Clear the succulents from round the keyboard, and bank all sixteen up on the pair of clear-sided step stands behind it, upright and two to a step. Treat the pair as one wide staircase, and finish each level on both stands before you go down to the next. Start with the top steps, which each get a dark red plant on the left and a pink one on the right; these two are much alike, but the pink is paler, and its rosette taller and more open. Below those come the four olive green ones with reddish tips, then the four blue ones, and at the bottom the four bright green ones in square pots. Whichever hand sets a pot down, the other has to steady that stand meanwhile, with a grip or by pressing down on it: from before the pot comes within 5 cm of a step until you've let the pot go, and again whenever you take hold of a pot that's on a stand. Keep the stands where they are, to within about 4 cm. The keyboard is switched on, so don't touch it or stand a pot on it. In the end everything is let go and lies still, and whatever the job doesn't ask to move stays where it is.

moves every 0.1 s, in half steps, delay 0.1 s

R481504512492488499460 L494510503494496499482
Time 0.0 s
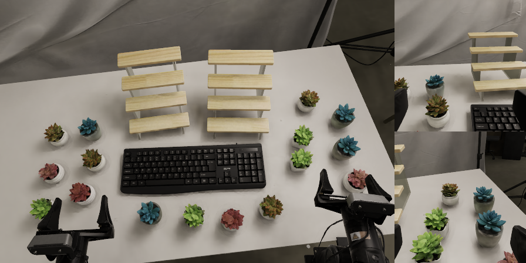C563 R580666307510525596599505489100 L423658292496512599600504503100

R461508526482476498460 L489522507486494496482
R444506536478466496460 L485530508480492496491
R435496541480462496460 L481534510478490496500
R431492545481462494460 L481534510479488494500
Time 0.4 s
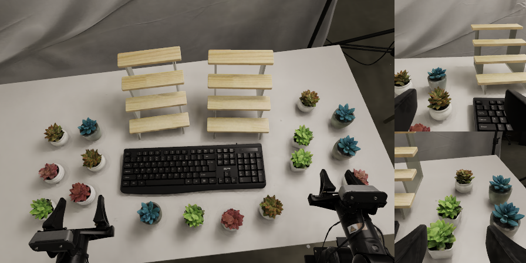C563 R574670310498537593600504501045 L422662293494518598600504505083

R426494548481462492464 L481530510479488494500
R424496550481464492480 L481526508481490494500
R422498552483466492500 L483520508483490494500
R439496539489476493500 L487510509489492495500
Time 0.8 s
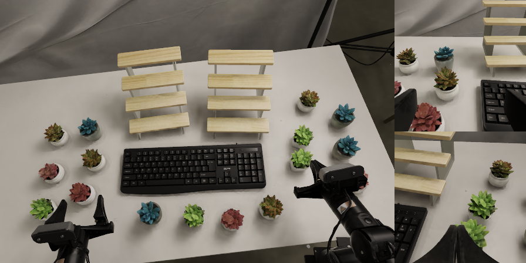C563 R561671317480550584598502522000 L419669294489531594599503511083

R439498539491476493500 L487508509491492495500
R433502541489476491500 L487508509490492497500
R433502543489476491500 L487506509490492497500
R429502544489478491500 L487502511492492497500
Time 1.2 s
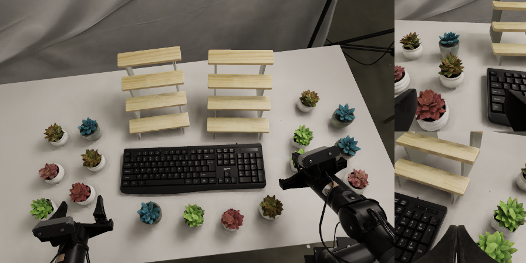C563 R551673322471559575593500536000 L417673294486540591599502514083

R424504546489478491500 L487502511492492495500
R420508545489478491500 L487504511492492495500
R420510545489478491500 L487504511492492497500
R421512543489478489500 L487506513492492497500
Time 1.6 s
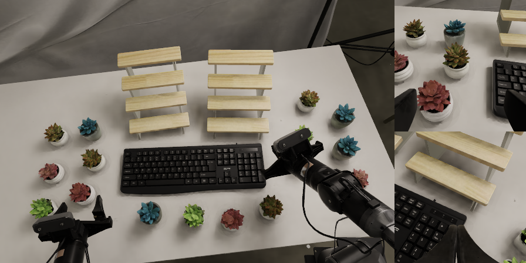C563 R539676329466567566588499547000 L416676295484547587598501518083

R421514541489478489500 L487506513490492497500
R421516539487480488500 L487504513490492497500
R419518539487480488500 L485504512492492497500
R419518539489482489500 L485506512492492497500
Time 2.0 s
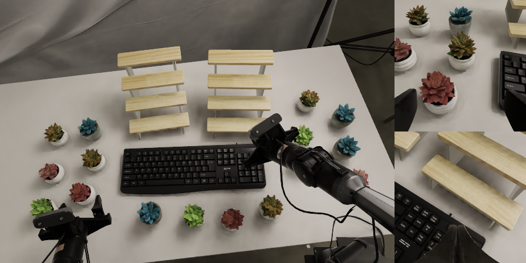C563 R527678336463573557582497557000 L414680295482554582598500521083

R419518539489482487500 L485508512490494497500
R421516539489482487500 L484506514490494497500
R423516538491482487500 L484506514492494497500
R423516538491482487500 L484508514492494497500
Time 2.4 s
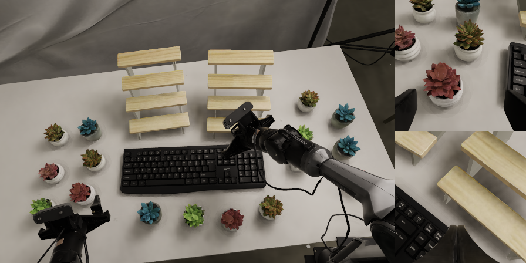C563 R514682343463579549577496564000 L412683295480561577597501525083

R421516537493482487500 L484508514492492495500
R421514537493482487500 L484508514491492495500
R422514535493482487500 L484508514491492495500
R422514535496482485500 L484510514491492495500
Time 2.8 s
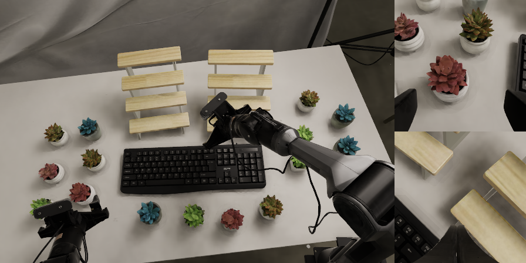C563 R501685350464583542571495571000 L410686296479567571596501528083

R428514532495482487500 L484510514492494497500
R449510522497486490500 L486504515496494498500
R458508517499488492500 L488502515498496498500
R460508514499490494500 L488500513498496498500
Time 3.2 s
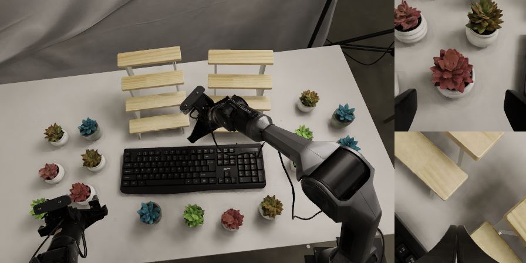C563 R491688356466586537564493576000 L408689296479572566595501530083

R460506514499490494500 L488500513498496498500
R466506512499490494500 L490498513
R473504509500492496500 L490498513500496498500
R477502505500494496500 L490496513
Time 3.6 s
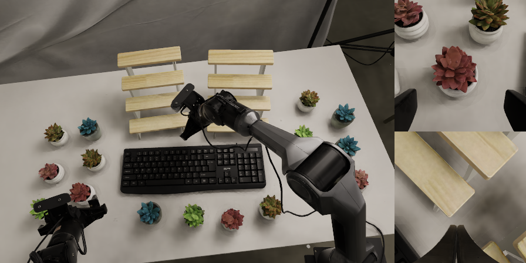C563 R485689358466587535561492579000 L407691297479574564595501531083

R479500506500494496500 L490496513500496500500
R479500506500494496500 L492496513
R481500506500494496500 L492496513
R481500504500494496500 L493496511500496500500
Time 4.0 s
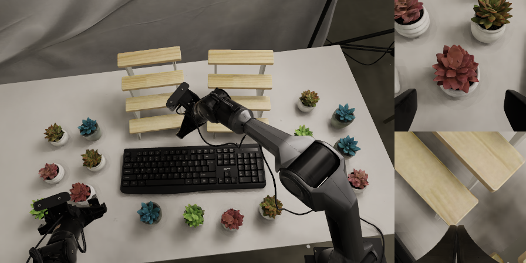C563 R482690360466588534560492580000 L407692297478575562595501532083

R488500501500494496500 L493494511
R492498499 L495492511
R496496500 L495494509
R496496498 L497496508
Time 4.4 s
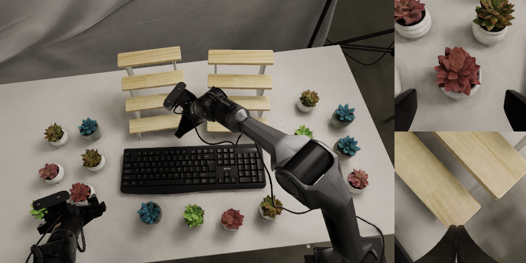C563 R481691360467588533559492581000 L406692297478575562594501533083

R496496498 L497496508
R496496500 L497496506
R496496500 L500496504
hold
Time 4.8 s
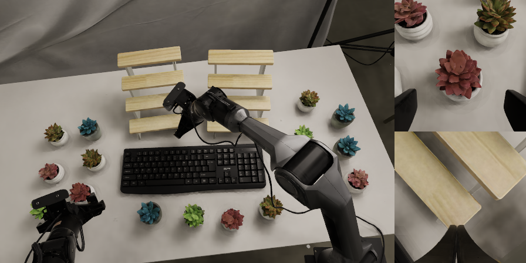C563 R481690360467588533558491581000 L406691298477575562594501534083

hold
hold
hold
hold
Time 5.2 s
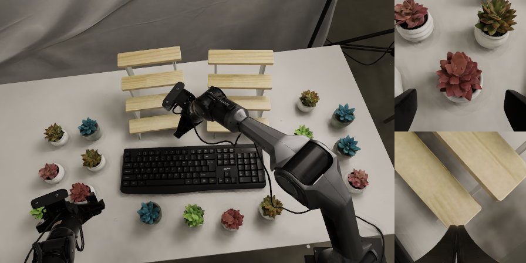C563 R480690360467588533557491581000 L405691298477575562594501534083

hold
hold
hold
hold
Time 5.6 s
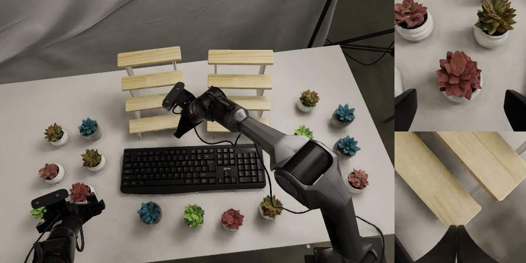C563 R480690360467588533557491581000 L406691298477575562594501534083

R496506504 L497514508
R489512509 L494528515
R475532521 L493536523502502498500
R467546528 L494538521
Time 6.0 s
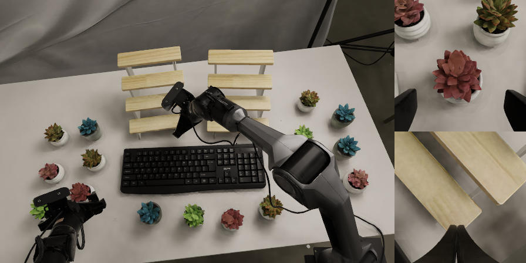C563 R479691361467588534557490581000 L406694300478576561594500533083

R473540521 L492528513
R483532512 L491526511
R489520507 L490530513
R491514507 L490534513
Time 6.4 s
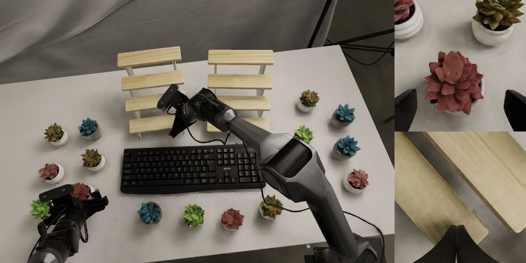C563 R475698364467589533557490582000 L405699303480577561595500532083

R493512505 L491532511
R496508504 L493520505
R498510502 L496518504
R500516502 L496518504
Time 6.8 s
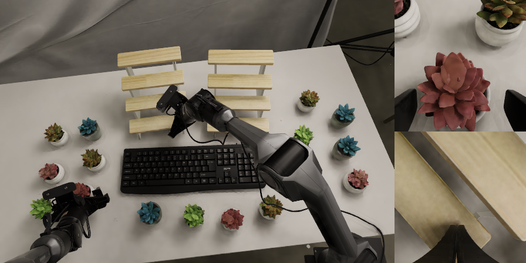C563 R475700365468589533556490582000 L404704306480576561595500532083

R500518500 L496516502
R502522498 L496512502
R504528496 L496510502
R505530494 L496508502
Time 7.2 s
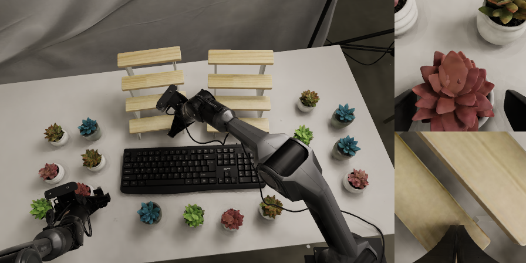C563 R474700366466588534556490582000 L403706307480577561595499532083

R507534493 L496506502
R509540491 L496504502
R509540489
R509540489
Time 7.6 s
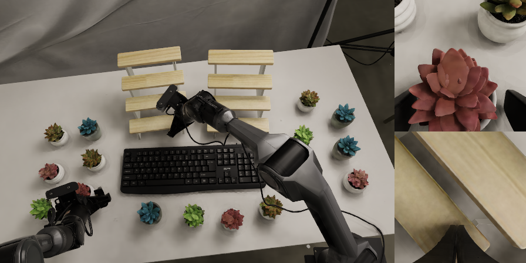C563 R473700366465587536557489582000 L403708307480577561595499532083

R511540489494502497500
R512540487494502495500 L496498500
R512540487494502495500
R512540487492502495500
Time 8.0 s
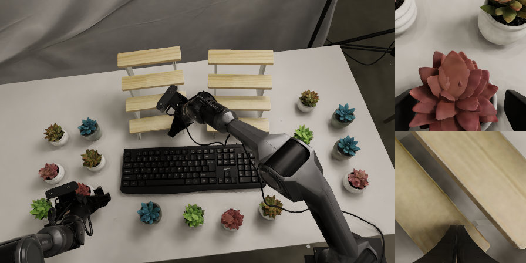C563 R473700366464586537557489582000 L403707307479576561595499533083

R511538489492502495500 L500500496
R511538489492502495500 L501502494
R512538487492502495500 L500502496
R511536489492502495500
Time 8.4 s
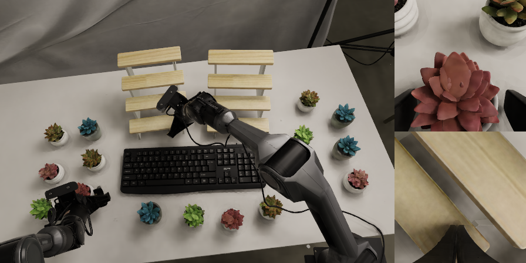C563 R473700366464586537557489581000 L403707307479576562594500533083

R511536489492502495500
R511536489491500493500
R511536489491502495500
R511536489493500493500
R511536489493502493500
R511536489491500495500
R511536489491502495500 L502500500500500500460
R511536489491500493500 L502500500500500500460
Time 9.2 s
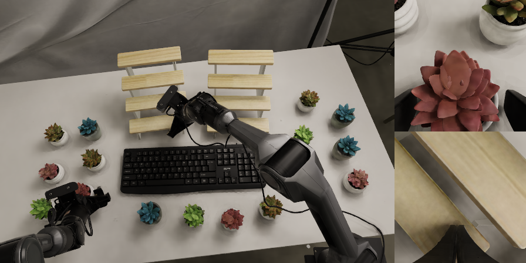C563 R473700366464585537557489581000 L403708307479576561594500533075

R511536489493502493500 L500500500500500500460
R511536489493502493500 L500500500500500500460
R511536489491500495500 L500500500500500500460
R511536489491500495500 L500500500500500500460
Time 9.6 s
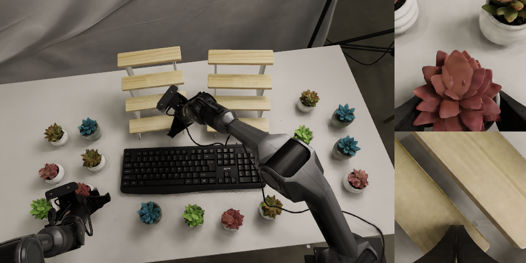C563 R473700366464585537557489581000 L403708307479576561594500533058

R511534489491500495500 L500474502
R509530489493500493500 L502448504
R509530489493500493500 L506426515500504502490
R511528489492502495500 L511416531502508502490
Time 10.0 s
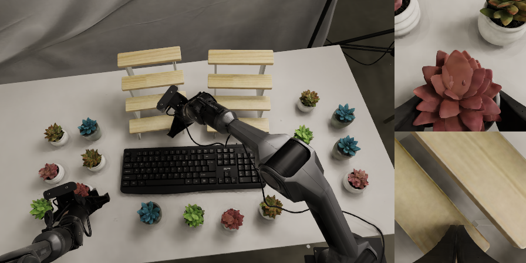C563 R473700366464585537557489581000 L403704306479577560594500533058

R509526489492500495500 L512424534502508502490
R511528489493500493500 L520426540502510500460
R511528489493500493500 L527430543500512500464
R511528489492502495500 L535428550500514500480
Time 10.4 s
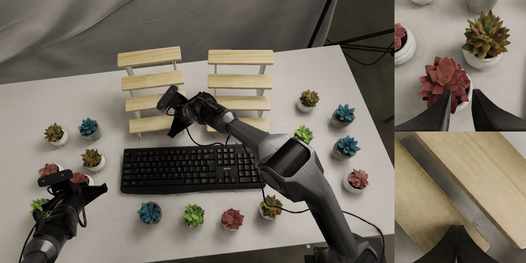C563 R473700366464585537557489581000 L406692312482576562596500528012

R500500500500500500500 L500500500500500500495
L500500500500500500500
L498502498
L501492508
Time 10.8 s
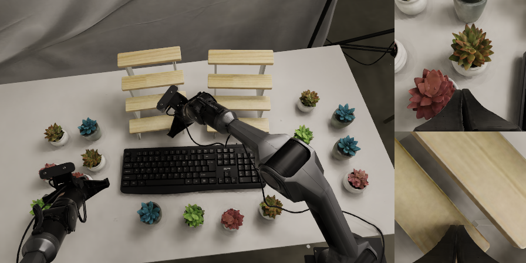C563 R473700366464585537557489581000 L408689314484577562597500525000

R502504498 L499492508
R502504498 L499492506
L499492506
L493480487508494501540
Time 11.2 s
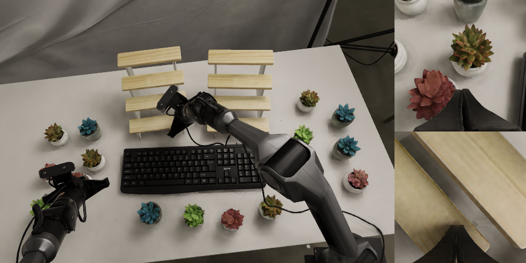C563 R473700366464585537557489581000 L408689314484577562597500525000

L487472472514490502540
L486472464514490502540
L484480460512488501540
L486484464510490501537
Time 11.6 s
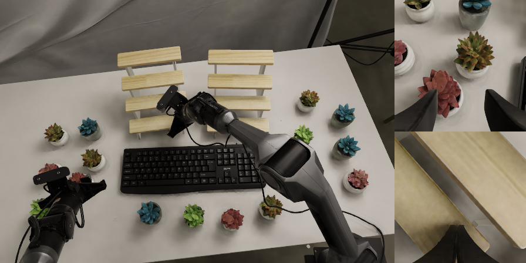C563 R473700366464585537557489581000 L407685311481572567596499529052

L487488468508490501522
L491490475506492501507
L491492477506494501500
L492494479506494501500
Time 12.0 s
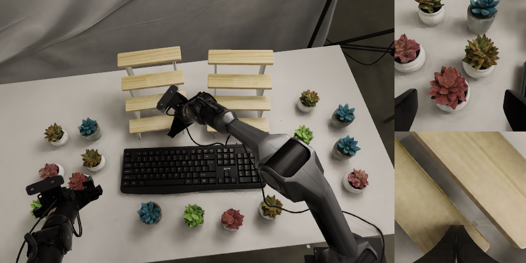C563 R473700366464585537557489581000 L406682307478569569595498533081

L492494479506494501500
L492494479506494501500
L492496483504494500500
L495500487
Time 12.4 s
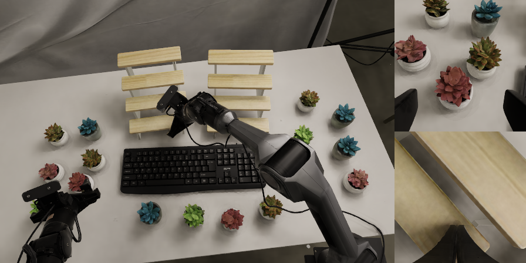C563 R473700366464585537557489581000 L405680305476566571594497535081

L497502492
L497504494
L497504494
L497504494
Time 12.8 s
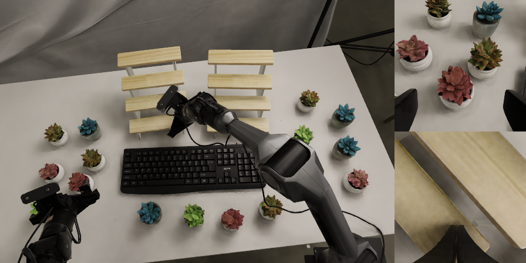C563 R473700366464585537557489581000 L404680304475565571593496536081

L496502496
hold
hold
hold
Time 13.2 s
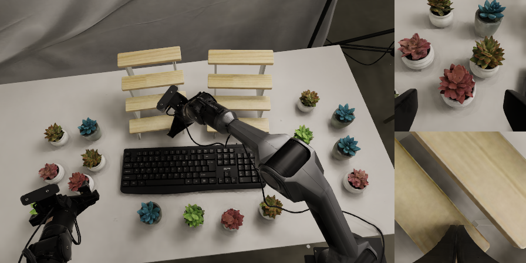C563 R473700366464585537557489581000 L404681303475566571593497536081

hold
L497528512
L493554525500502500500
L493554529
L490558535502502502500
L490560537
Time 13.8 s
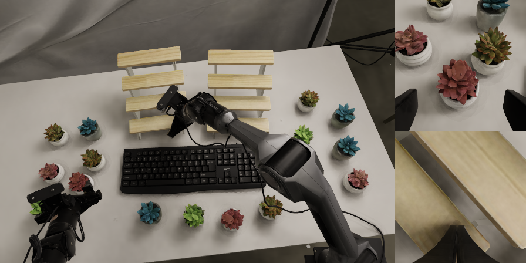C563 R473700366464585537557489581000 L403688306475567570593497536081

L490546533
L493542529504502504500
L493538527
L493538523
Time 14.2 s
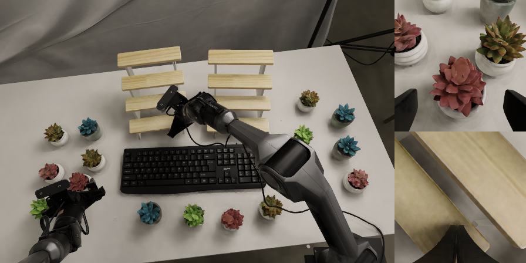C563 R473700366464585537557489581000 L401697310475567570593498535081

L496528518
L496522516
L496520516
L496518516
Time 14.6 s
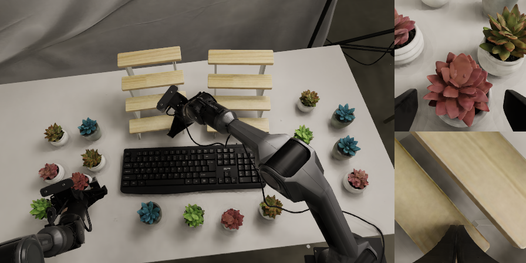C563 R473700366464585537557489581000 L401702312475566570594498535081

L496514518
L496512518
L496510520
L496510520
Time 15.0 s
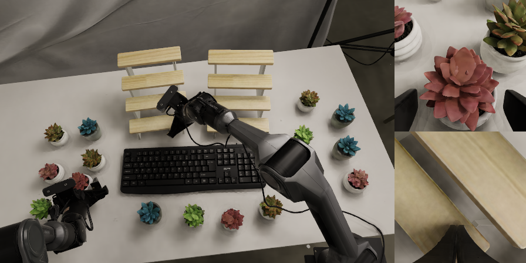C563 R473700366464585537557489581000 L400705313475567570594498535081

L498506518
L498502514
L501500512
L501498510
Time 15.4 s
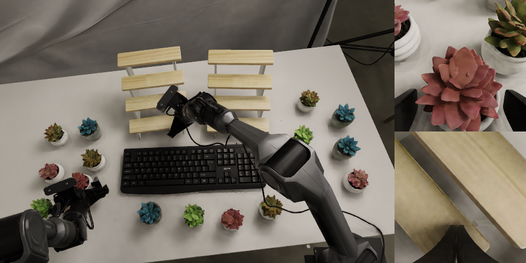C563 R473700366464585537557489581000 L400706314475567570594499535081

L501498510
L499498510
L499498508
L497500506
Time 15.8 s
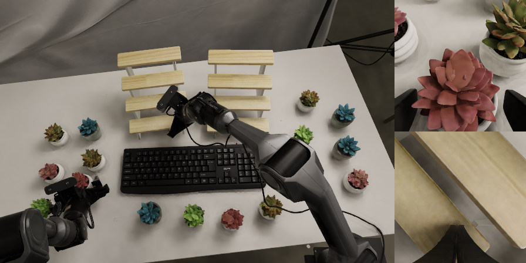C563 R473700366464585537557489581000 L400706315475566571594499534081

hold
hold
hold
hold
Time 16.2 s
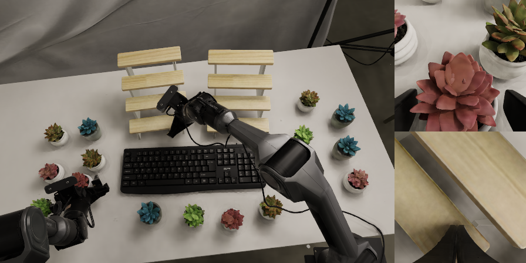C563 R473700366464585537557489581000 L400706316475566571594499535081

L500500500500498502460
L500500500500498502460
L500500500500500500460
L500500500500500500460
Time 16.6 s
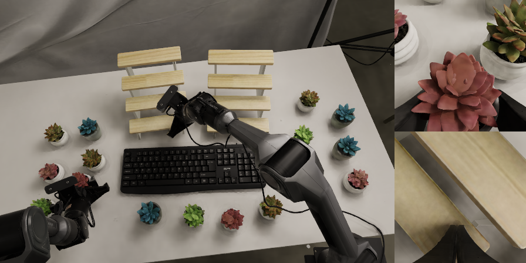C563 R473700366464585537557489581000 L400706316474566571593499536058

L502500500500502500460
L502500500500502500460
R500510500 L504476498
R500520500 L504452498502502500490
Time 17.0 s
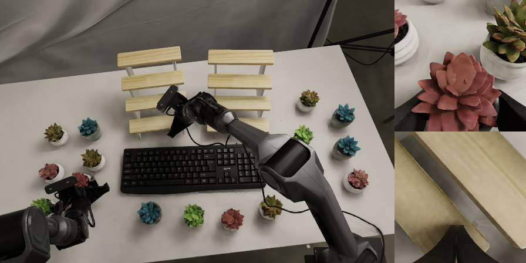C563 R473700366464585537557489581000 L400706316474566571593499536058

R500528500 L521434490500508500490
R500536500 L536428482500514500490
R500536500 L536448482498514502490
R502536498 L552462486498520502490
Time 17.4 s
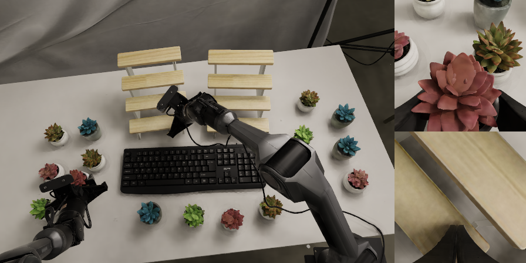C563 R473700367463585538557488581000 L403696314477565573595498532058

R502536496 L568466487498526502490
R504536496 L572468488498526502490
R504536496 L563464511498524500490
R505536494 L552462536498520498490
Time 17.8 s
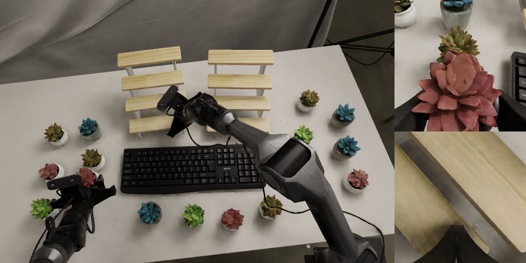C563 R473700367462584539557488581000 L413691313486565574598500518058

R505536494 L544454555500516496490
R504536496 L539450567500514498490
R505536494 L532454570500510498490
R505536494 L528460572498508498490
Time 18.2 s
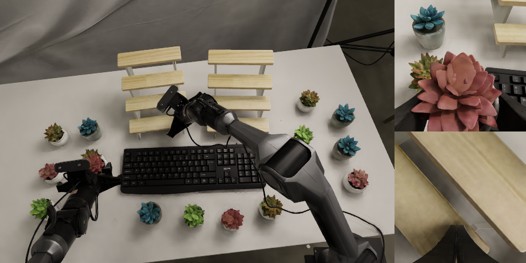C563 R473700367462584539557488581000 L420684323494565576600499509058

R504536496 L526462573498508498490
R505536494496500496500 L524462573496506498490
R505536494 L524464573496506498490
R505536494496500496500 L522464573
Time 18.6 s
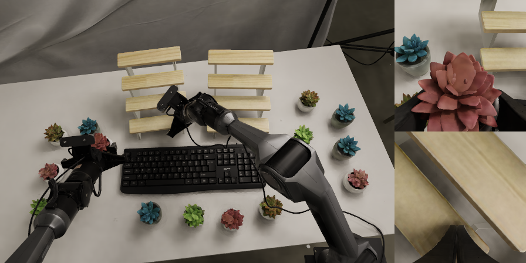C563 R473700367462584539557488581000 L424677335497566575600498505058

R505536494494500495500 L522464575498504500490
R505536494494500495500 L522464575498504498490
R505536494494500495500 L522464575
R505536494494500495500 L524464575500504500490
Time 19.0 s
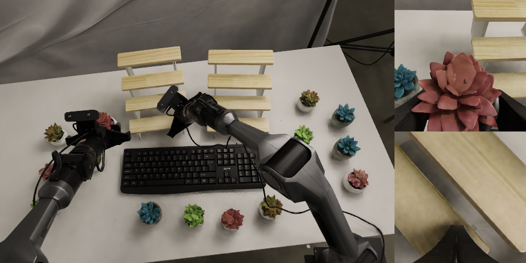C563 R473700367462584539557488581000 L427672349499567575600498503058

R505536494494500495500 L524464573
R505536494494500495500 L524462573500504500490
R505536494494500495500 L524460575
R505536494494500495500 L524460573500504500490
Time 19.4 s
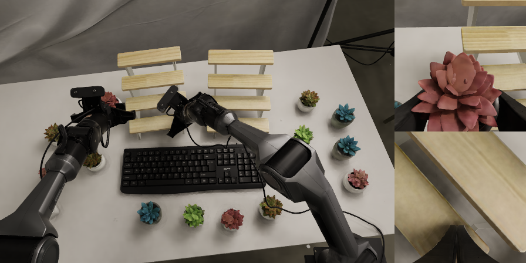C563 R473700367462584539557488581000 L430667362500566575600498501058

R505536494494500495500 L524460573500504500490
R505536494494500495500 L526462573
R505536494494500495500 L526462573500504500490
R505536494494500495500 L528466574500504500490
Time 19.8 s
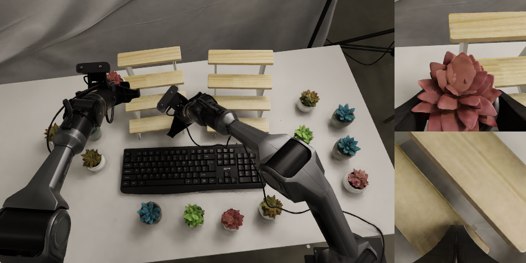C563 R473700367462584539557488581000 L433662375501566575600499499058

R505536494494500495500 L526468569500506500490
R505536494494500495500 L523472561
R505536494494500495500 L521476547
R505536494494500495500 L518480536
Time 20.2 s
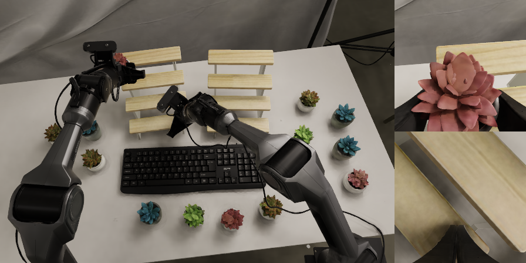C563 R473700367462584539557488581000 L436659388503566575600499497058

R505536494494500495500 L517484530
R505536494494500495500 L515486524502502498490
R505536494494500495500 L514486520
R505536494494500495500 L512486515
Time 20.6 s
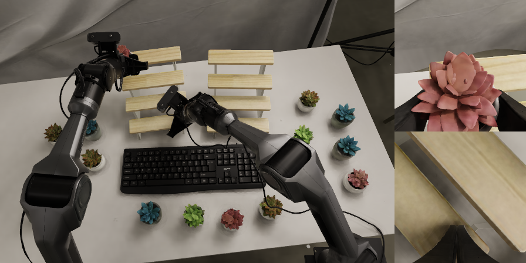C563 R473700367462584539557488581000 L438658393503567575600500496058

R505536494494500495500 L512484515
R505536494494500495500 L513484513
R505536494494500495500 L513484513
R505536494494500495500 L511484511
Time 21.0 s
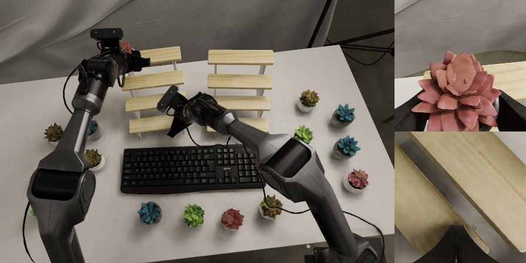C563 R473700367462584539557488581000 L439658397503566575600500496058

R505536494494500495500 L509484505
R505536494494500495500 L508484499
R505536494494500495500 L506486497
R505536494494500495500 L506486497
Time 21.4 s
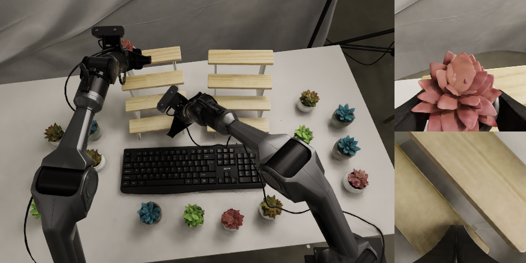C563 R473700367462584539557488581000 L440658398504567575600500496058

R505536494494500495500 L506484497
R505536494494500495500 L506486497
R505536494494500495500 L506486497
R505536494494500495500 L504488498
R505536494494500495500 L502488498
R505536494494500495500 L500488498
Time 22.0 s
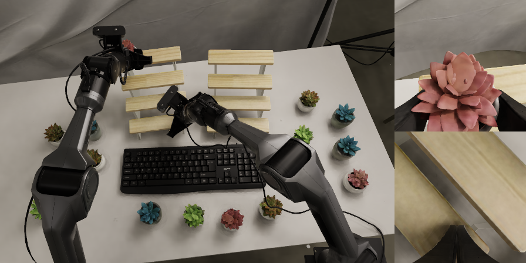C563 R473700367462584539557488581000 L440658398504567574600500495058

R505536494494500495500 L500490498
R505536494494500495500 L500494500
R505536494494500495500
R505536494494500495500
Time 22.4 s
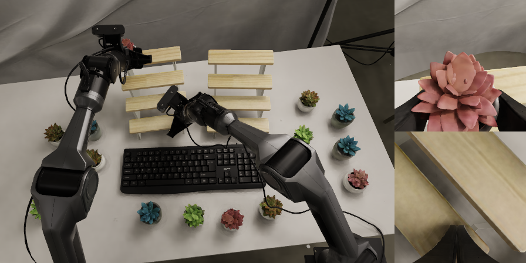C563 R473700367462584539557488581000 L440657398504566575600499495058

R505536494494500495500
R505536494494500495500
R505536494494500495500 L499506512
R505536494494500495500 L498512522
R505536494494500495500 L498516522
R505536494494500495500 L494532519
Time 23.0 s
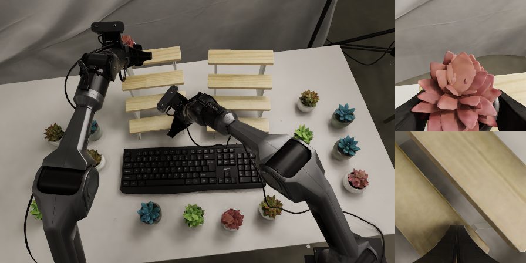C563 R473700367462584539557488581000 L441655400504565576600499495058

R505536494494500495500 L494538515
R505536494494500495500 L492538513
R505536494494500495500 L493534511
R505536494494500495500 L493528509
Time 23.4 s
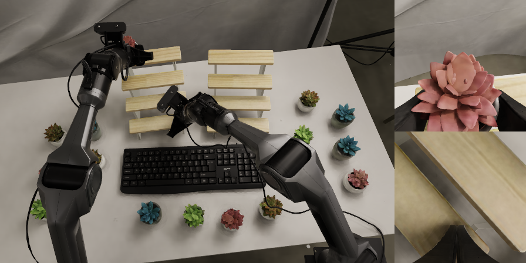C563 R473700367462584539557488581000 L441658401504565576600499495058

R505536494494500495500 L493526509
R505536494494500495500 L493526509
R505536494494500495500 L493524509
R505536494494500495500 L493522507
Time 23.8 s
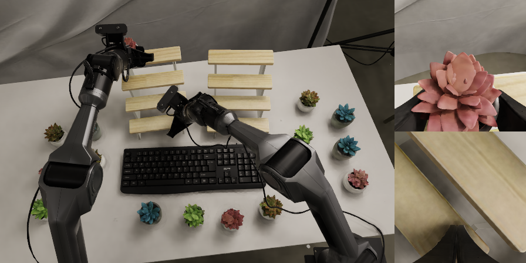C563 R473700367462584539557488581000 L441660402504566575600499495058

R505536494494500495500 L493522505
R505536494494500495500 L493522505
R505536494494500495500 L493522505
R505536494494500495500 L494522503
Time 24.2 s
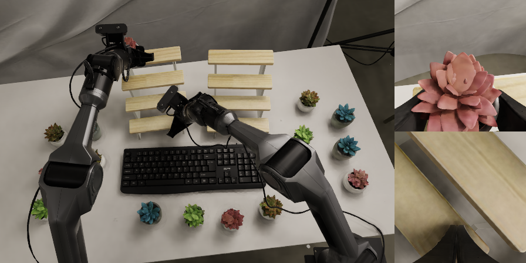C563 R473700367462584539557488581000 L441660402504565576600499495058

R505536494494500495500 L494518503
R505536494494500495500 L494512501
R505536494494500495500 L494508501
R505536494494500495500 L494508499
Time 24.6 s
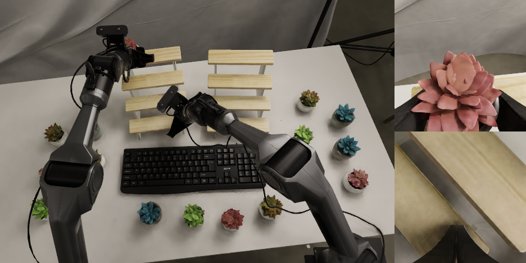C563 R473700367462584539557488581000 L441662403504565576600499495058

R505536494494500495500 L496506500
R505536494494500495500 L496506500
R505536494494500495500 L498506498
R505536494494500495500 L498506498
R505536494494500495500 L498506498
R505536494494500495500 L498506498
R505536494494500495500 L498506498
R505536494494500495500 L498504500
R505536494494500495500 L498504500
R505536494494500495500 L500504498
R505536494494500495500 L498504500
R505536494494500495500 L498504500
R505536494494500495500
R505536494494500495500
R505536494494500495500
R505536494494500495500
R505536494494500495500
R505536494494500495500
R505536494494500495500 L500502500500502500525
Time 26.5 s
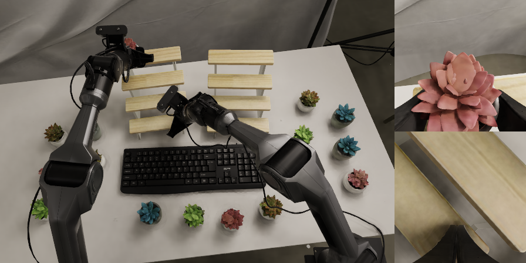C563 R473700367462584539557488581000 L440662403504565576600499495058

R505536494494500495500 L500502500500502500525
R505536494494500495500 L500502500500500500521
R505536494494500495500 L506492499
R505536494494500495500 L510482499
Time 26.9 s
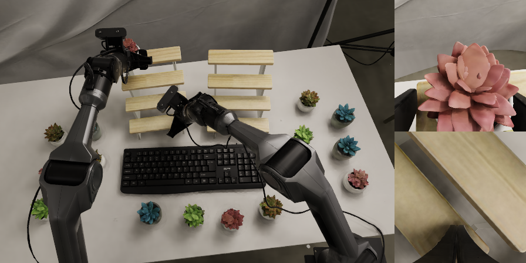C563 R473700367462584539557488581000 L439665403504567574600499496082

R505536494494500495500 L510482501
R505536494494500495500 L510482501
R505536494494500495500 L508464481
R505536494494500495500 L506450462
R505536494494500495500 L499450439502500498500
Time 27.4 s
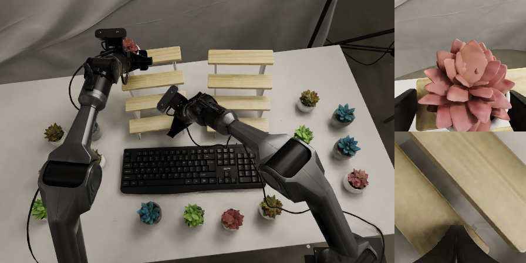C563 R473700367462584539557488581000 L439663401504567574600499496082

R505536494494500495500 L492458427502498496500
R505536494494500495500 L490474443
R505536494494500495500 L480498443498496496500
R505536494494500495500 L472516441497494494500
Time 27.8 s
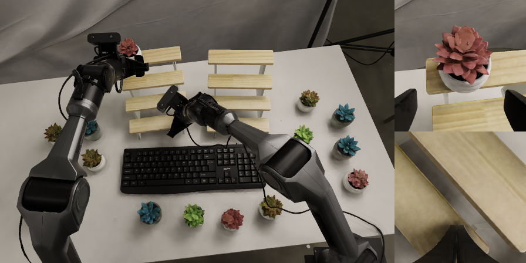C563 R473700367462584539557488581000 L439657390504567574600498496082

R505536494494500495500 L465528434495492493500
R505536494494500495500 L459532435495490493500
R505536494494500495500 L457532437497490494500
R505536494494500495500 L455532437499490494500
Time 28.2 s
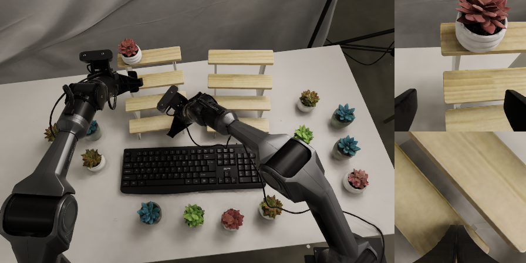C563 R473700367462584539557488581000 L434662378504570571600495500082

R505536494494500495500 L451530438500488496500
R505536494494500495500 L448530440500488496500
R505536494494500495500 L446528442500486498500
R505536494494500495500 L442526443502486498500
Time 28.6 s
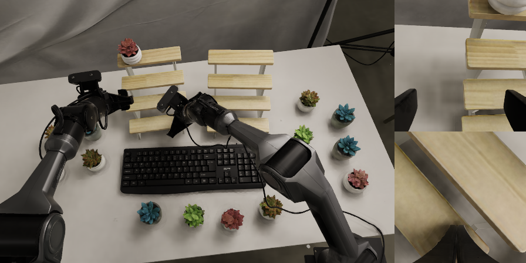C563 R473700367462584539557488581000 L427668366501572570600492506082

R505536494494500495500 L438526445504484500500
R505536494494500495500 L436524446504484500500
R505536494494500495500 L434522446504482502500
R505536494494500495500 L434520446506482505500
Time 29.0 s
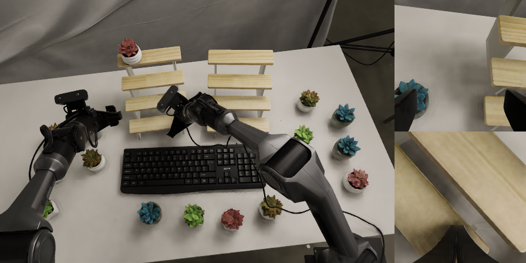C563 R473700367462584539557488581000 L418673356495572570599492515082

R505536494494500495500 L434518446506482503500
R505536494494500495500 L432520446506482505500
R505536494494500495500 L430520446505482507500
R505536494494500495500 L432520446506482505500
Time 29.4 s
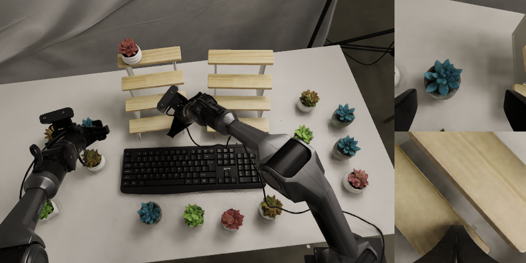C563 R473700367462584539557488581000 L407677346487570570597493524082

R505536494494500495500 L432520446506482505500
R505536494494500495500 L434522444505482507500
R505536494494500495500 L434524442505482507500
R505536494494500495500 L434526442503480506500
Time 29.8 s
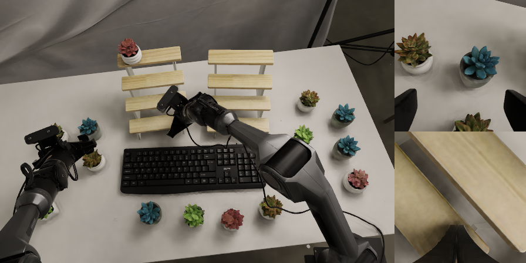C563 R473700367462584539557488581000 L397681337478568570594494535082

R505536494494500495500 L436526442503480506500
R505536494494500495500 L442524447503482506500
R505536494494500495500 L456516463502486504500
R505536494494500495500 L463512470502488504500
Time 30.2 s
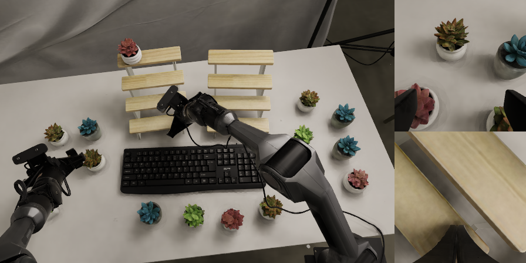C563 R473700367462584539557488581000 L388685327469567567590496544082

R505536494494500495500 L467512472502490504500
R505536494494500495500 L467514472502490504500
R505536494494500495500 L471514475502490502500
R505536494494500495500 L476512479500492502500
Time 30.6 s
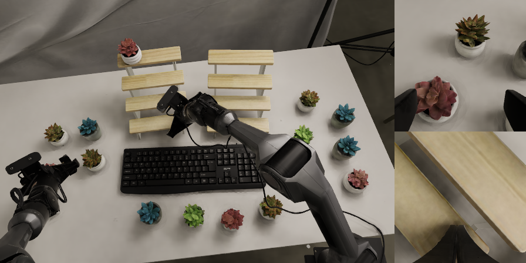C563 R473700367462584539557488581000 L383687323464566566587498549082

R505536494494500495500 L480512484500494502500
R505536494494500495500 L482514484498494502500
R505536494494500495500 L484514484
R505536494494502495500 L484516484498496500500
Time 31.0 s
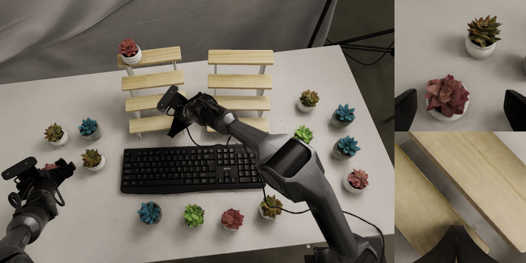C563 R473700367462584539557488581000 L380687320461565566585498552082

R505536494494500495500 L484516484498494500500
R505536494494500495500 L489514491
R505536494494500495500 L493514493
R505536494494500495500 L494512495
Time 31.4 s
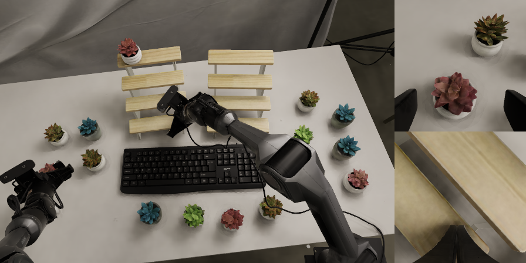C563 R473700367462584539557488581000 L379688319460565565584498554082

R505536494494500495500 L494512495
R505536494494500495500 L494510495
R505536494494500495500 L494510495
R505536494494500495500 L496508496
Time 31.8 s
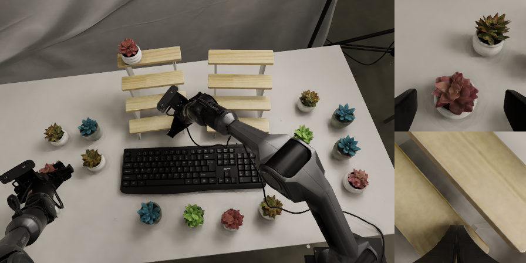C563 R473700367462584539557488581000 L379689319460565565584498554082

R505536494494500495500 L498506498
R505536494494500495500
R505536494494500495500
R505536494494500495500
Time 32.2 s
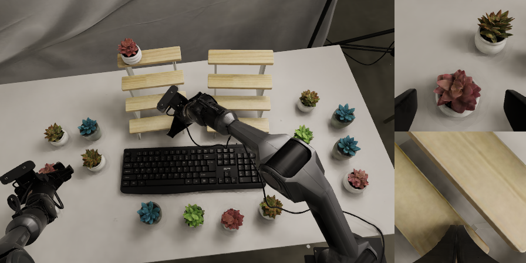C563 R473700367462584539557488581000 L378689318459565564584498555082

R505536494494500495500
R505536494494500495500
R505536494494500495500 L493524509500506500500
R505536494494500495500 L488546519500510500500
R505536494494500495500 L490540519500510500500
R505536494494500495500 L494536521502512502500
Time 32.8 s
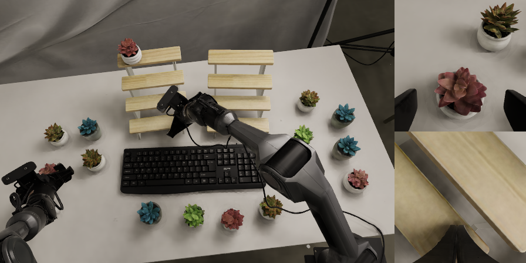C563 R473700367462584539557488581000 L377694319461566564585499553082

R505536494494500495500 L492530521502512502500
R505536494494500495500 L490530521502510502500
R505536494494500495500 L492518519502508502500
R505536494494500495500 L494516517
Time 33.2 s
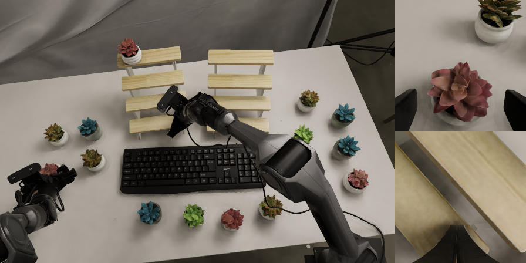C563 R473700367462584539557488581000 L376700321464566566588500548082

R505536494494500495500 L494516513
R505536494494500495500 L494512515
R505536494494500495500 L492506517
R505536494494500495500 L492504517
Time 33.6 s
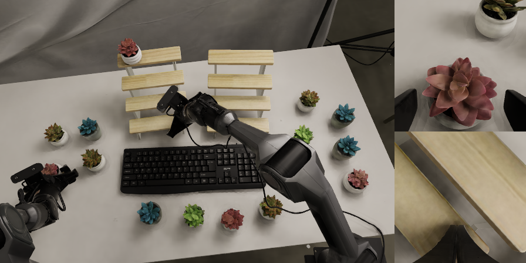C563 R473700367462584539557488581000 L375704322465567566588499547082

R505536494494500495500 L492506515
R505536494494500495500 L494508515
R505536494494500495500 L494504513
R505536494494500495500 L497498512
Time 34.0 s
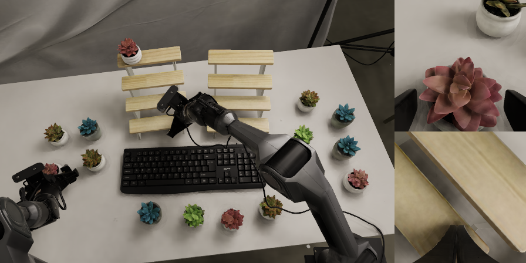C563 R473700367462584539557488581000 L374706323465567566588499547082

R505536494494500495500 L497492512
R505536494494500495500 L499492512
R505536494494500495500 L499492512
R505536494494500495500 L499492512
R505536494494500495500 L499494508
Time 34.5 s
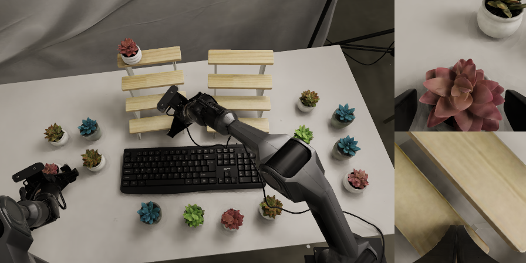C563 R473700367462584539557488581000 L374706324465566566588499548082

R505536494494500495500 L500498504
R505536494494500495500
R505536494494500495500
R505536494494500495500
R505536494494500495500
R505536494494500495500
R505536494494500495500 L502500500500502500460
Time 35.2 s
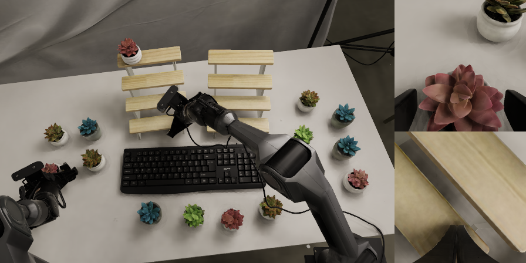C563 R473700367462584539557488581000 L374706325465566567588499548082

R505536494494500495500 L500500500502502500460
R505536494494500495500 L500500500502500498460
R505536494494500495500 L502500500500500500460
R505536494494500495500 L502500498500500500460
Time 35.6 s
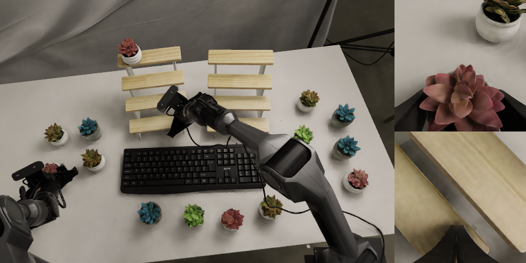C563 R473700367462584539557488581000 L374706325465565567588499547061

R505536494494500495500 L500500498500500500460
R505536494494500495500 L502476500
R505536494494500495500 L504452504
R505536494494500495500 L518430522500506500490
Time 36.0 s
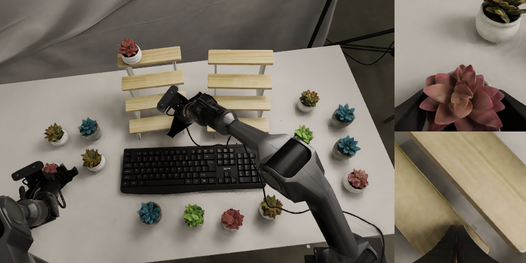C563 R473700367462584539557488581000 L374705325465566567588499547061

R505536494494500495500 L530416540502510500490
R505536494494500495500 L553416562502518502490
R505536494494500495500 L568420572502520502490
R505536494494500495500 L573432569500520502490
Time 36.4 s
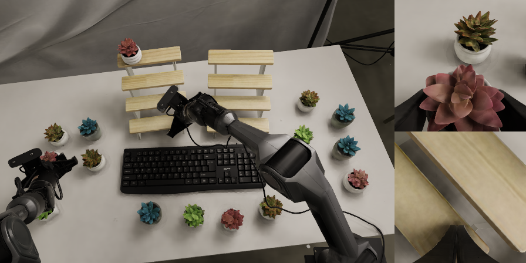C563 R473700367462584539557488581000 L380693332469565569591499541061

R505536494494500495500 L568440560502518500490
R505536494494500495500 L562446553502514500490
R505536494494500495500 L561448549502514500490
R505536494494500495500 L565448550502514500490
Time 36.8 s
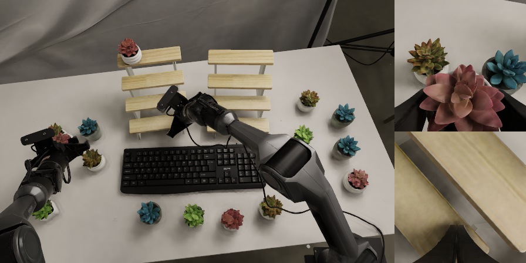C563 R473700367462584539557488581000 L391685342477566572595500531061

R505536494494500495500 L565448550502514500490
R505536494494500495500 L565448548502512498490
R505536494494500495500 L567448548502512498490
R505536494494500495500 L567448546502510498490
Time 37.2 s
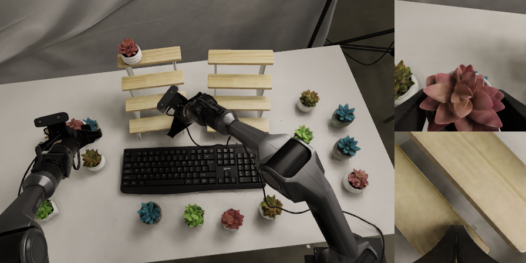C563 R473700367462584539557488581000 L401679350483566573598501522061

R505536494494500495500 L567450546502510498490
R505536494494500495500 L567452546500510498490
R505536494494500495500 L567456546498510500490
R505536494494500495500 L570462544496510500490
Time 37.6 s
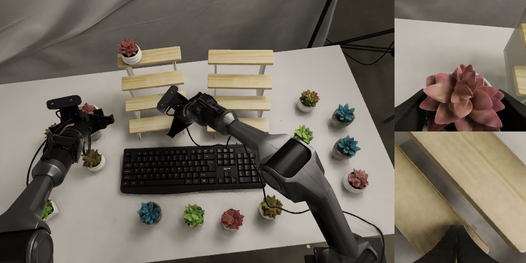C563 R473700367462584539557488581000 L413672358488565575599500516061

R505536494494502495500 L570464544496510498490
R505536494494500495500 L570466542496510498490
R505536494494500495500 L572468542496508498490
R505536494494500495500 L574468543496508498490
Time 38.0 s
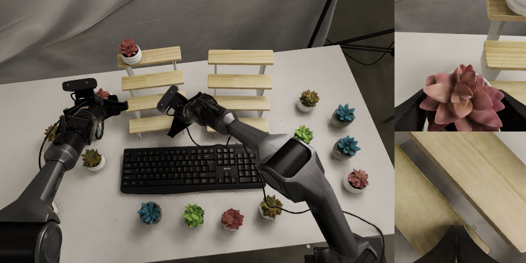C563 R473700367462584539557488581000 L424667366493566575600500509061

R505536494494500495500 L574468543496508498490
R505536494494500495500 L574470543496508498490
R505536494494500495500 L574470541496506498490
R505536494494500495500 L576472541496506496490
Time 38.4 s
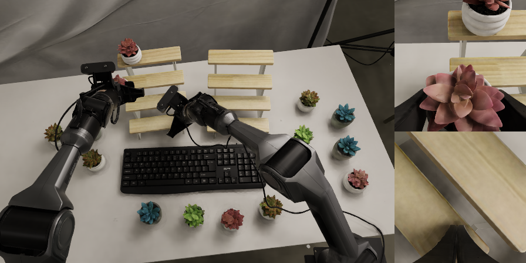C563 R473700367462584539557488581000 L436663374497567574600500504061

R505536494494500495500 L574472543
R505536494494500495500 L571472546498504498490
R505536494494500495500 L569474546
R505536494494500495500 L567474552502502498490
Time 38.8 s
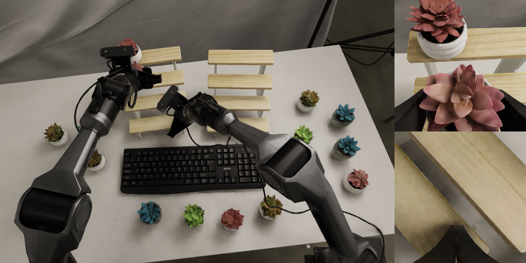C563 R473700367462584539557488581000 L448659383500568573600499501061

R505536494494500495500 L559476551
R505536494494500495500 L549478548504500500490
R505536494494500495500 L536480536
R505536494494500495500 L525482529506496503490
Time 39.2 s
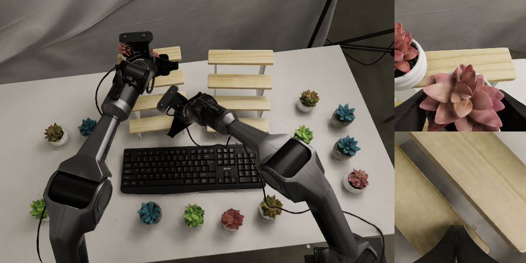C563 R473700367462584539557488581000 L459658392502567574600498499061

R505536494494500495500 L519482524506496503490
R505536494494500495500 L516482522506496501490
R505536494494500495500 L514484520506498501490
R505536494494500495500 L510484515
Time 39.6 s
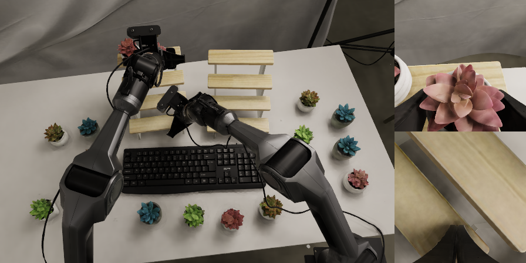C563 R473700367462584539557488581000 L462657397500566576600499500061

R505536494494500495500 L509484513504498500490
R505536494494500495500 L509484511
R505536494494500495500 L511484511504498500490
R505536494494500495500 L509484509
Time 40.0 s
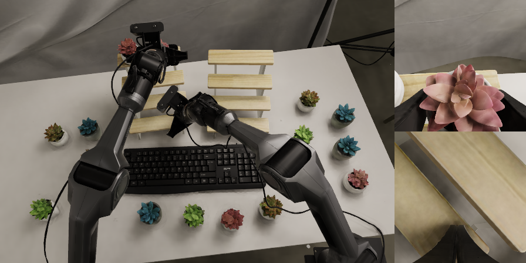C563 R473700367462584539557488581000 L464657400500564576600499501061

R505536494494500495500 L506484503
R505536494494500495500 L502486498
R505536494494500495500 L500484496
R505536494494500495500 L500484498
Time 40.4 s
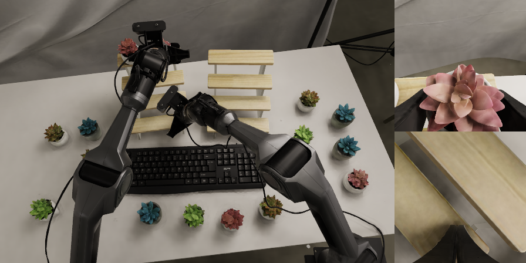C563 R473700367462584539557488581000 L465657401500564577600499501061

R505536494494500495500 L500484498
R505536494494500495500 L500488498
R505536494494500495500 L500492498
R505536494494500495500 L500494498
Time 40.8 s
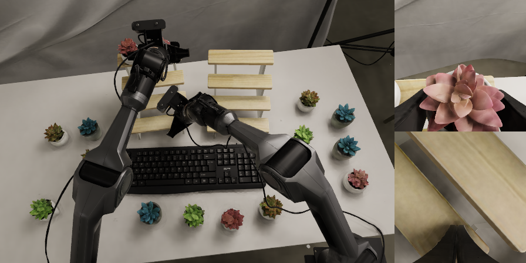C563 R473700367462584539557488581000 L465656401499564577600499502061

R505536494494500495500 L500494498
R505536494494500495500 L500496498
R505536494494500495500 L500494500
R505536494494500495500 L500496500
R505536494494500495500 L500496500
R505536494494500495500 L500496500
R505536494494500495500 L500496500
R505536494494500495500
R505536494494500495500
R505536494494500495500 L499504510
R505536494494500495500 L498510520
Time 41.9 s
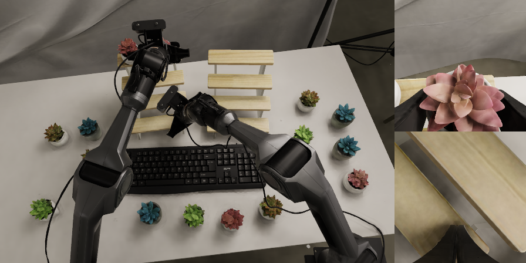C563 R473700367462584539557488581000 L465655401499564577600499502061

R505536494494500495500 L497516524502500500490
R505536494494500495500 L494532519
R505536494494500495500 L492540515
R505536494494500495500 L492538515
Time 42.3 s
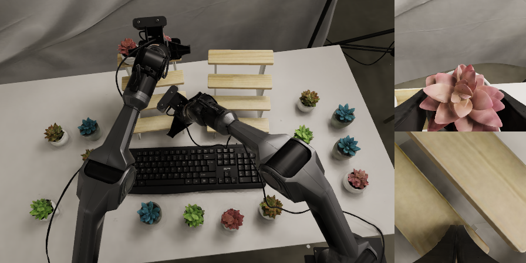C563 R473700367462584539557488581000 L465655403499562579600499501061

R505536494494500495500 L492532517
R505536494494500495500 L490530513
R505536494494500495500 L491532511
R505536494494500495500 L491530507
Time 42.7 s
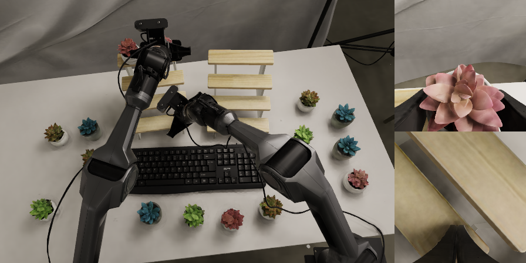C563 R473700367462584539557488581000 L465658405499562579600500501061

R505536494494500495500 L491522507
R505536494494500495500 L491518507
R505536494494500495500 L491512507
R505536494494500495500 L491512505
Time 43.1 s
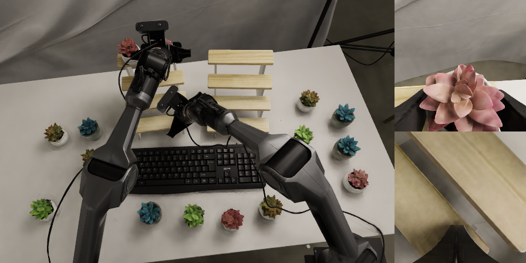C563 R473700367462584539557488581000 L465660405499562578600500501061

R505536494494500495500 L491512505
R505536494494500495500 L493512505
R505536494494500495500 L496512504
R505536494494500495500 L498510502
R505536494494500495500 L502508500
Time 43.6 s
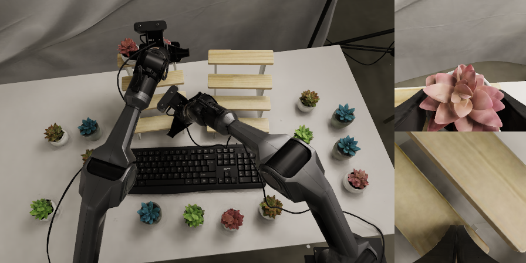C563 R473700367462584539557488581000 L464660405499562578600500502061

R505536494494500495500 L502506500
R505536494494500495500
R505536494494500495500
R505536494494500495500
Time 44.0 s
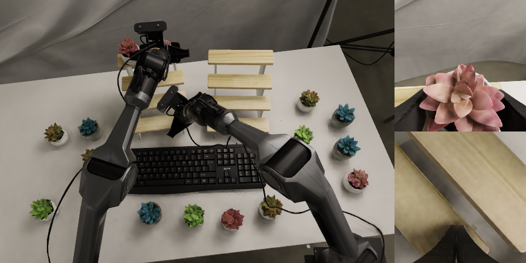C563 R473700367462584539557488581000 L464661406499562578600500502061

R505536494494500495500
R505536494494500495500 L500500500500500500523
R505536494494500495500 L500500500500500500523
R505536494494500495500 L500500500500500500519
R505536494494500495500
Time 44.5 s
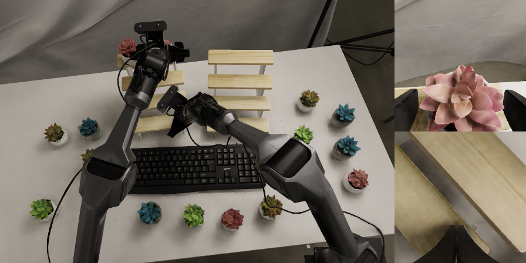C563 R473700367462584539557488581000 L464661406499562578600499501081

R505536494494500495500
R505536494494500495500
R505536494494500495500
R509506491496500498500
R512476487
R514462483498500498500
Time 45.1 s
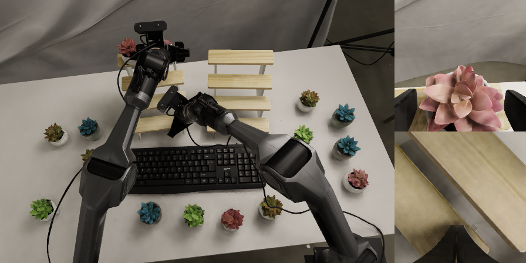C563 R473700367462584539557488581000 L464661406499562578600499501083

R524450466498498498500 L502490484
R530436451498496500500 L501478472
R521432458 L503472472
R517430454504494504500 L508460467
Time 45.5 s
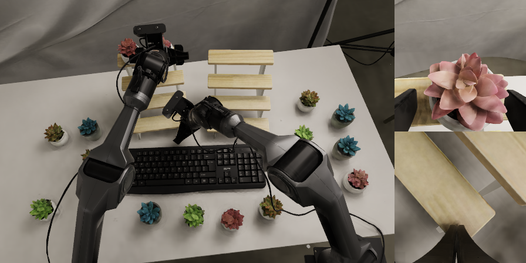C563 R480700359467588533556490582000 L463662403499565576600499503083

R514426449505494507500 L511460459504504502500
R514420443507492509500 L514464451504506502500
R514422443509492511500 L516484449500510502500
R516426445509494513500 L518504448500514502500
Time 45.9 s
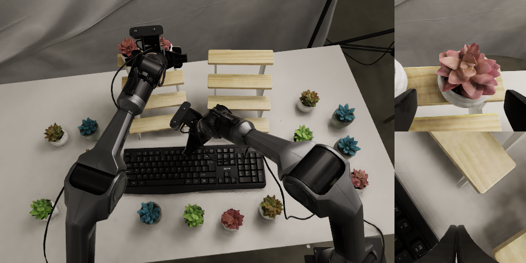C563 R487698347471592527553492585000 L463658396499565576600499502083

R514430447510494515500 L520520446498518502500
R497432475512496517500 L518514462498514502500
R497432475514496518500 L522518466500516500500
R502432468514496518500 L530524463500518498500
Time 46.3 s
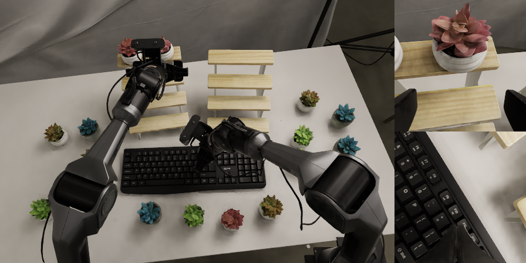C563 R494697335472593523550494586000 L465661388503567574600500496083

R511434455514494518500 L535534456500522498500
R497436475514496518500 L530522467500516498500
R497436475516496520500 L538518468502518496500
R502436468516496520500 L544518465504520496500
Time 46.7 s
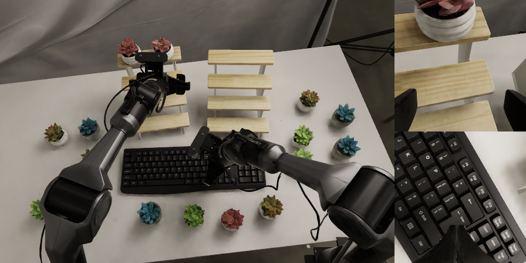C563 R500695325472593521548495588000 L467668382510569572599498488083

R511434455516494520500 L551522459507524495500
R497438475514496520500 L542514470506518497500
R497438475516496522500 L546512471508518497500
R502438468516496522500 L552512468509518495500
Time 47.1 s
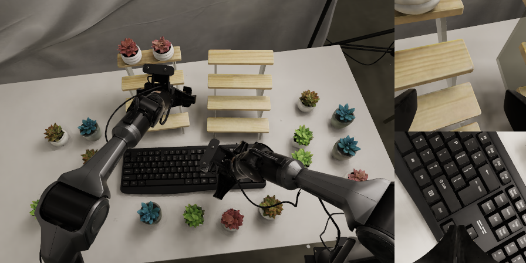C563 R506693316470593521546495589000 L473673377518568571598496478083

R509438455515494524500 L559516460511522495500
R497442475514496522500 L548508471508518497500
R497444475514496522500 L548508471508518497500
R502444468514496522500 L552510466511518495500
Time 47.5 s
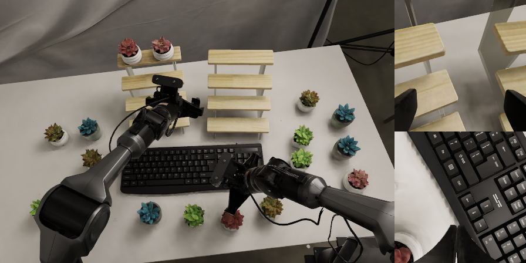C563 R512692306467592520544496590000 L480677371526566571595495470083

R511444453513494524500 L557516460513520495500
R499446472514496522500 L546510471508514497500
R499448472512496521500 L546510469508514497500
R504448464511496523500 L548514465510516497500
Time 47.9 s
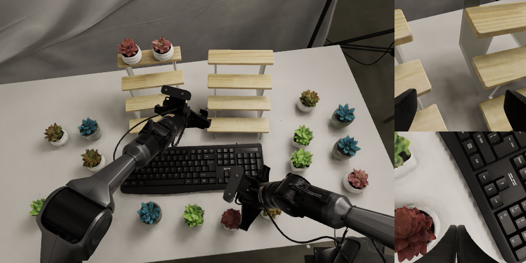C563 R517690297464591519540496591000 L487681366533563570592494462083

R511452455509496523500 L551520461510518499500
R504456466508496521500 L542514468510514501500
R499456474508498521500 L537510474508512499500
R494454479508498521500 L533512478508510499500
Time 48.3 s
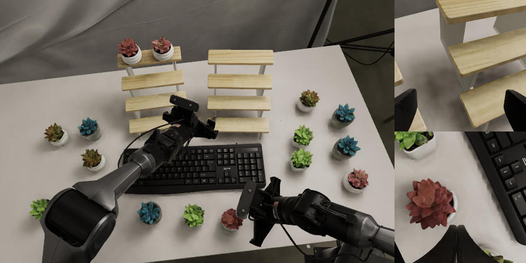C563 R523689289460590518537497593000 L493684361539560570589494455083

R494456481508498521500 L529512479506508499500
R494456485508498521500 L526514481506508501500
R489458491508498521500 L524514483504506500500
R487458494508498521500 L520514486504506500500
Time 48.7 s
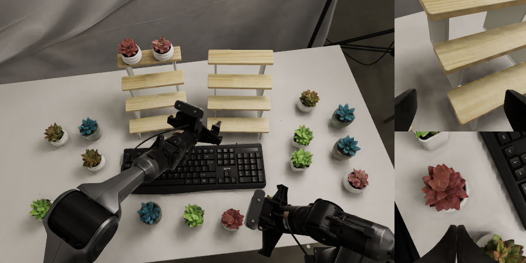C563 R526688283458589517535499594000 L497685358542557570587495452083

R484458496508498519500 L517514488502506500500
R484458496508498519500 L515514488502506500500
R484458498508498519500 L518514486502506500500
R484458498508500519500 L518514486504506502500
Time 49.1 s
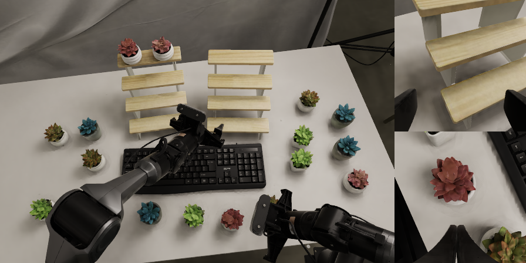C563 R528688280456588516534500594000 L498686357544556570587495451083

R479460504508500517500 L515512490502506502500
R477460507510500517500 L511510493
R476460513510502517500 L507508495
R476460515510502517500 L507506495
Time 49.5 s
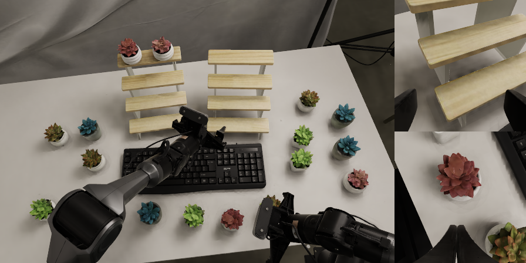C563 R528688279455588515534501594000 L500687355545556570586495449083

R476458515510502517500 L507506495
R474458515510500517500 L507506495
R476462515508500515500 L504506496
R481472512507500511500 L504504498
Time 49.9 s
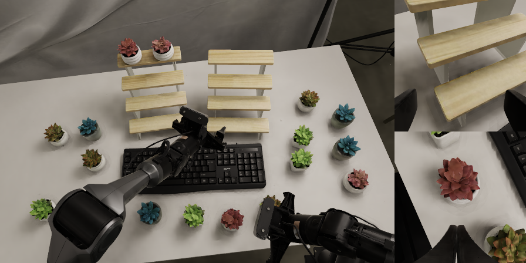C563 R527686279453586517534500594000 L500687355545556570586495449083

R487482509505500507500
R494492503
R498496502
hold
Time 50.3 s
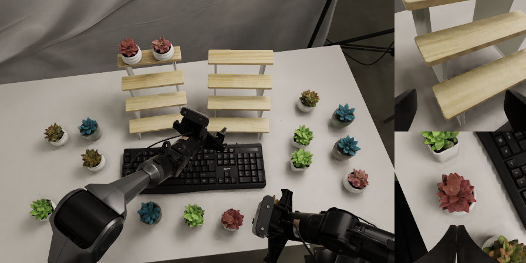C563 R525683280449584519534499594000 L500688355545556569585496448083

hold
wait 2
R496506502500500500540 L503504506502500500460
R492510503500500500540 L506510515502500500460
R483524506500502500540 L517530532502498498460
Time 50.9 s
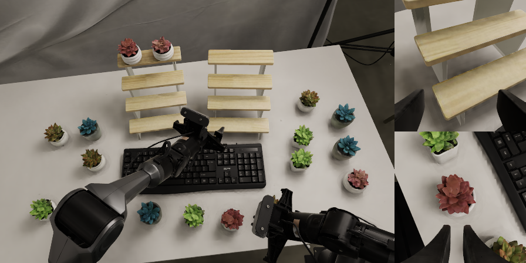C563 R525683281448583520534499594021 L500689355545556569585496448059

R479536508500502498540 L525544545502498498460
R487536505498502496537 L518532536502498498464
R485546504500502496521 L511522523502498498481
R481556506500502496506 L508512517
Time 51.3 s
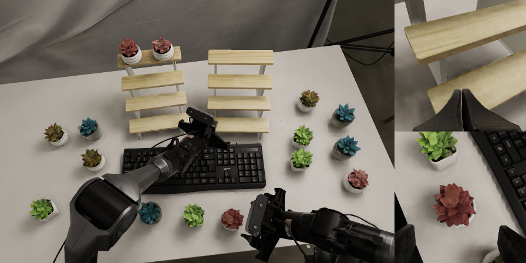C563 R521686282448583521535498594078 L503696360545557569585496448000

R473568509 L508508515
R471572511 L507508513
R481552506 L503502510
R485546504 L501502506
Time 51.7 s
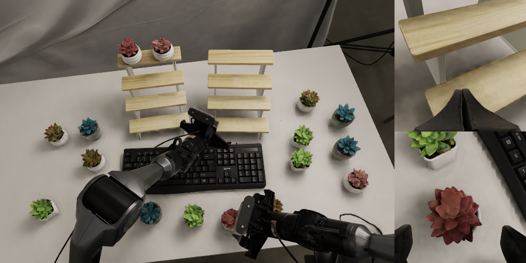C563 R516695284450584522536497593081 L504699361545556570585496448000

R487544505500498500500 L500504504
R488548503 L500508502
R496534500 L500508502
R498530500496498500500 L498510500
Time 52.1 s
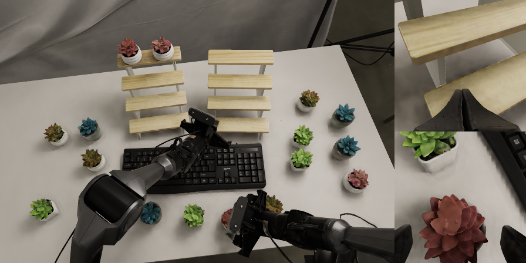C563 R513701285448583522535497594081 L504699362545555571585496448000

R500530498 L496512500
R500530498 L496514498
R502528500 L496516498
R504526502 L496518498
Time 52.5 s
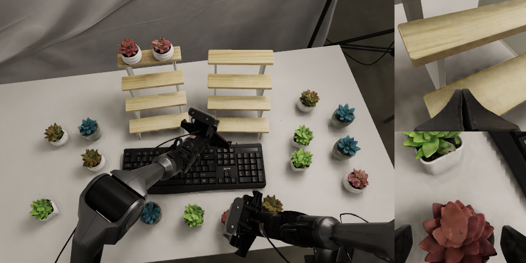C563 R511704285447583520533498594081 L504699362546554571585496448000

R504526502496500498500 L494522495
R504524504 L495526493
R504520502 L493528493
R506516501 L493526493494500503500
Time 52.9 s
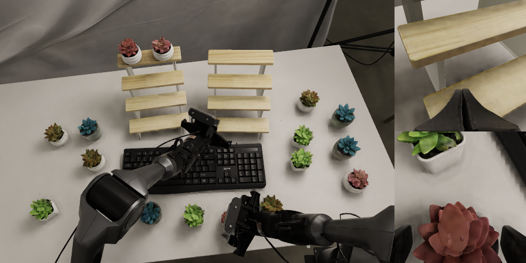C563 R510707285447583519532499595081 L505699363546552572585496448000

R508512501 L493526491494498503500
R508510501 L491526491492498503500
R510508501 L491526491492498503500
R510508501 L493526491492498503500
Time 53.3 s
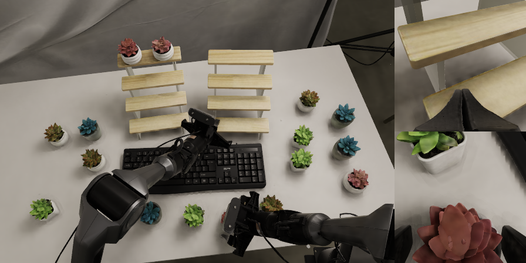C563 R510707285447583519532499595081 L505699363546552572585496448000

R508508501 L493526491494500503500
R508508499 L493524491494500503500
R506504499 L493522493494500503500
R504502500 L493522493494500503500
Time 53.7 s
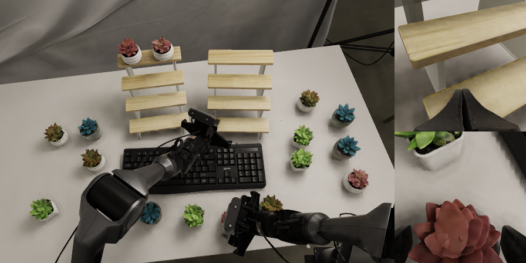C563 R510708286448583519533500594081 L505699363546552572586495448000

L495520493496500504500
L495520493496500504500
L495518493495500506500
L495518493495500506500
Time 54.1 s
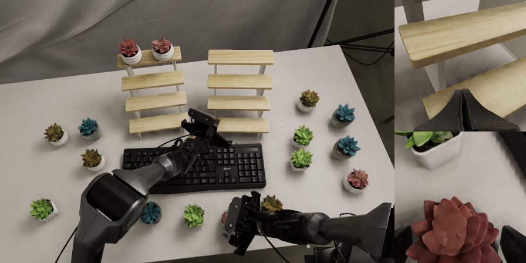C563 R511708286448583519533500594081 L505699363546551572586495449000

L494514495
L494514495
L496514496
L496512496
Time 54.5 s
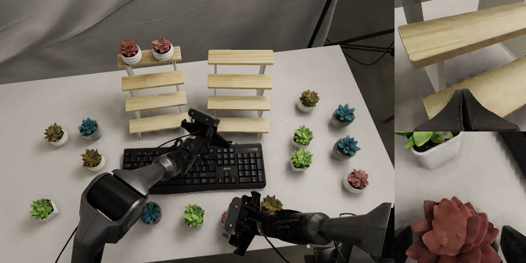C563 R511708286448583519533500594081 L505699363546551572585496448000

L496512496
L496512496
L496512496
L496512496
L496512496
L496512496
L496512496
R500500500500500500460 L496512496
R500500500500500500460 L496512496
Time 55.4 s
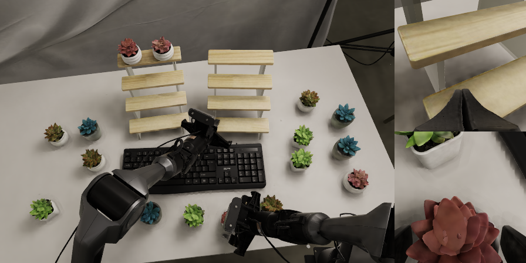C563 R511708286448583519533500594074 L505699363546551572585496448000

R500500500500500500460 L496512496
R500500500500500500460 L496512496
R500500500500500500460 L496512496
R500500500500500500460 L496512496
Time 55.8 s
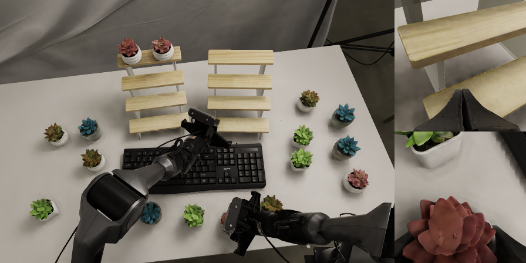C563 R511708286448583519533500594059 L505699363546551572585496448000

R500476504502502500490 L496516496
R497452506504504498490 L496520496
R490432521504510498490 L496522496
R478420536504514500490 L496524496
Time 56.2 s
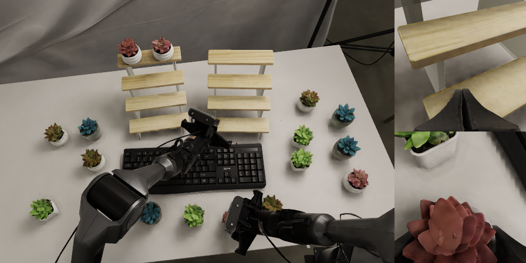C563 R512705287450584520535498594059 L505699363546551572585496448000

R478432534504512502490 L496526496
R478434538500514502490 L496524496
R477432546500516502490 L496524496
R474426555498520502490 L496524496
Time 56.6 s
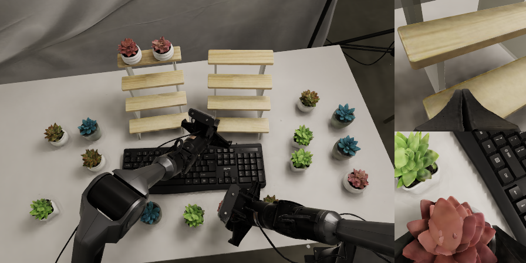C563 R509695292452584525542497591059 L505699363547551572585496448000

R473422559500522504490 L494524495
R477424562500522504490 L496524496
R481426562498524504490 L496524496
R487448543498516504490 L496524496
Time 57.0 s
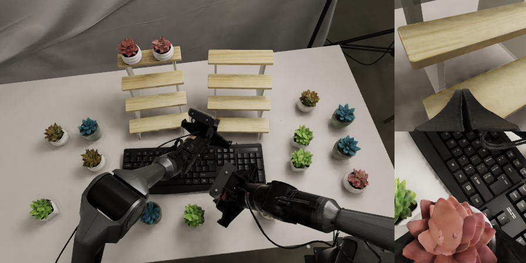C563 R505684302455584531552497585059 L505699363547551572585496448000

R489450541498516504490 L496524496
R489446547498516502490 L496524496
R487434559498520504490 L497524494
R489448541500514504490 L496524496
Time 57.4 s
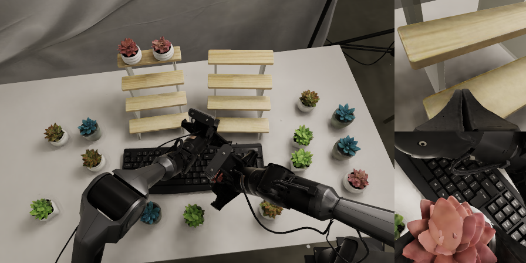C563 R504677310458584534560497580059 L505699363547551572585496448000

R489450541500516504490 L496524496
R489446547498516502490 L497524494
R487434561500520502490 L494524495
R491448545502512502490 L496524496
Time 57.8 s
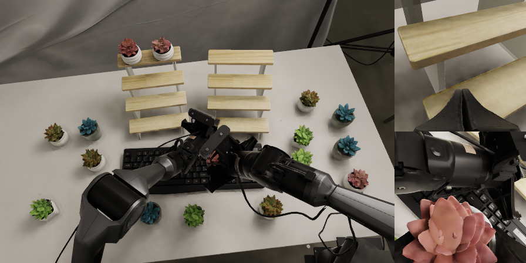C563 R502669318460584537567499574059 L505699363547551572585496448000

R492454549502512502490 L496524496
R491456559502514500490 L494524495
R488446573502518500490 L494524495
R491452581504520502490 L496524496
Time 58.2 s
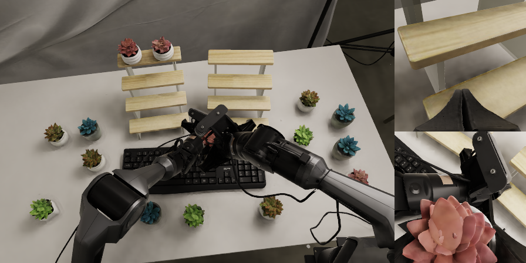C563 R500663327464584541573499568059 L505699363547551572585496448000

R497460584504520502490 L497524494
R500468587502520500490 L494524495
R504476589500518500490 L494524495
R510482590500518500490 L496524496
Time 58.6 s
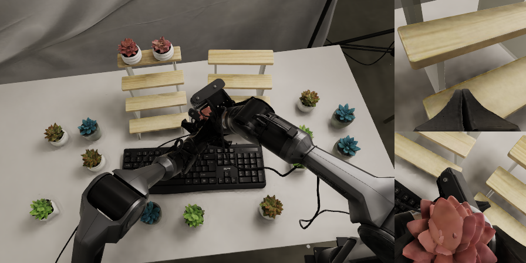C563 R499658342469584545580498559059 L505699363547551572585496448000

R514486590502518500490 L496524496
R516490586502518502490 L494524495
R516490586502516502490 L496524496
R518490587502516502490 L496524496494498501500
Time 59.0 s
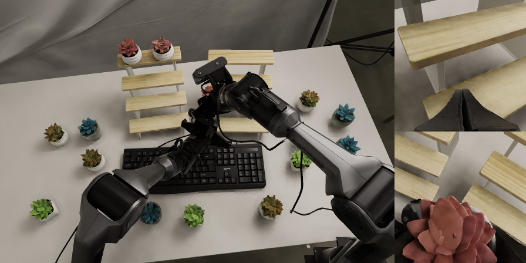C563 R502659357474584548586498550059 L505699363547551572585496448000

R514486558502510502490 L494524495
R514486556504510504490 L494524495
R513486564506510505490 L496524496
R515486580506512505490 L497524494
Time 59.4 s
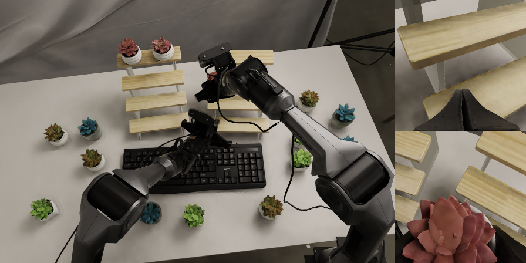C563 R505660368478584550590498543059 L505699363547551573585496448000

R512486556504508504490 L494524495
R514484556506508505490 L494524495
R511480560508506505490 L494524495
R511478566509506505490 L497524494
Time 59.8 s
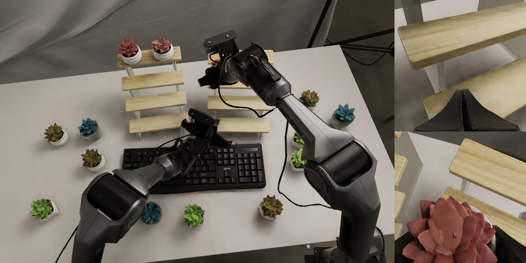C563 R508661380480583553593498537059 L505699363547551573585496448000

R510482553508504505490 L497524494494500501500
R507482543508504505490 L494524495
R504478535508502505490 L494524495494498501500
R501476530508502505490 L497524494496500504500
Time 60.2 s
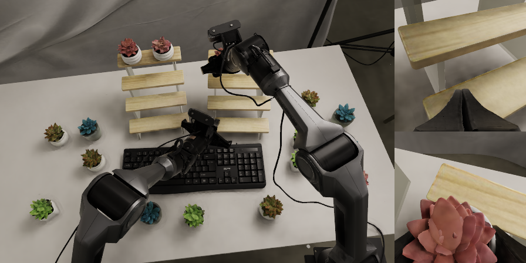C563 R510661389481581556594499533059 L505699363547551573585495448000

R501476526508500503490 L497524494496500504500
R500476520506500503490 L497524494496500504500
R502478518506500503490 L494524495494500503500
R502478516506500503490 L494524495494500503500
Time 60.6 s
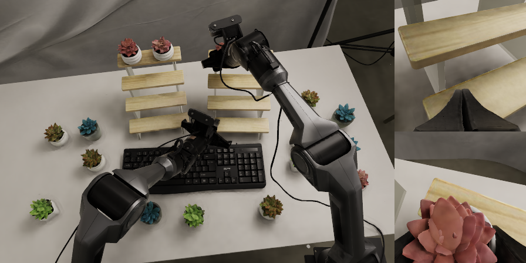C563 R511661393482579558595499532059 L505699363547550573585495448000

R502478516506500503490 L497524494494500503500
R500476514506500503490 L497526494494500503500
R499476510 L497524494496500504500
R498478504 L497524494496500504500
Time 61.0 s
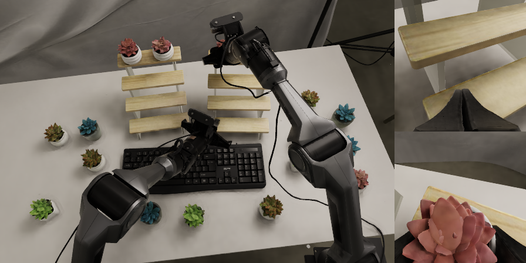C563 R511660396482579559595499531059 L505699363547550573585495448000

R498478500 L497524494494500503500
R498478500 L494524495494500503500
R498478500 L494524495494500503500
R498478500 L497524494494500503500
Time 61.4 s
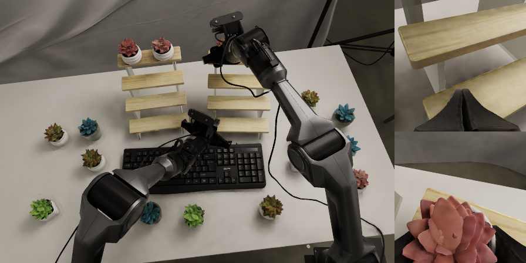C563 R511660396482578559595499530059 L505699363547550573585495448000

R498482500 L497524494494500503500
R498484500 L497524494494500503500
R498488500 L497524494494500503500
R500490500 L497524494494500503500
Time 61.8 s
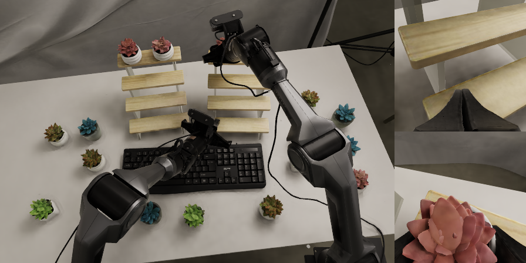C563 R511659397481578560595499531059 L505699363547550573585495448000

R500494498 L497526494494500503500
L497524494494500503500
L497524494494500503500
L495524493494500503500
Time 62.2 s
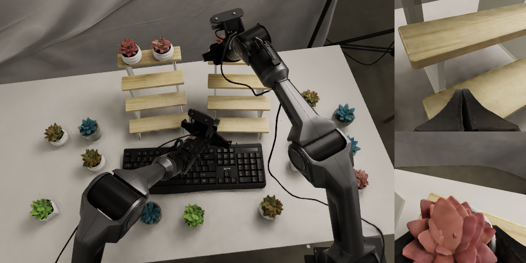C563 R511657397481577561595499531059 L505699363547550573585495448000

R500506500 L495524493494500503500
R500506500 L497524494494500503500
R500504500 L497524494494500503500
L497524494494500503500
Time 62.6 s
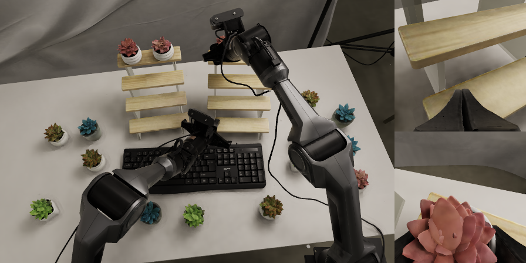C563 R511658396481577560595499531059 L505699363547550573585495448000

L495526493493500505500
L497524494496500504500
R499508512 L497524494496500504500
R500514520 L494524495494500503500
R499516524 L494524495494500503500
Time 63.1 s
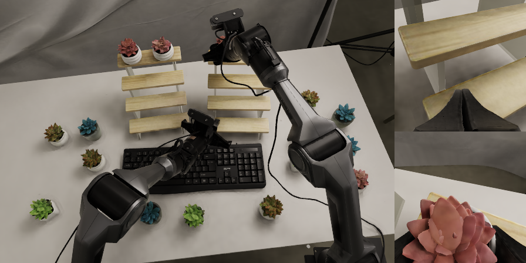C563 R511658397481577561595499531059 L505699363547550573585495448000

R502522520 L497524494494498503500
R502522514 L497524494493500505500
R503520512 L497524494495500506500
R501516512 L495526493494500503500
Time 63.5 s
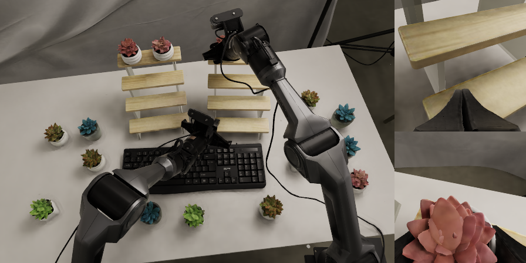C563 R511661400481577561595499531059 L505699363547550573585495448000

R499514510 L494524495494500503500
R499516506 L494524495494498503500
R500512504 L497526494494498503500
R500508504 L497524494494500503500
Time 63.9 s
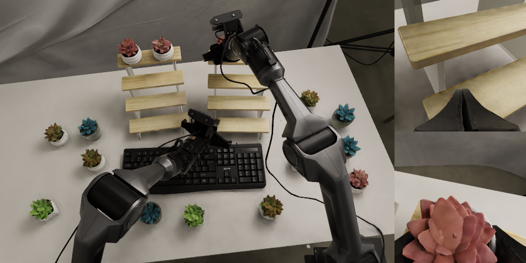C563 R511663401481577560595499531059 L505699363547550573585496448000

R500508502 L494524495494500503500
R502508502 L495524493494498503500
R500508502 L497524494494498503500
R500508502 L497524494494500503500
R500508502 L495524493494500503500
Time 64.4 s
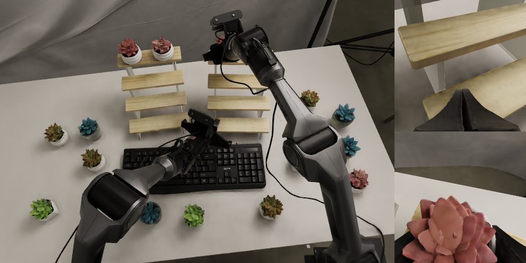C563 R511663401481577561595499531059 L505699363547550573585496448000

R502508502 L494524495494500503500
R500508502 L497524494494498503500
R500508500 L497526494494498503500
R500506500 L497524494494500503500
R502508500 L495524493494500503500
R500506498 L495524493494500503500
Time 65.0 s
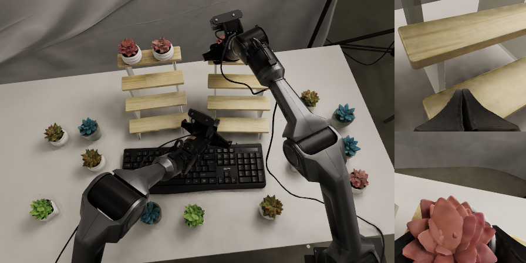C563 R511663402480577561595499531059 L505699363547550573585496448000

R500506498 L495524493494500503500
R502506500 L497526494494500503500
R502506500 L497524494494500503500
R502506498 L497524494494500503500
R500506498 L497524494494500503500
R500504500 L497526494494500503500
R500504500 L497524494494500503500
R500504500 L495524493494500503500
R500504498 L495524493494498503500
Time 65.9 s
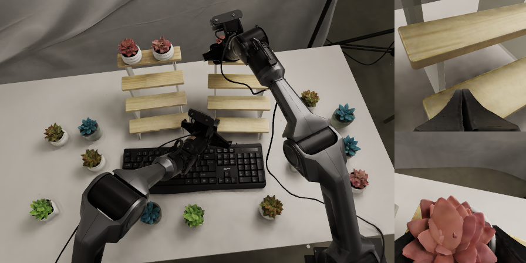C563 R511663402480577561595499531059 L505699363547550573585496448000

R500504498 L497524494494500503500
R502504498500500500525 L497524494494500503500
R500504498500500500525 L494524495494500503500
R500502500500500500521 L494524495494500503500
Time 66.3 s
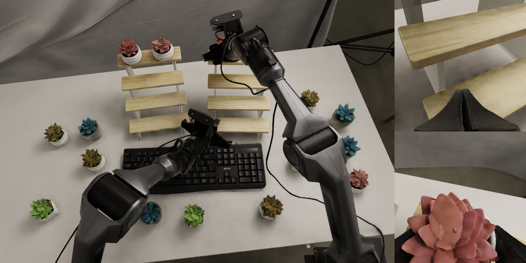C563 R511664401481578560595499531071 L505699363547550573585496448000

R498484502 L497524494494500503500
R498482502 L497526494494500503500
R500484502 L497524494494500503500
R498484502 L497524494494500503500
R504468486 L497524494494500503500
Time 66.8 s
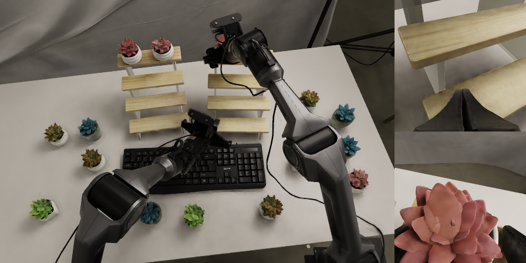C563 R511666401481578559595499532082 L505699363547550573585496448000

R509450471502500500500 L497524494494500503500
R520446448498502500500 L497526494494500503500
R526452432492504497500 L495524493494500503500
R525470436490506497500 L495524493494500503500
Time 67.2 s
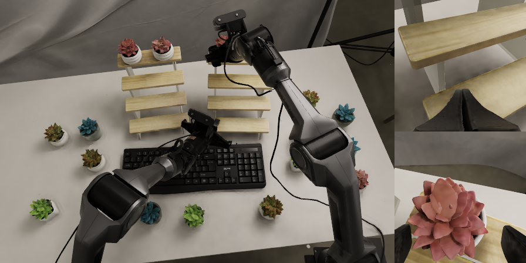C563 R514659396481578560595499531082 L505699363547550573585496448000

R529496435487508494500 L497524494494500503500
R534516429485508494500 L497524494494500503500
R539526420481510494500 L497524494494500503500
R524516444489506495500 L497524494494500503500
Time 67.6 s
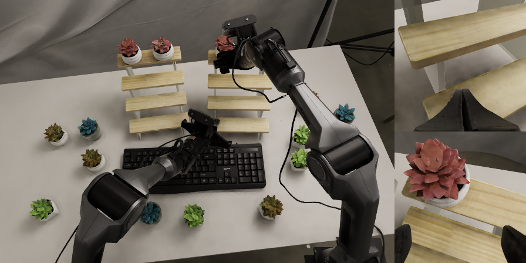C563 R520658386485583555596499527082 L505699363547550573585496448000

R526514449490508497500 L497524494494500503500
R533518443491508495500 L497524494494500503500
R542526432489510495500 L495524493494500503500
R529516453492506497500 L494524495494500503500
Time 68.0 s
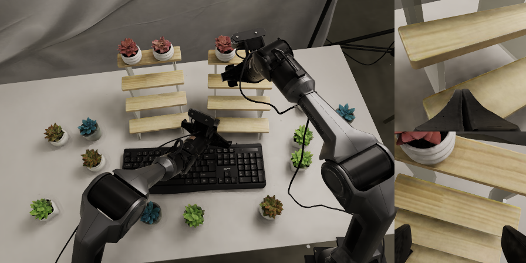C563 R526661376490587549598499522082 L505699363547550573585496448000

R533516455494506497500 L497524494494500503500
R540518450494508497500 L497524494494500503500
R551524439492510497500 L497524494494500503500
R541516458494508497500 L497524494494500503500
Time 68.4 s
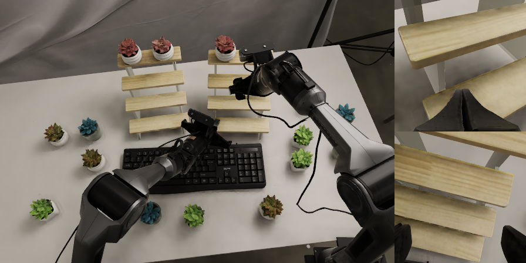C563 R531664367493589545598499519082 L505699363547550573585495448000

R543514461498508498500 L497524494494500503500
R549516455498508500500 L497524494494500503500
R560522446498510500500 L495526493494498503500
R544516463498508500500 L495526493494500503500
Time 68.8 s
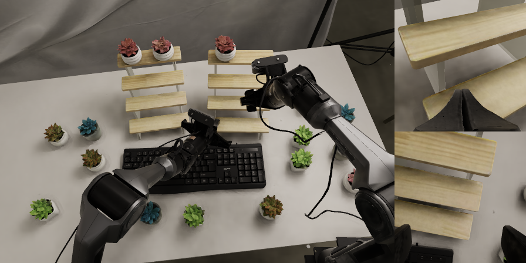C563 R539667358495590543599498515082 L505699363547550573585495448000

R544516463500508502500 L495524493493500505500
R551516457502510502500 L497524494494500503500
R562520449502512502500 L497524494494500503500
R544514463502508502500 L494524495494500503500
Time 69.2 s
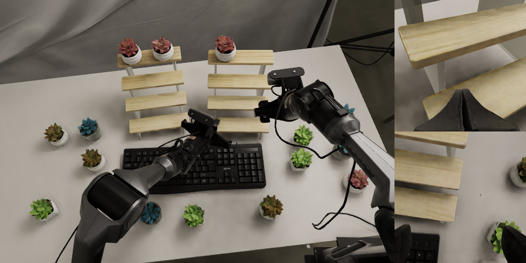C563 R548670351497590543599499510082 L505699363547550573585495448000

R544514465504508502500 L494524495494498503500
R551516461506510505500 L497524494494500503500
R562520451508512505500 L497524494493500505500
R544516465504508504500 L495524493494500503500
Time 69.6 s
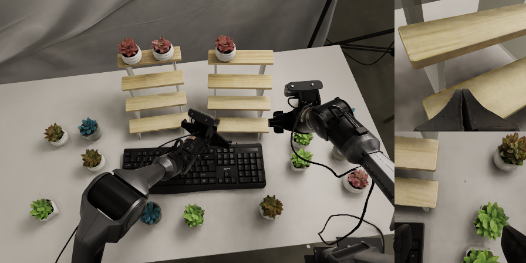C563 R557672344498589545600501504082 L505699363547550573585495448000

R544516465506508503500 L494524495494500503500
R549516461508510503500 L494524495494500503500
R562520451508512503500 L497526494494500503500
R544516465506508503500 L497524494493500505500
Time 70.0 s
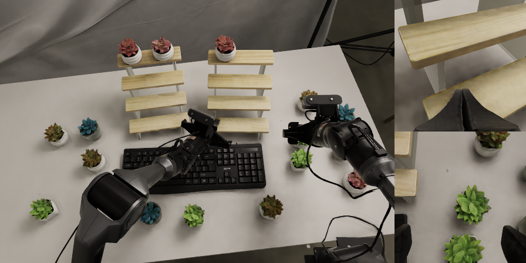C563 R565675338499587549600502498082 L505699363547550573585495448000

R542516464506510501500 L497524494493500505500
R547518459506512501500 L497524494493500505500
R560522450508514499500 L497524494494500503500
R542518464504510498500 L495524493494500503500
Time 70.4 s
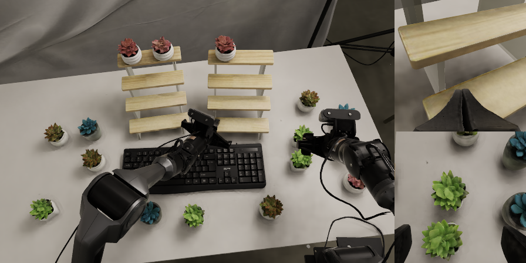C563 R574677331502585552599503490082 L505699363547550573585495448000

R540520462504510498500 L494524495494498503500
R547522457504514496500 L494526495493498505500
R556528446506518497500 L497524494493500505500
R538522462504512498500 L495524493494500503500
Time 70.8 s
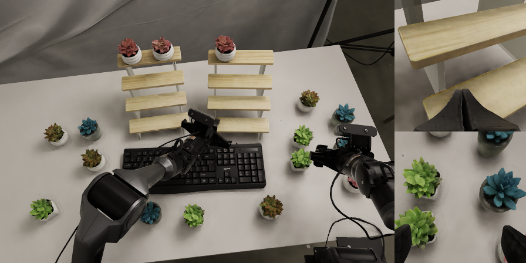C563 R582680324508584554598502483082 L505699363547550573585496448000

R538524462502512496500 L495526493494498503500
R543526459503516494500 L495524493494500503500
R550532451505520494500 L495524493494500503500
R538526462502514496500 L494524495494500503500
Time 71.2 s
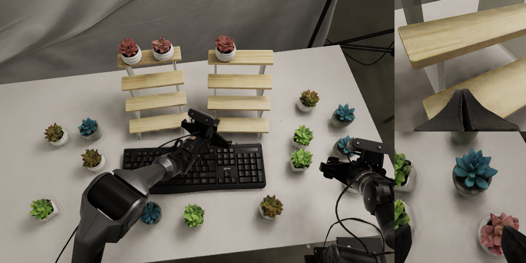C563 R590684316515582555596501473082 L505699363547550573585496448000

R532522469502512496500 L497524494494500503500
R525520475502512496500 L497524494494500503500
R525520475502512496500 L497524494494500503500
R523518478500510496500 L497524494494500503500
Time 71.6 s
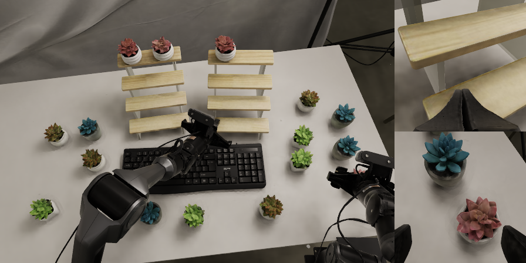C563 R596688311521581555594499465082 L505699363547550573585496448000

R518514482500508496500 L497526494494500503500
R514512485500506498500 L497524494494500503500
R512512487500506498500 L495524493494498503500
R512512487 L495524493494498503500
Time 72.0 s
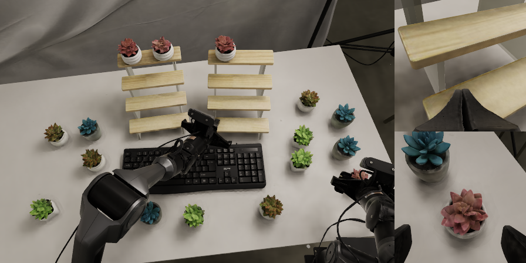C563 R599690308525580554592498460082 L505699363547550573585496448000

R509512489500504498500 L497524494494500503500
R509510489500504498500 L495524493494500503500
R505508492 L495524493494500503500
R503504494 L494524495494498503500
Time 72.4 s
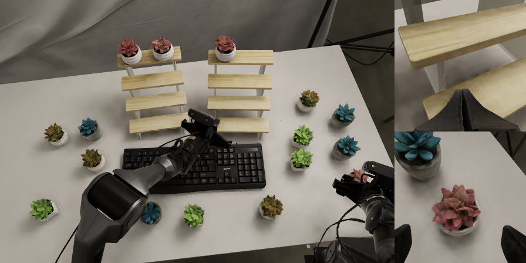C563 R600692306527580554591497458082 L505699363547550573585496448000

L497526494494500503500
L497524494494500503500
L495524493494500503500
R500504498 L494524495494498503500
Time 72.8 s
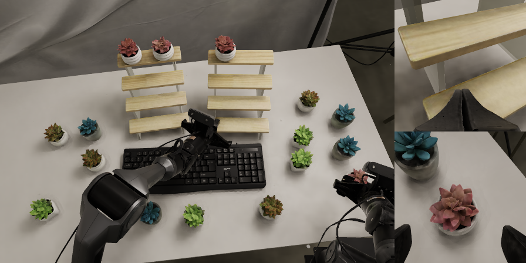C563 R601692306528580554590497457082 L505699363547550573585496448000

L495526493494498503500
L497526494494500503500
L495524493494500503500
L494524495494500503500
L494526495494498503500
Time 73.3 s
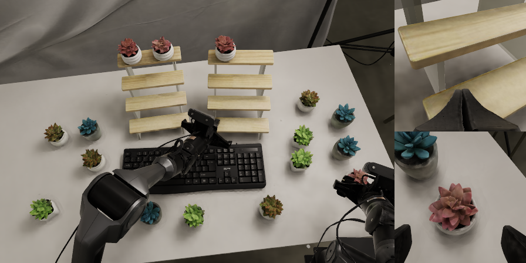C563 R601692306528580554591497458082 L505699363547550573585496448000

L497524494494500503500
L497524494494500503500
R505526513 L495524493494500503500
R509548523 L495524493494500503500
R509544523 L495526493494498503500
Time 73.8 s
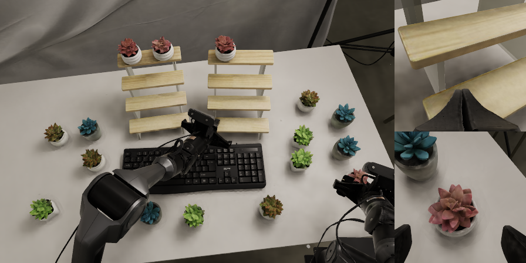C563 R601694307528579554590497457082 L505699363547550573585496448000

R509538523 L497524494494500503500
R507538523502498500500 L497524494494500503500
R507536523 L495524493494500503500
R502526516 L495524493494500503500
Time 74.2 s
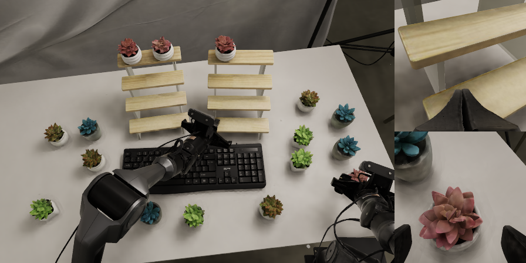C563 R603701310528580554590497457082 L505699363547550573585496448000

R501522512 L495524493494500503500
R501520512502498502500 L497524494494500503500
R501522510 L497526494494500503500
R501520510 L497524494494500503500
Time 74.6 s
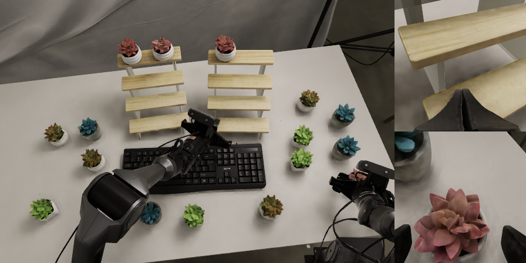C563 R604705312527579554590498457082 L505699363547550573585496448000

R501518508 L497524494494500503500
R501518506500498502500 L497524494494500503500
R501518506 L495524493494498503500
R499512506 L495524493494498503500
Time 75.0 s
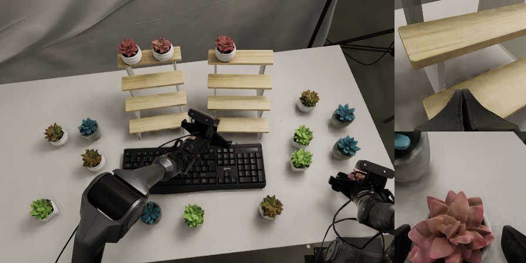C563 R605708313527579555591499458082 L505699363547550573585496448000

R498508504 L495524493493500505500
R496504502 L497524494494500503500
R496502502 L495526493494500503500
R496502500 L494524495494500503500
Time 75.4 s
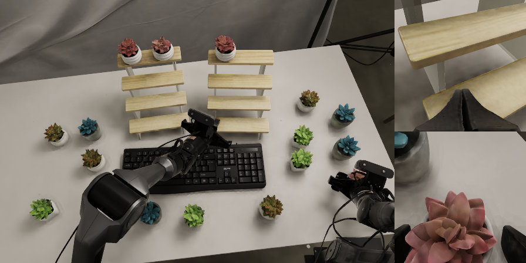C563 R605708314527579555591499458082 L505699363547550573585496448000

R496502500 L495524493494498503500
R496502500 L497524494494500503500
R496502500 L497526494494500503500
L495524493494500503500
L495524493494500503500
L497524494494500503500
L497524494494500503500
L497524494494500503500
R500502500500500500460 L495526493494500503500
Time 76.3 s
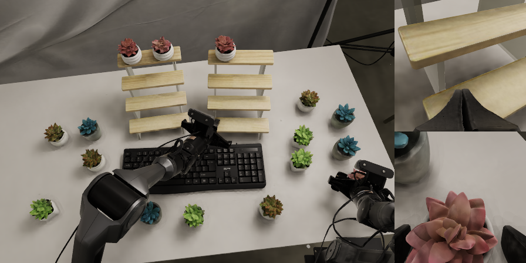C563 R605708314526579555591499458082 L505699363547550573585496448000

R500502500500500500460 L495524493494500503500
R500502500500500500460 L497524494494500503500
R500500500500500500460 L497524494494500503500
R500500500500500500460 L497524494494500503500
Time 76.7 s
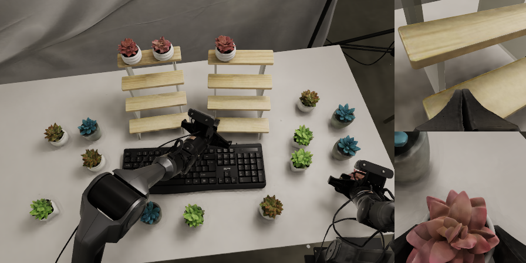C563 R605709314526579555591499458061 L505699363547550573585496448000

R500500500500500500460 L497524494494500503500
R498474502 L497524494494500503500
R496450504 L495524493494500503500
R478426516500490498490 L495524493494500503500
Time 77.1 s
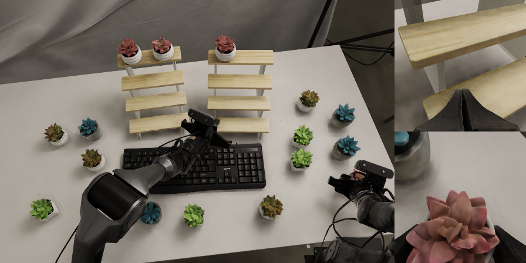C563 R604707313526580554591499458061 L505699363547550573585496448000

R462412530502482498490 L497526494494500503500
R435410541502472498490 L497526494494500503500
R414412547502464500490 L497524494494500503500
R405414554504462500490 L495524493494500503500
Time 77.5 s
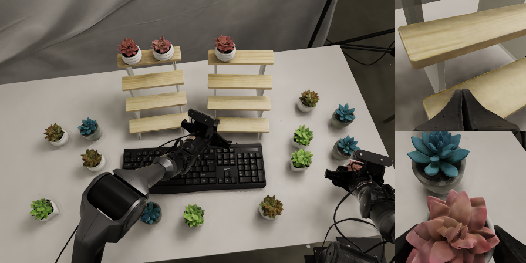C563 R596696317519580556595499469061 L505699363547550573585495448000

R405412560504462500490 L497524494494500503500
R411412573506468501490 L497524494494500503500
R416412583506472501490 L497526494493500505500
R432426583504480500490 L495524493494500503500
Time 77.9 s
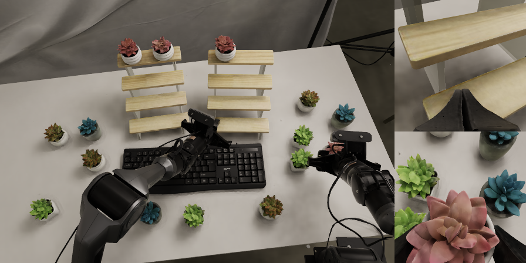C563 R580683327506580559600499491061 L505699363547550573585495448000

R445440578502484500490 L494524495494500503500
R454450571502488500490 L495526493493500505500
R468464549502492500490 L497526494493500505500
R468464551504494500490 L497524494493500505500
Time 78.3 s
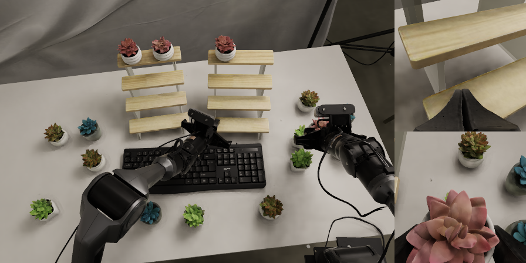C563 R571676340501580560600499500061 L505699363547550573585495448000

R465462560504494502490 L495524493494500503500
R457458574504492502490 L495526493494500503500
R470464555504494500490 L495524493494500503500
R468466555504494500490 L497524494493500505500
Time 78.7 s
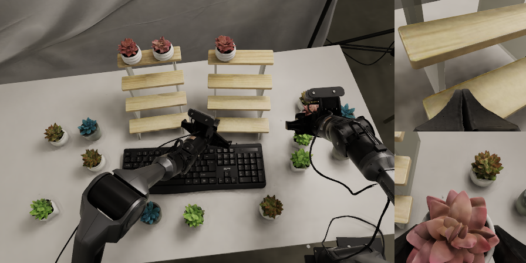C563 R566672349498580560600499504061 L505699363547550573585495448000

R463464560502494500490 L497526494493500505500
R456460572504494502490 L497524494494500503500
R466466553504494502490 L495524493494498503500
R466466553504496502490 L495524493494498503500
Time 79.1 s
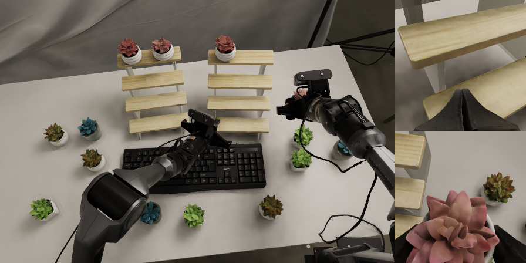C563 R560669358497581559600499507061 L505699363547550573585495448000

R461464558502494500490 L495524493493500505500
R454458571504494500490 L495526493494500503500
R466464553504496500490 L495524493494500503500
R464464550504496502490 L495524493494500503500
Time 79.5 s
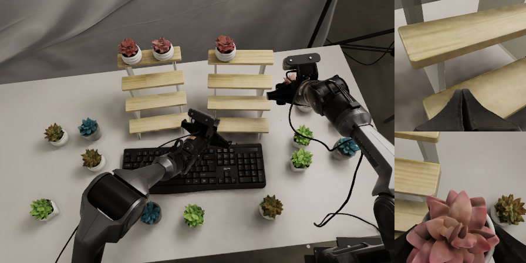C563 R554666368495581559600499510061 L505699363547550573585495448000

R461462556504494500490 L497524494494500503500
R454456569504494500490 L497526494494500503500
R464462550504494500490 L497526494494500503500
R462464550504494502490 L497524494494500503500
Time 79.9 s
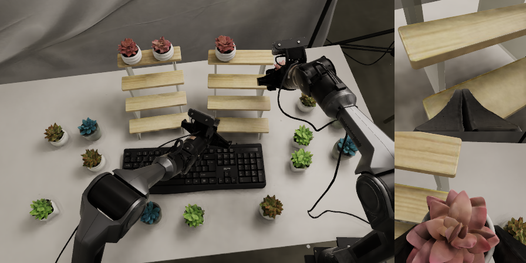C563 R549664378494581559599498512061 L505699363547550573585495448000

R462466552504494502490 L495524493494500503500
R460464556504494502490 L495524493494498503500
R465466546504494502490 L497524494494500503500
R469470539504494502490 L495526493493500505500
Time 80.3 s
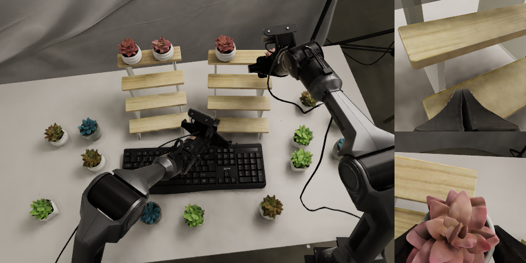C563 R543662387493581558599498514061 L505699363547550573585495448000

R474472531506496503490 L495524493494500503500
R477474528506496503490 L494524495494500503500
R479474522506496503490 L495524493494500503500
R482472518506496503490 L497524494494500503500
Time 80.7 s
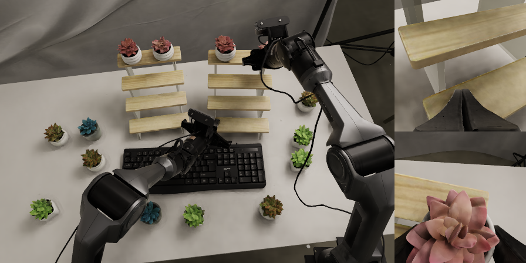C563 R540662392492581558599498516061 L505699363547550573585495448000

R484472516506498503490 L497526494493500505500
R484472516506498503490 L497524494493500505500
R484472514506498503490 L497524494493500505500
R485472512506498503490 L495524493494500503500
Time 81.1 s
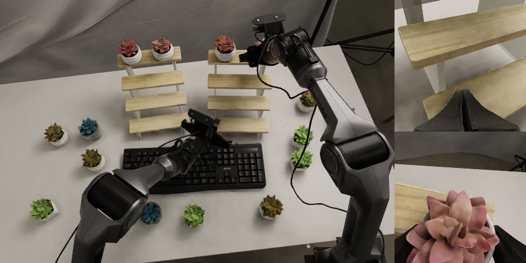C563 R538661395492581559599498516061 L505699363547550573585495448000

R489472509 L495524493494500503500
R491472505 L495524493494498503500
R494472501 L497524494494498503500
R496472500 L495524493493500505500
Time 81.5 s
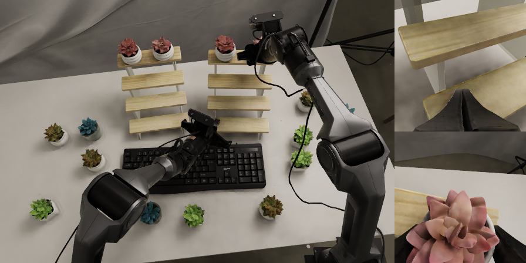C563 R537661396491581559599498517061 L505699363547550573585495448000

R496472500 L495524493494500503500
R496476500 L494524495494500503500
R496478500 L495524493494500503500
R498482500 L497526494494500503500
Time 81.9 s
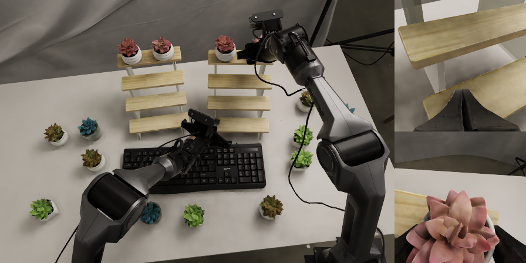C563 R537660397491580559599499517061 L505699363547550573585496448000

R500490500 L497526494494500503500
L497524494494500503500
L497524494494500503500
L497524494494500503500
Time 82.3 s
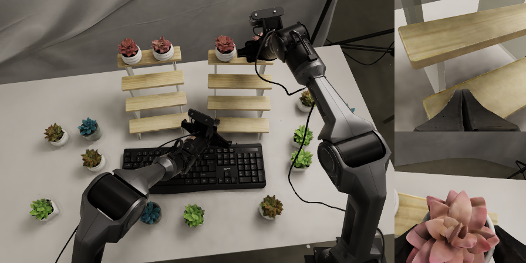C563 R536658397490579561598499517061 L505699363547550573585496448000

L497524494494500503500
R501510510 L495524493494500503500
R502516520 L495524493494500503500
R503518525 L497524494494500503500
R504524521 L497526494494500503500
R504526517 L497524494494500503500
R506526515 L497524494494500503500
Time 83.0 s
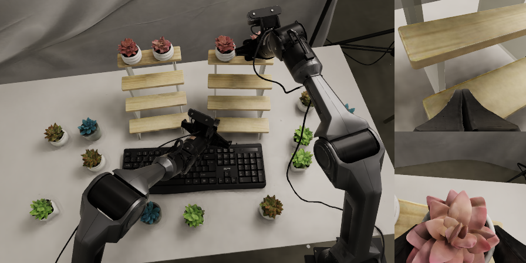C563 R535659399489579561598499518061 L505699363547550573585495448000

R508524515 L497524494493500505500
R509524513 L495524493493500505500
R509522513 L494524495494500503500
R507518511 L495524493494500503500
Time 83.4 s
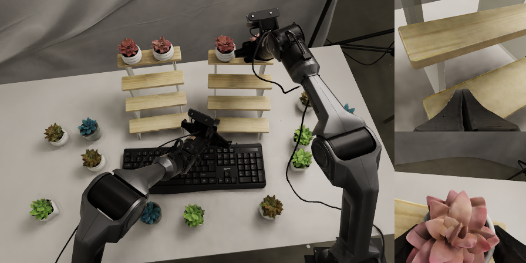C563 R535662400490579560598499518061 L505699363547550573585495448000

R507516509 L495524493494498503500
R507516507 L497524494493500505500
R507514507 L497524494493500505500
R507514507 L495524493494500503500
R509514507 L495524493494500503500
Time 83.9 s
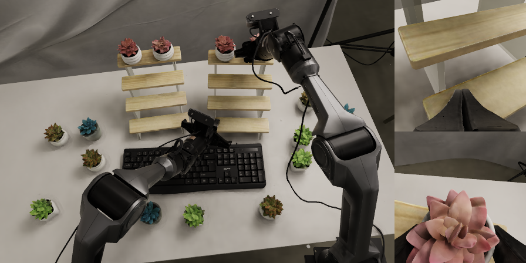C563 R535662400489579560598499518061 L505699363547550573585495448000

R508514505 L495524493494498503500
R506510505 L497524494494498503500
R502506502 L497524494493500505500
R502506500 L495524493494500503500
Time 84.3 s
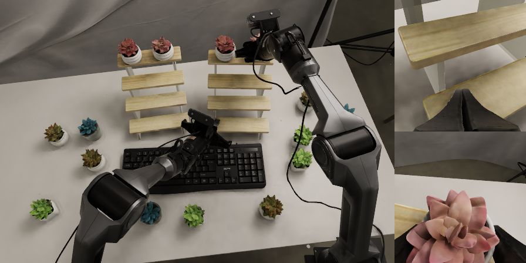C563 R536663401490579561598499518061 L505699363547550573585496448000

R502506500 L495524493494500503500
R502506500 L495526493494500503500
R502504500 L497526494494500503500
R502504500 L497524494494500503500
R502504500 L497524494494500503500
R502504500 L495524493494498503500
R502504500 L495524493494498503500
R502504500 L495526493493500505500
R500504498 L495524493494500503500
R500504498498500500523 L495524493494500503500
R500504498498500500523 L495524493494500503500
R500502498498500498519 L495524493494500503500
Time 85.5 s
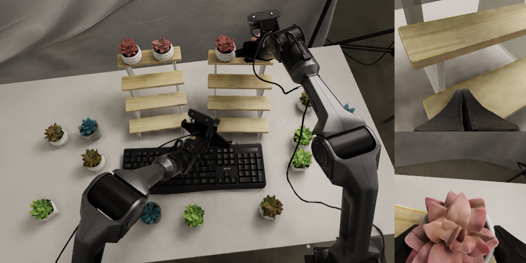C563 R536664402490579561598499518072 L505699363547550573585496448000

R498494498 L497526494494500503500
R496486498 L497526494494500503500
R496488498 L497524494494500503500
R496488500 L497524494494500503500
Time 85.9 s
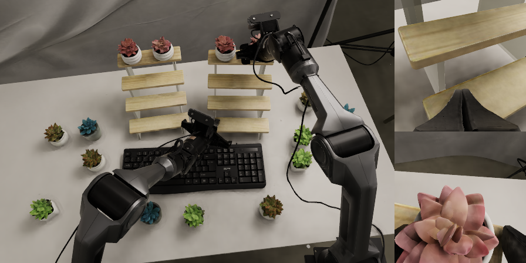C563 R536666401490580559598499517083 L505699363547550573585496448000

R498470484 L497524494494500503500
R501452470 L495526493494500503500
R508454443496506500500 L495524493494500503500
R511470423490512497500 L497524494494500503500
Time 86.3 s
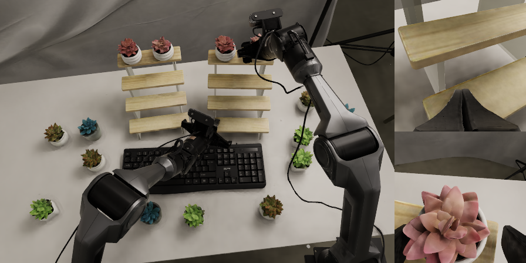C563 R537661399491579560599499517083 L505699363547550573585496448000

R507492438488512497500 L497524494494500503500
R510522443485520492500 L497524494494500503500
R518546444481526490500 L497524494494500503500
R518546452483524492500 L497524494494500503500
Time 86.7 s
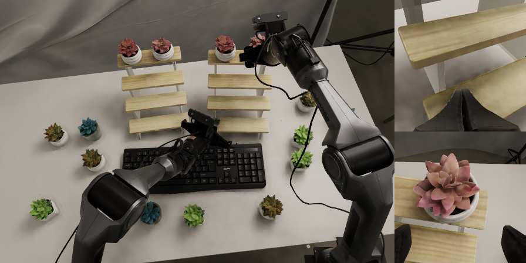C563 R539659389498583556600497509083 L505699363547550573585496448000

R529548455487528492500 L497524494494500503500
R539546454491534493500 L495526493494500503500
R534536464493528493500 L495524493494498503500
R547530473498528500500 L495524493494498503500
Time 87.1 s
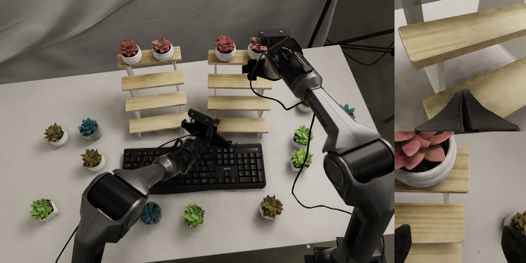C563 R544666382510587549599492493083 L505699363547550573585496448000

R561526479501532506500 L495524493493500505500
R554520484503528508500 L495524493494500503500
R567524493507530511500 L495524493494500503500
R573530498509530511500 L497526494494500503500
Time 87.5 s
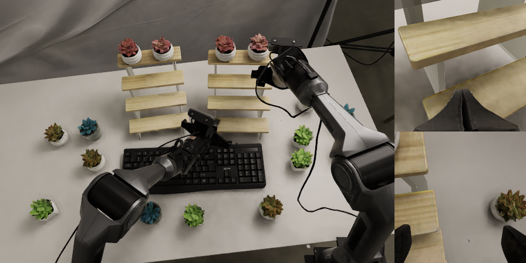C563 R552670378516587546597494478083 L505699363547550573585496448000

R571530498509528511500 L497526494494500503500
R565544497505526507500 L497524494494500503500
R559554497502524504500 L495524493494500503500
R555560494500524502500 L495526493494500503500
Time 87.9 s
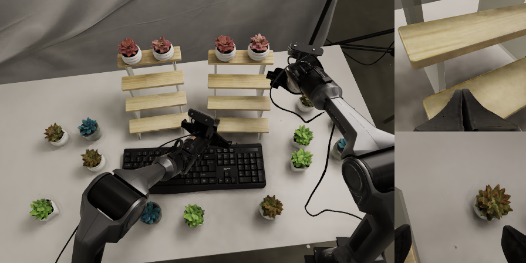C563 R563676377519587546593499463083 L505699363547550573585496448000

R541550497500518500500 L495524493494500503500
R533550496500514500500 L497524494494500503500
R528548497500512500500 L497524494494500503500
R527546497500510500500 L497526494493500505500
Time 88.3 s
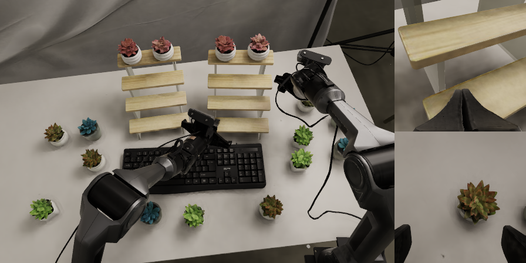C563 R570682376523586544589500454083 L505699363547550573585495448000

R525542497498510500500 L497524494494500503500
R521536496498508500500 L495524493494500503500
R517532496498506500500 L495524493494500503500
R515530496 L495526493493500505500
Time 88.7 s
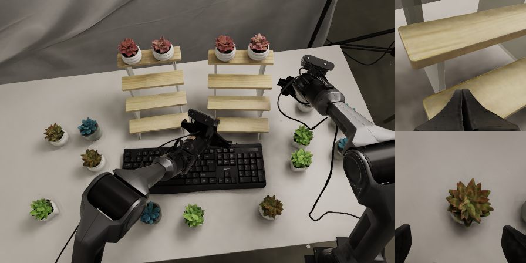C563 R573687376526586543586500450083 L505699363547550573585495448000

R515530496498506500500 L497524494494500503500
R515530496 L497524494494500503500
R515528496498506500500 L495524493493500505500
R511524495 L497524494494500503500
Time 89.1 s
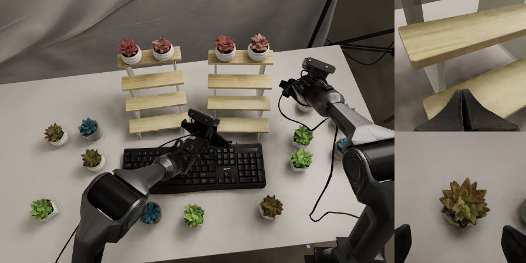C563 R575689375527586543585499448083 L505699363547550573585495448000

R509518495 L495524493493500505500
R506516497 L495526493493500505500
R504514496 L495524493494500503500
R504514496 L495524493494500503500
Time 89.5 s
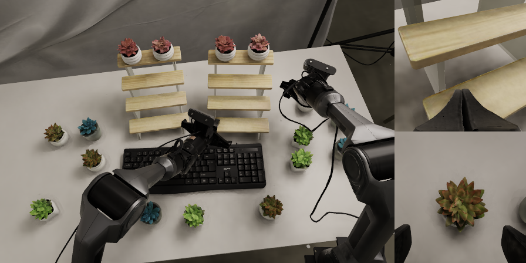C563 R576690375527586542585499447083 L505699363547550573585495448000

R504514496 L495526493494498503500
R504512496 L497526494493500505500
R502508498 L497524494493500505500
L495524493494500503500
L495524493494500503500
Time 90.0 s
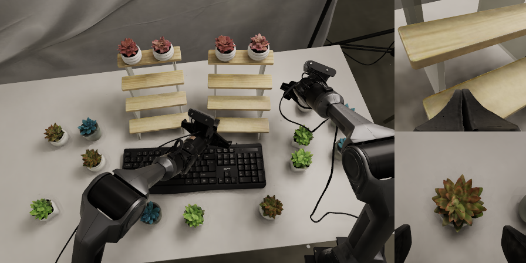C563 R576692375528587542584499446083 L505699363547550573585496448000

L495524493494500503500
L497526494494500503500
L497524494494500503500
R507524511500498500495 L497524494494500503500
R514546522500494500495 L495524493494498503500
R514544520 L495524493494498503500
R512542519 L495524493493500505500
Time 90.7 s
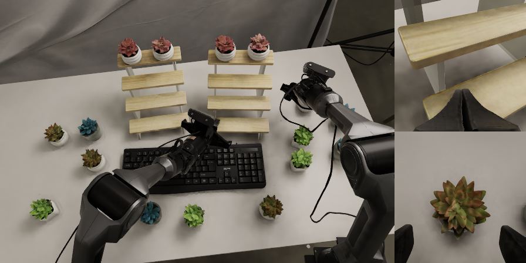C563 R577696377527587542585499447079 L505699363547550573585496448000

R510536519500494500500 L495524493494500503500
R510534519 L495526493494500503500
R506522517 L495524493494500503500
R504514517 L497524494494500503500
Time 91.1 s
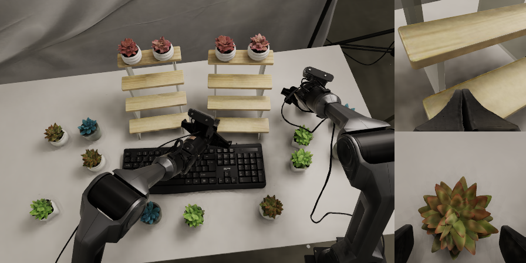C563 R579704378526587541586499449079 L505699363547550573585496448000

R504510519 L497526494494500503500
R504508519 L497524494494500503500
R504506517 L495524493494500503500
R502506516 L495524493494500503500
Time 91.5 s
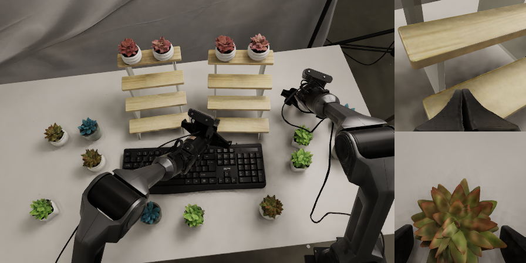C563 R580707380526587541587498450079 L505699363547550573585496448000

R502506516 L497524494494500503500
R502506516 L497524494494500503500
R502500514 L497524494494500503500
R501496512 L497526494494500503500
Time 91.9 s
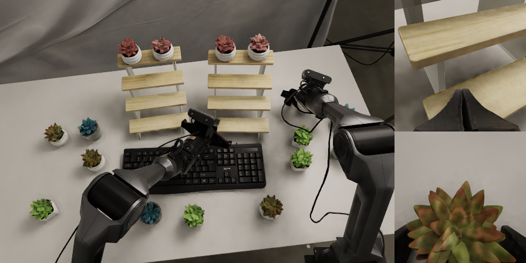C563 R581709381526587541587498450079 L505699363547550573585495448000

R501492510 L497526494494500503500
R499490510 L497524494494500503500
R499492508 L495524493494500503500
R499492508 L495524493494498503500
R499492506 L495526493494498503500
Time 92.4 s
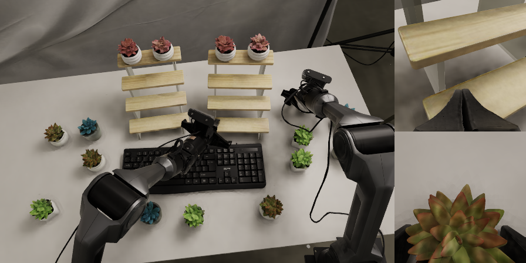C563 R581709381526587542587498450079 L505699363547550573585495448000

R500494504 L495524493493500505500
R500496502 L495524493494500503500
L495526493494500503500
L495526493494500503500
L497524494494500503500
L497524494494500503500
R500498500502498500460 L497526494494500503500
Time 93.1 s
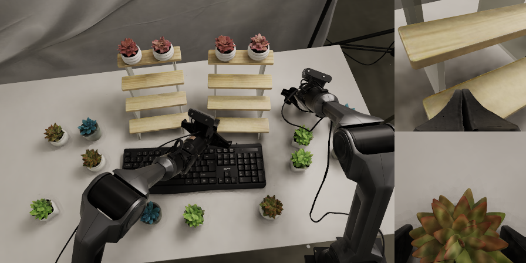C563 R581709382525587542587499450079 L505699363547550573585495448000

R500498500502498500460 L495524493494498503500
R500500500500500500460 L495524493494500503500
R500500498500500500460 L495524493493500505500
R500500498500500500460 L495524493493500505500
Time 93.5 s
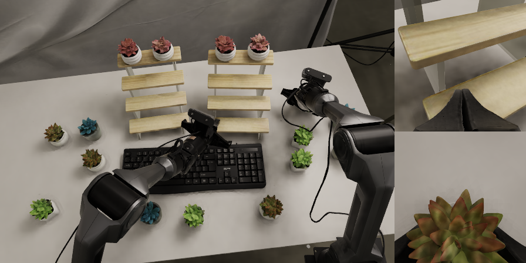C563 R581709383525587543587499451058 L505699363547550573585495448000

R500500498500500500460 L495524493494500503500
R500476498 L495526493494500503500
R500450496498500498490 L495524493494500503500
R488418497498496498490 L497524494494500503500
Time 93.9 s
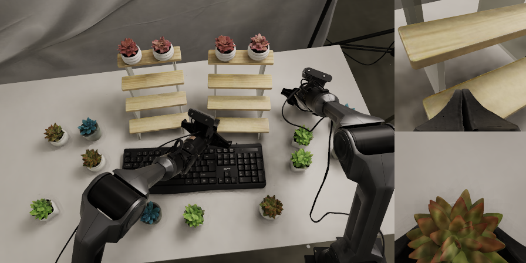C563 R581707382525587543587500450058 L505699363547550573585495448000

R476398501498492498490 L497526494493500505500
R450384500498484500490 L497524494494500503500
R428380498498476500490 L495524493494500503500
R404384491498466502490 L495524493494500503500
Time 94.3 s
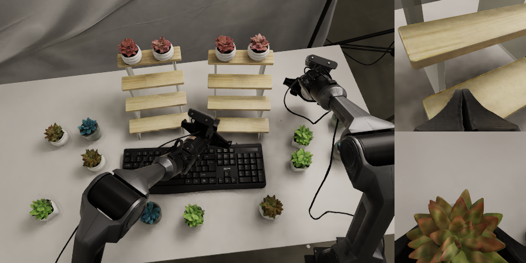C563 R578692382525587543588498453058 L505699363547550573585495448000

R395392486498462502490 L497526494494500503500
R397416484500464502490 L497524494494500503500
R403436485500466502490 L497524494494500503500
R409448486500468500490 L495526493493500505500
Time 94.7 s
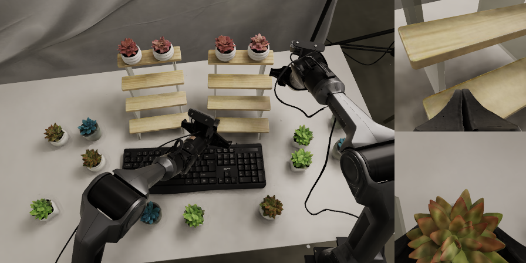C563 R563675381516587547596499470058 L505699363547550573585495448000

R435464491500476500490 L497524494494500503500
R430472492502476500490 L497524494493500505500
R420476495502472502490 L495524493494500503500
R406476495502468502490 L494524495494498503500
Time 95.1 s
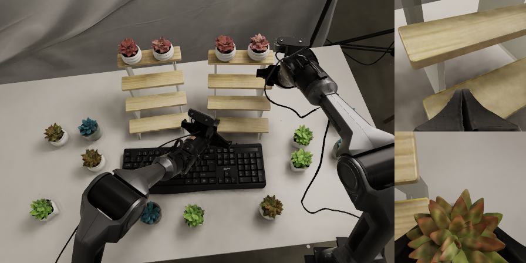C563 R552671380510587549599498484058 L505699363547550573585495448000

R422480497502474502490 L495524493494500503500
R422490499500474500490 L495524493493500505500
R415500501498474500490 L495524493493500505500
R403504501496470500490 L497524494494500503500
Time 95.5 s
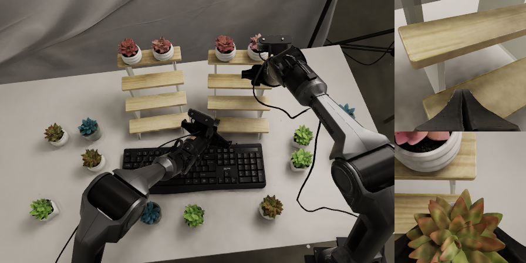C563 R541667380502586551600499497058 L505699363547550573585495448000

R422504499496476502490 L495526493494500503500
R422504499496474502490 L495524493494500503500
R419506501498474500490 L495524493494498503500
R417506503498474500490 L497524494494500503500
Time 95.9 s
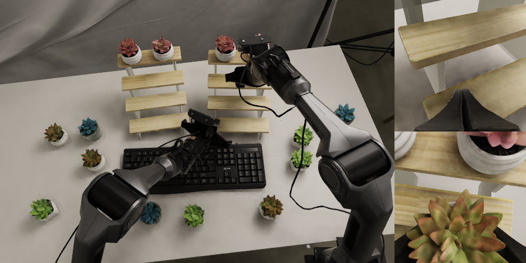C563 R529668380496587550599499510058 L505699363547550573585495448000

R422508499498476500490 L495524493493500505500
R434506501498480502490 L495524493493500505500
R443504502498484502490 L495526493494500503500
R452502501498486500490 L495526493494500503500
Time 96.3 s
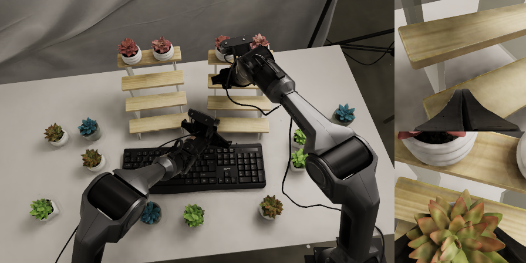C563 R518669381491587548598499521058 L505699363547550573585495448000

R458500499500486500490 L497524494494500503500
R462500498500488500490 L497524494494500503500
R466500498500490502490 L497524494494500503500
R466500498500490502490 L495524493494500503500
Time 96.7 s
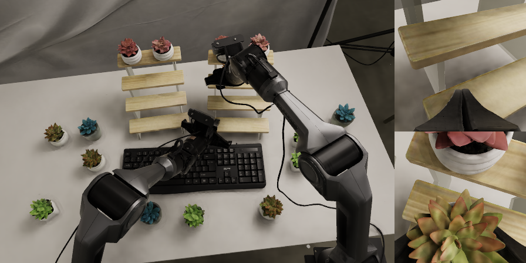C563 R514670381489587548597498526058 L505699363547550573585495448000

R466502498498490502490 L495524493493500505500
R468502498498490502490 L497526494493500505500
R474500497498492502490 L497524494493500505500
R478500496500494500490 L495526493494498503500
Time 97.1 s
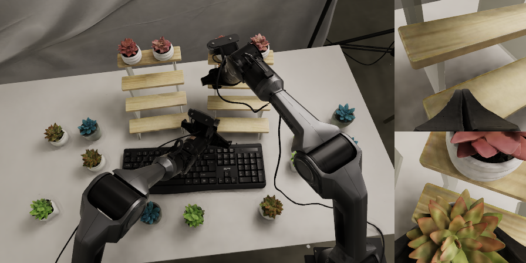C563 R511670382487587547596499529058 L505699363547550573585495448000

R482500496 L495524493494500503500
R484500496 L495524493494500503500
R486500496 L495524493494500503500
R488498499 L497524494494500503500
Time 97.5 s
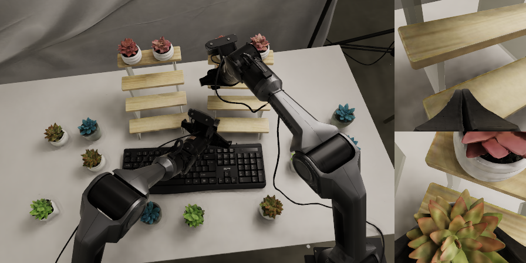C563 R510670382487587547595499530058 L505699363547550573585496448000

R488498499 L497526494494498503500
R492500499 L497524494494498503500
R496500498 L495524493493500505500
L495524493494500503500
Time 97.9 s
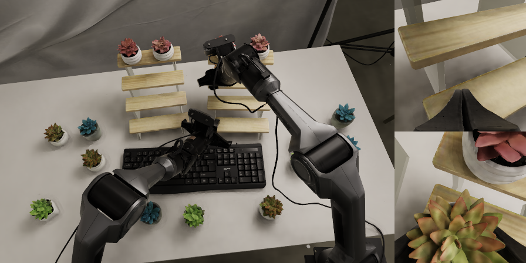C563 R509670382486587547595499531058 L505699363547550573585496448000

L495524493494500503500
L495526493494500503500
L497526494494500503500
R501508510 L497524494494500503500
R500512520 L497524494494500503500
R501516524 L495524493494500503500
R502516520 L495524493494500503500
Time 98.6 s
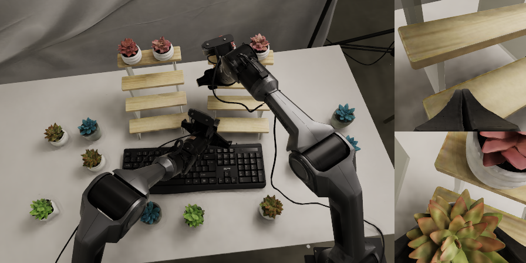C563 R508671383486587547595498532058 L505699363547550573585496448000

R506516517 L497524494494500503500
R508514517 L497524494494500503500
R506512517 L497524494494500503500
R504512515 L497524494494500503500
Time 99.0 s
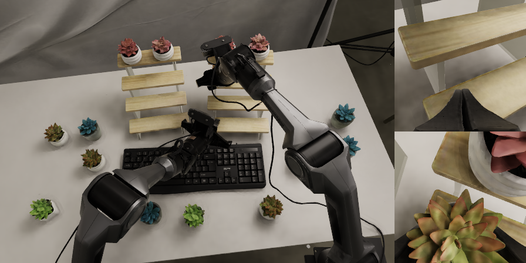C563 R507674384486588546595498533058 L505699363547550573585496448000

R505512513 L497524494494500503500
R505508511 L495524493494500503500
R505508509 L495524493494500503500
R507506507 L497524494494500503500
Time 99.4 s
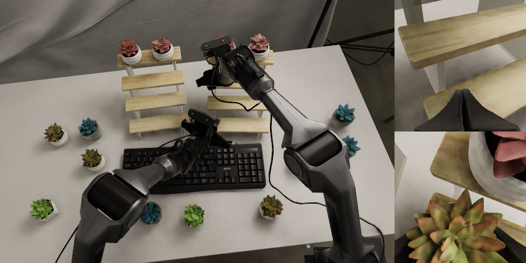C563 R507675385486587546595498533058 L505699363547550573585496448000

R507506507 L497526494494500503500
R507506507 L497524494494500503500
R507506507 L497524494494500503500
R508506505 L497524494494500503500
R506506503 L497524494494500503500
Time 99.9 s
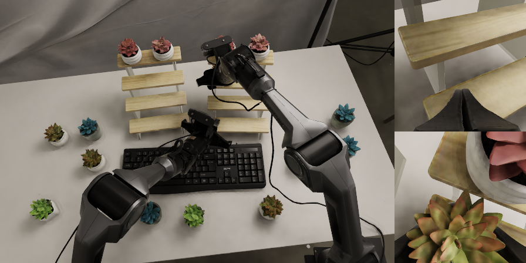C563 R507675386485587547595499532058 L505699363547550573585496448000

R504506500 L495524493494500503500
R502506498 L495524493494500503500
R502506498 L497524494494500503500
R502504498 L497524494494500503500
R502504498 L497524494494500503500
R502504498 L497524494494500503500
R502504498 L497524494494500503500
R502504498 L497524494494500503500
R502504498 L495524493494500503500
R502504500 L497524494494500503500
R502504500 L497524494494500503500
R502504500 L497524494493500505500
R502504500498500500522 L495524493493500505500
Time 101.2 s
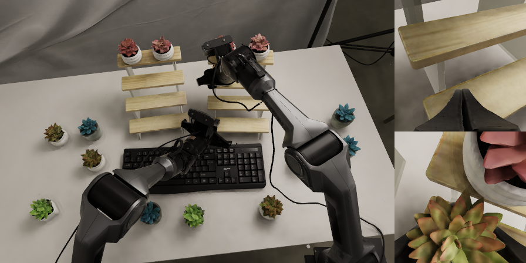C563 R507675386485587547595499532058 L505699363547550573585495448000

R502504500498500500522 L495524493494500503500
R502504498498500500518 L495526493494500503500
R496494500 L497524494494498503500
R492488499 L497524494493500505500
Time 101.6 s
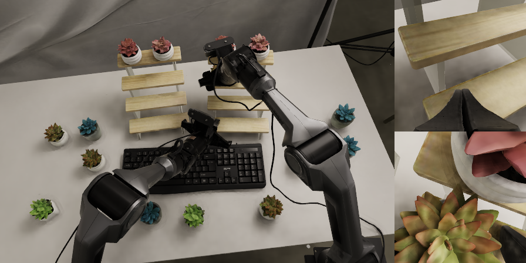C563 R509677386486588546595498531078 L505699363547550573585495448000

R492488499 L495524493493500505500
R492490499 L495524493494500503500
R495466487 L495524493494500503500
R501444476 L495524493494500503500
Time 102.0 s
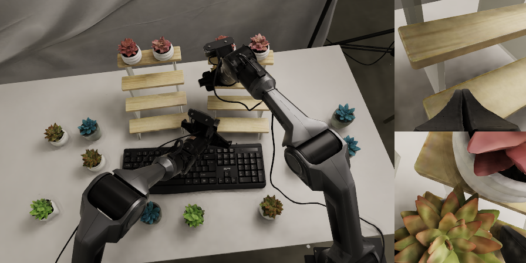C563 R509677386486588545595499531078 L505699363547550573585496448000

R511426453 L497526494494500503500
R516420433500496498500 L497524494494500503500
R521440420494496495500 L497524494494500503500
R526460414491494493500 L495524493494500503500
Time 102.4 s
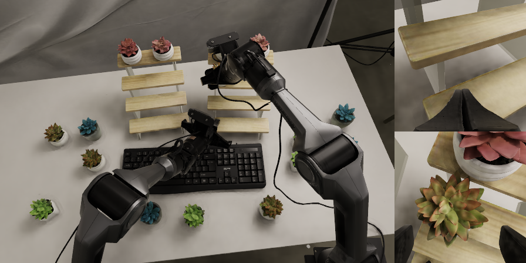C563 R511666379486588546595499532078 L505699363547550573585496448000

R528474415489494491500 L495524493494500503500
R530486415489492491500 L497524494494500503500
R530492413489492491500 L497526494493500505500
R532496413489492491500 L497524494493500505500
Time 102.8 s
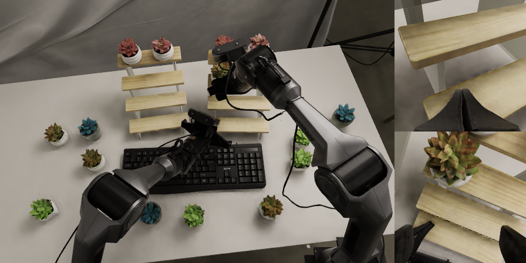C563 R516661365488591540594497535078 L505699363547550573585495448000

R519498440493494493500 L495524493493500505500
R521502440494494495500 L495524493494500503500
R523508434492494495500 L495524493494500503500
R531510421491492493500 L495526493494500503500
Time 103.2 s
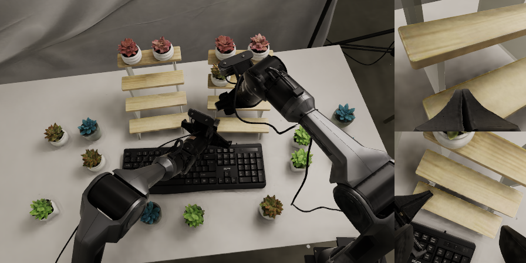C563 R521661354491593535593495538078 L505699363547550573585495448000

R516506445494494495500 L497524494493500505500
R518510444496494496500 L497524494493500505500
R523518436494494497500 L495524493494500503500
R529524425492492495500 L495526493494500503500
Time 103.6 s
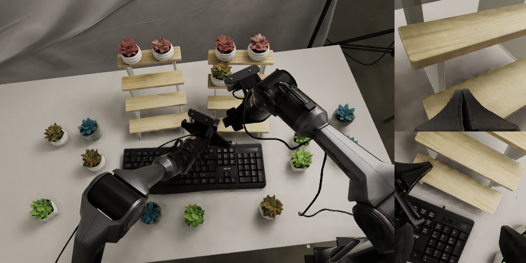C563 R525663343493595531591494541078 L505699363547550573585495448000

R518514450496494498500 L495526493494500503500
R514518451498492500500 L497524494493500505500
R514524443498492502500 L497524494494500503500
R520532430496490500500 L495524493494500503500
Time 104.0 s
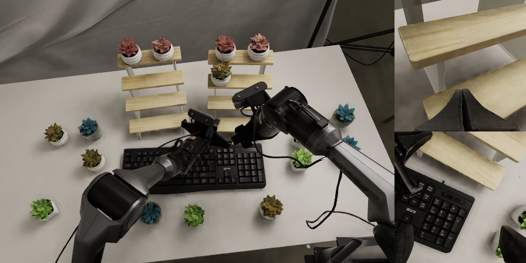C563 R530666333494596527590493544078 L505699363547550573585495448000

R512522451498492500500 L495524493494500503500
R512522451500490502500 L497524494493500505500
R512528445502490504500 L497526494493500505500
R516536431502488504500 L495526493493500505500
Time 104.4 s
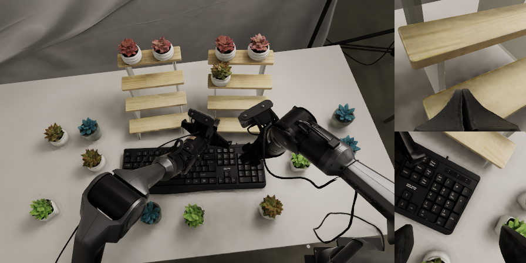C563 R534670323494597524588494548078 L505699363547550573585495448000

R507526453502492502500 L495524493494500503500
R507526453502490504500 L495524493494500503500
R512530447504488504500 L495526493494500503500
R518540434503486506500 L497526494493500505500
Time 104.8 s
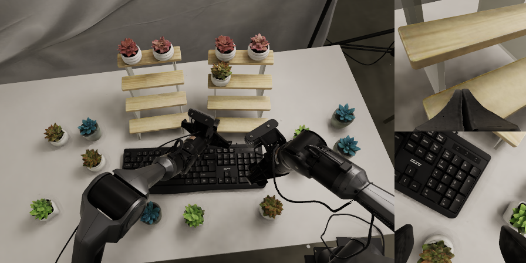C563 R536675313491597523585495552078 L505699363547550573585495448000

R509528453504490504500 L497524494494500503500
R509530455503490506500 L495526493493500505500
R512534449505488509500 L495524493493500505500
R517540441505488509500 L495524493494500503500
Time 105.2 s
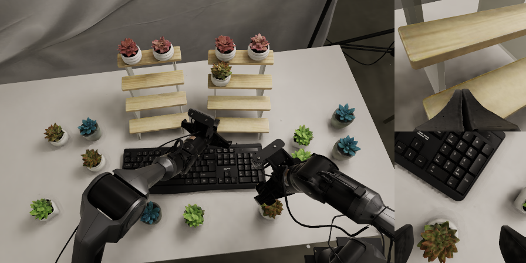C563 R539681304488596524582496557078 L505699363547550573585495448000

R511530455505490507500 L495526493494500503500
R508526465505492507500 L497524494494500503500
R507522471507492509500 L497524494493500505500
R507524473505494509500 L497526494493500505500
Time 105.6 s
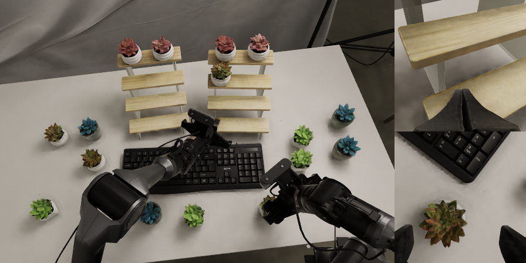C563 R542686296483595525578497562078 L505699363547550573585495448000

R507520477505494507500 L495526493493500505500
R502516480503494506500 L495524493494500503500
R502514484503496506500 L495524493494498503500
R502512486504496504500 L495524493494498503500
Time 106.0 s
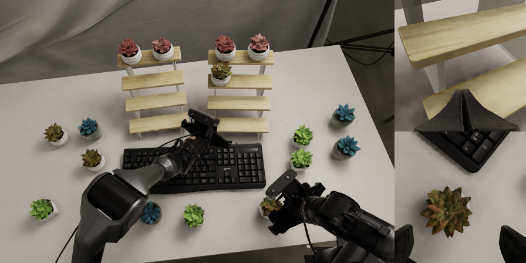C563 R544689292480594526577499564078 L505699363547550573585495448000

R501512488504496504500 L495524493493500505500
R501510488504496504500 L495524493494500503500
R501510488504496504500 L495524493494500503500
R499508492 L495524493494500503500
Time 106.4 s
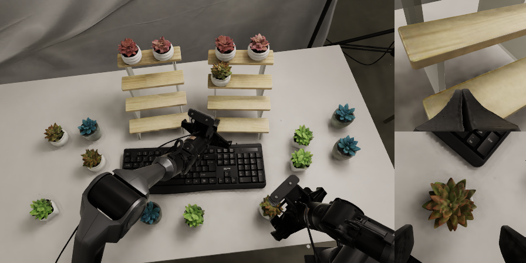C563 R545691289478594527575499566078 L505699363547550573585496448000

R498504496 L497524494494500503500
R496502500 L497526494494500503500
R496500502 L497524494494500503500
R496502502 L495524493494500503500
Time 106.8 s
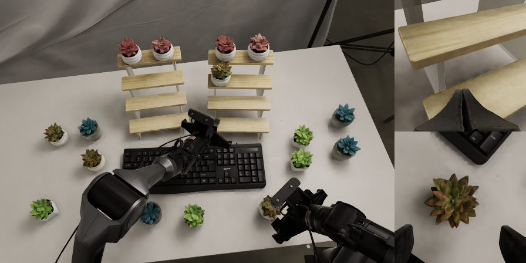C563 R545691289477593527575499567079 L505699363547550573585496448000

L495524493494500503500
L497524494494500503500
L497526494494500503500
L497524494494500503500
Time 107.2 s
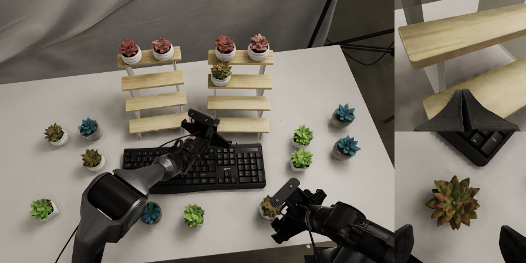C563 R545691289476593528575500567079 L505699363547550573585495448000

L497524494493500505500
L497524494493500505500
L495524493494500503500
L495524493494500503500
R491526507 L495524493494500503500
R484548514 L497524494494500503500
R484544514 L497524494494500503500
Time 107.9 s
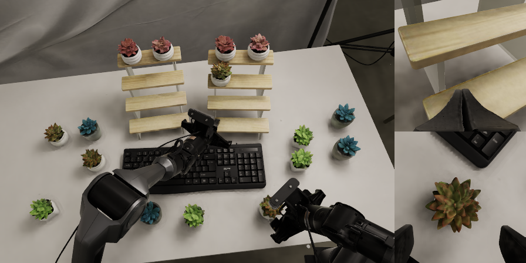C563 R544693289475593528575500566079 L505699363547550573585496448000

R484544516 L497524494493500505500
R486540515 L495524493494500503500
R486540515 L495526493494500503500
R491530511 L495526493494500503500
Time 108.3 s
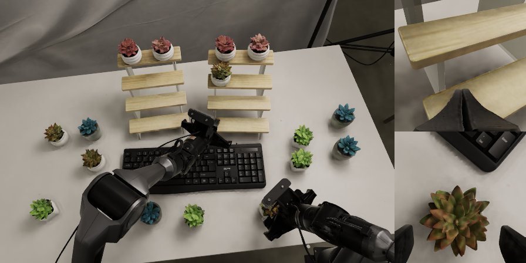C563 R541700291475593528575500566079 L505699363547550573585495448000

R493524509 L497524494493500505500
R495524508 L497524494493500505500
R495522508 L497526494493500505500
R497520506 L495524493494500503500
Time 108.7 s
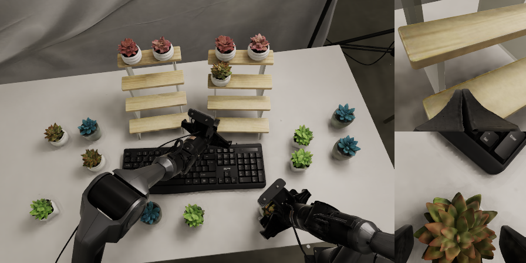C563 R540705293476593528575500567079 L505699363547550573585495448000

R499518506 L495524493494500503500
R499518506 L495524493494498503500
R499520506 L497524494494500503500
R500514504 L497526494493500505500
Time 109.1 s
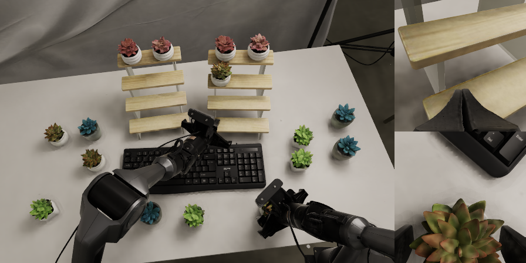C563 R539708293475593528574500567079 L505699363547550573585496448000

R502508502 L495526493494500503500
R504504500 L495524493494500503500
R504504500 L495524493494500503500
R504504500 L495524493494500503500
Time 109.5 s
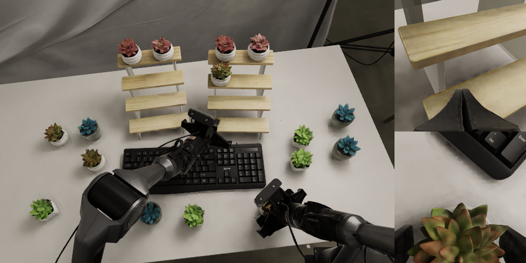C563 R539708294475593528574500567079 L505699363547550573585496448000

R504504500 L497524494493500505500
R504504500 L497524494494500503500
L497524494494500503500
L495524493494500503500
L495524493493500505500
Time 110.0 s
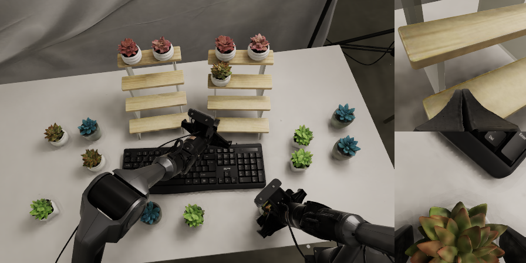C563 R539709294476593527574500567079 L505699363547550573585495448000

L495524493494498503500
L497526494493500505500
L495524493493500505500
R500500500500500500460 L495524493494500503500
R500500500500500500460 L495524493494498503500
R500500500500500500460 L495524493494500503500
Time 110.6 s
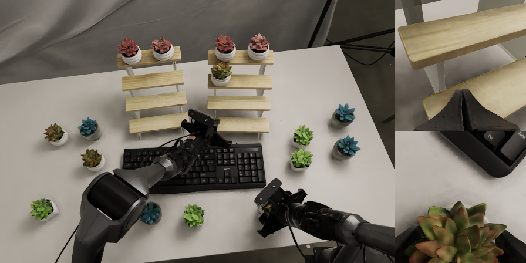C563 R539709294476593527574500567061 L505699363547550573585496448000

R500500500500500500460 L495524493493500505500
R500500500500500502460 L495524493494500503500
R500500500500500500460 L495524493494500503500
R500476502 L495524493493500505500
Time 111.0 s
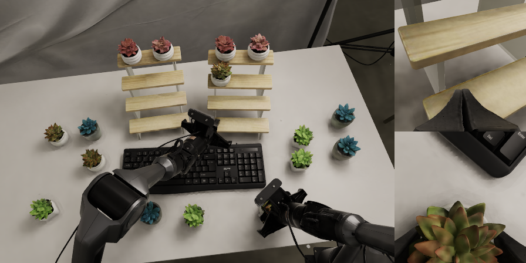C563 R539709294476593527574500567058 L505699363547550573585496448000

R501452506502502498490 L497526494494500503500
R493428525502506498490 L497524494494500503500
R483414544502512500490 L495524493494500503500
R481422562500516502490 L495526493494498503500
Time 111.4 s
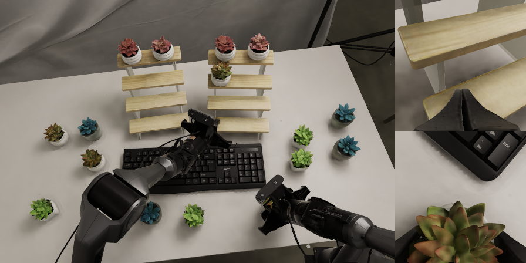C563 R540703296478593528576498565058 L505699363547550573585496448000

R482434570500518502490 L497526494494500503500
R484446573500518502490 L497524494493500505500
R488454575500516502490 L495524493494500503500
R491458579500516502490 L495526493494500503500
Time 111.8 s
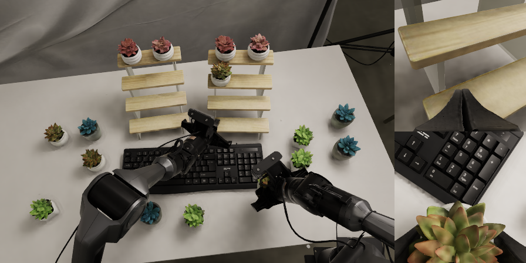C563 R537693308481593531583498556058 L505699363547550573585496448000

R491462581500516502490 L495524493494500503500
R491462583500516502490 L497524494494498503500
R491462583500514500490 L497524494494500503500
R493462582500514500490 L495524493493500505500
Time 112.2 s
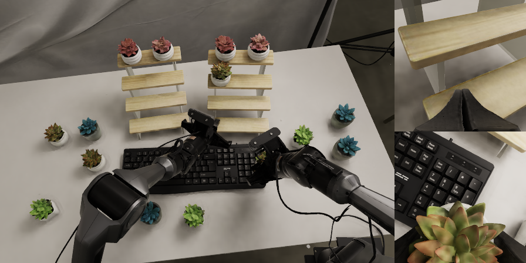C563 R536688321484593532588499548058 L505699363547550573585496448000

R493462582500512502490 L495526493494500503500
R493460584500512502490 L495526493493500505500
R491460583500510502490 L495524493493500505500
R489458581502510502490 L495524493494500503500
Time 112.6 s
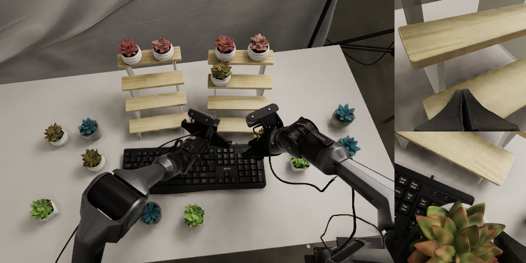C563 R535683335487593533591499541058 L505699363547550573585496448000

R489458581502508502490 L495524493494500503500
R489458579502508502490 L495524493494500503500
R489458581502508502490 L497526494493500505500
R491458581502508502490 L497526494493500505500
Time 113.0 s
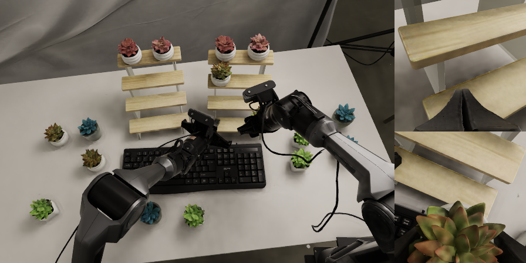C563 R534679349488593534593498536058 L505699363547550573585496448000

R491458581504508502490 L497524494494500503500
R491460581504508502490 L495524493494500503500
R493462578506508505490 L495524493494500503500
R494466568506508505490 L495524493494498503500
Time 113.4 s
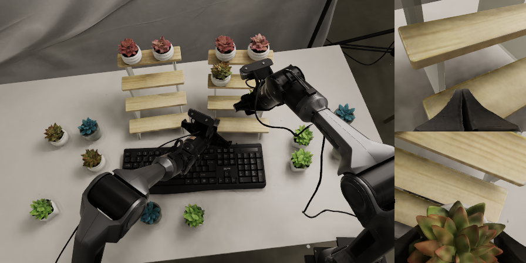C563 R532675363490593536595498531058 L505699363547550573585496448000

R496470552506506505490 L497524494494500503500
R495472542504504502490 L497524494493500505500
R494476536504504502490 L495524493493500505500
R494476532506502505490 L495524493494500503500
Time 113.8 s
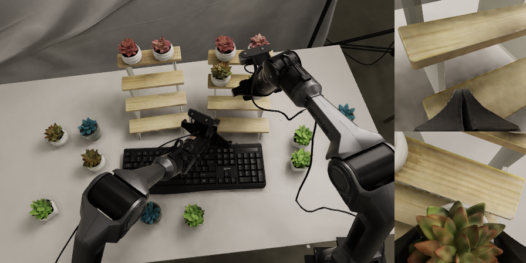C563 R532673372490592538596498528058 L505699363547550573585496448000

R497478526506502505490 L495524493494500503500
R498478522506502503490 L495524493494500503500
R496478522506502503490 L495526493493500505500
R496476520 L497526494494500503500
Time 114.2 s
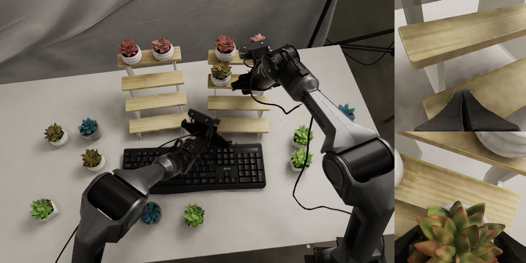C563 R532672377490591540596499527058 L505699363547550573585496448000

R496476520 L497524494494500503500
R498478516504502502490 L495524493493500505500
R499478510 L497524494494500503500
R499480506 L497524494494500503500
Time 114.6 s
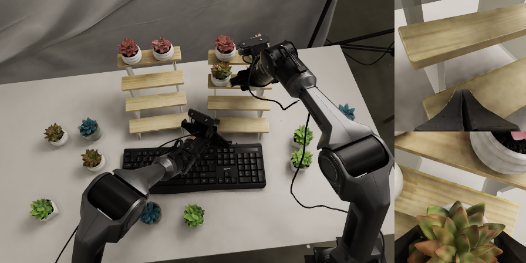C563 R531672379490591540597499526058 L505699363547550573585496448000

R500480504 L495526493494498503500
R500480502 L495524493493500505500
R500480502 L495524493493500505500
R500478502 L495526493494498503500
R500480502 L495524493494500503500
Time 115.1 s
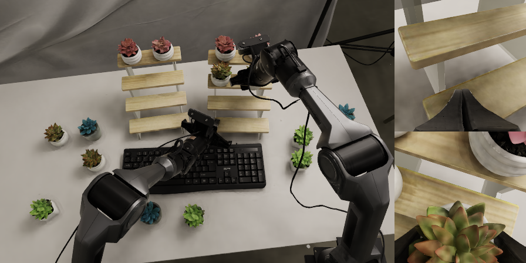C563 R531672380490591540597499526058 L505699363547550573585496448000

R498484500 L495524493494500503500
R498490500 L495526493494500503500
R498492500 L495524493494500503500
R498494500 L497524494494500503500
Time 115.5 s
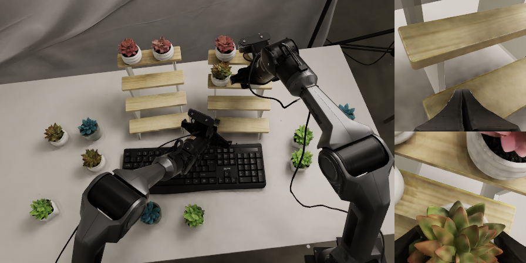C563 R531670380490591541597499526058 L505699363547550573585496448000

L497524494494500503500
L497526494494500503500
L495524493494498503500
L495524493494498503500
R501508510 L495524493493500505500
R500514520 L495526493494500503500
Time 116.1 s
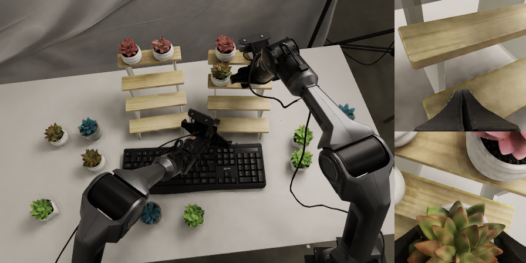C563 R531669380490590542597499526058 L505699363547550573585496448000

R502518522 L495524493494500503500
R502526520 L495524493494500503500
R502530514 L495524493494500503500
R501528512 L497524494494500503500
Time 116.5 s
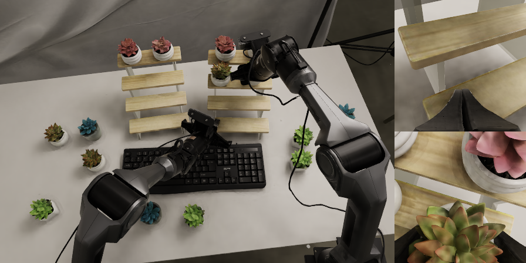C563 R531670383490590542597500525058 L505699363547550573585496448000

R500526514 L497524494494500503500
R500524514 L497526494494500503500
R501524512 L495524493494500503500
R499520510 L495524493494500503500
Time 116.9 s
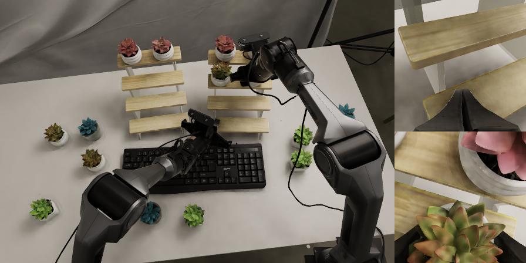C563 R531673384490591541597500524058 L505699363547550573585496448000

R499518506 L497526494494500503500
R500518504 L497526494493500505500
R500518502 L497524494493500505500
R500518502 L495524493494500503500
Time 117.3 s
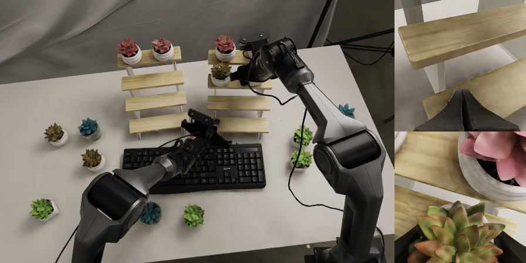C563 R531673385490590542597500524058 L505699363547550573585496448000

R500518502 L495526493494500503500
R500514502 L495524493494500503500
R500510502 L497524494494500503500
R500504500 L497526494494500503500
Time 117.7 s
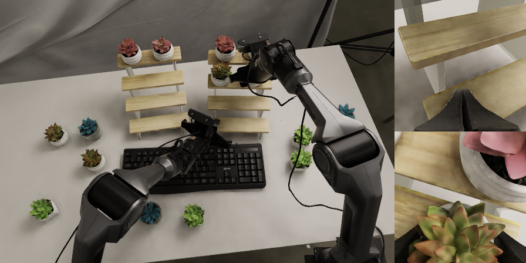C563 R531675385490590542597499525058 L505699363547550573585496448000

L497524494494500503500
L497524494493500505500
L495526493493500505500
L495524493494500503500
R502502500500502500521 L495524493494498503500
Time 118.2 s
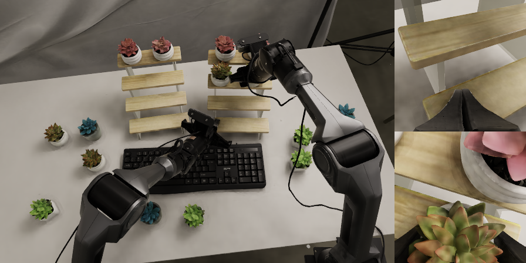C563 R531675385490590542597499525058 L505699363547550573585496448000

R502502500500502500521 L495524493494498503500
R500502500500502500518 L497524494493500505500
L495524493494500503500
L495524493494500503500
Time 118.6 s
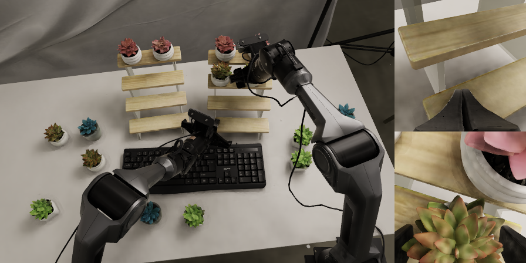C563 R531676385490590542597499525078 L505699363547550573585496448000

L495526493494500503500
L495524493494500503500
R503478488 L493492491496500502500
R504456478498498500500 L491458489500500500500
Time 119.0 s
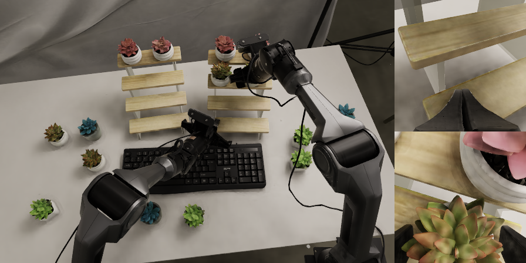C563 R531675385490590542597500525078 L505699363547550573585496448000

R510450451492496497500 L470444479498496502500
R514452431488494497500 L451432472496492502500
R511468441490494497500 L459434485498492498500
R505506438486490496500 L450432496501488494500
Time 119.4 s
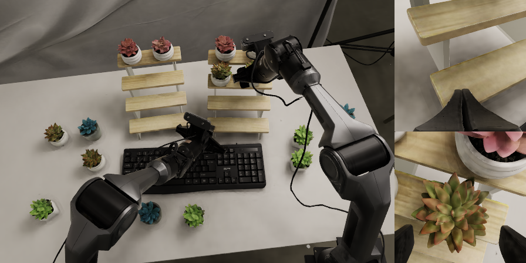C563 R533669379491591540597499525078 L500699357543558569586496449000

R499538434480486496500 L442428499503484492500
R498552429478484498500 L434420499505482491500
R477550435486480502500 L435404505510480487500
R458546443493476509500 L437398507514480485500
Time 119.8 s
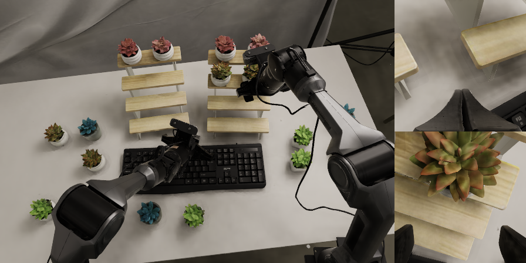C563 R535674368491595529595500530078 L487702350535569564590495456000

R445538452500474514500 L439402507513482487500
R433526466508474517500 L439408505513482487500
R426514480514476520500 L435412503513480487500
R425504488516478520500 L439414505513480487500
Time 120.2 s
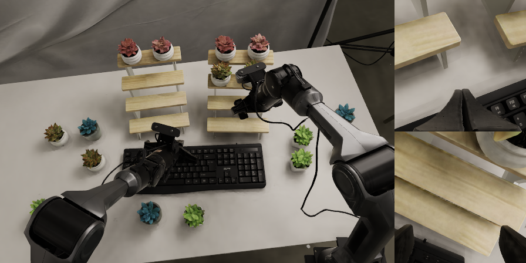C563 R528682361481595527591507541078 L475699344528573562594493466000

R422498493520480520500 L437414503515480490500
R422494495522482521500 L435414503515480490500
R426492498524484521500 L437414505517482492500
R428490498524486521500 L437416505517482492500
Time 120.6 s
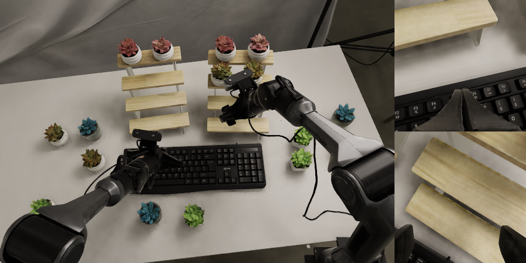C563 R516683360469589533586511550078 L462698338521577560597492476000

R428488500526488519500 L435416505517482494500
R430486500526490517500 L435418507519482494500
R430488498528492517500 L433418507519482496500
R430490494530494515500 L429418506520480498500
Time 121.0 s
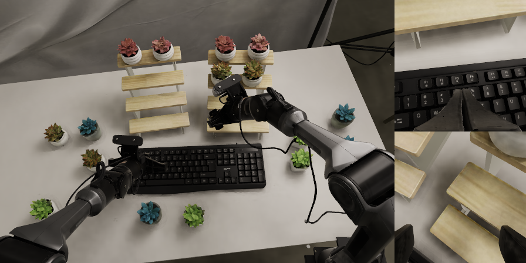C563 R506683360458581542582513556078 L450695332514580558599492487000

R434492493530494515500 L431420506520480498500
R433496490531496514500 L431422506520480500500
R433502488533500514500 L427424506520480500500
R437508487531502512500 L429424506522480500500
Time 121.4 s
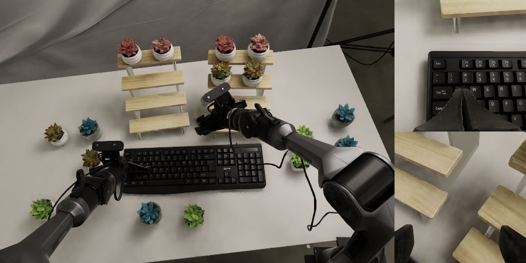C563 R495682359451569553579509560078 L437693326506583555600494498000

R439516487529504511500 L427426504522480502500
R443518490527506511500 L429426504522478502500
R449516492527508509500 L431428506522480502500
R464510494519506506500 L452432517524486503500
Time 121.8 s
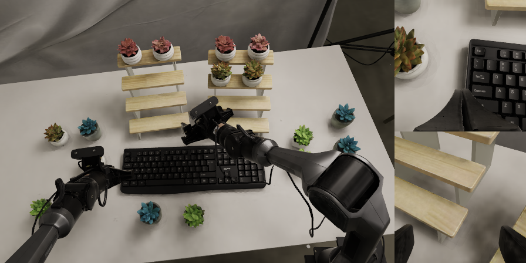C563 R485685357448556565580505560078 L425691320498585553599496510000

R474508497518506504500 L457432521526488505500
R480506498514506504500 L463432524526488505500
R482508498514506502500 L461432524526488505500
R485510494512504501500 L465434524526492505500
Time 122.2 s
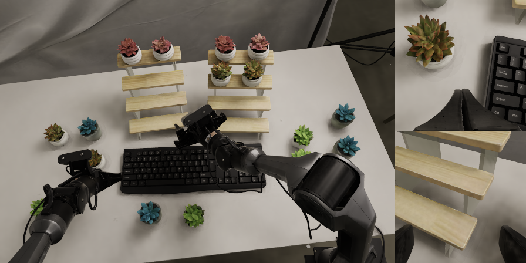C563 R481686357449548572582503557078 L419690317493586551598498517000

R487508494510504501500 L471436527526494503500
R489506495508502501500 L475436529526496505500
R490506497508502501500 L478436532528494503500
R490506497508502501500 L478436532528494503500
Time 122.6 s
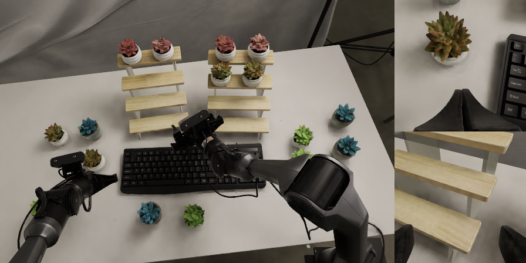C563 R479687357450544575584501555078 L415690315491586549598499520000

R489506495506502501500 L476436532528494505500
R491506495506502501500 L478436532528494505500
R492504495 L484438534528496505500
R494502497 L488438537528498505500
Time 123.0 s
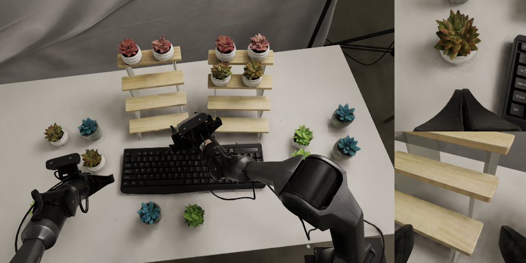C563 R478687357451541577584499554078 L413689314489586549597499524000

R496500498 L490438539528500505500
R496500496 L492438539528500505500
R496502496 L492438539528500505500
R496502498 L492438539528500505500
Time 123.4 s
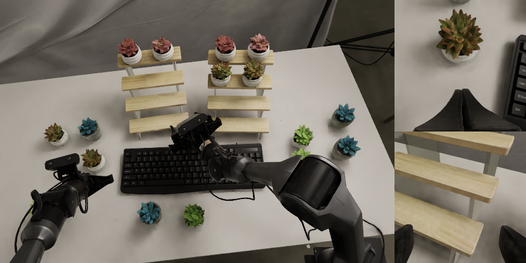C563 R478687357451540577584499554078 L412689313489586549597499524000

L492446537524500505500
L495458530518500502500
L498474518512500501500
L499488508
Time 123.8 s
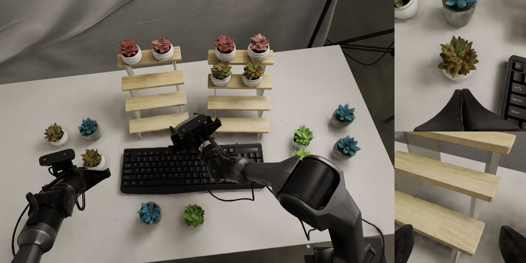C563 R478688357451540577584499554078 L411683317487581557597498524000

L500498504
L500500500
hold
hold
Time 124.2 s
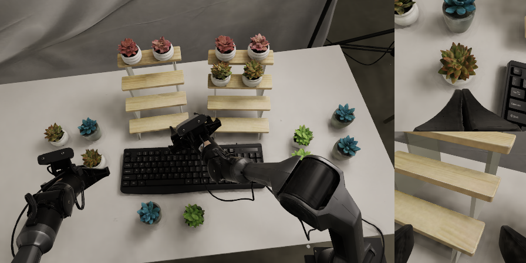C563 R478688357451540577584499554078 L411682318487580559597498524000

R497506508500500500460 L499506506500500500540
R492512513500500500460 L499510512500500500540
R483532530500500500460 L496524520500500500540
R475548543500500500460 L493538525498500500540
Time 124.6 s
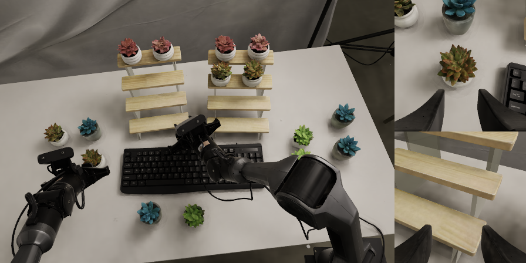C563 R477690357451541577584498554038 L411682319487579560597498524038

R482538534500500500468 L496532520498500500533
R493526525500500502487 L494540521498500500517
R496514520 L493552527498500500505
R496508518 L490566533
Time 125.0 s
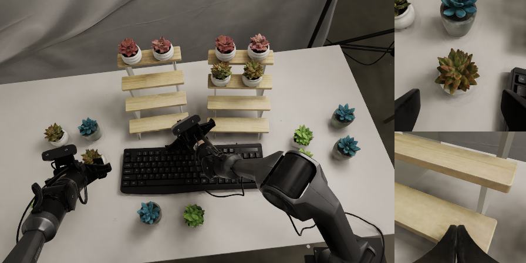C563 R474697361451542577584498554000 L410687323487579560597498524077

R498508516 L490570535
R501504512 L493550523
R503506508 L494544521
R505510507 L494542521
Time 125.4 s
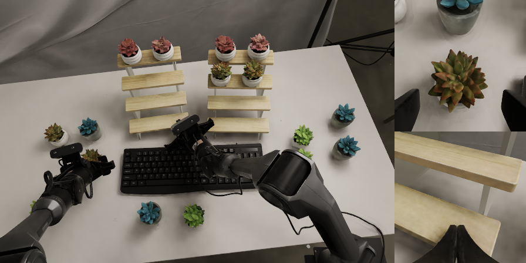C563 R473699362451541577584498555000 L409696328487580559597498524078

R506514505 L494544521
R506514505 L497532512
R506518503 L497526510
R506520501 L497524510
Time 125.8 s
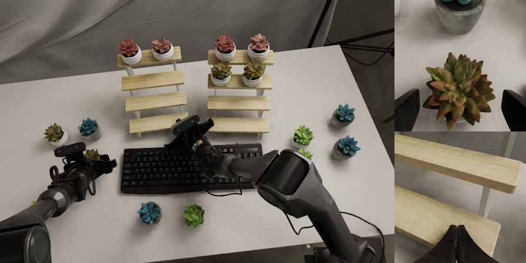C563 R473698363450539578584498554000 L408701331487579559597498524078

R508522501 L497526510498498500500
R508526499 L497526508
R508526499 L499524506
R508532497494500497500 L501522506
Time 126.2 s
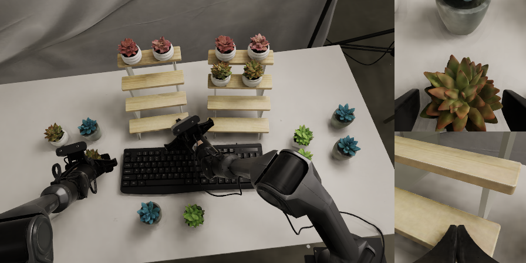C563 R473698363450538578584498554000 L407704333486579559597498525078

R508536497494500495500 L501522508
R509538495492500495500 L501518506
R509538495492500495500 L504514502
R509538495491500495500 L504512500
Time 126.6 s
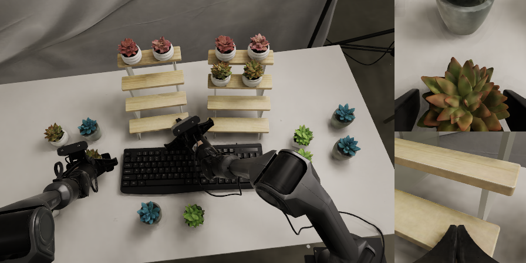C563 R473698363450536579584498554000 L406706334486579559597498525078

R509538495491500495500 L504510498
R509538493491500495500 L504510498
R509538493491500495500 L504508498
R509536493491500495500 L504508498
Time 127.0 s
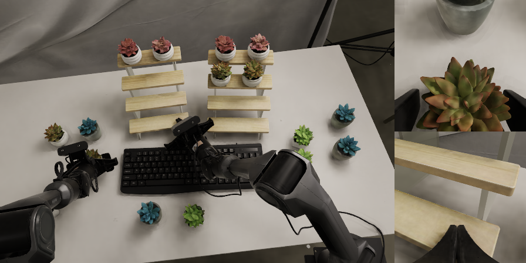C563 R473698364450536579584498554000 L406707334486579559597498525078

R509534493491500495500 L504504498
R509534493491498495500
R509534493491498495500
R509534493491498493500
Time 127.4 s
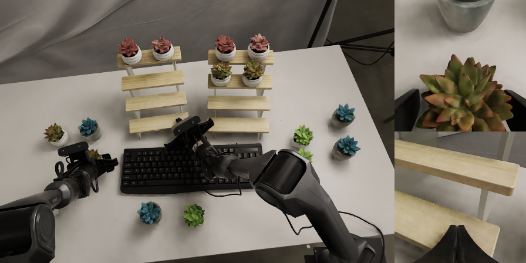C563 R472698364450535579584499554000 L406707334486580559597498525078

R509534493493500493500
R509534493493500493500
R509530495493500493500
R509530495493500493500
R509530495493500493500
R509530495492500495500
R509530495492500495500
R509530495493500493500
R509530495493500493500
R509530495493500493500
R509530495492500495500
R509530495492500495500
R509528495493500493500 L500500500500500502460
R509530495493500493500 L500500500500500502460
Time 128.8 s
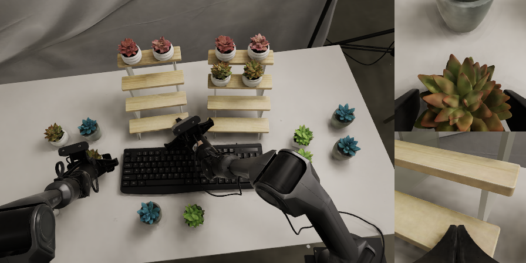C563 R472698364450535579584499554000 L407707334486580559597498525071

R509530495493500493500 L500500500500500502460
R509530495492500495500 L498500500500498500460
R509530495492500495500 L498500500500498500460
R509530495493500493500 L500500500500500500460
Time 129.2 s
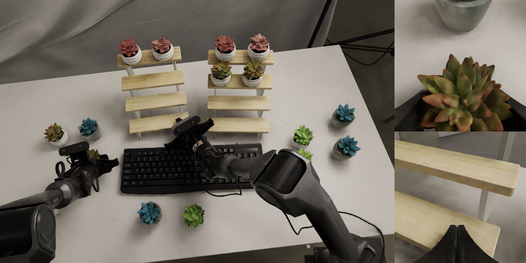C563 R472698364450535579584499554000 L407708334486580559597499525059

R509530495493500493500 L502474502
R509530495493500493500 L504448504502502498490
R509530495492500495500 L524426523500508498490
R509530495492500495500 L539410545502512496490
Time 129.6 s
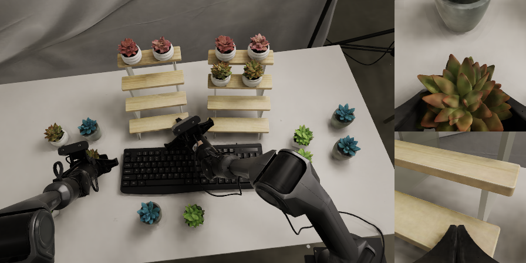C563 R472698364450535579584499554000 L407705334487581558597498525059

R509530495493500493500 L552418556502516500490
R509530495493500493500 L560432555502518500490
R509530495493500493500 L560444553500516502490
R509530495492500495500 L542458537500512502490
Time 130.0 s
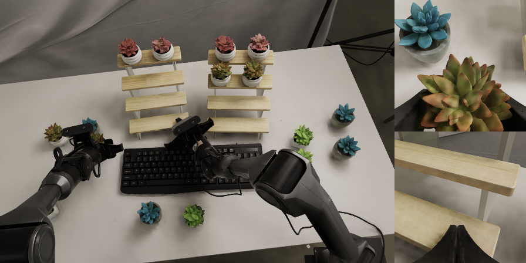C563 R472698364450535579584499554000 L416694342493580559599497516059

R509530495492500495500 L542460537500510502490
R509528495493500493500 L548462540500510502490
R509530495493500493500 L557456547500512502490
R509530495493500493500 L542466537500510502490
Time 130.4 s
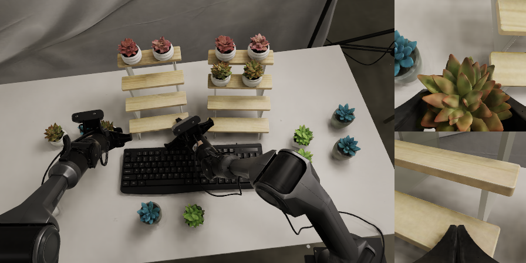C563 R472698364450535579584499554000 L424688349496580560600498509059

R509530495492500495500 L542466537500508502490
R509530495492500495500 L548464540500508500490
R509530495493500493500 L555458546500508500490
R509530495493500493500 L542464535502508502490
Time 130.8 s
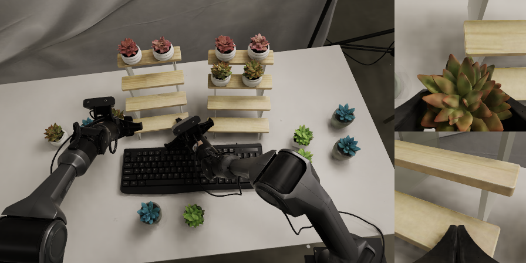C563 R472698364450535579584499554000 L432683356500580560600498504059

R509530495493500493500 L542464537500506500490
R509528495492500495500 L546464541500506500490
R509530495492500495500 L555458548500506500490
R509530495492500495500 L542464535
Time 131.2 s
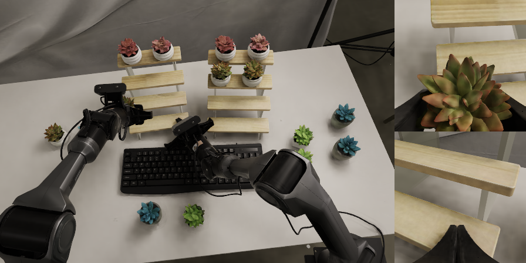C563 R472698364450535579584499554000 L440678363502580560600498499059

R509530495493500493500 L544466535500504500490
R509530495493500493500 L548466542500506502490
R509530495493500493500 L555462550500506502490
R509530495492500495500 L542468537
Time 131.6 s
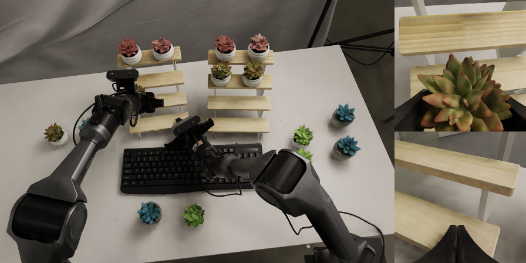C563 R472698364450535579584499554000 L449674370505580560600497496059

R509530495492500495500 L544472537500504502490
R509530495493500493500 L546476541500504502490
R509530495493500493500 L545476545500504502490
R509530495493500493500 L538476536502504502490
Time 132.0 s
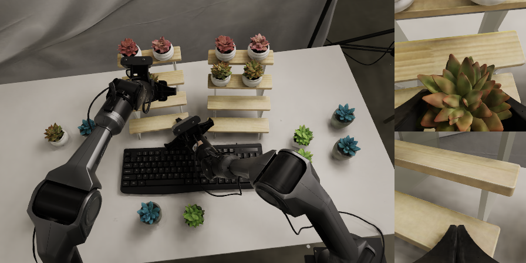C563 R472698364450535579584499554000 L458671377507580559600497492059

R509530495492500495500 L533480530
R509530495492500495500 L527484525502502502490
R509530495493500493500 L522486523
R509530495493500493500 L514488518
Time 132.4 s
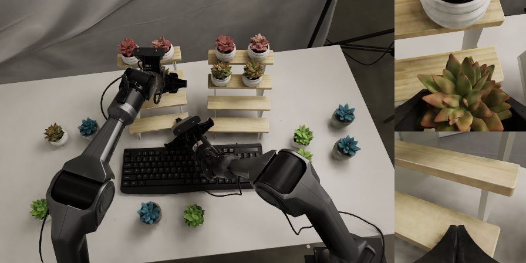C563 R472698364450535579584499554000 L465670382509580559599497489059

R509530495493500493500 L510486515502500502490
R509530495492500495500 L509484513
R509530495492500495500 L509484513
R509530495493500493500 L509484513
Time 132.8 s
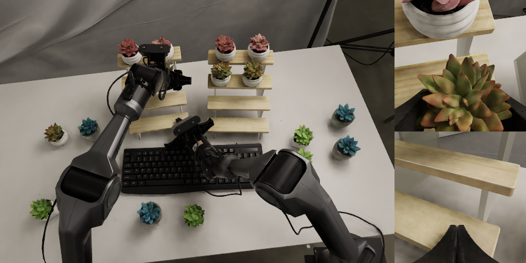C563 R472698364450535579584499554000 L468670385509580559599497489059

R509530495493500493500 L509484511502500502490
R509530495493500493500 L503486506
R509530495492500495500 L500486504
R509530495492500495500 L496484502
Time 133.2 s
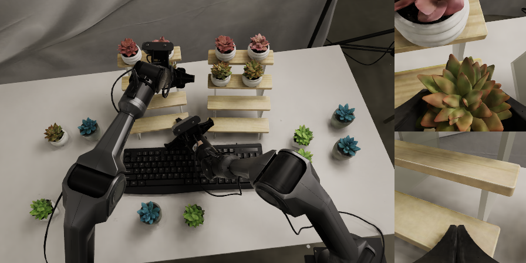C563 R472698364450535579584499554000 L470671386509581558599497488059

R509530495493500493500 L496484502
R509530495493500493500 L496484502
R509530495493500493500 L496482502
R509528495492500495500 L496486502
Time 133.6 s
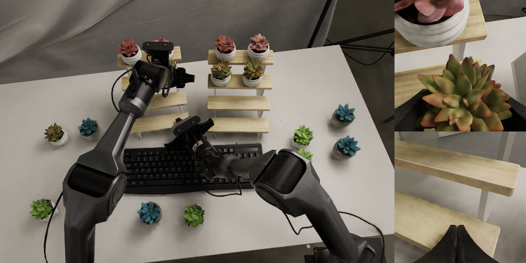C563 R472698364450535579584499554000 L470670387509581559599498488059

R509530495492500495500 L496490500
R509530495493500493500 L498494500
R509530495493500493500 L500494500
R509530495493500493500 L500496500
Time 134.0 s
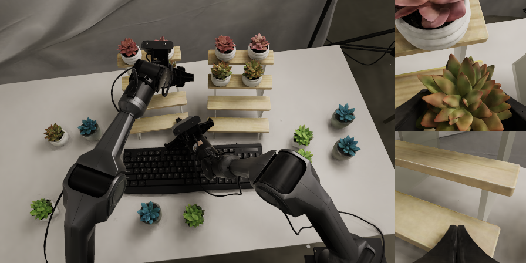C563 R472698364450535579584499554000 L469669387508580559599498489059

R509530495492500495500 L500494500
R509530495492500495500
R509530495493500493500
R509530495493500493500 L497504512
R509530495493500493500 L494510519
R509530495492500495500 L493516523
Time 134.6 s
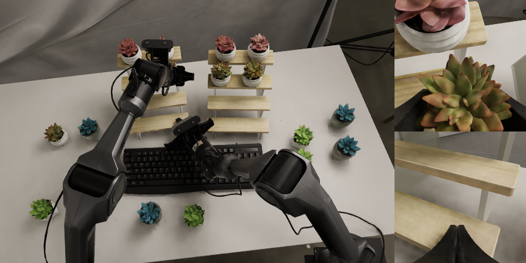C563 R472698364450535579584499554000 L469668387508580560599498489059

R509530495492500495500 L490528521
R509530495493500493500 L488532517
R509530495493500493500 L488530515
R509530495493500493500 L488526513
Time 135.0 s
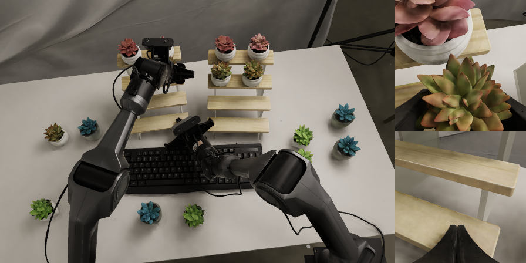C563 R472698364450535579584499554000 L469670390508579560599499489059

R509530495492500495500 L491526509
R509530495492500495500 L493528507
R509530495493500493500 L493522507
R509530495493500493500 L493520505
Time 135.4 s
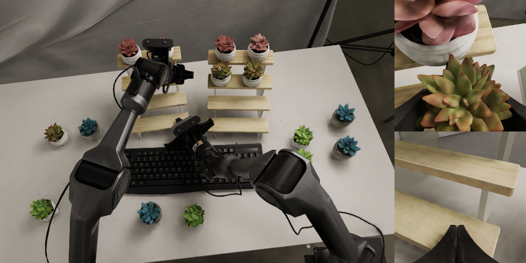C563 R472698364450535579584499554000 L469672391508580560599499489059

R509530495493500493500 L493520505
R509530495492500495500 L493518505
R509530495492500495500 L493518505
R509530495493500493500 L493518505
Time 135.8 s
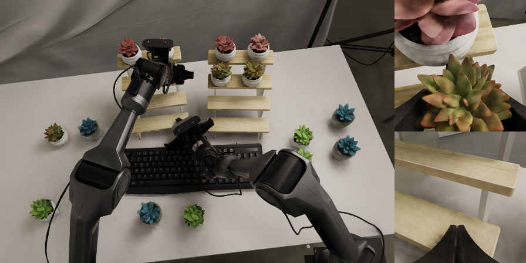C563 R472698364450535579584499554000 L468672391508580560599499489059

R509530495493500493500 L496516504
R509530495493500493500 L498512502
R509530495492500495500 L500504500
R509530495492500495500
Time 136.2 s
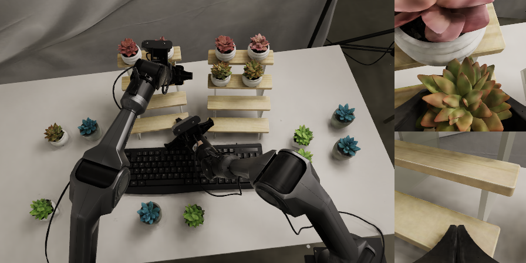C563 R472698364450535579584499554000 L468674392508580560599499489059

R509530495493500493500
R509530495493500493500
R509530495493500493500
R509530495492500495500 L500502498500500500521
R509530495492500495500 L500502498500500500521
R509530495493500493500 L500502498500500500517
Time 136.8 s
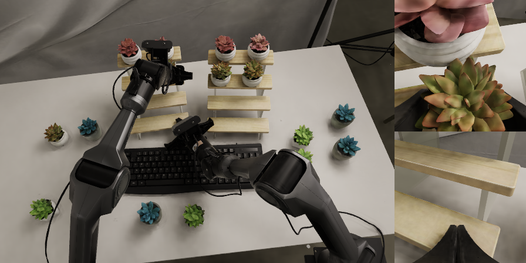C563 R472698364450535579584499554000 L468675392508580560599499489069

R509530495493500493500
R509530495493500493500 L500494500
R509530495492500495500 L500494500
R509530495492500495500 L500494500
R509530495493500493500 L500474484
R509530495493500493500 L498452468
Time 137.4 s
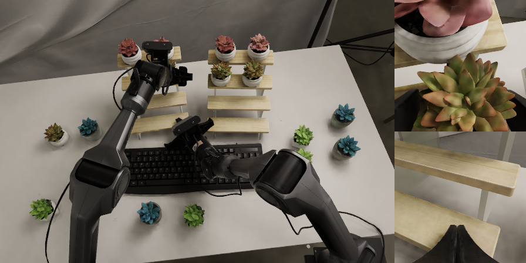C563 R472698364450535579584499554000 L468675392508580559599499489078

R509530495493500493500 L494450443498500502500
R509530495492500495500 L492458427
R509530495492500495500 L494476431494500503500
R509530495493500493500 L487504434494498503500
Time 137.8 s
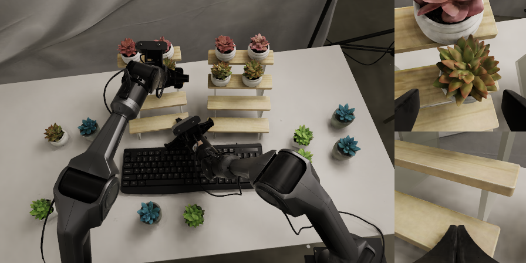C563 R472698364450535579584499554000 L465667383508581559599498489078

R509530495493500493500 L477524435495498506500
R509530495493500493500 L470536430495496508500
R509530495492500495500 L479526453497498506500
R509530495492500495500 L466520466501496506500
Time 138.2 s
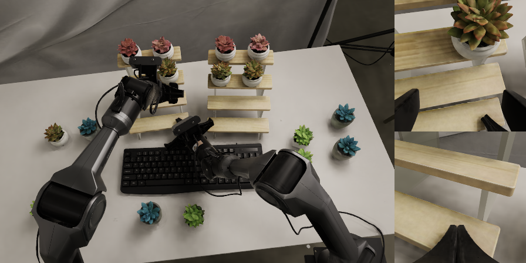C563 R472698364450535579584499554000 L461670372505583555600500491078

R509530495493500493500 L451518470506496505500
R509530495493500493500 L431524466507494507500
R509530495493500493500 L442518477506494505500
R509530495492500495500 L439512485509494505500
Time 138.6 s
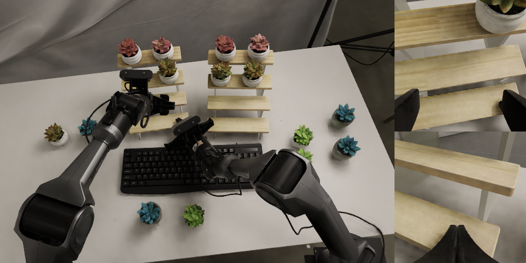C563 R472698364450535579584499554000 L454674365502582557600502494078

R509530495492500495500 L431508486514494504500
R509528495493500493500 L417508485516492504500
R509530495493500493500 L437506491512494503500
R509530495493500493500 L437504491512494503500
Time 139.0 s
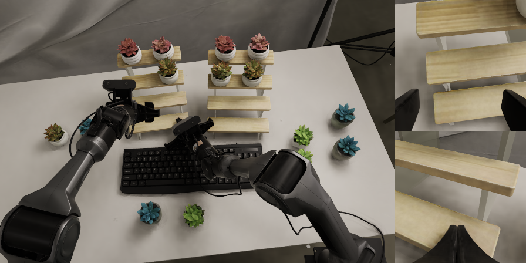C563 R472698364450535579584499554000 L442675362498579562600504498078

R509530495492500495500 L431504488514494504500
R509530495492500495500 L417506485516494504500
R509530495493500493500 L437504491512496503500
R509530495493500493500 L439504489514496504500
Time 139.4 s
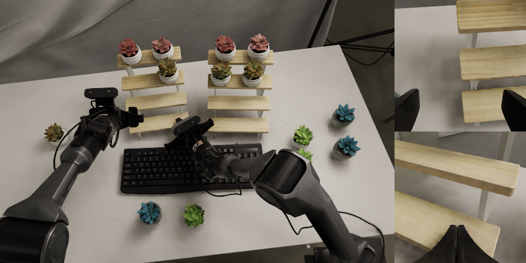C563 R472698364450535579584499554000 L431676360495574567600504503078

R509530495493500493500 L433504486516496504500
R509530495492500495500 L420506481518496504500
R509530495492500495500 L439506487512496503500
R509530495493500493500 L441506487512496503500
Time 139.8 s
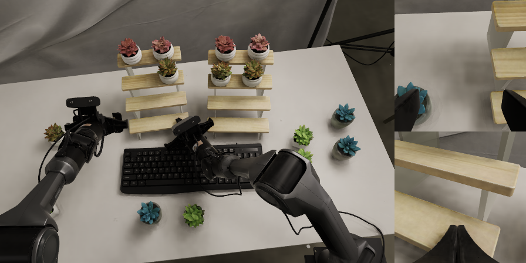C563 R472698364450535579584499554000 L419677357492568573600505507078

R509530495493500493500 L435508485514496504500
R509530495493500493500 L422510479518494504500
R509530495492500495500 L441508483514496504500
R509530495492500495500 L441510485514496504500
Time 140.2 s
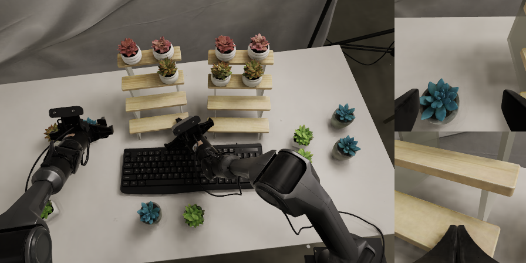C563 R472698364450535579584499554000 L408678354489563577599505510078

R509530495493500493500 L435512485514494502500
R509530495493500493500 L421516483516492502500
R509530495493500493500 L443520488510496501500
R509530495492500495500 L443528488508496501500
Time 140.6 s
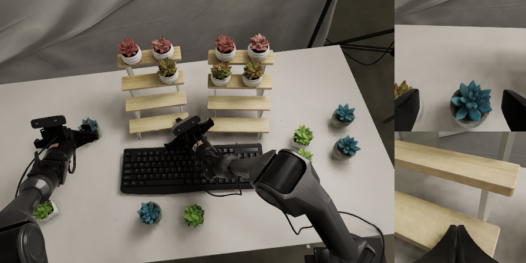C563 R472698364450535579584499554000 L397678351484555582599504516078

R509530495492500495500 L437532487510494501500
R509530495493500493500 L429536486512492501500
R509530495493500493500 L443532490508494501500
R509530495493500493500 L453530493506496499500
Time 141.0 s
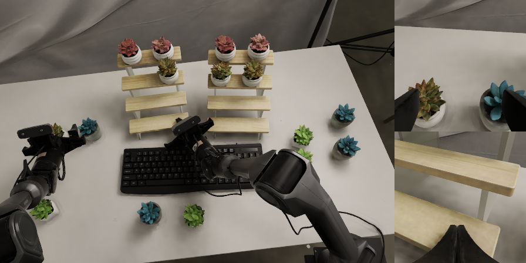C563 R472698364450535579584499554000 L386682349480549585598503521078

R509530495492500495500 L460530496506498499500
R509530495492500495500 L466532496506498499500
R509530495493500493500 L472530497
R509530495493500493500 L478528496502500498500
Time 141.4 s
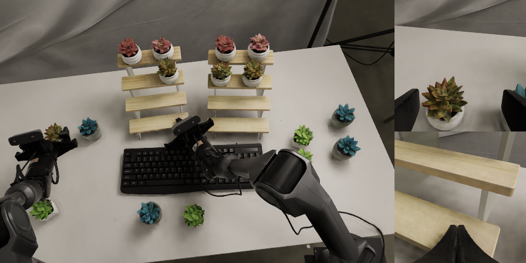C563 R472698364450535579584499554000 L379684348478545587597502524078

R509530495493500493500 L482524496502500498500
R509530495492500495500 L484522498
R509530495492500495500 L486522498502500498500
R509530495493500493500 L486522498
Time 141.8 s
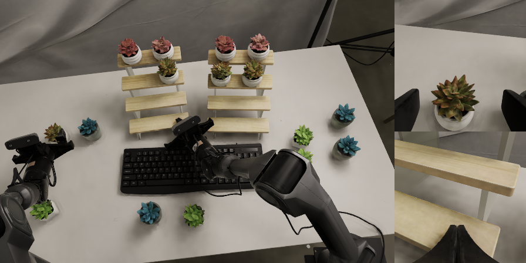C563 R472698364450535579584499554000 L375686348477542588597500525078

R509530495493500493500 L486520500
R509530495493500493500 L492516501
R509530495492500495500 L496514502
R509530495492500495500 L500510504
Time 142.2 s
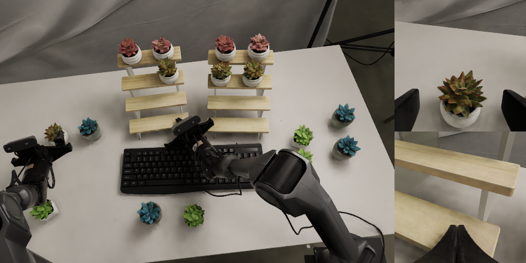C563 R472698364450535579584499554000 L373688347477542588597499526078

R509530495493500493500 L500508504
R509530495493500493500 L500508504
R509530495493500493500 L500508504
R509530495492500495500 L500506504
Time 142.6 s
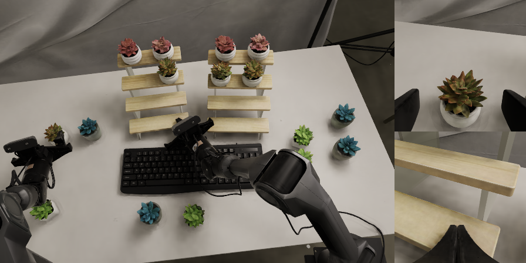C563 R472698364450535579584499554000 L373689347477542588597499525078

R509530495492500495500 L500504504
R509530495493500493500
R509530495493500493500
R509530495493500493500
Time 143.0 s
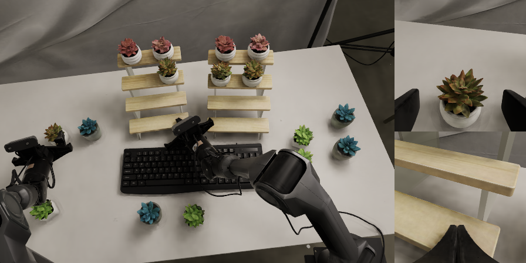C563 R472698364450535579584499554000 L373689348478543588597500525078

R509530495492500495500
R509530495492500495500
R509530495493500493500
R509530495493500493500 L498526514
R509530495493500493500 L495548526
R509530495492500495500 L495544524
R509530495492500495500 L496540522
R509530495493500493500 L496534522504500500500
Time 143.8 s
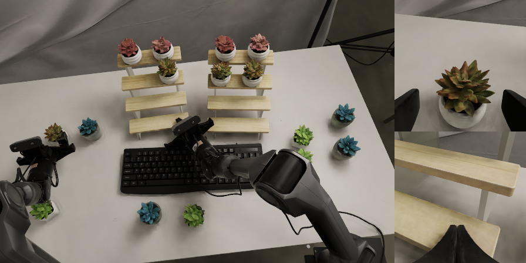C563 R472698364450535579584499554000 L372696350478543587597500524078

R509530495493500493500 L497534524
R509530495493500493500 L498524518
R509530495492500495500 L500520514
R509530495492500495500 L499516512
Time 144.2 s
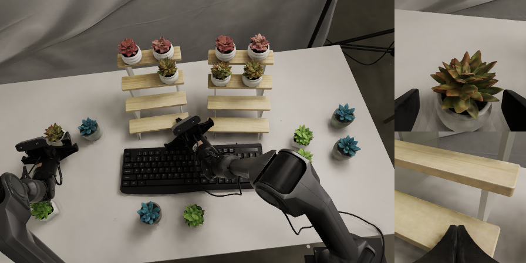C563 R472698364450535579584499554000 L371702353479542588597500524078

R509530495493500493500 L499516512
R509530495493500493500 L501516512
R509530495493500493500 L501514510
R509530495492500495500 L501512510
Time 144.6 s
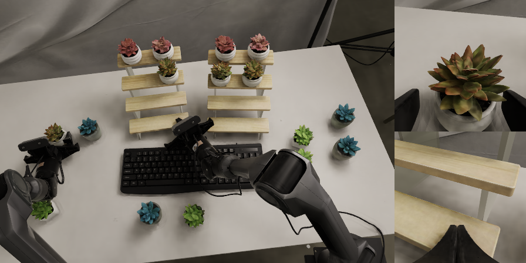C563 R472698364450535579584499554000 L371705355478542588597500524078

R509530495492500495500 L499512510
R509530495493500493500 L499508508
R509530495493500493500 L501504506
R509530495493500493500 L504500502
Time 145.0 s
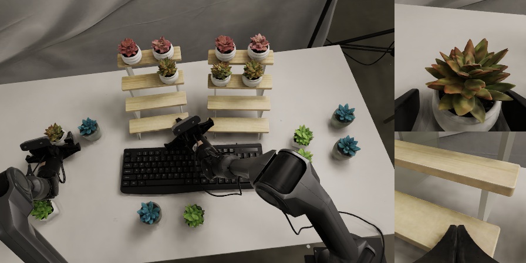C563 R472698364450535579584499554000 L370707356478542588597500524078

R509530495492500495500
R509530495492500495500
R509530495493500493500
R509530495493500493500
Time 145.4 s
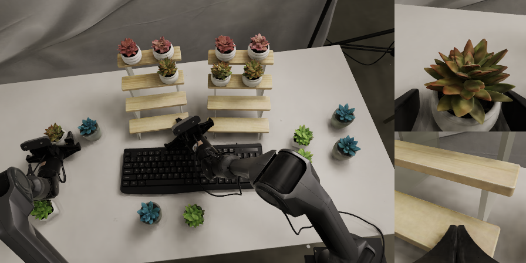C563 R472698364450535579584499554000 L371707356478542588597500524078

R509530495493500493500
R509530495492500495500
R509530495492500495500
R509530495493500493500
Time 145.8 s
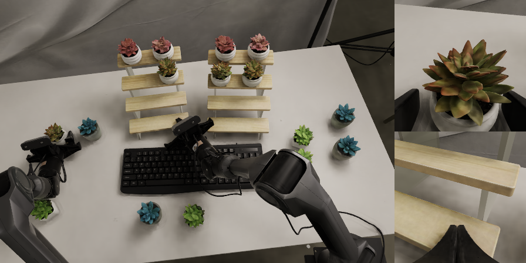C563 R472698364450535579584499554000 L371706356478542588597500524078

R509530495493500493500
R509530495493500493500
R509530495492500495500 L500500500500500500460
R509530495492500495500 L500500500500500500460
R509530495493500493500 L500500500500500500460
R509530495493500493500 L500502500498500500460
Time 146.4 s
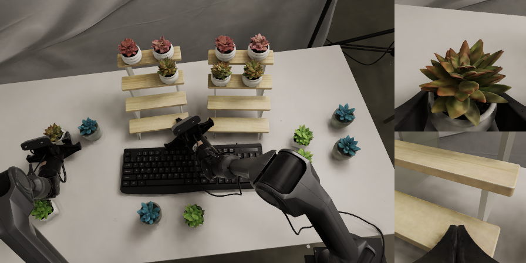C563 R472698364450535579584499554000 L371706356478542588597500524059

R509530495493500493500 L500500500498500500460
R509530495492500495500 L500500500500500500460
R509530495492500495500 L500476500
R509530495493500493500 L500452500
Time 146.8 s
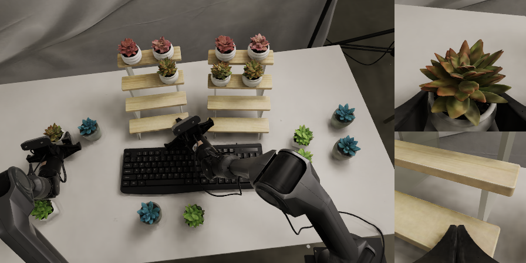C563 R472698364450535579584499554000 L371706356478542588597500524059

R509530495493500493500 L507424507
R509530495493500493500 L516404516
R509530495492500495500 L541400533504504498490
R509530495492500495500 L559402545502506498490
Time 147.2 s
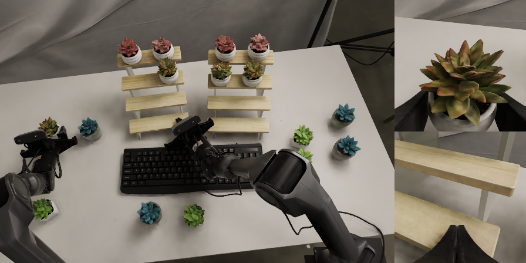C563 R472698364450535579584499554000 L372696357477542588597500525059

R509530495493500493500 L569418552502510500490
R509530495493500493500 L569430550502510502490
R509530495493500493500 L561442545504508502490
R509530495492500495500 L562448541504506500490
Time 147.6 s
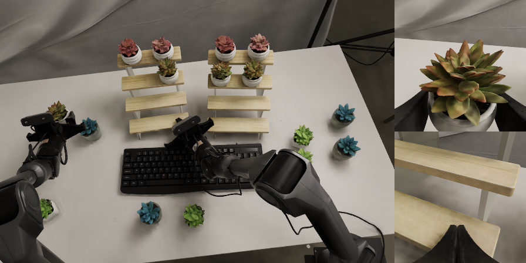C563 R472698364450535579584499554000 L384685365483543589598501519059

R509530495492500495500 L564448541504508502490
R509530495493500493500 L566448542504508502490
R509530495493500493500 L568446542504508502490
R509530495493500493500 L570446540506508503490
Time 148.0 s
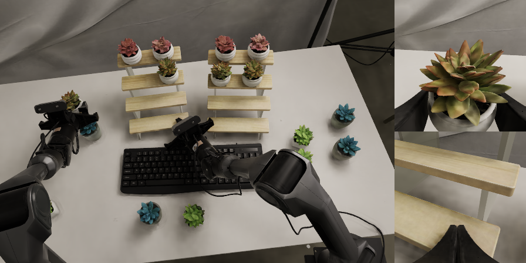C563 R472698364450535579584499554000 L395680371487543589599501514059

R509530495492500495500 L568446538506508501490
R509530495492500495500 L570448536506508501490
R509530495493500493500 L573448534506508499490
R509530495493500493500 L573450532506508499490
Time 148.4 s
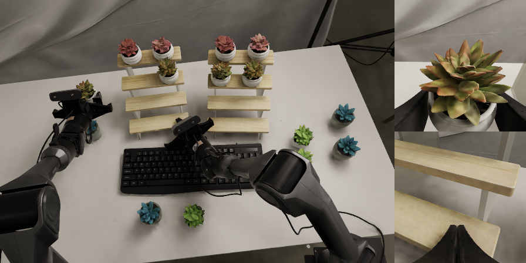C563 R472698364450535579584499554000 L408675376492543590600501508059

R509530495493500493500 L577452531504510496490
R509530495492500495500 L579456529504510496490
R509530495492500495500 L580458525504510496490
R509530495493500493500 L582462523504512498490
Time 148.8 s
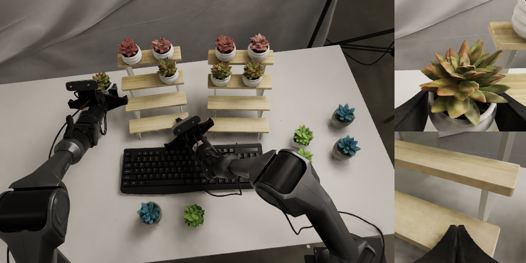C563 R472698364450535579584499554000 L421672381498543590600500503059

R509530495493500493500 L576468521504512498490
R509530495493500493500 L568472518504512500490
R509530495492500495500 L553478514504510500490
R509530495492500495500 L543484511502508500490
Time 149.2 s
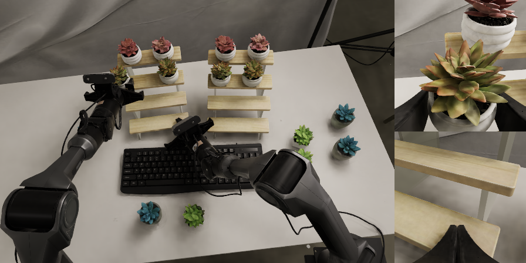C563 R472698364450535579584499554000 L434668383505542590600499495059

R509530495493500493500 L535490510502506500490
R509530495493500493500 L529492511
R509530495493500493500 L525492511502504500490
R509530495492500495500 L521490508
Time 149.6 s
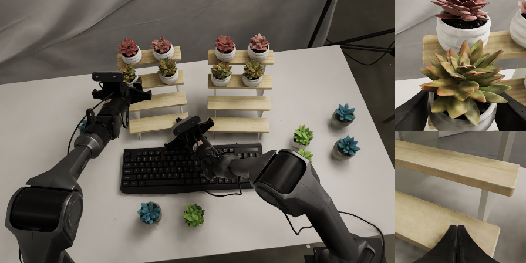C563 R472698364450535579584499554000 L440668384508543590600499492059

R509530495492500495500 L519490508502504500490
R509530495493500493500 L519490508502504500490
R509530495493500493500 L519490510504504500490
R509530495493500493500 L515490510
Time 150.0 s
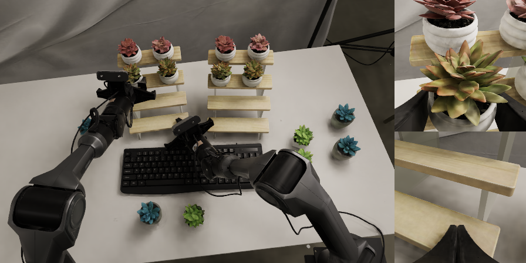C563 R472698364450535579584499554000 L443668384509543590600499490059

R509530495492500495500 L509490509
R509530495492500495500 L505486509
R509530495493500493500 L503486508
R509530495493500493500 L501484508
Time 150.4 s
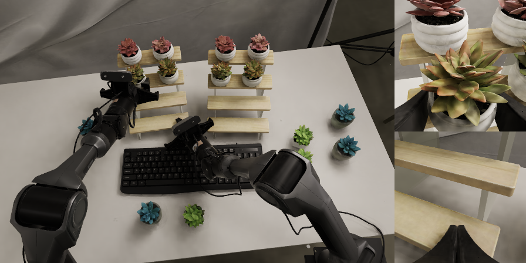C563 R472698364450535579584499554000 L445669384510543589599500489059

R509530495493500493500 L501484508
R509530495492500495500 L499488508
R509530495492500495500 L500492504
R509530495493500493500 L500496502
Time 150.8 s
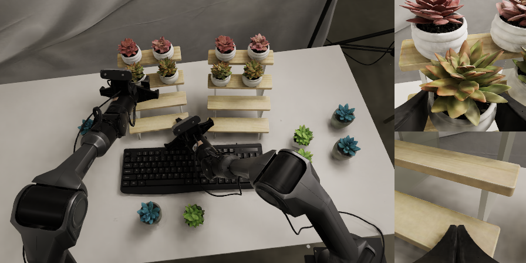C563 R472698364450535579584499554000 L445668385511542590599500488059

R509530495493500493500
R509530495493500493500
R509530495492500495500
R509530495492500495500
R509530495493500493500
R509530495493500493500 L499506512
R509530495493500493500 L496512522
R509530495492500495500 L496514522
R509530495492500495500 L494516517
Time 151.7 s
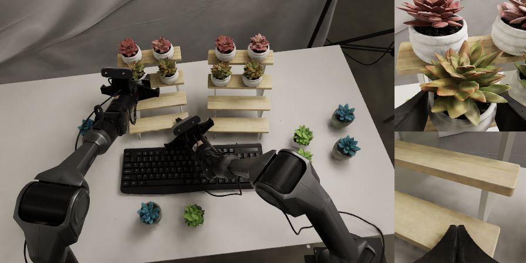C563 R472698364450535579584499554000 L445668387511541590599500488059

R509530495493500493500 L492516513
R509530495493500493500 L491514511
R509530495493500493500 L491514511
R509530495492500495500 L491508507
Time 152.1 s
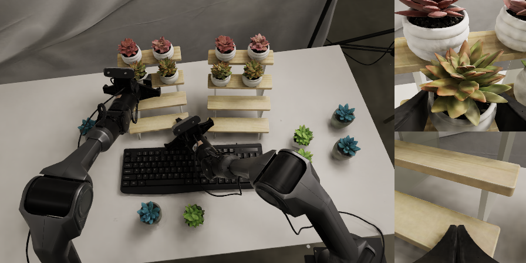C563 R472698364450535579584499554000 L445671389511542590599500488059

R509530495492500495500 L491508505
R509530495493500493500 L492510503
R509530495493500493500 L494508503
R509530495493500493500 L494506501
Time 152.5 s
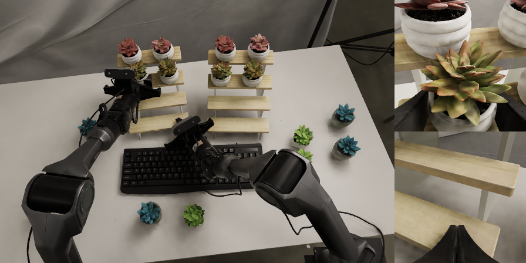C563 R472698364450535579584499554000 L445673390511542590599500488059

R509530495492500495500 L492504499
R509530495492500495500 L492504499
R509530495493500493500 L494504499
R509530495493500493500 L494504499
R509530495493500493500 L494504499
R509530495492500495500 L494504499
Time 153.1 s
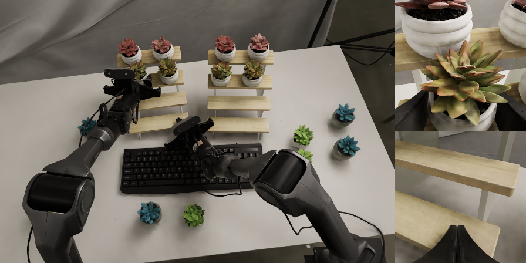C563 R472698364450535579584499554000 L445673390511541591599500488059

R509530495492500495500 L496504500
R509528495493500493500
R509530495493500493500
R509530495493500493500
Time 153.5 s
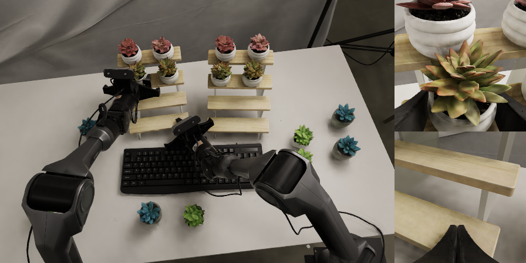C563 R472698364450535579584499554000 L444673390511541591599500489059

R509530495492500495500
R509530495492500495500 L500502498498502500521
R509530495493500493500 L500502498498502500521
R509530495493500493500 L500502498498500500518
R509530495493500493500
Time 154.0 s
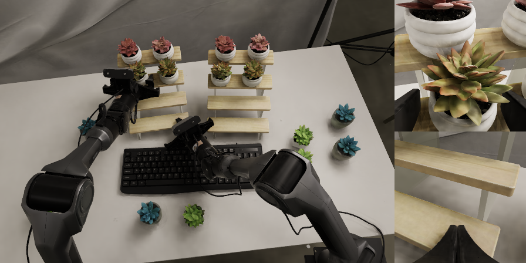C563 R472698364450535579584499554000 L444673390511541590599500488077

R509530495492500495500
R509530495492500495500
R509530495493500493500
R509530495493500493500 L500488480
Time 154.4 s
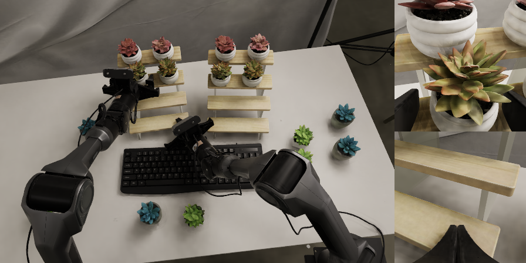C563 R472698364450535579584499554000 L444673390511541590599500488079

R509530495493500493500 L498472464502500500500
R509530495492500495500 L493466439
R509530495492500495500 L488462424502498500500
R509530495493500493500 L490470443
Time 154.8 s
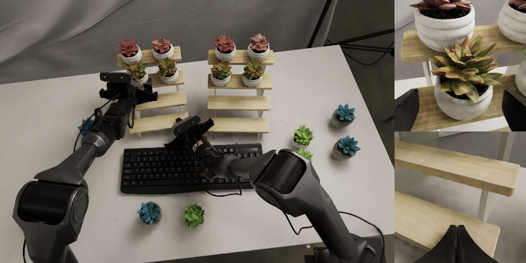C563 R472698364450535579584499554000 L443671384510543590599500489079

R509530495493500493500 L480494449502494498500
R509530495493500493500 L468516448502490498500
R509528495492500495500 L462528443500488498500
R509530495492500495500 L448528448500486498500
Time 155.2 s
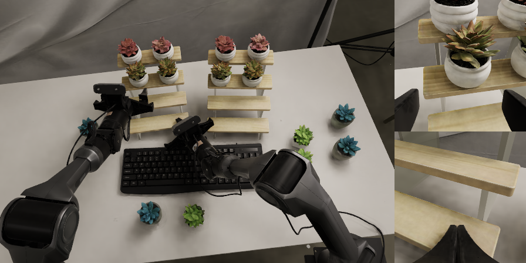C563 R472698364450535579584499554000 L440671374508544590600499492079

R509530495493500493500 L437524453500484500500
R509530495493500493500 L434520458502484500500
R509530495493500493500 L428516462502484500500
R509530495492500495500 L424514463502484500500
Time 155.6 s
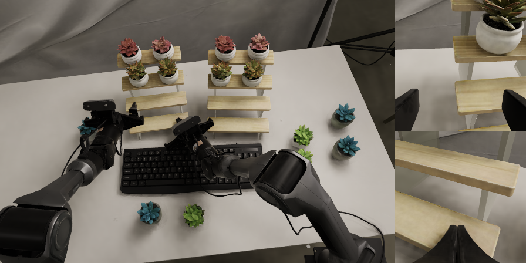C563 R472698364450535579584499554000 L431677366501546589600499500079

R509530495492500495500 L423510465502484500500
R509530495493500493500 L425512465502484500500
R509530495493500493500 L428514464500486500500
R509530495493500493500 L433514466500486502500
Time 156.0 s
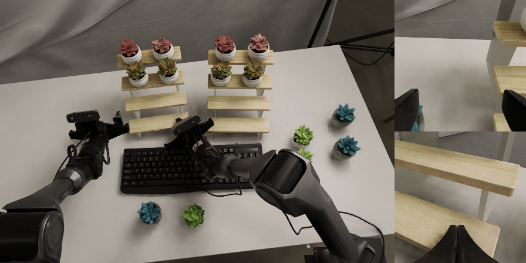C563 R472698364450535579584499554000 L418681360492547588599499510079

R509530495492500495500 L454508477502492502500
R509530495492500495500 L464506482502494502500
R509530495493500493500 L466504482502494500500
R509530495493500493500 L468508482502494500500
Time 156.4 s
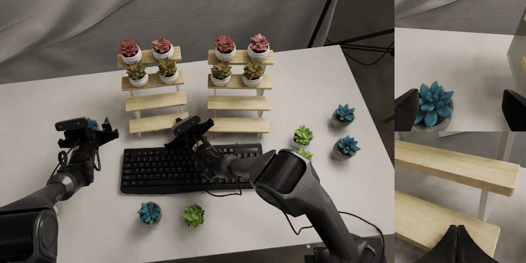C563 R472698364450535579584499554000 L410683355486548586599500516079

R509530495493500493500 L472508485502494500500
R509530495492500495500 L477506487
R509530495492500495500 L481506490502496500500
R509530495493500493500 L485508490
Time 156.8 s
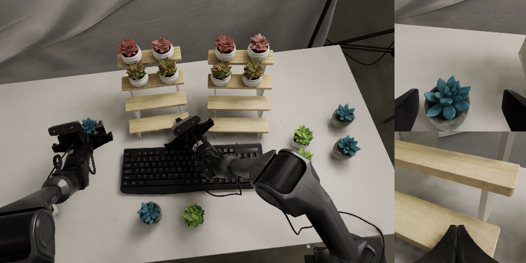C563 R472698364450535579584499554000 L405684353483548586598500519079

R509530495493500493500 L485510490500496500500
R509530495493500493500 L483512490
R509530495492500495500 L485512490
R509530495492500495500 L491510493
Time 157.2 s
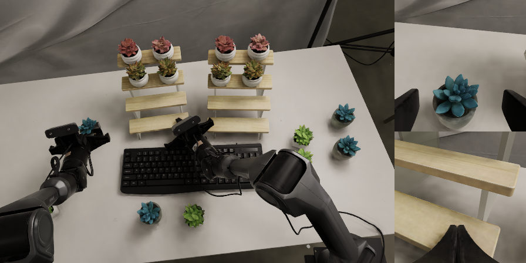C563 R472698364450535579584499554000 L403685352481548586598500521079

R509530495493500493500 L496508496
R509530495493500493500 L498506498
R509530495493500493500 L498506498
R509530495492500495500 L498506498
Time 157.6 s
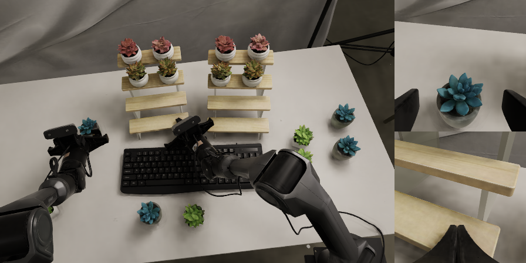C563 R472698364450535579584499554000 L402685352481548586598500522079

R509530495492500495500 L500506498
R509530495493500493500 L500504498
R509530495493500493500
R509530495493500493500
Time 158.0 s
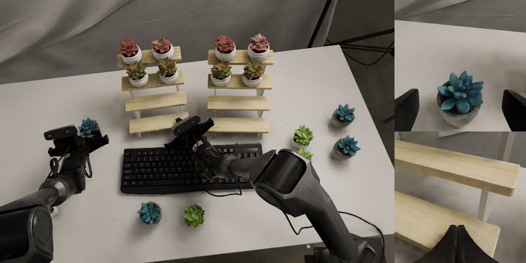C563 R472698364450535579584499554000 L402686351481548586598500521079

R509530495492500495500
R509530495492500495500
R509530495493500493500
R509530495493500493500
R509530495493500493500 L496524516500498500500
R509530495492500495500 L493546527
R509530495492500495500 L495540528
R509530495493500493500 L495532530
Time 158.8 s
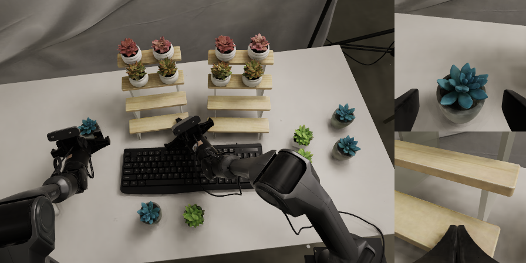C563 R472698364450535579584499554000 L401692352481550585598500522079

R509530495493500493500 L496524532504498500500
R509530495493500493500 L496524532
R509530495492500495500 L497514526
R509530495492500495500 L500510522
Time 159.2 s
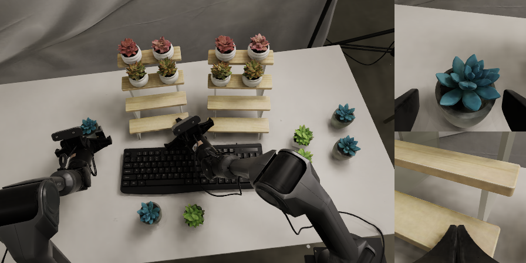C563 R472698364450535579584499554000 L399698356480550584597499523079

R509530495493500493500 L502508522
R509530495493500493500 L502508520
R509530495493500493500 L502506520
R509530495492500495500 L502504518
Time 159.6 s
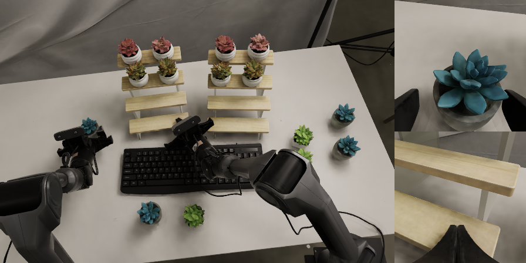C563 R472698364450535579584499554000 L399701357480550584597499523079

R509530495492500495500 L502504518
R509530495493500493500 L502506518
R509530495493500493500 L502500516
R509530495493500493500 L502494514
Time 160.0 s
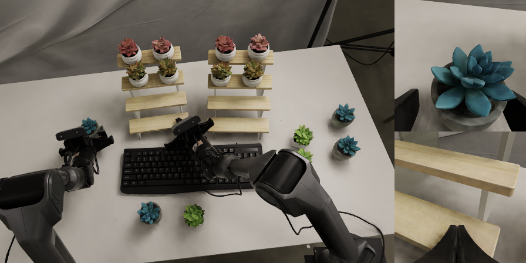C563 R472698364450535579584499554000 L399704359480550584597499523079

R509530495492500495500 L503492512
R509530495492500495500 L505490511
R509530495493500493500 L505492511
R509530495493500493500 L505492511
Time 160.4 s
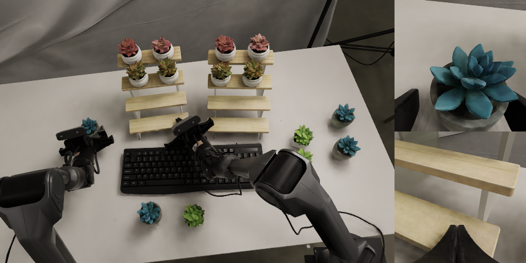C563 R472698364450535579584499554000 L399704359480550584597499523079

R509530495493500493500 L503492508
R509530495492500495500 L502494504
R509530495492500495500
R509530495493500493500
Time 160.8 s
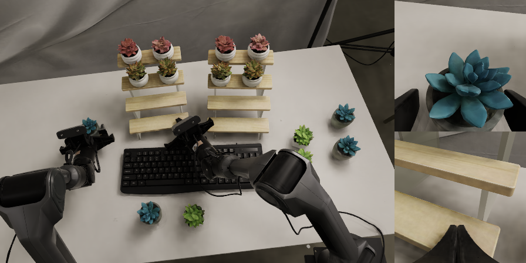C563 R472698364450535579584499554000 L399703360480549585597499523079

R509528495493500493500
R509530495493500493500
R509530495492500495500
R509530495492500495500 L500500500500498500460
R509530495493500493500 L500500500500498500460
R509530495493500493500 L500500500500498500460
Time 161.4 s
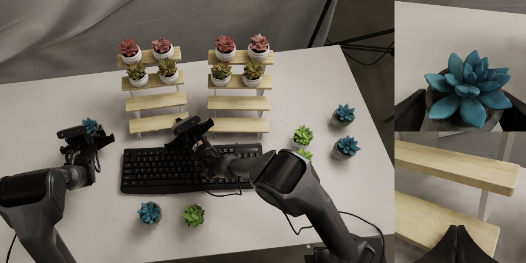C563 R472698364450535579584499554000 L399703360480549585597499523062

R509530495493500493500 L498500500500500500460
R509530495492500495500 L498500500500500500460
R509530495492500495500 L500500500500500500460
R509530495493500493500 L502474500
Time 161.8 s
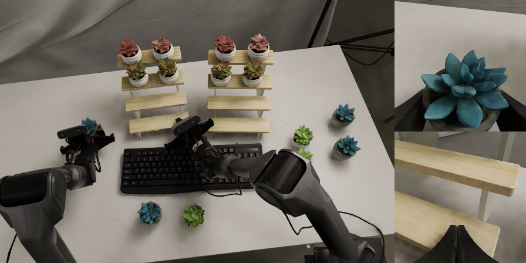C563 R472698364450535579584499554000 L399703360479549585597499524060

R509530495493500493500 L502450502500502500490
R509530495493500493500 L520422504500508500490
R509530495492500495500 L535402510504512500490
R509530495492500495500 L566396520504520502490
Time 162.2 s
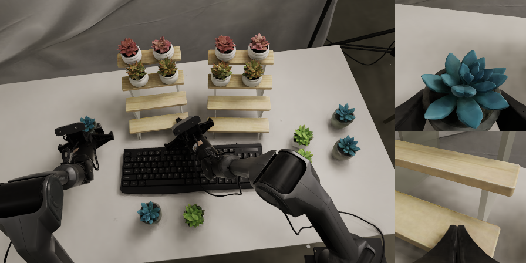C563 R472698364450535579584499554000 L400697360481551584597499523060

R509528495493500493500 L590398524504526502490
R509530495493500493500 L608404526504528502490
R509530495493500493500 L612408527504528502490
R509530495492500495500 L604432524504526500490
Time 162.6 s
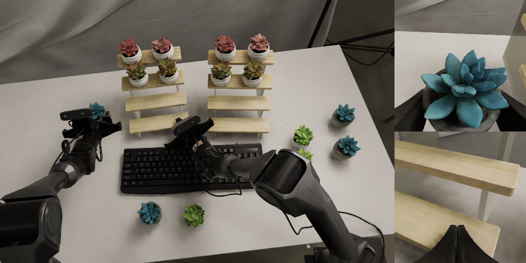C563 R472698364450535579584499554000 L414683364492550586600500509060

R509528495492500495500 L592454522504522500490
R509530495493500493500 L576470519502518500490
R509530495493500493500 L559478515502514500490
R509530495493500493500 L547480513504510500490
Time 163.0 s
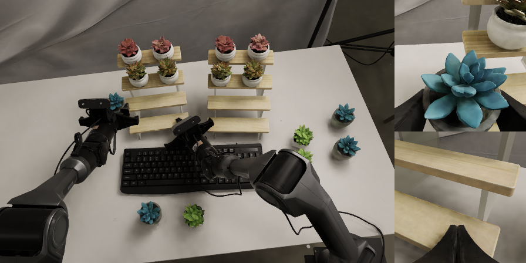C563 R472698364450535579584499554000 L430677367503550586600500497060

R509530495492500495500 L539484512504508500490
R509530495492500495500 L533488512504508500490
R509530495493500493500 L527490509502506500490
R509530495493500493500 L523492509502506498490
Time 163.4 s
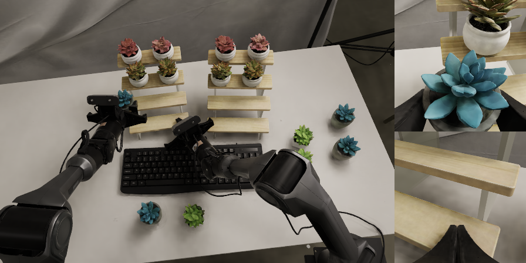C563 R472698364450535579584499554000 L436676368507550587600500492060

R509530495493500493500 L521492508
R509530495492500495500 L519492508
R509530495492500495500 L521490508502504500490
R509530495493500493500 L517490508
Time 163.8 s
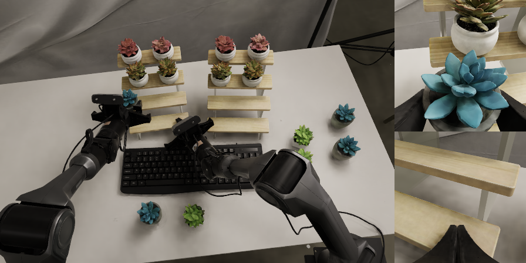C563 R472698364450535579584499554000 L439676369509550586600500490060

R509530495493500493500 L511490507
R509530495493500493500 L505492507
R509530495492500495500 L501492506
R509530495492500495500 L499492506
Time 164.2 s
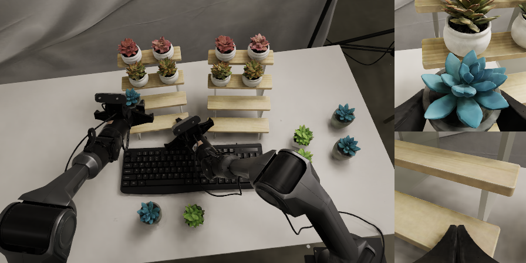C563 R472698364450535579584499554000 L441676369510550586599500489060

R509530495493500493500 L501490506
R509530495493500493500 L501490506
R509530495493500493500 L500492504
R509530495492500495500 L500496502
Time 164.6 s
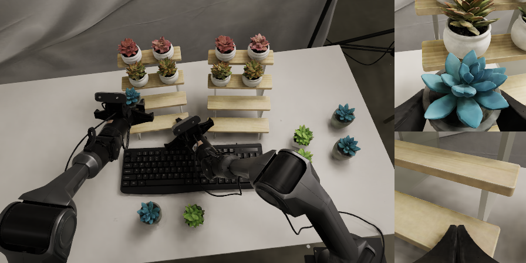C563 R472698364450535579584499554000 L441676370510550586599500489060

R509530495492500495500
R509530495493500493500
R509530495493500493500
R509530495493500493500
R509530495492500495500
R509530495492500495500 L499506510
R509530495493500493500 L498510520
R509530495493500493500 L498514522
R509530495493500493500 L498514520
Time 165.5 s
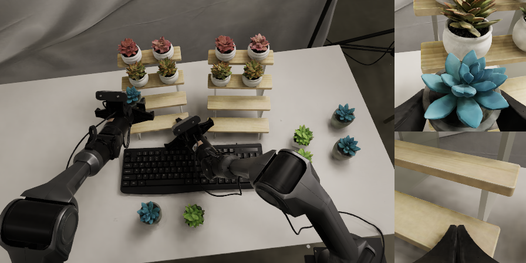C563 R472698364450535579584499554000 L441677371510550586599500489060

R509530495492500495500 L496514516
R509530495492500495500 L496512514
R509530495493500493500 L495510511
R509530495493500493500 L493508509504502500490
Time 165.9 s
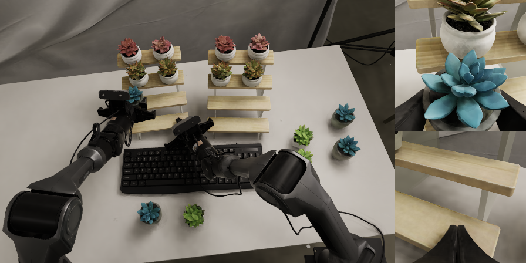C563 R472698364450535579584499554000 L441680374510550586599499489060

R509530495493500493500 L493510507
R509530495492500495500 L493504505
R509530495492500495500 L494504503
R509530495493500493500 L494504501
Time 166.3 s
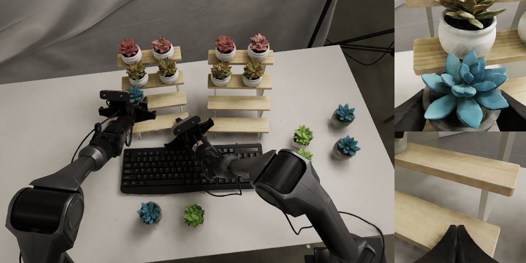C563 R472698364450535579584499554000 L442681375511549586599500487060

R509530495493500493500 L492504501
R509530495493500493500 L492504499
R509530495492500495500 L492504499
R509530495492500495500 L494504499
R509530495493500493500 L496504500
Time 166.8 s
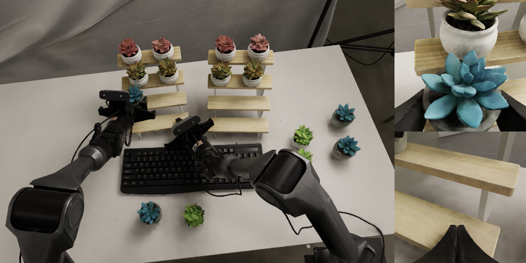C563 R472698364450535579584499554000 L441681375511549587599500488060

R509530495493500493500 L496504500
R509530495493500493500 L498504498
R509530495492500495500
R509530495492500495500
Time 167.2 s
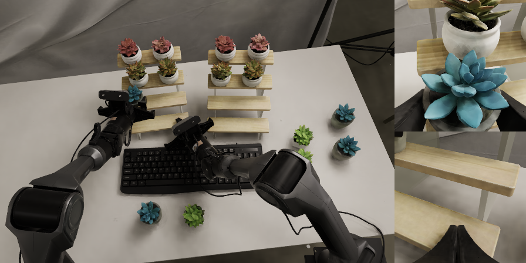C563 R472698364450535579584499554000 L441681375511548587599500488060

R509530495493500493500
R509530495493500493500
R509530495493500493500 L500502498500500500522
R509530495492500495500 L500502498500500500522
R509530495492500495500 L500502498500500500518
R509530495493500493500 L500506498
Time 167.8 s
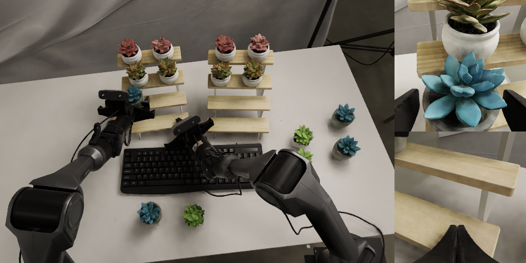C563 R472698364450535579584499554000 L441680375511547587599500488079

R509530495493500493500 L498506496
R509530495493500493500 L500504498
R509530495492500495500 L500504498
R509530495492500495500 L498486480
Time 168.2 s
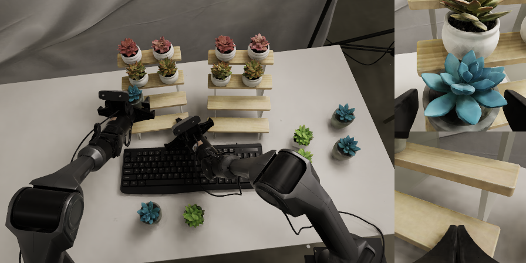C563 R472698364450535579584499554000 L441680375511548587599500488080

R509530495493500493500 L497470459
R509530495493500493500 L497462437496500502500
R509530495493500493500 L496458425494502503500
R509530495492500495500 L497470435494502503500
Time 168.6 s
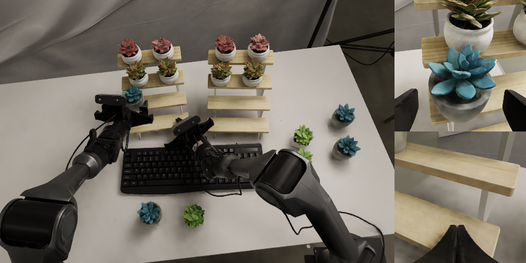C563 R472698364450535579584499554000 L440677368511549587599500488080

R509530495492500495500 L502488430488502503500
R509530495492500495500 L505500422483502504500
R509530495493500493500 L508508412479504506500
R509530495493500493500 L512512409477506507500
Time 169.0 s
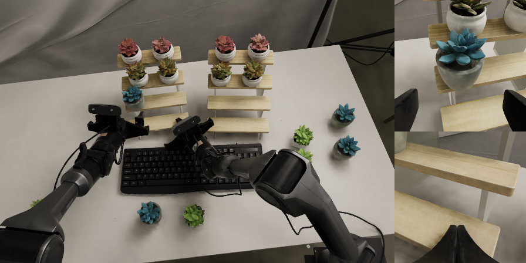C563 R472698364450535579584499554000 L439674356510554583599501488080

R509530495493500493500 L514516409477508507500
R509530495492500495500 L516518407477508507500
R509530495492500495500 L513514437483506504500
R509530495493500493500 L515512437483508504500
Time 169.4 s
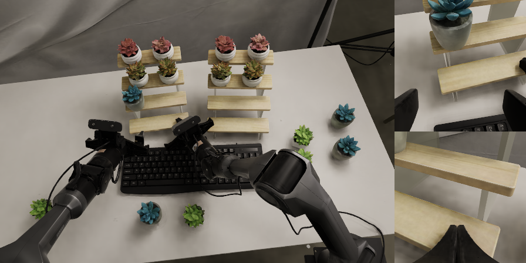C563 R472698364450535579584499554000 L440677342510564576599502485080

R509530495493500493500 L518510430483510506500
R509530495493500493500 L522512414479512506500
R509530495492500495500 L517510436483508504500
R509530495492500495500 L520510434486508502500
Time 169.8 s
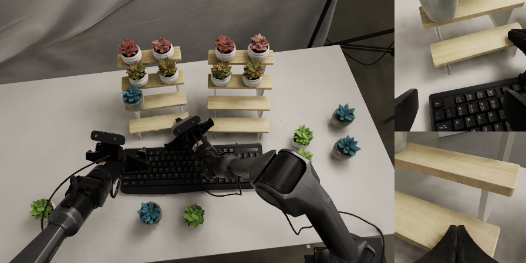C563 R472698364450535579584499554000 L442678332511571570598504480080

R509530495493500493500 L522508428484510502500
R509530495493500493500 L524510414481512504500
R509530495493500493500 L517508436485508504500
R509530495492500495500 L518510434486508502500
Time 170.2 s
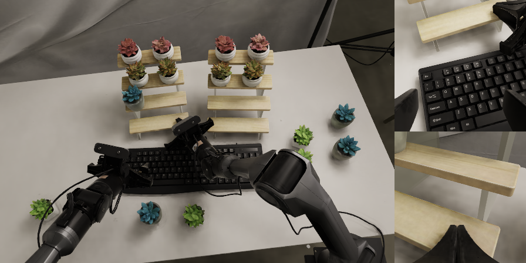C563 R472698364450535579584499554000 L445680321514576563597504475080

R509530495492500495500 L518510428486510502500
R509530495493500493500 L520512414481514504500
R509530495493500493500 L513510435485510504500
R509530495493500493500 L514512433484510502500
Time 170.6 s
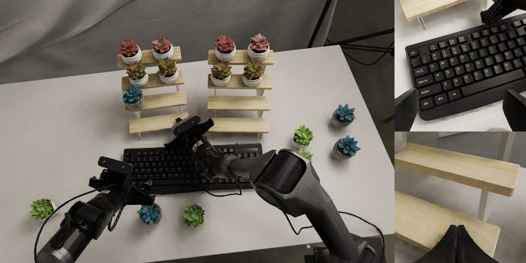C563 R472698364450535579584499554000 L448681310516581557595504469080

R509530495492500495500 L514514425484510502500
R509530495492500495500 L515518417482512502500
R509530495493500493500 L509516435484508502500
R509530495493500493500 L506516444486508502500
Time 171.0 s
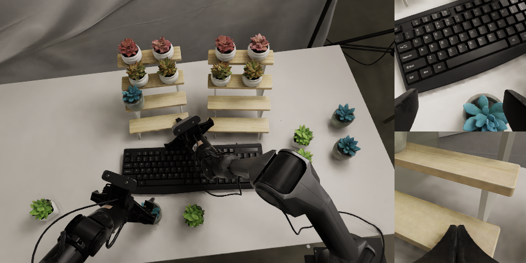C563 R472698364450535579584499554000 L450683299518585549593502463080

R509530495493500493500 L508514451488508503500
R509530495492500495500 L507514453488508501500
R509530495492500495500 L505512458488506501500
R509530495493500493500 L504510464490506501500
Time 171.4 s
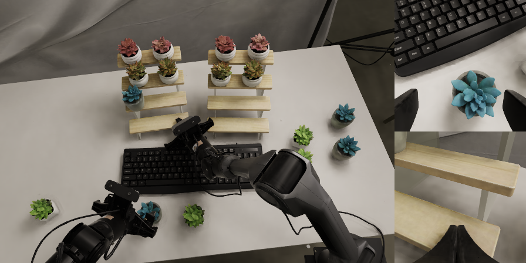C563 R472698364450535579584499554000 L451685292519588544591501459080

R509530495493500493500 L504508468492506501500
R509530495493500493500 L503508472494504501500
R509530495492500495500 L503508474494504501500
R509530495492500495500 L503508474494504501500
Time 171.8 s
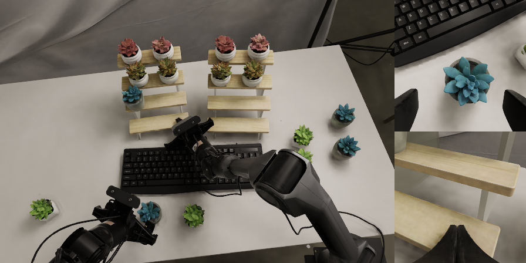C563 R472698364450535579584499554000 L452686288520589540590500457080

R509530495493500493500 L501508476494504503500
R509530495493500493500 L500506482494502501500
R509530495493500493500 L499504488
R509530495492500495500 L499502492
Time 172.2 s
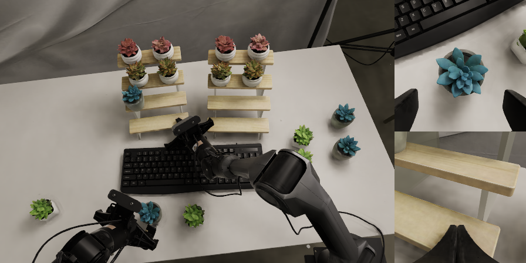C563 R472698364450535579584499554000 L453687286520590538590499456080

R509530495492500495500 L499500492
R509530495493500493500 L499500494
R509530495493500493500 L499500494
R509530495493500493500 L499500494
R509530495492500495500
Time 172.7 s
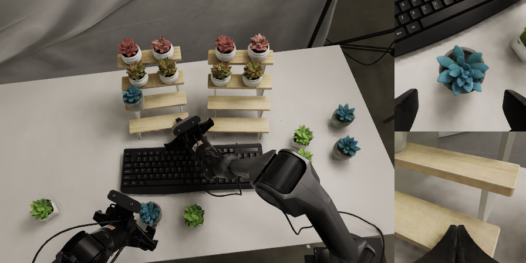C563 R472698364450535579584499554000 L452687285520591537590499456080

R509530495492500495500
R509530495493500493500
R509530495493500493500
R509530495493500493500
R509530495492500495500
R509530495492500495500 L507526513
R509530495493500493500 L509548523502502500500
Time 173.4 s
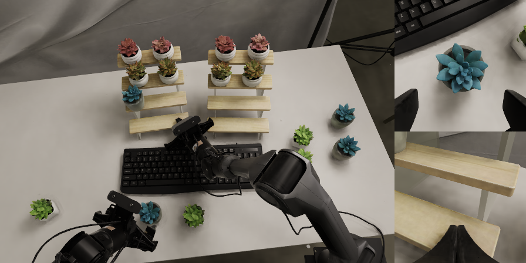C563 R472698364450535579584499554000 L452687285520591537590499456080

R509530495493500493500 L511544525
R509530495493500493500 L511544525
R509530495492500495500 L511540525
R509530495492500495500 L509540525
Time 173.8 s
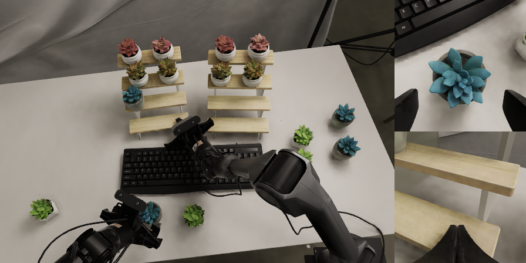C563 R472698364450535579584499554000 L454694287521590537589498454080

R509530495493500493500 L506528521
R509530495493500493500 L504524519
R509530495493500493500 L502522516
R509530495492500495500 L500522516
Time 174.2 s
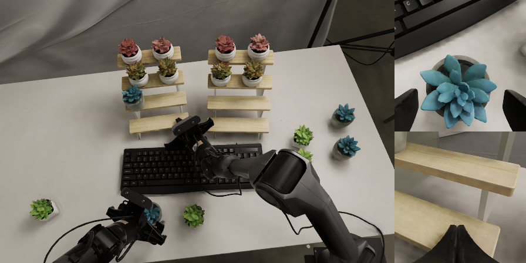C563 R472698364450535579584499554000 L456699289521591537589498454080

R509530495492500495500 L500522514
R509528495493500493500 L501520512
R509530495493500493500 L501520512
R509530495493500493500 L501518512
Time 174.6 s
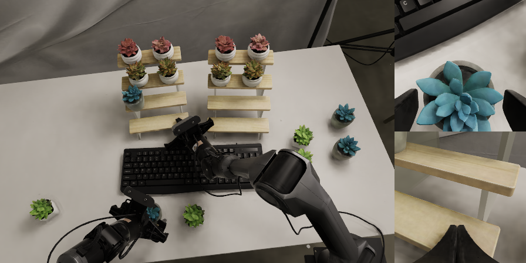C563 R472698364450535579584499554000 L456702291520591537589499454080

R509530495492500495500 L499514508
R509530495492500495500 L497510506
R509530495493500493500 L496506504
R509530495493500493500 L496506504
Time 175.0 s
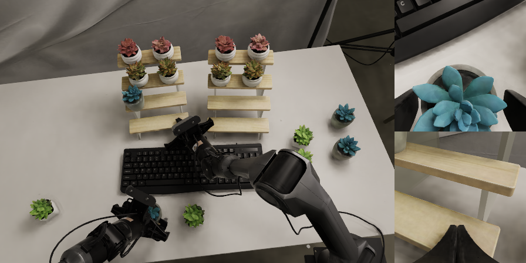C563 R472698364450535579584499554000 L457703292521590537589499454080

R509530495493500493500 L496506504
R509530495492500495500 L496506504
R509530495492500495500 L498504504
R509530495493500493500
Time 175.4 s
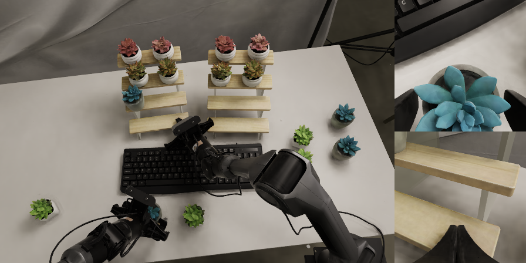C563 R472698364450535579584499554000 L456704292520591537589499454080

R509530495493500493500
R509530495493500493500
R509530495492500495500
R509530495492500495500
R509528495492500495500
R509530495493500493500 L500500500500502500460
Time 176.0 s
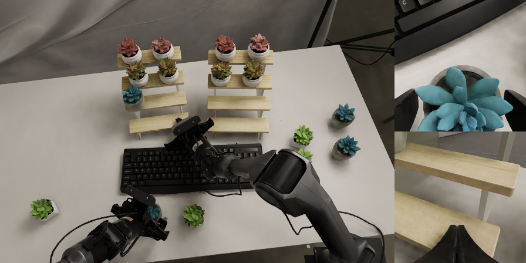C563 R472698364450535579584499554000 L456704292520591537589499454080

R509530495493500493500 L500500500500502500460
R509530495493500493500 L500500500500502500460
R509530495492500495500 L500500498500500500460
R509530495492500495500 L500500498500500500460
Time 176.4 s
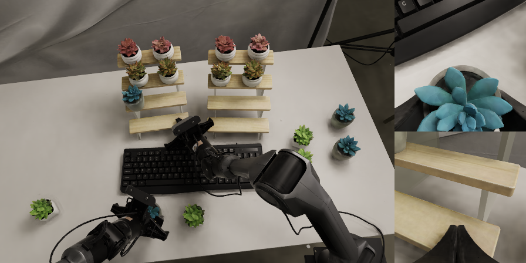C563 R472698364450535579584499554000 L456704292520590537589499454060

R509530495493500493500 L500500498500500500460
R509530495493500493500 L500474502
R509530495493500493500 L499448506502498502490
R509530495492500495500 L503422530502492500490
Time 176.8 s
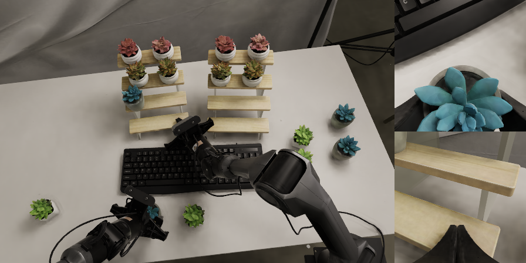C563 R472698364450535579584499554000 L455703292519591536589500454060

R509530495492500495500 L507404559502484498490
R509530495493500493500 L507412579504482496490
R509530495493500493500 L505424583504480496490
R509530495493500493500 L499440582502480498490
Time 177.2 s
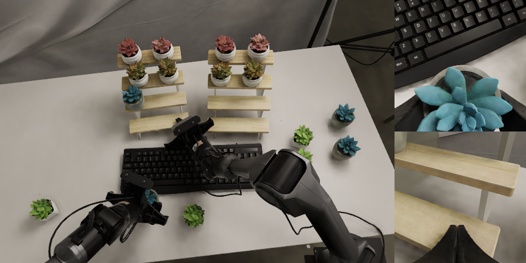C563 R472698364450535579584499554000 L456691300516591538592500461060

R509530495492500495500 L499458560500486498490
R509530495492500495500 L497462562500486498490
R509528495493500493500 L494460570502484498490
R509530495493500493500 L493456582502482498490
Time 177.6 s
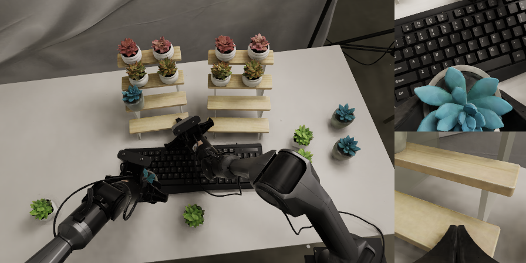C563 R472698364450535579584499554000 L455686311513591539595500470060

R509530495493500493500 L495460566504486498490
R509530495492500495500 L495460566504486498490
R509530495492500495500 L492458572502486498490
R509530495493500493500 L489454583502484498490
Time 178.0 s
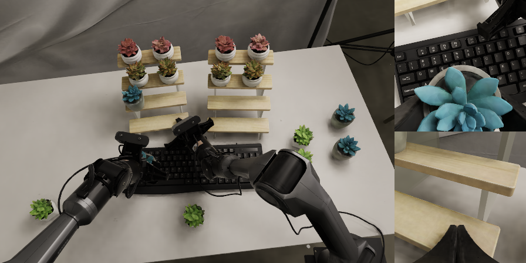C563 R472698364450535579584499554000 L454682321510591540597500477060

R509530495493500493500 L491458565504488498490
R509530495493500493500 L495458566504488496490
R509530495492500495500 L498458570504488496490
R509530495492500495500 L499452584504486496490
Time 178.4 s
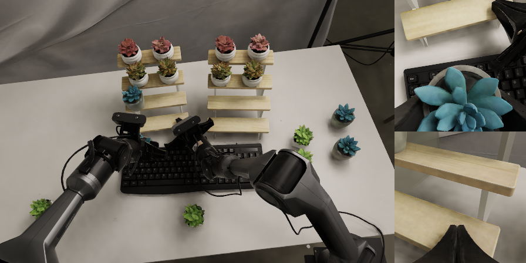C563 R472698364450535579584499554000 L453677333507591540599500484060

R509530495493500493500 L501458564504488496490
R509530495493500493500 L507464565502488496490
R509530495493500493500 L514468572502488498490
R509530495492500495500 L519468585502488498490
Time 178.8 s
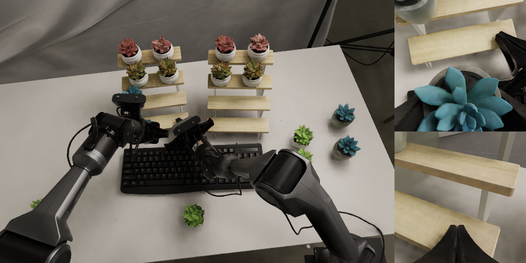C563 R472698364450535579584499554000 L453674344506591541599498490060

R509530495492500495500 L515470564504490498490
R509530495493500493500 L521478563504490498490
R509530495493500493500 L527486563504490500490
R509530495493500493500 L533490568504492500490
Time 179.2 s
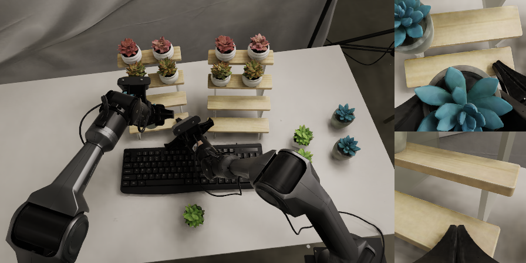C563 R472698364450535579584499554000 L456673355504591540600497496060

R509530495492500495500 L532488556504494500490
R509530495492500495500 L527488545504494500490
R509530495493500493500 L522486537506496501490
R509530495493500493500 L519486532506496501490
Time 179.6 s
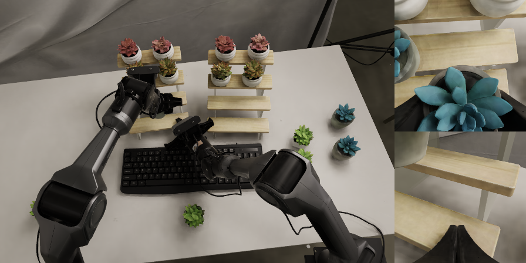C563 R472698364450535579584499554000 L460676364502592540600498500060

R509530495493500493500 L517484528506498501490
R509530495492500495500 L515482524506498501490
R509530495492500495500 L512480519506498501490
R509530495493500493500 L512480519508498501490
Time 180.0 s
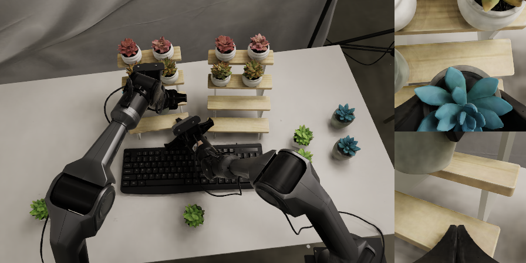C563 R472698364450535579584499554000 L463678368501592540600498502060

R509530495493500493500 L512478519508498501490
R509530495493500493500 L512478519508498501490
R509530495492500495500 L511476513506500501490
R509530495492500495500 L507474509
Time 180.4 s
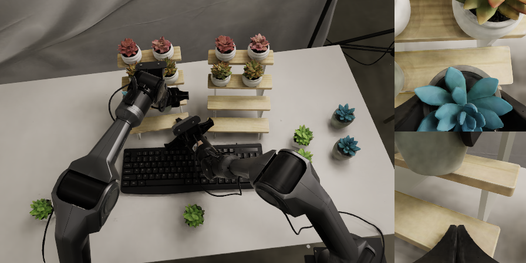C563 R472698364450535579584499554000 L464679371500591541600499503060

R509528495493500493500 L506474505
R509530495493500493500 L506472505506500501490
R509530495493500493500 L506472505506500501490
R509530495492500495500 L506472505506500501490
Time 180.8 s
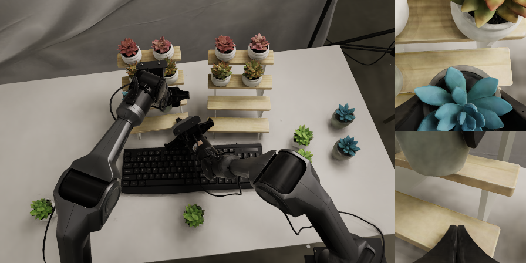C563 R472698364450535579584499554000 L464679371500591540600499503060

R509530495492500495500 L504478502
R509528495492500495500 L504484502
R509530495493500493500 L502488500
R509530495493500493500 L502488500
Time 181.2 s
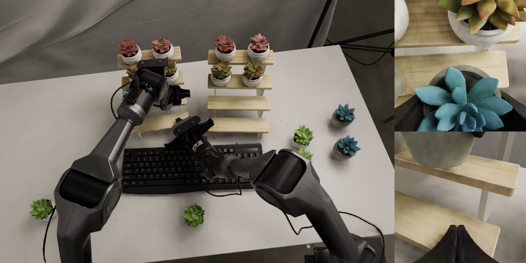C563 R472698364450535579584499554000 L464678371499591542600499503060

R509530495493500493500 L500492500
R509530495492500495500 L500494500
R509530495492500495500 L500496500
R509530495493500493500
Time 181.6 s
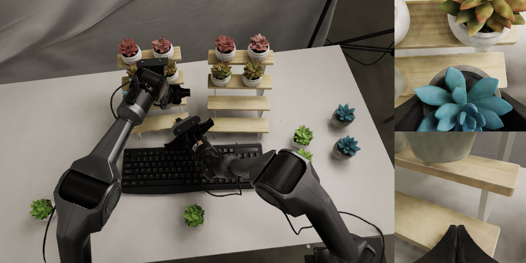C563 R472698364450535579584499554000 L464676372499591542600499503060

R509530495493500493500
R509530495493500493500
R509530495492500495500
R509530495492500495500 L499508512
R509530495493500493500 L498512520
R509530495493500493500 L497516524
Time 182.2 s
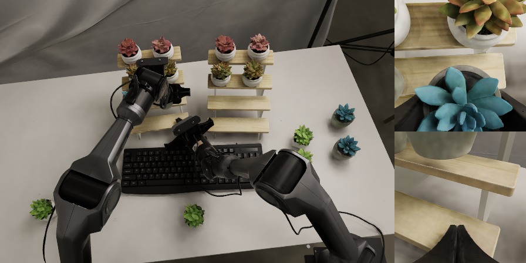C563 R472698364450535579584499554000 L465676372500590543600499503060

R509530495493500493500 L494526519
R509530495492500495500 L490532515
R509530495492500495500 L488532513
R509530495493500493500 L488530513
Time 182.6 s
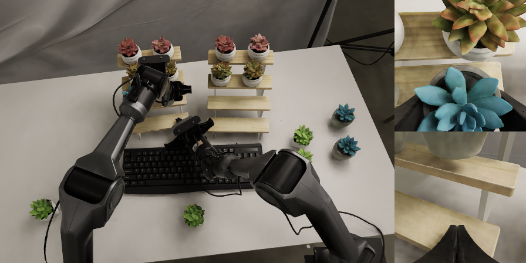C563 R472698364450535579584499554000 L465677375500590544600499503060

R509530495493500493500 L491530511
R509530495493500493500 L493530511
R509530495492500495500 L493524509
R509530495492500495500 L493520507
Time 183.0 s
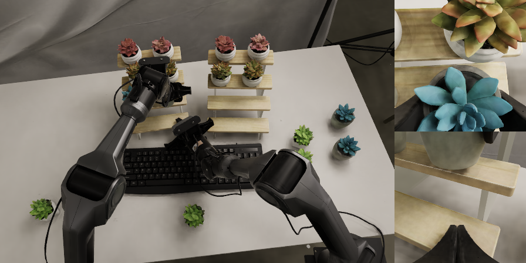C563 R472698364450535579584499554000 L465680376500590543600499503060

R509530495493500493500 L493518505
R509530495493500493500 L491520505
R509530495493500493500 L491520505
R509530495492500495500 L492518503
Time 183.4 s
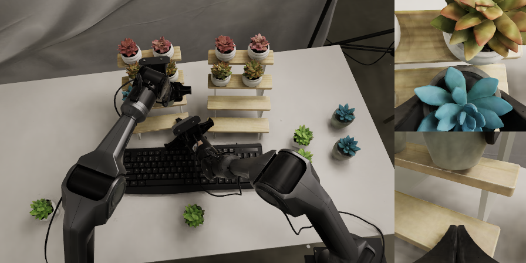C563 R472698364450535579584499554000 L465680376500590543600499503060

R509530495492500495500 L496512502
R509530495493500493500 L500506500
R509530495493500493500
R509530495493500493500
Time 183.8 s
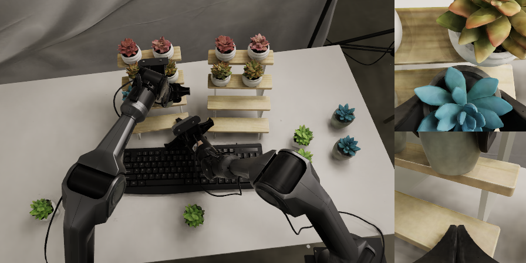C563 R472698364450535579584499554000 L464682377499590543600499503060

R509530495492500495500
R509530495492500495500
R509530495493500493500
R509530495493500493500 L500502500500500500514
R509530495493500493500 L500500500500500500514
R509530495492500495500 L500502500500500500512
R509530495492500495500
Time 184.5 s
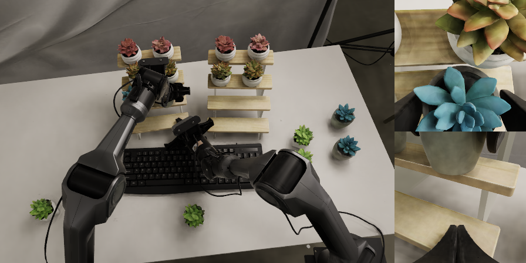C563 R472698364450535579584499554000 L464682377500590543600499503072

R509530495493500493500
R509530495493500493500
R509530495493500493500
R511500491494500497500
R515470490496500500500
R515456488
R540446488494504499500 L499482488
R559434491492508501500 L500464480
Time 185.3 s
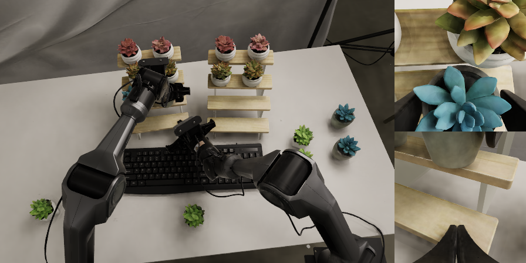C563 R474699361450541576584500555000 L464682377499590543600499503072

R563428499496510504500 L501456476
R568428502495512506500 L502452468500508504500
R574432500495512506500 L500458460497514508500
R583436499491512505500 L501464452495520511500
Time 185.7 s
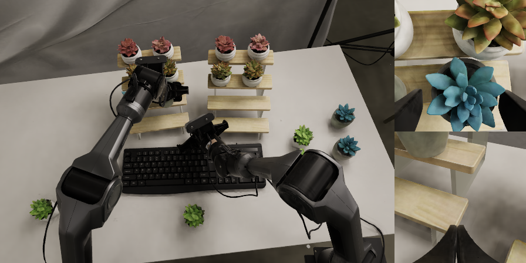C563 R486696358455550574586503550000 L463676374499590543600500502072

R560440503497510506500 L504474462495516509500
R558444501497510508500 L504484464495518511500
R565446495495510508500 L504494464495522511500
R580448491491512507500 L502500460492526515500
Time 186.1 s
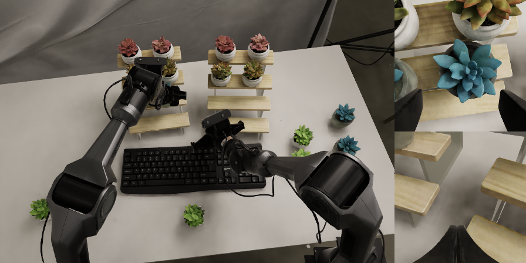C563 R497694356459557571589507545000 L462673369498591541600505493072

R559450499497510506500 L503498470495520511500
R559450497497510506500 L503498472497522512500
R565452491497510508500 L501500470497524512500
R580452487493512507500 L500502466496526514500
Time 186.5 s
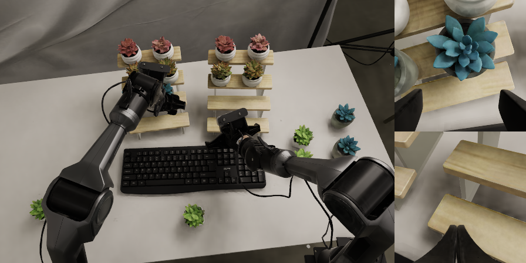C563 R509693353463564568591511540000 L461675364497593537598511481072

R559454495499510506500 L502498478499522510500
R557454494499508506500 L504500480499522510500
R563454491500508504500 L502502478501524512500
R578454489496510504500 L501506474500528514500
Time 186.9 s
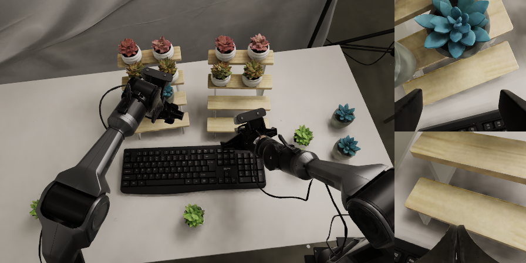C563 R520692349466569564593514534000 L461677359496594534594515470072

R557456494500508504500 L502502480501522510500
R559456495502508502500 L500502482503524510500
R567456493500508500500 L500506480505524513500
R582454489498510500500 L498510478504528515500
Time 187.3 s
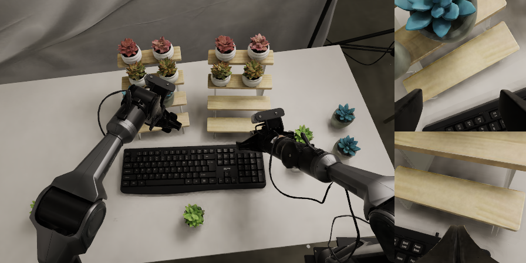C563 R531690346469574559595518527000 L460679355495594533589520458072

R561458495502508500500 L500506484505522511500
R561458495502510498500 L501506488509522509500
R569458494502510496500 L503508488513524510500
R582456491501514494500 L504512486517526510500
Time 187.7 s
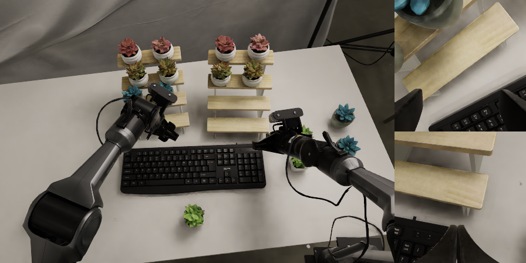C563 R543688343473579555596518521000 L459682352494593535582525448072

R563460495502508496500 L505508491513522508500
R563462495503510494500 L512504499518518502500
R569460494503512494500 L518500504522518498500
R582458491501514492500 L521502506528518497500
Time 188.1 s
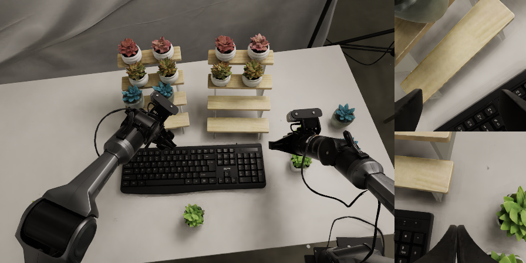C563 R554687339479583551598516514000 L458685350495591542575531442072

R563460497505510492500 L519498506523514496500
R563458497505512492500 L525496507523512493500
R571454498505514491500 L531492508523512489500
R583452495503518490500 L535492508526514485500
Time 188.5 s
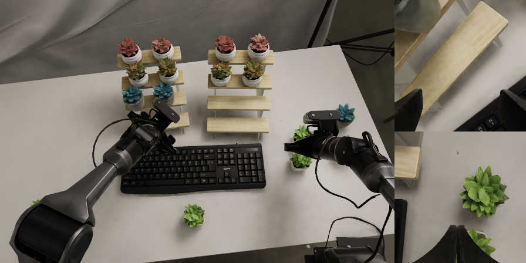C563 R565686335486587546599513506000 L460687351500585552572536440072

R564454501505512492500 L529490507521512488500
R564454499505514491500 L533488508520512486500
R573454494503514490500 L538486506520514484500
R586454490501518488500 L544486505520516480500
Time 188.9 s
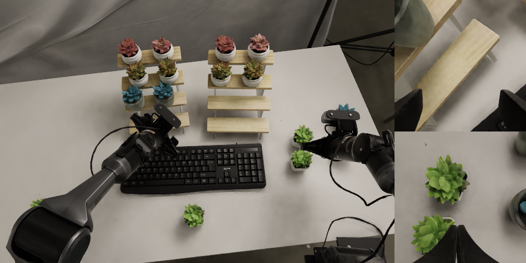C563 R576685332492591541599510496000 L464687352509579560571538440072

R565456497505514489500 L536486504516512484500
R567456495506512487500 L536486502514514483500
R575456492504514486500 L540484502514516483500
R588454490502518486500 L544484501516520480500
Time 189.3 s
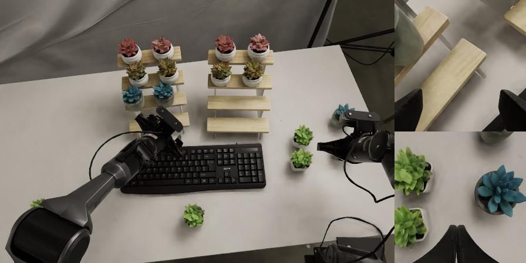C563 R587683328499593536599506487000 L469687352520573565570536438072

R567456495504512486500 L534486502512516485500
R540462504507504489500 L536488502512522481500
R519470512511500491500 L542490501512528479500
R512472515513498493500 L549498497509538475500
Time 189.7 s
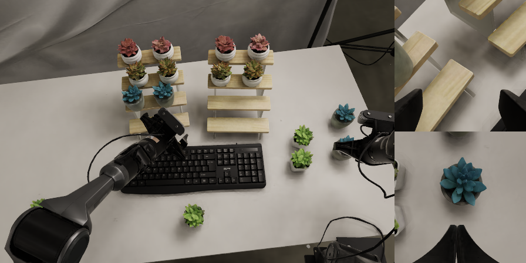C563 R596681324505595531598502480000 L475685352534566568567534434072

R510472517513498493500 L551504496505542476500
R510472517513498493500 L549510493499542474500
R508472517513498493500 L549512495497542473500
R508474517511498495500 L550508502495536471500
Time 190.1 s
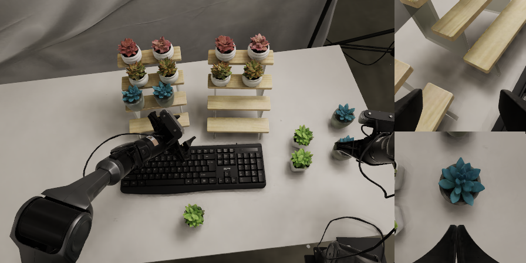C563 R596680325505595532598501480000 L482686352556558559555528421072

R507478513511500495500 L546504503493530471500
R505486509506500497500 L538502504493522475500
R502494504 L532500504492514479500
L526498505492510481500
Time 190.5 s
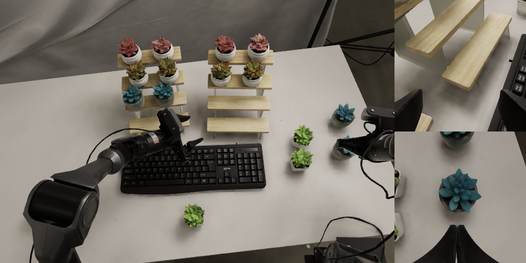C563 R597677326507593536598500481000 L489688352572551547546517413072

L523496507494508483500
L523496507494506483500
L521496506494506485500
L521496506494506485500
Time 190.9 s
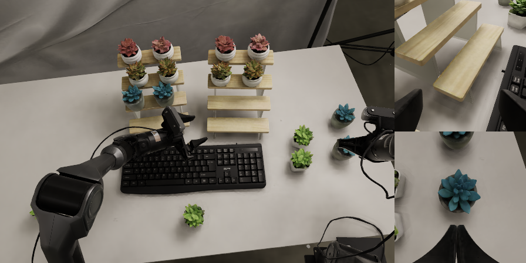C563 R597677326507593536598500481000 L492689352578546543544509410072

L515496506495504489500
L510496503499502494500
L504496502
L504496502
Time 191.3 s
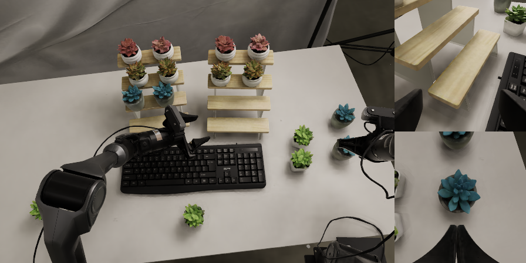C563 R597677326507593536598500481000 L494689353580544540543505410072

L504496502
L504496502
L504496504
L502498504
hold
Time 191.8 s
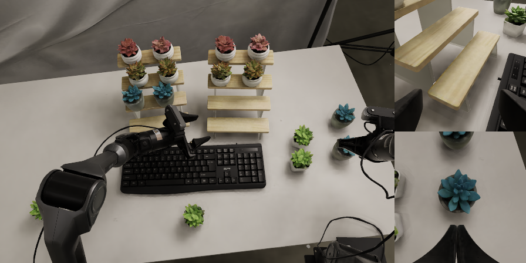C563 R597677326507593536598500481000 L494688353581543540542505410072

hold
hold
R500506502500500500540 L507506507500500500460
R501512506500500500540 L513512512500500500460
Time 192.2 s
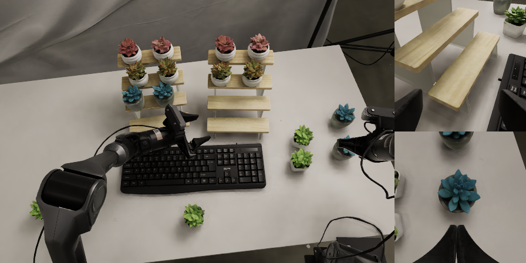C563 R597677327507593536598500481006 L494688353581543540542505410065

R503526510500500500540 L527530527500500500460
R502542514498500500540 L538546536500500500461
R501540508496500502535 L533540530500500502474
R499550510496500502519 L522532519500498502492
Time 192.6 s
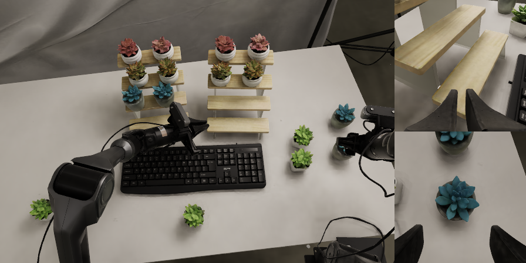C563 R598680329508592537598499480068 L498693358582542540542504409004

R500560514498500502505 L515524512
R502574520 L511520509
R502578522 L507518507
R498556516 L506514505
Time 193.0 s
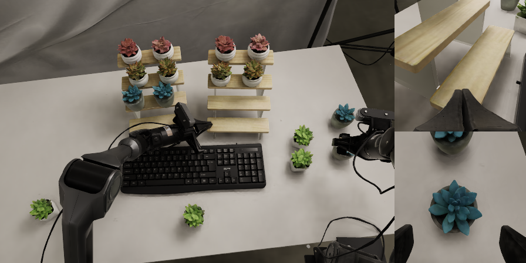C563 R600688332509593537598499480079 L500697360582542540543504410000

R496550514 L504514502
R495548511 L502516500
R495550509 L502518498
R494538503 L502512498
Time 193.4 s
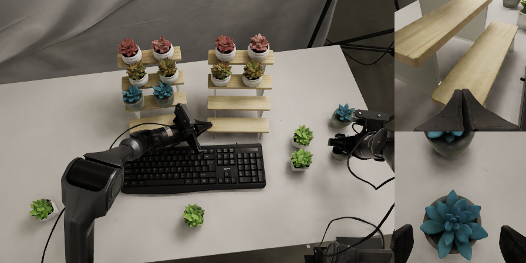C563 R601696335509592537598499479079 L500699360581542541543504410000

R494532501 L502514496
R492530501 L502518496
R492532501 L503520494
R492530499 L503522494
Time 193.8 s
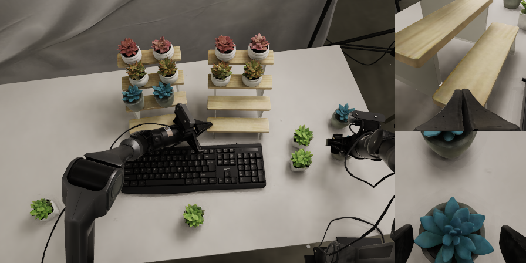C563 R601699337509592538598499479079 L500699361581541541543505410000

R494528497 L501524494
R494528497 L501528492
R492528497 L499534492497502506500
R492524497 L499534492495502506500
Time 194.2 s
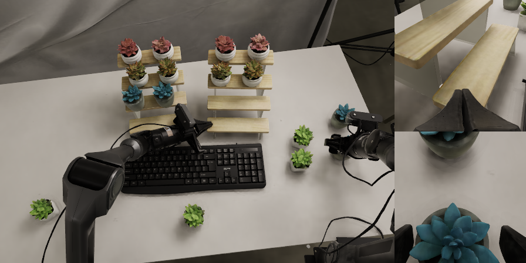C563 R601702338509592538598499479079 L500698361582540541543505410000

R493518493 L499534492495500506500
R493514491 L497534492495500508500
R493512491 L497534492495500508500
R493512491 L497534492495500508500
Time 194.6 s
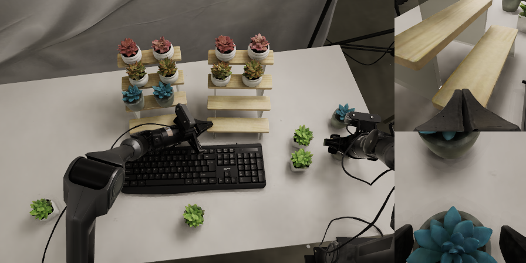C563 R601703339509592538598499480079 L501698361582539541543505410000

R493512491 L497534492495500508500
R493510491 L497532492495500508500
R494506495 L495530491495500506500
R496504498 L495528493495498506500
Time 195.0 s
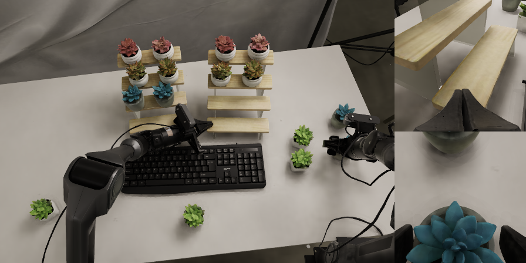C563 R600705338508593536598500480079 L501698361582539541542506410000

L495528493495498506500
L495528493493498507500
L495528493493498507500
L495528493493498505500
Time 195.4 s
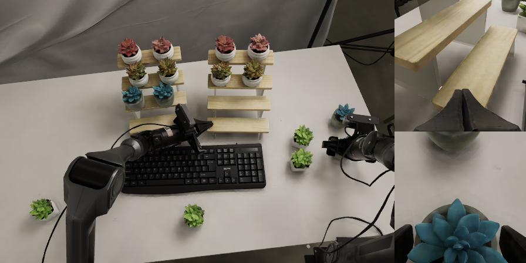C563 R600705338508593536598500480079 L501698361583538541542506410000

L495526493495498506500
L495524493495498506500
L495524493493498505500
L495524493493500505500
L495524493495500506500
L495524493495500506500
L495524493495498506500
L495524493493498505500
L495524493495500506500
L495524493493498505500
R500500500500500500460 L495524493495498506500
R500500500500500500460 L495524493495498506500
R500500500500500500460 L495524493495500506500
R500500500500500500460 L495524493493500505500
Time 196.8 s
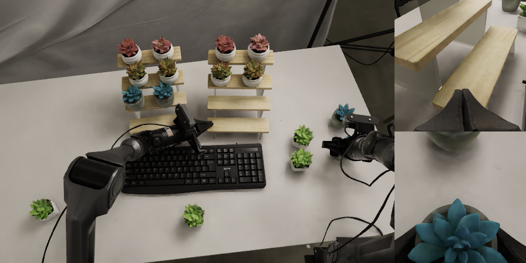C563 R600705338507593536598500480060 L501698361583538541542506410000

R500500500500500500460 L495524493493498505500
R500500500500500500460 L495524493495498506500
R500474502 L495524493495500506500
R498446504 L495524493495500506500
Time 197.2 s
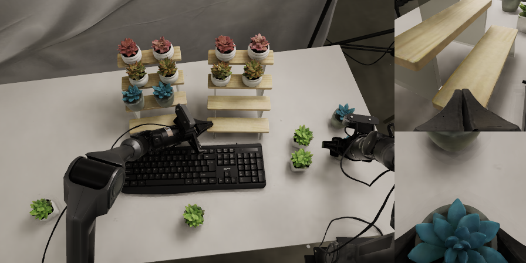C563 R600705338507593536598500480060 L501698361583538541542506410000

R482418520502494500490 L495524493493498505500
R471396543504490498490 L495524493493498505500
R448394565506484497490 L495524493493500505500
R431398573506480497490 L495524493495500506500
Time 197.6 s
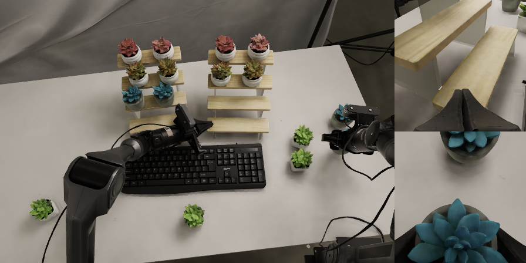C563 R596695341505593535599501484060 L501698361583538541542506410000

R425416562504480498490 L495524493495500506500
R426432550504484498490 L495524493495498506500
R431448543502486498490 L495524493493498505500
R452464529502490498490 L495524493495500506500
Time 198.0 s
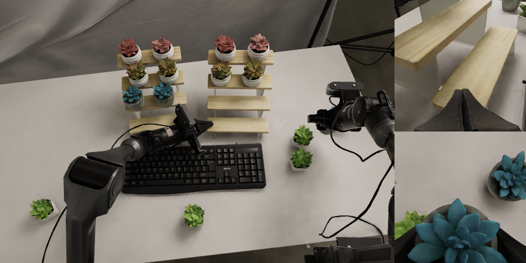C563 R583683351501593538600501496060 L501698361583538541542506410000

R451470527502490498490 L495524493495500506500
R441470526502490498490 L495524493495500506500
R426468528500488500490 L495524493493498505500
R445470524502490500490 L495524493493498505500
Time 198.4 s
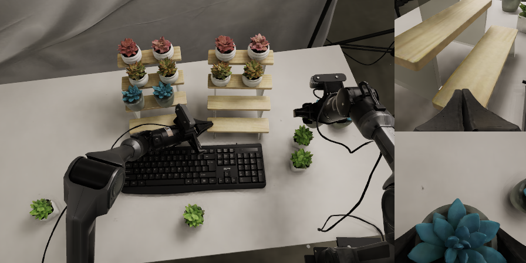C563 R573681355498593537600501503060 L501698361583538541542506410000

R443474520502490500490 L495524493495500506500
R435478519502490498490 L495524493495500506500
R421478519502488500490 L495524493495500506500
R440478517502492500490 L495524493493498505500
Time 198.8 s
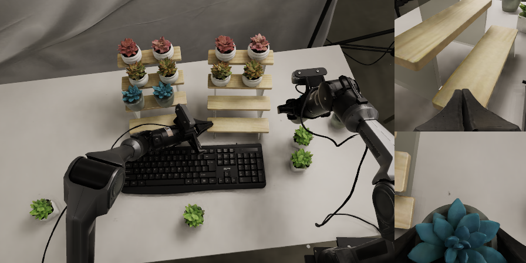C563 R561679357495593536600501510060 L501698361583538541542506410000

R442478518502494500490 L495524493493498505500
R436480517502494498490 L495524493495500506500
R422480517502490498490 L495524493495500506500
R440480515502492498490 L495524493495500506500
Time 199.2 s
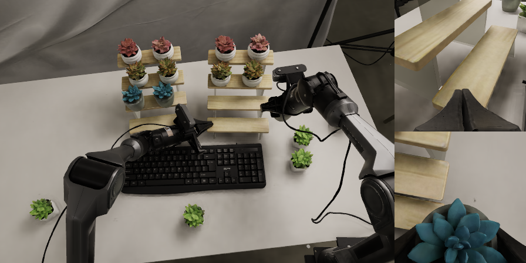C563 R550679359493594534599502515060 L501698361583538541542506410000

R440480515502494500490 L495524493493498505500
R436482517502496500490 L495524493493498505500
R423482520504496500490 L495524493495500506500
R440480515504496498490 L495524493495500506500
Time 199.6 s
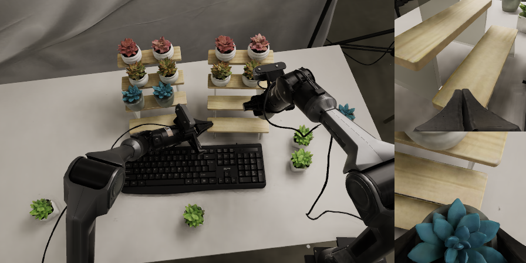C563 R538679361491594533598502520060 L501698361583538541542506410000

R440480515504496498490 L495524493495498506500
R438480517 L495524493493498505500
R435480519506498499490 L495524493495500506500
R442480516506498499490 L495524493495500506500
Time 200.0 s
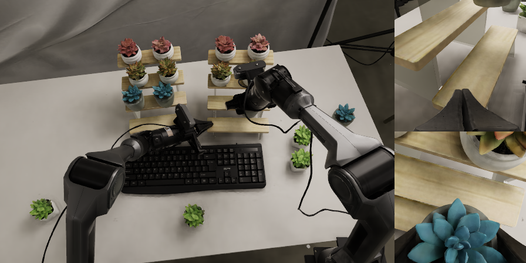C563 R526679363491594533597501523060 L501698361583538541542506410000

R454478513 L495524493495500506500
R466478514 L495524493493498505500
R472478513 L495524493493498505500
R476478513506502501490 L495524493495500506500
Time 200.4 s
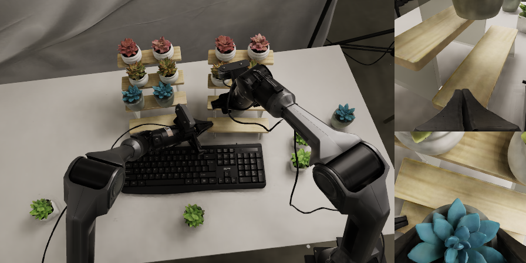C563 R518679364491594533597501525060 L501698361583538541542506410000

R483478512506502501490 L495524493495500506500
R485476510506502499490 L495524493495500506500
R487476511506502499490 L495524493493498505500
R487476511 L495524493493498505500
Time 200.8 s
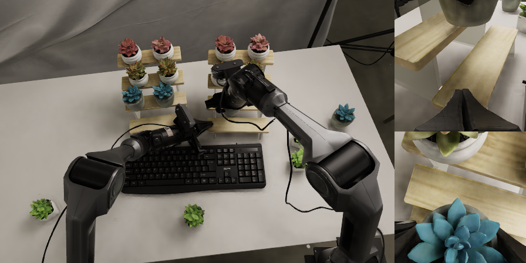C563 R514679365491594533597501525060 L501698361583538541542506410000

R487478511 L495524493495500506500
R493478509 L495524493495500506500
R497476508 L495524493495500506500
R501476506 L495524493493498505500
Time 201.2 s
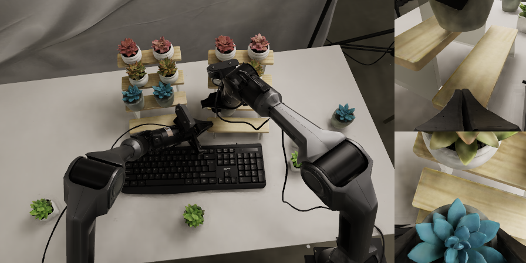C563 R512680366491594534597500525060 L501698361583538541542506410000

R503476508 L495524493493498505500
R503476508 L495524493495500506500
R503476508 L495524493495500506500
R503480506 L495524493495500506500
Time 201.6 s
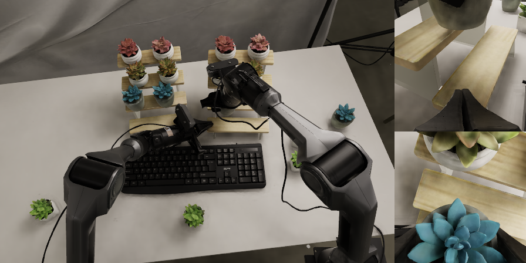C563 R512679366491594534597500525060 L501698361583538541542506410000

R504486502 L495524493493500505500
R502490500 L495524493493498505500
R500492500 L495524493495498506500
R500494500 L495524493495500506500
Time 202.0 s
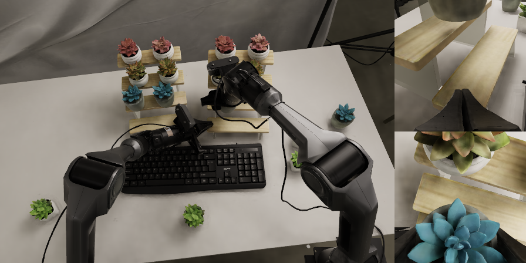C563 R512677367492593535597499524060 L501698361583538541542506410000

L495524493495500506500
L495524493493498505500
L495524493493498505500
R501506512 L495524493495500506500
R502512520 L495524493495500506500
R501518524 L495524493495500506500
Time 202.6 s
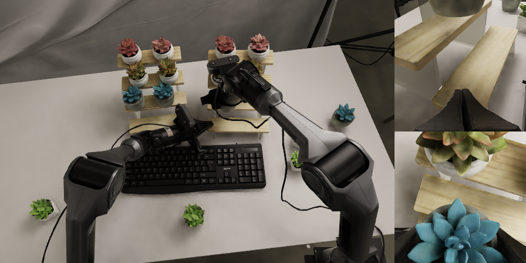C563 R512676367491593536597500524060 L501698361583538541542506410000

R502526520 L495524493495498506500
R504530519 L495524493493498505500
R504528519 L495524493495500506500
R502524518 L495524493495500506500
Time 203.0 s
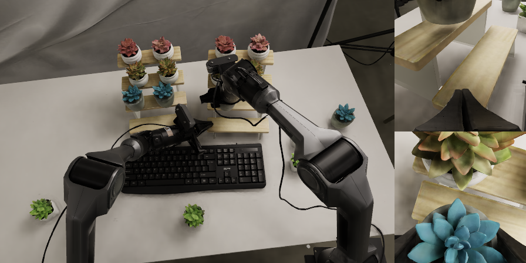C563 R511679369492593536597499524060 L501698361583538541542506410000

R502524516 L495524493495500506500
R500524514 L495524493493498505500
R501520510 L495524493493498505500
R501518508 L495524493495500506500
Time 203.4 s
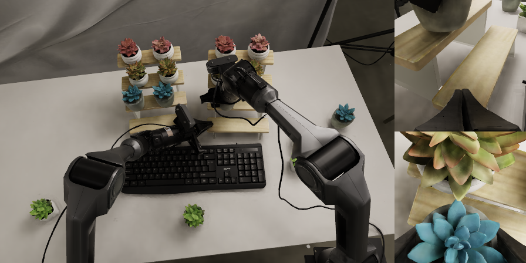C563 R511680371492593536597499524060 L501698361583538541542506410000

R503518506 L495524493495500506500
R504518504 L495524493495500506500
R504516504 L495524493493498505500
R504516504 L495524493493498505500
R504514502 L495524493495500506500
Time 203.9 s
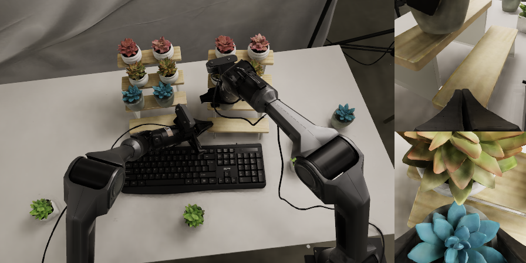C563 R511681371491593537597499524060 L501698361583538541542506410000

R502512500 L495524493495500506500
R500506500 L495524493495500506500
L495524493493500505500
L495524493493498505500
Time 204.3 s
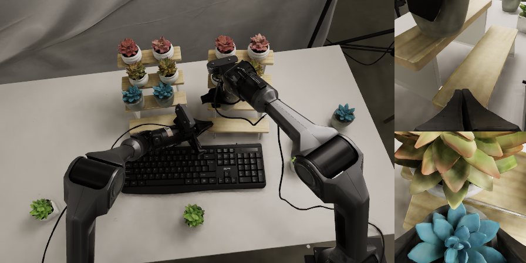C563 R512682372491593536597500524060 L501698361583538541542506410000

L495524493495500506500
L495524493495500506500
R500502500500500500522 L495524493495500506500
R500502500500500500522 L495524493495498506500
R500502498500500500519 L495524493493498505500
R500504496 L495524493493500505500
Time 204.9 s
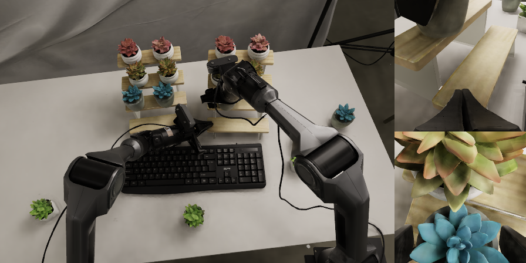C563 R511682372491593537597500524079 L501698361583538541542506410000

R502504496 L495524493495500506500
L495524493495500506500
L495524493495500506500
R503474488 L495524493493498505500
R506448479 L495524493493498505500
R514430451498498498500 L495524493495500506500
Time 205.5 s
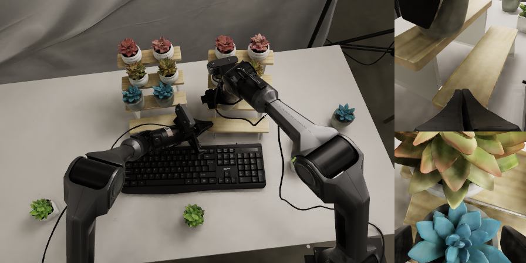C563 R512682371491593536597500524081 L501698361583538541542506410000

R518422428496494498500 L495524493495500506500
R524446414494492495500 L495524493495500506500
R527476406493488493500 L495524493495500506500
R529496407491488491500 L495524493493498505500
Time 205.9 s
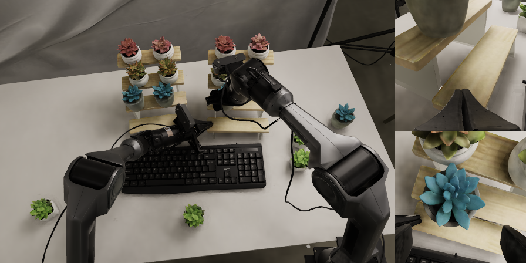C563 R516671361492593535597499526081 L501698361583538541542506410000

R519500436495490493500 L495524493493498505500
R524504444496492496500 L495524493495500506500
R535510444498494496500 L495524493495500506500
R546514435497494494500 L495524493495500506500
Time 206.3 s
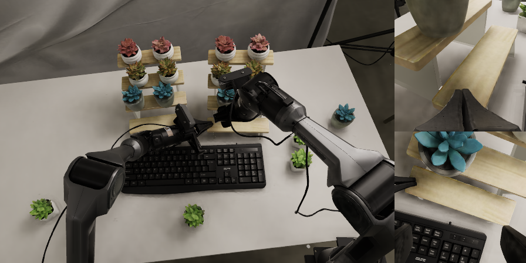C563 R521672349494595530595497530081 L501698361583538541542506410000

R533508453498494496500 L495524493495498506500
R542508468500498496500 L495524493493498505500
R557512476502502498500 L495524493495500506500
R573516474502504496500 L495524493495500506500
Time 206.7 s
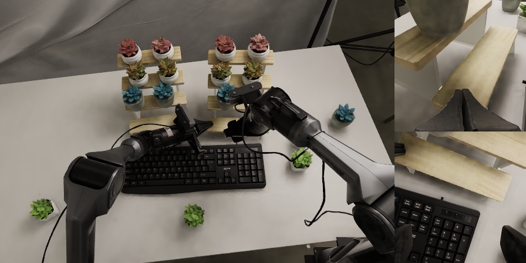C563 R528675341496596527595495531081 L501698361583538541542506410000

R556510482 L495524493495500506500
R559508497504506498500 L495524493493500505500
R569506512506512501500 L495524493493500505500
R585508518506516501500 L495524493495498506500
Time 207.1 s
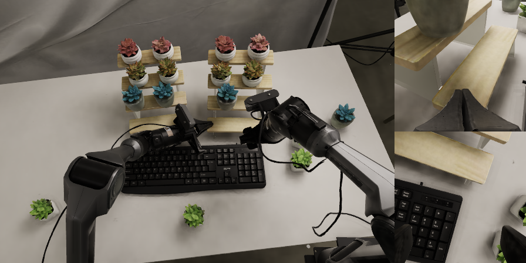C563 R538678337498596528596495527081 L501698361583538541542506410000

R563504513506512501500 L495524493495498506500
R561502515506512501500 L495524493495500506500
R566502522506516501500 L495524493495500506500
R579502527508520501500 L495524493495500506500
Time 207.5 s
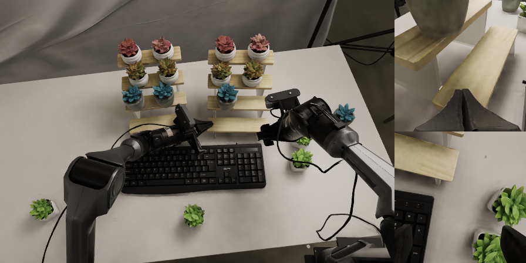C563 R550679340500596530598494518081 L501698361583538541542506410000

R558502521506516501500 L495524493495500506500
R560502521506516501500 L495524493495500506500
R568502524508516501500 L495524493495500506500
R581504529508520503500 L495524493495500506500
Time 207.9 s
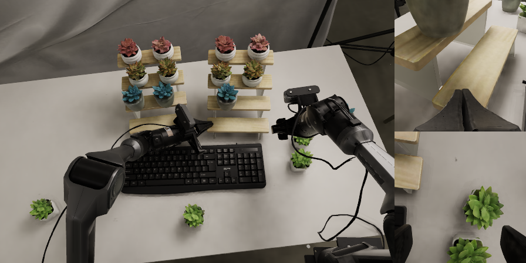C563 R561680343503595532600495508081 L501698361583538541542506410000

R558502523506514503500 L495524493495500506500
R558506523506514503500 L495524493495500506500
R564512525506516503500 L495524493495500506500
R577516529506520503500 L495524493495500506500
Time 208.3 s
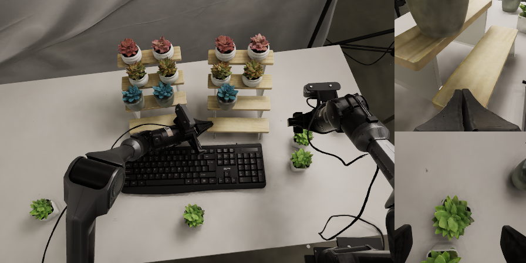C563 R572680347505593535600496497081 L501698361583538541542506410000

R558514523504514500500 L495524493495500506500
R558514525504514500500 L495524493495500506500
R565516529506516501500 L495524493495500506500
R575516535508520501500 L495524493495500506500
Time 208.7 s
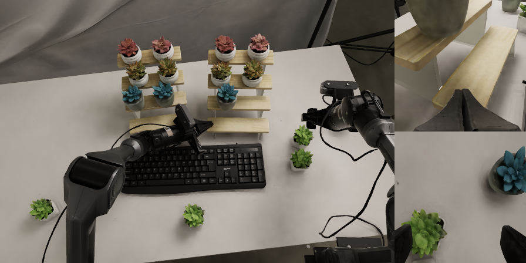C563 R583683350508593536599497487081 L501698361583538541542506410000

R559510531508514501500 L495524493495500506500
R549506528508512501500 L495524493495500506500
R543504525508510501500 L495524493495500506500
R541504525508510501500 L495524493495500506500
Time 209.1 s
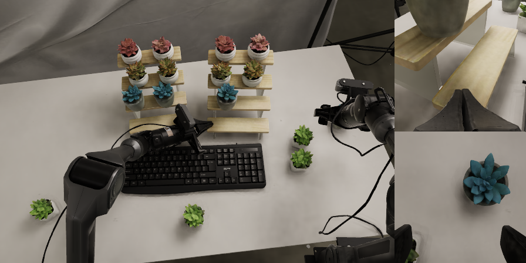C563 R593686353510592538598498478081 L501698361583538541542506410000

R536502522508508499500 L495524493495500506500
R528500519506506499500 L495524493495500506500
R524500519506506499500 L495524493495500506500
R522498517506506501500 L495524493495500506500
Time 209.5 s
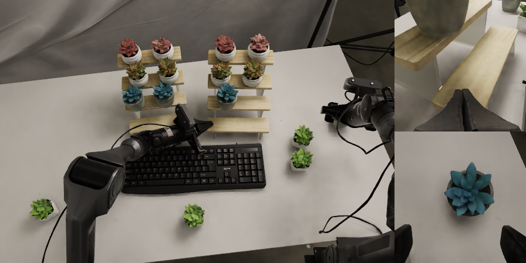C563 R598687355512591539596499473081 L501698361583538541542506410000

R520498516506506501500 L495524493495500506500
R521498514504504498500 L495524493495500506500
R518498516504504498500 L495524493495500506500
R515498514 L497524494495500506500
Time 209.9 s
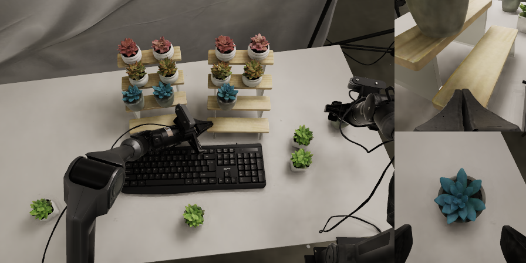C563 R601688357513591540596499471081 L501698361583538541542506410000

R511496511 L495524493495500506500
R507496509 L495524493495500506500
R505494509 L495524493495500506500
R505494509 L495524493495500506500
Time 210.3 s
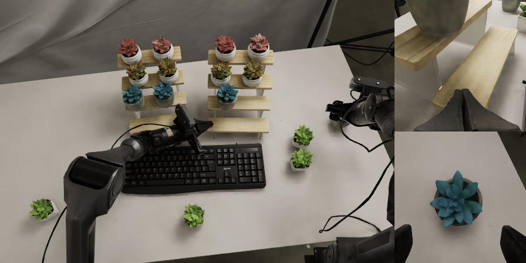C563 R602688357513590540595499470081 L501698361583538541542506410000

R505496509 L495524493495500506500
R503496508 L495524493495500506500
R502498504 L495524493495500506500
L495524493495500506500
L495524493495500506500
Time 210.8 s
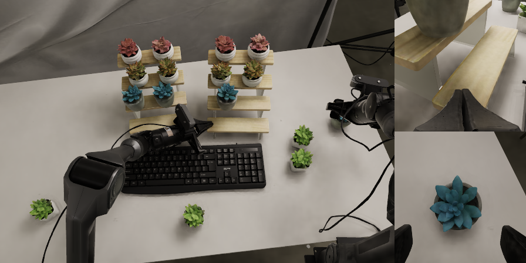C563 R602688358514590541595499470081 L501698361583538541542506410000

L495524493495500506500
L495524493495500506500
L495524493495500506500
L495524493495500506500
R505526511500502500500 L495524493495500506500
R508548521 L497524494495500506500
R508546519 L495524493495500506500
R508544519500504500500 L495524493495500506500
R508538517 L495524493495500506500
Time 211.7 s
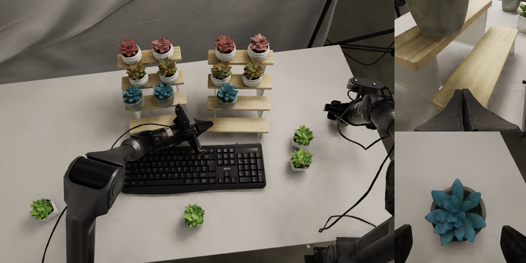C563 R603694361514590541595499469081 L501698361583538541542506410000

R508536517 L495524493495500506500
R505526513 L495524493495500506500
R505520513 L495524493495500506500
R505516511 L495524493495500506500
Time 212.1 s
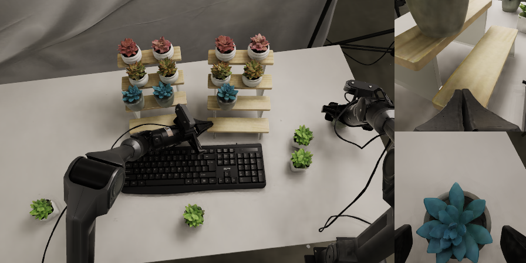C563 R604700363514590541595499468081 L501698361583538541542506410000

R505516511 L495524493495500506500
R505516509 L495524493495500506500
R505514509 L495524493495500506500
R505514509 L495524493495500506500
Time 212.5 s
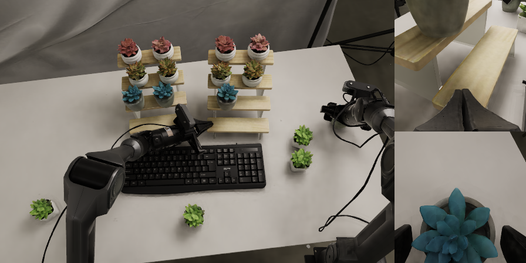C563 R605703364514590541595499468081 L501698361583538541542506410000

R505514509 L495524493495500506500
R503508506 L495524493495500506500
R502504502 L495524493495500506500
L495524493495500506500
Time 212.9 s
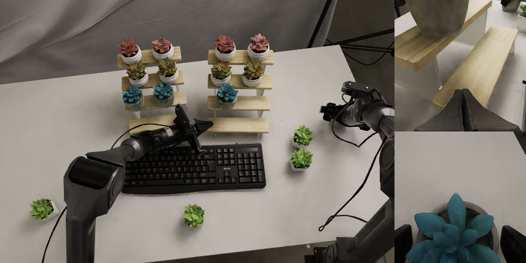C563 R605705365514590541595499468081 L501698361583538541542506410000

L495524493495500506500
L495524493495500506500
L495524493495500506500
L495524493495500506500
L495524493495500506500
L495524493495500506500
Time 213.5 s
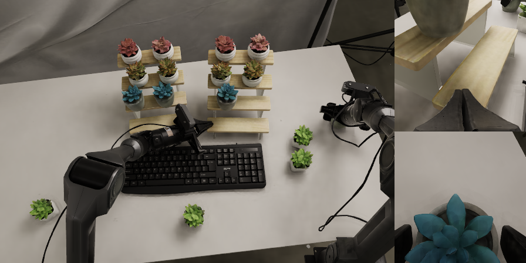C563 R605705366514590541595499468081 L501698361583538541542506410000

L495524493495500506500
L495524493495500506500
L495524493495500506500
L495524493495500506500
R500500500500502500460 L495524493495500506500
R500500500500500500460 L495524493495500506500
R500500500500500500460 L495524493495500506500
R500500500500500500460 L495524493495500506500
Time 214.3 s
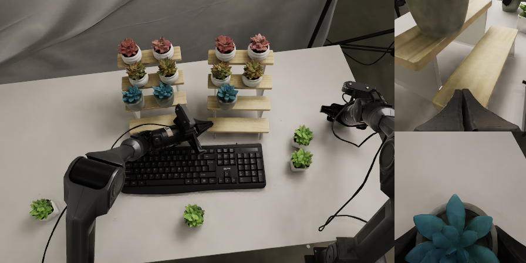C563 R605705366515590541595499467059 L501698361583538541542506410000

R500500500500500500460 L495524493495500506500
R500500500500500500460 L495524493495500506500
R498474500 L495524493495500506500
R496450502 L495524493495500506500
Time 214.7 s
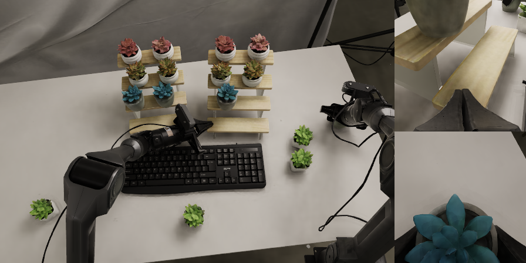C563 R605705365515590541595499467059 L501698361583538541542506410000

R470426501500492500490 L495524493495500506500
R445408508502484500490 L495524493495500506500
R420418509504480500490 L495524493495500506500
R409436506502476500490 L495524493495500506500
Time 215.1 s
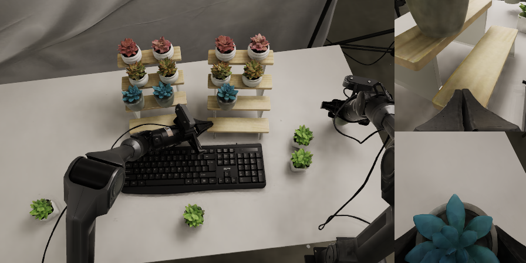C563 R602696365514591540596499471059 L501698361583538541542506410000

R407450502502476500490 L495524493495500506500
R436464501502484500490 L495524493495500506500
R433464503502484500490 L495524493495500506500
R425460502502482502490 L495524493495500506500
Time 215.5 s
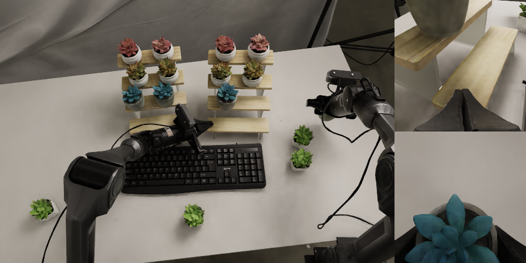C563 R589691365509591541598498482059 L501698361583538541542506410000

R413456500502480502490 L495524493495500506500
R434460501504484502490 L495524493495500506500
R434460501504484502490 L495524493495500506500
R426458500504482502490 L495524493495500506500
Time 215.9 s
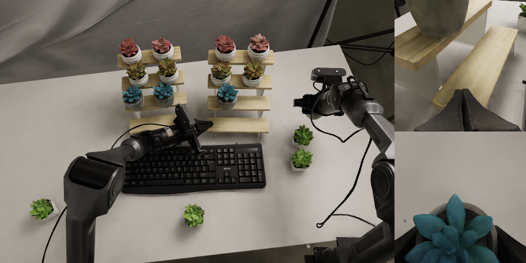C563 R578687365505591541600499491059 L501698361583538541542506410000

R413452500504480502490 L495524493495500506500
R431458502504484502490 L495524493495500506500
R431462502504484502490 L495524493495500506500
R424464499504484502490 L495524493495500506500
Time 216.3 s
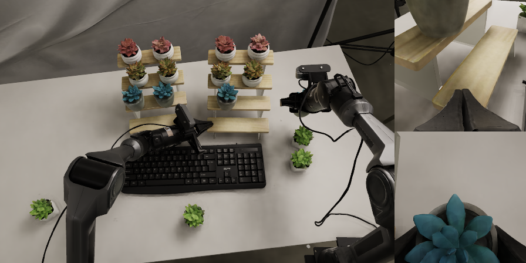C563 R567683365501591542600499501059 L501698361583538541542506410000

R411462500504480502490 L495524493495500506500
R430466500504484502490 L495524493495500506500
R430472500504486502490 L495524493495500506500
R426478500502486502490 L495524493495500506500
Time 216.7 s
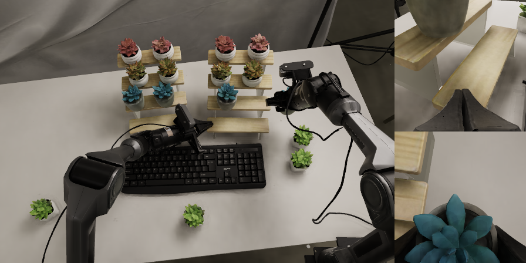C563 R556679365496591542599499510059 L501698361583538541542506410000

R424480499502486502490 L495524493495500506500
R432484500502486500490 L495524493495500506500
R444488500500490500490 L495524493495500506500
R454490501500492500490 L495524493495500506500
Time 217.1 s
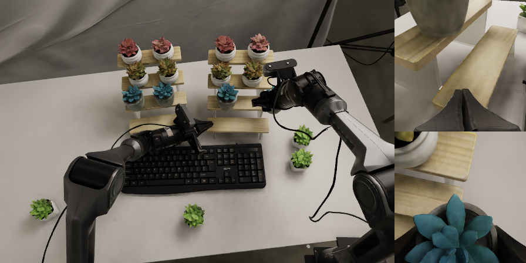C563 R545678365492590542598500518059 L501698361583538541542506410000

R462490500502492500490 L495524493495500506500
R468490500502494500490 L495524493495500506500
R472490501 L495524493495500506500
R473488503502496500490 L495524493495500506500
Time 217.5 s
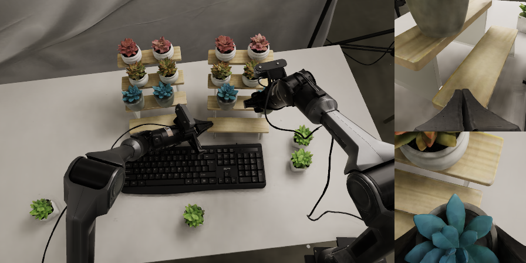C563 R540678365491591541598500521059 L501698361583538541542506410000

R476488501 L495524493495500506500
R476488499502494500490 L495524493495500506500
R476490499 L495524493495500506500
R482490500 L495524493495500506500
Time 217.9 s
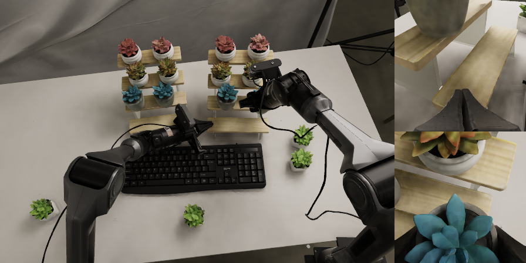C563 R537678366490591541597500523059 L501698361583538541542506410000

R488490501 L495524493495500506500
R492488499 L495524493495500506500
R494488499 L495524493495500506500
R494488499 L495524493495500506500
R494488499 L495524493495500506500
R494488499 L495524493495500506500
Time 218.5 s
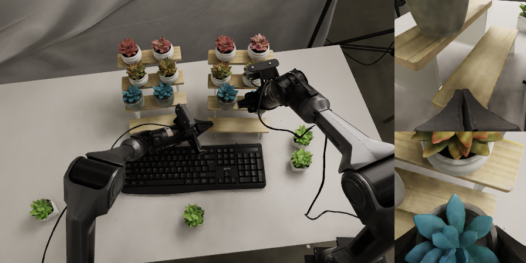C563 R536678366490591541597500524059 L501698361583538541542506410000

R496490500 L495524493495500506500
R498492500 L495524493495500506500
R500494500 L495524493495500506500
R500494502 L495524493495500506500
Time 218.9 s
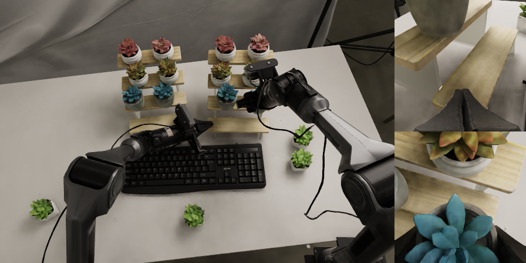C563 R535677366490590541597500525059 L501698361583538541542506410000

L495524493495500506500
L495524493495500506500
L495524493495500506500
L495524493495500506500
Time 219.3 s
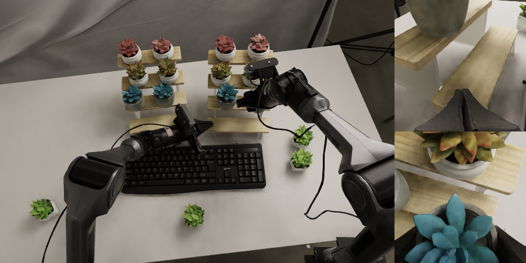C563 R535677366490590542597500524059 L501698361583538541542506410000

R501508510 L495524493495500506500
R502514520 L495524493495500506500
R501518524 L495524493495500506500
R502524520 L495524493495500506500
R504526519 L495524493495500506500
R504524519 L495524493495500506500
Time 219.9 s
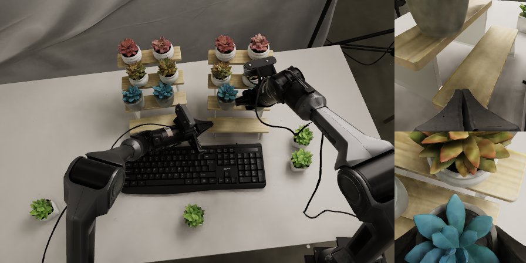C563 R534678368490590542597500524059 L501698361583538541542506410000

R502522518 L495524493495500506500
R502522516 L495524493495500506500
R503524512 L495524493495500506500
R503518510 L495524493495500506500
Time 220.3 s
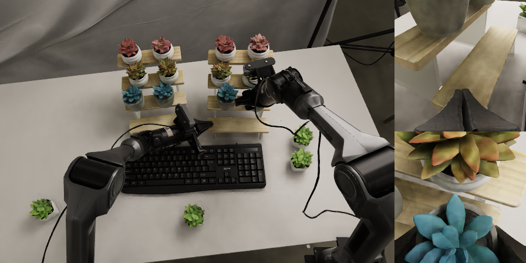C563 R534681369490590542597500524059 L501698361583538541542506410000

R503516506 L495524493495500506500
R504516504 L495524493495500506500
R504516502 L495524493495500506500
R506516503 L495524493495500506500
R506514503 L495524493495500506500
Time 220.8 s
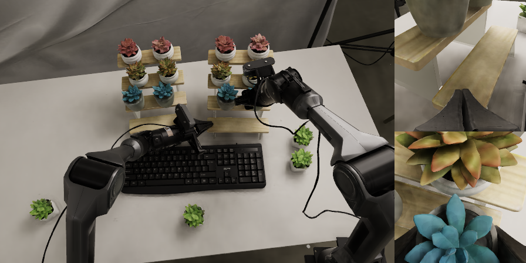C563 R534681370489590542597500525059 L501698361583538541542506410000

R504512502 L495524493495500506500
R502508500 L495524493495500506500
R500504500 L495524493495500506500
R500504498 L495524493495500506500
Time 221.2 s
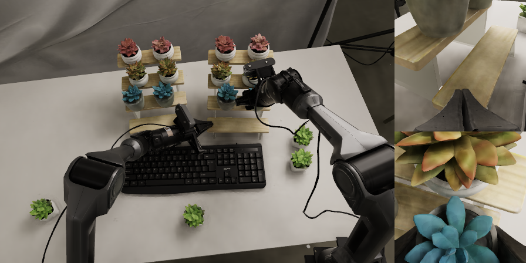C563 R535682371490590542597500525059 L501698361583538541542506410000

R500504498 L495524493495500506500
R500504498 L495524493495500506500
R500504498 L495524493495500506500
R500504498 L495524493495500506500
R500504498 L495524493495500506500
L495524493495500506500
L495524493495500506500
L495524493495500506500
R500504498500500498522 L495524493495500506500
R500502498500500498522 L495524493495500506500
R500502498500500500519 L495524493495500506500
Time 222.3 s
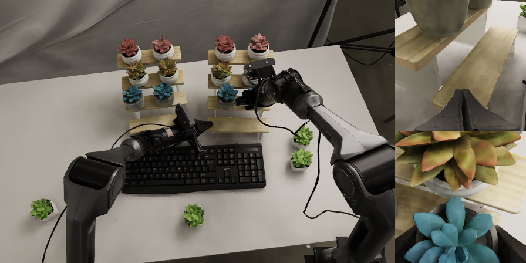C563 R535683371489590543597500525070 L501698361583538541542506410000

L495524493495500506500
L495524493495500506500
L495524493495500506500
L495524493495500506500
R501474490 L495524493495500506500
R504452480 L495524493495500506500
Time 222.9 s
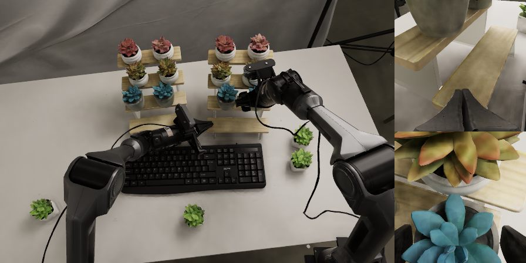C563 R535683370489590542597500525080 L501698361583538541542506410000

R511446453494500499500 L495524493495500506500
R516452431486500496500 L495524493495500506500
R513472441486500496500 L495524493495500506500
R513508435482498496500 L495524493495500506500
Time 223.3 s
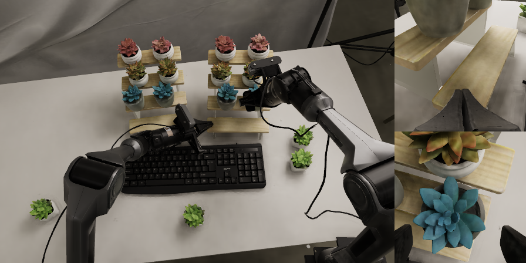C563 R537675365491591541597499524080 L501698361583538541542506410000

R514534429479498494500 L495524493495500506500
R517546421475496493500 L495524493495500506500
R521544420475498493500 L495524493495500506500
R525542420477498493500 L495524493495500506500
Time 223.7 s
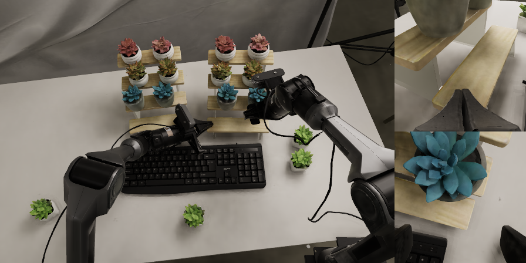C563 R540680354494595530597499524080 L501698361583538541542506410000

R529540423476500495500 L495524493495500506500
R543528426484502496500 L495524493495500506500
R554516432492506499500 L495524493495500506500
R563506439498508500500 L495524493495500506500
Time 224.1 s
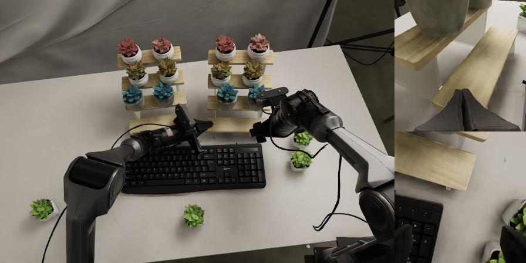C563 R545686342496598520597499524080 L501698361583538541542506410000

R564502447506510503500 L495524493495500506500
R564502451512510503500 L495524493495500506500
R559502454514510504500 L495524493495500506500
R544502467512506503500 L495524493495500506500
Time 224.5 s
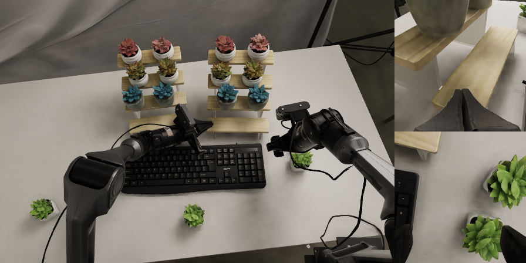C563 R556687332497597522598499518080 L501698361583538541542506410000

R533502474512504503500 L495524493495500506500
R527504477512504503500 L495524493495500506500
R523506476512504503500 L495524493495500506500
R518506480512504503500 L495524493495500506500
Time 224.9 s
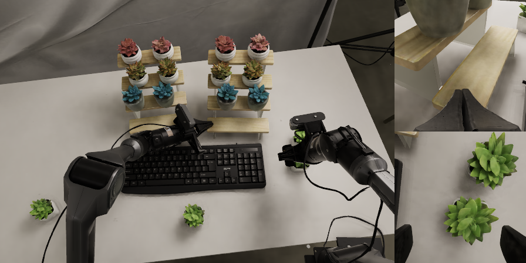C563 R562688327496596529599499515080 L501698361583538541542506410000

R516504484510504501500 L495524493495500506500
R513502487508504501500 L495524493495500506500
R513502489508502501500 L495524493495500506500
R515502490508502501500 L495524493495500506500
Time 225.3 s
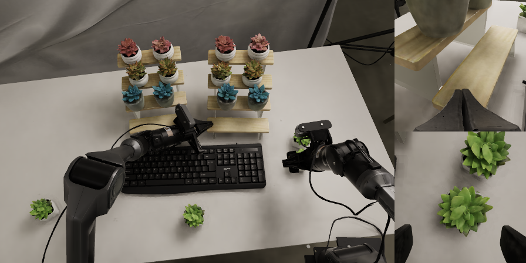C563 R564689324496594533599500513080 L501698361583538541542506410000

R513502489508502501500 L495524493495500506500
R511502491 L495524493495500506500
R507500495 L495524493495500506500
L495524493495500506500
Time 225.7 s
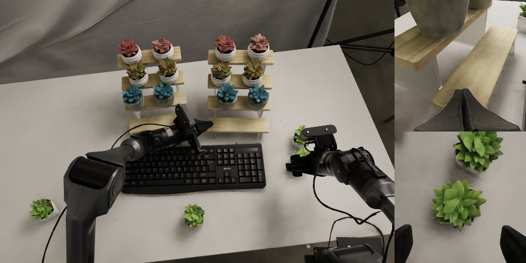C563 R566690322496593536599499512080 L501698361583538541542506410000

L495524493495498506500
L495524493495500506500
L495524493495500506500
L495524493495500506500
L495524493495500506500
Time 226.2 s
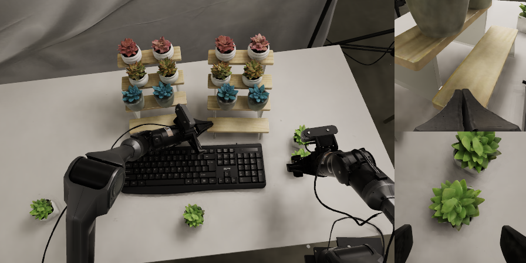C563 R567689322496593537599499512080 L501698361583538541542506410000

L495524493495500506500
L495524493495500506500
L495524493495500506500
L495524493495500506500
L495524493495500506500
L495524493495500506500
R497528512500502500496 L495524493495500506500
R496550522 L495524493495500506500
R496550520 L495524493495500506500
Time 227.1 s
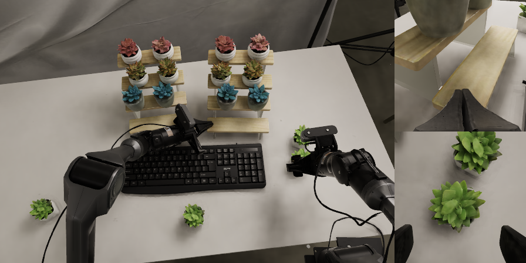C563 R567691323496593537599500512078 L501698361583538541542506410000

R498548520 L495524493495500506500
R498544520500502500500 L495524493495500506500
R496544518 L495524493495500506500
R497532512 L495524493495500506500
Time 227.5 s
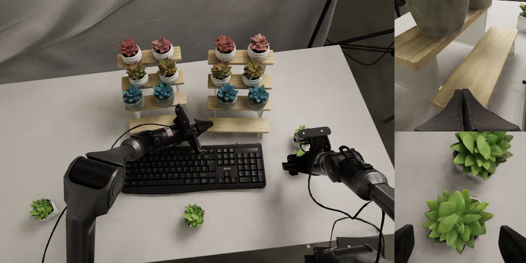C563 R566699326496593538599500511077 L501698361583538541542506410000

R497528510 L495524493495500506500
R499526508 L495524493495500506500
R499526506 L495524493495500506500
R497524506 L495524493495500506500
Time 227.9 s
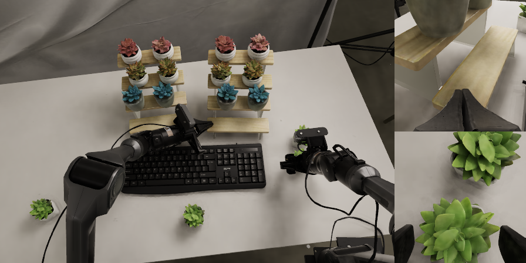C563 R566703328496592538599500510077 L501698361583538541542506410000

R497522506 L495524493495500506500
R497522506 L495524493495500506500
R500522504 L495524493495500506500
R498516502 L495524493495500506500
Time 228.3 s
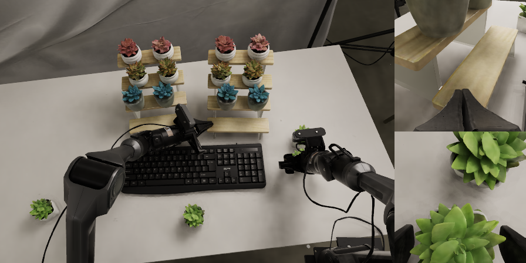C563 R566705329496592538600500510077 L501698361583538541542506410000

R498510500 L495524493495500506500
R498508498 L495524493495500506500
R498508498 L495524493495500506500
R498506498 L495524493495500506500
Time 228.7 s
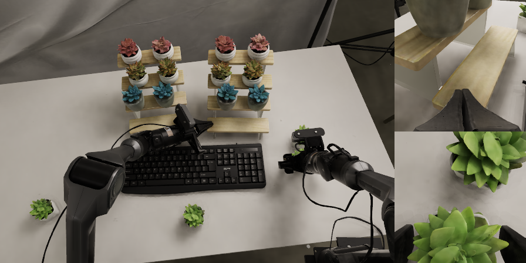C563 R566706330496592538600500510077 L501698361583538541542506410000

R498506496 L495524493495500506500
R500504498 L495524493495500506500
R500504498 L495524493495500506500
L495524493495500506500
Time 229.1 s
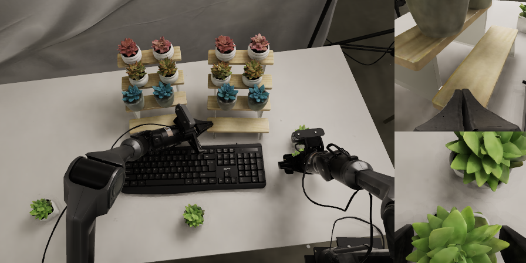C563 R566707330496593538600500510077 L501698361583538541542506410000

L495524493495500506500
L495524493495500506500
L495524493495500506500
L495524493495500506500
R500500500500500500460 L495524493495500506500
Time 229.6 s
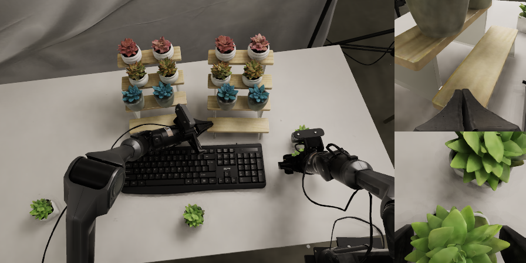C563 R566707330496593537599500510077 L501698361583538541542506410000

R500500500500500500460 L495524493495500506500
R500500500500500500460 L495524493495500506500
R500500500500500500460 L495524493495500506500
R500500500500500500460 L495524493495500506500
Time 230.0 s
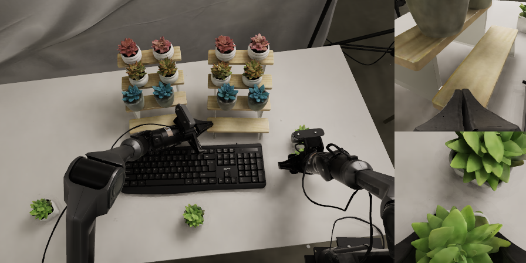C563 R566707330496593537599500510049 L501698361583538541542506410000

R500500500500500500460 L495524493495500506500
R500476500 L495524493495500506500
R498454502 L495524493495500506500
R479434512500496500490 L495524493495500506500
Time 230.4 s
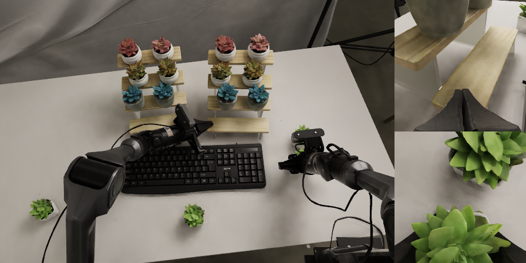C563 R566706329497593537600500510049 L501698361583538541542506410000

R457420527502492500490 L495524493495500506500
R435434537504490502490 L495524493495500506500
R425452540502490502490 L495524493495500506500
R425468538502490504490 L495524493495500506500
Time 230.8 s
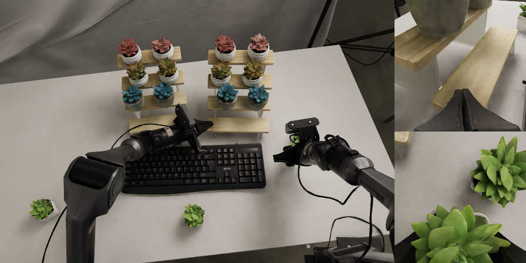C563 R559697333495593536599499515050 L501698361583538541542506410000

R423476538500490502490 L495524493495500506500
R421478537502492500490 L495524493495500506500
R421478537502494500490 L495524493495500506500
R423478540502494500490 L495524493495500506500
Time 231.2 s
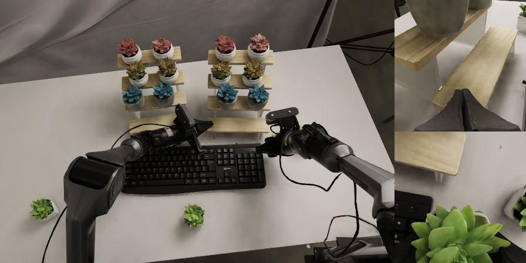C563 R546694338492593536598500520050 L501698361583538541542506410000

R423476542 L495524493495500506500
R423476540502496502490 L495524493495500506500
R423478540 L495524493495500506500
R428482536 L495524493495500506500
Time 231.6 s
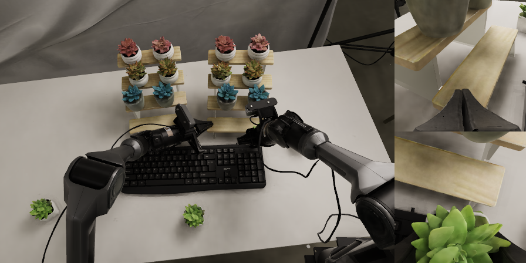C563 R534692345491593536597501523050 L501698361583538541542506410000

R434484531500498500490 L495524493495500506500
R449486524 L495524493495500506500
R460486520 L495524493495500506500
R466486518 L495524493495500506500
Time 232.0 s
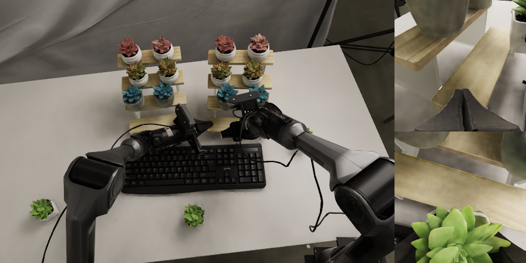C563 R524692349490593535597501524050 L501698361583538541542506410000

R470486517 L495524493495500506500
R474486513 L495524493495500506500
R477486511 L495524493495500506500
R479486512 L495524493495500506500
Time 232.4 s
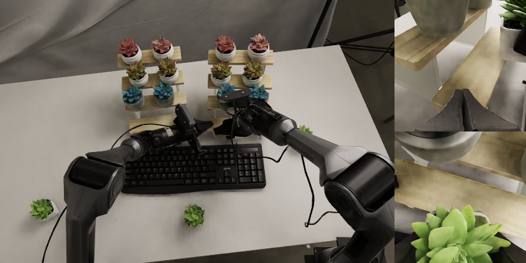C563 R519692351491593535597500524050 L501698361583538541542506410000

R481486512 L495524493495500506500
R481486512 L495524493495500506500
R485486510 L495524493495500506500
R489486507 L495524493495500506500
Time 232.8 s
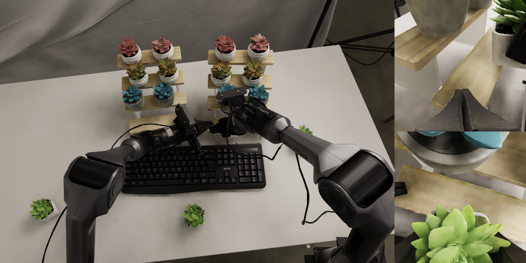C563 R517692353491593535597500524050 L501698361583538541542506410000

R493486505 L495524493495500506500
R496486504 L495524493495500506500
R495486506 L495524493495500506500
R495486506 L495524493495500506500
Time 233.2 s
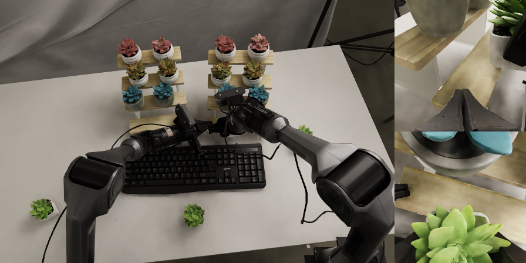C563 R516692353491593535597500524050 L501698361583538541542506410000

R496488504 L495524493495500506500
R498492502 L495524493495500506500
R500494500 L495524493495500506500
R500496500 L495524493495500506500
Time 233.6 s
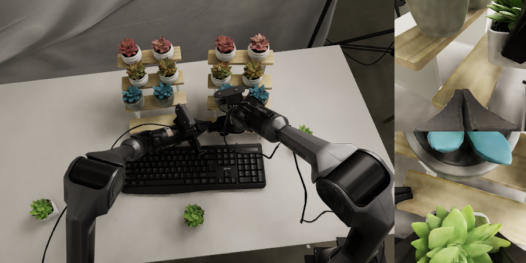C563 R515691353491593535597500524050 L501698361583538541542506410000

R500496502 L495524493495500506500
R500496502 L495524493495500506500
R500496500 L495524493495500506500
L495524493495500506500
L495524493495500506500
L495524493495500506500
L495524493495500506500
L495524493495500506500
R501508510 L495524493495500506500
R502514520 L495524493495500506500
R501518524 L495524493495500506500
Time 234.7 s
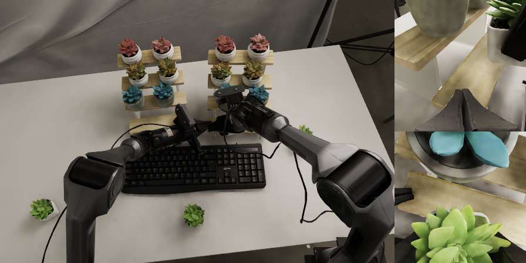C563 R515690354491593536597500524050 L501698361583538541542506410000

R502522522 L495524493495500506500
R502524520502500500490 L495524493495500506500
R500522520 L495524493495500506500
R500520520 L495524493495500506500
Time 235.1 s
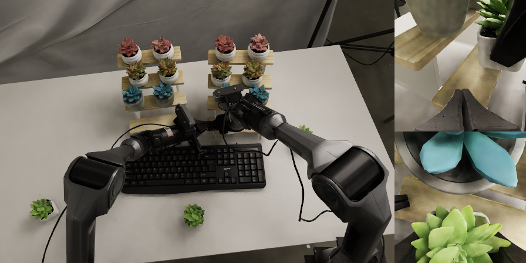C563 R515693356491593536597500524050 L501698361583538541542506410000

R502520516 L495524493495500506500
R502522514 L495524493495500506500
R503516512 L495524493495500506500
R503512510 L495524493495500506500
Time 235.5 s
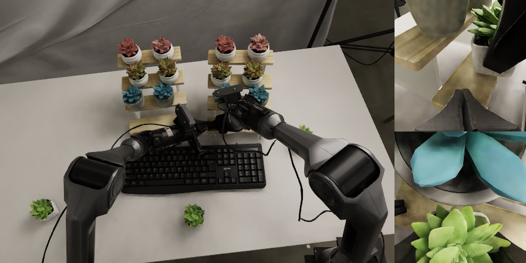C563 R515695357491593536597500525050 L501698361583538541542506410000

R503510506 L495524493495500506500
R503510506 L495524493495500506500
R503510506 L495524493495500506500
R504508504 L495524493495498506500
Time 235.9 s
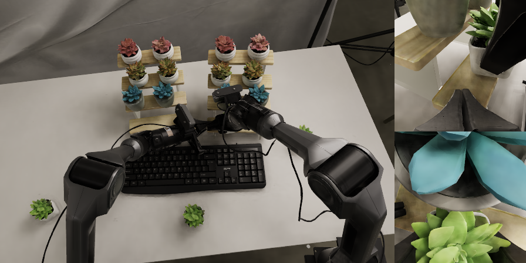C563 R515695358490593537597500525049 L501698361583538541542506410000

R504506502 L495524493495500506500
L495524493495500506500
L495524493495500506500
L495524493495500506500
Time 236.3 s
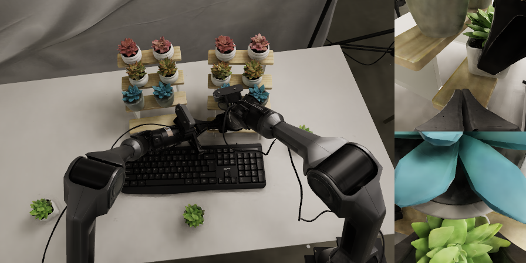C563 R515696358490592537597500525049 L501698361583538541542506410000

L495524493495500506500
L495524493495500506500
L495524493495500506500
R500502498500500500521 L495524493495500506500
R500502498500500500521 L495524493495500506500
R500502498500500500518 L495524493495500506500
L495524493495500506500
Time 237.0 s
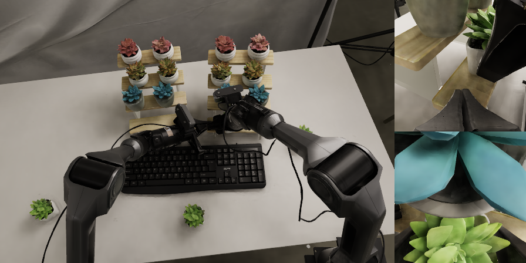C563 R515696358490592537597500525068 L501698361583538541542506410000

L495524493495500506500
L495524493495500506500
L495524493495500506500
R501476490 L495524493495500506500
R502452482 L495524493495500506500
R509446455497498508500 L495524493495500506500
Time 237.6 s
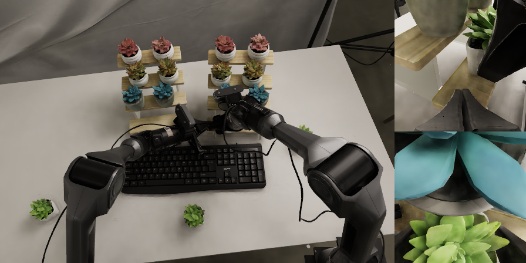C563 R515695358490592537597500525069 L501698361583538541542506410000

R514450431492498515500 L495524493495500506500
R508470443492498515500 L495524493495500506500
R512502445494500521500 L495524493495500506500
R518524444495504528500 L495524493495500506500
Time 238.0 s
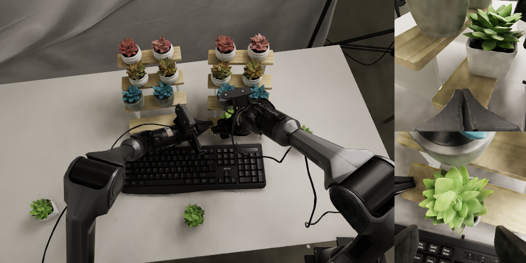C563 R517688349484592535597507525069 L501698361583538541542506410000

R520528448497506528500 L495524493495500506500
R529526453505512531500 L495524493495500506500
R541522460512518534500 L495524493495500506500
R531512477511516525500 L495524493495500506500
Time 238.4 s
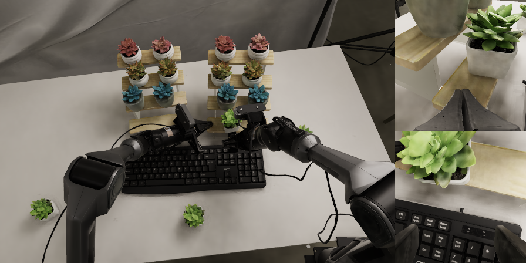C563 R523694340473590534596521521069 L501698361583538541542506410000

R537500494520520518500 L495524493495500506500
R546490505529522513500 L495524493495500506500
R559482515535526510500 L495524493495500506500
R564476523538528504500 L495524493495500506500
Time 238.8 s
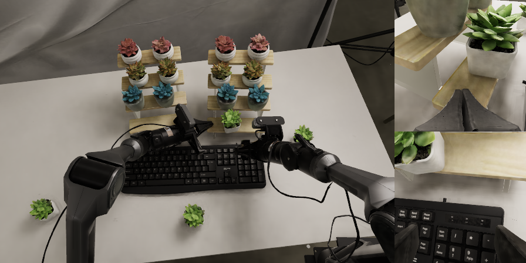C563 R530695337469583547595529513069 L501698361583538541542506410000

R566472525539528496500 L495524493495500506500
R566472523539528490500 L495524493495500506500
R571476516536528484500 L495524493495500506500
R570480508534528482500 L495524493495500506500
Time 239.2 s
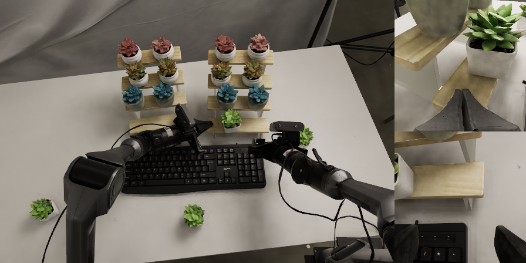C563 R541692341479571567597525504069 L501698361583538541542506410000

R570482500531528479500 L495524493495500506500
R573482496529528477500 L495524493495500506500
R571484496525528477500 L495524493495500506500
R563488497519526478500 L495524493495500506500
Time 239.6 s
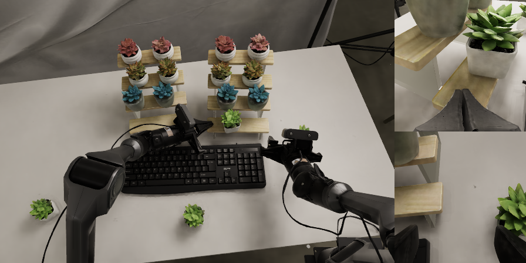C563 R553690341498561580599514492069 L501698361583538541542506410000

R555492498514524481500 L495524493495500506500
R536498498506516487500 L495524493495500506500
R528504499501514490500 L495524493495498506500
R524506501499512492500 L495524493495500506500
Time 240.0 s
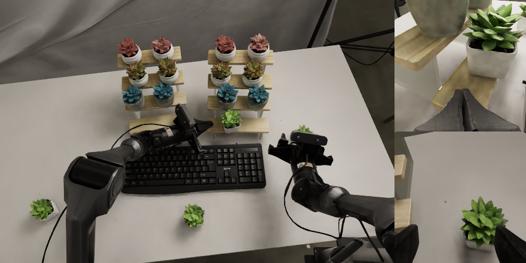C563 R561688341513553584598506481069 L501698361583538541542506410000

R522508502499512494500 L495524493495500506500
R520504504501512494500 L495524493495500506500
R519502506501512494500 L495524493495500506500
R517502506501512494500 L495524493495500506500
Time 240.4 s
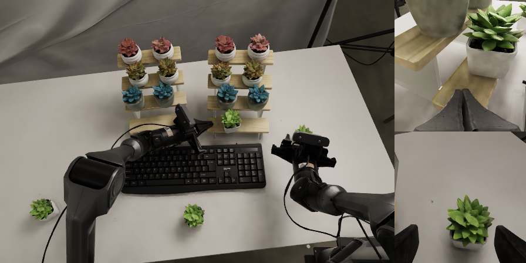C563 R565689341520554582597502476069 L501698361583538541542506410000

R517500508501512494500 L495524493495500506500
R513500506500508496500 L495524493495500506500
R508500505 L495524493495500506500
R504500504 L495524493495500506500
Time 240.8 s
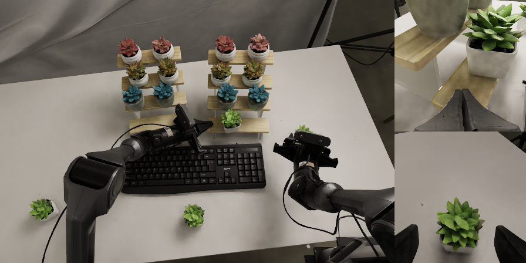C563 R567689341525553581596500471069 L501698361583538541542506410000

R502500504 L495524493495498506500
R502498504 L495524493495500506500
R502498504 L495524493495500506500
R502498504 L495524493495500506500
L495524493495500506500
L495524493495500506500
L495524493495500506500
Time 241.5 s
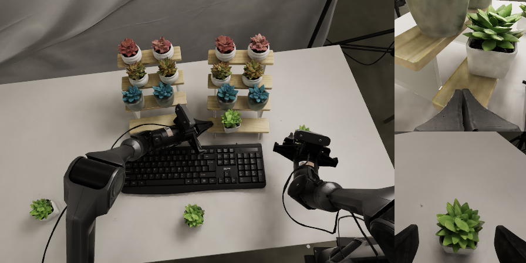C563 R568689342525553581596499471069 L501698361583538541542506410000

L495524493495500506500
L495524493495500506500
L495524493495500506500
L495524493495500506500
R505526513500500500507 L495524493495500506500
R511550523500500500507 L495524493495500506500
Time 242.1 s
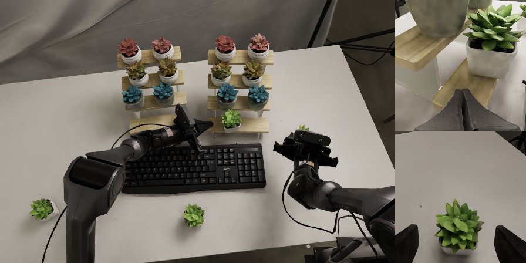C563 R568690342526553581595499470071 L501698361583538541542506410000

R507544523 L495524493495500506500
R501538524 L495524493495500506500
R501534524 L495524493495500506500
R502534522 L495524493495500506500
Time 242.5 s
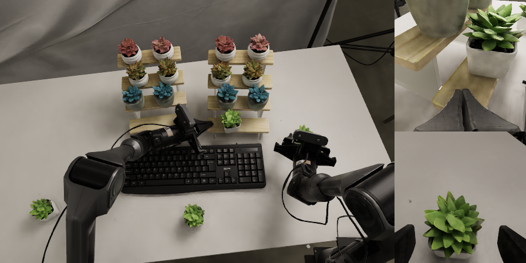C563 R570698345527554580595497470075 L501698361583538541542506410000

R500524516 L495524493495500506500
R498518514 L495524493495498506500
R498516514 L495524493495500506500
R498516514 L495524493495500506500
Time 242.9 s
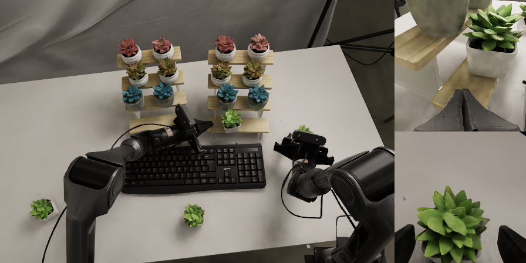C563 R571703347527553580595498470075 L501698361583538541542506410000

R497514512 L495524493495500506500
R497514510 L495524493495500506500
R497512510 L495524493495500506500
R499514510 L495524493495500506500
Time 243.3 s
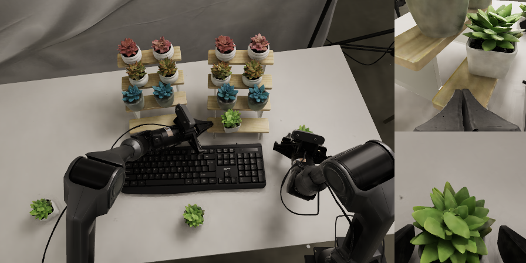C563 R572705349527553580595498470075 L501698361583538541542506410000

R497508508 L495524493495500506500
R496504504 L495524493495500506500
R496498502 L495524493495500506500
R496498502 L495524493495500506500
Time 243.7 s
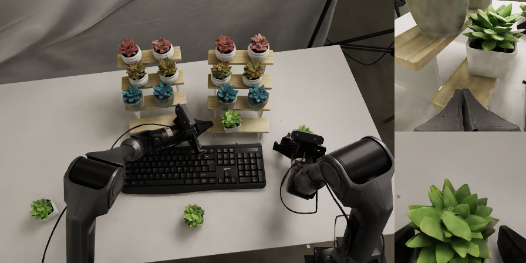C563 R572707350527553580595498470075 L501698361583538541542506410000

R496498502 L495524493495500506500
R496498502 L495524493495500506500
R496498502 L495524493495500506500
L495524493495500506500
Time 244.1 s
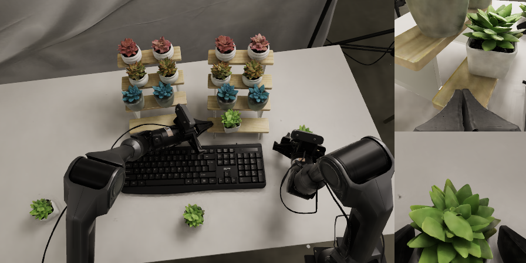C563 R572707350526553581595498470075 L501698361583538541542506410000

L495524493493500505500
L495524493495500506500
L495524493495500506500
L495524493495498506500
L495524493493500505500
L495524493495500506500
R500500500500500500460 L495524493495500506500
R500500500500500500460 L495524493495500506500
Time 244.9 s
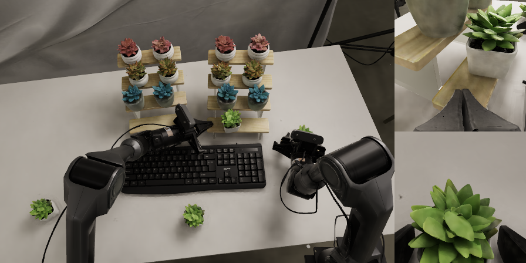C563 R571707350526553581595499470069 L501698361583538541542506410000

R500500500500500500460 L495524493493500505500
R500500500500500500460 L495524493495500506500
R500500500500500500460 L495524493495500506500
R500500500500500500460 L495524493495498506500
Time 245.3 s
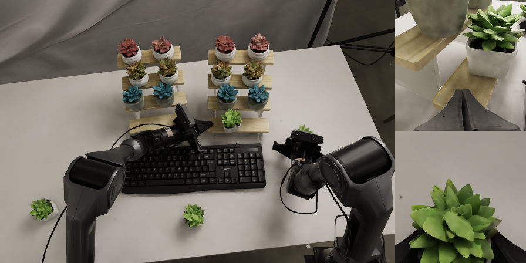C563 R571707350526553581595499470049 L501698361583538541542506410000

R500472500 L495524493495500506500
R498446500 L495524493495500506500
R474430501500488498490 L495524493495500506500
R452428499498478498490 L495524493495500506500
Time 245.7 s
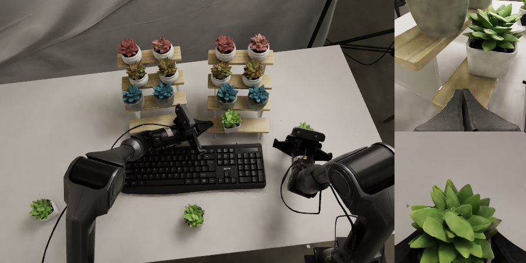C563 R571701351525552582596500471049 L501698361583538541542506410000

R428446500496468498490 L495524493493500505500
R411462500496462498490 L495524493495500506500
R418478499496466498490 L495524493495500506500
R415484501498466498490 L495524493495498506500
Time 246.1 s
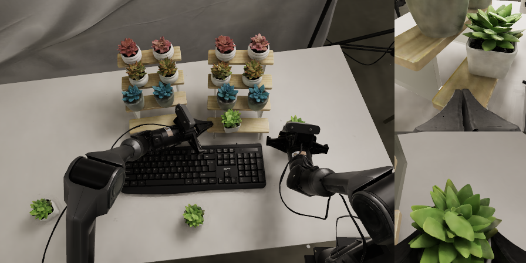C563 R560693351512553584599500486049 L501698361583538541542506410000

R413484504500468498490 L495524493495500506500
R415484505500468498490 L495524493495500506500
R429486504500474498490 L495524493495500506500
R441492505500478498490 L495524493495500506500
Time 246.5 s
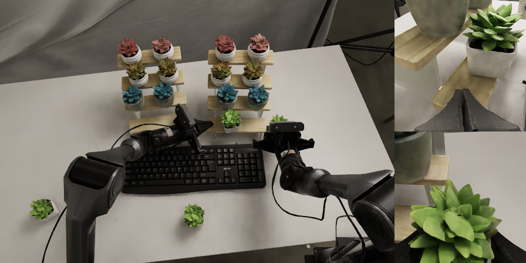C563 R548691351499553585600500502049 L501698361583538541542506410000

R451494509500482498490 L495524493495500506500
R457498509500486498490 L495524493495500506500
R463502508498488498490 L495524493495500506500
R469506505498488498490 L495524493495500506500
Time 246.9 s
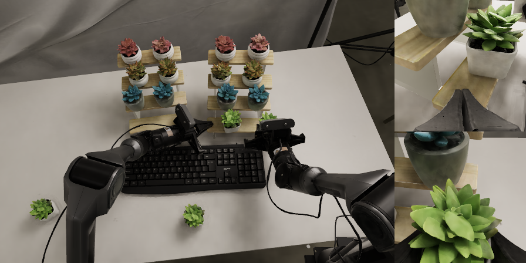C563 R541689353492552585600500510049 L501698361583538541542506410000

R472506503498490498490 L495524493495500506500
R473506503498490498490 L495524493495500506500
R473504503498492498490 L495524493495500506500
R473504505498492498490 L495524493495500506500
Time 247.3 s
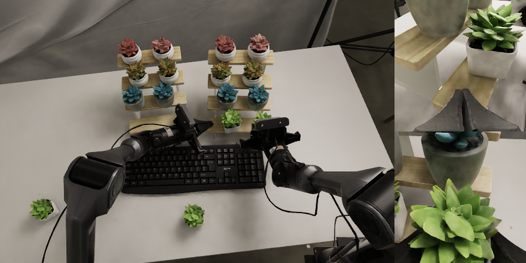C563 R537689353489553584599499514049 L501698361583538541542506410000

R480504502500492498490 L495524493495500506500
R486504500500494498490 L495524493495500506500
R490504499 L495524493495498506500
R494504499 L495524493495500506500
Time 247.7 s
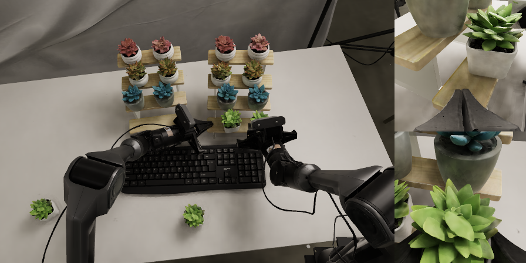C563 R535689354486553584599499517049 L501698361583538541542506410000

R494504499 L495524493495500506500
R494504499 L495524493493500505500
R494502499 L495524493495500506500
L495524493495500506500
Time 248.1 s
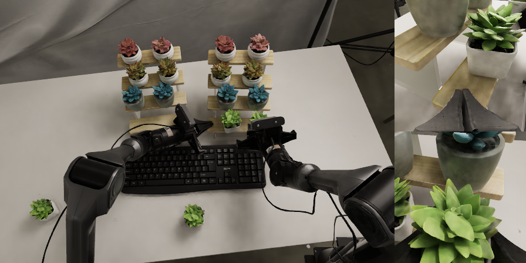C563 R535690354486553584598499517049 L501698361583538541542506410000

L495524493495498506500
L495524493493498505500
L495524493495500506500
L495524493495500506500
L495524493495500506500
R503508512 L495524493493500505500
R504514521 L495524493495500506500
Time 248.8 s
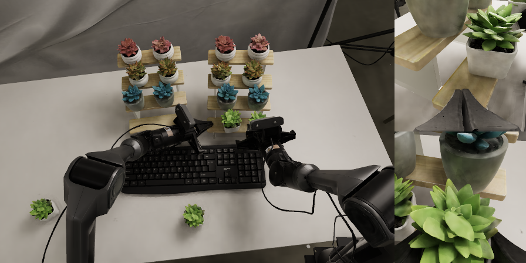C563 R534690354486553584598499518049 L501698361583538541542506410000

R503514525 L495524493495500506500
R506514521 L495524493495498506500
R508512517 L495524493495500506500
R508512515 L495524493495500506500
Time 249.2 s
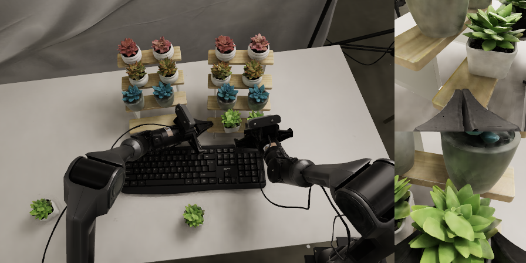C563 R533693356485554583598498519049 L501698361583538541542506410000

R508510515 L495524493495500506500
R507504513 L495524493495500506500
R507504511 L495524493493500505500
R507508509 L495524493493500505500
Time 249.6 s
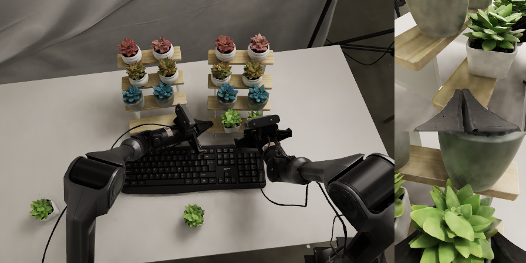C563 R533696358485554583598498519049 L501698361583538541542506410000

R507506507 L495524493495500506500
R509502505 L495524493495498506500
R510504503 L495524493495498506500
R510504503 L495524493495500506500
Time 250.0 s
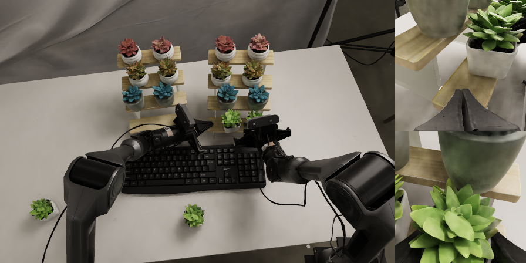C563 R533696358485553583598498519049 L501698361583538541543506410000

R510504503 L495524493495500506500
R508504501 L495524493495500506500
R508504501 L495524493495500506500
R506504501 L495524493495500506500
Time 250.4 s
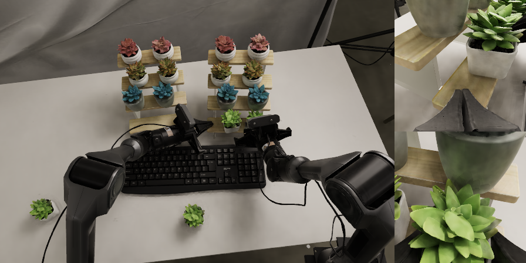C563 R533696359485553584598499519049 L501698361583538541543506410000

R506502501 L495524493495500506500
R504502498 L495524493495500506500
R502502498 L495524493495500506500
R500502496 L495524493495500506500
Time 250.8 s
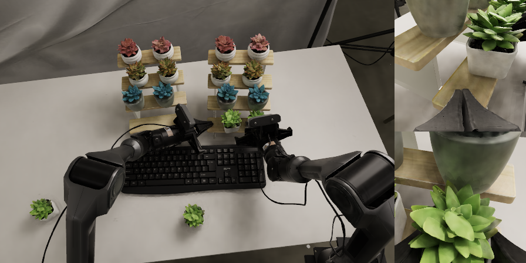C563 R534696359485552584598499518049 L501698361583538541543506410000

R500502496 L495524493495500506500
R500502498 L495524493495500506500
R500502498 L495524493495500506500
L495524493495500506500
L495524493495500506500
L495524493495500506500
L495524493495500506500
R500502498498500500522 L495524493495500506500
R500502498498500500522 L495524493495500506500
R500502498498500500518 L495524493495500506500
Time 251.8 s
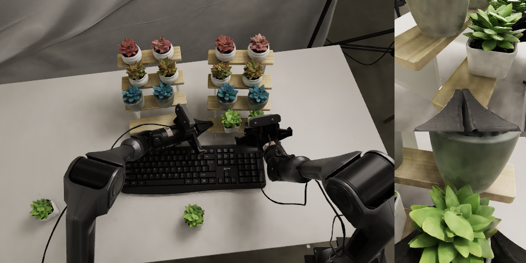C563 R534696359485553584598499518060 L501698361583538541543506410000

L495524493495500506500
L495524493495500506500
L495524493495500506500
L495524493495500506500
R502480482 L497498492498500504500
R506464462 L499470490500500500500
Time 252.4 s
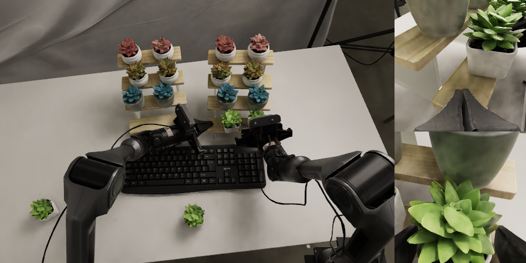C563 R534696359486554583598499518069 L501698361583538541543506410000

R508454443499494494500 L498460482
R504454430495488489500 L495450471500502502500
R499468441493486489500 L499448476
R490476449492478485500 L496438463502506500500
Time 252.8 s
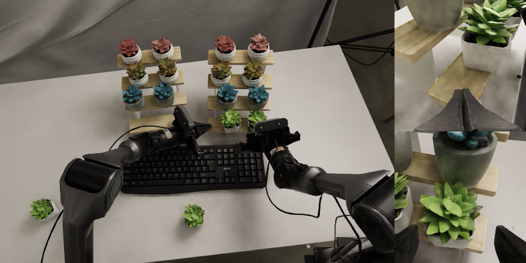C563 R537688351486554583598496520069 L499699358581543541543504410000

R481482454488468481500 L493428451502508498500
R466482458489460477500 L487426434502508498500
R458482463490454479500 L482426426502510498500
R446478476494452481500 L478432425502510500500
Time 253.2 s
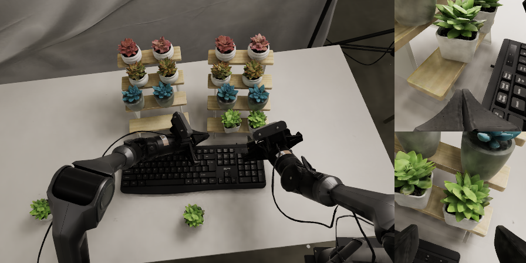C563 R534685343478561577593488536069 L497696348580548536540502408000

R435474485498452486500 L474436425500510500500
R452480495499466490500 L483442452502506496500
R448480500501466490500 L484444450504506496500
R437478503501462488500 L482444442504508496500
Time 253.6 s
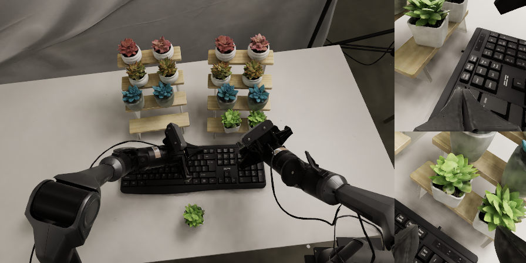C563 R526682340466565568581483556069 L493693336579553531536500407000

R449482504503470492500 L487444454505506494500
R441490505501466488500 L485444450505506494500
R431494508501462488500 L484442442505506494500
R441496507501468490500 L489444454505506492500
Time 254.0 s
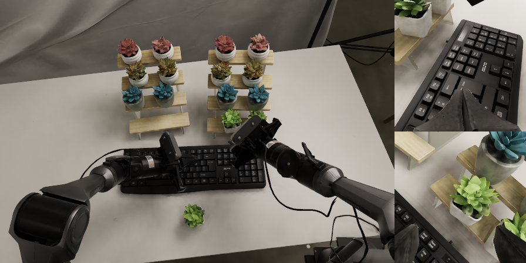C563 R518679341458566563570479569069 L489692327578556528534499406000

R435498509501466488500 L488446448505506492500
R424500510502460486500 L485444438505508492500
R437502507501468488500 L489446451505506492500
R433504509501464488500 L490448447505506492500
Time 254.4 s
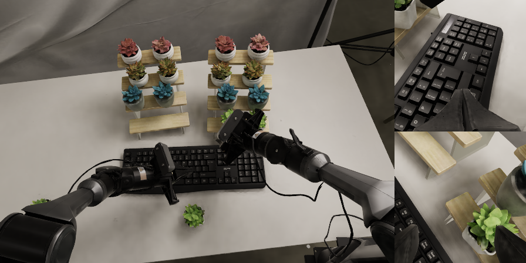C563 R508679343451568555555475580069 L485689318578558525532498405000

R426508512500462486500 L487448438505506494500
R439506509499468488500 L491452451505506492500
R436510511499466488500 L488456444505506492500
R430514514497462488500 L485458436507506495500
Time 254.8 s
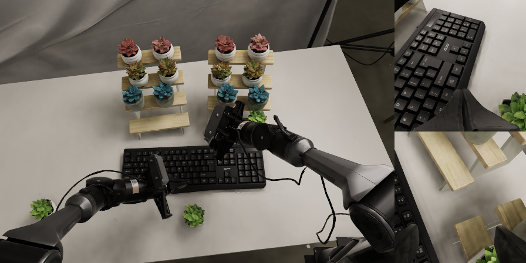C563 R499680346447571546539472588069 L482687309577559523530498405000

R442512512499468490500 L490458449507504493500
R442516514497468492500 L492460449507504495500
R444520516495468491500 L492462449507504493500
R441520520495468491500 L492464449505504492500
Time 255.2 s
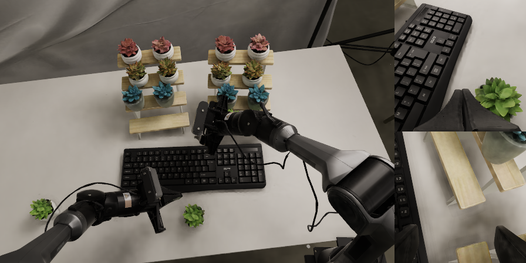C563 R490682349443574536522472593069 L479686300576561523530499404000

R452522517492472495500 L493466453505504492500
R464522514492478497500 L496466463507504493500
R474520513492482499500 L499468470507504493500
R479516512492488499500 L501470474507504493500
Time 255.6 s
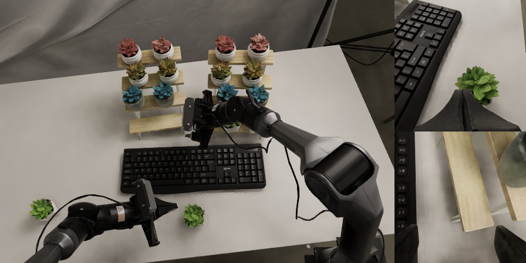C563 R483685352441577525508475596069 L476685293576561522529499404000

R481512510492490501500 L502470478507502493500
R481510508494490501500 L504470480507502493500
R483510508494492501500 L504470482507502493500
R485508508494492501500 L504472484507502493500
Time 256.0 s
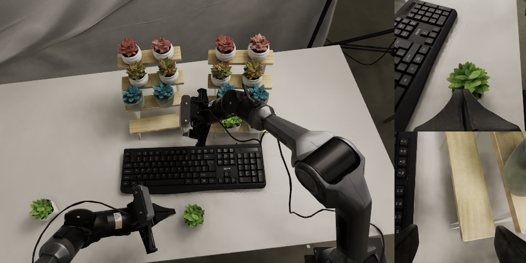C563 R480687354439577519502478597069 L475684289576561523529500404000

R485508506494492501500 L504472484505504491500
R490506503496494502500 L505472489505504491500
R492502501 L507472493507504491500
R494500499 L509472495507502493500
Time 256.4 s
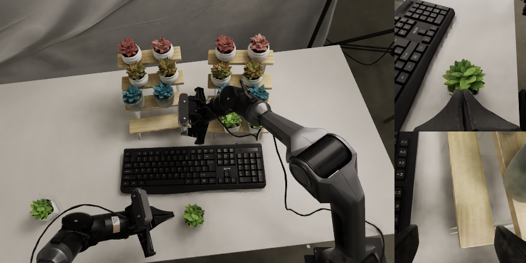C563 R478689355439577515499480598069 L474684288576561522529499404000

R496500500 L508472497507502493500
L510472497507502493500
R496500500 L508474499507504493500
L508480497505504494500
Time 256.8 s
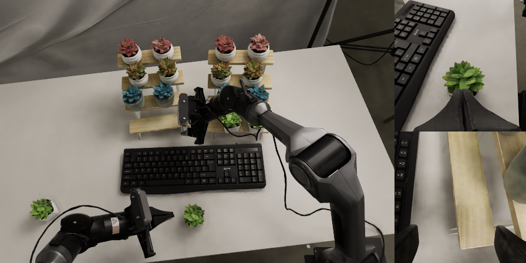C563 R478689355438577515499480598069 L474683287576560523529500404000

L506484499
L502490502
L502494504
L500496504
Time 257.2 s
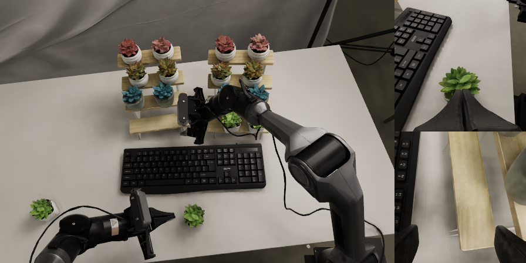C563 R478689355438577514498480598069 L475681286578558523527501404000

L500498504
hold
hold
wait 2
R499506506500500500460 L504506500500500500540
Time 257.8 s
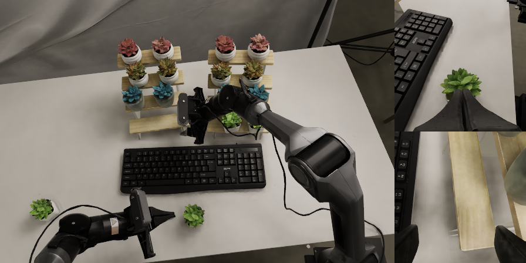C563 R478689355438577514498480598069 L475681287578558523527501404000

R498512514500500500460 L506512501500500500540
R496534532500500500460 L514526504500498500540
R495554544500500500464 L519542506498496502540
R496544534500500498477 L514538504496496502531
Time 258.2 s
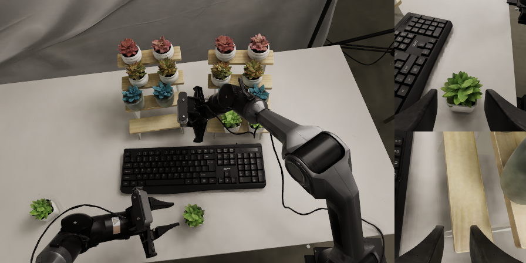C563 R477692358438577514499481598014 L477681288579557523527503404052

R500534522500500498496 L515548506496494504516
R496520514 L522558504496494504500
R497514510 L528572505495492506500
R499514508 L529576509495492506500
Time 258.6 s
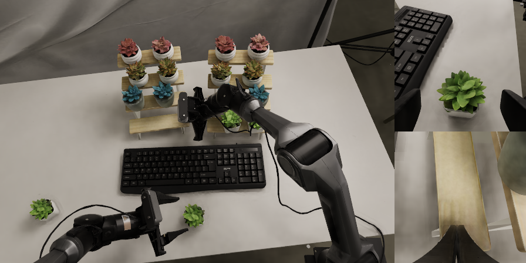C563 R477698362438578514499481598000 L481688289578558523528501404075

R499510506 L517558506495492506500
R501510506 L513552506498494504500
R503512506 L514548500
R504516504 L516548498
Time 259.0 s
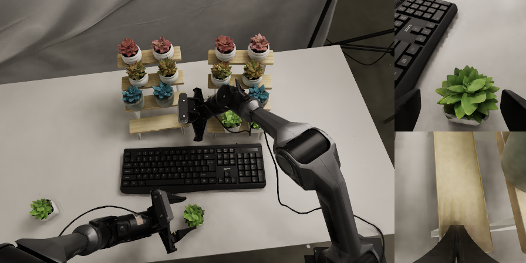C563 R477699362438577513498482598000 L485697291576559526532500405075

R504516504 L511532495
R506520503 L509526495
R506522501 L509524495
R508526501 L511524495
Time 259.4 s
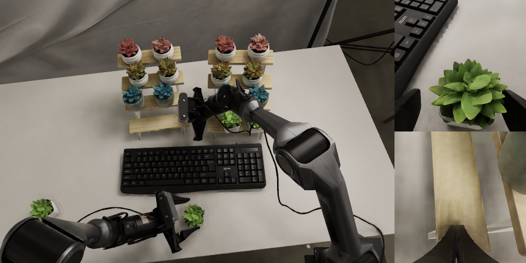C563 R476699362437577514498480598000 L487702291576560526532500405075

R508528499 L510522497
R510530499 L510520499
R510534497 L510520501
R512540497 L510520501
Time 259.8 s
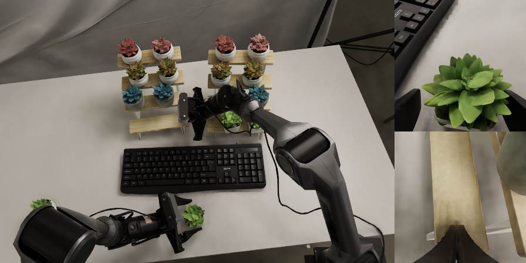C563 R476699363436576515498480598000 L488705291576560525532499405075

R512540497 L508516499
R513540495499502494500 L506510497
R513540495497502494500 L502506496
R515540496497502494500 L502504496
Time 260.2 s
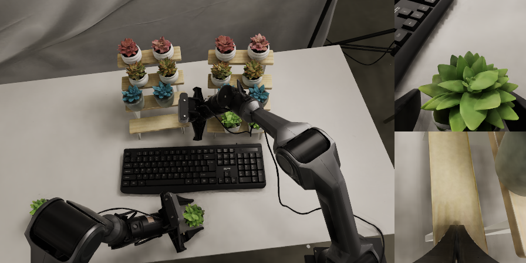C563 R476699363436575515499479598000 L489707292576560526532500405075

R513538495497502494500 L500504496
R513540495497502494500 L500506496
R513538495497500494500 L500504496
R513536495497500494500 L500502496
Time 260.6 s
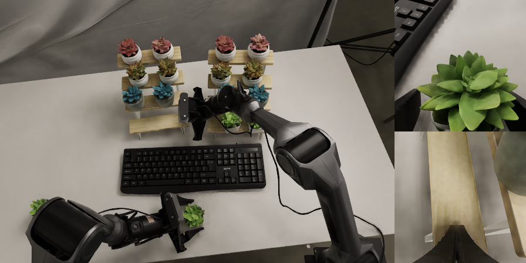C563 R476699363435575516500479598000 L489707292576560525532500405075

R513536495497500494500 L500502498
R513536495497500492500
R513536495497500492500
R513536495497500494500
R513534495497500494500
R513536495497500494500
R513536495497500494500
R513536495497500494500
R513536493497500492500 L500500500500500500460
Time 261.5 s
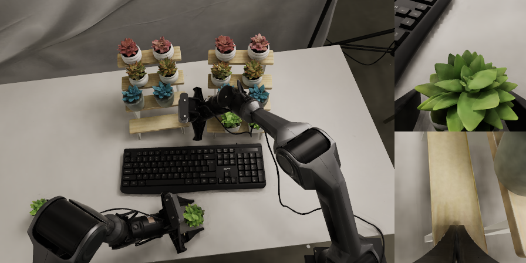C563 R476699363435575516500479598000 L489707292576560525532500405075

R513536495497500492500 L500500500500500500460
R513536495497500494500 L500500498500500500460
R513534495497500494500 L500500500500500502460
R513536495497500494500 L500500500500498502460
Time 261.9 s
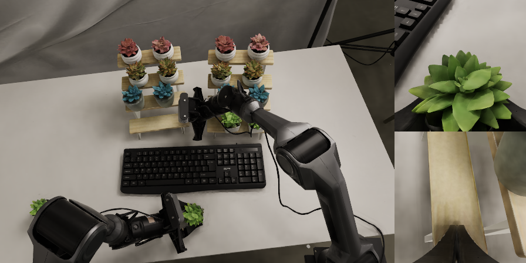C563 R476699363435575516500479598000 L489707292576560525532500405049

R513536495497500494500 L498500500500498500460
R513534493497500494500 L498478502
R513532493497500492500 L498454502
R513530495497500492500 L492438521500490500490
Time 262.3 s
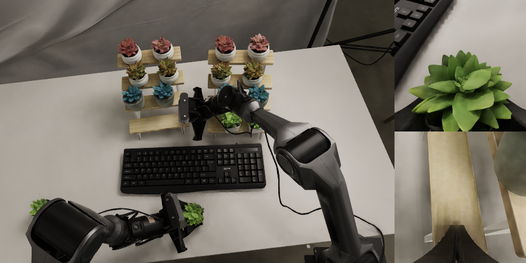C563 R476699363435574516500479598000 L489706292576560526532500405049

R513528495497500494500 L487434543500480500490
R511528493497500494500 L487454543502482500490
R511528493497500494500 L483466560502474498490
R513528495497500494500 L478472574502468498490
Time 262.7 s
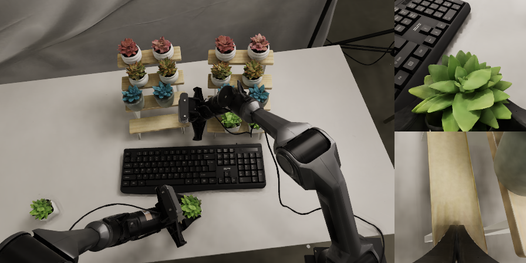C563 R476699363435574516500479598000 L488698296573561531540500408049

R513528495497500494500 L480476566502472498490
R513528493497500494500 L476474574502466498490
R513528493497500494500 L473476581502462496490
R513528495497500492500 L476478572502468496490
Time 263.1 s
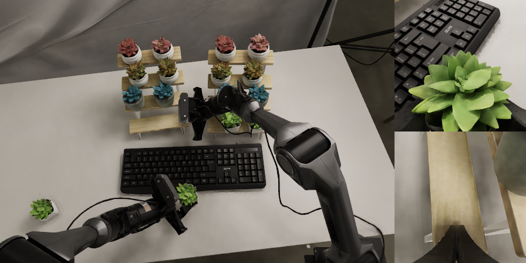C563 R476699363435574516500479598000 L484696305567562542553500415049

R513528495497500494500 L473478577502468496490
R513528493497500494500 L469482583502466496490
R513528493497498494500 L469486577500468498490
R511526495497498494500 L469486581500468498490
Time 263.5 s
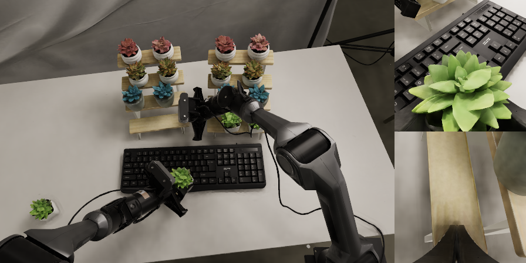C563 R476699363435575516500479598000 L480694316559560553567500425049

R511526495497500494500 L466488587502468498490
R511526495497500494500 L466488591502468498490
R511526495497498494500 L463486592502468498490
R511526495497498494500 L463484594502468500490
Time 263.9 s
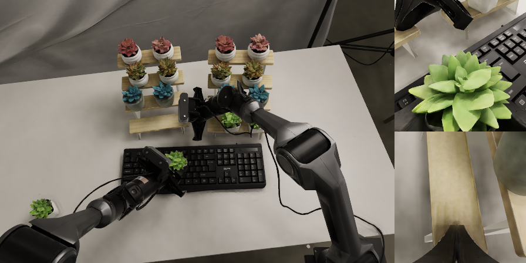C563 R476699363435575516500479598000 L475693328550560562578500438049

R511526495497498494500 L463484592502470500490
R511526495497498494500 L461484592502470500490
R511526493497498494500 L464484587502472498490
R511526495497500494500 L467484577502474498490
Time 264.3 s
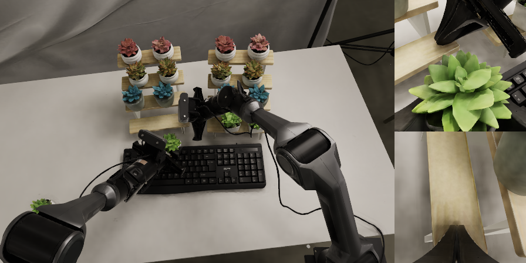C563 R476699363435575516500479598000 L470692342539561569587500451049

R511526495497498494500 L473484561502478498490
R511526495497498494500 L478486552502484500490
R511526495497498494500 L481486544502486500490
R511526495497498494500 L483486540502488498490
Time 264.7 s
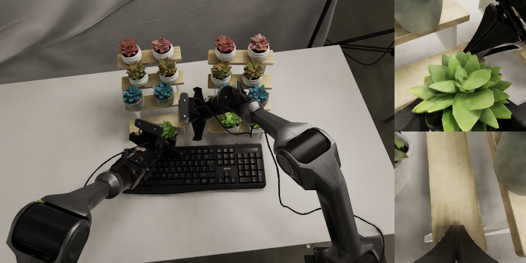C563 R476699363435575516500479598000 L467692351532561573592500460049

R511526495497498494500 L484486534502490498490
R511526495497498494500 L486486531502492498490
R511526495497498494500 L487486529502492498490
R511526493497498494500 L489486529502494498490
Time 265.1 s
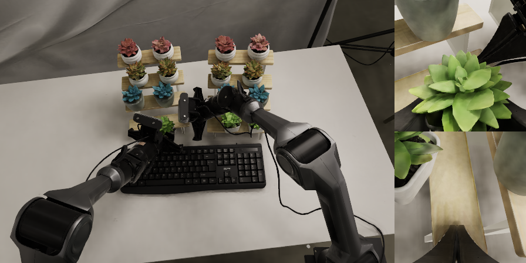C563 R476699363435575516500479598000 L465692355529561574593500464049

R511526495497498494500 L489486529504492498490
R511526495497498494500 L489486527504494498490
R511526495497498494500 L492486519
R511526495497498494500 L492486515
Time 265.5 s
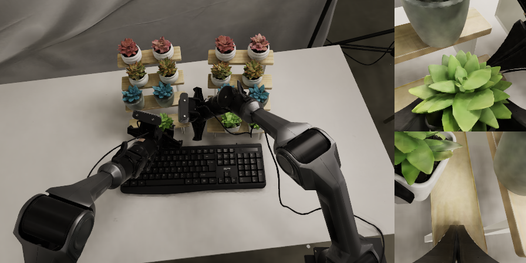C563 R476699363435575516500479598000 L464692357527561575594500466049

R511526495497498494500 L495486511
R511526495497498494500 L495486511
R511526493497498494500 L495486511
R511526495497498494500 L495486511
R511526495497498494500 L497488510
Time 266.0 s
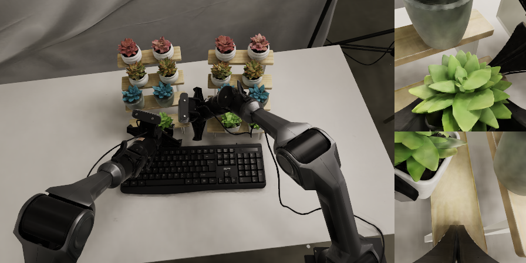C563 R476699363435575516500479598000 L464691358526561575594500467049

R511526495497498494500 L497492506
R511526495497498494500 L500496502
R511526495497498494500
R511526495497498494500
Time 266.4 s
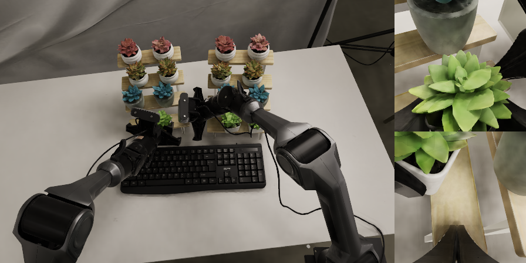C563 R476699363435575516500479598000 L463690359526560576595500468049

R511526495497500494500
R511526493497498494500
R511526495497498494500 L499506512
R511526495497498494500 L500512520
R511526495497498494500 L497516524
R511526495497498494500 L498520518
R511526495497498494500 L498518514
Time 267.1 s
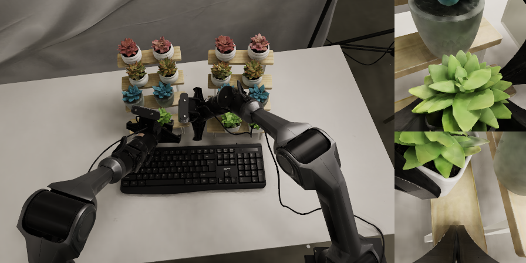C563 R476699363435575516500479598000 L463692362526560576595500468049

R511526493497498494500 L501516512
R511528495497498494500 L500514514
R511526495497498494500 L503514510
R511526495497498494500 L501514508
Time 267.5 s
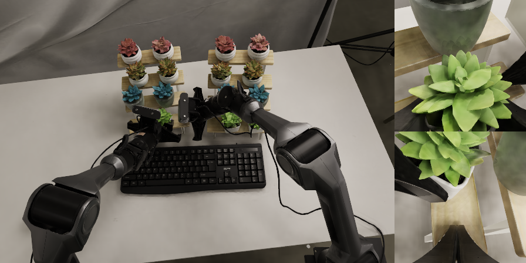C563 R476699363435575516500479598000 L462695363526561575595500468049

R511526495497498494500 L502510504
R511526495497498494500 L502504504
R511526495497498494500 L502502504
R511526495497498494500
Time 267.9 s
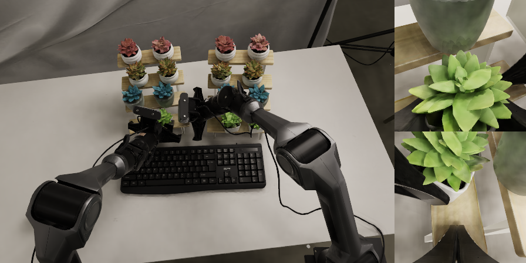C563 R476699363435575516500479598000 L463696364526561575595499468049

R511526495497498494500
R511526495497498494500
R511526495497498494500
R511526495497498494500
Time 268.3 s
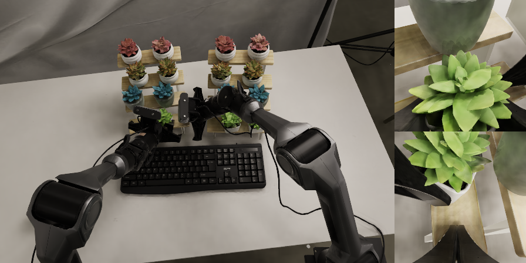C563 R476699363435575516500479598000 L463696364526560576595499468049

R511526495497498494500
R511526495497498494500
R511526495497498494500
R511526495497498494500
R511526495497498494500
R511526495497498494500 L500500500500498500521
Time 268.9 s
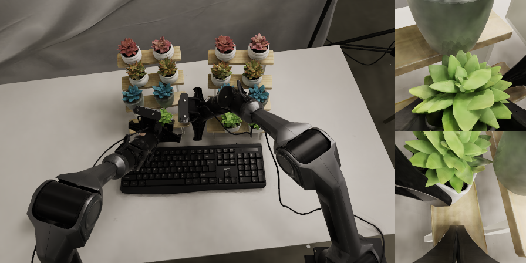C563 R476699363435575516500479598000 L463696364526560576595499467049

R511526495497498494500 L500500498500498500521
R511526495497498494500 L500500498500500500518
R511526495497498494500
R511526495497500494500 L502502498
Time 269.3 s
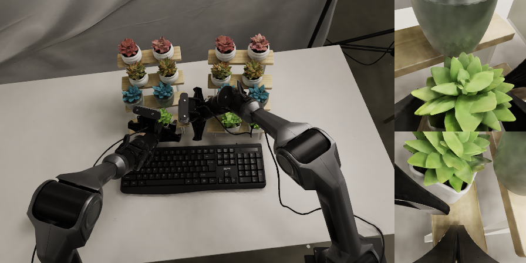C563 R476699363435575516500479598000 L462696364526559576595500468069

R511526495497498494500
R511526495497498494500
R511526495497498494500 L494486479
R511526495497498494500 L488470460
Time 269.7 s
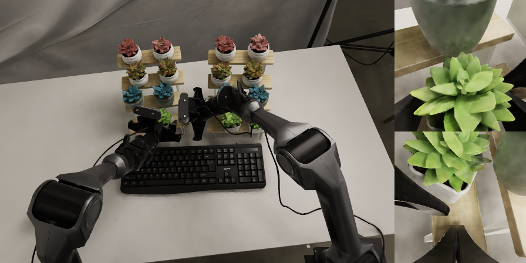C563 R476699363435575516500479598000 L463696364526559576595500468069

R511526495497498494500 L475462439498498500500
R511526495497498494500 L466460430496496500500
R511526493497498494500 L465472436494494499500
R511526493497498494500 L457488435490490501500
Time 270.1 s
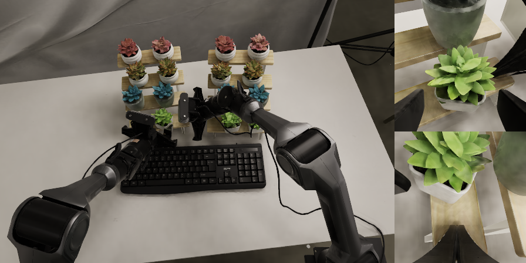C563 R476699363435575516500479598000 L460689356526559577595499468069

R511526495497498494500 L450496430488486499500
R511526495497498494500 L442502423486484498500
R511526493497498494500 L456504445488486499500
R511526495497498494500 L454506445488484499500
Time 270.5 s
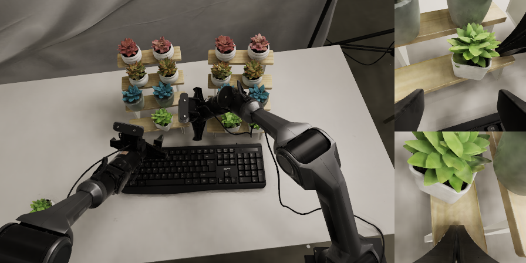C563 R476699363435575516500479598000 L453687346523562575596497473069

R511526495497498494500 L446508440488482497500
R511526495497498494500 L436510428488480497500
R511526495497498494500 L452510446490484497500
R511526495497498494500 L452510446490484499500
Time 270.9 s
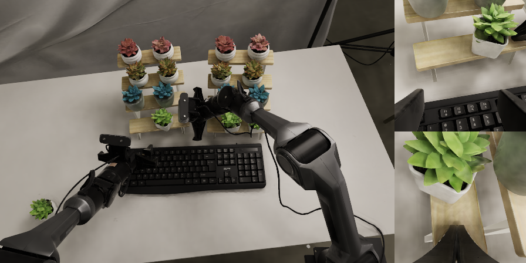C563 R476699363435575516500479598000 L445688337517565574598494482069

R511526493497498494500 L444508443490482499500
R511526495497498494500 L433510434488478499500
R511526495497498494500 L449512448490482499500
R511526495497498494500 L447510450492482501500
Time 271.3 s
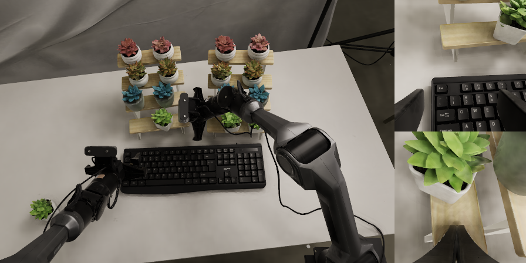C563 R476699363435575516500479598000 L437688329511567573599493492069

R511526495497498494500 L440506447494478501500
R511526495497498494500 L426506439494472501500
R511526495497498494500 L445508454494480501500
R511526495497498494500 L445508454494478501500
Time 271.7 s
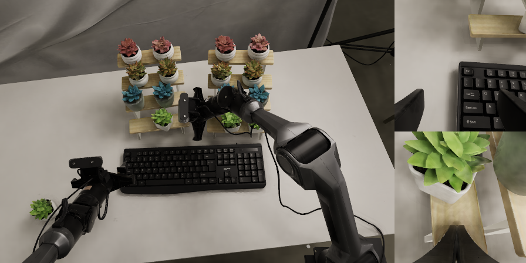C563 R476699363435575516500479598000 L427688322502568573600493504069

R511526495497498494500 L437504451494476501500
R511526495497498494500 L426504441494472501500
R511526495497498494500 L447508454494478501500
R511526495497498494500 L447508452496478502500
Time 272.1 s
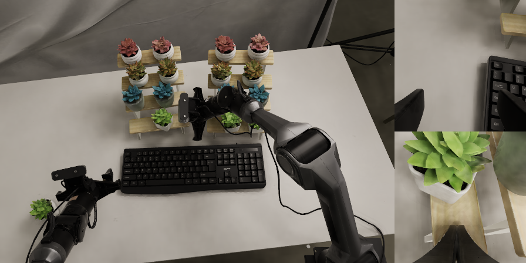C563 R476699363435575516500479598000 L417687315492569572598494517069

R511526493497498494500 L439506449496476504500
R511526495497498494500 L430504442496470504500
R511526495497498494500 L429506438495468506500
R511526495497498494500 L429508436493468505500
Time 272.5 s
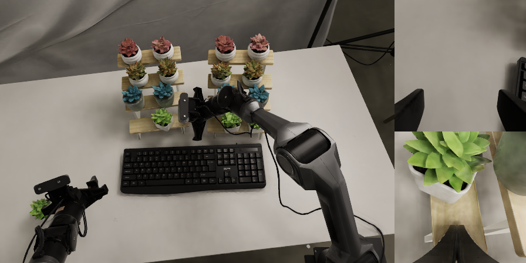C563 R476699363435575516500479598000 L407686308480568571595494532069

R511526495497498494500 L434510438493470505500
R511526495497498494500 L434512438493470505500
R511526495497498494500 L436514441494470503500
R511526495497498494500 L444514445492472503500
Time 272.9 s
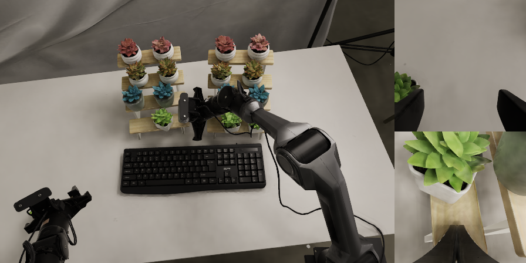C563 R476699363435575516500479598000 L395686299466568565587497549069

R511526495497498494500 L464512462494482501500
R511526495497498494500 L471514469494486501500
R511526493497498494500 L475516471494486499500
R511526493497498494500 L475516471494486499500
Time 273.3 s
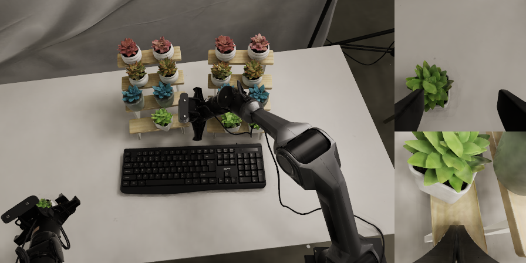C563 R476699363435575516500479598000 L388687294457568560580498559069

R511526495497498494500 L479516475494488499500
R511526495497498494500 L482516480494492499500
R511526495497498494500 L486516482494492497500
R511526495497498494500 L488516483496492498500
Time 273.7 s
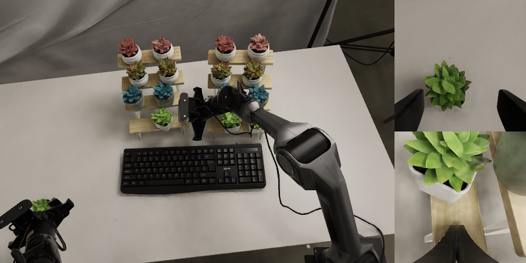C563 R476699363435575516500479598000 L384687291453568556577500564069

R511526495497498494500 L488514483496492498500
R511526495497498494500 L488514485496492498500
R511526495497498494500 L493514487496494498500
R511526495497498494500 L499512492
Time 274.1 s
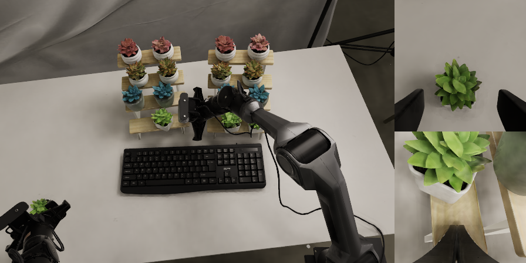C563 R476699363435575516500479598000 L382688289451569554574500567069

R511526495497498494500 L501510492
R511526495497498494500 L503510492
R511526495497498494500 L503510492
R511526493497498494500 L503510494
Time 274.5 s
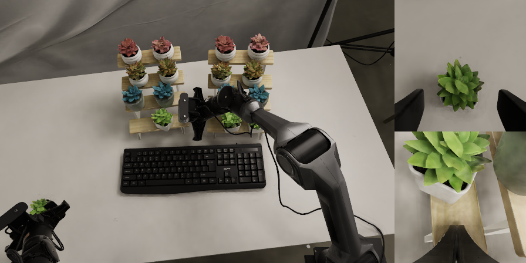C563 R476699363435575516500479598000 L381688289451569553574500567069

R511526495497498494500 L503508494
R511526495497498494500 L502506496
R511526495497498494500 L500504498
R511526495497498494500
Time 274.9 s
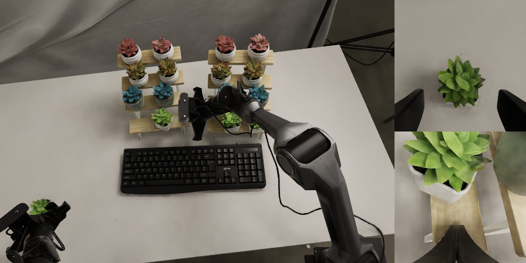C563 R476699363435575516500479598000 L382689288451570553573500568069

R511526495497498494500
R511526493497498494500
R511526493497498494500
R511526495497498494500
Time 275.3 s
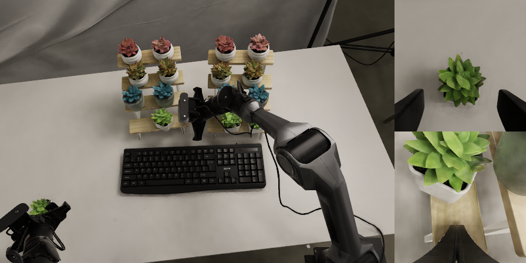C563 R476699363435575516500479598000 L382690288451570552573500568069

R511526495497498494500 L491524511500502500506
R511526493497498494500 L482548520500502500506
R511526495497498494500 L484542518
R511526495497498494500 L484536518504504502500
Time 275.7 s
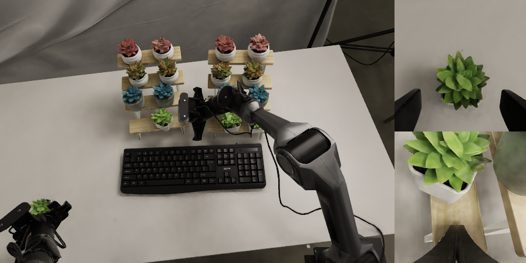C563 R476699363435575516500479598000 L380695290453572551573500568075

R511526495497498494500 L484534518
R511526495497498494500 L486534519
R511526495497498494500 L490524515502504500500
R511526495497498494500 L493518511
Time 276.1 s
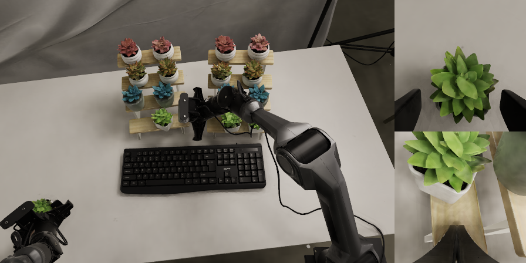C563 R476699363435575516500479598000 L378702292453571552574499567075

R511526495497498494500 L493516511
R511526495497498494500 L494514513
R511526493497498494500 L492512513
R511526495497498494500 L492510513
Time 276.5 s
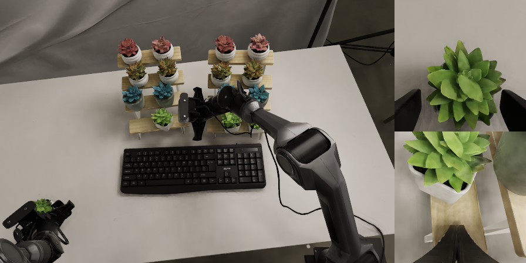C563 R476699363435575516500479598000 L377705293454572552574499567075

R511526495497498494500 L490508515504504502500
R511526495497498494500 L490508517504504502500
R511526495497498494500 L490502515
R511526493497498494500 L494498513
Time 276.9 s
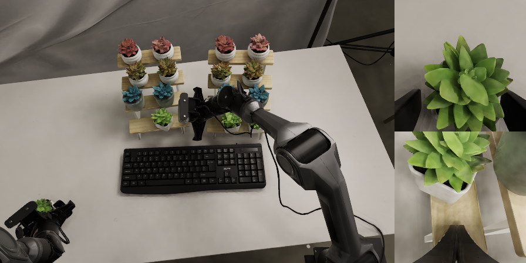C563 R476699363435575516500479598000 L376708293454572552574498567075

R511526495497498494500 L495496509
R511526495497498494500 L497494510
R511526495497498494500 L497494510
R511526493497498494500 L497494510
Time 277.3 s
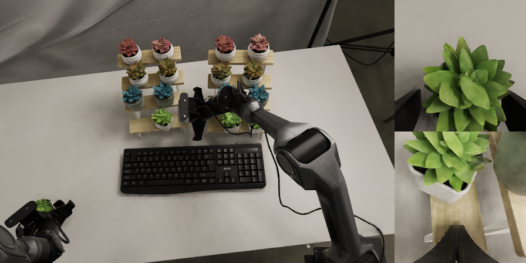C563 R476699363435575516500479598000 L376708294454572553574498567075

R511526493497498494500 L499496508
R511526495497498494500 L500498504
R511526495497498494500
R511526495497498494500
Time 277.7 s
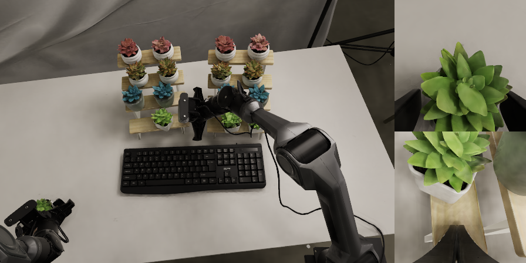C563 R476699363435575516500479598000 L376708295454571554575499566075

R511526493497498494500
R511526495497498494500
R511526495497498494500
R511526495497498494500 L500500500500500500460
R511526493497498494500 L500500500500500500460
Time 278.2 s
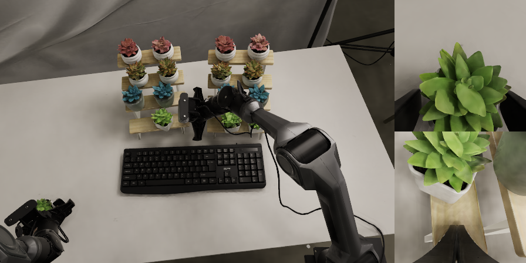C563 R476699363435575516500479598000 L376708295455571554575499566068

R511526495497498494500 L500500500500500500460
R511526495497498494500 L500500500500500500460
R511526495497498494500 L500500500500500500460
R511526493497498494500 L500500500500500500460
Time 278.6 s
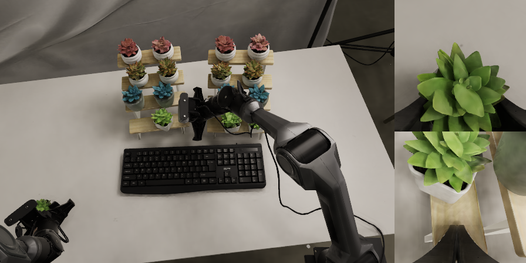C563 R476699363435575516500479598000 L376708295455571554575499566048

R511526495497498494500 L502476502
R511526495497498494500 L504454504500502500490
R511526495497498494500 L524440523500512500490
R511526495497498494500 L542438541500520500490
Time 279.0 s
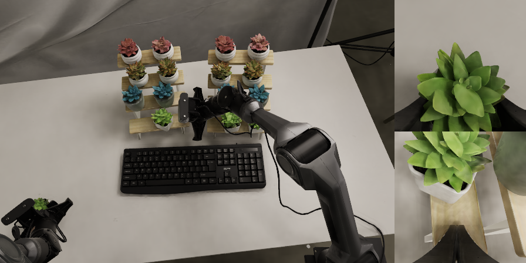C563 R476699363435575516500479598000 L376703295455571554576499565048

R511526495497498494500 L558456553498528498490
R511526495497498494500 L566472558498530498490
R511526495497498494500 L564482556498528498490
R511526495497498494500 L566486556500528500490
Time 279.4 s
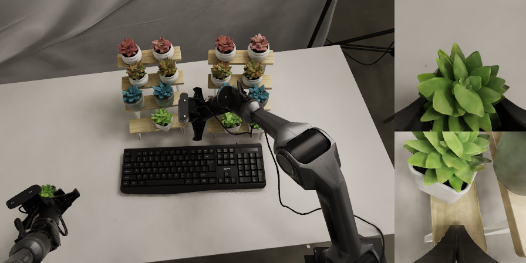C563 R476699363435575516500479598000 L384697304464571560585499552048

R511526495497498494500 L566486556502528500490
R511526493497498494500 L566486556502526500490
R511526495497498494500 L568486556502526498490
R511526495497498494500 L568490556500526498490
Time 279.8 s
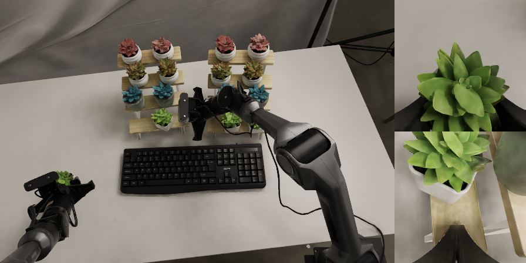C563 R476699363435575516500479598000 L395695313474571566593499537048

R511526495497498494500 L568492556498524498490
R511526495497498494500 L568494556498522498490
R511526495497498494500 L568492558498520498490
R511526495497498494500 L564492558498520498490
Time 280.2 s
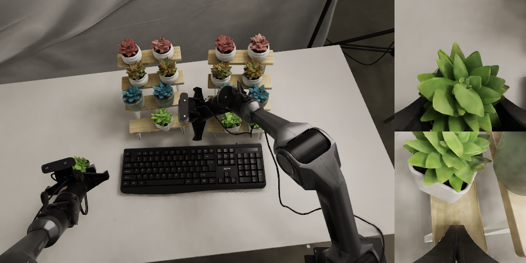C563 R476699363435575516500479598000 L406693323484571569597499523048

R511526495497498494500 L566490558498520498490
R511526495497498494500 L566490558498518498490
R511526495497498494500 L566492558498518498490
R511526495497498494500 L566492556498518498490
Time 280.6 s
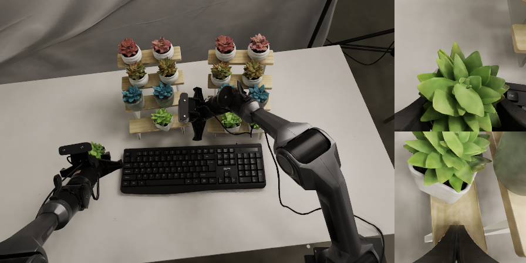C563 R476699363435575516500479598000 L417692333493571570599499512048

R511526493497498494500 L568494556500518498490
R511526493497498494500 L570494554500518500490
R511526495497498494500 L570494556500516500490
R511526495497498494500 L567494552498516500490
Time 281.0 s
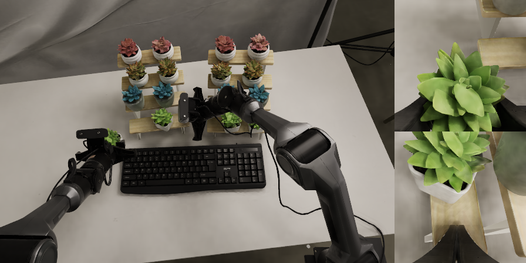C563 R476699363435575516500479598000 L427691343500571571600499501048

R511526495497498494500 L559496545498514498490
R511526495497498494500 L549498534498510498490
R511526495497498494500 L539500527498508498490
R511526495497498494500 L534498522498506500490
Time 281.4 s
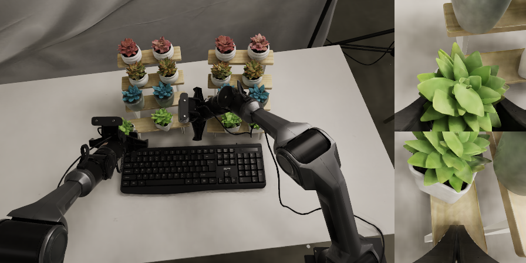C563 R476699363435575516500479598000 L436690351505571570600499494048

R511526495497498494500 L530498519500506500490
R511526495497498494500 L526498517
R511526493497498494500 L523498513500504498490
R511526495497498494500 L521496512
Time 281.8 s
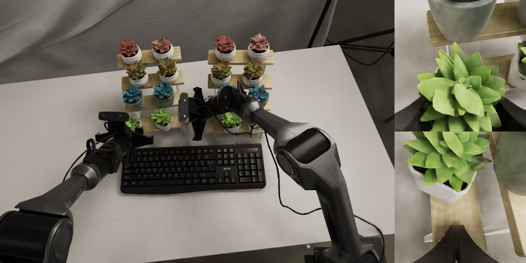C563 R476699363435575516500479598000 L440691354507571570600499490048

R511526495497498494500 L521496512
R511526495497498494500 L521498512498504498490
R511526495497498494500 L519498508
R511526495497498494500 L514498504
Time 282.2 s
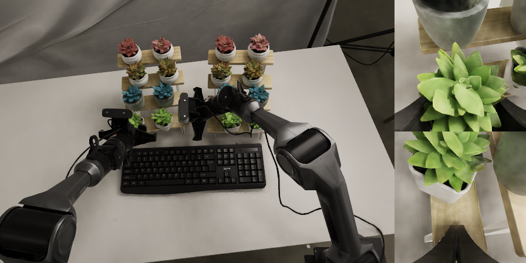C563 R476699363435575516500479598000 L442690356508571570599499489048

R511526495497498494500 L510498501
R511526495497498494500 L508498501
R511526495497498494500 L508498501
R511526495497498494500 L508496501
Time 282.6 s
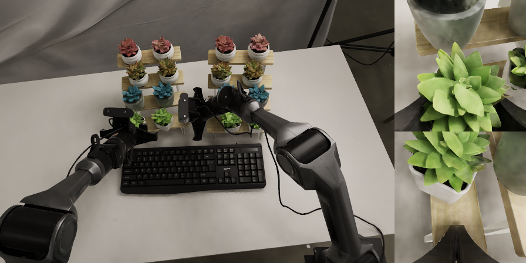C563 R476699363435575516500479598000 L442691356509571570599499489048

R511526495497498494500 L506498501
R511526495497498494500 L504498498
R511526495497498494500
R511526495497498494500
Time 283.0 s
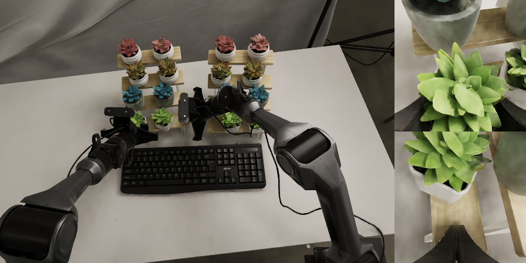C563 R476699363435575516500479598000 L443690356509571569599498489048

R511526495497498494500
R511526495497498494500
R511526495497498494500
R511526495497498494500
R511526495497498494500 L499506512
R511526493497498494500 L498512522
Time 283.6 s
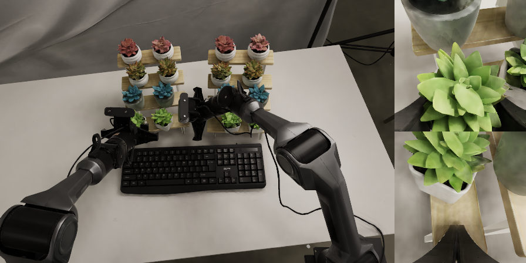C563 R476699363435575516500479598000 L443690356509571569599498488048

R511526495497498494500 L497514524
R511526495497498494500 L498518520
R511526495497498494500 L496518516
R511526495497498494500 L496516516
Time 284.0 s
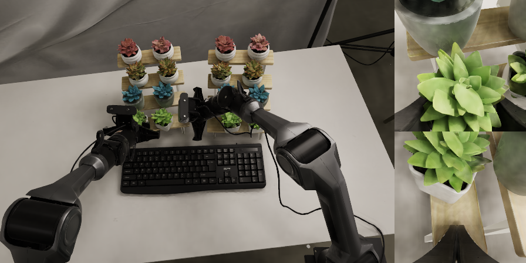C563 R476699363435575516500479598000 L444693359510572569599498488048

R511526495497498494500 L496514518504498500490
R511526495497498494500 L494508513
R511526495497498494500 L495508511
R511526495497498494500 L495510509
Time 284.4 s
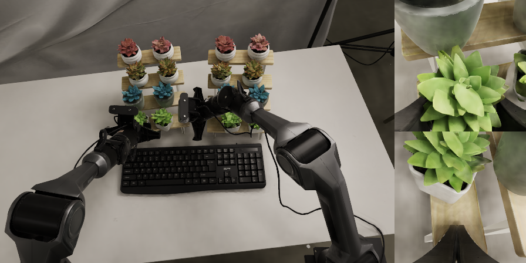C563 R476699363435575516500479598000 L444695360509572569599499488048

R511526495497498494500 L495508508
R511526495497498494500 L497506506
R511526495497498494500 L497502506
R511526493497498494500 L497502506
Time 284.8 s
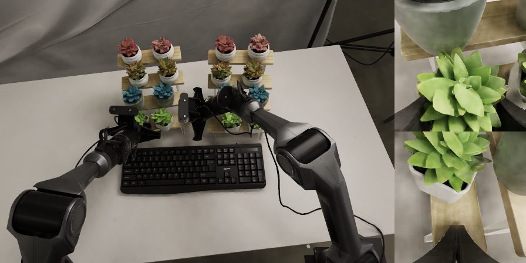C563 R476699363435575516500479598000 L444696361509572569599499488048

R511526493497498494500 L498502504
R511526495497498494500 L498500504
R511526495497498494500 L498500504
R511526495497498494500
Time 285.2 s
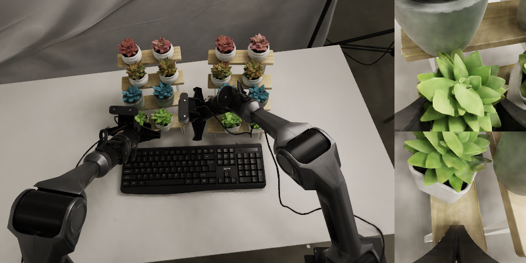C563 R476699363435575516500479598000 L444696361509571570599499488048

R511526495497498494500
R511526495497498494500
R511526495497498494500
R511526495497498494500
R511526495497498494500
R511526495497498494500 L498500500500500500518
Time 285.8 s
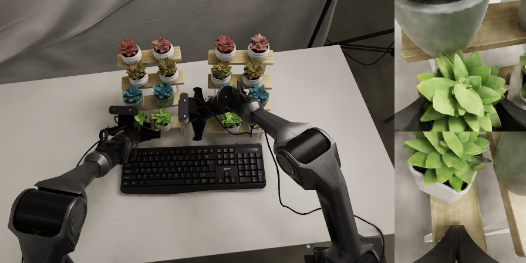C563 R476699363435575516500479598000 L444697361509571570599499488048

R511526493497498494500 L498500500500500500518
R511526493497498494500 L498500500500500500516
R511526495497498494500
R511526495497498494500
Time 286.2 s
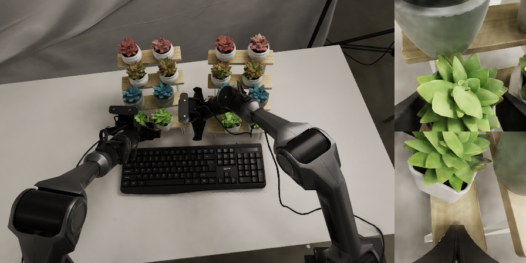C563 R476699363435575516500479598000 L444696362509571570599499489065

R511526495497498494500
R511526495497498494500
R507498491498500496500 L501496494
R506468487500500498500 L501490488
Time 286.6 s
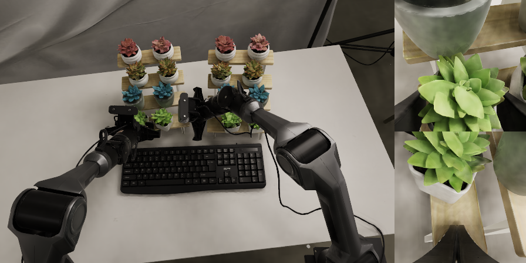C563 R476699363435575516500479598000 L443696362509571570599499488066

R504458484 L502488486
R508442467498506498500 L500484480
R510424451498512496500 L499484474
R505420456502512498500 L501490474
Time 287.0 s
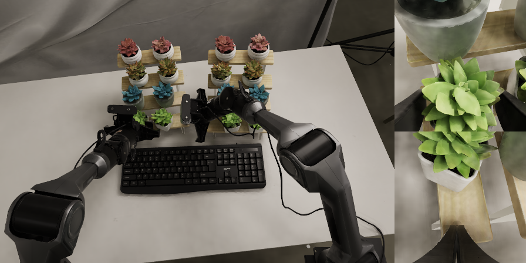C563 R480699360440578516502481598000 L443694361509570571599499488066

R508418451506516499500 L499490474
R518424446508524497500 L499488472
R524432446506526497500 L499488470
R534434449508530503500 L500486468
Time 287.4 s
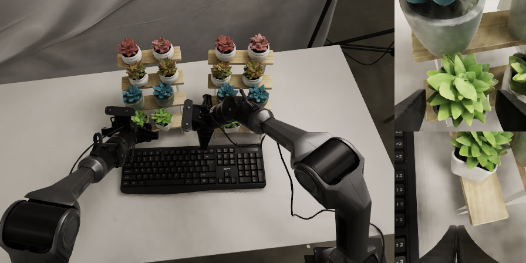C563 R484692351447582521510481598000 L443691358509570571599499488066

R543436455507534507500 L498486464
R538440466507530509500 L500488466
R541444472507532511500 L499490460494502501500
R551446474508536515500 L497490453492502501500
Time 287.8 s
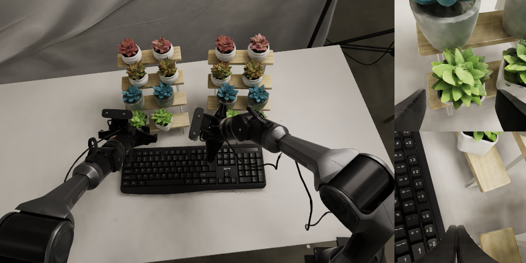C563 R493688343453583531527480594000 L442688354509570571599499488066

R538450482506528515500 L499494460494502501500
R542452485506530517500 L497500455492500501500
R550452484506534519500 L496502449492502501500
R540456488506528519500 L497504455492500501500
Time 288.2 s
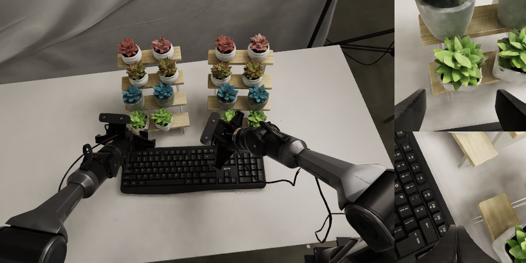C563 R502686338456581538543481588000 L442686349509571570599500487066

R546456489506528519500 L497498453494502501500
R555456490506532521500 L497494451
R547458491506528521500 L497494457
R551458490506530521500 L499488460498504500500
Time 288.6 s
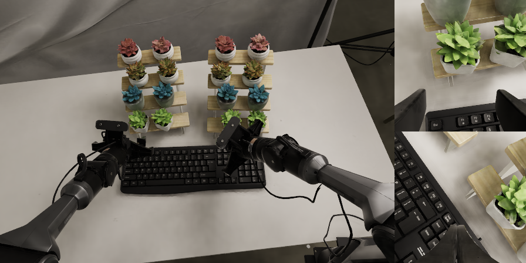C563 R512684334458579545558485580000 L441685342510572569599500487066

R558456486508530521500 L499482460500506500500
R550458487508528521500 L500482464
R552458486508528521500 L500484464500506498500
R550460487508528521500 L500486464
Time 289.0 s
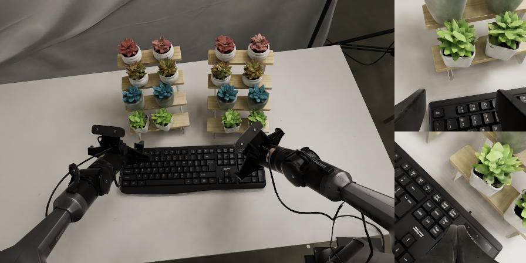C563 R522683331461576551571489570000 L441681338511571570599501484066

R550460487508526519500 L500486464500504498500
R533464494508518515500 L501492472
R525464497510516515500 L501496476498504498500
R520464498510514515500 L502498478498504498500
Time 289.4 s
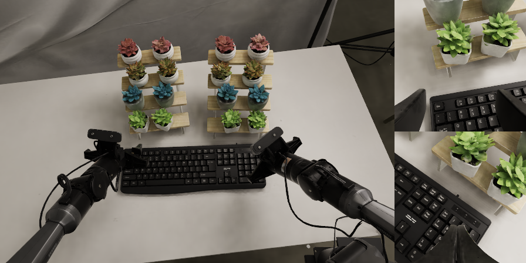C563 R531681327463574556579494560000 L441677334512569571598501482066

R520466500510514515500 L502498478
R516466502509512513500 L502500480498502496500
R514468504509510511500 L502502480
R512468503509510511500 L504502482498502498500
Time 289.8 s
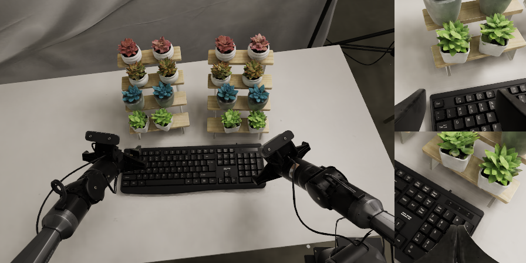C563 R535680326464572560584496555000 L441676332513569572598500481066

R510468501509508511500 L504502482
R510468501509508511500 L504500482498504498500
R508468503509508509500 L504502484
R501470506509506509500 L504504486
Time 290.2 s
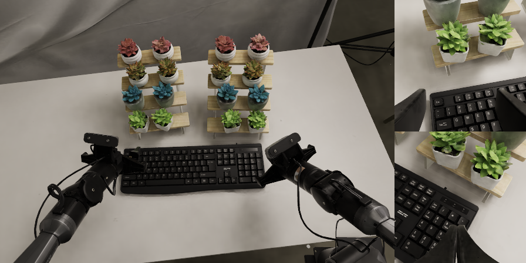C563 R538680325465571561586498551000 L441675331514568572598500481066

R497470508509504509500 L503506488
R495470509509502507500 L505506489
R493470509509500507500 L505506489
R493470509509502507500 L505506489
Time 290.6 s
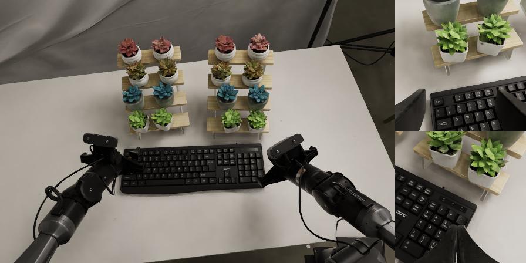C563 R538680325466570562587498550000 L441675331515568572598500480066

R495474509508500505500 L505506492
R495480508506500505500 L503504494
R495486506
R498492504
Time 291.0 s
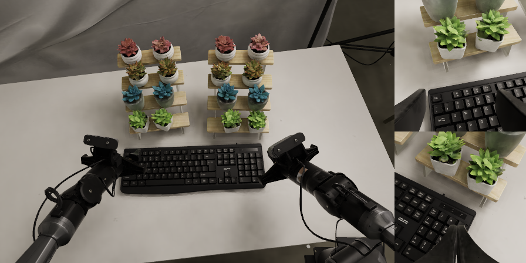C563 R538677325464568565587499549000 L441676330515569571598499480066

hold
hold
hold
hold
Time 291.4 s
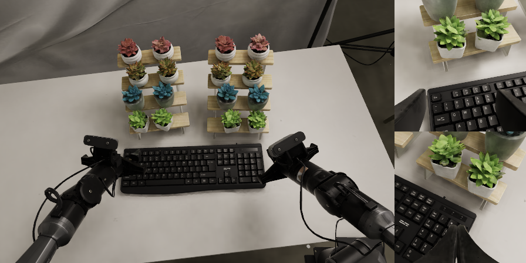C563 R538676326464567565587499549000 L441676329516569571598499480066

R500502500498500500540
R500500500500500500540
R500502500500500500540
R500502498498500500534
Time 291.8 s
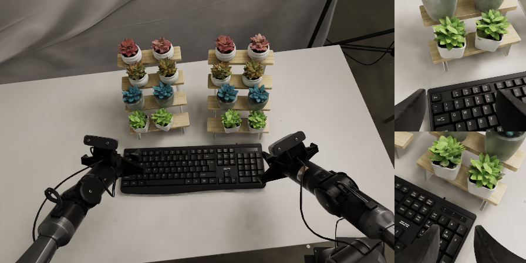C563 R538676326464567565587499549038 L441676329516569571598499480066

R500502498498500500520
R500502498498500498507
hold
hold
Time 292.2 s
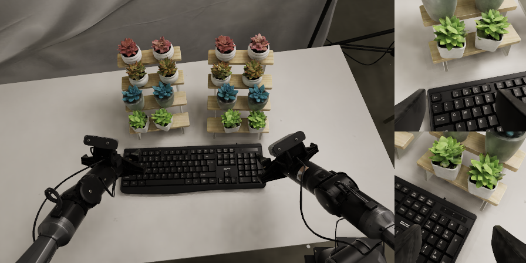C563 R538676326464567565587499549064 L441676329516569571598499480066

R500504498
hold
hold
hold
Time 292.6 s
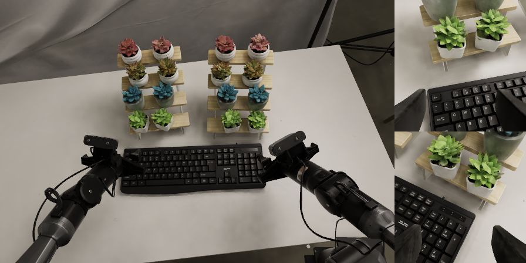C563 R538676326464567565587499549064 L441676329516569571598499480066

hold
hold
hold
hold
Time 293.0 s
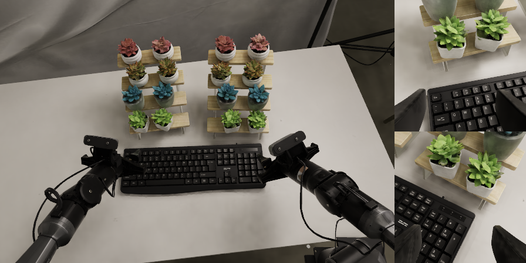C563 R538676326464567565587499549064 L441676329516569571598499480066

hold
hold
hold
hold
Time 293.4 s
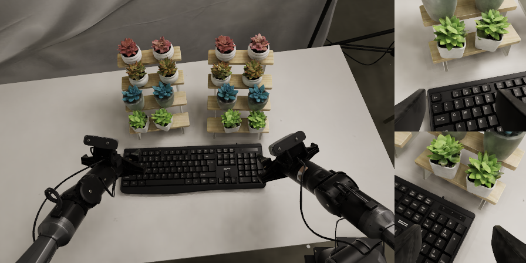C563 R538676326464567565587499549064 L441676329516569571598499480066

hold
hold
hold
hold
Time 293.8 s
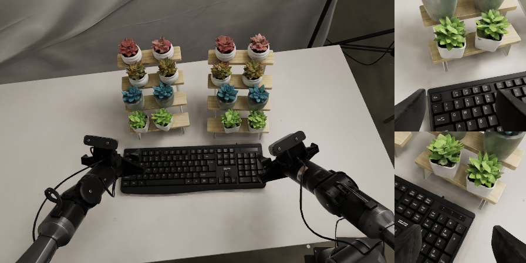C563 R538676326465567565587499549064 L441676329516569571598499480066

done
